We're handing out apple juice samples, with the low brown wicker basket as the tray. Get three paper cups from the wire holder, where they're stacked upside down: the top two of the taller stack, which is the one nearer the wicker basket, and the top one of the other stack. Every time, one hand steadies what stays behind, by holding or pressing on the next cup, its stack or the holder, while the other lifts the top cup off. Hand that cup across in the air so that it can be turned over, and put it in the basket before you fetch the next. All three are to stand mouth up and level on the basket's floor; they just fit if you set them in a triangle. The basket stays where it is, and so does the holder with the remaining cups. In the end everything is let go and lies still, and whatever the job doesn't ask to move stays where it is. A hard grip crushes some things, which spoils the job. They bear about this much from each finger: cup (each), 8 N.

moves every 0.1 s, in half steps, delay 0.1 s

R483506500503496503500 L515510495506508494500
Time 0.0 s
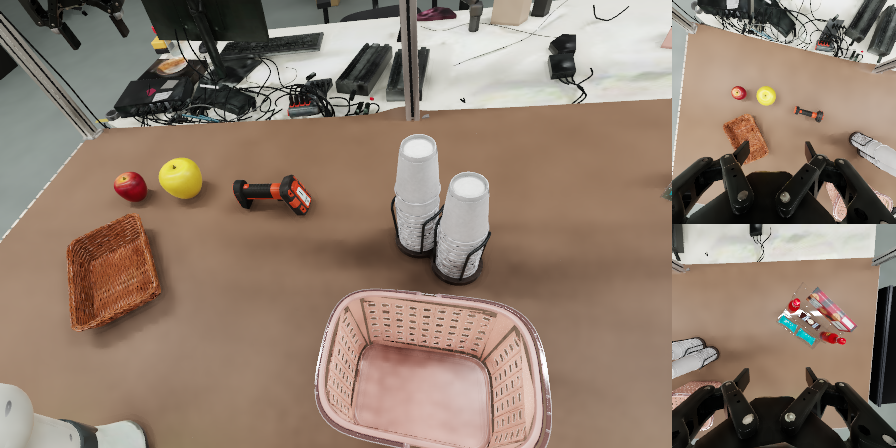C551 R656562367500600495599499484088e635517256 L386565410503600505600497509088e371517290

R468510502506490503500 L532522492510514490500
R439518503511484505500 L556536485516524480500
R417522501514478508500 L570546473521532475500
R405524495517474511500 L574550463525536474500
R401526491520472511500 L574550457526536475500
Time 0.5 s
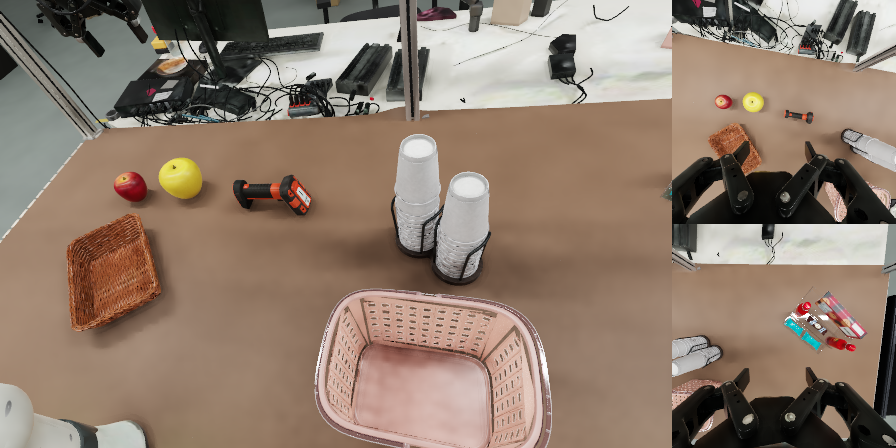C551 R648565370499600498600501491088e634517254 L395570412513598512599487496088e371515285

R429518488516478510500 L553536459521526481500
R429520485514478508500 L553536459521526481500
R425522486516476510500 L559538462522528480500
R438518490514480508500 L547530468519524483500
R430520489514480508500 L553536468519524483495
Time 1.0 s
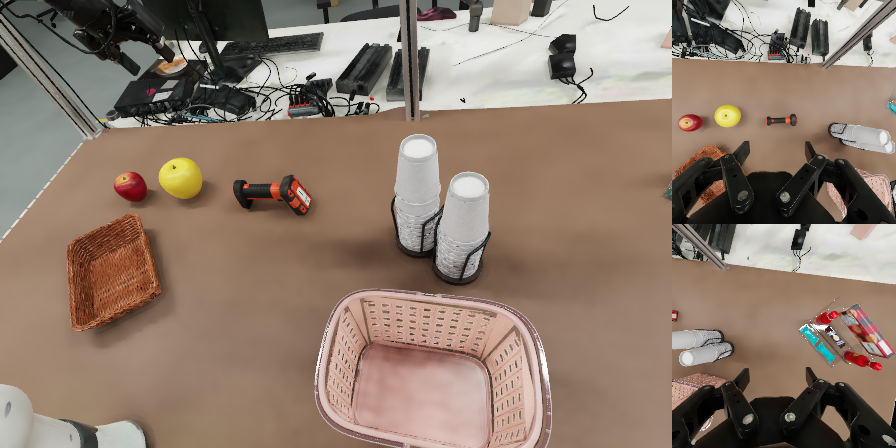C551 R633570370493600506600506506088e632515246 L406578408530593520594475476088e372513275

R423520491517478508500 L559536467522528480495
R439516492514482508500 L549528472518522481495
R430518492516478510500 L552532469519524480500
R425520492516476510500 L556534470524528478500
R439516492514480508500 L546526475519522483500
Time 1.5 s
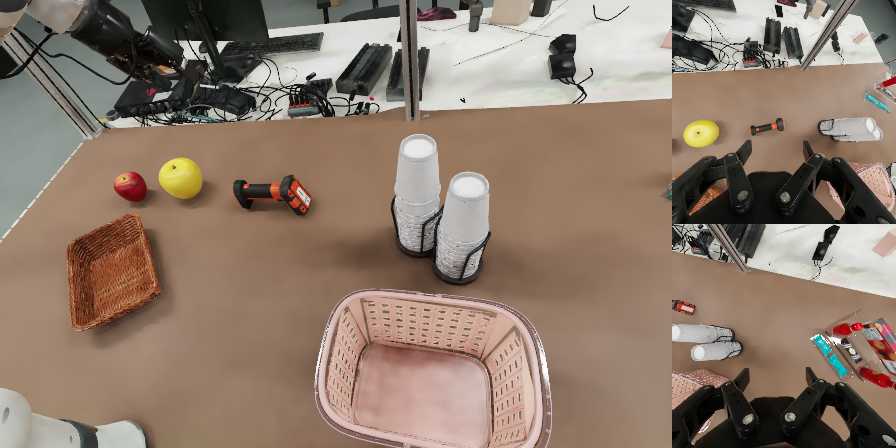C551 R620574370488599512598510518088e631514241 L417585405544586524585468459083e372513270

R430518492514480508500 L550530473521524481500
R423518493517478508500 L557532472522528480500
R438514493514482508500 L546524475519522483500
R433516492514480508500 L552530475521524481500
R426518493517478508500 L559532476522528480500
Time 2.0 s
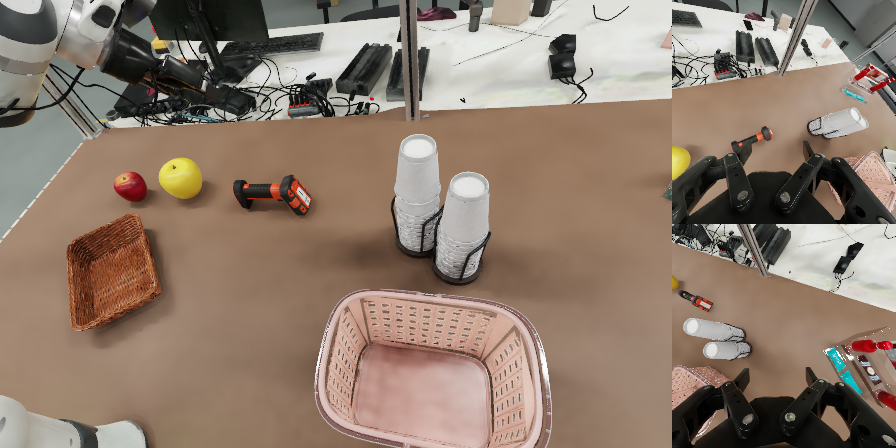C551 R607578371482597517594512531088e630513238 L427592401559577525573463442083e372513270

R442512494514480508500 L548524482518522481500
R433516492516480510500 L552532483518524481500
R426516493517478511500 L559536484521526478500
R440512493514482508500 L549530489519522483500
R435514493516480507500 L555536486518524481500
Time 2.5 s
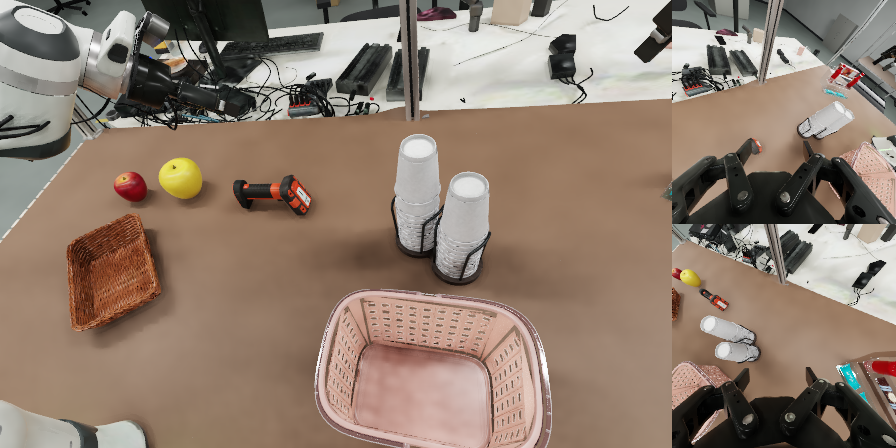C551 R594582371475594522589514543088e629513237 L437598397572566523557463427083e373513272

R428516495517478508500 L562538484521528478500
R440512496514480508500 L552528486518522481500
R433514495514480508500 L556532485518526478500
R428516497517478508500 L563534483519528477500
R441512499516482507500 L552524486516524480500
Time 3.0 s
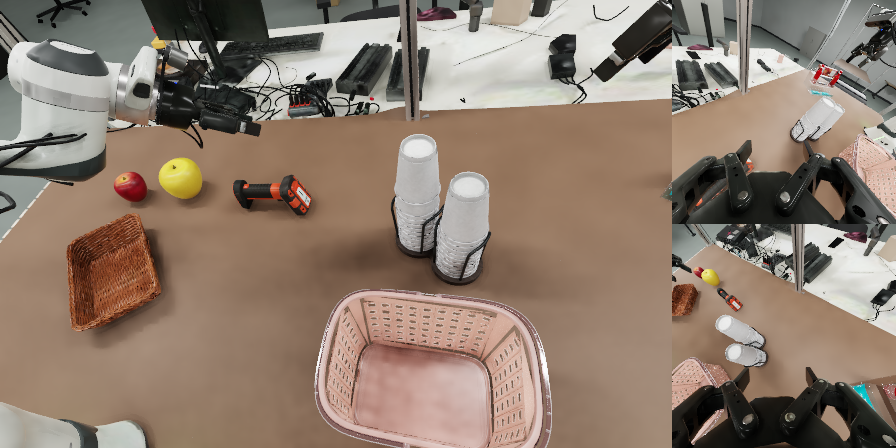C551 R582585371468591526583514555088e628513236 L447605394582555518541466415083e374514279

R432518499516480507500 L558530489518526478500
R425520503516478510500 L566532489519528477500
R439518506514482508500 L555522494516524480500
R432520507514480508500 L562528499518524478500
R425522509517478508500 L569530497521528475500
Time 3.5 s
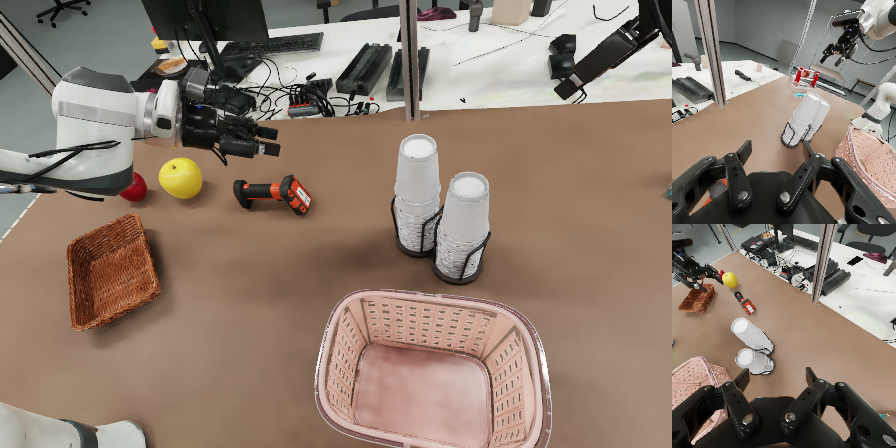C551 R569588370461587528575512565088e627513237 L456613390590544509523472407083e376516288

R438516507513482507500 L559522501518522478500
R431520506514480508500 L566530500518524478500
R424520507517478508500 L574532498521528475500
R439516509513482507500 L562522501516524480500
R432520507516480507500 L568530501516524477500
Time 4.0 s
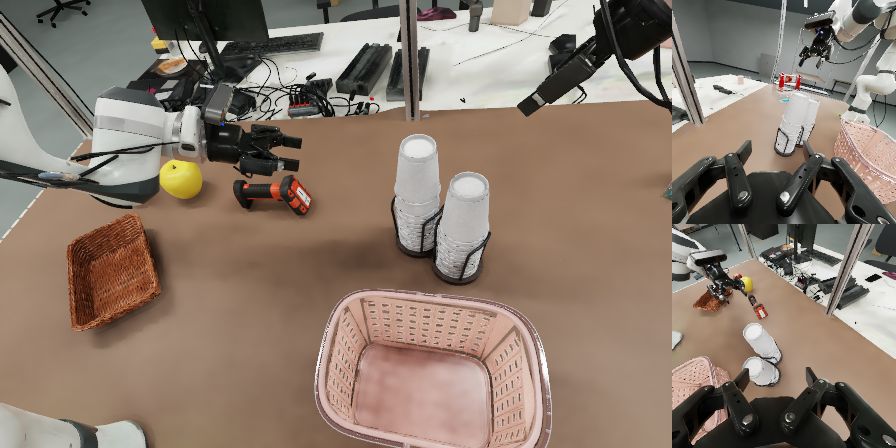C551 R556592371453583529565510575088e625514241 L466619386595532498504481402083e378521299

R427520510517478508500 L575534500519528474500
R438514510514482508500 L565528501516522477500
R437514511513484507500 L571536501515520478500
R437512514514484505500 L575540500515520481500
R432510516516482507500 L583542497515520481500
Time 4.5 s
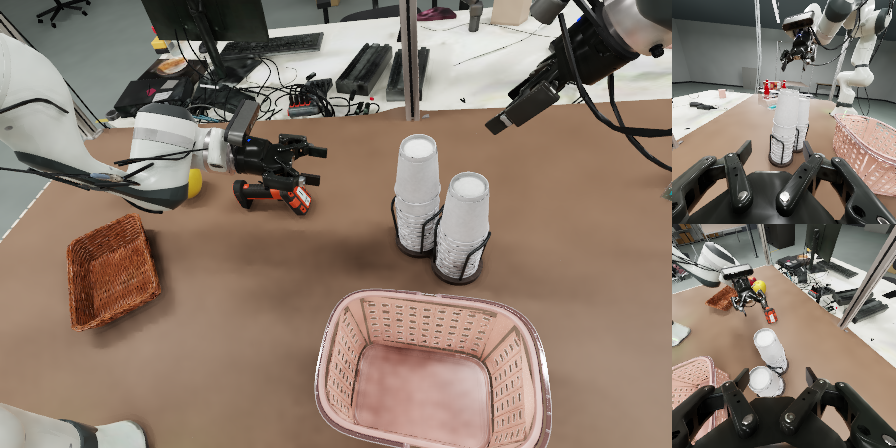C551 R544597370446579529556507583088e622515245 L476626384597522486487492401083e381529311

R430510516514482508500 L588546495512516484500
R435510519514484508500 L586546497507512487500
R444508518513486507500 L576540498504508490500
R452504518511488505500 L567532503504504493500
R464500518510490504500 L548522507503502494500
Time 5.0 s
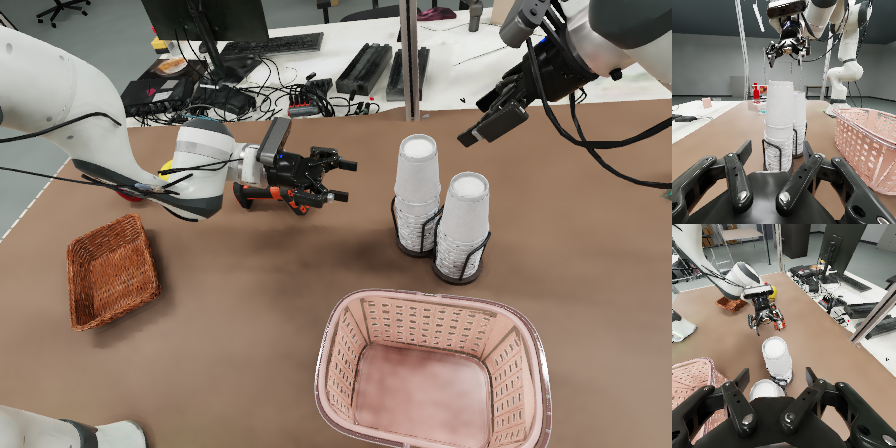C551 R534600370441576528547504588088e619516250 L490635380596516478478498403083e386538320

R469498518509492505500 L540518510
R472496518507494504500 L536516512
R475496515507496504500 L534514510
R475496515507496504500 L533514509
R476496513507496504500 L531514508
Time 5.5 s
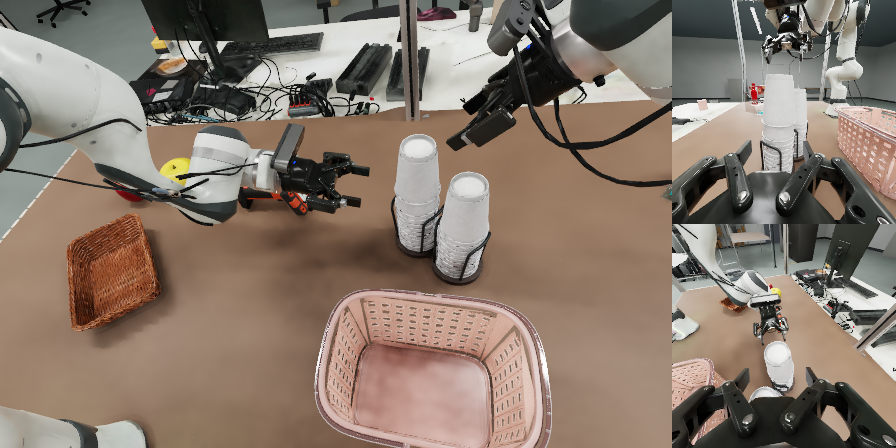C551 R530601370439574527543502590088e618517252 L495638379596514476476499403083e389542323

R479496513507496504500 L531514508
R481496515506498503500 L530514509
R482496513506498503500 L527512509
R483494515506498503500 L523508511
R486494514506498503500 L517504511
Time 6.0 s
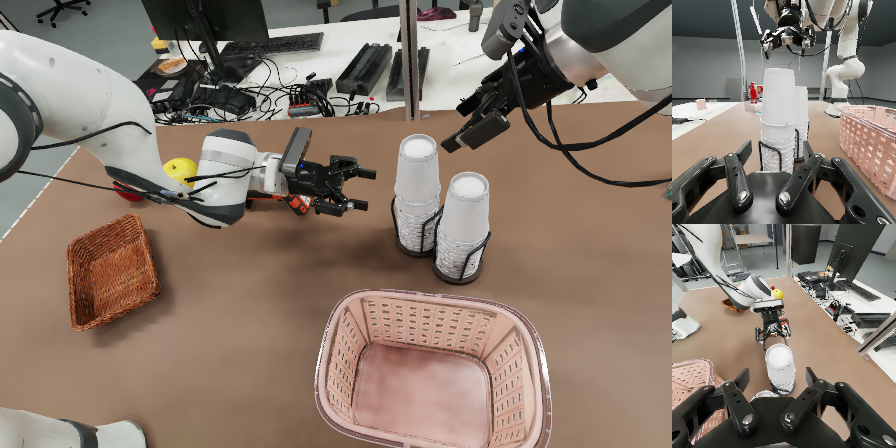C551 R528602370438573527541502591088e617517253 L498640379596514476476499403083e390543324

R489494514 L514502511
R490494513 L514502511
R490492513 L514502511
R492494509 L512502508
R493496507 L509502505
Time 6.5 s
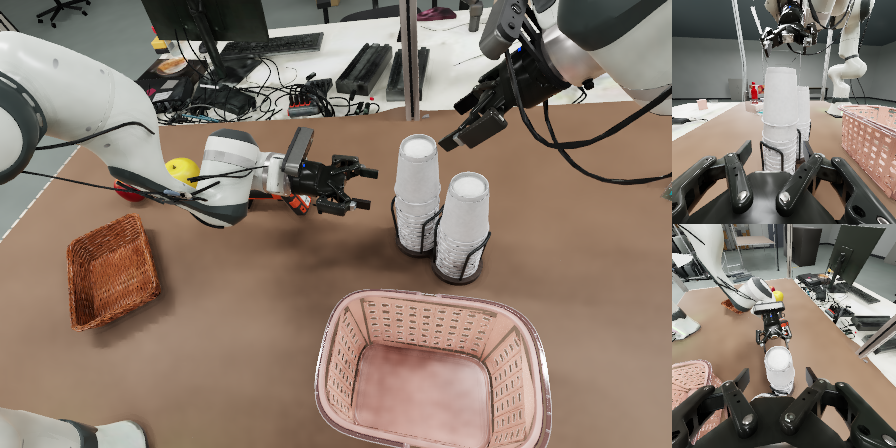C551 R527601372437573527540500592088e617518254 L499641379596514477477499403083e391544324

R497498503 L506502503
L501500501
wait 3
R494510500 L520502494
R484518502 L542504485
R473534505 L567506479
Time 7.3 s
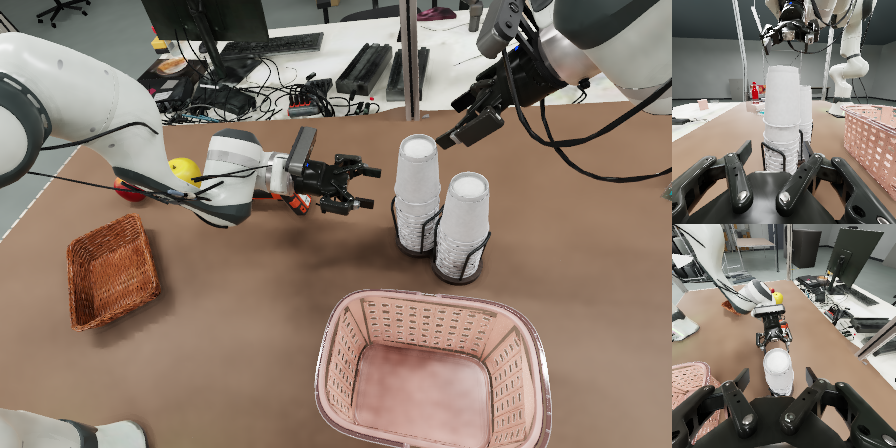C551 R526601372437572528540500592088e616518255 L501641380596514478478499403083e392545325

R465546508 L586508474
R461552512 L580506477
R462552516 L568506484
R466544518 L555504492
R472534518 L547502497
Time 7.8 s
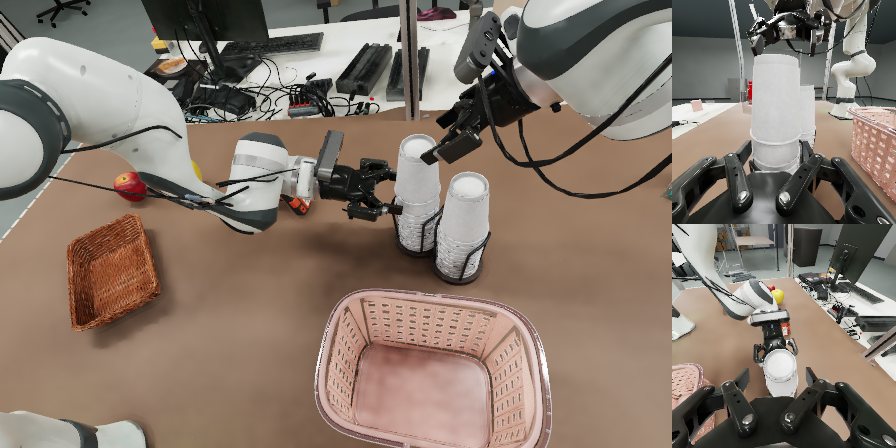C551 R520609373437572528540500592088e613521260 L515642375596514477477500403083e397547324

R482522513500500500480 L535508501
R490514510500500500480 L527514501
R494520506501500501482 L516514501
R496528504501500501492 L507510501
R497542503 L504506501
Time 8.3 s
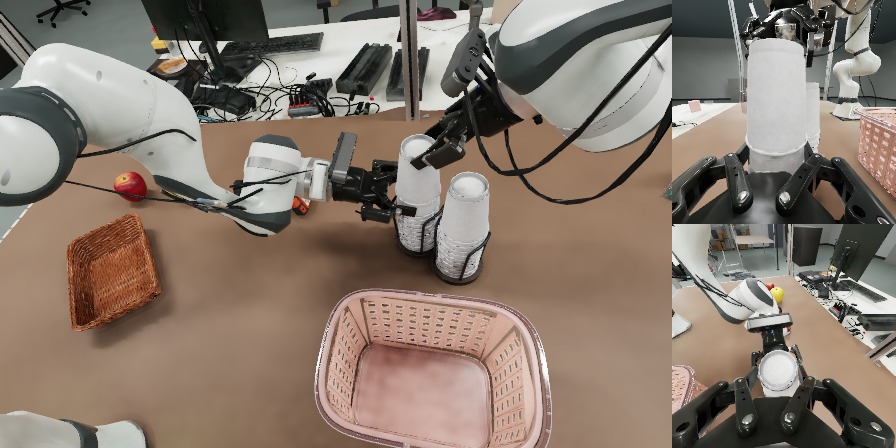C551 R517614375437572528540500591068e611523264 L520643374596514477477500403083e400550325

R500552503
R501554501
R503554503
R504542501
R506540500
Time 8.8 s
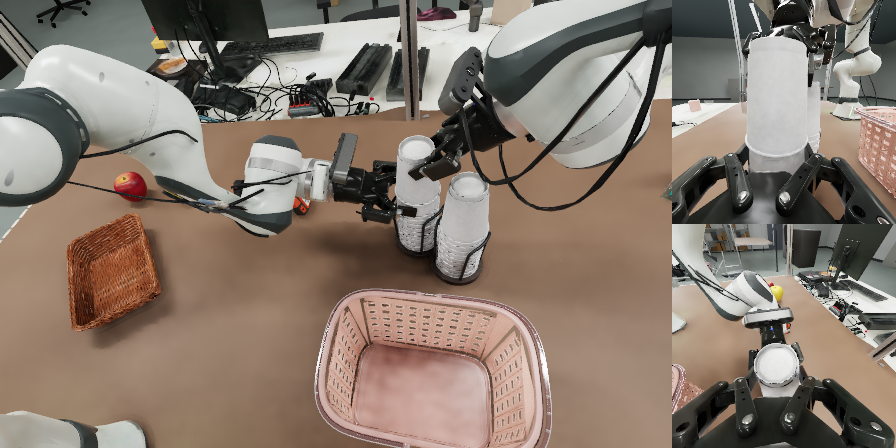C551 R517620375436571529541499591068e609525266 L521644374596514478477500403083e400550325

R504538498
R504536498
R504516498
R504498498
R504490498
R506482497
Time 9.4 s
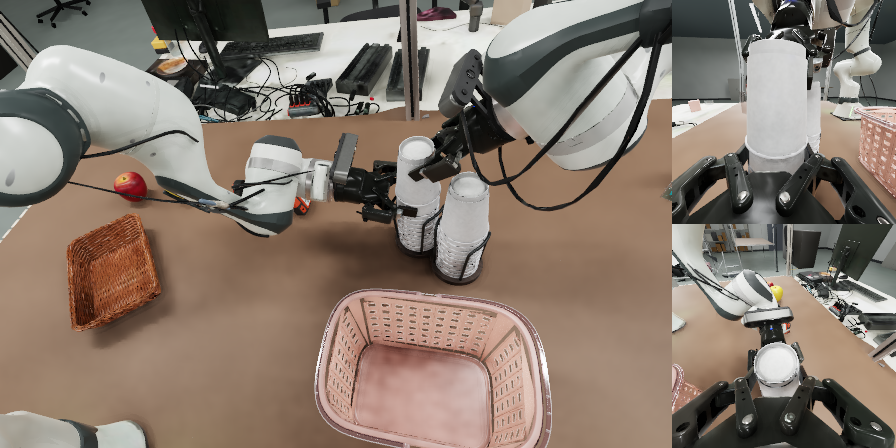C551 R517621375436571530541499591068e609525267 L521644374596514478477500403083e400550325

R506474497
R504466496
R504456496 L497502500
R506448494 L496502499
R507436493 L496504499
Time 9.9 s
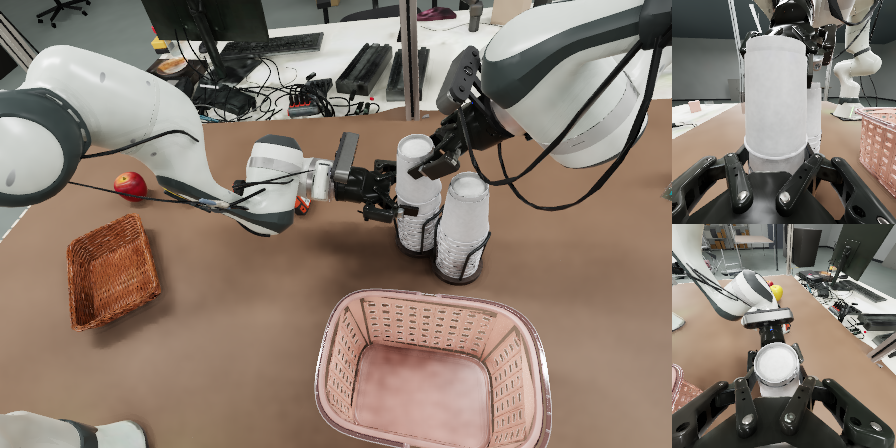C551 R516620376437572530541498591068e609525267 L521643374596514478477500403083e400550325

R505426491 L494504500
R505408491 L496504499
R510410487 L496500499
R511432486493500499500 L496500499
R511444483491500497500 L496500499
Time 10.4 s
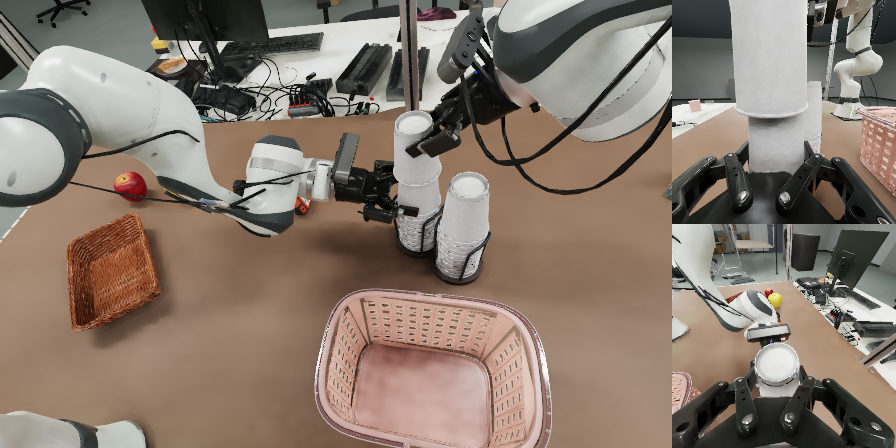C551 R516607377436570531541497591068e611523263 L521644375597514478478500403083e400551325

R511454483491500497500 L496500499
R511460483493500496500 L496500499
R512464484493500496500 L496500499
R512470484493500496500 L496500499
R512474484493500496500 L496498499
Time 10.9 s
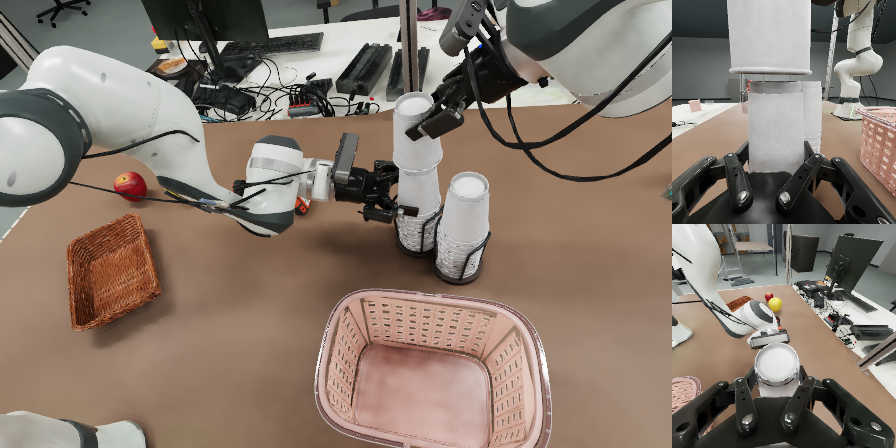C551 R516599377436570531541498591068e613521260 L521644375597514478478500403083e400551325

R512476484494500497500 L496498499
R511478486494498497500 L496498499
R511478486493498496500 L496498499
R511478486491498497500 L497498497
R512484484491500497500 L497498497
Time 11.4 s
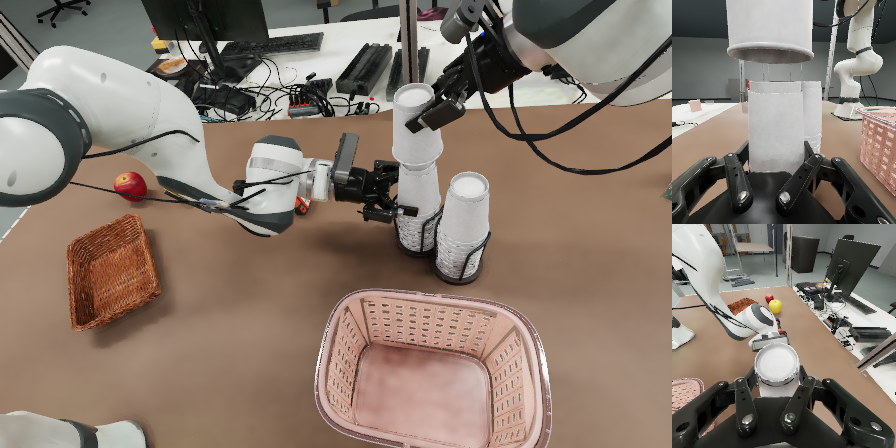C551 R516596377436570531541498591068e613520259 L521644375597514478478500403083e400551325

R512490484493500496500 L497498497
R512494484493500496500 L497498497
R512496484493500496500 L497498497
R512496484493500496500 L497498497
R512496484493500496500
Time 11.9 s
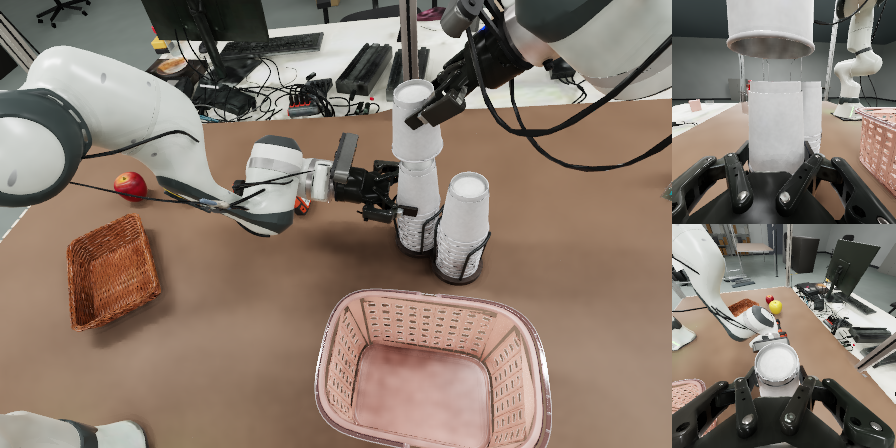C551 R516594377436570530541498591068e613520259 L521644375597514478478499403083e400551325

R512496487494500497500
R510498490
R507500493
R504504493
R503506494
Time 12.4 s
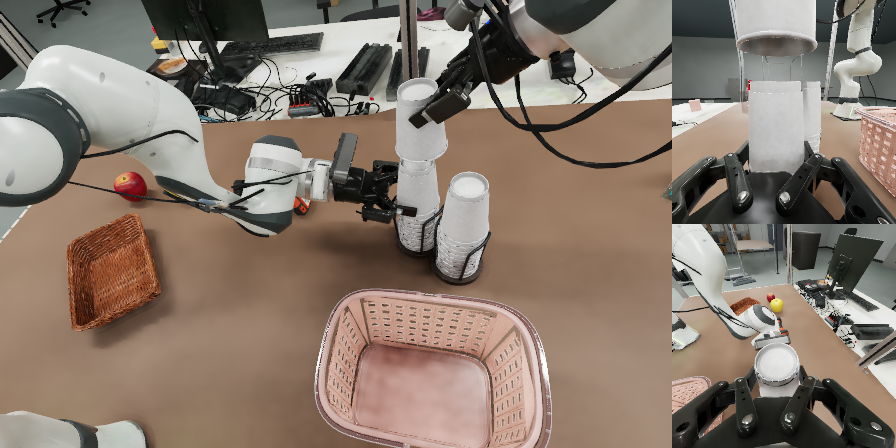C551 R517593375436572528541500591068e614520257 L521644375596514478478499403083e400550325

R501504496
R500502500
hold
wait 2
R501492501503498508500 L501500501501500499505
R503486497506496517500 L501500501501500499505
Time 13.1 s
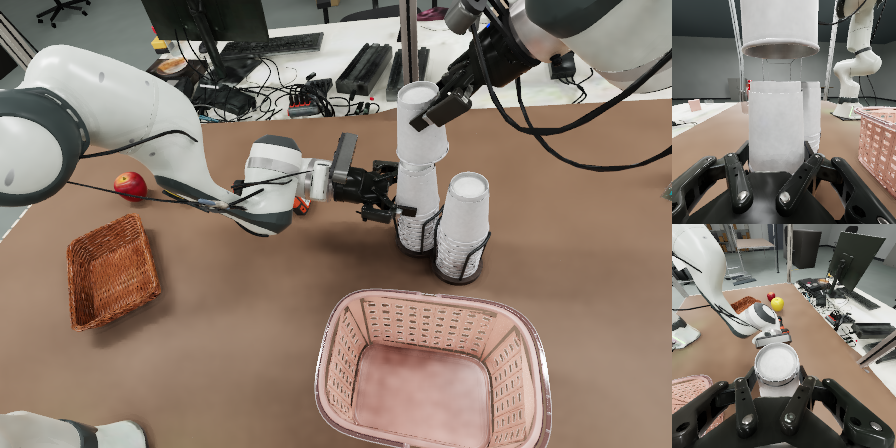C551 R517594375436572528540501591068e614519257 L520644374596514478477499403083e400550325

R506478494511492529500 L492494503
R510472493516490538500 L482488508
R514466491518488542500 L462486511
R512464487519486543500 L445484514
R511460486519484546500 L428480517
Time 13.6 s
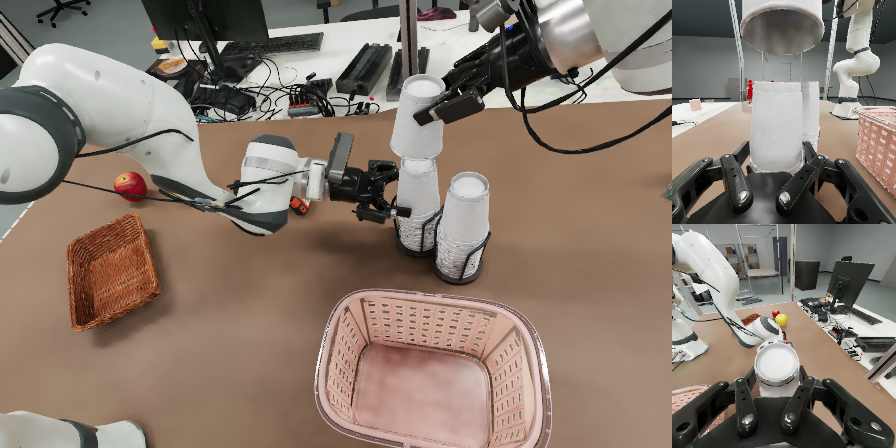C551 R518590374423557528537503593068e616518255 L517644375596514477477499403088e398549325

R510458484519486546500 L420478517
R510458487519486546500 L420464515500498497500
R511458488522488546500 L425452509496496496500
R512458490522488546500 L441430499494494494500
R514460491521490548500 L454416490490492493500
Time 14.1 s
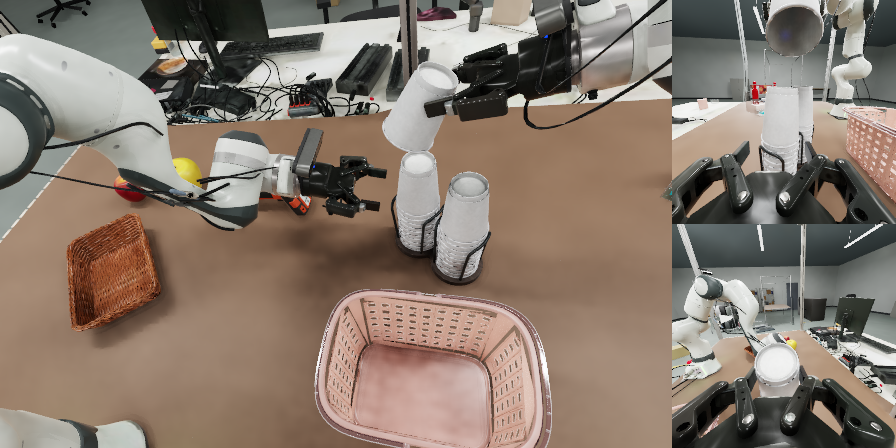C551 R519583370407529524526504596068e620517254 L503640379597513479479498402088e391544324

R513464495518492542500 L467404482488492492500
R511470500516494535500 L476396482487488490500
R506480508478502532500 L480394484486486489500
R502488513440506528500 L481392485486486489500
R502492516398508532500 L480394486486486489500
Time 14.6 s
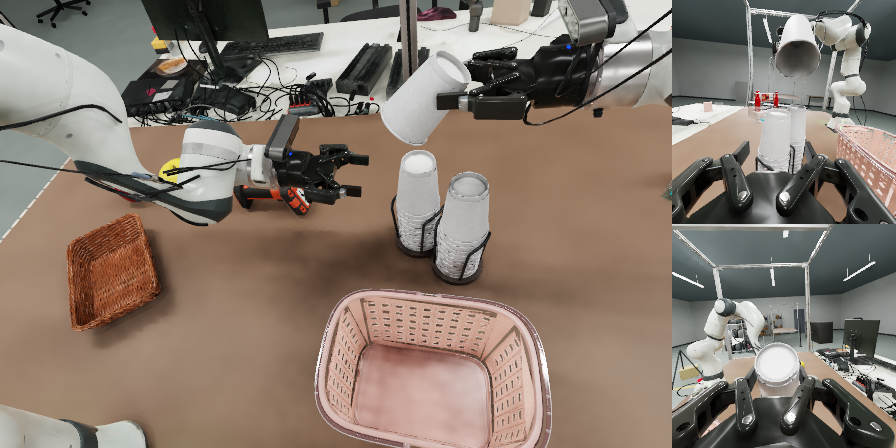C551 R521578367402508519520510597068e621518255 L495626376598508481482491402088e386535317

R500492517376510534500 L478392488486484489500
R500492517403508526500 L486418492490488490500
R500494517393508528500 L486418492490488490500
R500496517383510530500 L486414492488488489500
R500496517404508525500 L491430497491488492500
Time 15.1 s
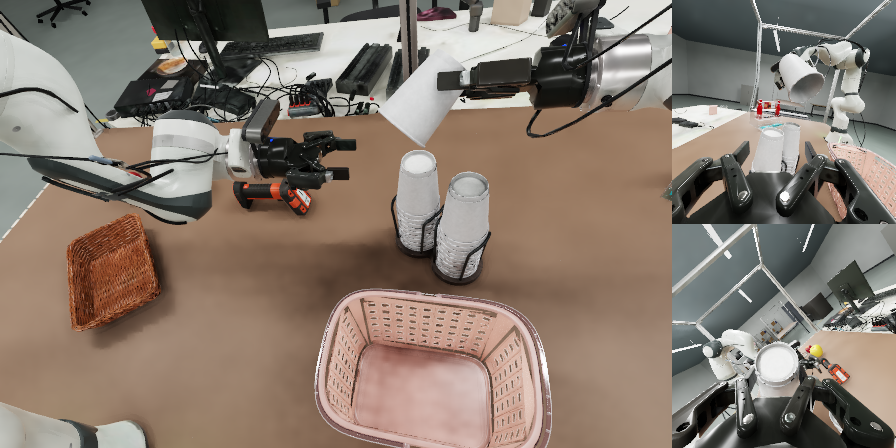C551 R521578367402506519517572568068e621518256 L491612373599503486487483402088e382526307

R500498517395510527500 L491420497491488492500
R500498517385510528500 L493410496490488490500
R500498517404510522500 L497424500493490490500
R500498517393510525500 L501416499494490492500
R500498517385510525500 L506410500494490492500
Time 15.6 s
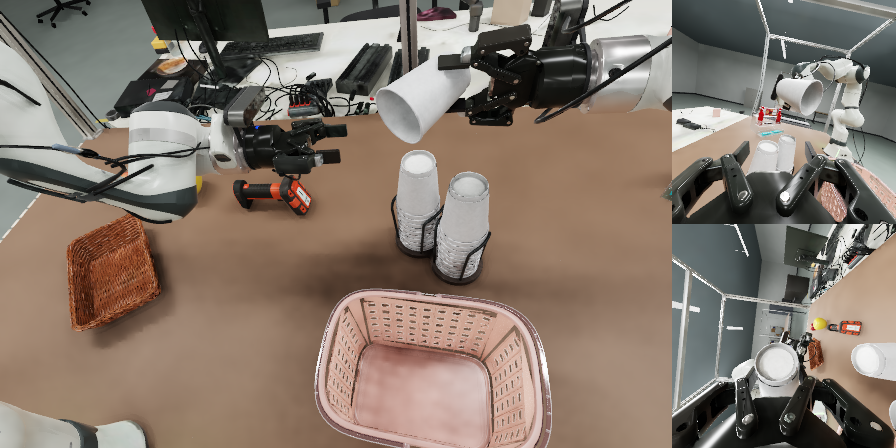C551 R521578367402505518506600507068e621518256 L489601372600499491491478403088e380521299

R500498517404510522500 L507424501496492493500
R502500516396510522500 L516420501496492493500
R502500516390510522500 L520422502497492494500
R502500516403510521500 L521430507497492494500
R502500516407508519500 L523434508500494497500
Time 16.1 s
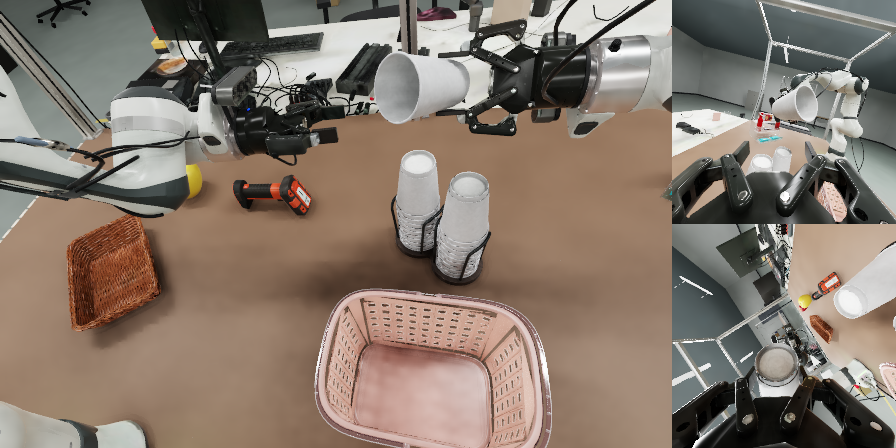C551 R521577367402503518492582443068e621518256 L490589370600496492492475404088e379518291

R503500514414508518500 L526444511500494497500
R503500514420508515500 L527448512501494499500
R503502514431506512500 L527452515500492497500
R502500513446506510500 L526458516500492497500
R502500513449506510500 L527460518500494497500
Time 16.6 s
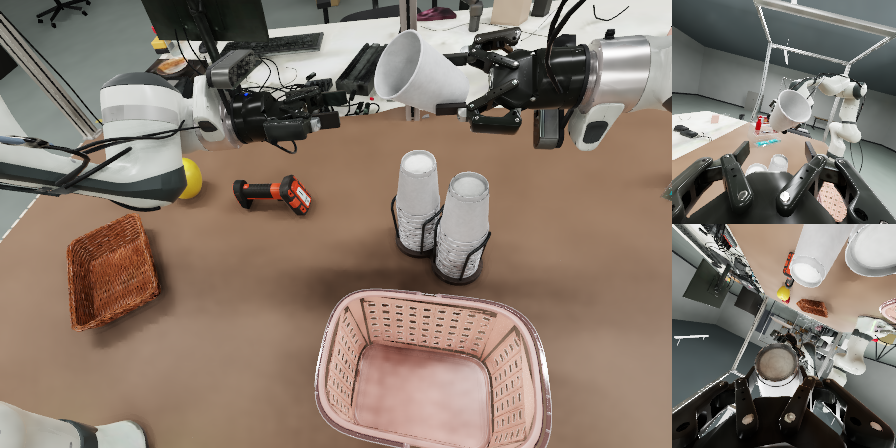C551 R521578367402503519484543411068e621518256 L492582369600496493492474404088e379516286

R502500513448506508500 L527462518501494499500
R503498514444506510500 L527460518503494497500
R503498514442506511500 L529460519503494497500
R503498514454506508500 L527462518503494497500
R502498513470504505500 L526468519500494497500
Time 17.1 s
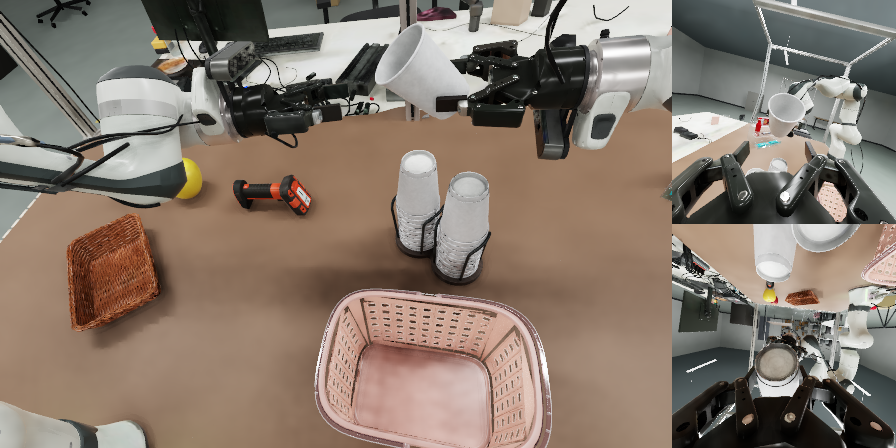C551 R521578367402503519481510402068e621518256 L493579369600496493492475404088e379516285

R502498513484504502500 L523472519500494497500
R502496513492504500500 L523474519500494497500
R502496513494504500500 L523476519501494496500
R502496513 L523474519501494496500
R502496513 L520480516
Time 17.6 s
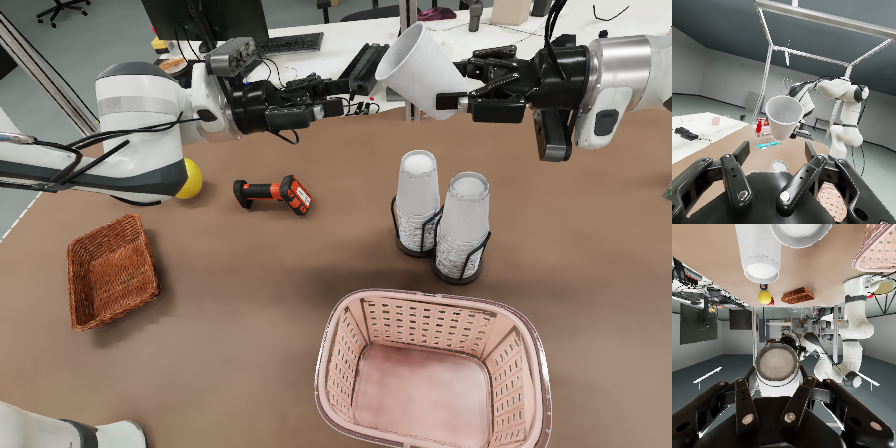C551 R521578367402503520480501402068e621518256 L494578370600496494493474404088e379516284

R500496511 L514488511
R499498507 L506496508
R497500506 L500502506
L499504504
L500506503
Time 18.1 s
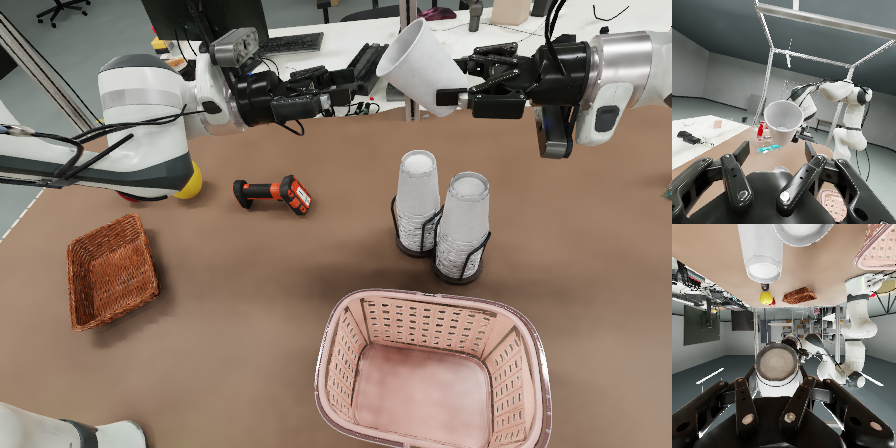C551 R521577368402504521479500402068e622518256 L496575371600495496494475403088e380516284

L500504503
hold
hold
hold
hold
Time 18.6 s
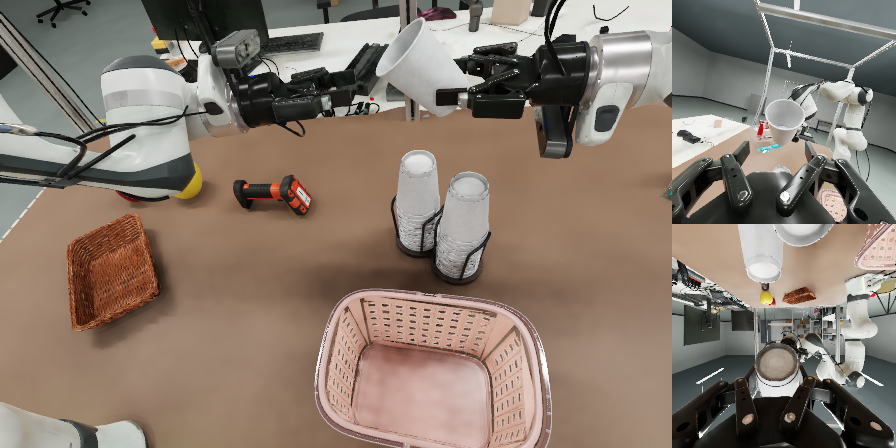C551 R521577369402504521479500402068e622518256 L496576371600495496494474403088e380516285

hold
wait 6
L521496495502500504500
L545492493503500508500
L573490490503500511500
L594490488503500511500
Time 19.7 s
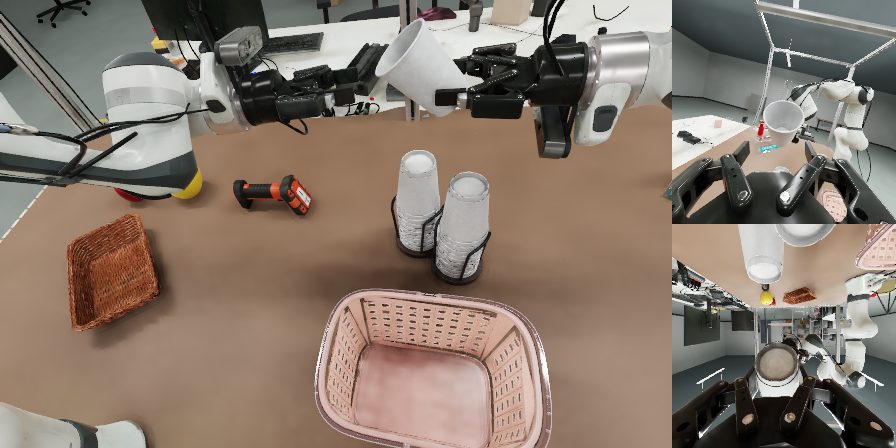C551 R521578369402504521479500402068e622518256 L499575371600496496495476403088e380516285

L586492491500500508500
L588494495499498510500
L589496499499498510500
L578498502497498509500
L562500504
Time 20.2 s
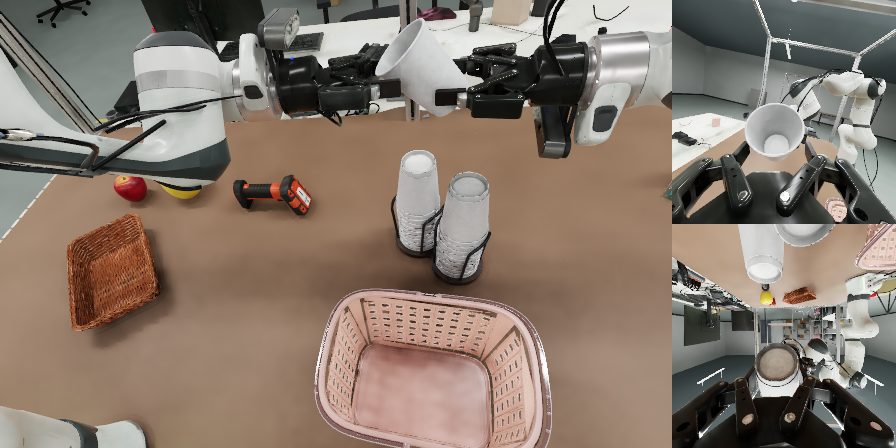C551 R521578369402504521479500402068e622518256 L514573368600502495496478402088e384517286

L538504506
L523506505
L511506505
L507506504
L509506503497498503489
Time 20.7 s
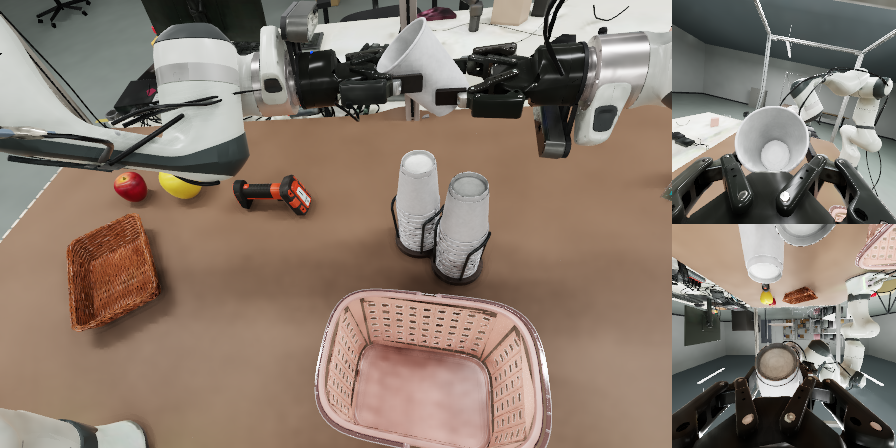C551 R521578369402504521479499402068e622518256 L519572369600503495496478403088e385518289

L507504501499500501489
L507502498499500501492
R498500496 L507502496
R498500496 L507502496
R497498494 L506502494
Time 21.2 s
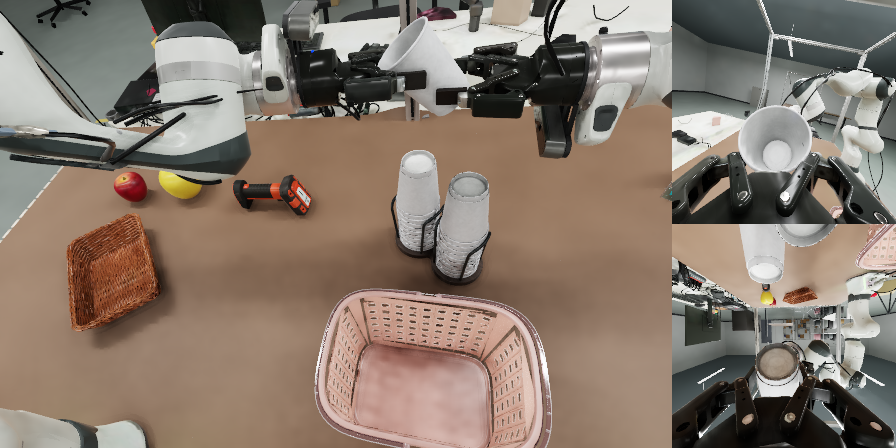C551 R521578369402504521479500402068e622518256 L520573369600504496497477403077e386518289

R497498494 L506502494
R497498494 L503502494
R497498494 L503502494
R497496497 L501502496
R497496497 L497498497
R497496497 L493492499
R497496497 L487486499
R497496497 L483482500
R497496497 L476474502
R497496497 L469468504
L459456505
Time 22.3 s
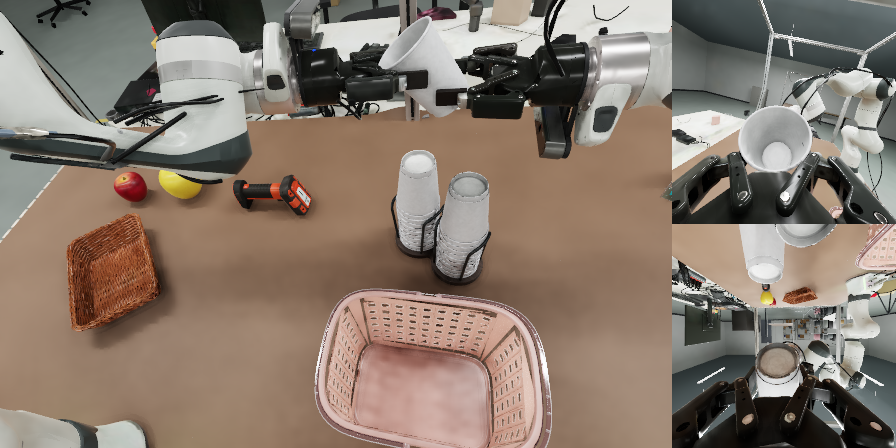C551 R521578369402504521479500402068e622518256 L520572369600504496497476403077e386518289

L448448508
R503506497 L434436511
R507512498 L420424515
R511522500495502485521 L397424518
R516530501494504469521 L373426523503494497500
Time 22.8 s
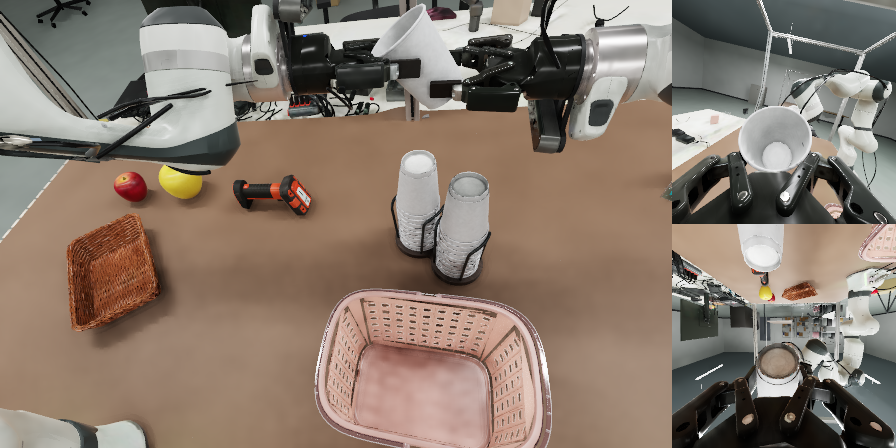C551 R518574369402501520480501402069e621518255 L517567369600506494496476403077e384517286

R523536502492504462518 L369436524503492500500
R521518507492506462509 L370478506502492507500
R520504511495508462500 L377512490502492513500
R517500514495510462500 L377534485500490514500
R516500515495510470500 L398530483500492511500
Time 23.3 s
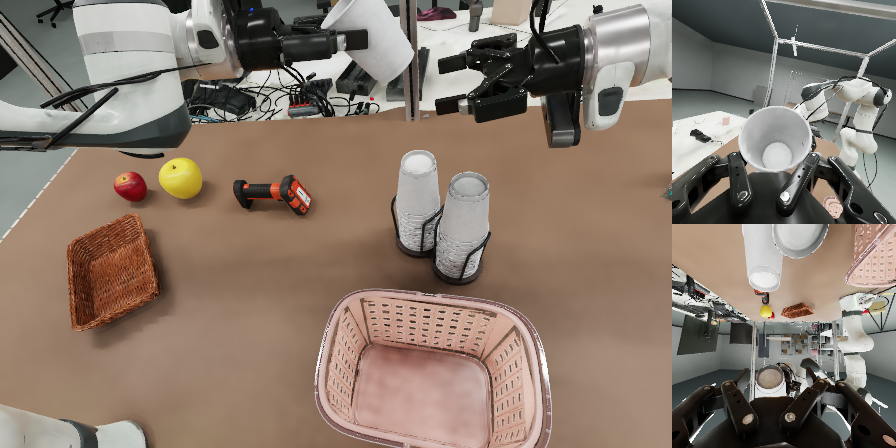C551 R519578367404522519481503402089e621517252 L500560375600508500502477403077e379514277

R516500515525500474500 L396530484500492511500
R519504518553490476500 L394530484500492514500
R520506519576480476500 L382534487500490517500
R520508519563484480500 L399526487500490511500
R520508519567482479500 L398528485500490511500
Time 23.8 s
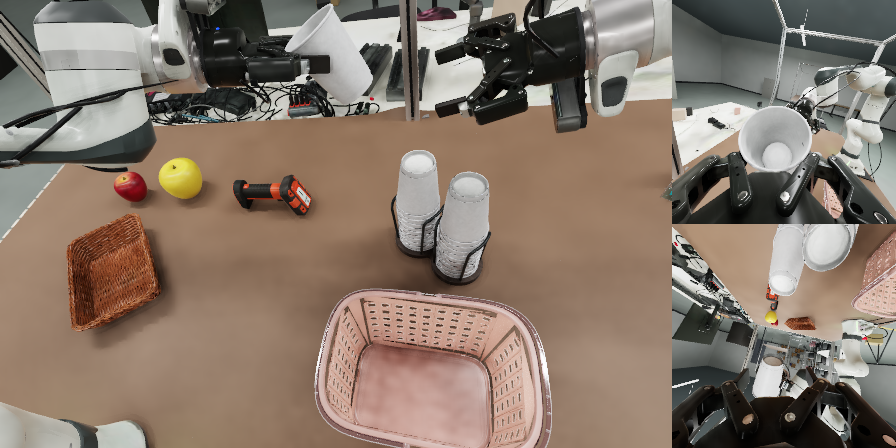C551 R519577366407530520489529405089e621516250 L486567377599516506509477403077e377513270

R519508521577480477500 L394532484500488514500
R519508521587476475500 L384538486500488517500
R519508521569484480500 L402528487500490514500
R519508521569482480500 L399528487500488514500
R519508521577480480500 L396532487500486514500
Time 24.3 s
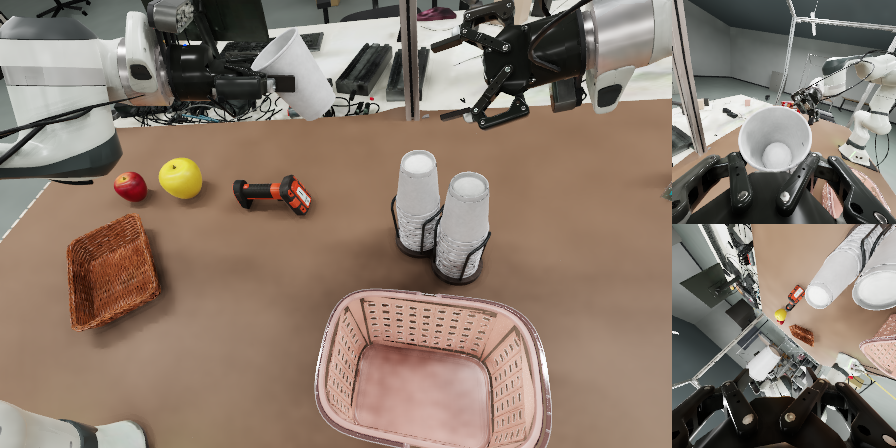C551 R519577366407531519508569428089e621516250 L473573377596524512517478404077e375512264

R519508521589476477500 L387540489500486517500
R519508521567484481500 L403530485500488514500
R519508521570484481500 L403530485500488514500
R518508522577480480500 L401534485500488514500
R518508522589478479500 L389540486499486516500
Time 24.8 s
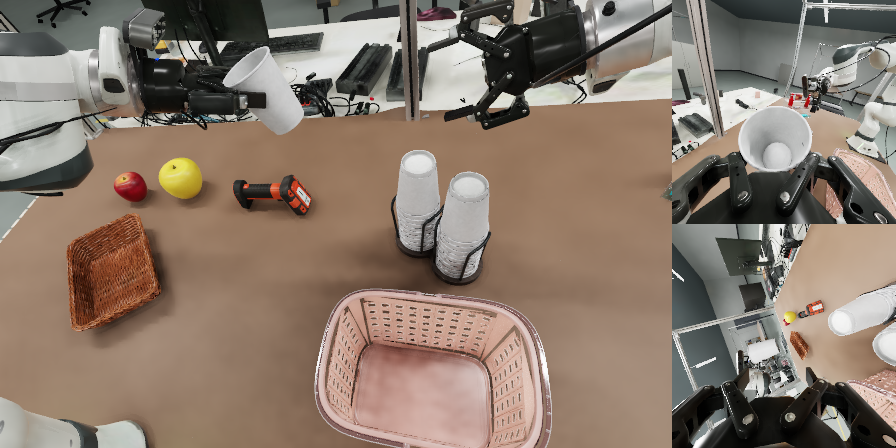C551 R519577366407532519525592470089e621516250 L459579379593532518525480405077e373513259

R518508522569484483500 L406532485500488511500
R519508524570484484500 L405532484500488511500
R519508524577480480500 L402534484500488514500
R519508524587476478500 L394538484500486517500
R519508524569484483500 L409530482499488513500
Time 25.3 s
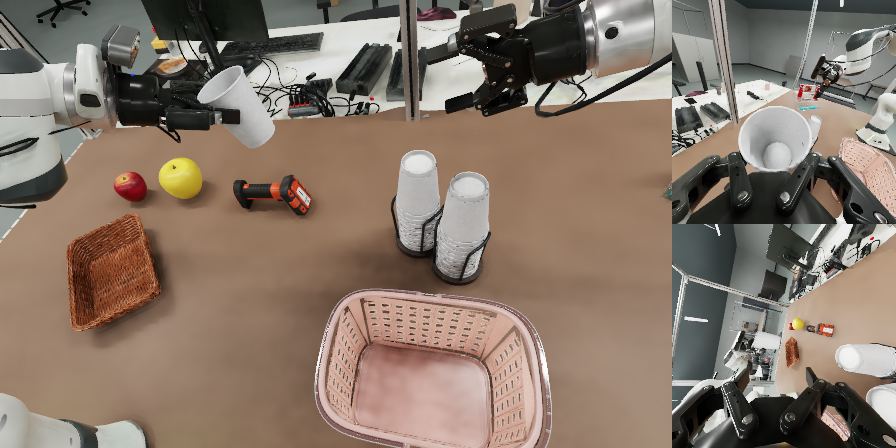C551 R519577366407532519536591521089e621516250 L445585381589539524533483407077e373513255

R519508524572482483500 L408530481499488513500
R519508524579480481500 L405534481500488514500
R519506524589476479500 L395540483499486516500
R519506524568482484500 L413532481500490511500
R519506524570482484500 L412532479500490511500
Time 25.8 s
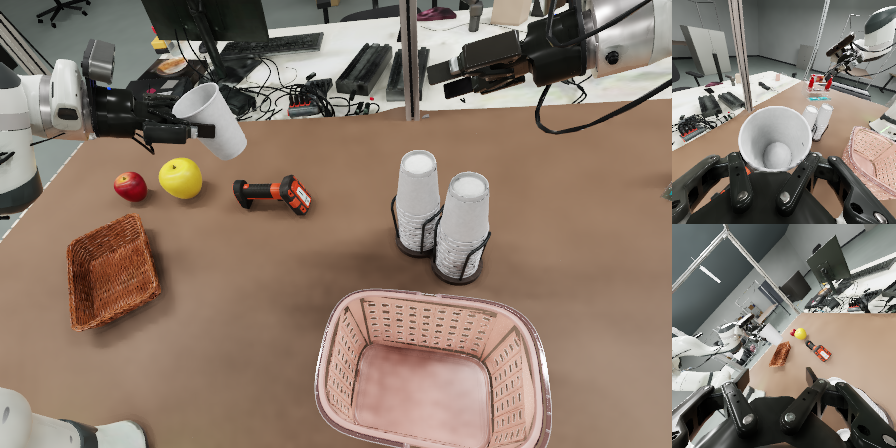C551 R519577366408532520537565567089e621516250 L431591382583547531541486410077e373513252

R519506524577478483500 L406534480500488514500
R519506524589474479500 L396540481500486517500
R518504522569480486500 L416532478500490511500
R519520524541490481500 L415532477500490511500
R522536524519498474500 L410536478502490513500
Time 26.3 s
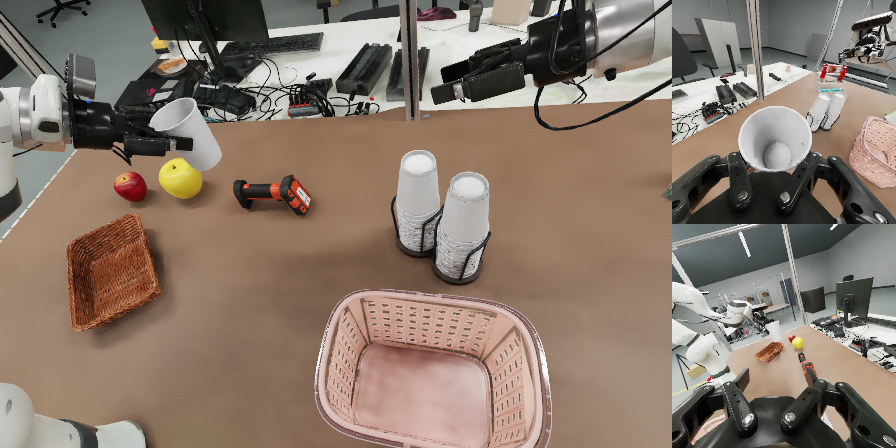C551 R519578366408533521530525592089e621516250 L417597384576553536549489413077e373513250

R523550525509502467500 L399540478502488516500
R520542525505504472500 L417532477502492513500
R519554526501506470500 L416534475502492513500
R522564529499506469500 L415536477503492514500
R522574532498508468500 L409538477503492514500
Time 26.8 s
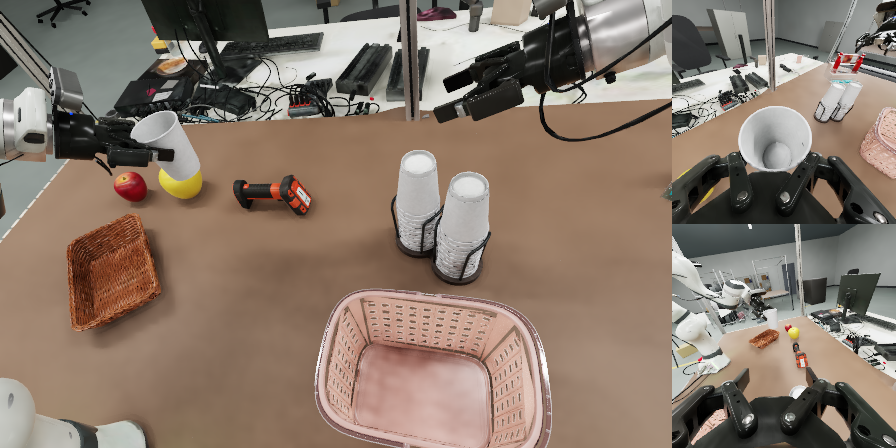C551 R521585366414546521530515594089e620516250 L404603385569559541556493417077e373513250

R519566532498508473500 L419534475503494514500
R518560531499508475500 L433530475503496511500
R518552531498508476500 L447526474503498508500
R518544531499508477500 L457522476502498507500
R516536529501508482500 L461520474
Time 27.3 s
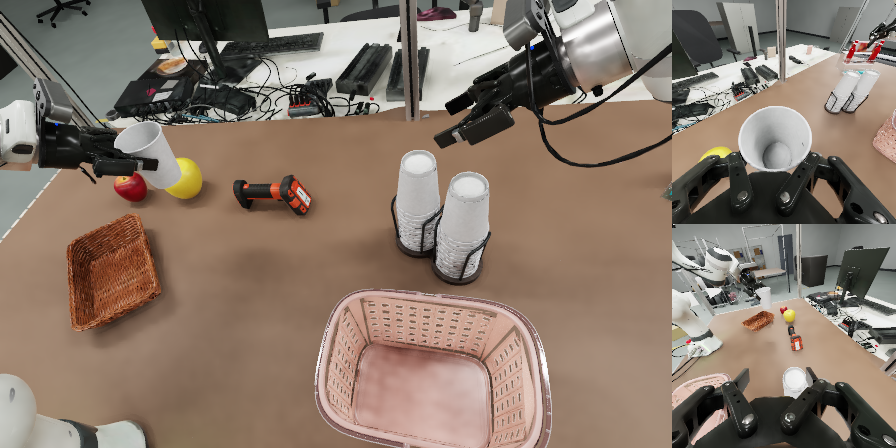C551 R523596366422560520533511594089e619517253 L393607386562564545561497421077e373513250

R513530529501506484500 L465518475
R513528529501506487500 L468518475502502504500
R515526531500506489500 L468518475
R515524531500508489500 L471520475502500504500
R515524531501508487500 L471520475
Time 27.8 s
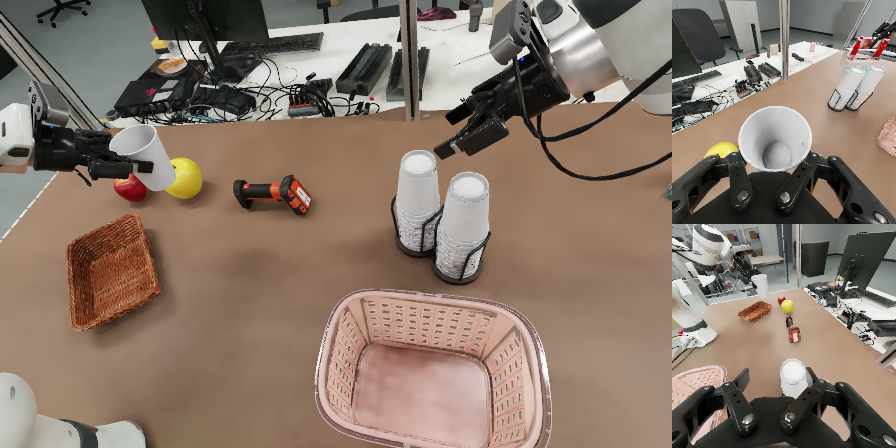C551 R523602367427566520534509593089e618518254 L390608386561565546562498421077e373513251

R513518529501508490500 L474518475
R512512528501506493500 L477516475
R512508528501506496500 L480514475
R512504528503506497500 L480514475
R512504528503506497500 L482514475
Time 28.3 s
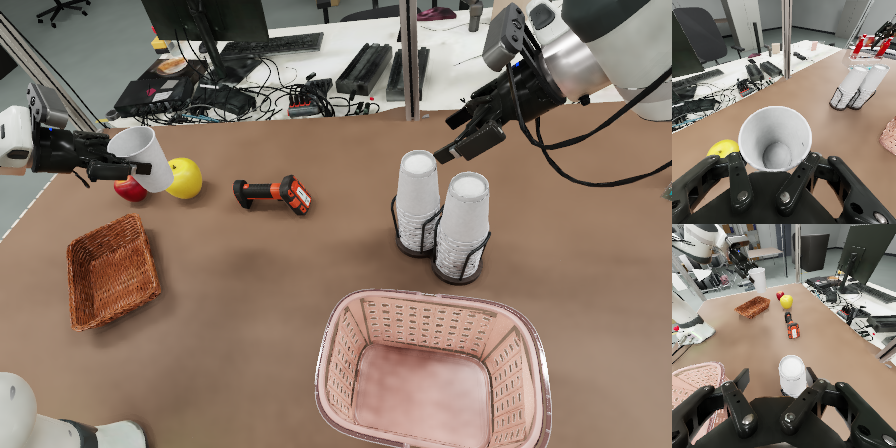C551 R524604367430568520535509593089e617518255 L388609386560565547563499422077e373513251

R512504528503506497500 L482514475
R510504524 L487510476
R508502518 L494502480
R506502511 L500494486
R504500507 L504490490
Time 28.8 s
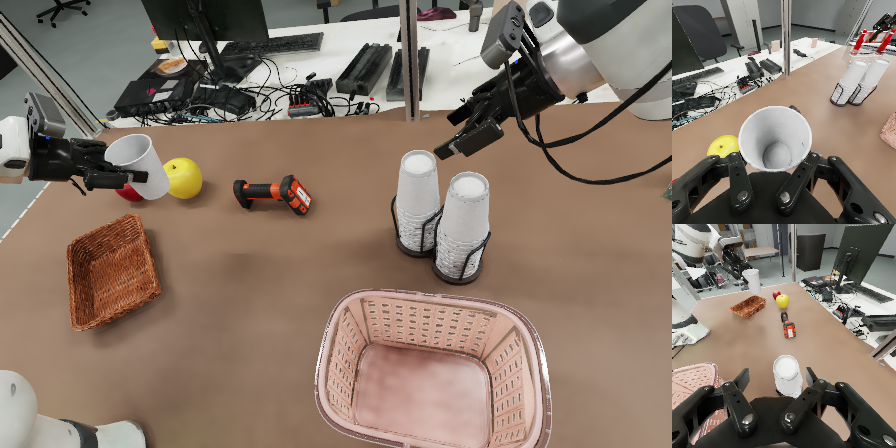C551 R525604370431569523538507592089e617519256 L386611383559566547562500422077e374513250

L504492496
L503496497
hold
R501500496
R501500496
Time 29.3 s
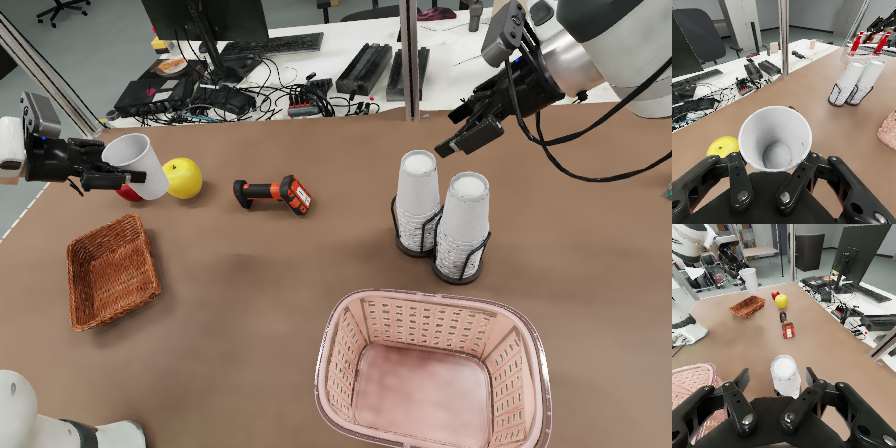C551 R525605371431569523538507592089e617519257 L386610382560565547561500421077e374514249

R501500496
R501500496
R501500496
R501500496
R501500496
R501500496
R501500496
R501500496
R500500494
R500500494
R500500494
R501498496
R500498497
hold
L500498503
R501504499500500494500 L475512506
R504512498498500490500 L448526508
R503512500498500490500 L448526508
R501516501498502487500 L438532510
R501520501498502484500 L432536513
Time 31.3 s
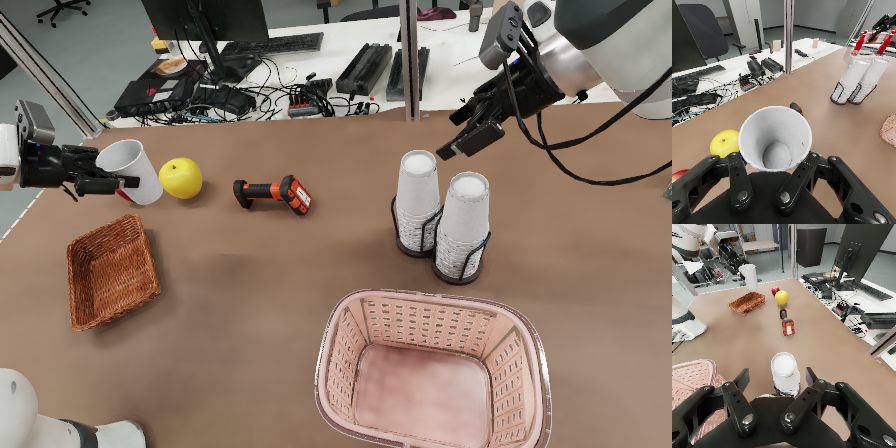C551 R526606370434572522537506593089e617519257 L380613382559565547563498423077e373513252

R500524503498504482500 L423542515
R496520504498504487500 L438534516503506500500
R493522507498504487500 L435536516501506499500
R495524511500504486500 L431538517501506499500
R496528513500504483500 L423542517
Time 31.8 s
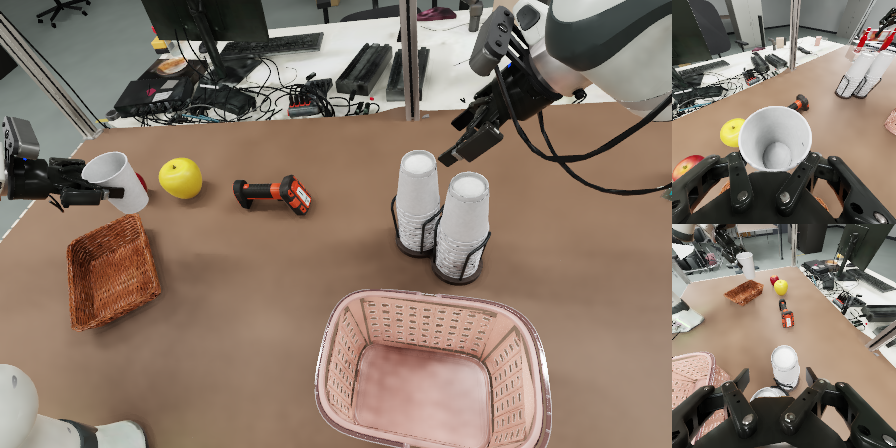C551 R527608369441578521538504592089e617519257 L367620383560565547563497423077e369512260

R495526514501504487500 L438536516
R492522517501504490500 L435538516503506500500
R492520520501504490500 L432540516503506500500
R492518520501504490500 L423542517503506500500
R489514520503504491500 L435536516503506500500
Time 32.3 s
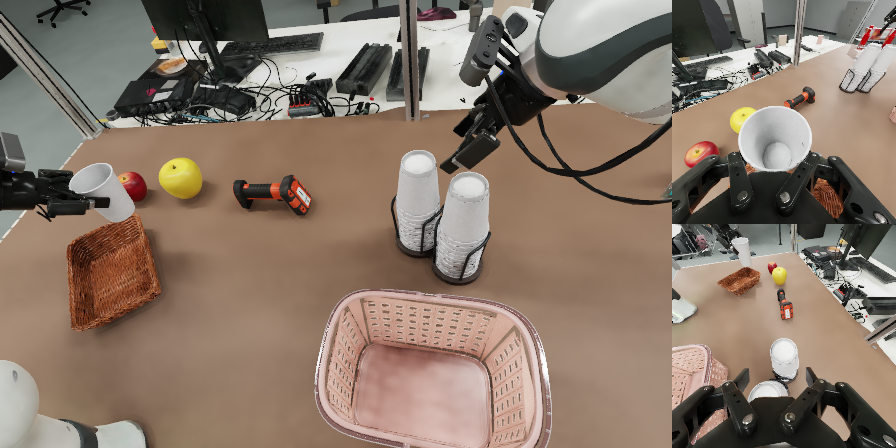C551 R528611368448583520539502592089e616519257 L354627384561565546563496423077e364513271

R486510520 L437542517503506500500
R485508522 L437548517504506501500
R485506522 L432554516504506501500
R486506523 L445572514503506500500
R486504520 L461586515503504500500
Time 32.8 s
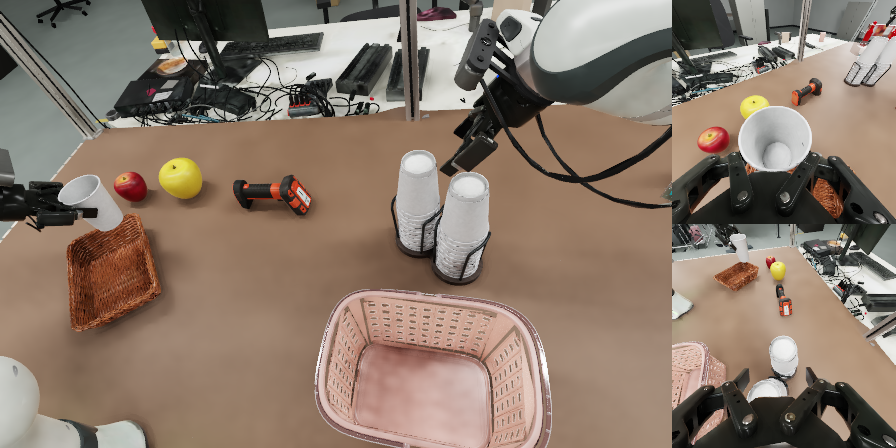C551 R528613368451584521539501592089e615519258 L342635385561564546563495423077e357515281

R488504516 L478572515504504498500
R493502510 L492572517506504500500
R497500506 L496570518507502501500
L499552518507502501500
R503496497 L498552517507502501500
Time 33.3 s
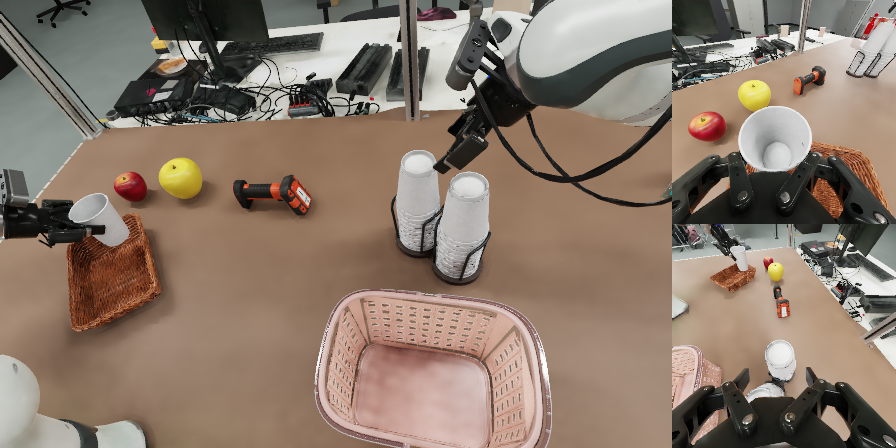C551 R526613371451584522540500592089e614521260 L338649385562564544562494422077e352520293

R503498497 L498548517507500501500
R503498494 L498546517507500501500
R503498494 L498536517506500503500
R503498494 L498532517507500504500
R503498494 L498526517507500504500
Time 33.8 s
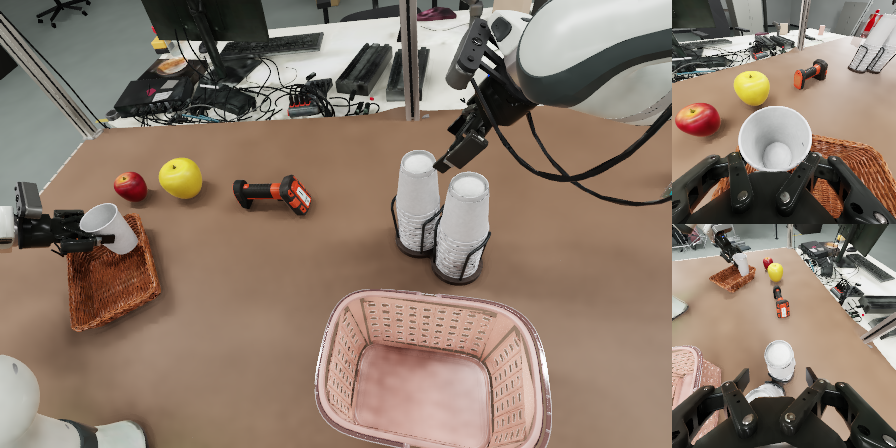C551 R526613371451584522540500592089e614521260 L338657385563564544561493421077e349523299

R503498494 L498526517507500504500
R503498494 L498526514507500504500
R503498494 L498526514507500504500
R503498494 L498526514507498504500
R503500494 L498524514504498504500
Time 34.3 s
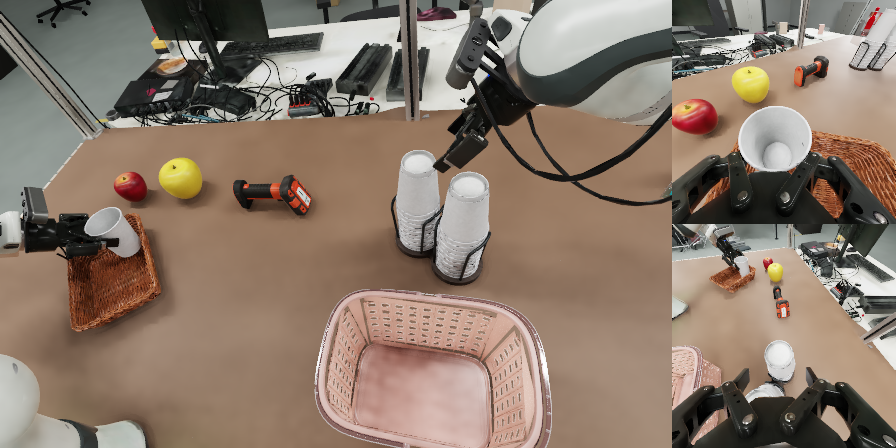C551 R526613371451584522540500592089e614521260 L338661385564563544561494421077e348525302

R503502494 L498518514504498504500
R501502496 L496512516506500506500
R501502496 L496508516506500506500
L496506516506498506500
L498506514506498506500
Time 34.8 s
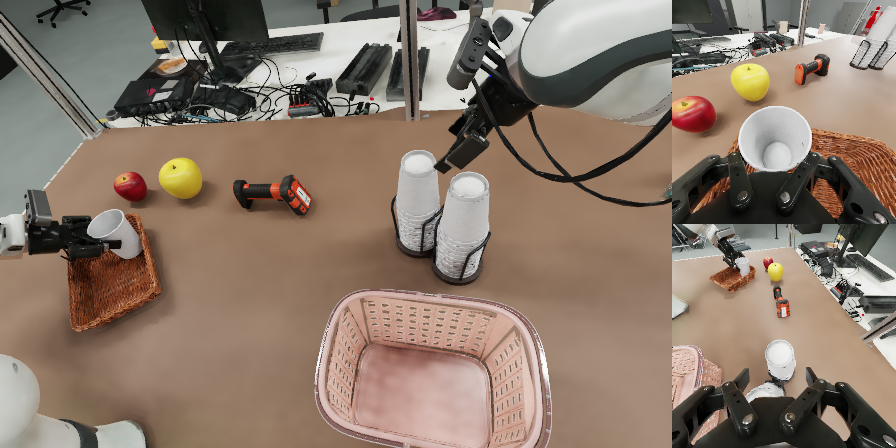C551 R527613371451584522540500592089e614520259 L338663385564563544561493421077e347526303

L499506513506498506500
L500504508
L499504504
hold
hold
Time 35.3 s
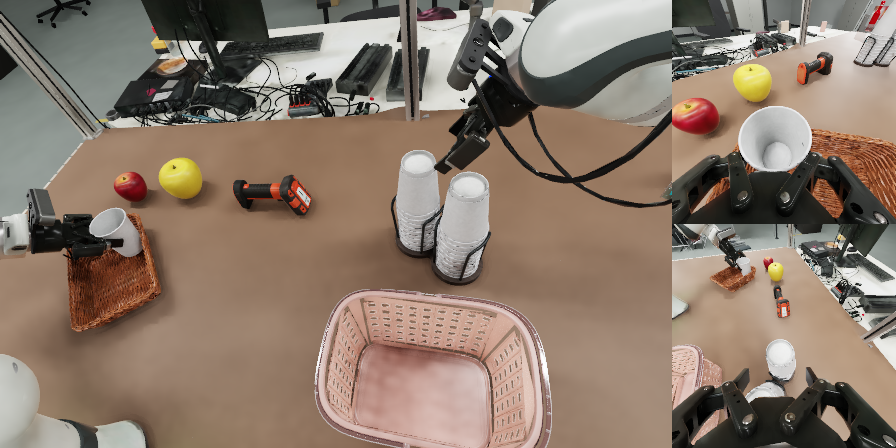C551 R527613371451584522540500592089e614520259 L338664387562564546562497421077e347526304

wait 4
L498504496
L494510494
L494514494
L496516496
L499512499
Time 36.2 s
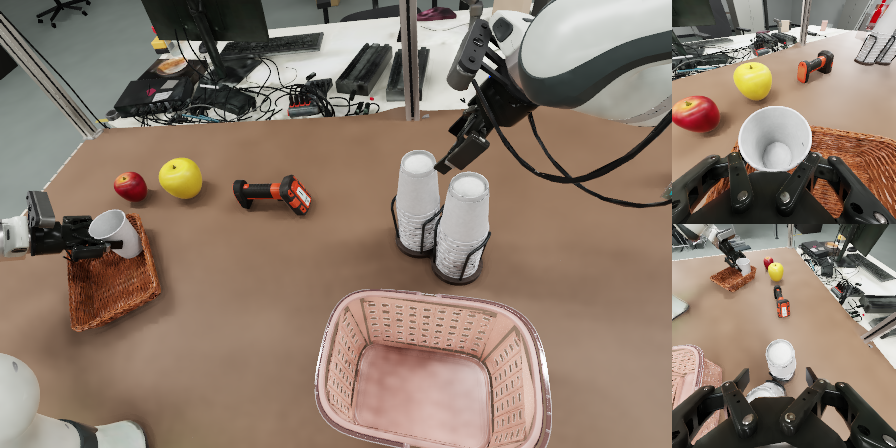C551 R527613370451584522540500592089e614520259 L337665387562564546562497422077e347527304

L499508499
L499508499500502500510
L499508499500502500509
L499508499499502499507
L500506500
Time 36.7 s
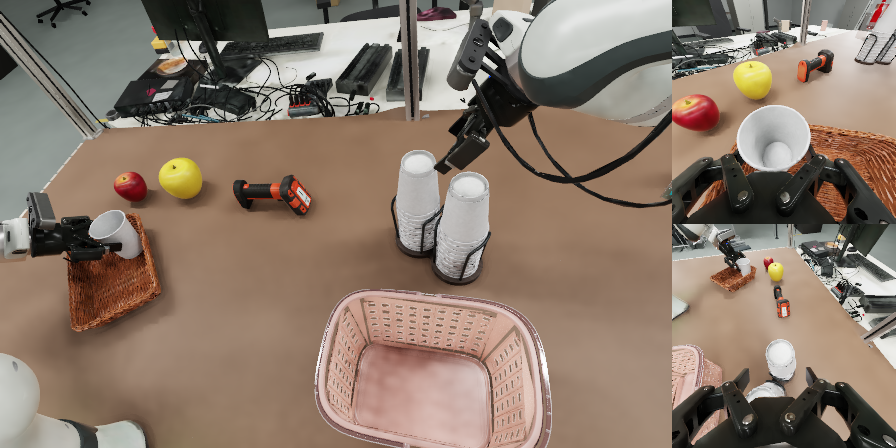C551 R527613371451584522540500592089e614520259 L337665386562564546562497421087e346527304

hold
hold
hold
L501496501
L501496499
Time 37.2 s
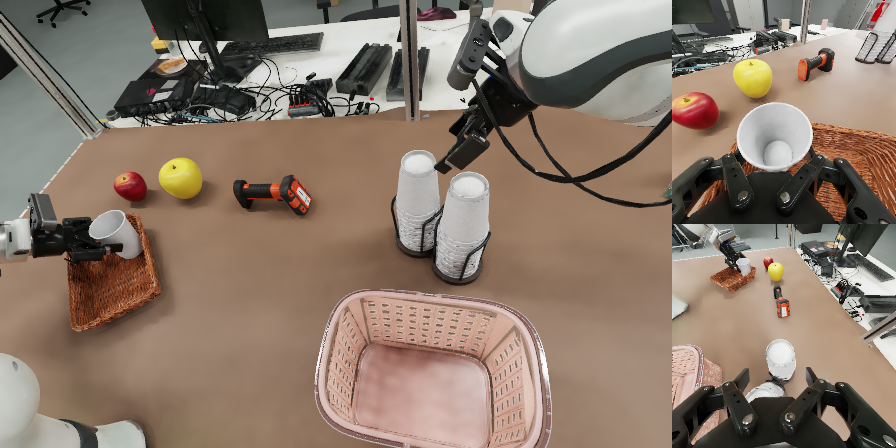C551 R527613371451584522540500592089e614520259 L336666387562564546562497421086e346528305

L503496497
L498494493
L493490490
L483480483
L474472478
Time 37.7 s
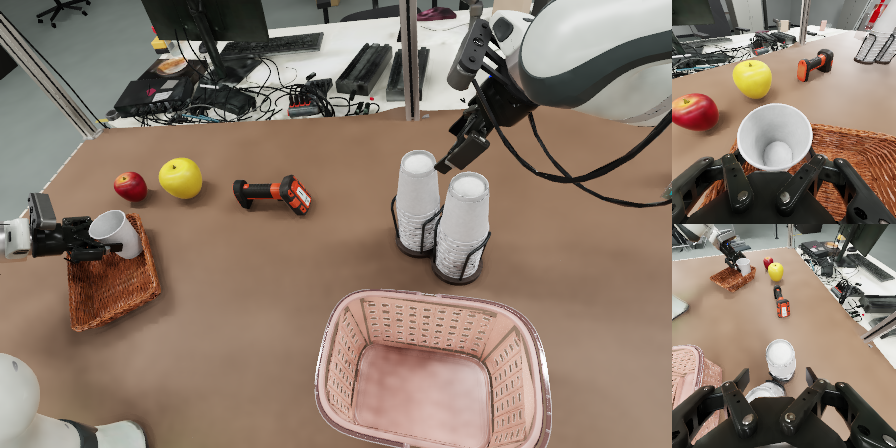C551 R527613371451584522540500592089e614520259 L336666386562564546561497421086e346528305

L464458471
L457446464
L451426459
L448412453
L459392459
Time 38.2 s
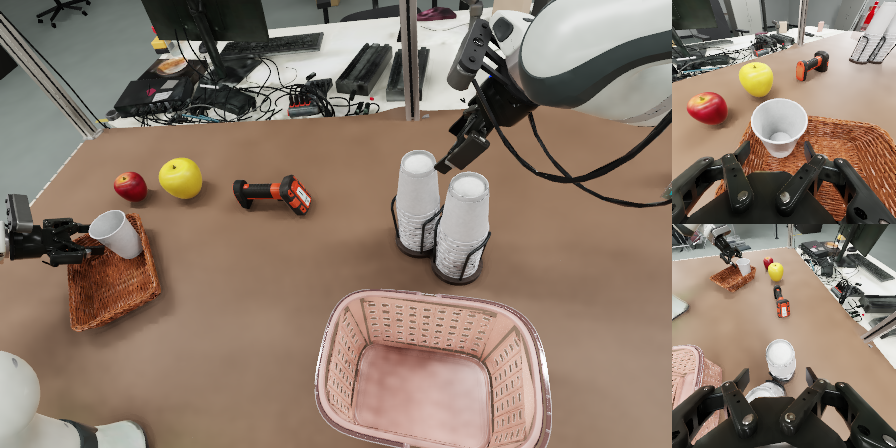C551 R527613371451584522540500592089e614520259 L328660382563564545560497420086e345525300

L471378464
L490386476499496499492
L502398483499496499492
L512432484499496499494
L515462484
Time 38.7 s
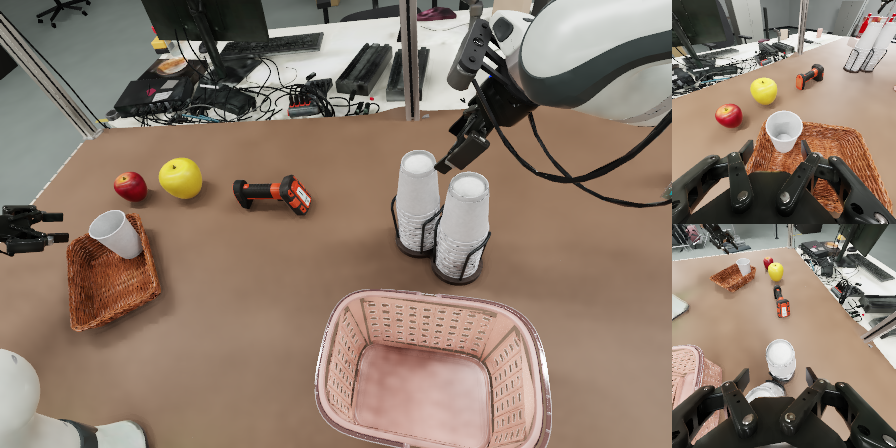C551 R527613371451584522540500592089e614520259 L322642379562563546560498420078e348520290

L517482483
L515492484
L512492484
L511492486
L508490488
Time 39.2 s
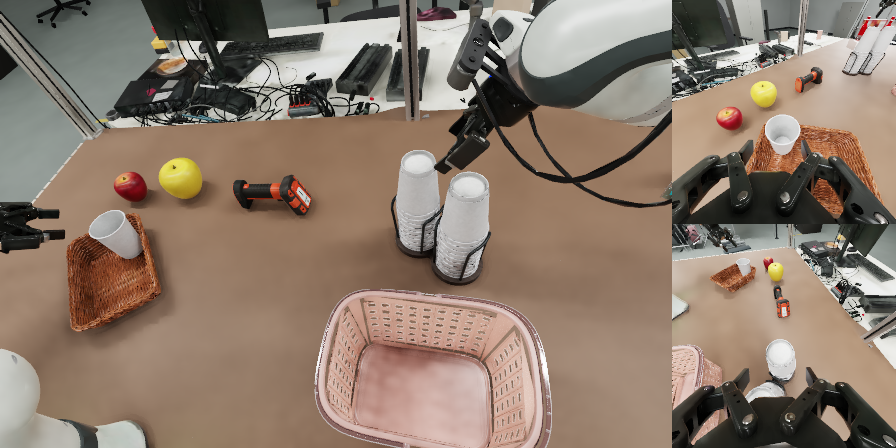C551 R527613371451584522540500592089e614520259 L323640378562563546561498421078e349518287

L507490493
L504494496
hold
hold
L500504503
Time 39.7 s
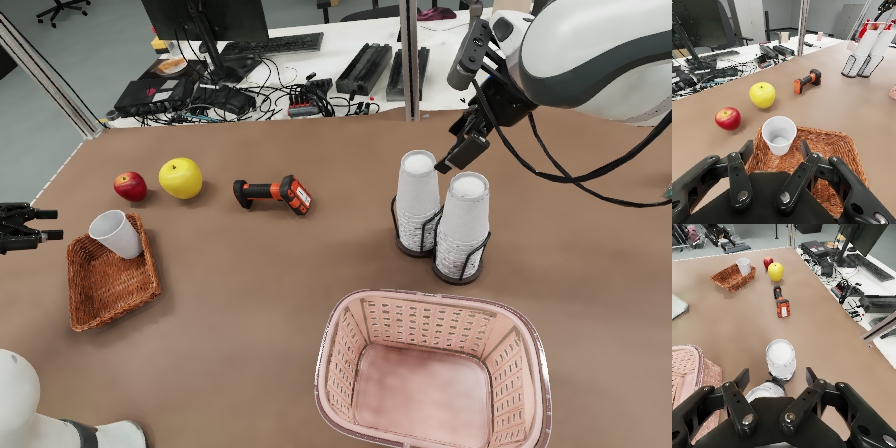C551 R527613371451584522540500592089e614520259 L324638376562563546562497421078e351517285

L499504504
L499504504
L497504503
L496504504
L494504503
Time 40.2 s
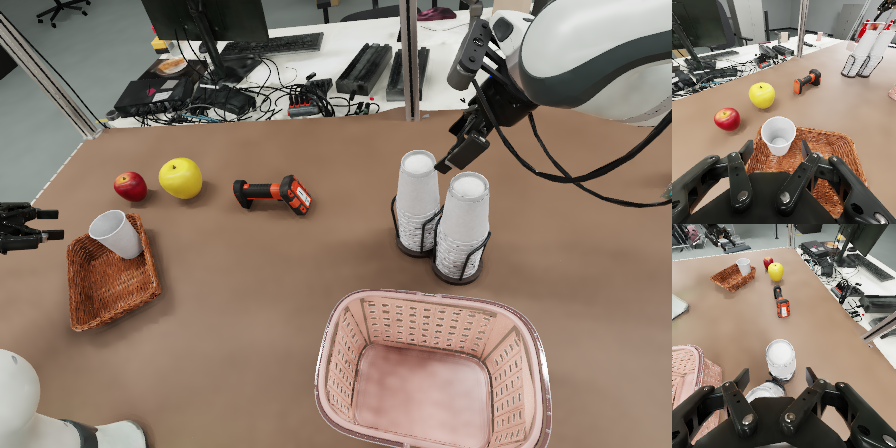C551 R527613371451584522540500592089e614520259 L324638376562563546561497421078e351517285

L494504503
L497504503
L497504503
L497502503
L499502501
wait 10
L530492504500506500500
L558484506500512500500
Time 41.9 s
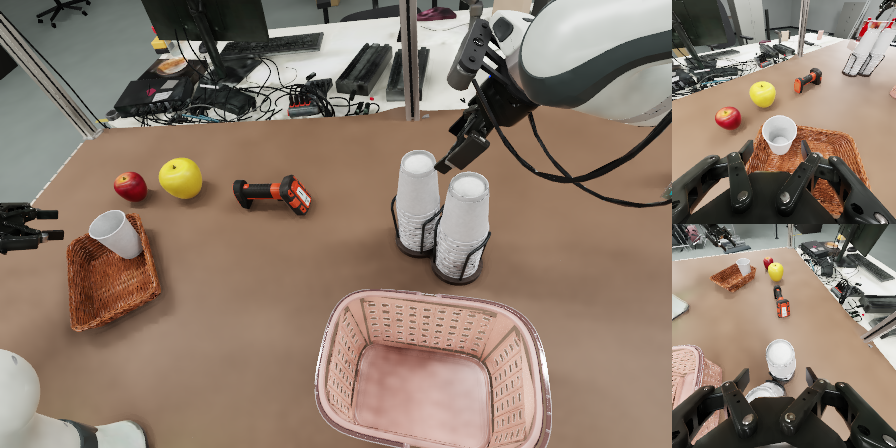C551 R527613371451584522540500592089e614520259 L324639377562563546562497421078e351517285

L557484504500512500500
L574478501500514503500
L582472495500516503500
L595466493500518503500
L578470488501514501500
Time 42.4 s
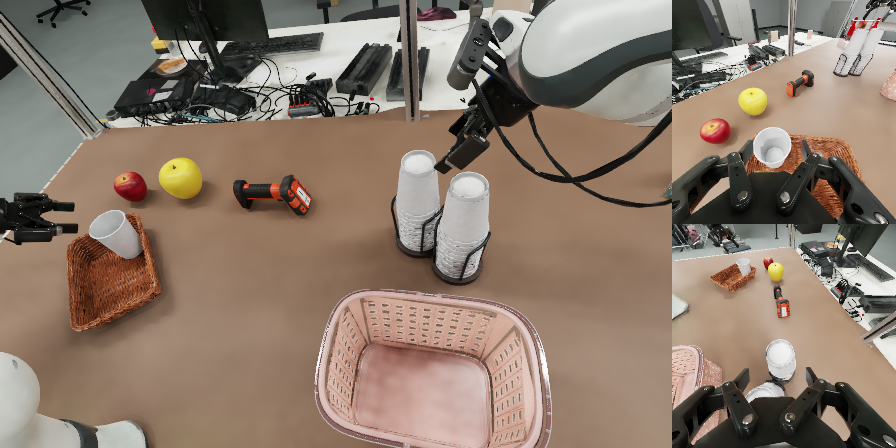C551 R527613371451584522540500592089e614520259 L334637380566564540554497416078e353517285

L582472487501514501460
L586476485502514504460
L597476485502516504460
L579480487502512504460
L580482485502514504460
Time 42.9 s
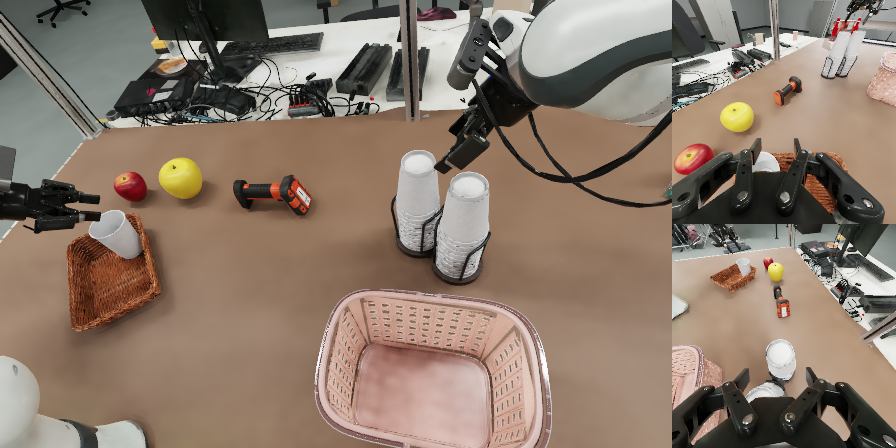C551 R527613371451584522540500592089e614520259 L349633381569564533544498410051e357515282

L583484485502516504460
L593486486502518504463
L575490485499512504473
L576492487499512504483
L580494488502514504492
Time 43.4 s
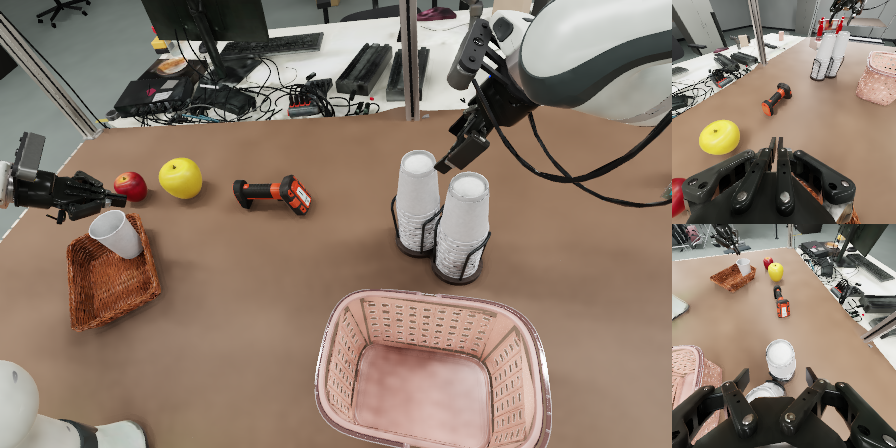C551 R527613371451584522540500592089e614520259 L364631382572565525535498406004e361514280

L592496488502518504500
L573496487502514504500
L576498490502514504500
L579498490502514504500
L590498492502516504500
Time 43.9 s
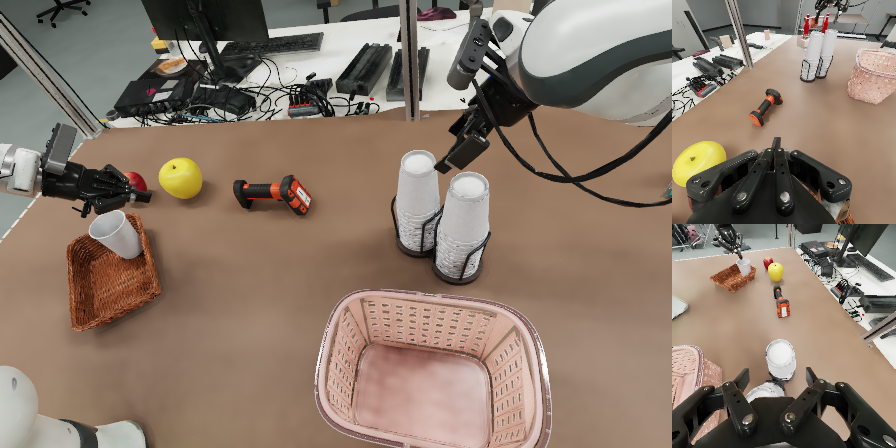C551 R527613371451584522540500592089e614520259 L379631382573566517524499403000e363514280

L572498494503512503500
L573498495501512501500
L578498500501512501500
L588500504501514501500
L572500505501510501500
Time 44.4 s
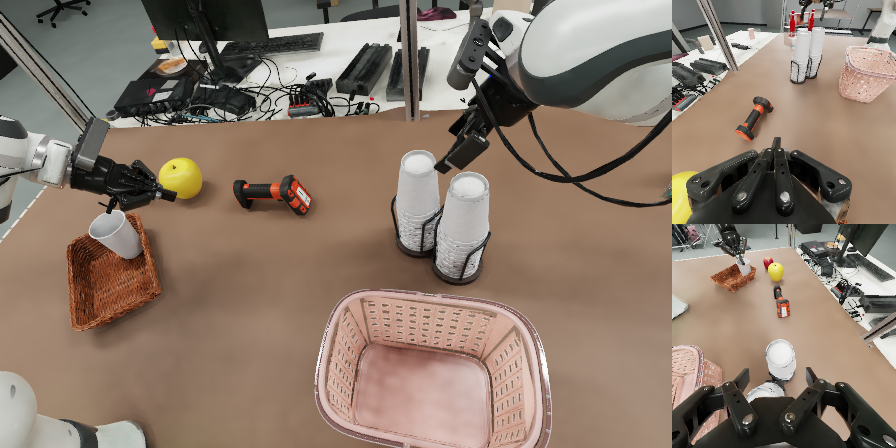C551 R527613371451584522540500592089e614520259 L393632381573567509513499401000e366514281

L577502509503512500500
L580502512503514500500
L589504513501516499500
L572504514501510499500
L575506514501512499500
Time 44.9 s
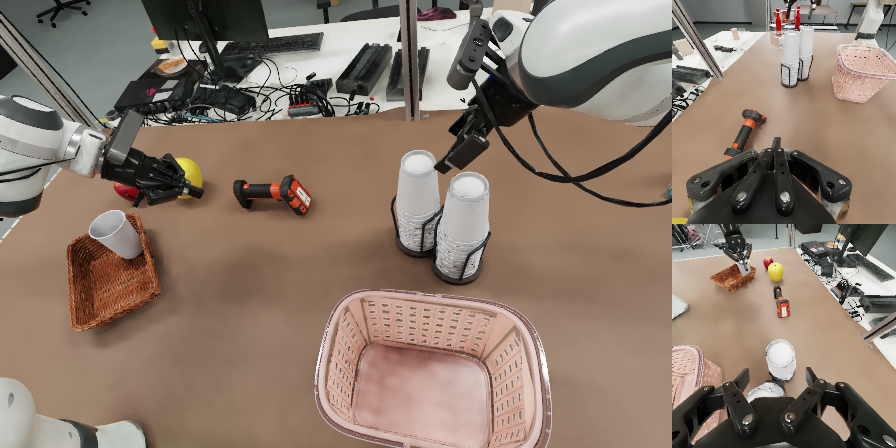C551 R527613371451584522540500592089e614520259 L408632381573569501502500400000e368515284

L578506514501512499500
L591506515501516499500
L574504512500512500500
L577506512500512500500
L578506514500514500500
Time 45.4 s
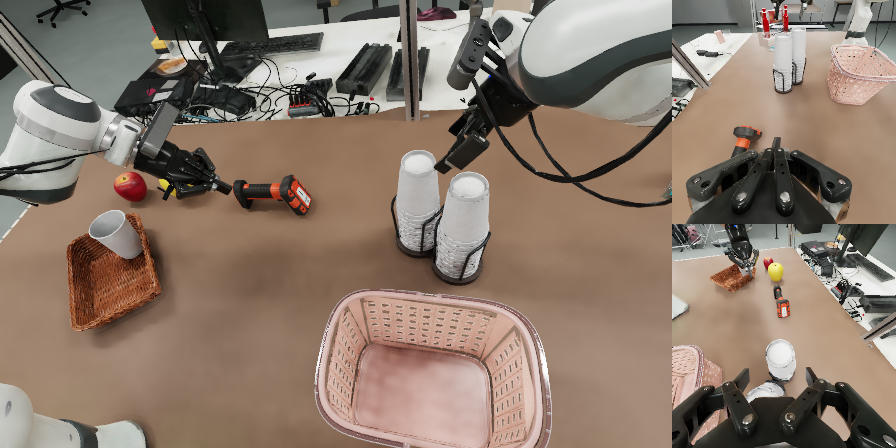C551 R527613371451584522540500592089e614520259 L423633383572569494492501400000e371516289

L588506512501516501500
L570508511500514503500
L571508510500514503500
L574510512500516503500
L584510514500518503500
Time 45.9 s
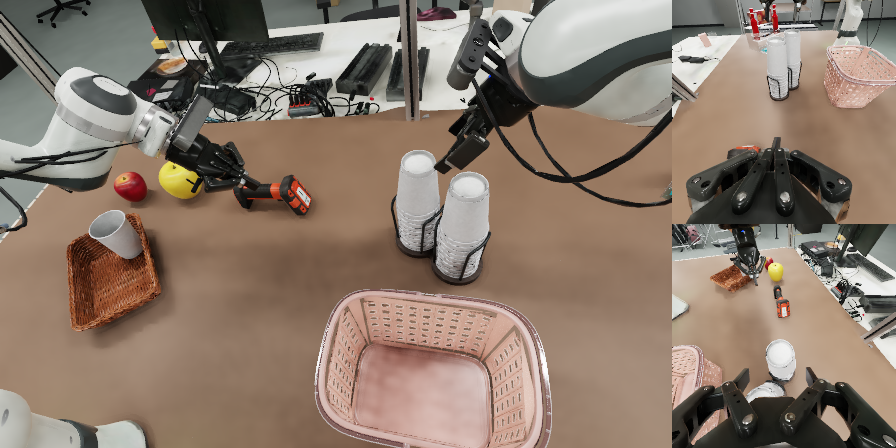C551 R527613371451584522540500592089e614520259 L438633384571569488482501402000e373518294

L568508513500514503500
L572508511500516503500
L577508512500518503500
L587508513500520503500
L570508511500514500500
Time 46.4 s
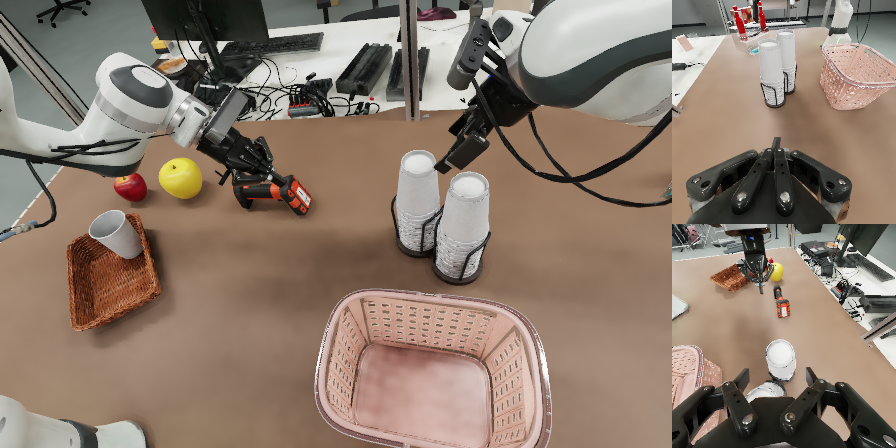C551 R527613371451584522540500592089e614520259 L452634384568571480471501404000e377522301

L574508512500514500500
L575510514500516500500
L585508515499518501500
L571506512499516501500
L575506511499516501500
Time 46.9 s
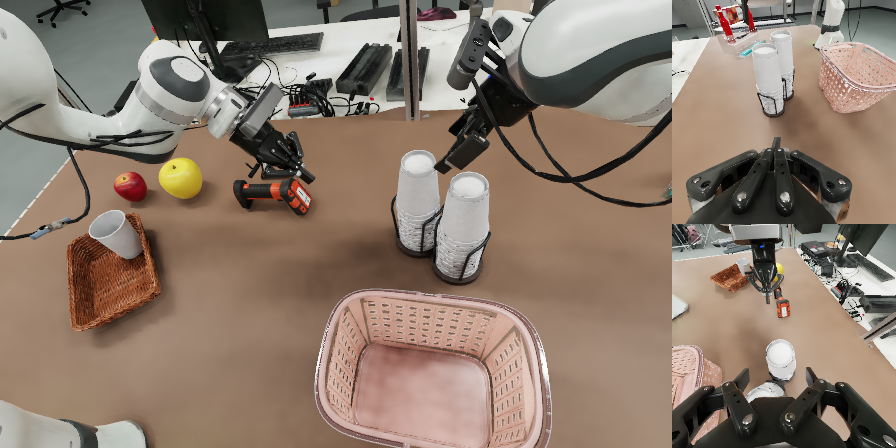C551 R527613371451584522540500592089e614520259 L466635386565572474462501408000e381526308

L578506511497518500500
L588504512497520500500
L571502510497516500500
L574504510496518499500
L571504510496518499500
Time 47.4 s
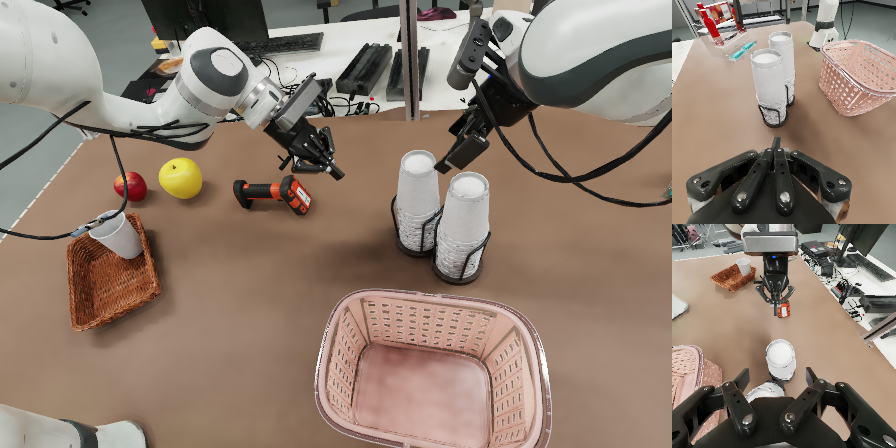C551 R527613371451584522540500592089e614520259 L481636387560573469453502412000e387533315

L571502510496518499500
L565502510497516500500
L550500509496512499500
L540498508496510499500
L531498505496510499500
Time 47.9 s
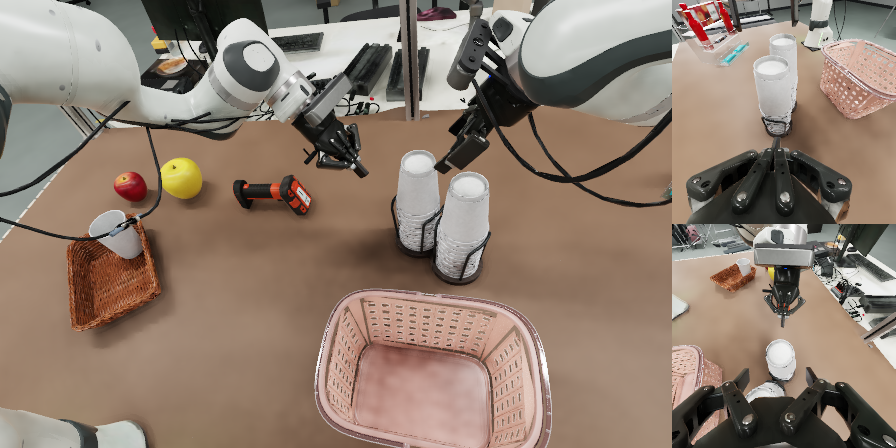C551 R527613371451584522540500592089e614520259 L493637388557574464445501416000e392540320

L526496505497510500500
L524496504497508500500
L523496502496508499500
L521496501494508500500
L520496502494508500500
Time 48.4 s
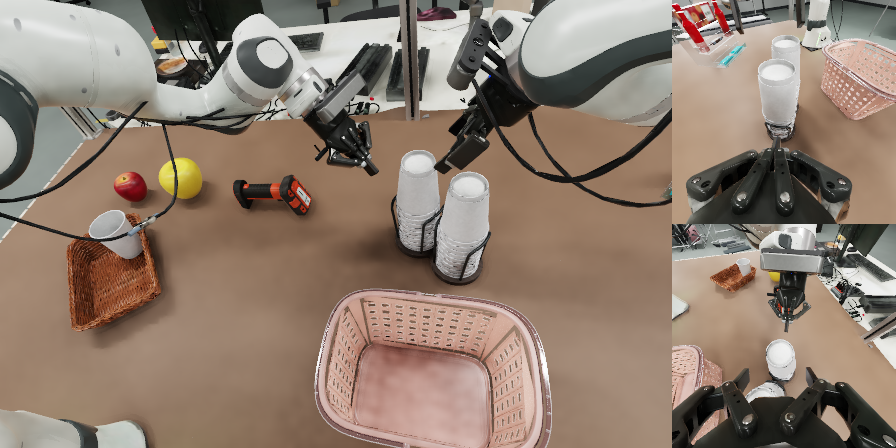C551 R527613371451584522540500592089e614520259 L498638389555574462442501419000e395544323

L518496501497506500500
L513496501
L506496500
L501494499
L499494499
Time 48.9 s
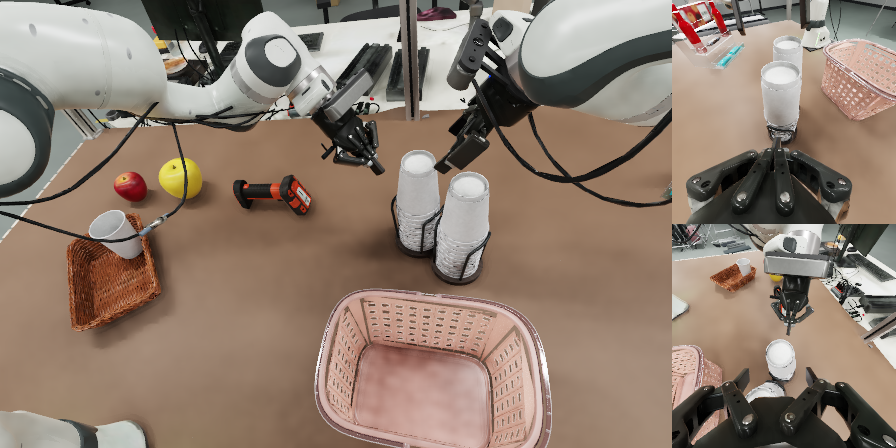C551 R527613371451584522540500592089e614520259 L501638389555574461441501420000e397547324

L499494499
L499494499
hold
hold
hold
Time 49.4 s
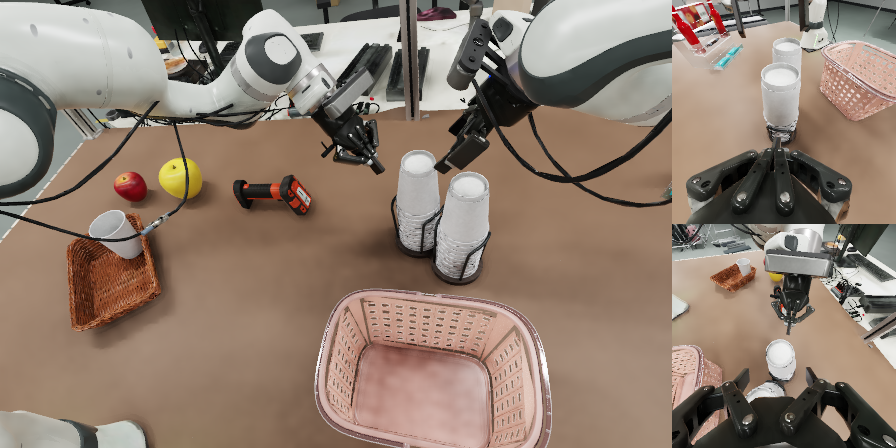C551 R527613371451584522540500592089e614520259 L501637389554574459440500420000e397547324

hold
hold
hold
hold
hold
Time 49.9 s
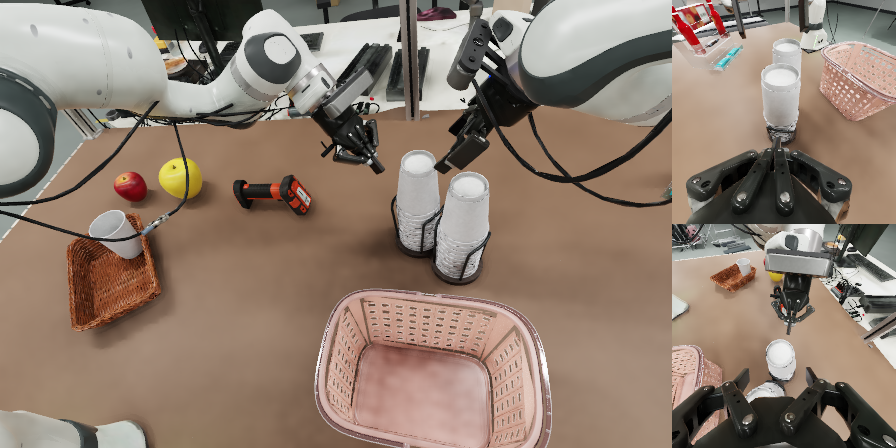C551 R527613371451584522540500592089e614520260 L501637389554573459440500420000e397548325

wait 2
R483506509 L511520491
R466512518 L525536485
R446530528 L536550479
R429546537 L543558481
R440542534 L536546488
R447544532 L530536492
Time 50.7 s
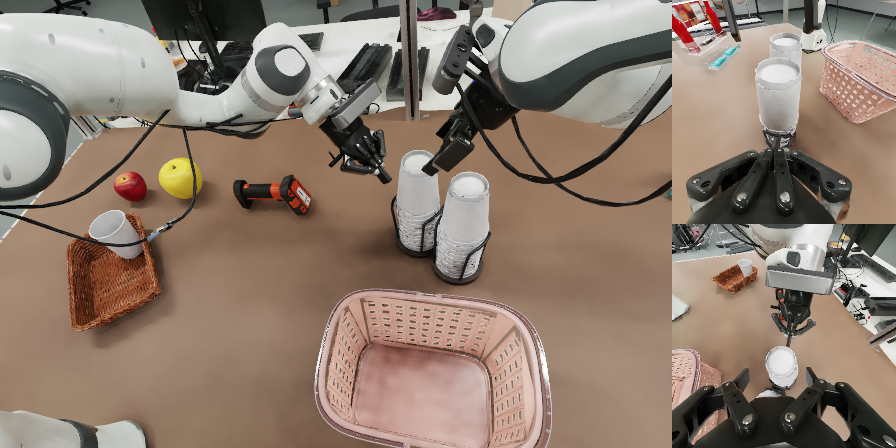C551 R521616373450584520538501592089e612523264 L504643385554572457439499421000e398550326

R457542531503506500500 L523526497
R468532525503506500480 L517518500
R479524519504506498480 L516516501
R486526514504506498482 L514516502
R489532512504506498492 L513516501
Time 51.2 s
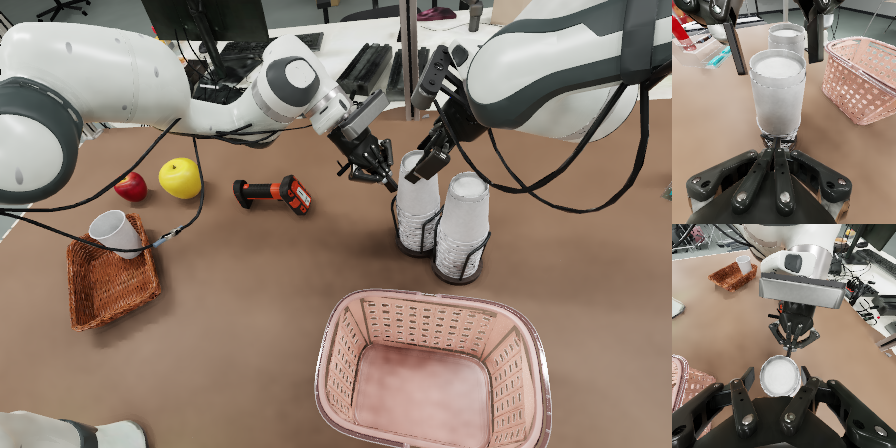C551 R515623375449584519538502592072e608528270 L507647384554572457439498421000e400552327

R490542510504506498500 L511514503
R492548509504504498500 L511514503
R493550507504504498500 L511514503
R493550504 L511516503
R496546502 L510516504
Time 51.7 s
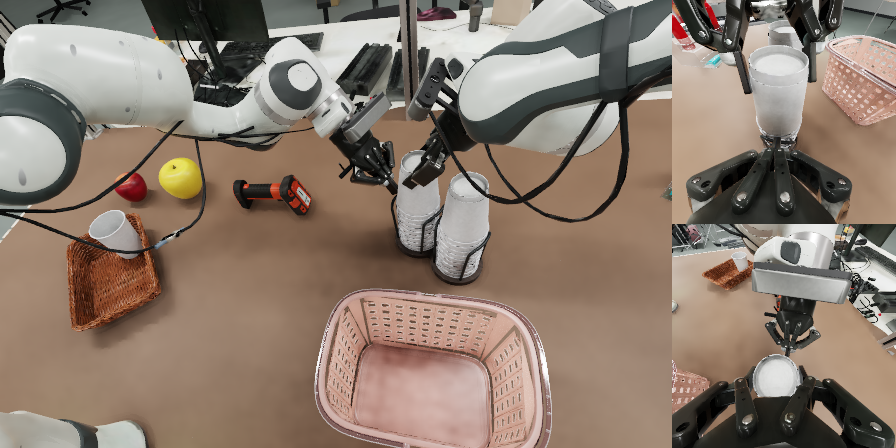C551 R515628377450584520539501592068e607529273 L508648383554572457439498421000e400553327

R496544502 L509518503
R497544500 L509516503
R497542500 L509512503
R499526499 L509510503
R499510499 L509510503
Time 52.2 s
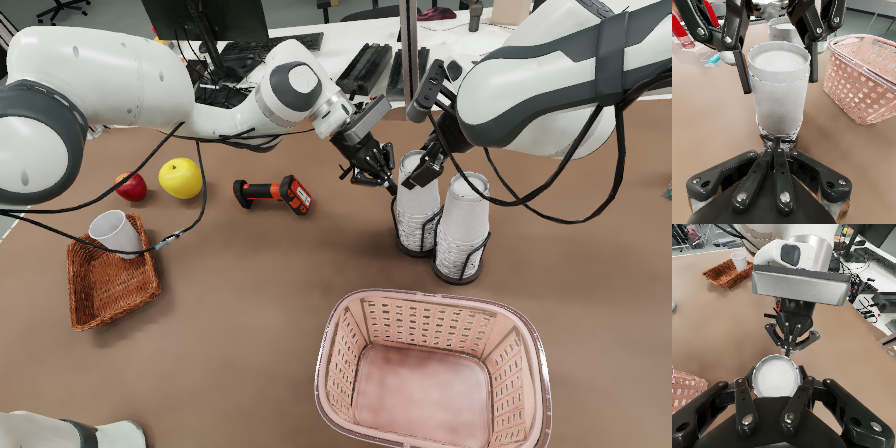C551 R514629377450584521540501592068e606530273 L508649383554572457439498421000e400553327

R499490499 L509510503
R499470499 L508510500
R499442499 L507510498
R500416497 L504510496
R504418496 L501510496
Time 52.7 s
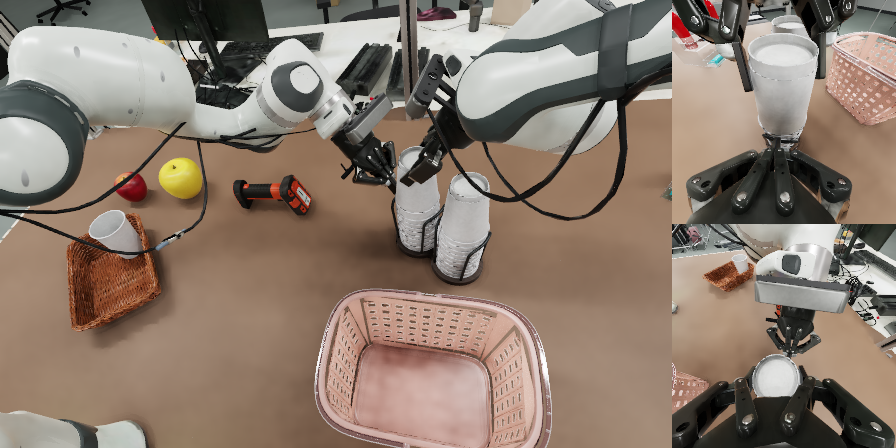C551 R513626377449583521539501592068e607529272 L509649384555573459440500420000e401553327

R508416494 L500510494
R511422494 L500510494
R511430494 L500510494
R508442494498504496500 L500510494
R508452494498504496500 L500510494
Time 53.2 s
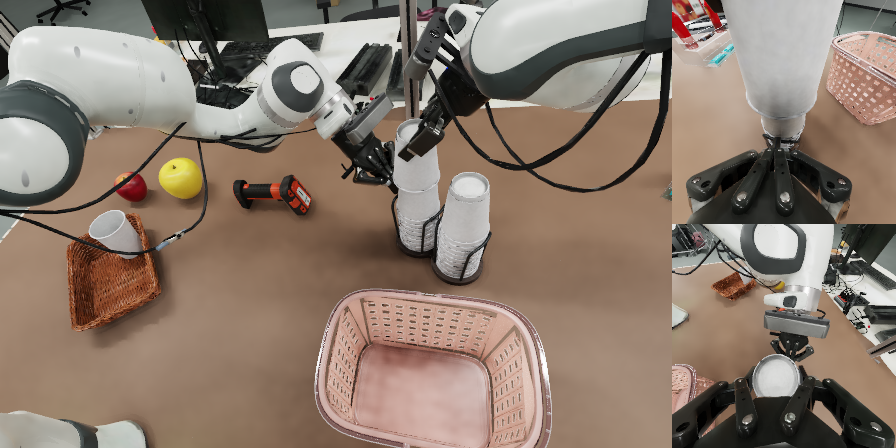C551 R513611377448583521538501592068e609526268 L509649384555573459440500420000e401553327

R508462494500504494500 L500510494
R510470496500504494500 L500510494
R510474496500506494500 L500510494
R508476494498506496500 L500510494
R508476494498506496500 L500510494
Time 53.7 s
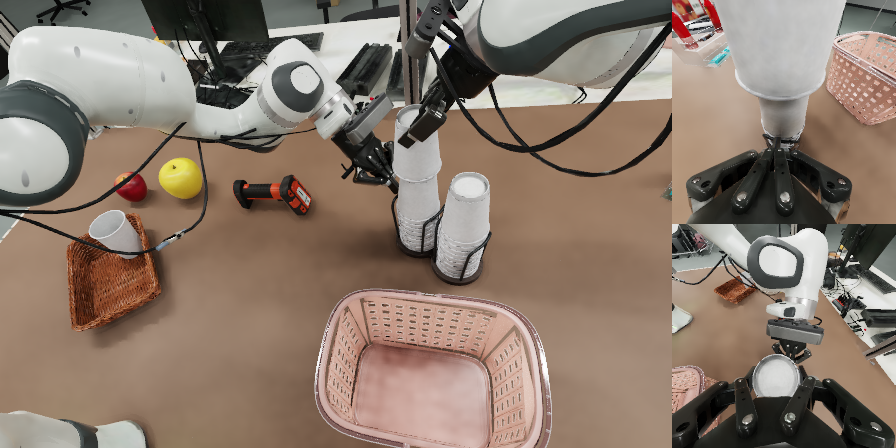C551 R513604377448583521538501592068e610525266 L509649384555573459440500420000e401553327

R507476496498504496500 L500510494
R508478497500504494500 L500510494
R508484497500504494500 L500510494
R510490496500506494500 L500510494
R508494494500506494500 L500510494
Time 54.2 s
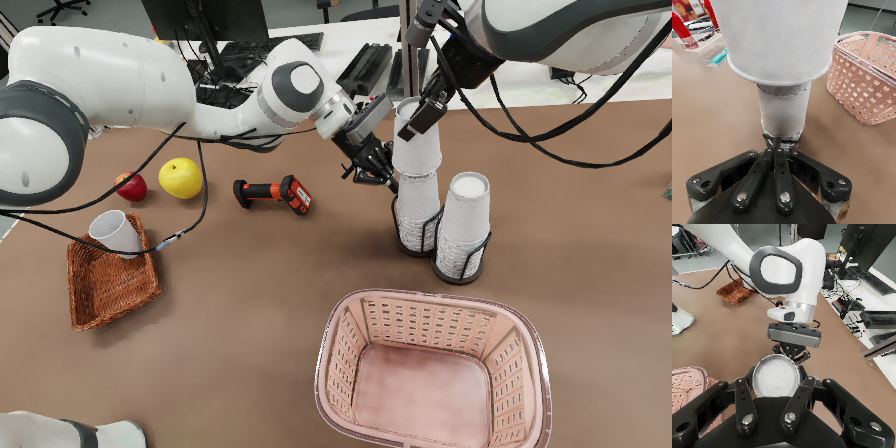C551 R513601377448583521538501592068e610524266 L509649384555573459440500420000e401553327

R508496494500506494500 L500510494
R508496494500504494500 L500510494
R508496494500504497500 L500510494
R506496494 L500510494
R506498494 L500510494
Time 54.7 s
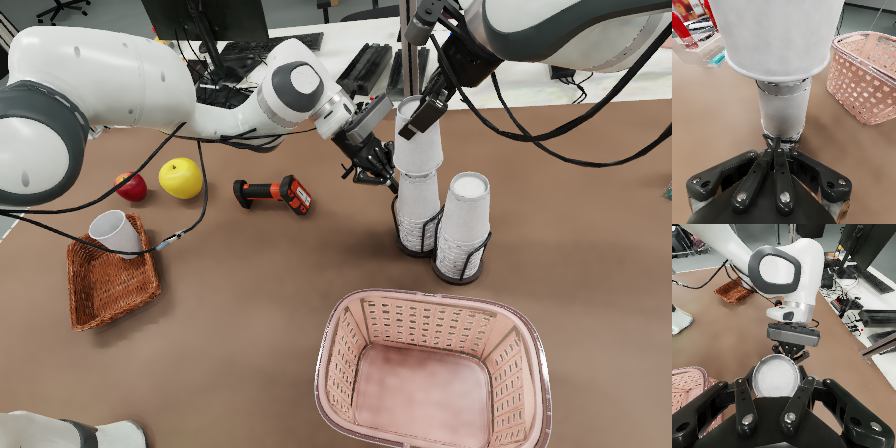C551 R513600377449583521539500592068e610524265 L509649384555573459440500420000e401553327

R506502494 L500510494
R504504496 L500510494
R504504496 L500510494
R501502499 L500510494
L500510494
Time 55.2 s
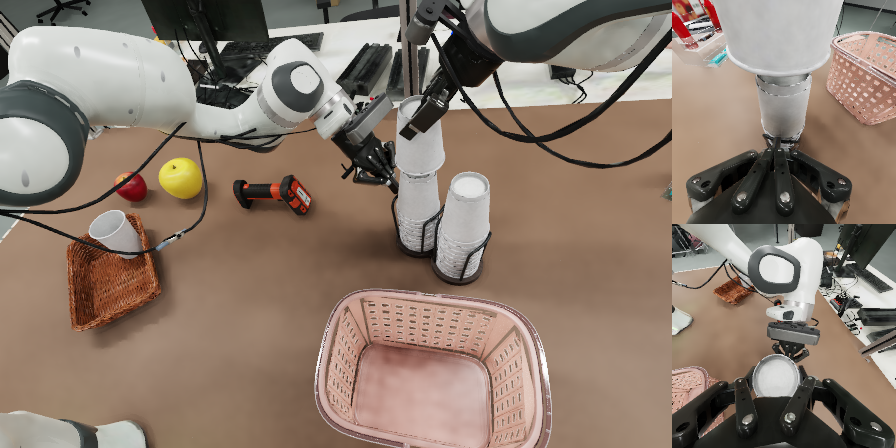C551 R514600377450584521540500592068e610523264 L509649384555573459440500420000e401553327

L500510494
L500510494
R501492499504498510500 L492494503
R503482497508498518500 L483476515
R506470494512494534500 L469454521499500499500
R511462491517492543500 L458432526496496496500
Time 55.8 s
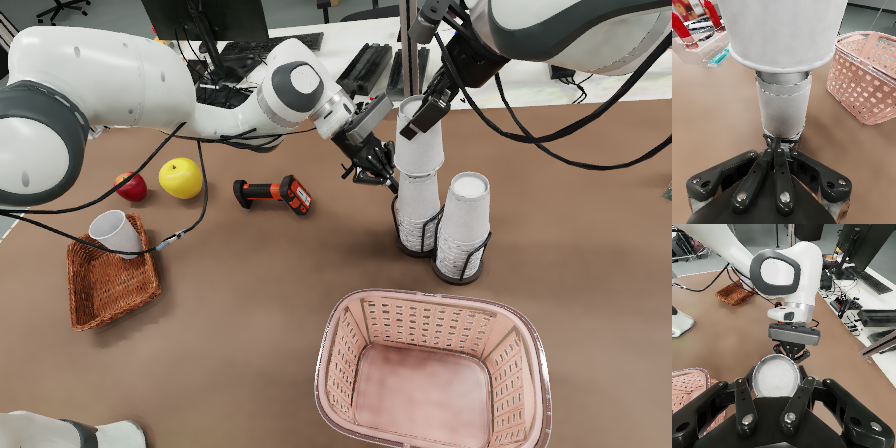C551 R514599376446581522540502592068e611523263 L509649385555573459440500420000e400553327

R517456491520492549500 L454416514491492489540
R521456490522492549500 L452406501485486483540
R521454490522492549500 L456406483482484478540
R518454490522492549500 L460410467481484474540
R517454488522492549500 L461414460482482472540
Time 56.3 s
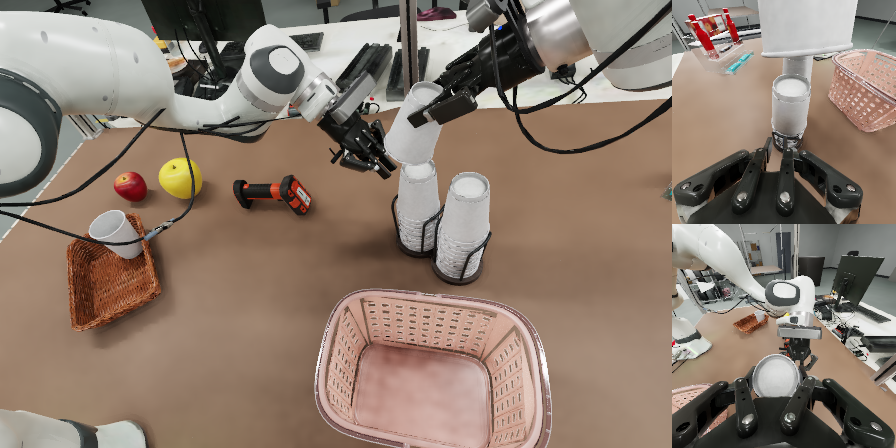C551 R516591374422558525534505594068e616519258 L505638389563567461447501415025e395548326

R515450487522490549500 L462418458484482474540
R517448488522492552500 L461420460485480475540
R515446490522492552500 L461422463487480476540
R515446490522492552500 L462422464488478475530
R517446491522494552500 L461422466488478475521
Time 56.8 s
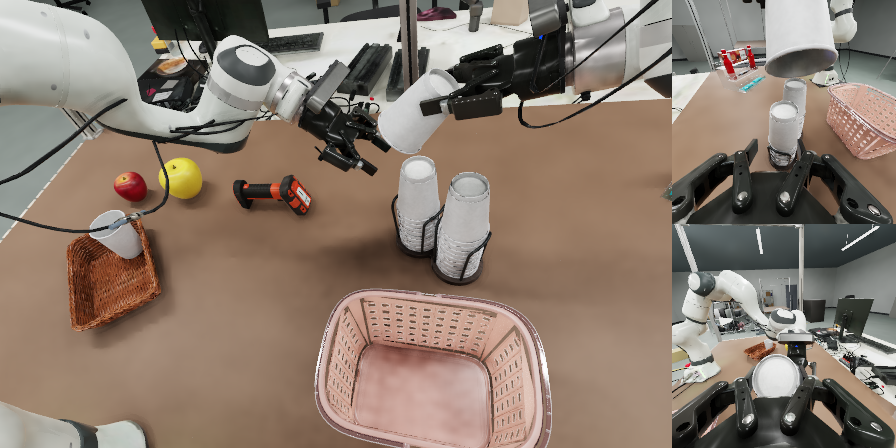C551 R518583371407527525527506596068e620518256 L502626384577552462457499410071e387539321

R518446495522494552500 L461422466488478475512
R520446497524496553500 L462424467490478476500
R518454501521498548500 L462422467490478476500
R516464507518500542500 L462422467490478476500
R512478514478498534500 L462422467488478475500
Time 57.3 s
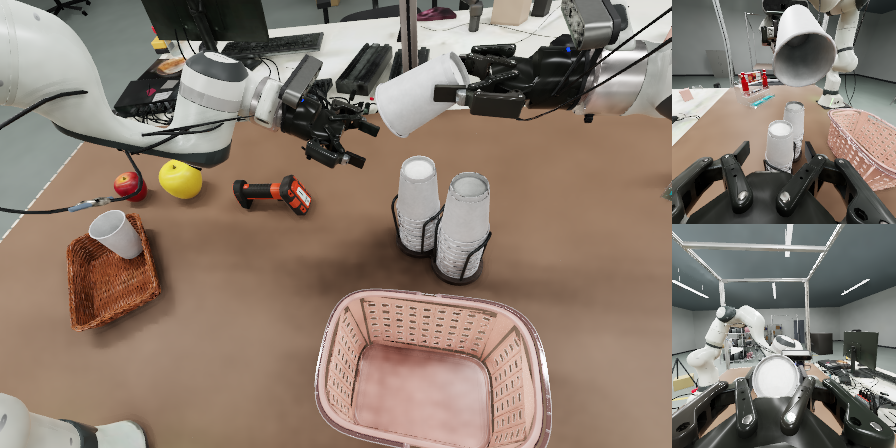C551 R520574367402495520520503598068e622518257 L500615381588536470469496405088e381532315

R508486518440496531500 L461420466488478475500
R505488521399490531500 L461420466488478475500
R503488520378486533500 L461418466488478475500
R503488520403490526500 L467436471494484480500
R503490520393488528500 L467436471494484480500
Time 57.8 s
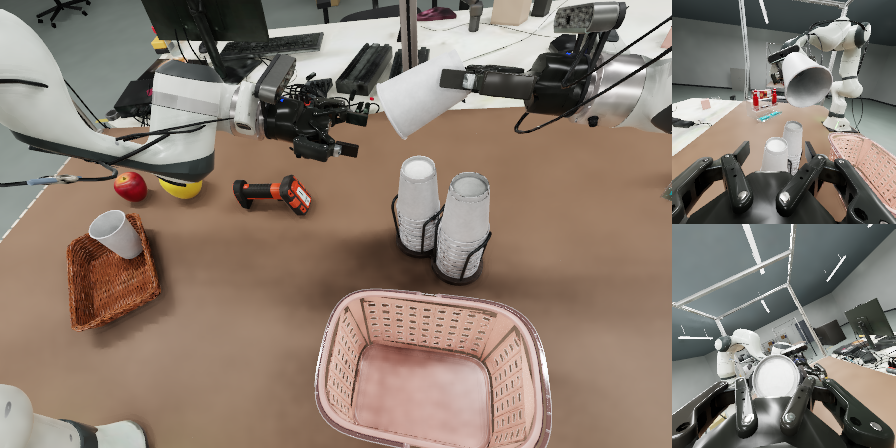C551 R521573367403487519510550586068e623519260 L497604377596521479481490402088e378525306

R503490520383488530500 L467432474492482479500
R503490520404490525500 L471442478495486482500
R503492520395490527500 L470436477495484482500
R503494520385488528500 L470428477494482480500
R502494518406492523500 L474438481497486483500
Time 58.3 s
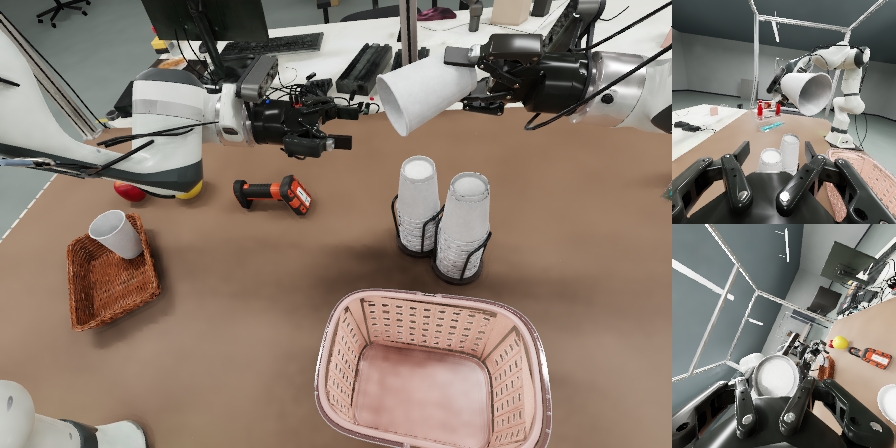C551 R521573367403486518493593537068e623519260 L495596374599510486488486402088e377521299

R503494520394490524500 L477428478497484483500
R503494520385488525500 L481414479494482480500
R503496520403492521500 L483426483495486485500
R503496520396490522500 L490422485497488489500
R503496520390488522500 L495420487497490492500
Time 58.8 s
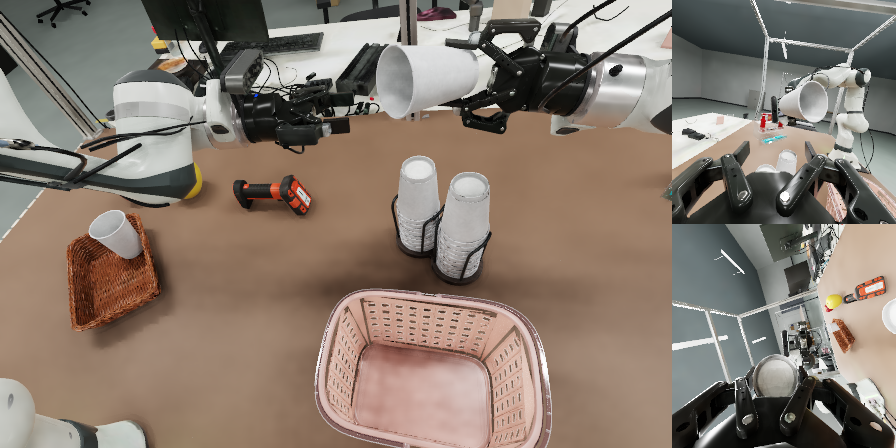C551 R521572367403485518480593471068e623519260 L494586371600501494494483402088e378517290

R503498520403490521500 L497424492497492492500
R503498517408492518500 L500428492497494494500
R503498517416492516500 L501438493498494496500
R503498517420492515500 L503442497497496497500
R503498517431494512500 L504448498497496497500
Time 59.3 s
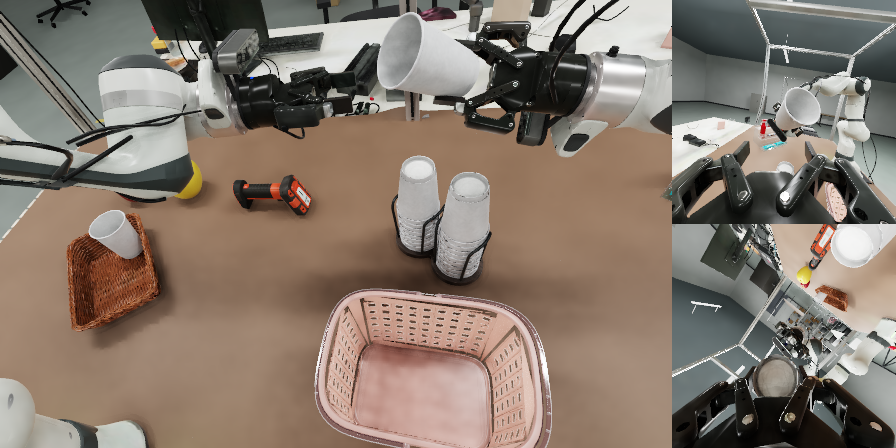C551 R521572367403484518476557422068e623519259 L496576370600498496495483402088e379515283

R503498517446496510500 L503454503497496497500
R503498517451496508500 L503456506498494496500
R503498514451496508500 L503458506498494496500
R503498514446496510500 L504460507499494499500
R503498514445494508500 L506460506
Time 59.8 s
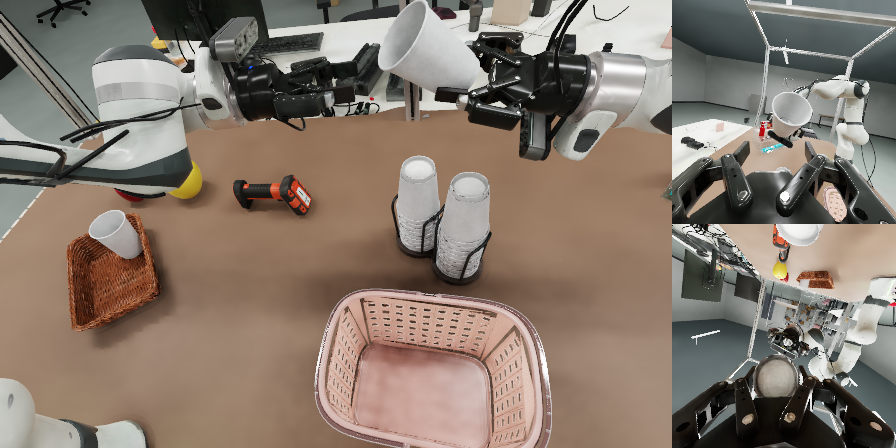C551 R521572367403483519477525406068e623519259 L498572369600498496495482402088e380515281

R503498514451496508500 L504460507
R505498515468498505500 L503466506
R505496515482500502500 L500472506
R503496514489502500500 L499476507
R502496516494502500500 L497478509
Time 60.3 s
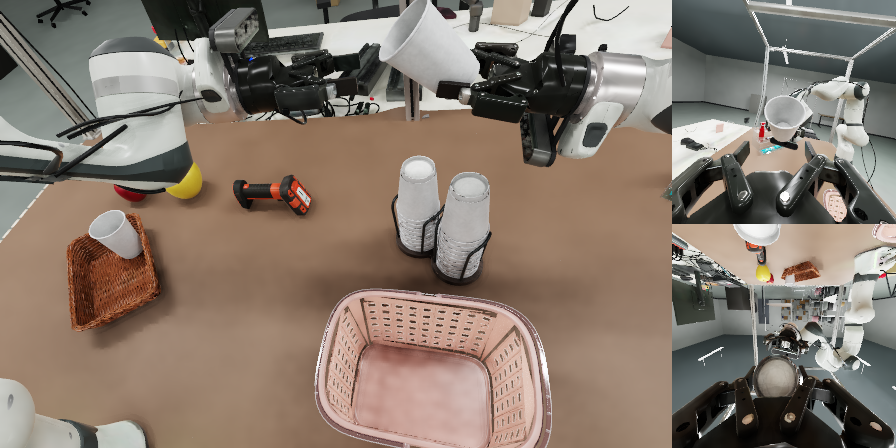C551 R521572367403484519480502402068e623519260 L499570369600498496495482402088e380515279

R502496516 L497478509
R502496516 L497480506
R502496516 L497486503
R500496514 L496494502
R499498510 L496500502
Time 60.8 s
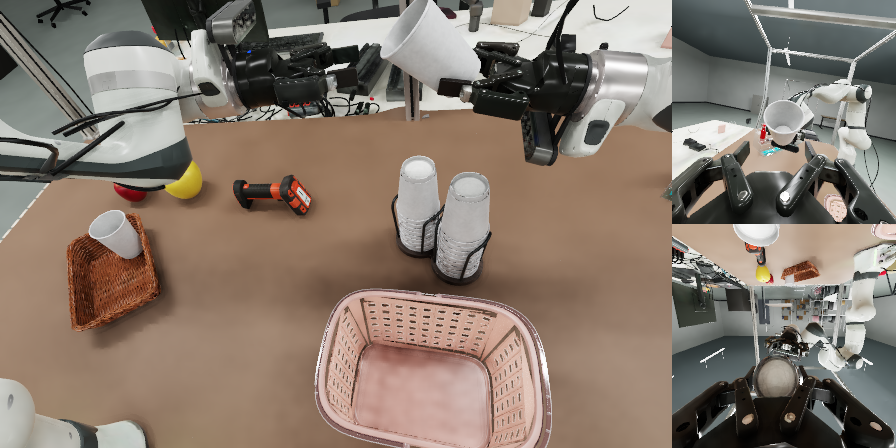C551 R521572368403484520480500402068e623519260 L499567370600497498497482402088e380514278

R497500506 L494504503
R497502503 L496506502
R499504501 L497506500
R499504501 L500506497
R499504501 L500504497
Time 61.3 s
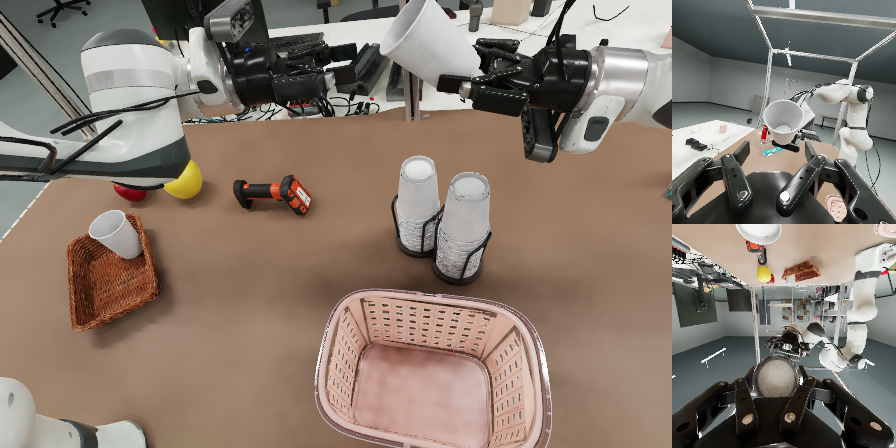C551 R521572369403484520479500402068e623519260 L498566370600498498498482402088e380514277

L500504497
hold
hold
hold
hold
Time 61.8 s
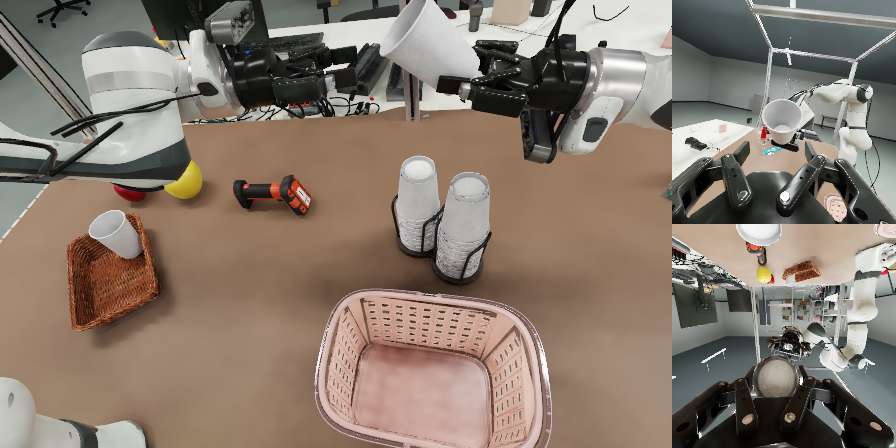C551 R521572369403484520479500402068e623519260 L499567370600498498498481402088e380514278

hold
L524496498
L548496496
L575494497500502500500
L596492501
L592492508
L598492510500500500500
L599492515
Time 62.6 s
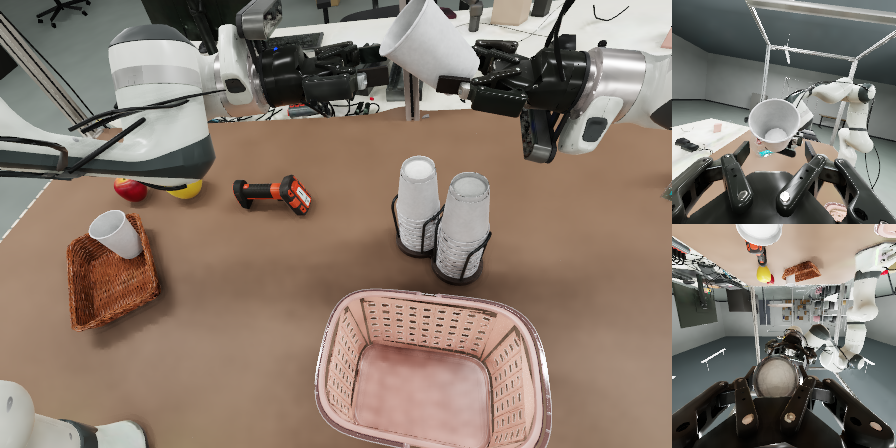C551 R521572369403484520479500402068e623519260 L510567367600499497496480402088e381515281

L577494515
L561496517
L547498517
L536500515
L527500512
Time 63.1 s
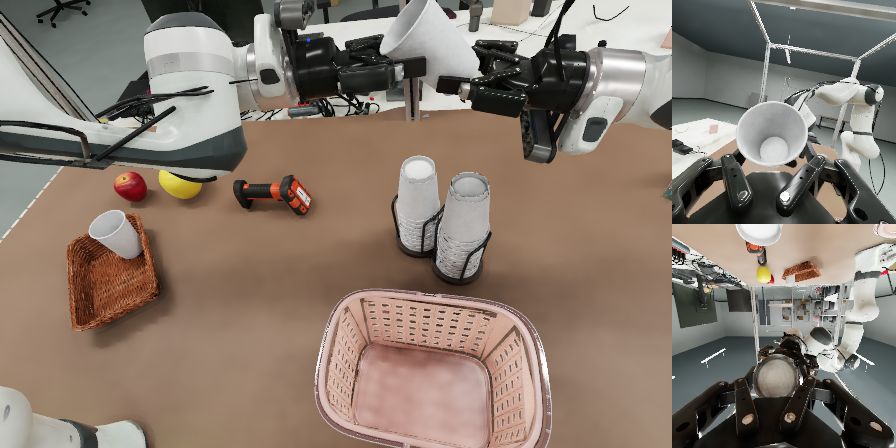C551 R521572369403484520479500402068e623519260 L520566367600498496496479402088e383517288

L519502512
L516502512
L514500511504500501491
L514500511504500501491
L513500507503500503493
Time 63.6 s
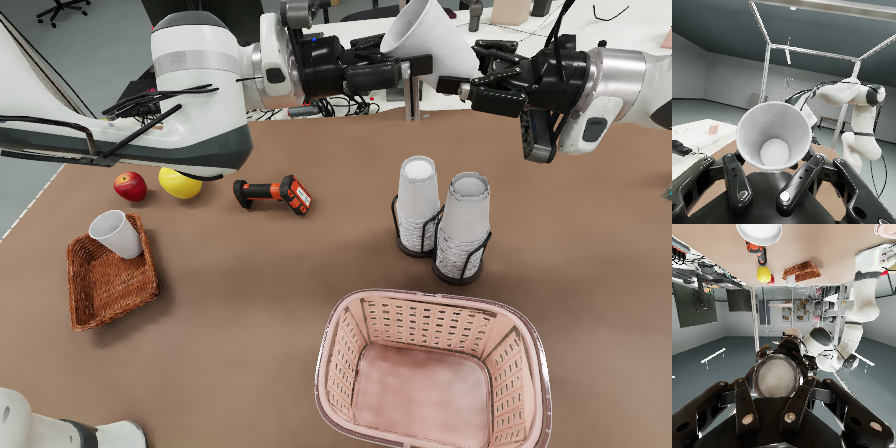C551 R521572369403484520479500402068e623519260 L522566368600498497496479402082e383518290

L510502504
L504504504
L499502504
L497502503
L496502502
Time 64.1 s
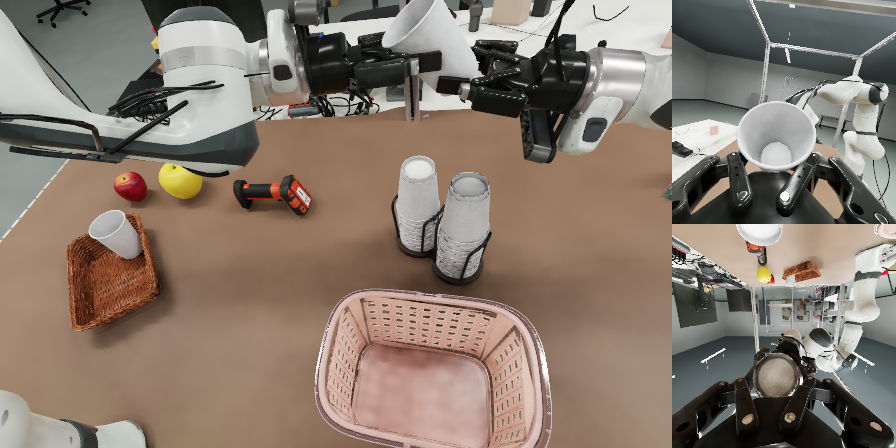C551 R521572369403484520479500402068e623519260 L524566368600499497496480402078e384519291

L496502502
L496502502
L490496502
L487492502
L482484502
L476478502
L469470501
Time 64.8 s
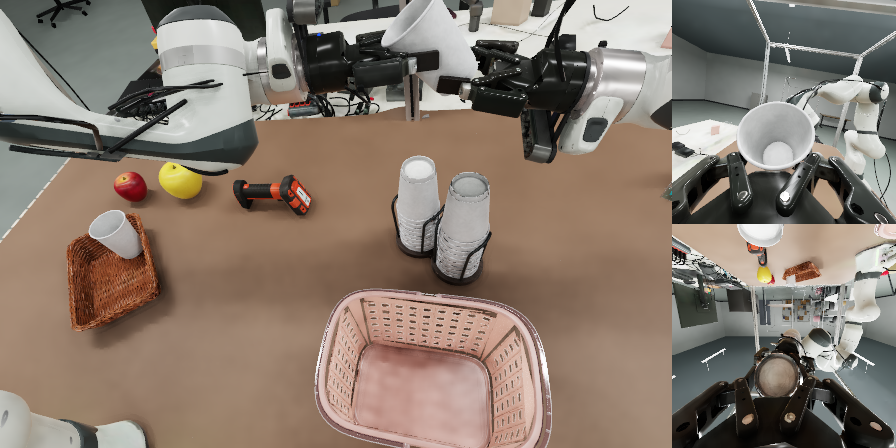C551 R521572369403484520479500402068e623519260 L523565369600499497497481402079e383518291

L465466497
L459460497
L452458498
R504506498 L456464497
R504508498 L460474495
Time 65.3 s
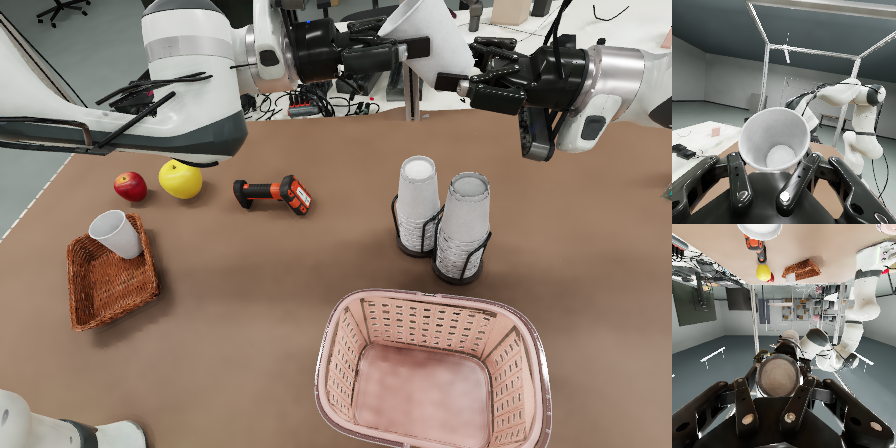C551 R520571369403483520480501402068e623519260 L520561370600499496496482402079e383517289

R507512501497502497520 L467478497
R509512503497502497520 L469478498
R510510504497502497518 L472480498
R509504505499502499509 L480486489
R506496506 L487494482
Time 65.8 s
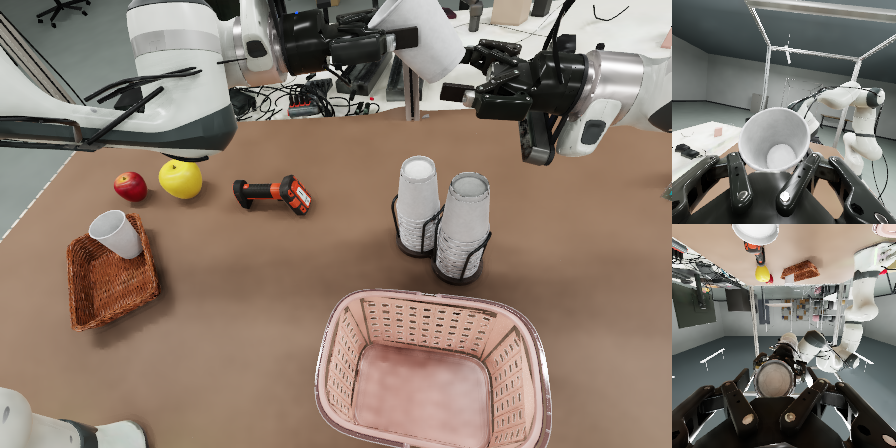C551 R521573368403484520480500402089e623519260 L517559372600499497497481402079e382517286

R502494504 L494502480
R500494503 L498504484
R500494503 L501502493
R500494503
R499496501 L502498504
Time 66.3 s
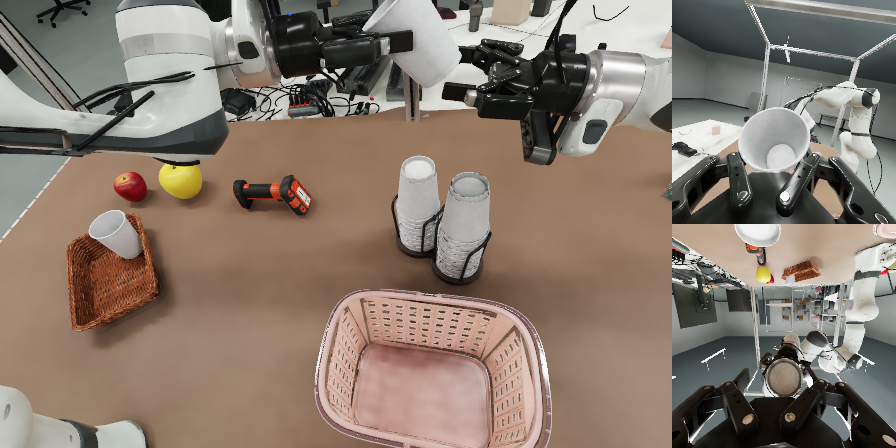C551 R521573369403484520479500402089e623519260 L515559369600500496496480402079e382516283

R499496501 L502496507
R497498500500502489500 L476482508
R497500500498502479500 L452468510
R496500499497500477500 L442464508
R496496496495500476500 L425482503503498506500
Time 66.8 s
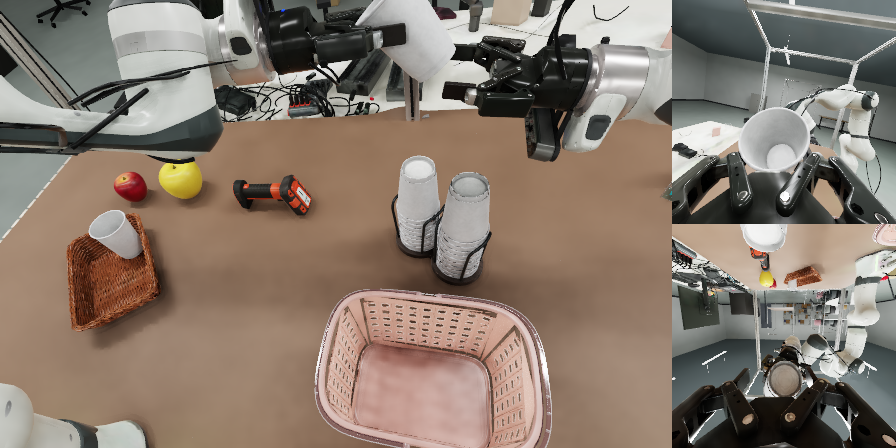C551 R522573369403489522478502402089e623518258 L512556371600498496496480402079e382515281

R496498496494500475500 L415504494503498514500
R496502496492502473500 L408522487505496518500
R494502494523500475500 L403536483503496523500
R493502493553498476500 L405544478503496523500
R491506495579494475500 L406548477503496525500
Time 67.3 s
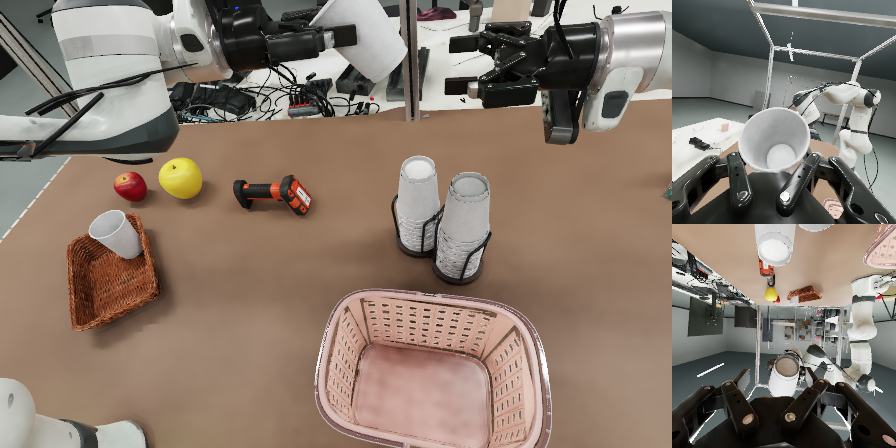C551 R522572370403504523478510403089e623517253 L497556372600504499500481402079e381513271

R493510496565494481500 L429538479503498520500
R493512496570494481500 L430538480503498520500
R493510496579494481500 L427540481503498520500
R493510496591492479500 L416544481503498523500
R493510496570494484500 L433534483502498518500
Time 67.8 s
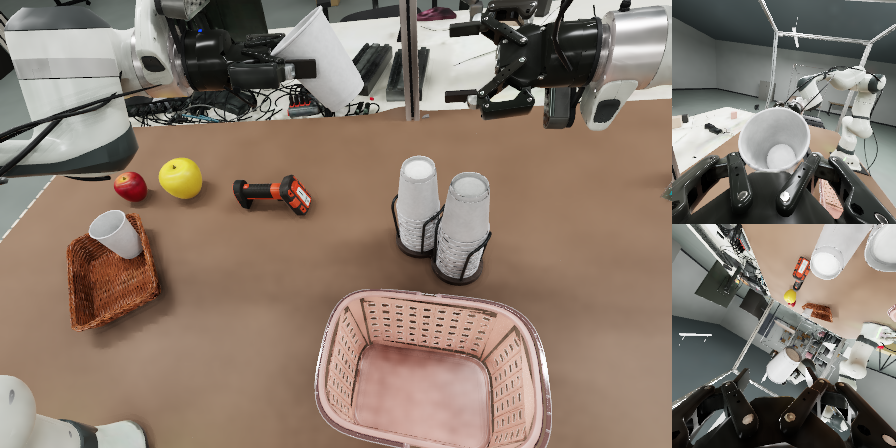C551 R522571369403506523484556419089e623516252 L483564370599515503505482402079e381513261

R491510497573494484500 L430534483502498518500
R491510497580494483500 L429536482503498520500
R493510499591494479500 L419542481503498523500
R493510499569496486500 L436532483503500517500
R494510500572496486500 L433532483503500517500
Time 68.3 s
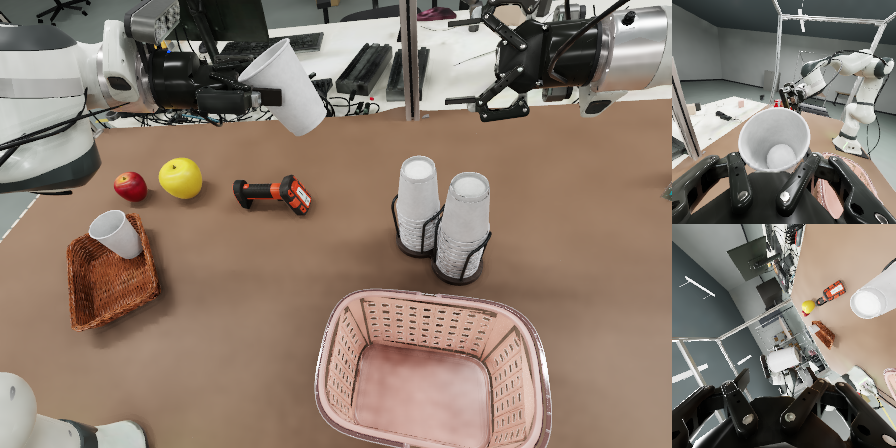C551 R522571369403507522496590457089e623516252 L469572369597525506510484402079e381514254

R494508500580496485500 L430536483503498520500
R494508500592494482500 L419542484503498523500
R494508500570496487500 L436530483503500517500
R494510500573496487500 L433530483503500517500
R493508502582494484500 L430534483503500520500
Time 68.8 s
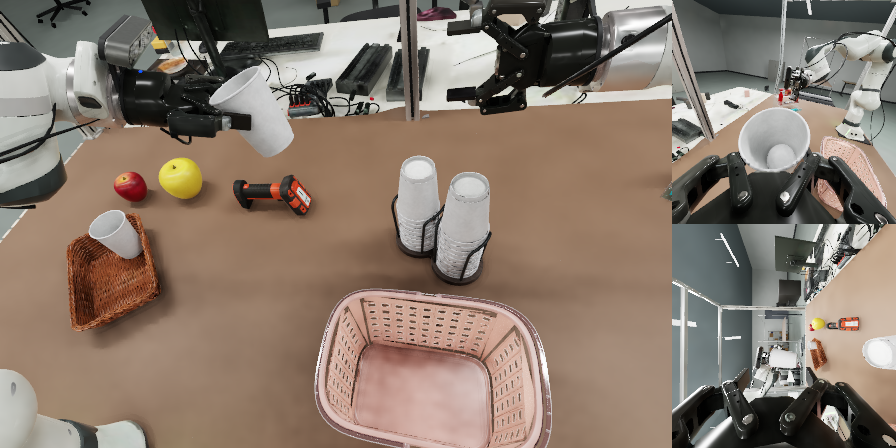C551 R522571369403507522509600504089e623516252 L457578367594534509515486402079e382515248

R494508500592494482500 L420540482503498523500
R493508502570494487500 L437530485503500517500
R492508500573494487500 L435530485503500517500
R492508500582494487500 L430534483505500518500
R492506500593492484500 L419540484505500521500
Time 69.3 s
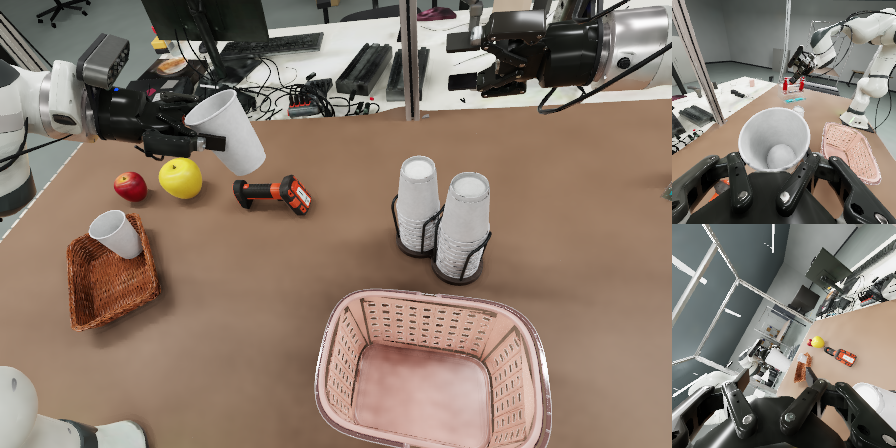C551 R522572369403508523519584551089e623516252 L444585366590543513519488403079e383516244

R492506500572494488500 L436530486506502517500
R492506500575492488500 L436530486508502518500
R492506500582492487500 L432534485506502520500
R492504500593490484500 L420540485508502521500
R492504500573492490500 L436532489508502518500
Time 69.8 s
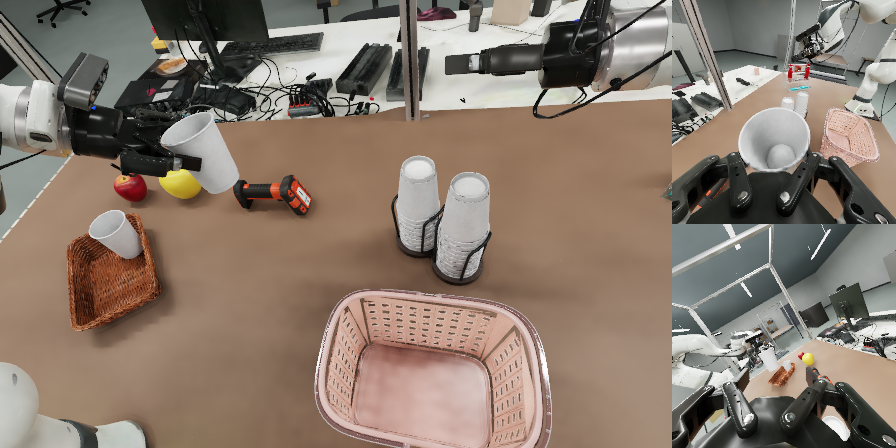C551 R522572369403509524525545586089e623516252 L431592364584551516524490403079e384517241

R498518493545494488500 L433532489509502520500
R507532487522496485500 L429536488508502521500
R514542480509496481500 L422538489509502522500
R514542480505498483500 L433532495509502520500
R516542474502498483500 L448524497509504517500
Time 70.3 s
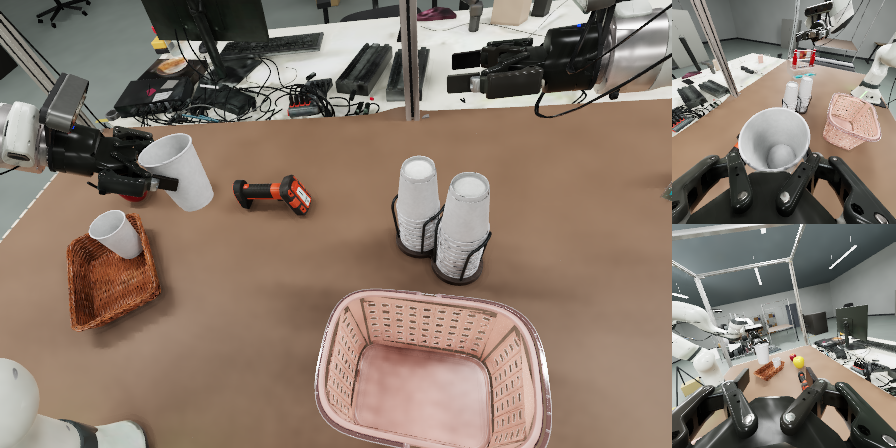C551 R523575369404513524526521594089e623516252 L418599362579559518527493404079e386518239

R519544471501498484500 L460520498509504514500
R519544468501498484500 L467516499507506513500
R518540470500498486500 L470514499507506513500
R516534471500498489500 L475510501507506513500
R512530473498498490500 L477508501509506511500
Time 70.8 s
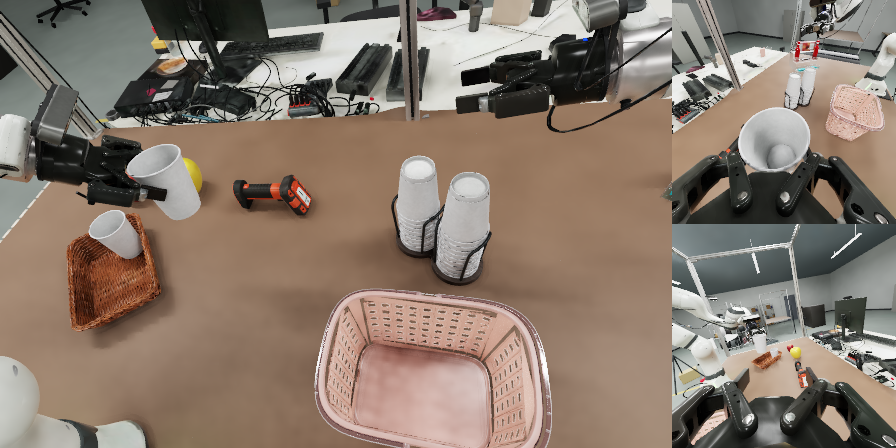C551 R527581367405521524528519594089e623516250 L412602361576562519528495404079e386518238

R512526476500498492500 L479508502507506510500
R509526476500498492500 L480508500507506510500
R509524479498498493500 L479508502507504510500
R508524477498498493500 L482508502507506510500
R505518480 L484506502507506510500
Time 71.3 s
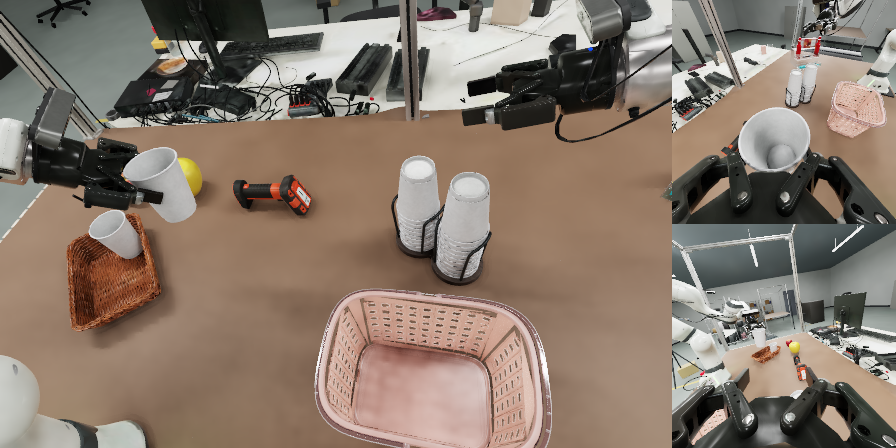C551 R529585365406525524529518594089e623515248 L409604361575563520529496404079e387518238

R502514483 L487502502506506508500
R501510484 L489502503506506508500
R500508486 L490502502506506508500
R500508486 L492502503506506508500
R500508486 L494498503506506506500
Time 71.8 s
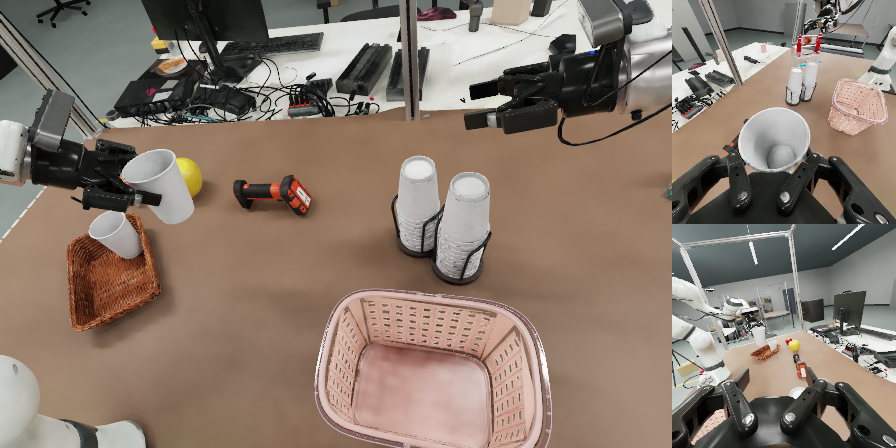C551 R530586364407526524529518594089e623515248 L408604361573565520529497404079e387518238

R498506487 L499496504504504504500
R498504490 L502496504
R500502494 L504496504
L506496503
L506498503
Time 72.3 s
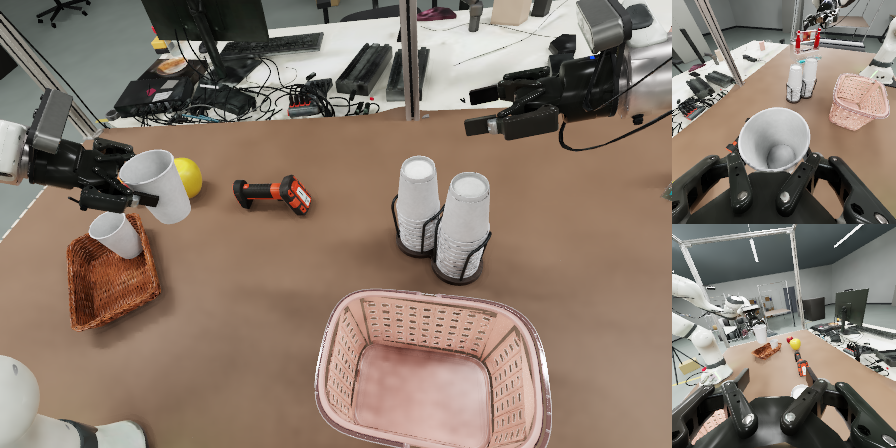C551 R529587363407527523529517594089e623515247 L407604361572566521527500404079e387519237

hold
hold
hold
hold
R506512494498502490500 L475516501500498497500
R512524490497502480500 L449530498
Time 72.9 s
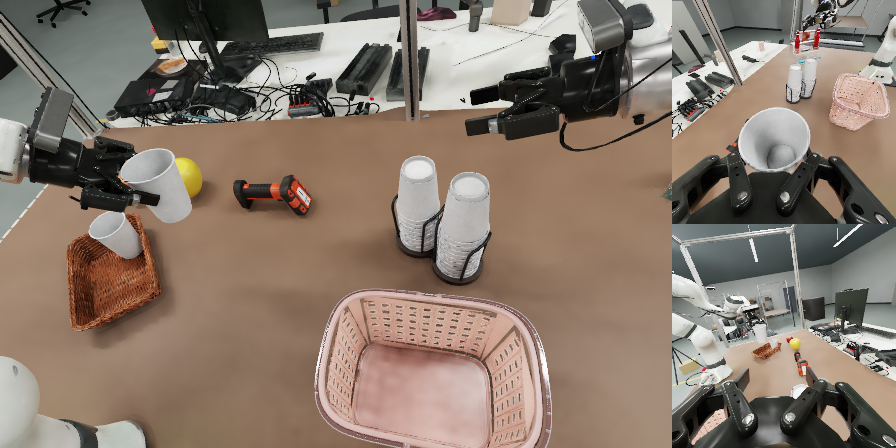C551 R530587362407528523529518594089e623515247 L408604361572566521527501404079e386518238

R519534485496504472500 L426544493500496497500
R521536481498504468500 L415556491503494497500
R522538480498504465500 L409560488503494497500
R515528484498504473500 L433548489
R515530484497504475500 L436546489501496499500
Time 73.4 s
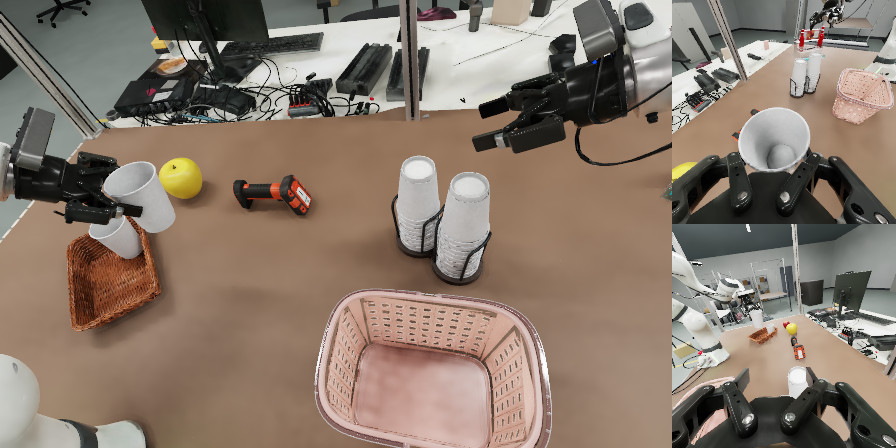C551 R533594360413544523532514594089e623514244 L395611361572565523530501405079e383516242

R517534483498504473500 L433546489503496500500
R521542481496504469500 L422552486504496498500
R515532484498504476500 L437542487
R514530483498504476500 L435544487503496497500
R517534483498504473500 L432546487
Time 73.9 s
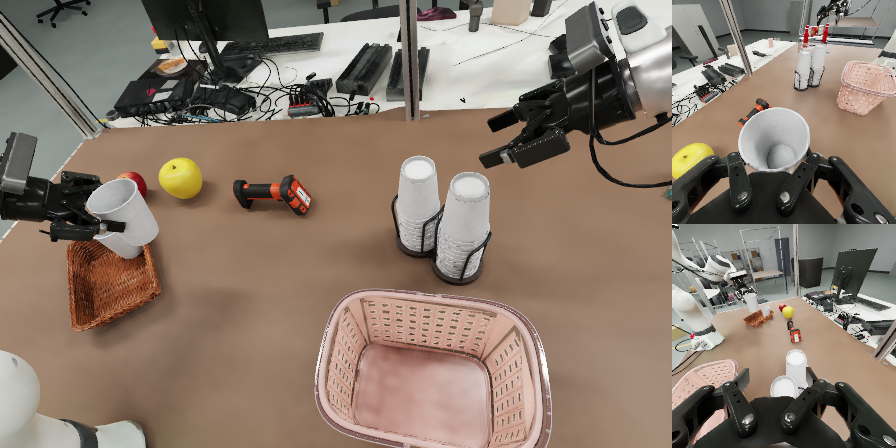C551 R537599357422559523536511593089e622514240 L382618360572564526533502406079e379514248

R521540481498504468500 L422550486503496497500
R514530486498504476500 L440540490
R514530483498504476500 L438540493503496497500
R517534483498504473500 L432540496504496498500
R521540481498504468500 L419544495504496498500
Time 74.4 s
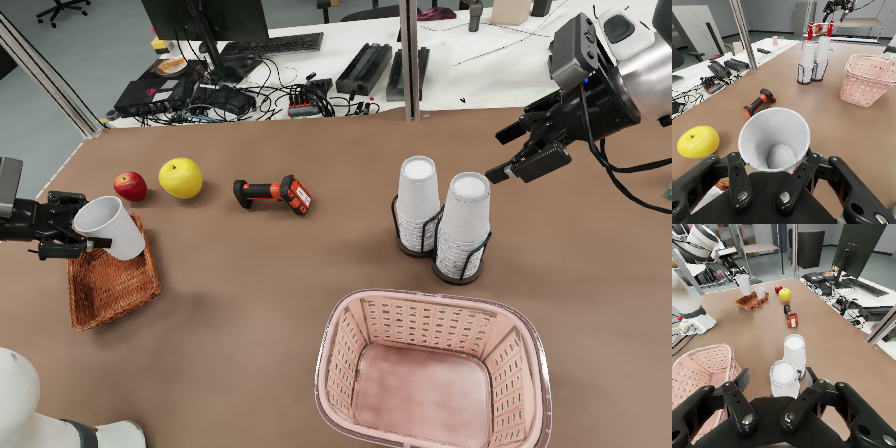C551 R541605355434572523539506592089e622514238 L371626358572563529536502407079e374513256

R514532486498504476500 L436534497
R511528486498504479500 L439542497503498497500
R514526488498502482500 L439550497503498497500
R515526490498502482500 L439554497
R510518493498502487500 L453570497
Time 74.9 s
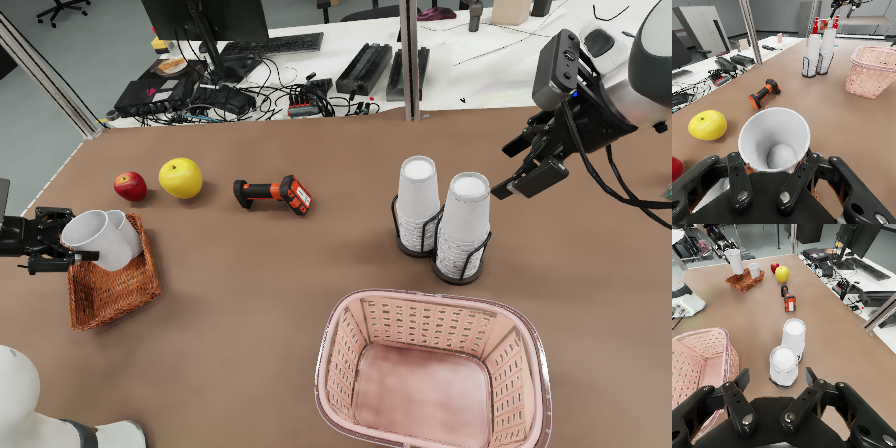C551 R543611352447582522540502591089e621514237 L359634357571563532539504408079e367512264

R507512496500502492500 L467584499
R504506498 L483568500
R504504501 L492566506
R504504501 L496564510504496496500
R503504503 L497546511507496496500
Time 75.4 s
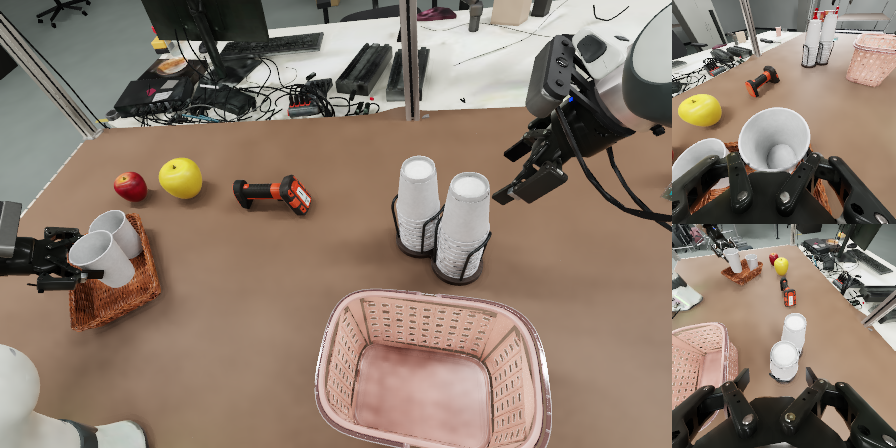C551 R544612351450584522541501591089e621514237 L354647355571564531538503407079e359514275

R501504501 L500546511506496497500
L500542511506498497500
L502540513506498497500
L502530513506498497500
L503526514
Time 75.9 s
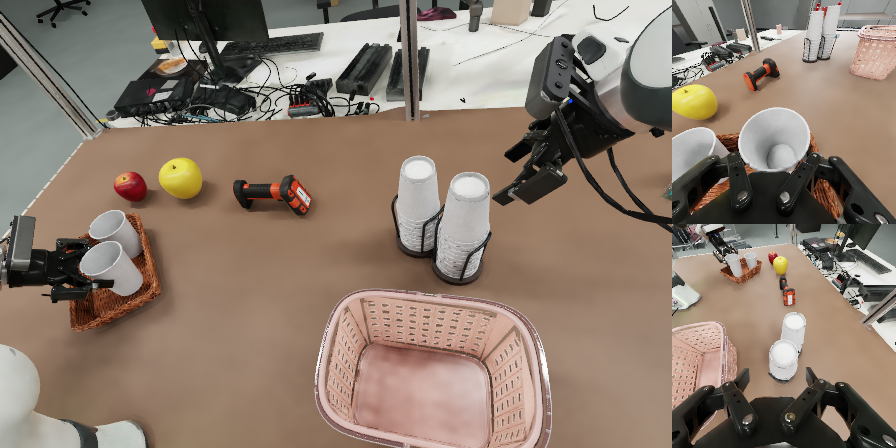C551 R544613351451584522541500591089e621514237 L353656355571563531538503407079e354516283

L503522514
L505520513
L506520511
L506520511
L507518513
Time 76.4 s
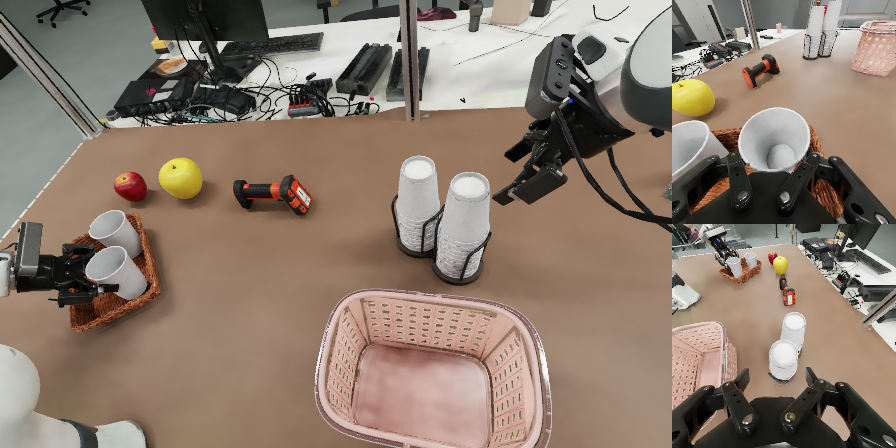C551 R544613351451584522541500591089e621514237 L353661355571563531538503407079e351518287

L506516514
L506510514
L505504513
L506500511
L506498511
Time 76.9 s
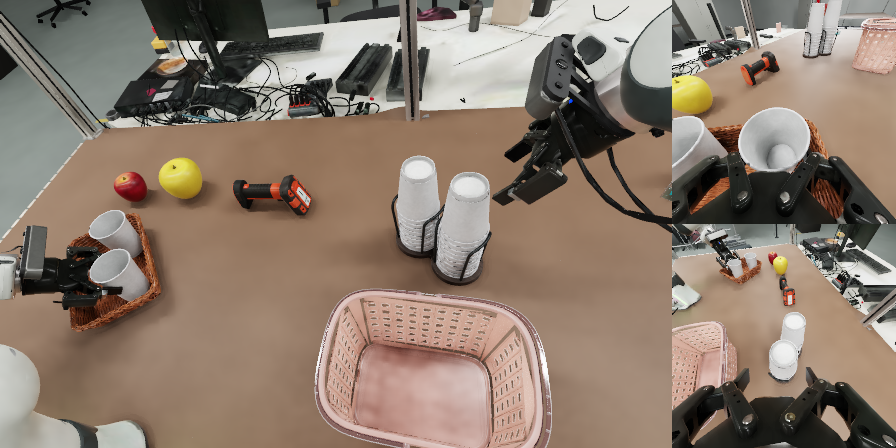C551 R544613351451584522541500591089e621514237 L353663355572563531538503407079e349519290

L506498511
L506498511
L506498508
L504500504
hold
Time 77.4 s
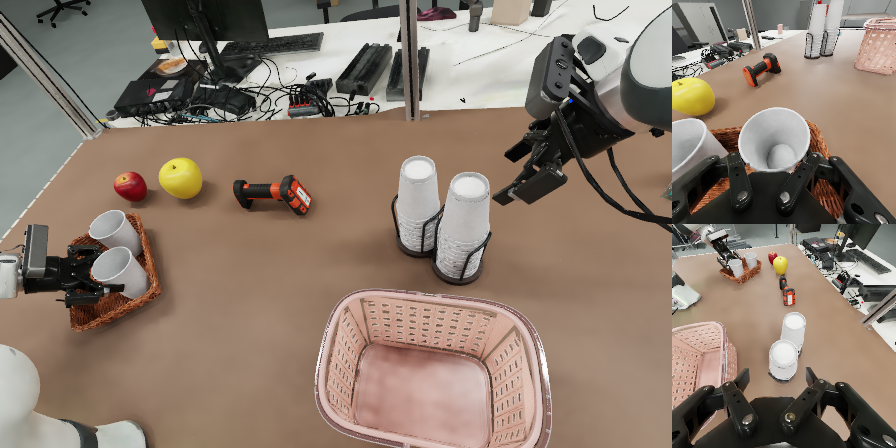C551 R544613351451584522541500591089e621514237 L354663357572562533539504408079e349519290

hold
hold
hold
hold
hold
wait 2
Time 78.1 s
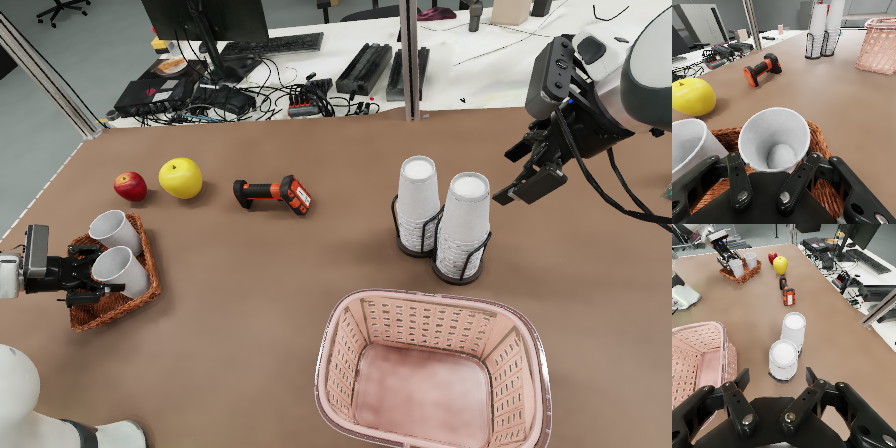C551 R544613351451584522541500591089e621514237 L353663357571561533539505408079e349519290

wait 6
L499502499
L500506497
L500510497
L499514499
L499514499
L499510501
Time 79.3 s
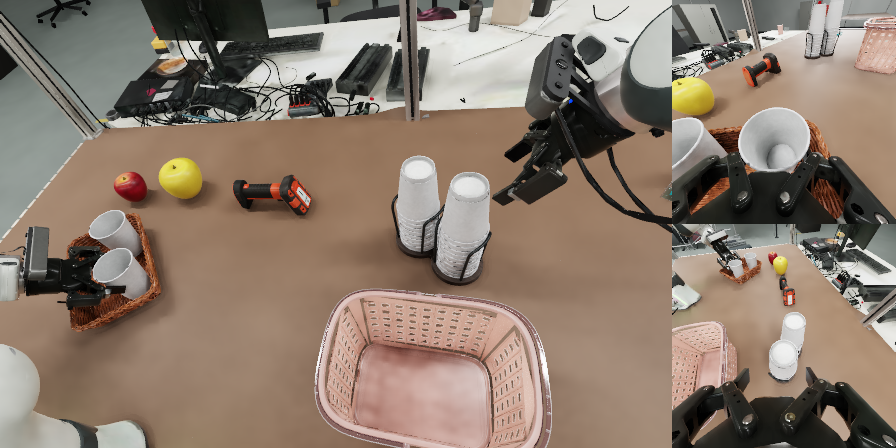C551 R544613351451584522541500591089e621514237 L354664356572561533539505408079e349520290

L497508503500498500508
L497506503500498500508
L497506503499500501506
L499506501
L499504501
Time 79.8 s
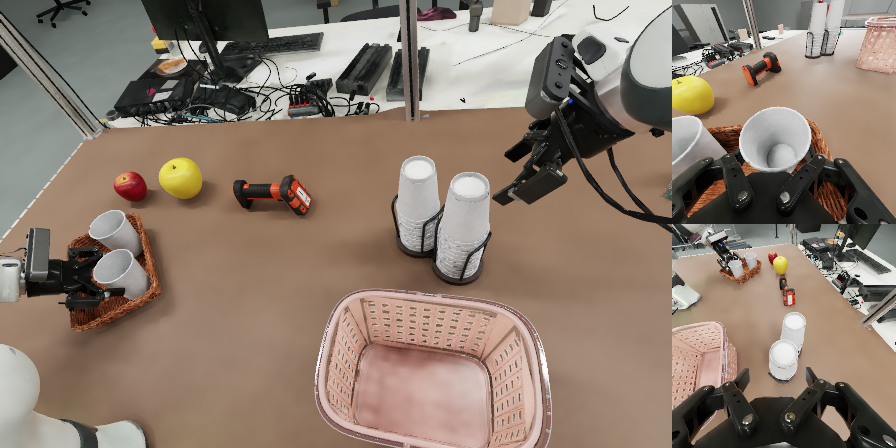C551 R544613351451584522541500591089e621514237 L354665356571561534539505408087e348520291

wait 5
L494496500
L490492499
L480482492
L470474485
L456460477
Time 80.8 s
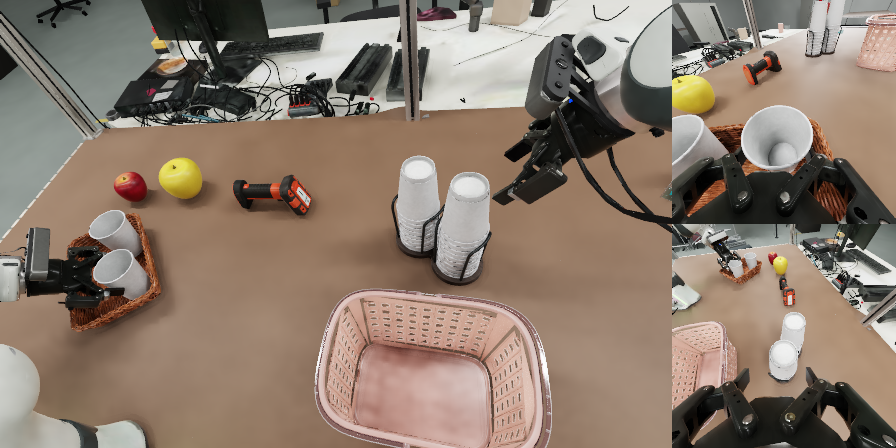C551 R544613351451584522541500591089e621514237 L352665357571562533539505408086e348520291

L450446471
L441426466
L438410463497498494500
L450390466497498494500
L463374473497498494500
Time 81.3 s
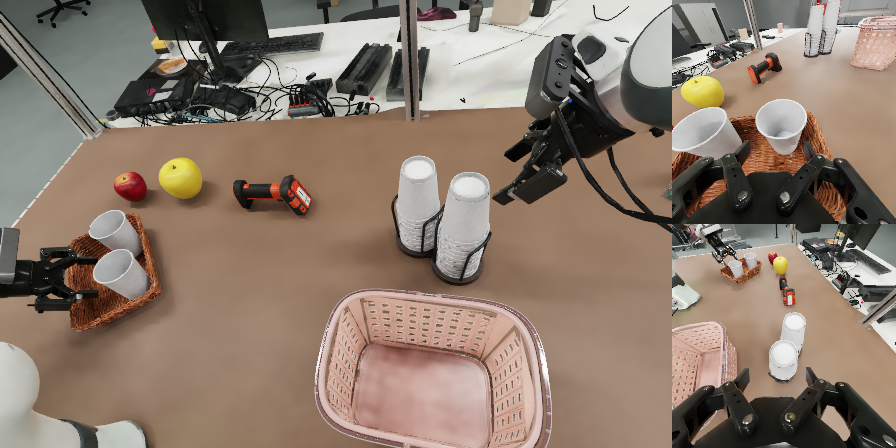C551 R544612351451584522541500591089e621514237 L342657353570563533538506408086e349518285

L482380478498498496492
L497390483497498497492
L505424483497500497494
L509452481
L511474480496500496500
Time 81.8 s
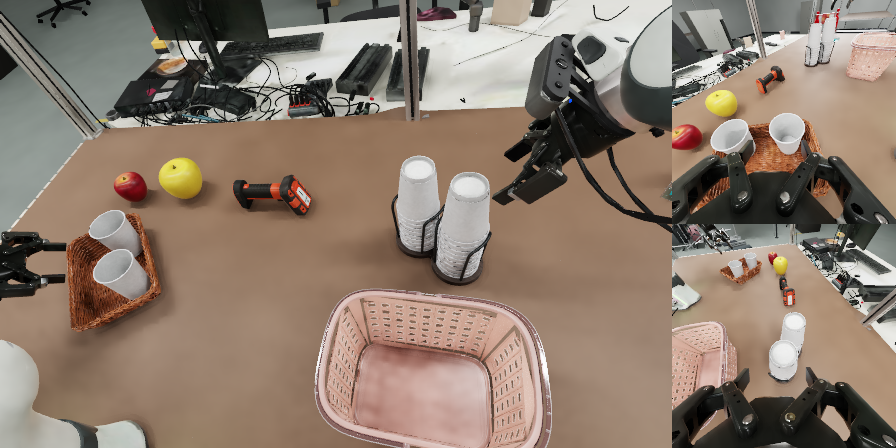C551 R544612351451584522541500591089e621514237 L337641352570562535539507408078e356514274

L512486478494500494500
L512488478494500494500
L508488483
L505488489
L503492494
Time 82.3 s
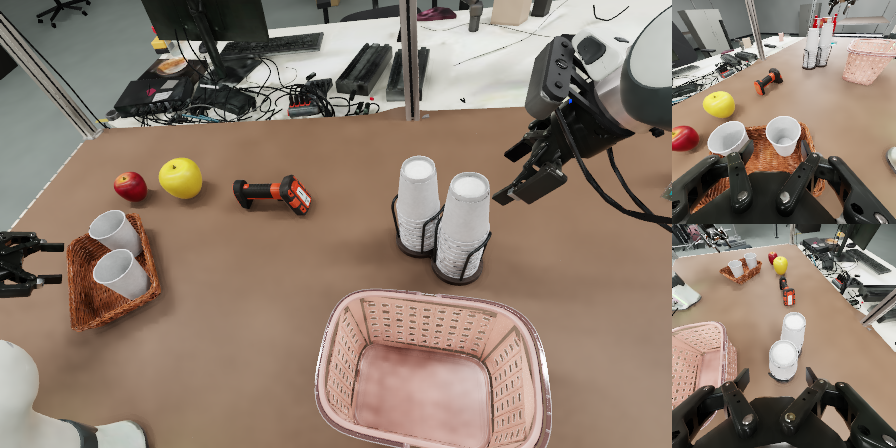C551 R544613351451584522541500591089e621514237 L338639350572561533539504408078e357514273

L501496499
hold
hold
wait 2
L527494506499506501500
L556488514499510501500
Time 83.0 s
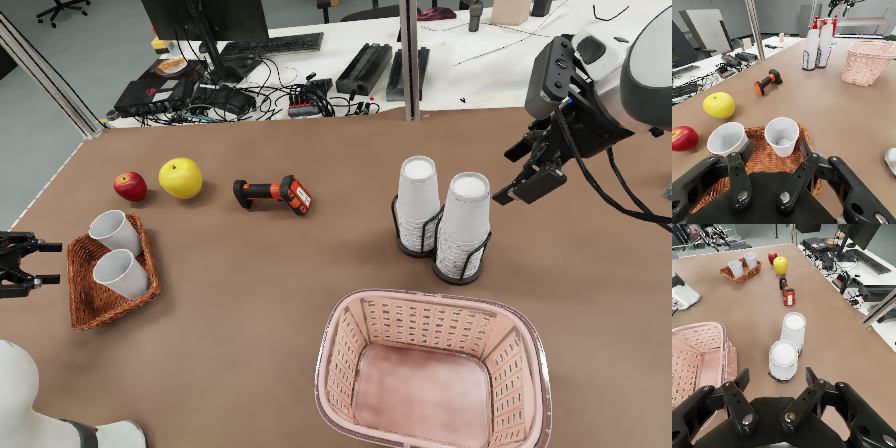C551 R544613351451584522541500591089e621514237 L339638349572561533539504408078e358513271

L556486514500510503500
L570482520500512503500
L578478522502512504500
L590476528502514504500
L576480525502510504500
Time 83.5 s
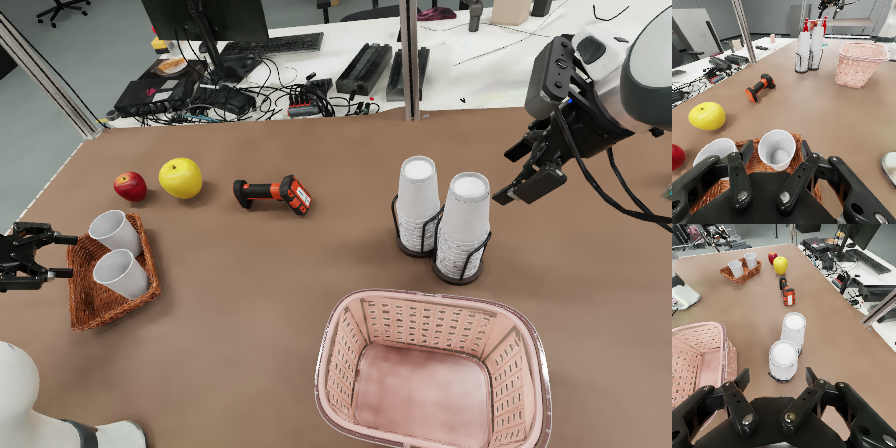C551 R544613351451584522541500591089e621514237 L349635351574562527531504405078e362513269

L578482528502510504460
L580484529502510504460
L590484533502512504460
L573488531503508506460
L577492532503508506460
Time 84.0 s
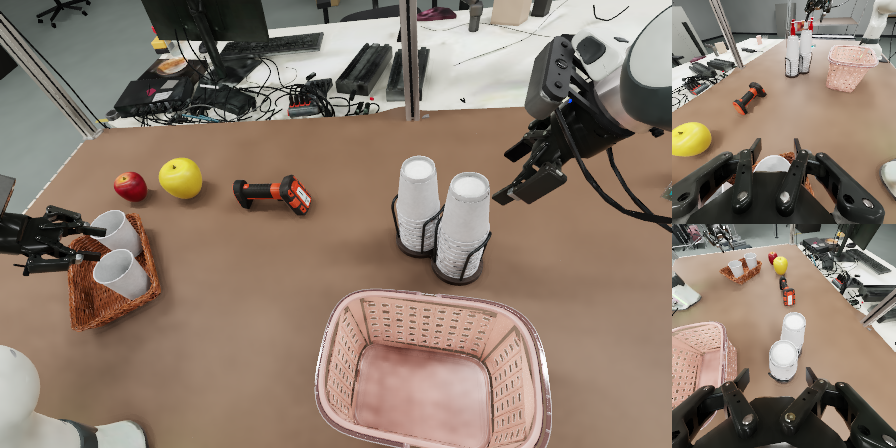C551 R544613351451584522541500591089e621514237 L364632354575563518521503402051e367512266

L580494532504508504460
L591496535504510504463
L574498529503508503473
L579500531502510504483
L580502532504510504492
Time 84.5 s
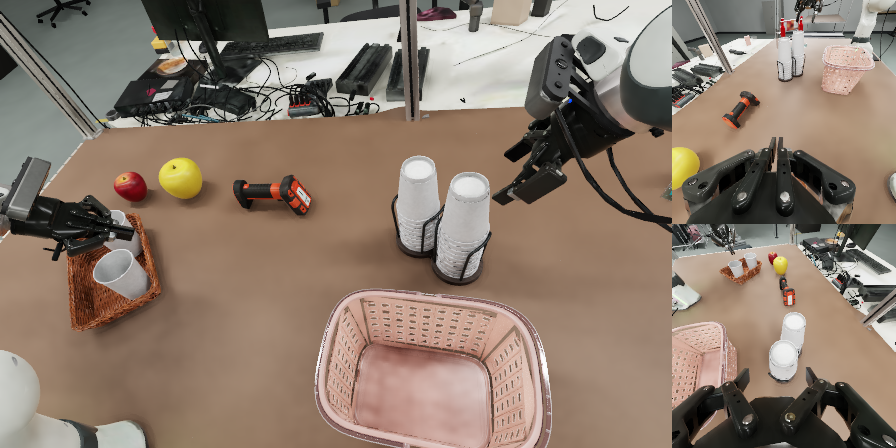C551 R544613351451584522541500591089e621514237 L378630357576564511512503401004e370512265

L591502537504512504500
L576500536503508503500
L579502539503508503500
L582502542503510503500
L592506546503512503500
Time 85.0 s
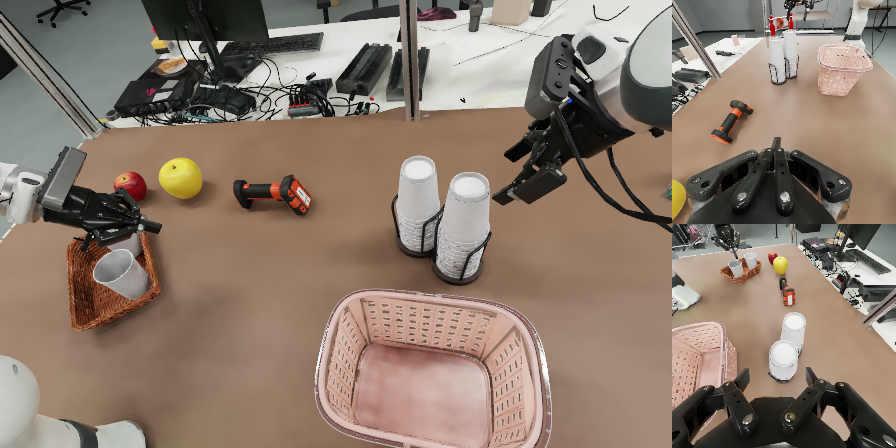C551 R544613351451584522541500591089e621514237 L392630359575566505504504400000e371512265

L577506543501510501500
L582510545501510501500
L587510547500512500500
L599512550500514500500
L583510546501510499500
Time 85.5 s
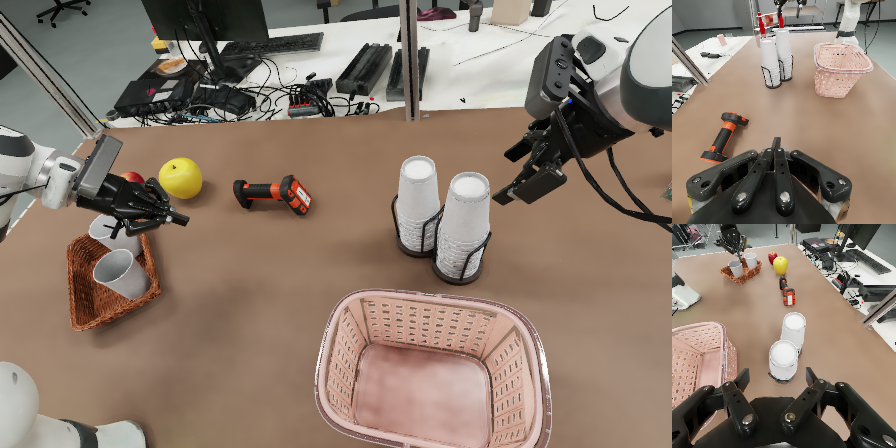C551 R544613351451584522541500591089e621514237 L406631362573568498494504400000e372512268

L587512547501510499500
L590512547501510499500
L600512549501512499500
L587510545501510499500
L590512545501510499500
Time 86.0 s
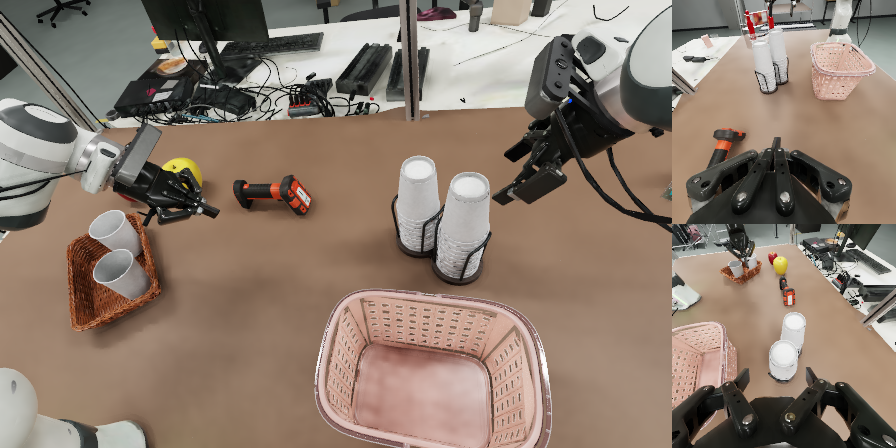C551 R544613351451584522541500591089e621514237 L420631366572569492485504401000e373513275

L594512546500512500500
L604514547500514500500
L587514542500512500500
L589516540500512500500
L590518542499514501500
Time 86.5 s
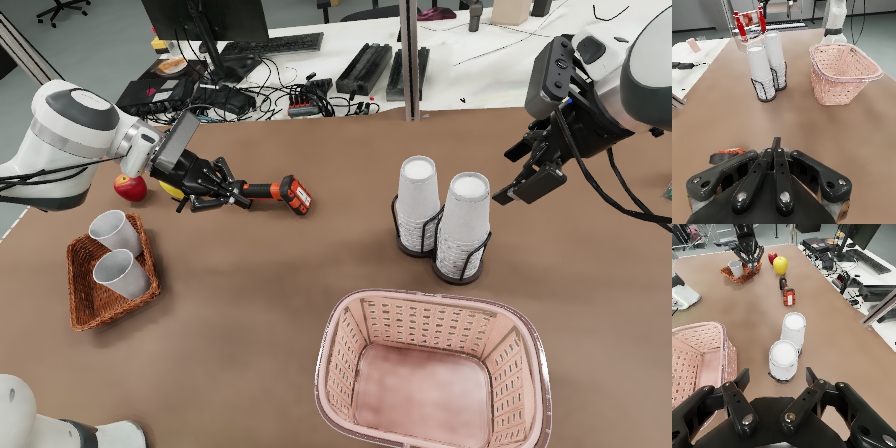C551 R544613351451584522541500591089e621514237 L435632370570570486477504403000e373515283

L600518543499516501500
L586516540499512501500
L590518542500512500500
L594518543500514500500
L606518543500516500500
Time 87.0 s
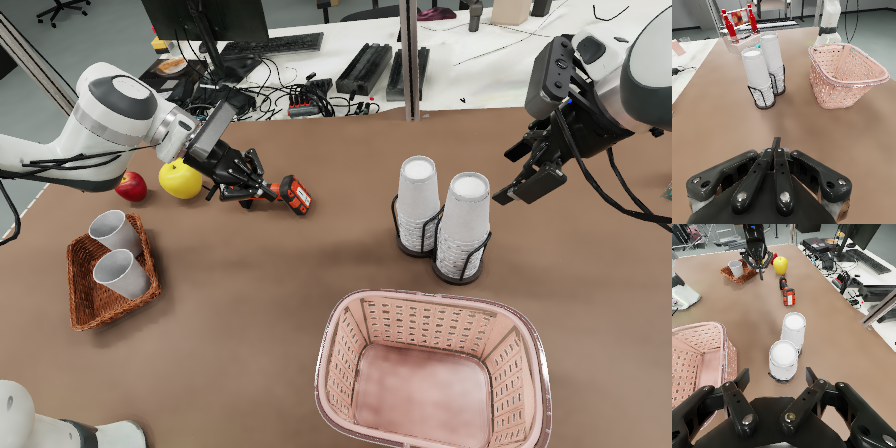C551 R544613351451584522541500591089e621514237 L448632374568571480468503405000e375518292

L590518539499512499500
L594520540499512499500
L597522540499514499500
L607520544499516501500
L593518539499512499500
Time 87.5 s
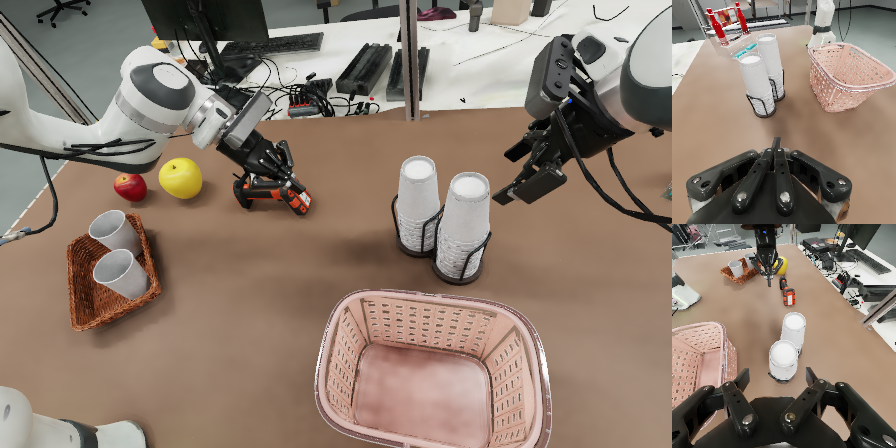C551 R544613351451584522541500591089e621514237 L462633377564572473459502409000e377522302

L599520539499512499500
L600520537499514499500
L608520540497516500500
L594518535497512497500
L598520533494514497500
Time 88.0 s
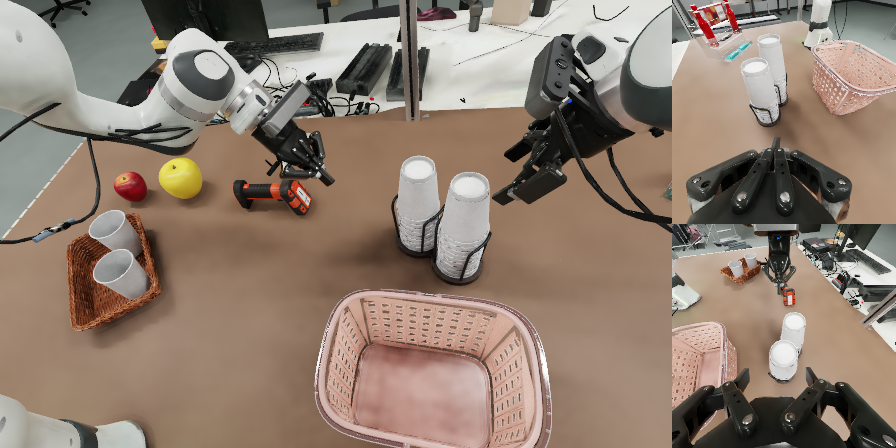C551 R544613351451584522541500591089e621514237 L477634382560574469451502413000e381529311

L596520530494514497500
L593520530496514499500
L588520529496512499500
L571520524494510497500
L560520521494508497500
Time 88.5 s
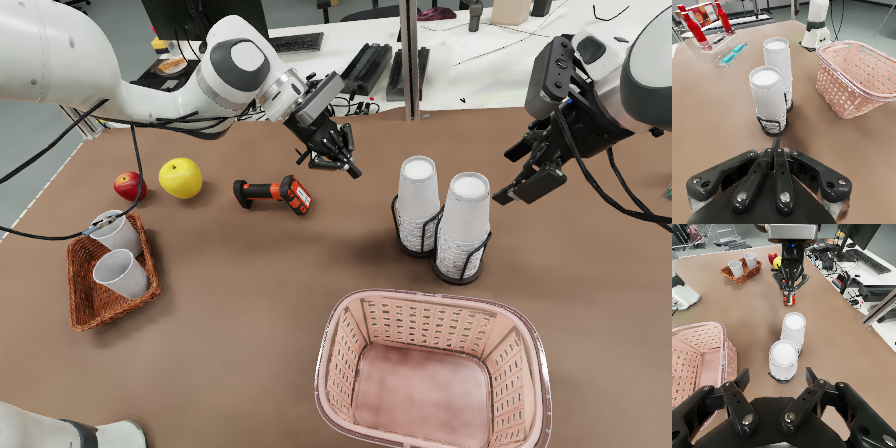C551 R544613351451584522541500591089e621514237 L490635385556574464445501416000e387537319

L553518520496508499500
L547518517496508499500
L544518515496506499500
L543518513496506499500
L540520510496506499500
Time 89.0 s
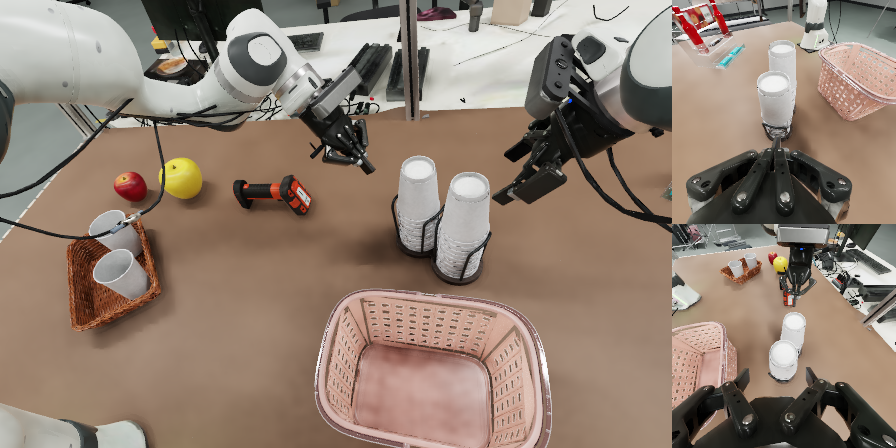C551 R544613351451584522541500591089e621514237 L496635387555574461442501419000e390543323

L538520512497506500500
L537520510
L533520509
L526520508
L520520505
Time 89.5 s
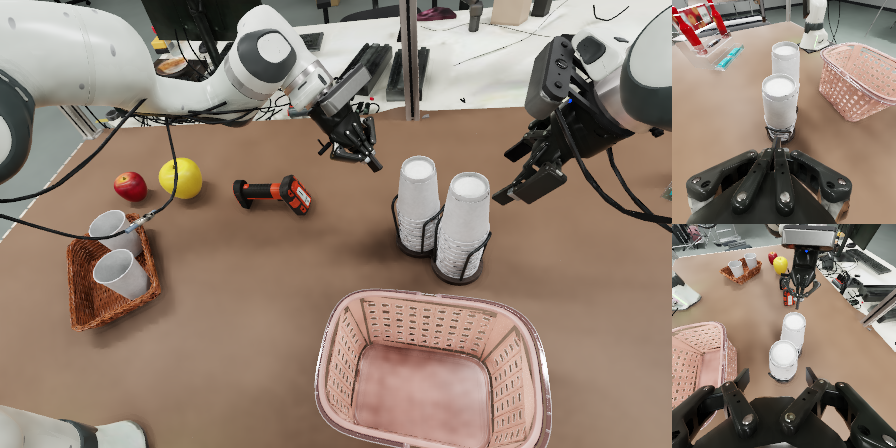C551 R544613351451584522541500591089e621514237 L500635388554574460440500420000e393546325

L517520505
L516520504
L516518504
L513512501
L507506501
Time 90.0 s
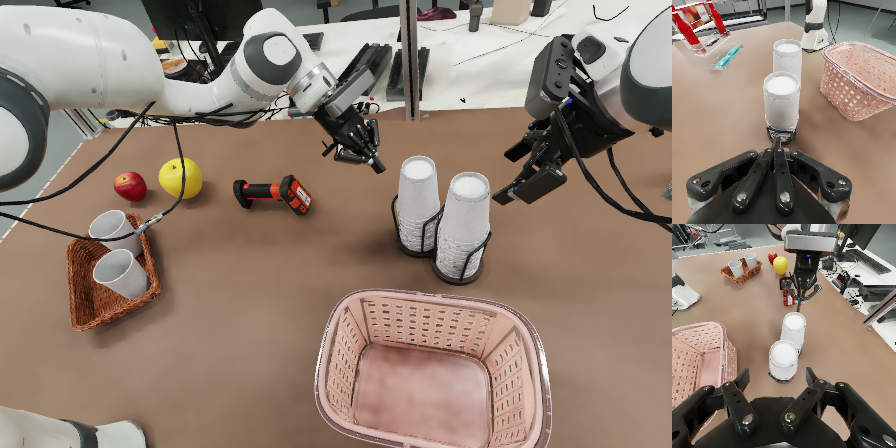C551 R544613351451584522541500591089e621514237 L501637389554574459440500420000e394548326

hold
L499496501
L497494500
L496496499
L497498497
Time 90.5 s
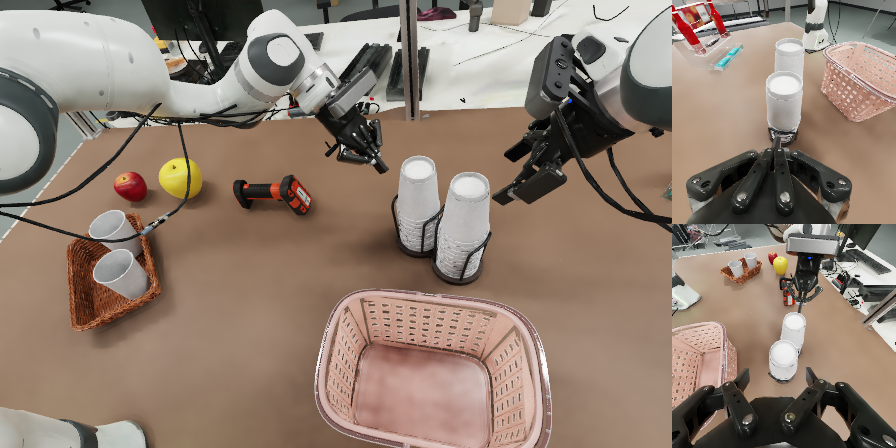C551 R544613351451584522541500591089e621514237 L502638389554573459440500420000e395550327

L496498496
L496498496
L496498496
L496498496
L496498496
L496498496
L496498496
L496500496
L496500496
L497500497
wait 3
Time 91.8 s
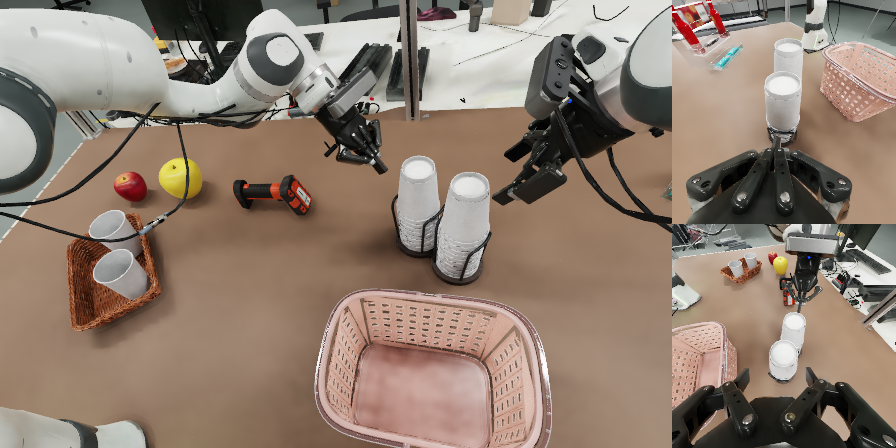C551 R544613351451584522541500591089e621514237 L502637389554573459440499420000e395549327

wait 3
R488508513 L513516493
R474514525 L524534487
R456532538 L535548481
R440546548 L543556481
R440554545 L542552485
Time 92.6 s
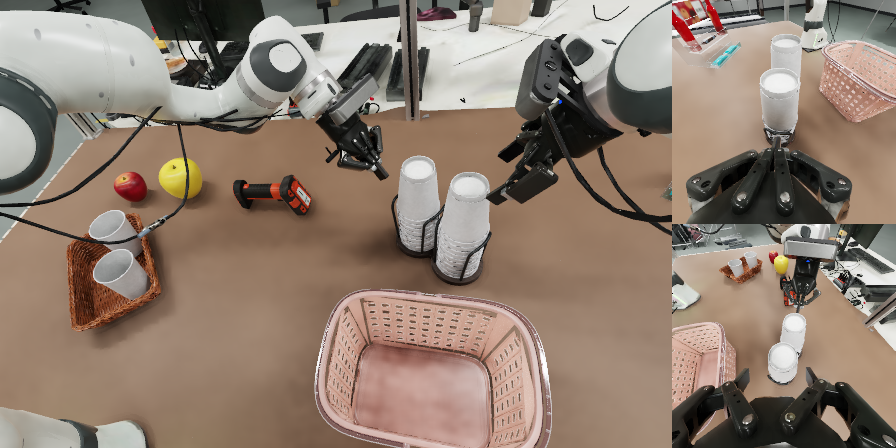C551 R542615353451584522540500591089e620514241 L503641386553574458439498420000e395550327

R446554539 L539544491
R462540528501502501480 L532532498
R476524522503502503480 L527524501
R486522514503504503482 L524518504
R490526510503502503493 L523516505
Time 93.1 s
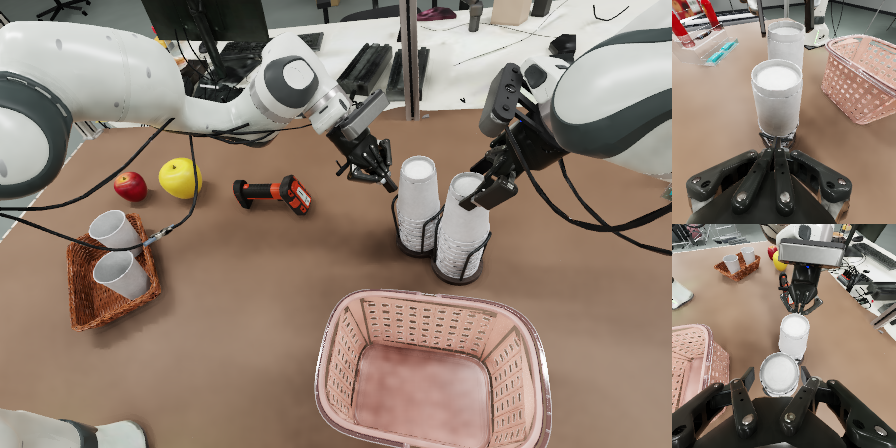C551 R535623358451585521540501591072e618517253 L506646383553574458439498420000e397551327

R492536506 L523516505
R492544506 L523516505
R493546504 L521518504
R494546506 L521520504
R497542500 L520520505
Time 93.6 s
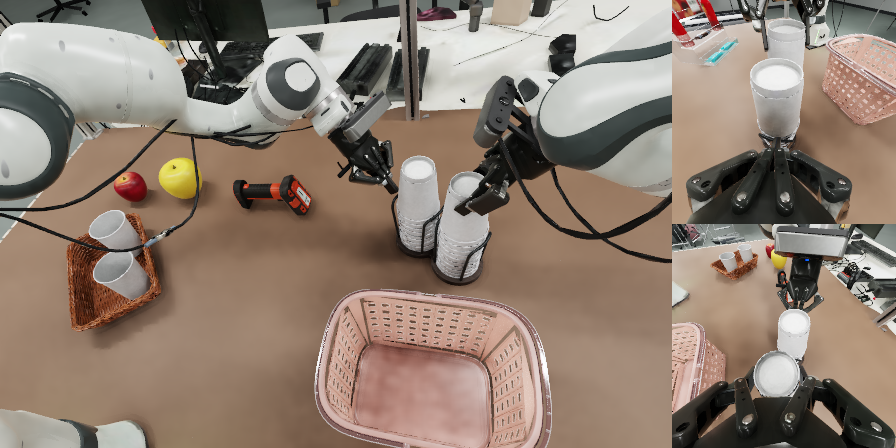C551 R534628359451584521541501591069e618519257 L507647383553574458440498420000e398552327

R499540501 L519522507
R500538500 L519518507
R500538500 L519516507
R501522499 L519514507
R501506499 L519512507
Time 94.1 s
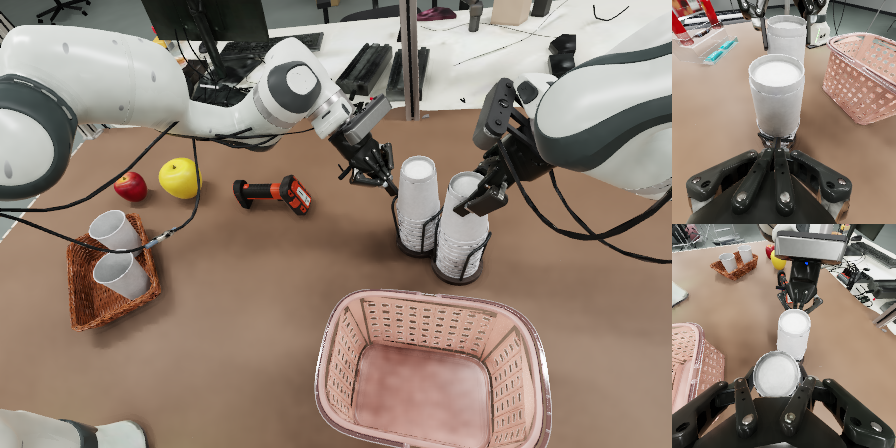C551 R534629359450584522541501591069e618519257 L507648383553574458440498420000e398552328

R501486499 L519512507
R501466499 L516510507
R501436499 L514508505
R501408499 L514508505
R504412496 L514508505
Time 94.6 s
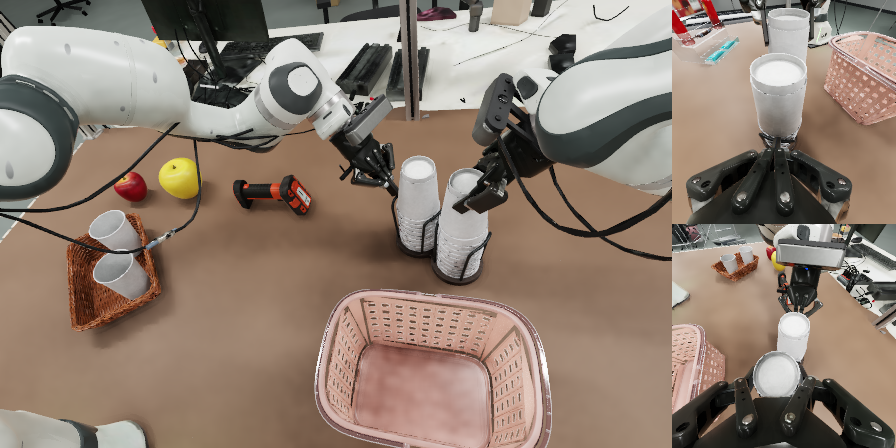C551 R533626359450584522541500591068e618518256 L508649383553574459440498420000e398553328

R506408494 L513508504
R508416491 L511508503
R510424493 L508508500
R510436493 L507508498
R510446493 L503508497
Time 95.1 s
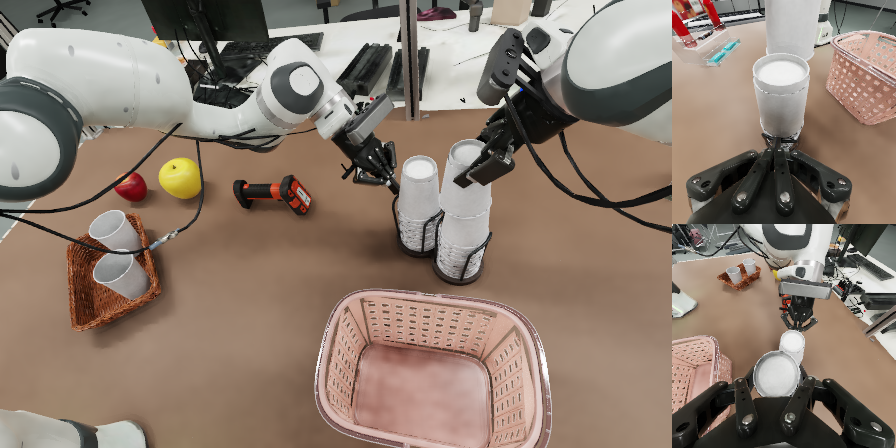C551 R533611360450583522540500591068e619516249 L509649384554573459440500420000e398554328

R510456493 L504508496
R511462494 L504508496
R511468494 L504508496
R511470494 L504508496
R511472494 L504508496
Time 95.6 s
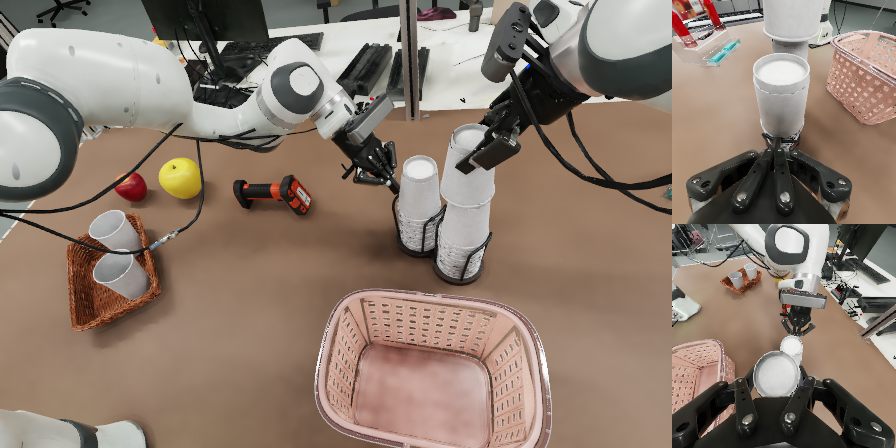C551 R533604359450583523541500591068e620515246 L509649384554573459440500420000e398554328

R511472494 L504508496
R511474494 L504508496
R511480494 L504508496
R511486494 L504508496
R510490496 L504508496
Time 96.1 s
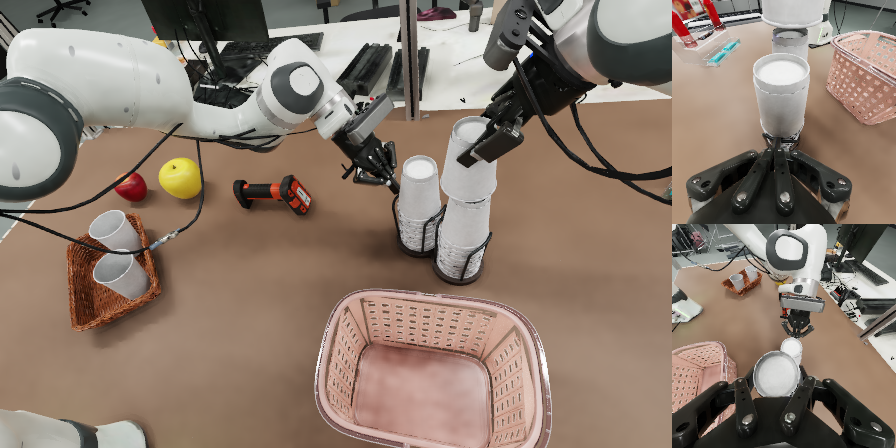C551 R533601359449583523541500591068e620515244 L509649384554573459440500420000e398554328

R510492496 L504508496
R508492497 L504508496
R504494496 L504508496
R501496496 L504508496
L504508496
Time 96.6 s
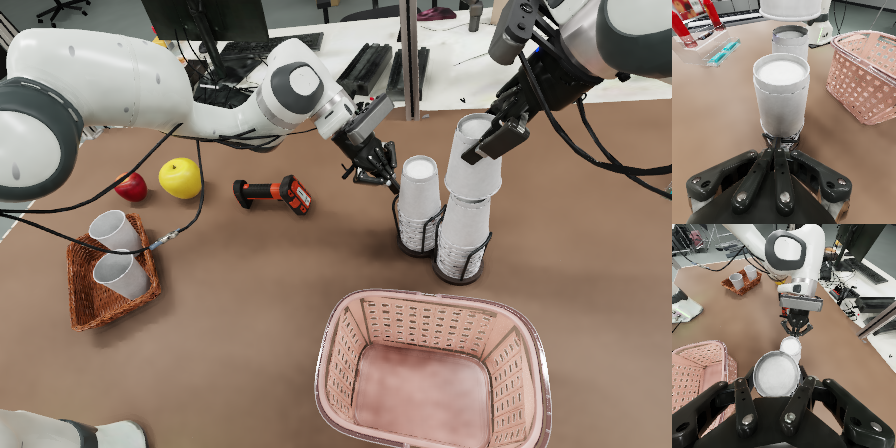C551 R534600359450584522541500591068e620515243 L509649384554573459440500420000e398554328

L504508496
L504508496
L504508496
L504508496
L504508496
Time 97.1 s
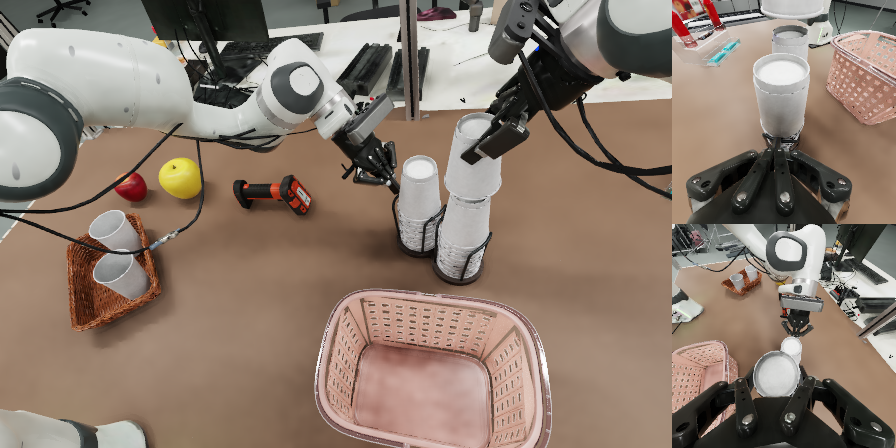C551 R534599359450584522541500591068e620515243 L509649384554573459440500420000e398554328

L504508496
L504508496
L504508496
L504508496
L504508496
L504508496
R496492504504500510500 L493492504
R492484509508498518500 L483476515
R485470513512494534500 L469454521497500497500
R485462519518492542500 L457434525497498494500
R486456523521492548500 L451420514491492489540
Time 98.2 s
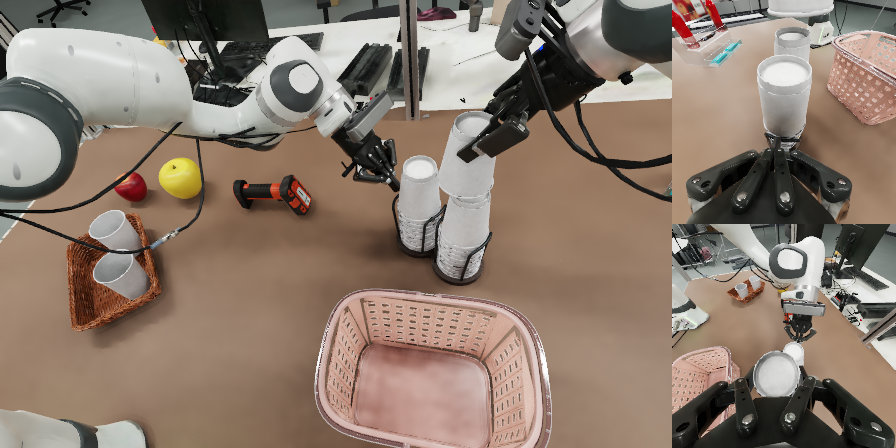C551 R532597359441578522540504592068e620515243 L509648386555573460441501420000e398553328

R488454524522492549500 L449408498487488482540
R486454523524492550500 L451408479482484478540
R482454519522490549500 L452414463481484479540
R481452517521490550500 L452420457483482481540
R479452519522490552500 L454424456485482481540
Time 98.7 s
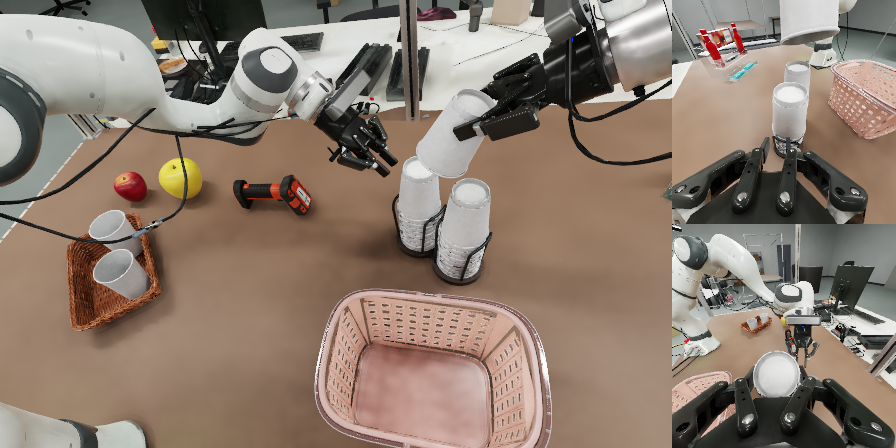C551 R529589362419553527534505594068e621514243 L506635389567562460448501414034e390548328

R478454523522490552500 L454426456485480481540
R479458527522490552500 L454430456487478482540
R482460530522492552500 L452432457487478482530
R482460533521494553500 L451434459487478482521
R484460534521494553500 L452434460488478483512
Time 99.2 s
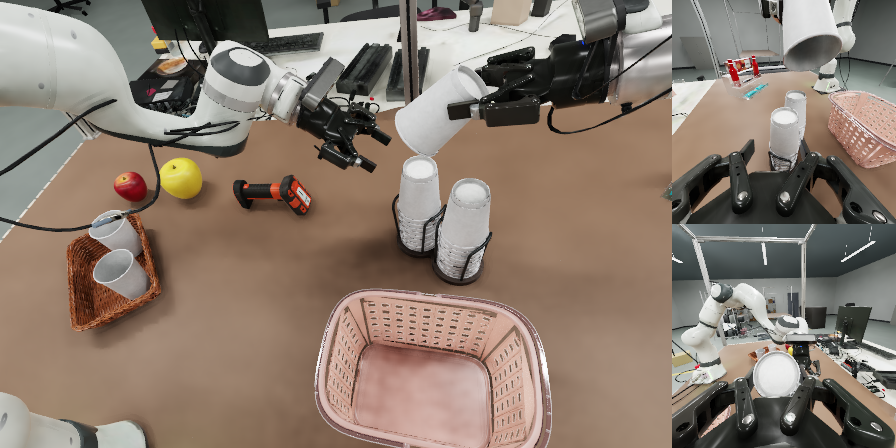C551 R524580364405521524526505597068e622515247 L503623384581546463459499409080e382540323

R482460536521494553500 L452436460488478483500
R485464536519496546500 L454436461488478483500
R487470540518498542500 L455436460487478485500
R491480536478498534500 L455436460487478485500
R494488533440494531500 L454436459487478485500
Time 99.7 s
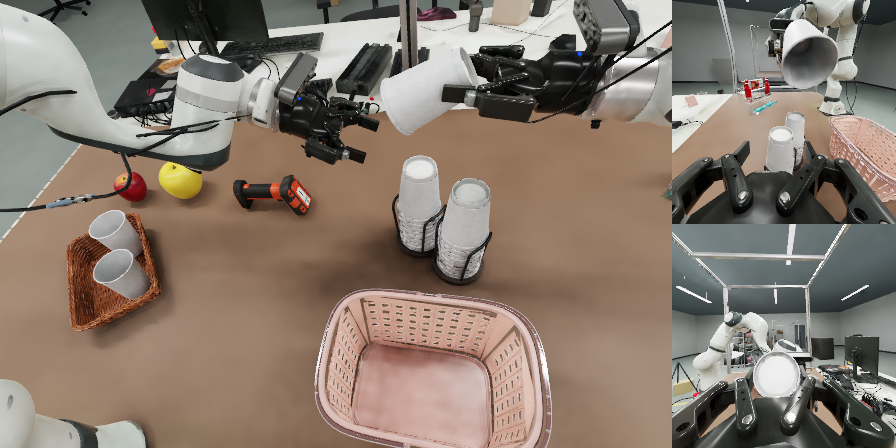C551 R522573365402491519519504598068e623518256 L500611381591530471471496404088e376533317

R498492528399490531500 L452436457487478482500
R498490526376486531500 L452436457487478482500
R498492523402490525500 L458456463491484489500
R499494521395488527500 L458456463491484489500
R499496521385486528500 L460450464490482488500
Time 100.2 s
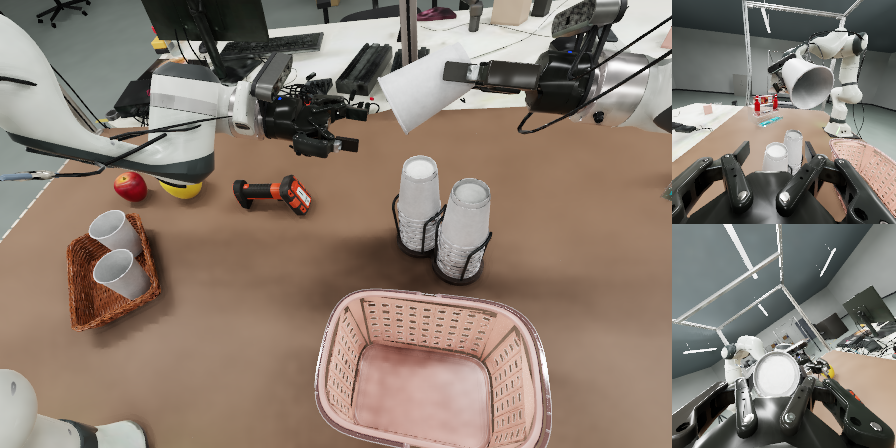C551 R521572367403486518506561579068e623519259 L497601377597516480482491402088e373526308

R499498521406490523500 L462460470493486490500
R499500521394488524500 L461456468493484490500
R499500521385488525500 L462448467490482488500
R499502521403490521500 L465458473493486490500
R499502521393488522500 L468448470493484490500
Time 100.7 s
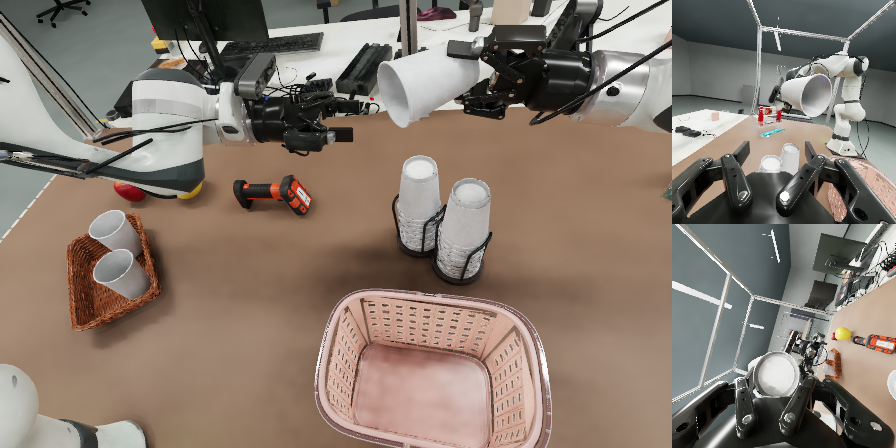C551 R521572367403485518489597523068e623519259 L495593375599505488489485402088e374522301

R498504520383488524500 L474434470491484489500
R498504520404490519500 L475446474494486492500
R498506520396490519500 L484442476497488497500
R500506520390488520500 L490440479496490499500
R500506520403490518500 L491444483494492500500
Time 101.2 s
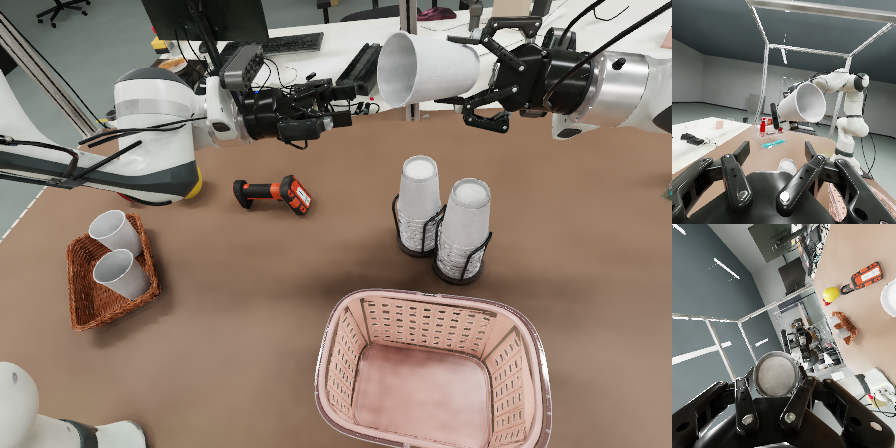C551 R521571367403484518477588458068e623519259 L496583372600497494494483402088e376518292

R499506518407490516500 L493450485494494503500
R499506518414490515500 L494458486494494503500
R500506517421492513500 L494462489494496503500
R500506517431494512500 L494466492494496503500
R499506516446496507500 L493470493494496503500
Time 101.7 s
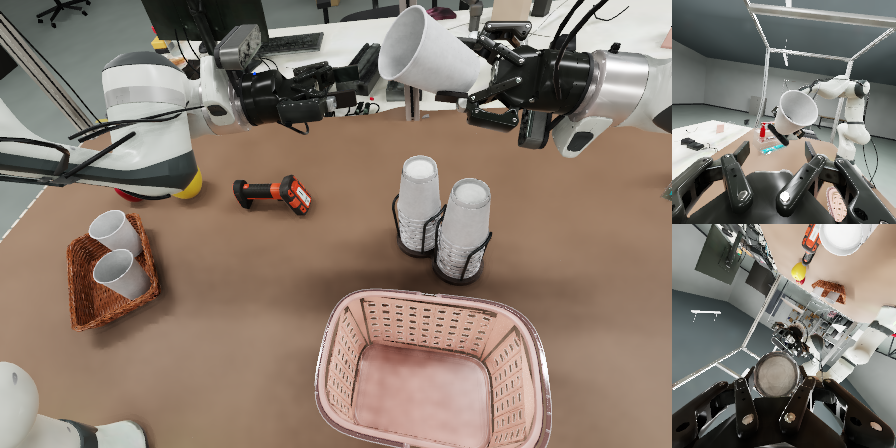C551 R521571367403483519475549417068e623519259 L498575371600496496495483402088e378516285

R499506516449496507500 L493472496494496503500
R499506516448494505500 L496474496494496503500
R499506516446494507500 L497474497496496502500
R499506516445494508500 L497474497497496503500
R499504516452496507500 L497476497497496503500
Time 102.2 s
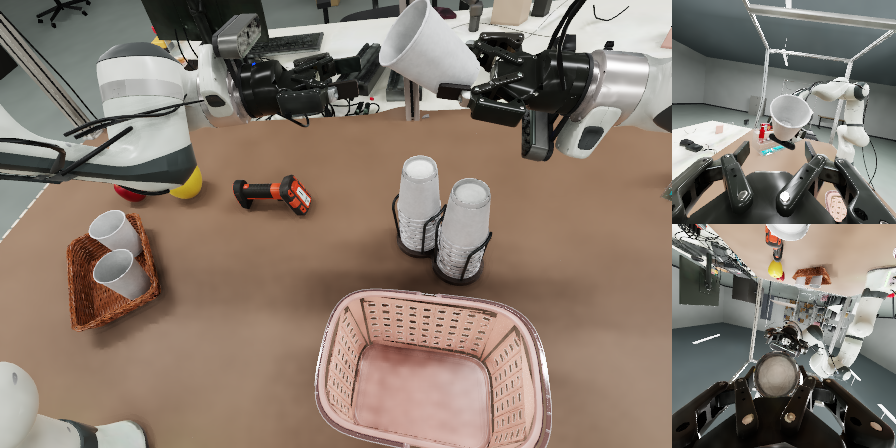C551 R521571367403483519478518404068e623519259 L499571370600496495495483402088e379515283

R499504516466498504500 L494482497496496504500
R499506516480500500500 L493486499494496503500
R499504516489502497500 L490490499494494503500
R499504516493502499500 L490494499494494503500
R499504516494502497500 L490494499496494504500
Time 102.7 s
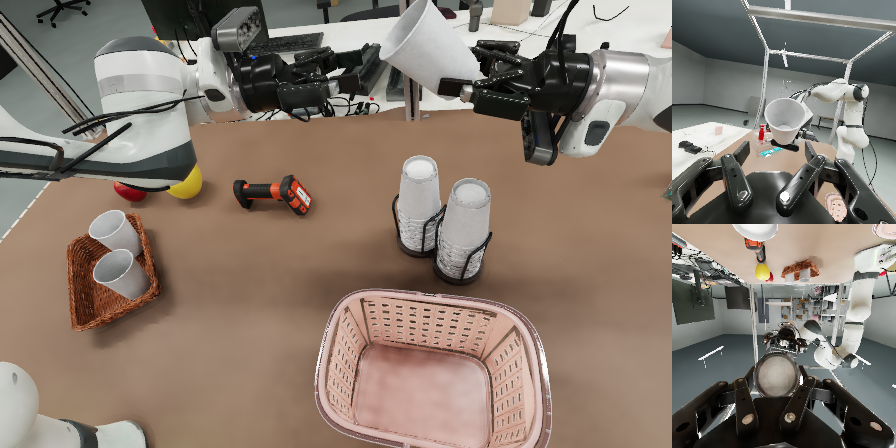C551 R521571367403483519480502402068e623519259 L500569370600495495495483402088e380515282

R500504517 L491494497496496504500
R500504514 L491498497496496504500
R499504510 L490502499499496504500
R499504507 L490506499
R497504503 L492506500
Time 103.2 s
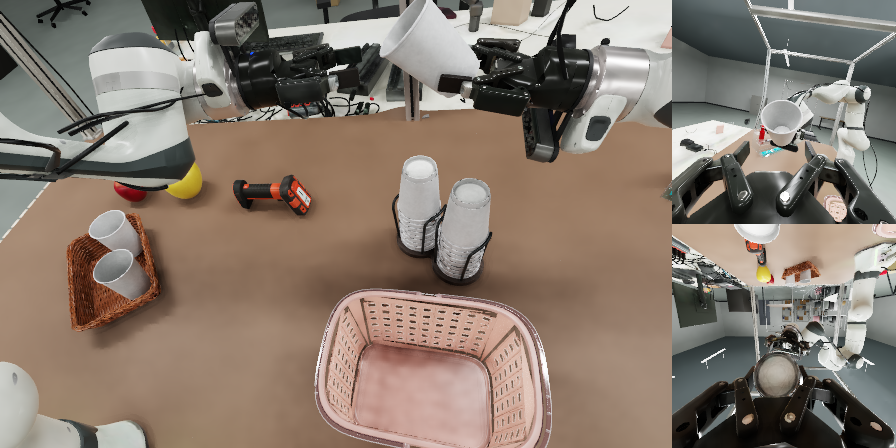C551 R521571369403485520480500402068e623519259 L500568370600497497496481402088e380515279

R497504503 L493504502
R497504503 L494502503
hold
hold
hold
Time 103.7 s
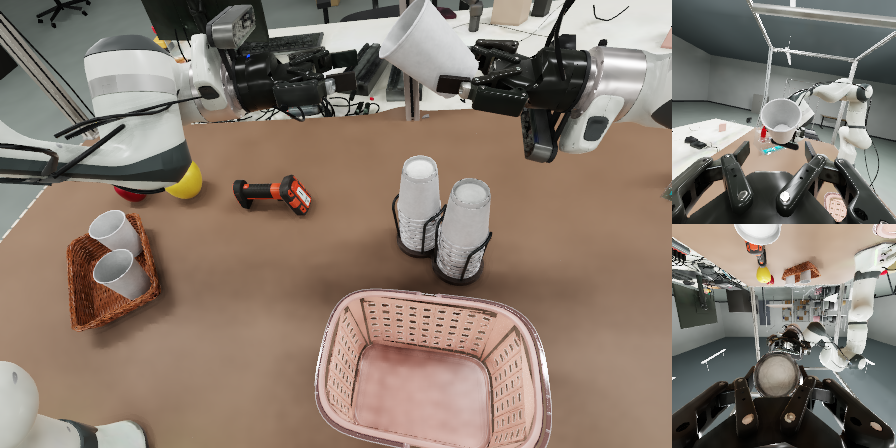C551 R521572369403485520480500402068e623519260 L498568370600498498498481402088e381514277

hold
hold
hold
hold
hold
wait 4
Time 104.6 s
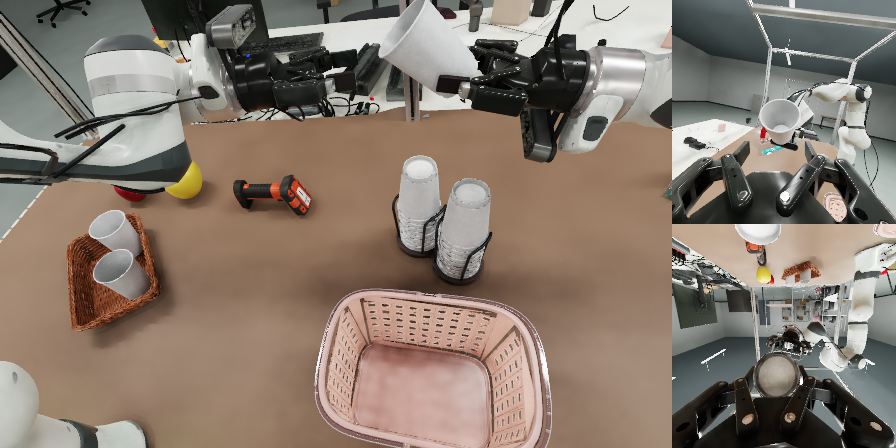C551 R521572369403485520480500402068e623519260 L498568370600497498497481402088e381514278

L524498501497502500500
L550496500
L578494500496504502500
L599496500
L591496503
L594496506497502503500
L595498510497502503500
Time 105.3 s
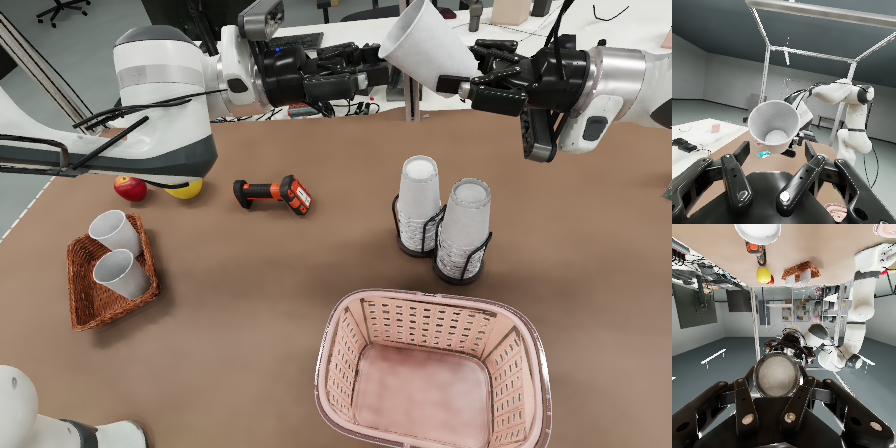C551 R521572369403485520480500402068e623519260 L510567368600497496495479402088e381516284

L581500511
L567502511
L541504512
L526506511
L516506510
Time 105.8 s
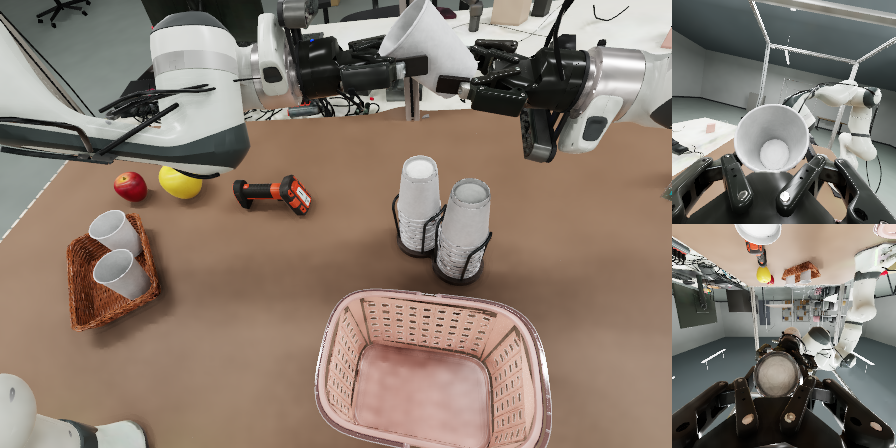C551 R521572369403485520480500402068e623519260 L521566368600497495494477403088e381519293

L514506505
L516506504504500504491
R498498496 L514504502504500504491
R497498494 L511504500503502503492
R496498493 L508502497
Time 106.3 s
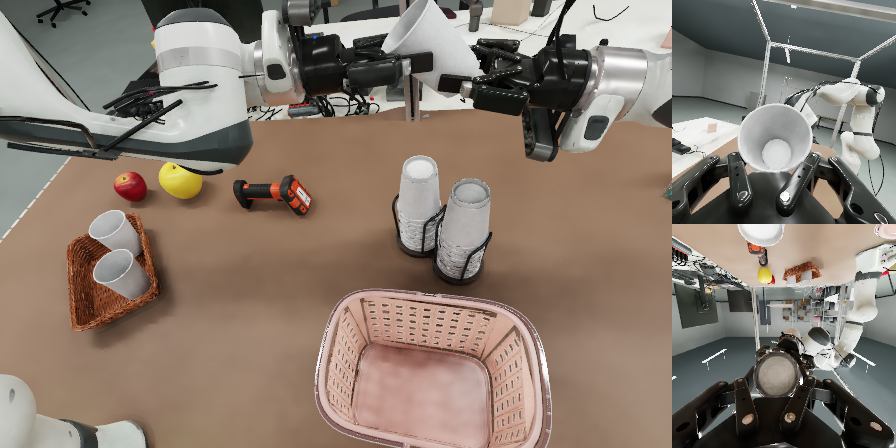C551 R522572370403485521479500402068e624519260 L522566369600499495495478403078e381519294

R494498492 L507504496
R493498493 L507504496
R493498493 L507504496
R493498493 L506504494
R493498493 L506504494
R493498493 L506504494
R493498493 L501500496
R493498493 L494494497
R493498493 L490488499
R493498493 L483482500
R493498493 L475474501
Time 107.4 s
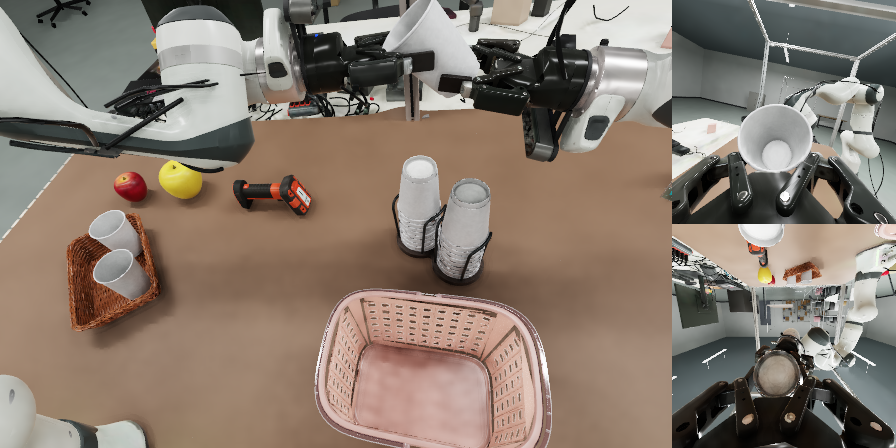C551 R522572370403485521479500402068e624519260 L522566370600499494494479402078e381519295

R494498494 L465468502
R496498493 L456460505
R498500496 L448456508
R503506497 L451462508
R507510498 L454468511
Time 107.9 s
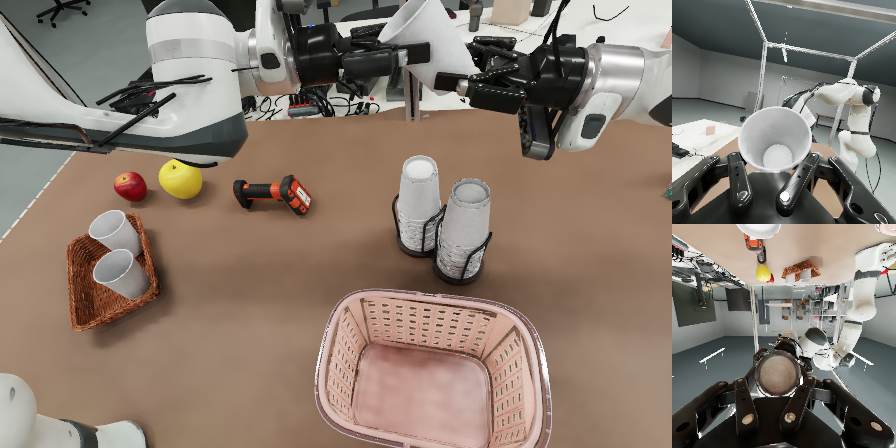C551 R520571369403484519480501402068e623519260 L521563369600499493493480402078e381518293

R511512503499502499520 L459474511
R516514504499504499520 L461478512496496499500
R517514505499504499518 L464480512496496499500
R519508509499504499509 L470484505
R516500512 L476488499
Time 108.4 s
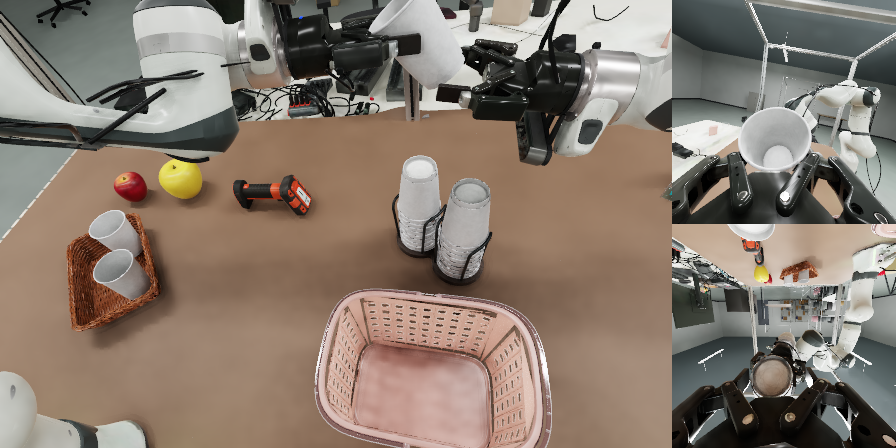C551 R519572367403485519481500402089e623519260 L518560371600499494494480402078e380517290

R516496512 L480492495
R510494510 L484500493
R506494506 L490504493
R501496501 L496504496
hold
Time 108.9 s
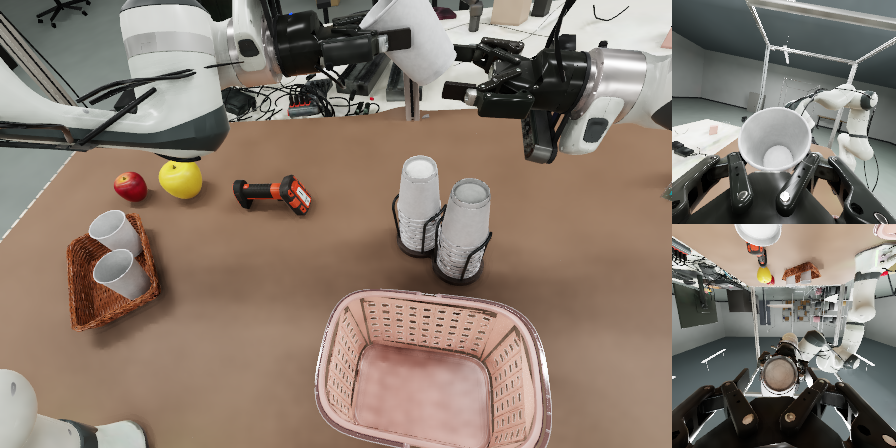C551 R521572369403485520479500402089e623519260 L515559371600499494494478403078e380516287

hold
L476484505
L449468510
L439464511
L425480506502498507500
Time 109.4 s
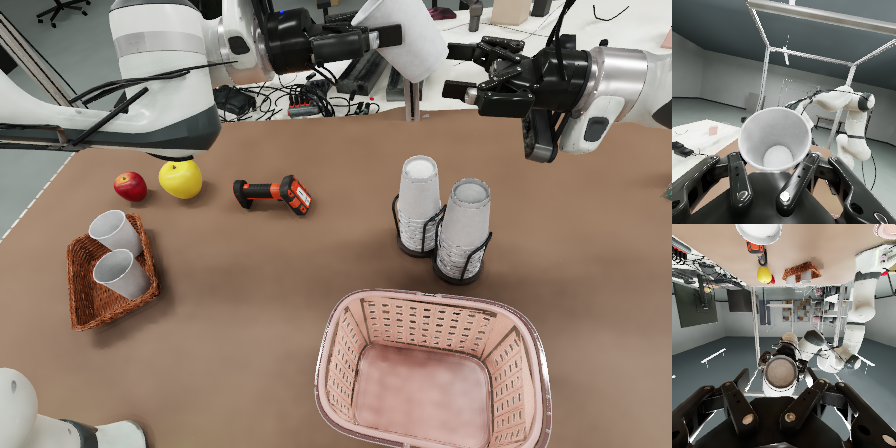C551 R521572369403485520479501402089e623519260 L511557371600498494494478403078e381516284

L419502498503498514500
L412518491505498518500
L433522486503498517500
R504500498 L432530485503498520500
R511502497 L430538483505498521500
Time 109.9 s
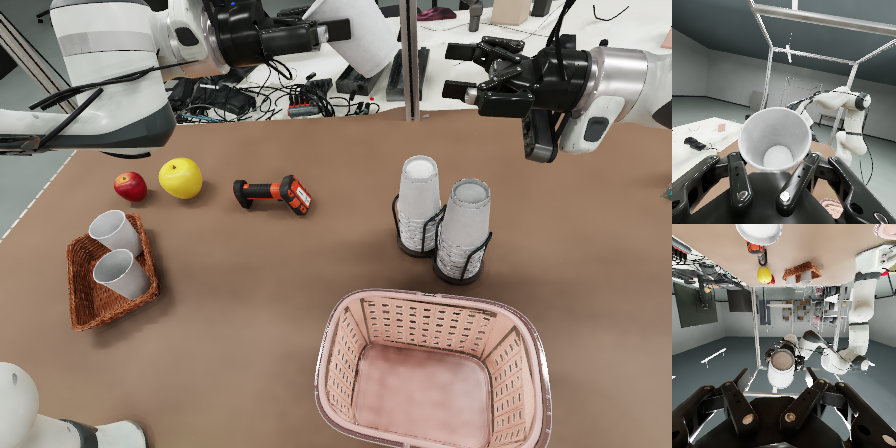C551 R521572369403485521479501402089e623519260 L496555373600502497497478402078e382514272

R518502495 L419544484505498524500
R520500497 L435536487503498520500
R528500494 L432538487503498520500
R534500491 L429540485505500521500
R541500486 L418544485505500524500
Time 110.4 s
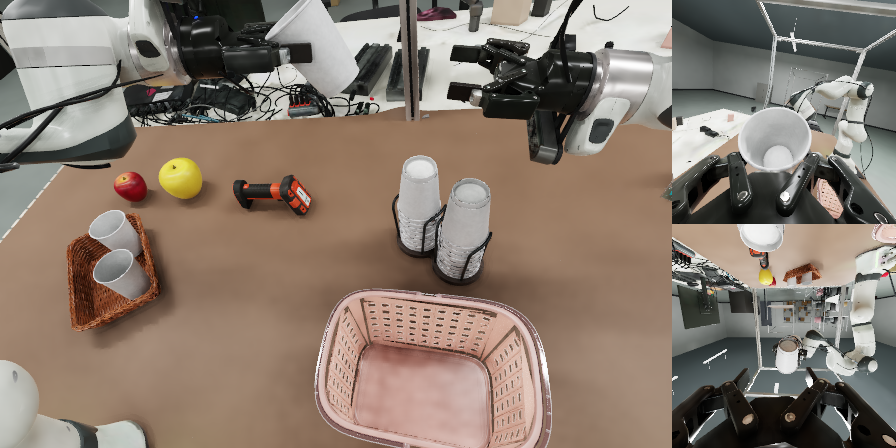C551 R524573369403486522478500402089e624519259 L483560372599511500502480402078e384514263

R534498485 L435536487503500520500
R538498481502494504500 L433536489503500520500
R540500478503494503500 L432540487503500523500
R546502475501494501500 L420544488503498523500
R538500478501494501500 L436536489503500520500
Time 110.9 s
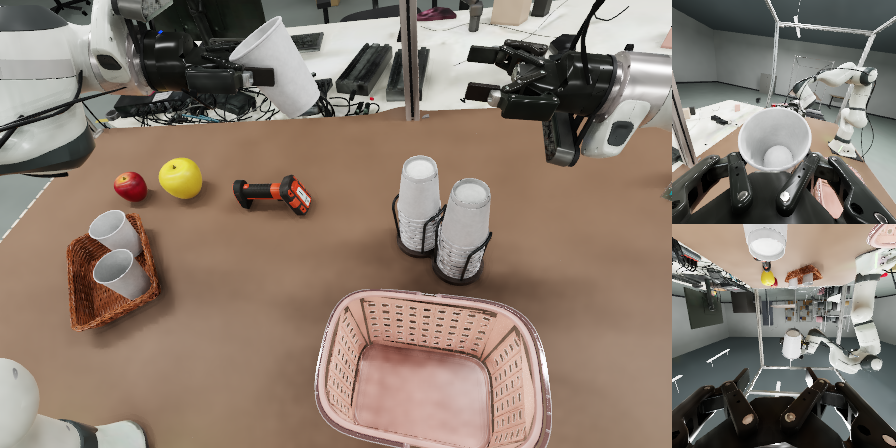C551 R530574369404485523477499403089e625518257 L469565371598522503506483402078e385514256

R536498476501494501500 L433538489503500520500
R533498477501494501500 L430542489503500523500
R536498476501492501500 L419546489503500523500
R531498479501492501500 L436536492503500520500
R526496481501494501500 L435538490503500520500
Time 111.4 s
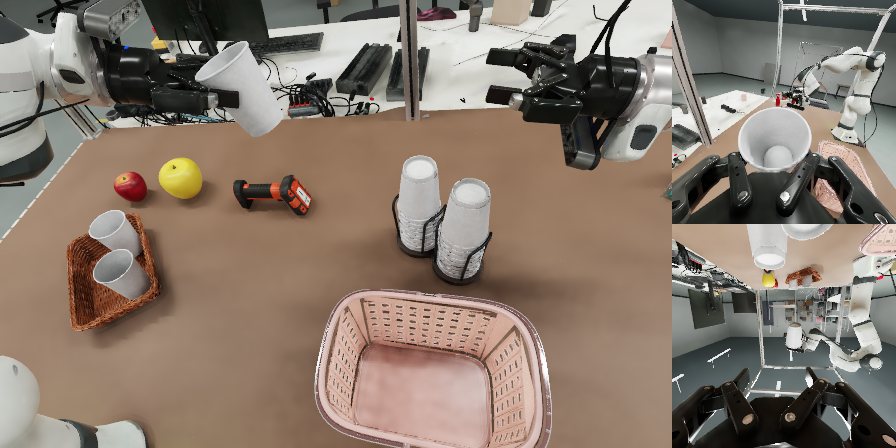C551 R536575368404485523476500403089e626517255 L454571370595531506511485402078e386515250

R524496481501494501500 L432540490505500521500
R522496480501494501500 L419544489505500524500
R519496480501492501500 L436538492503502520500
R514496483501492501500 L432538493505502521500
R510494484501494501500 L428542492506502522500
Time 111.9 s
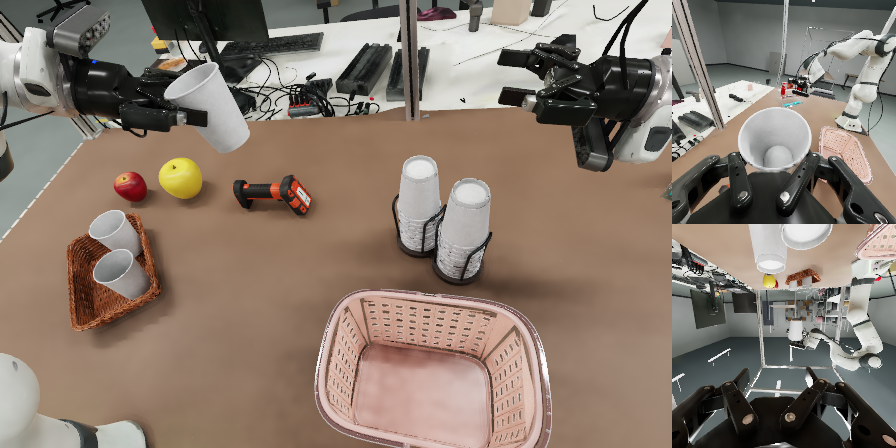C551 R539576367404485523476500403089e627517254 L441576369591540510516487402078e388516247

R505494486501494501500 L416546492506502522500
R505494486501494501500 L435538493508504518500
R505494486501494501500 L432538493508504518500
R505494489 L426542493508506521500
R504496493 L416546492508504524500
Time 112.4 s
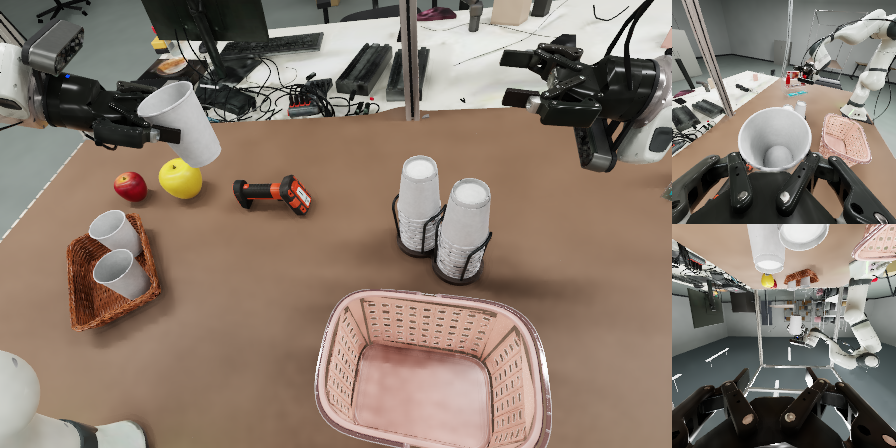C551 R540575365404485522478500402089e627517254 L427581368587548513520490403078e389517245

R503498497 L432536493506506520500
L431538495506506520500
L431538495508506521500
L431538495508506521500
L435536496506506520500
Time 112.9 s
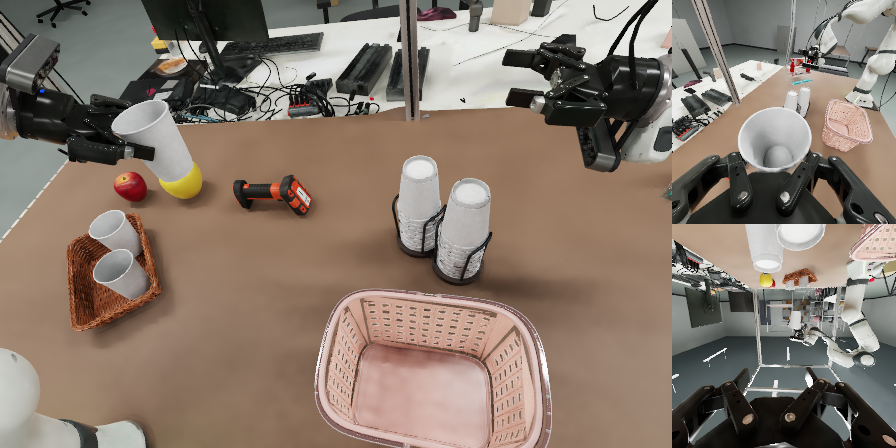C551 R541575365403484521479500402089e627517254 L414586367581556516523493403078e389517244

L452530498506506517500
L459528500505506515500
L466526501505506515500
L468526502506508514500
L470524502506508514500
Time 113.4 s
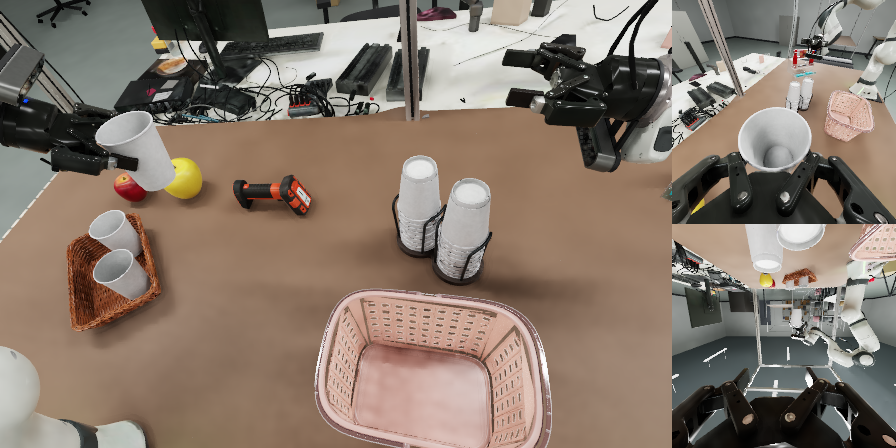C551 R541575365403484521479500402089e627517254 L406589366578560517525495403078e390517244

L472524504506508514500
L472524504506506514500
L470524505506506514500
L472524506506506514500
L478520506505506513500
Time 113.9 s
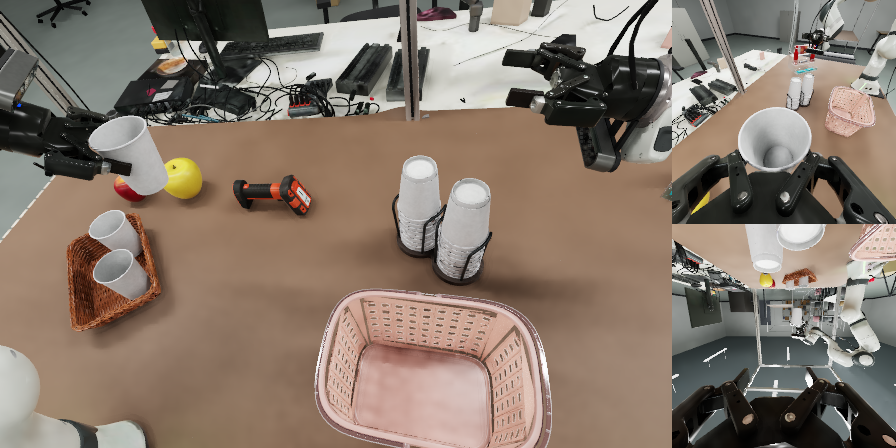C551 R541575365403484521479500402089e627517254 L402591366576562518525497403078e390517244

L483518506506508511500
L486518506504508510500
L489518506504508510500
L489518506504508510500
L489516506504508510500
L493514507503506508500
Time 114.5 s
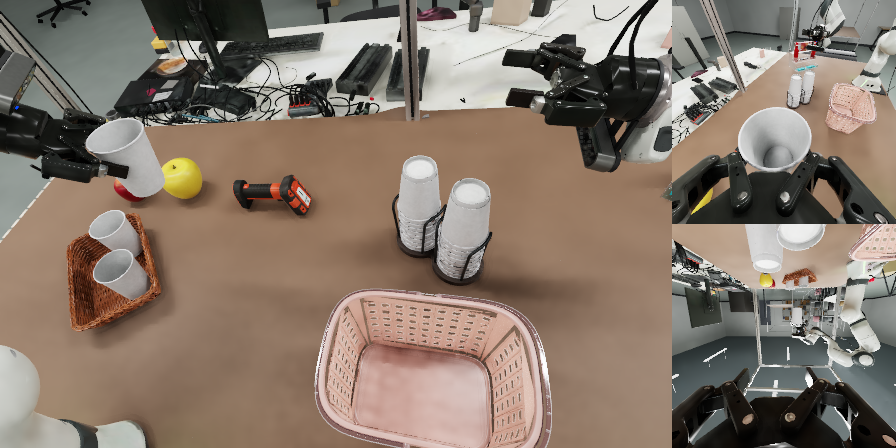C551 R541575365403484521479500402089e627517254 L400592365575564518525498403078e390517244

L497510509502504504500
L500506508
L503502508
L503500506
L503496506
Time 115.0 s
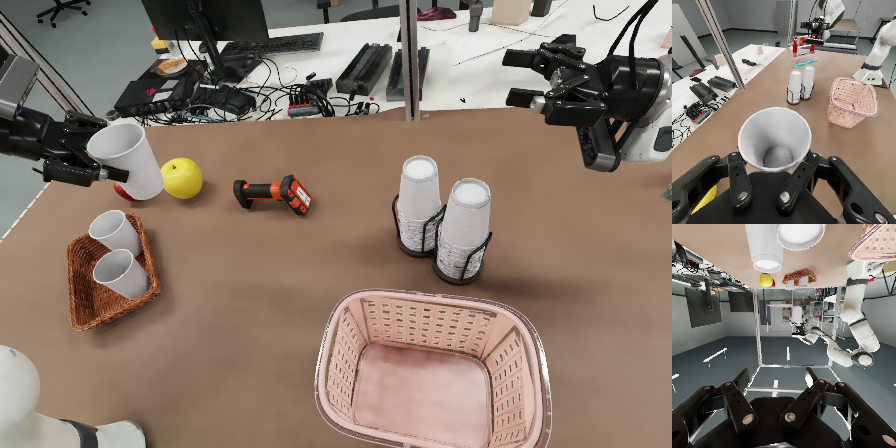C551 R541575365403484521479500402089e627517254 L399594366573566517523500403078e390517245

L503496503
L501496501
hold
hold
hold
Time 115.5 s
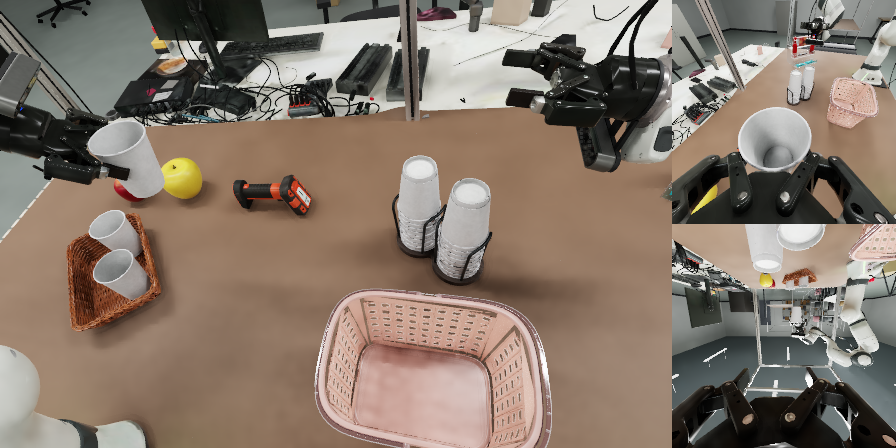C551 R541575365403484521479500402089e627517254 L400593366574566517522500403078e389517246

hold
L474510498500496500500
L446522496500494497500
L448522497500494497500
L431530495501492496500
L423538493501490496500
L412542491501490496500
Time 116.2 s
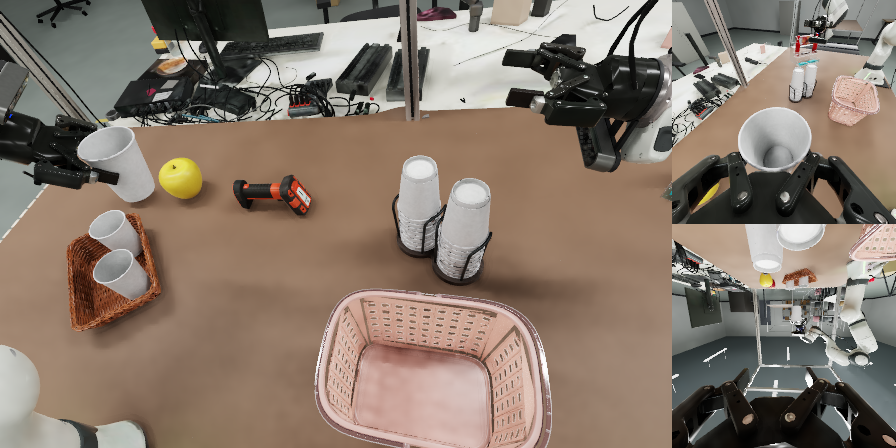C551 R541575365403484521479500402089e627517254 L392596367573565519525499403078e387516248

L429536490503492497500
L426536490504492496500
L423538491504490496500
L413540489503490494500
L432534490501492496500
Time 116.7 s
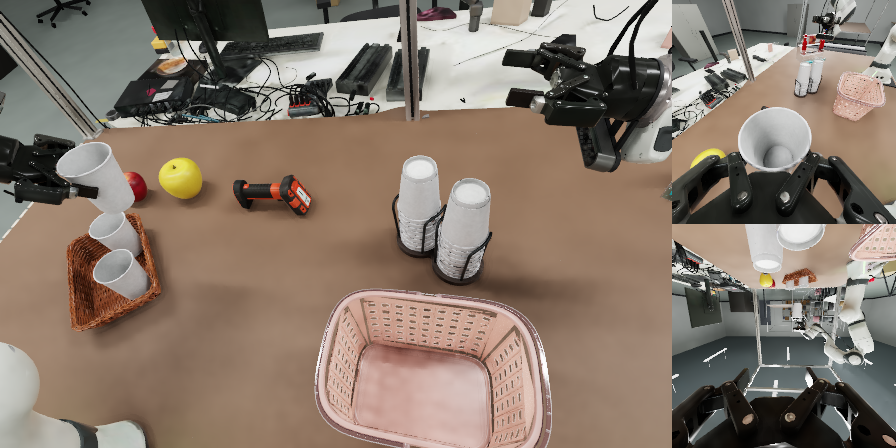C551 R541575365403484521479500402089e627517254 L378602366573564523531499405078e383514252

L429534490501492496500
L426536493503492497500
L415538494503490497500
L431528495504492496500
L426528496504492496500
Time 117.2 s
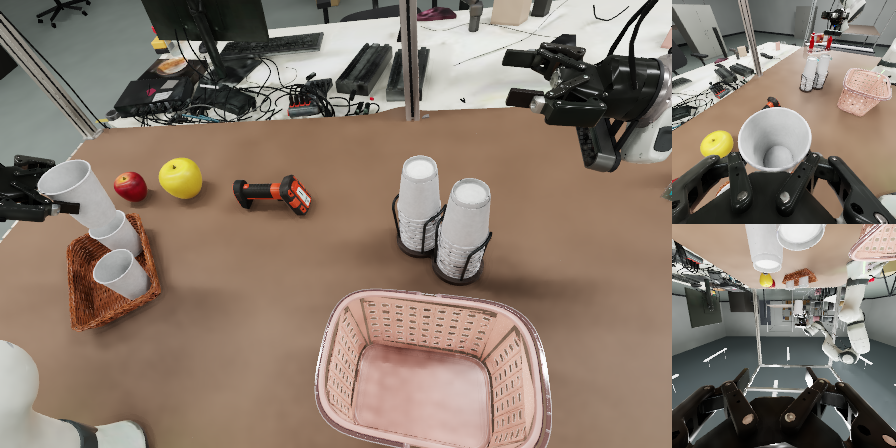C551 R541575365403484521479500402089e627517254 L364608365573563527537498407078e377513258

L422530498504492496500
L411534498503490497500
L428526497503492497500
L425528498501492496500
L422530498503492494500
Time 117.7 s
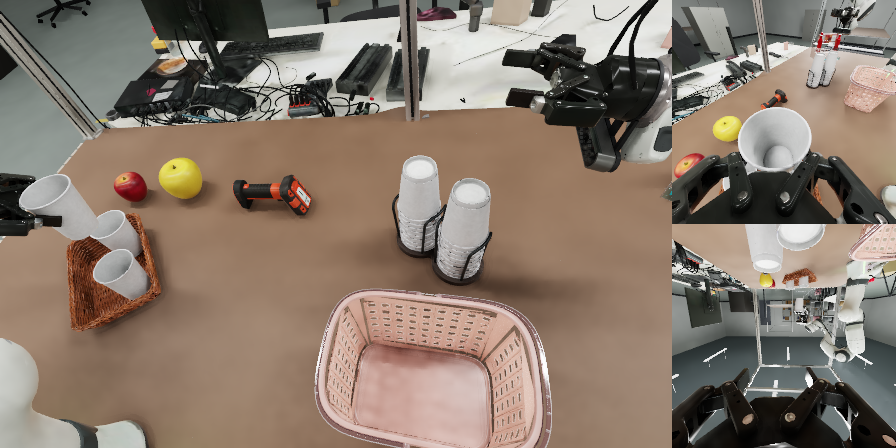C551 R541575365403484521479500402089e627517254 L351614364572561532542498409078e371512264

L411534498503492494500
L428528497504494496500
L431540497503494497500
L436550497503494497500
L442552497503494497500
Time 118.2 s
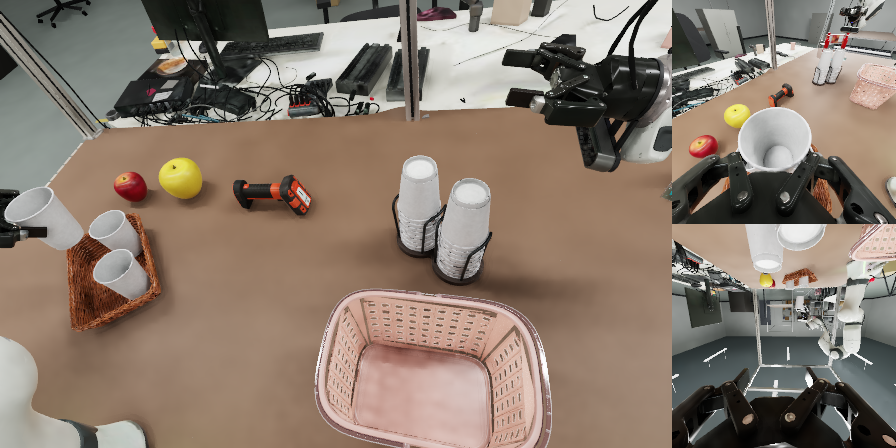C551 R541575365403484521479500402089e627517254 L338621364571560536547498412078e362513270

L456566497
L470580499
L484564502
L492562503
L493560507506498497500
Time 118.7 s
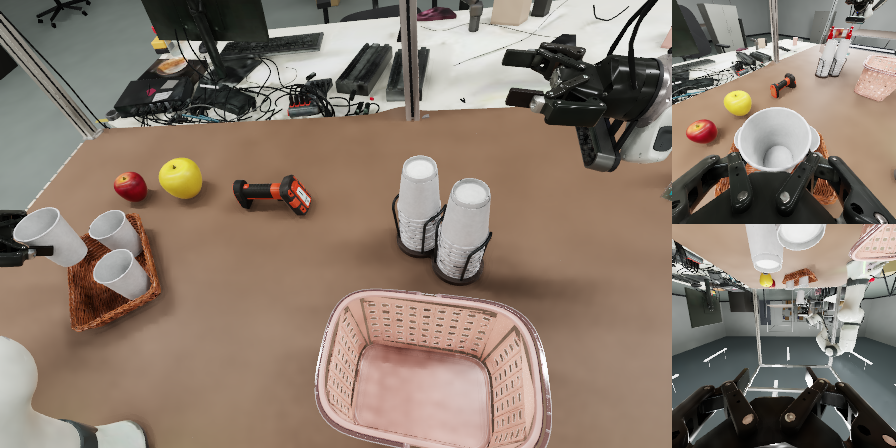C551 R541575365403484521479500402089e627517254 L332634362571560536548496412078e353515278

L495564509506498497500
L496570510506496497500
L497574511506496497500
L499576513506496497500
L500552514506496497500
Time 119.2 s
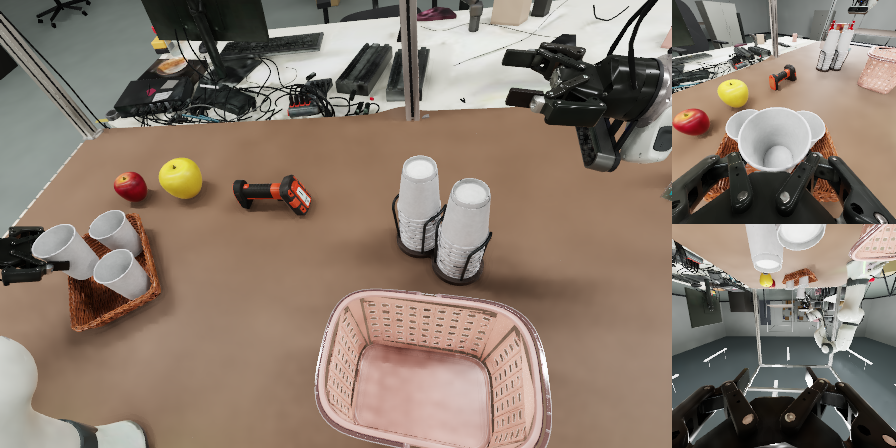C551 R541575365403484521479500402089e627517254 L331647361571560536547496412078e347518284

L500548514506498497500
L498542514506496500500
L498540514506496500500
L499530513506496500500
L500526511504496498500
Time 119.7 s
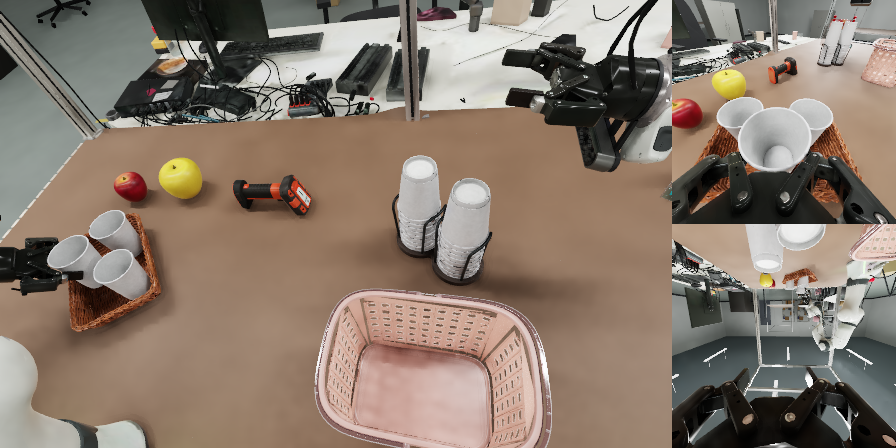C551 R541575365403484521479500402089e627517254 L331657362572560536547496412078e341522290

L500522511504496498500
L500520511506496500500
L500518511506496500500
L499518510506496500500
L499518510504496498500
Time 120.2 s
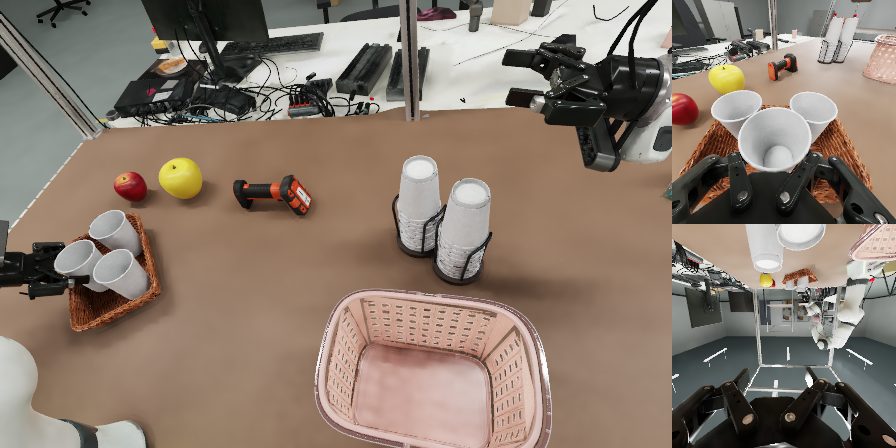C551 R541575365403484521479500402089e627517254 L331661362572559536547496412078e338524292

L499516510504496498500
L499512510504496498500
L499506510504496501500
L499502510504494501500
L502498510504494501500
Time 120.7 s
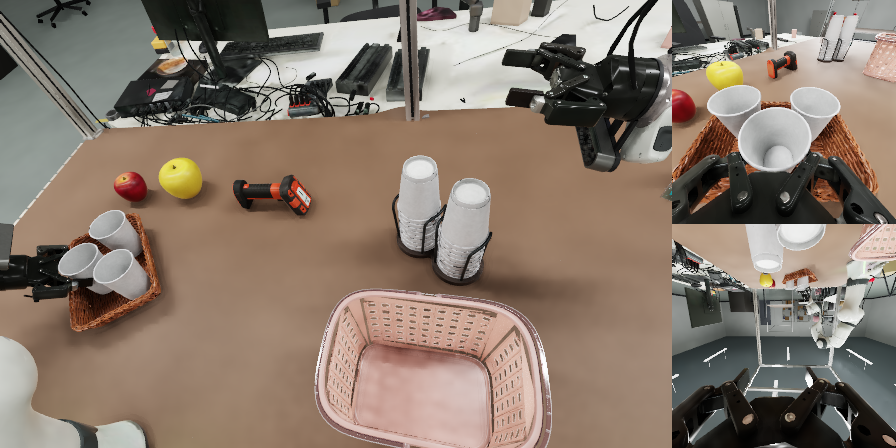C551 R541575365403484521479500402089e627517254 L331664362572559535546496412078e336526294

L502496510506494500500
L503496508506496500500
L503498503
hold
L503500497
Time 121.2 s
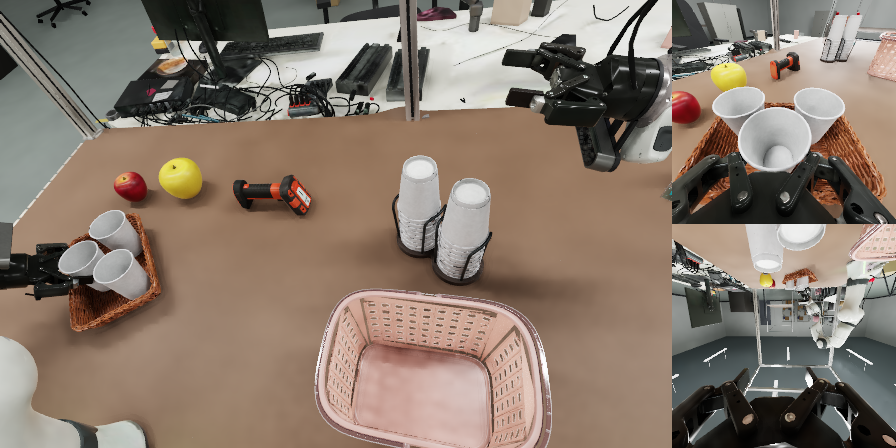C551 R541575365403484521479500402089e627517254 L331663364572559538548498412078e337526294

L504500496
L503500497
hold
hold
hold
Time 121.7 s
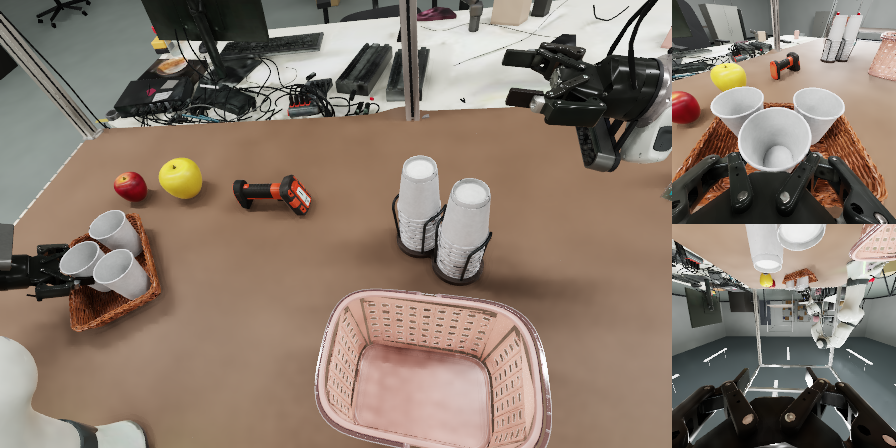C551 R541575365403484521479500402089e627517254 L331664363572558538548498412078e337526294

hold
L499502499
L497506500
L497508500
L497512500
L500512500
L500510500
L500510500499500499509
L499508501499500499509
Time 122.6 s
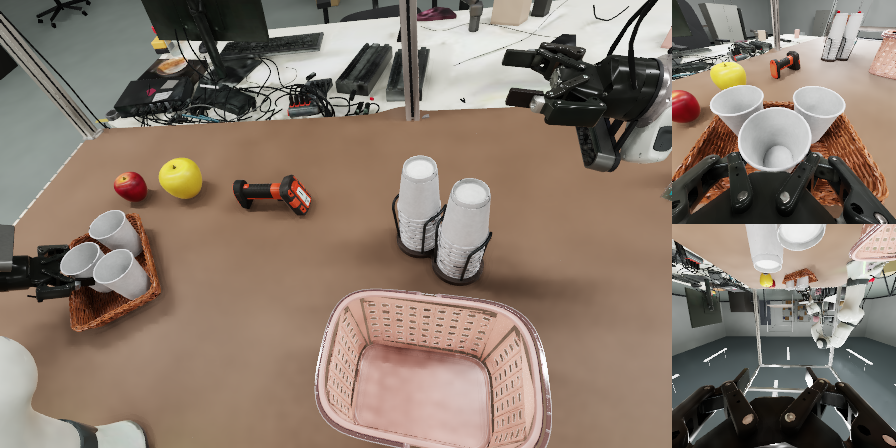C551 R541575365403484521479500402089e627517254 L331664363571559538548499412079e336526294

L499508501499500499507
L499506501
L499506501
L497504503
L496502504
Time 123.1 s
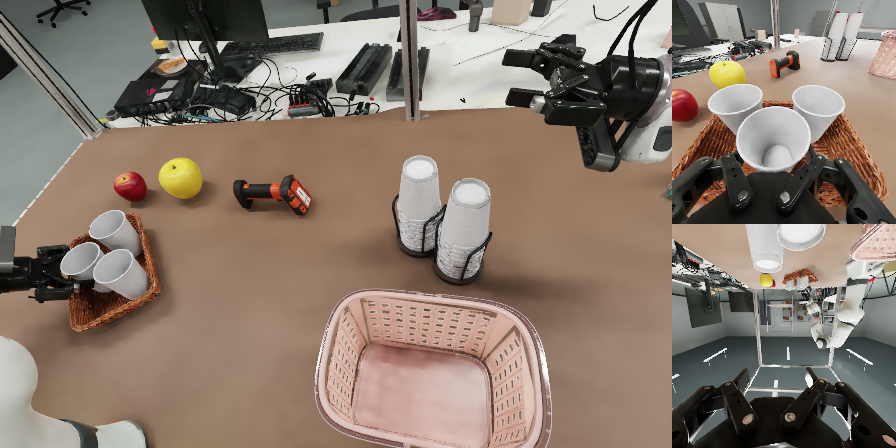C551 R541575365403484521479500402089e627517254 L331665363572559538548498412087e336526295

L496500504
L496500504
L497500503
L493496499
L490492496
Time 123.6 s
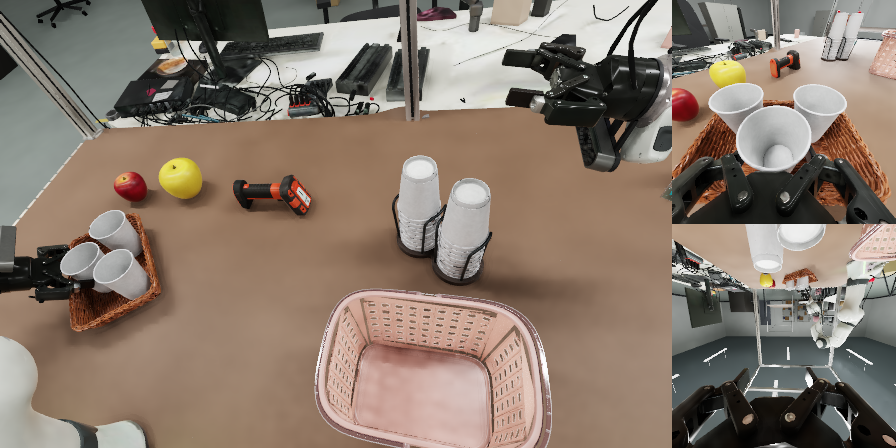C551 R541575365403484521479500402089e627517254 L331665363571559538548498412087e336526295

L480482489
L473474482
L463462473
L455450463
L444428455
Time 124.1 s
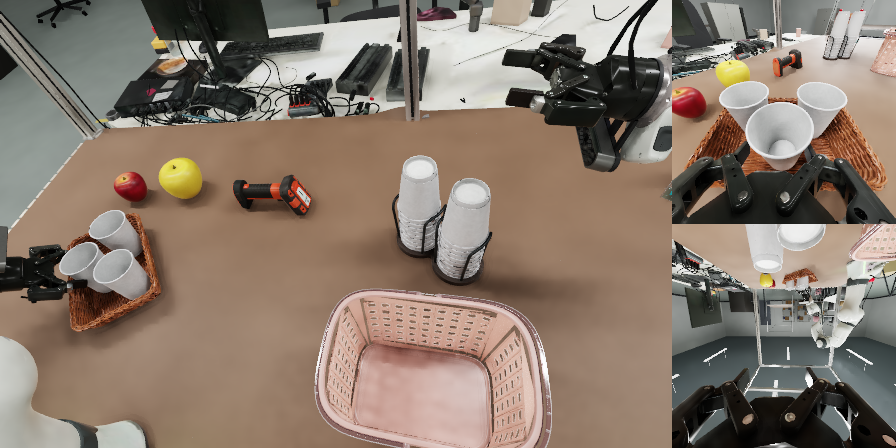C551 R541575365403484521479500402089e627517254 L326664363570559539549499413087e335526294

L435408449
L442382450
L454364456
L471352464
L482348466
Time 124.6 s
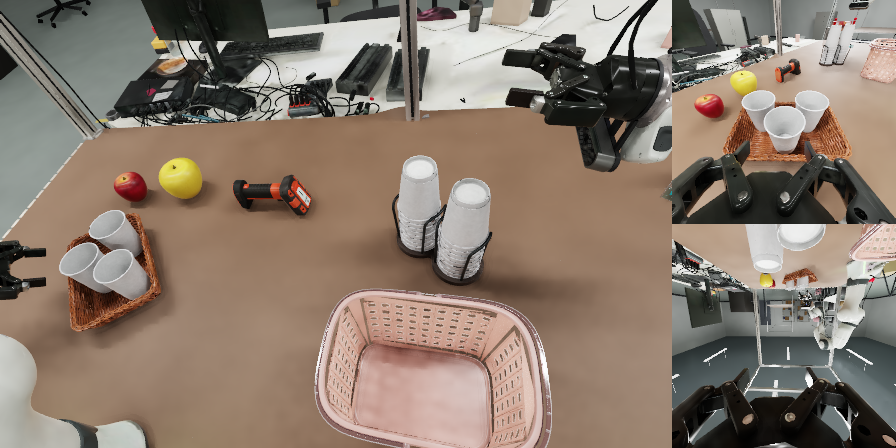C551 R541575365403484521479500402089e627517254 L314649358571558540549500413087e338522287

L491366469
L496384469
L501426470494500497500
L505458472494500497500
L506480473494502497500
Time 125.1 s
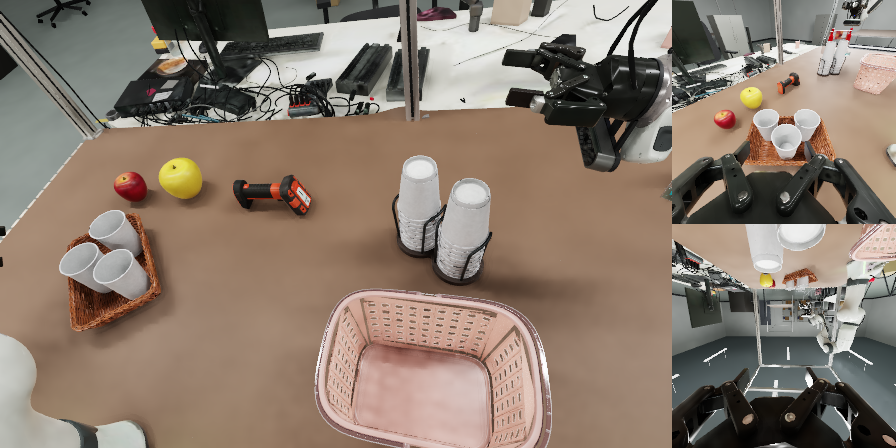C551 R541575365403484521479500402089e627517254 L311628357571558540549501413087e346517279

L508490474493502496500
L508492474493502496500
L506492476494502497500
L505492480
L504492487
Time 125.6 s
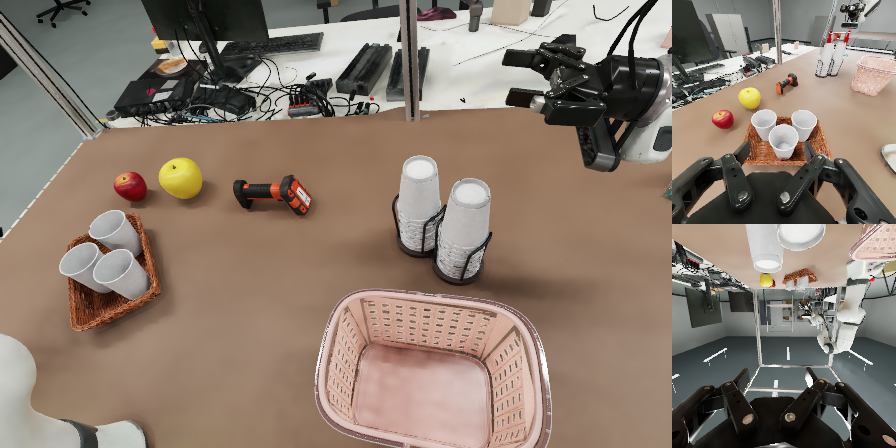C551 R541575365403484521479500402089e627517254 L312627355571558539548499413087e347517278

L504492493
L506496497
L506500500
L506502500
L503504500
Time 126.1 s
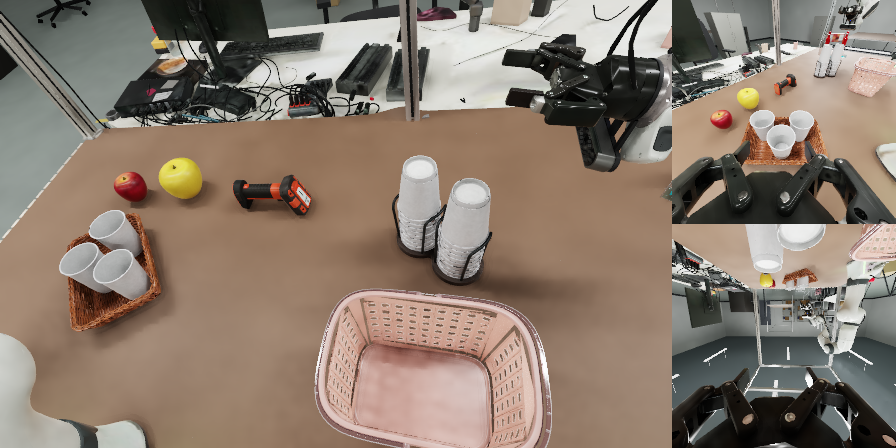C551 R541575365403484521479500402089e627517254 L312626353572558538548498412087e347516277

hold
hold
hold
hold
hold
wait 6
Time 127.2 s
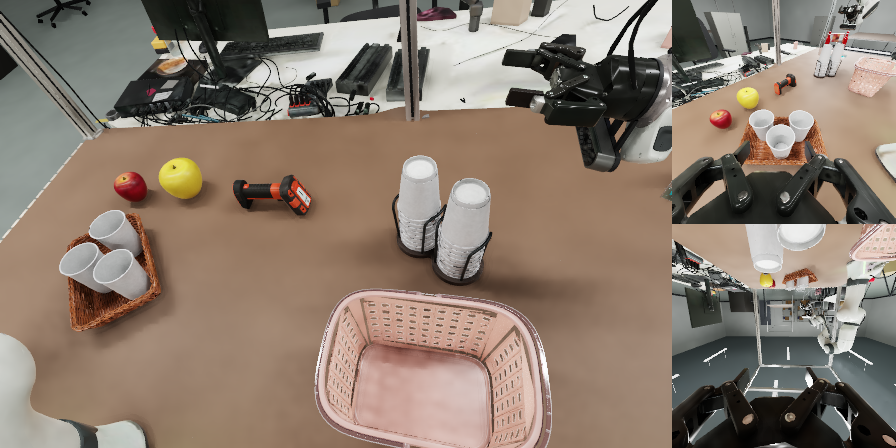C551 R541575365403484521479500402089e627517254 L312626353572558538548498412087e347516277

hold
hold
hold
hold
hold
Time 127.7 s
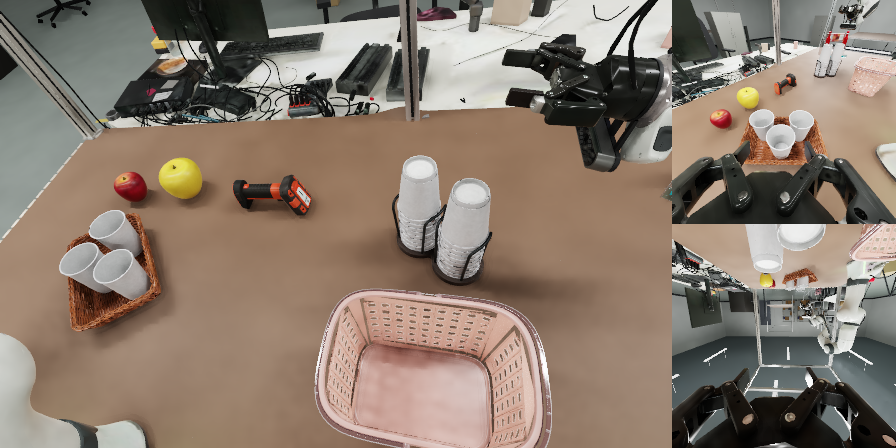C551 R541575365403484521479500402089e627517254 L312626353572559538548498412087e347516277

hold
hold
hold
hold
hold
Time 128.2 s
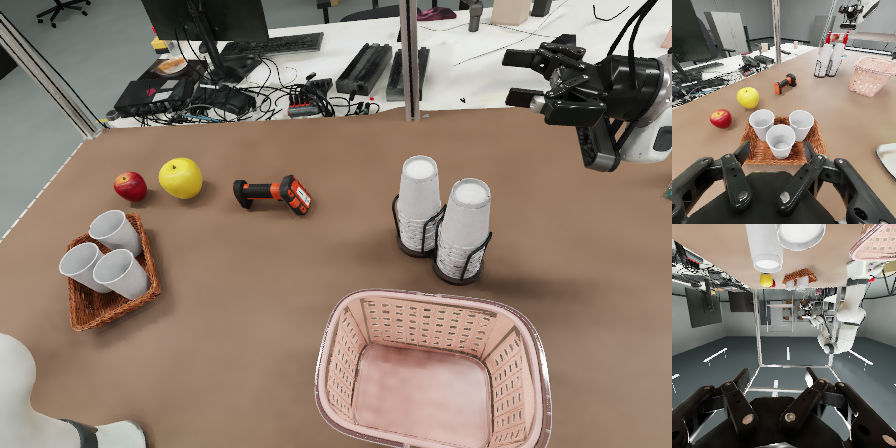C551 R541575365403484521479500402089e627517254 L312626353572559538548498412087e347516277

done
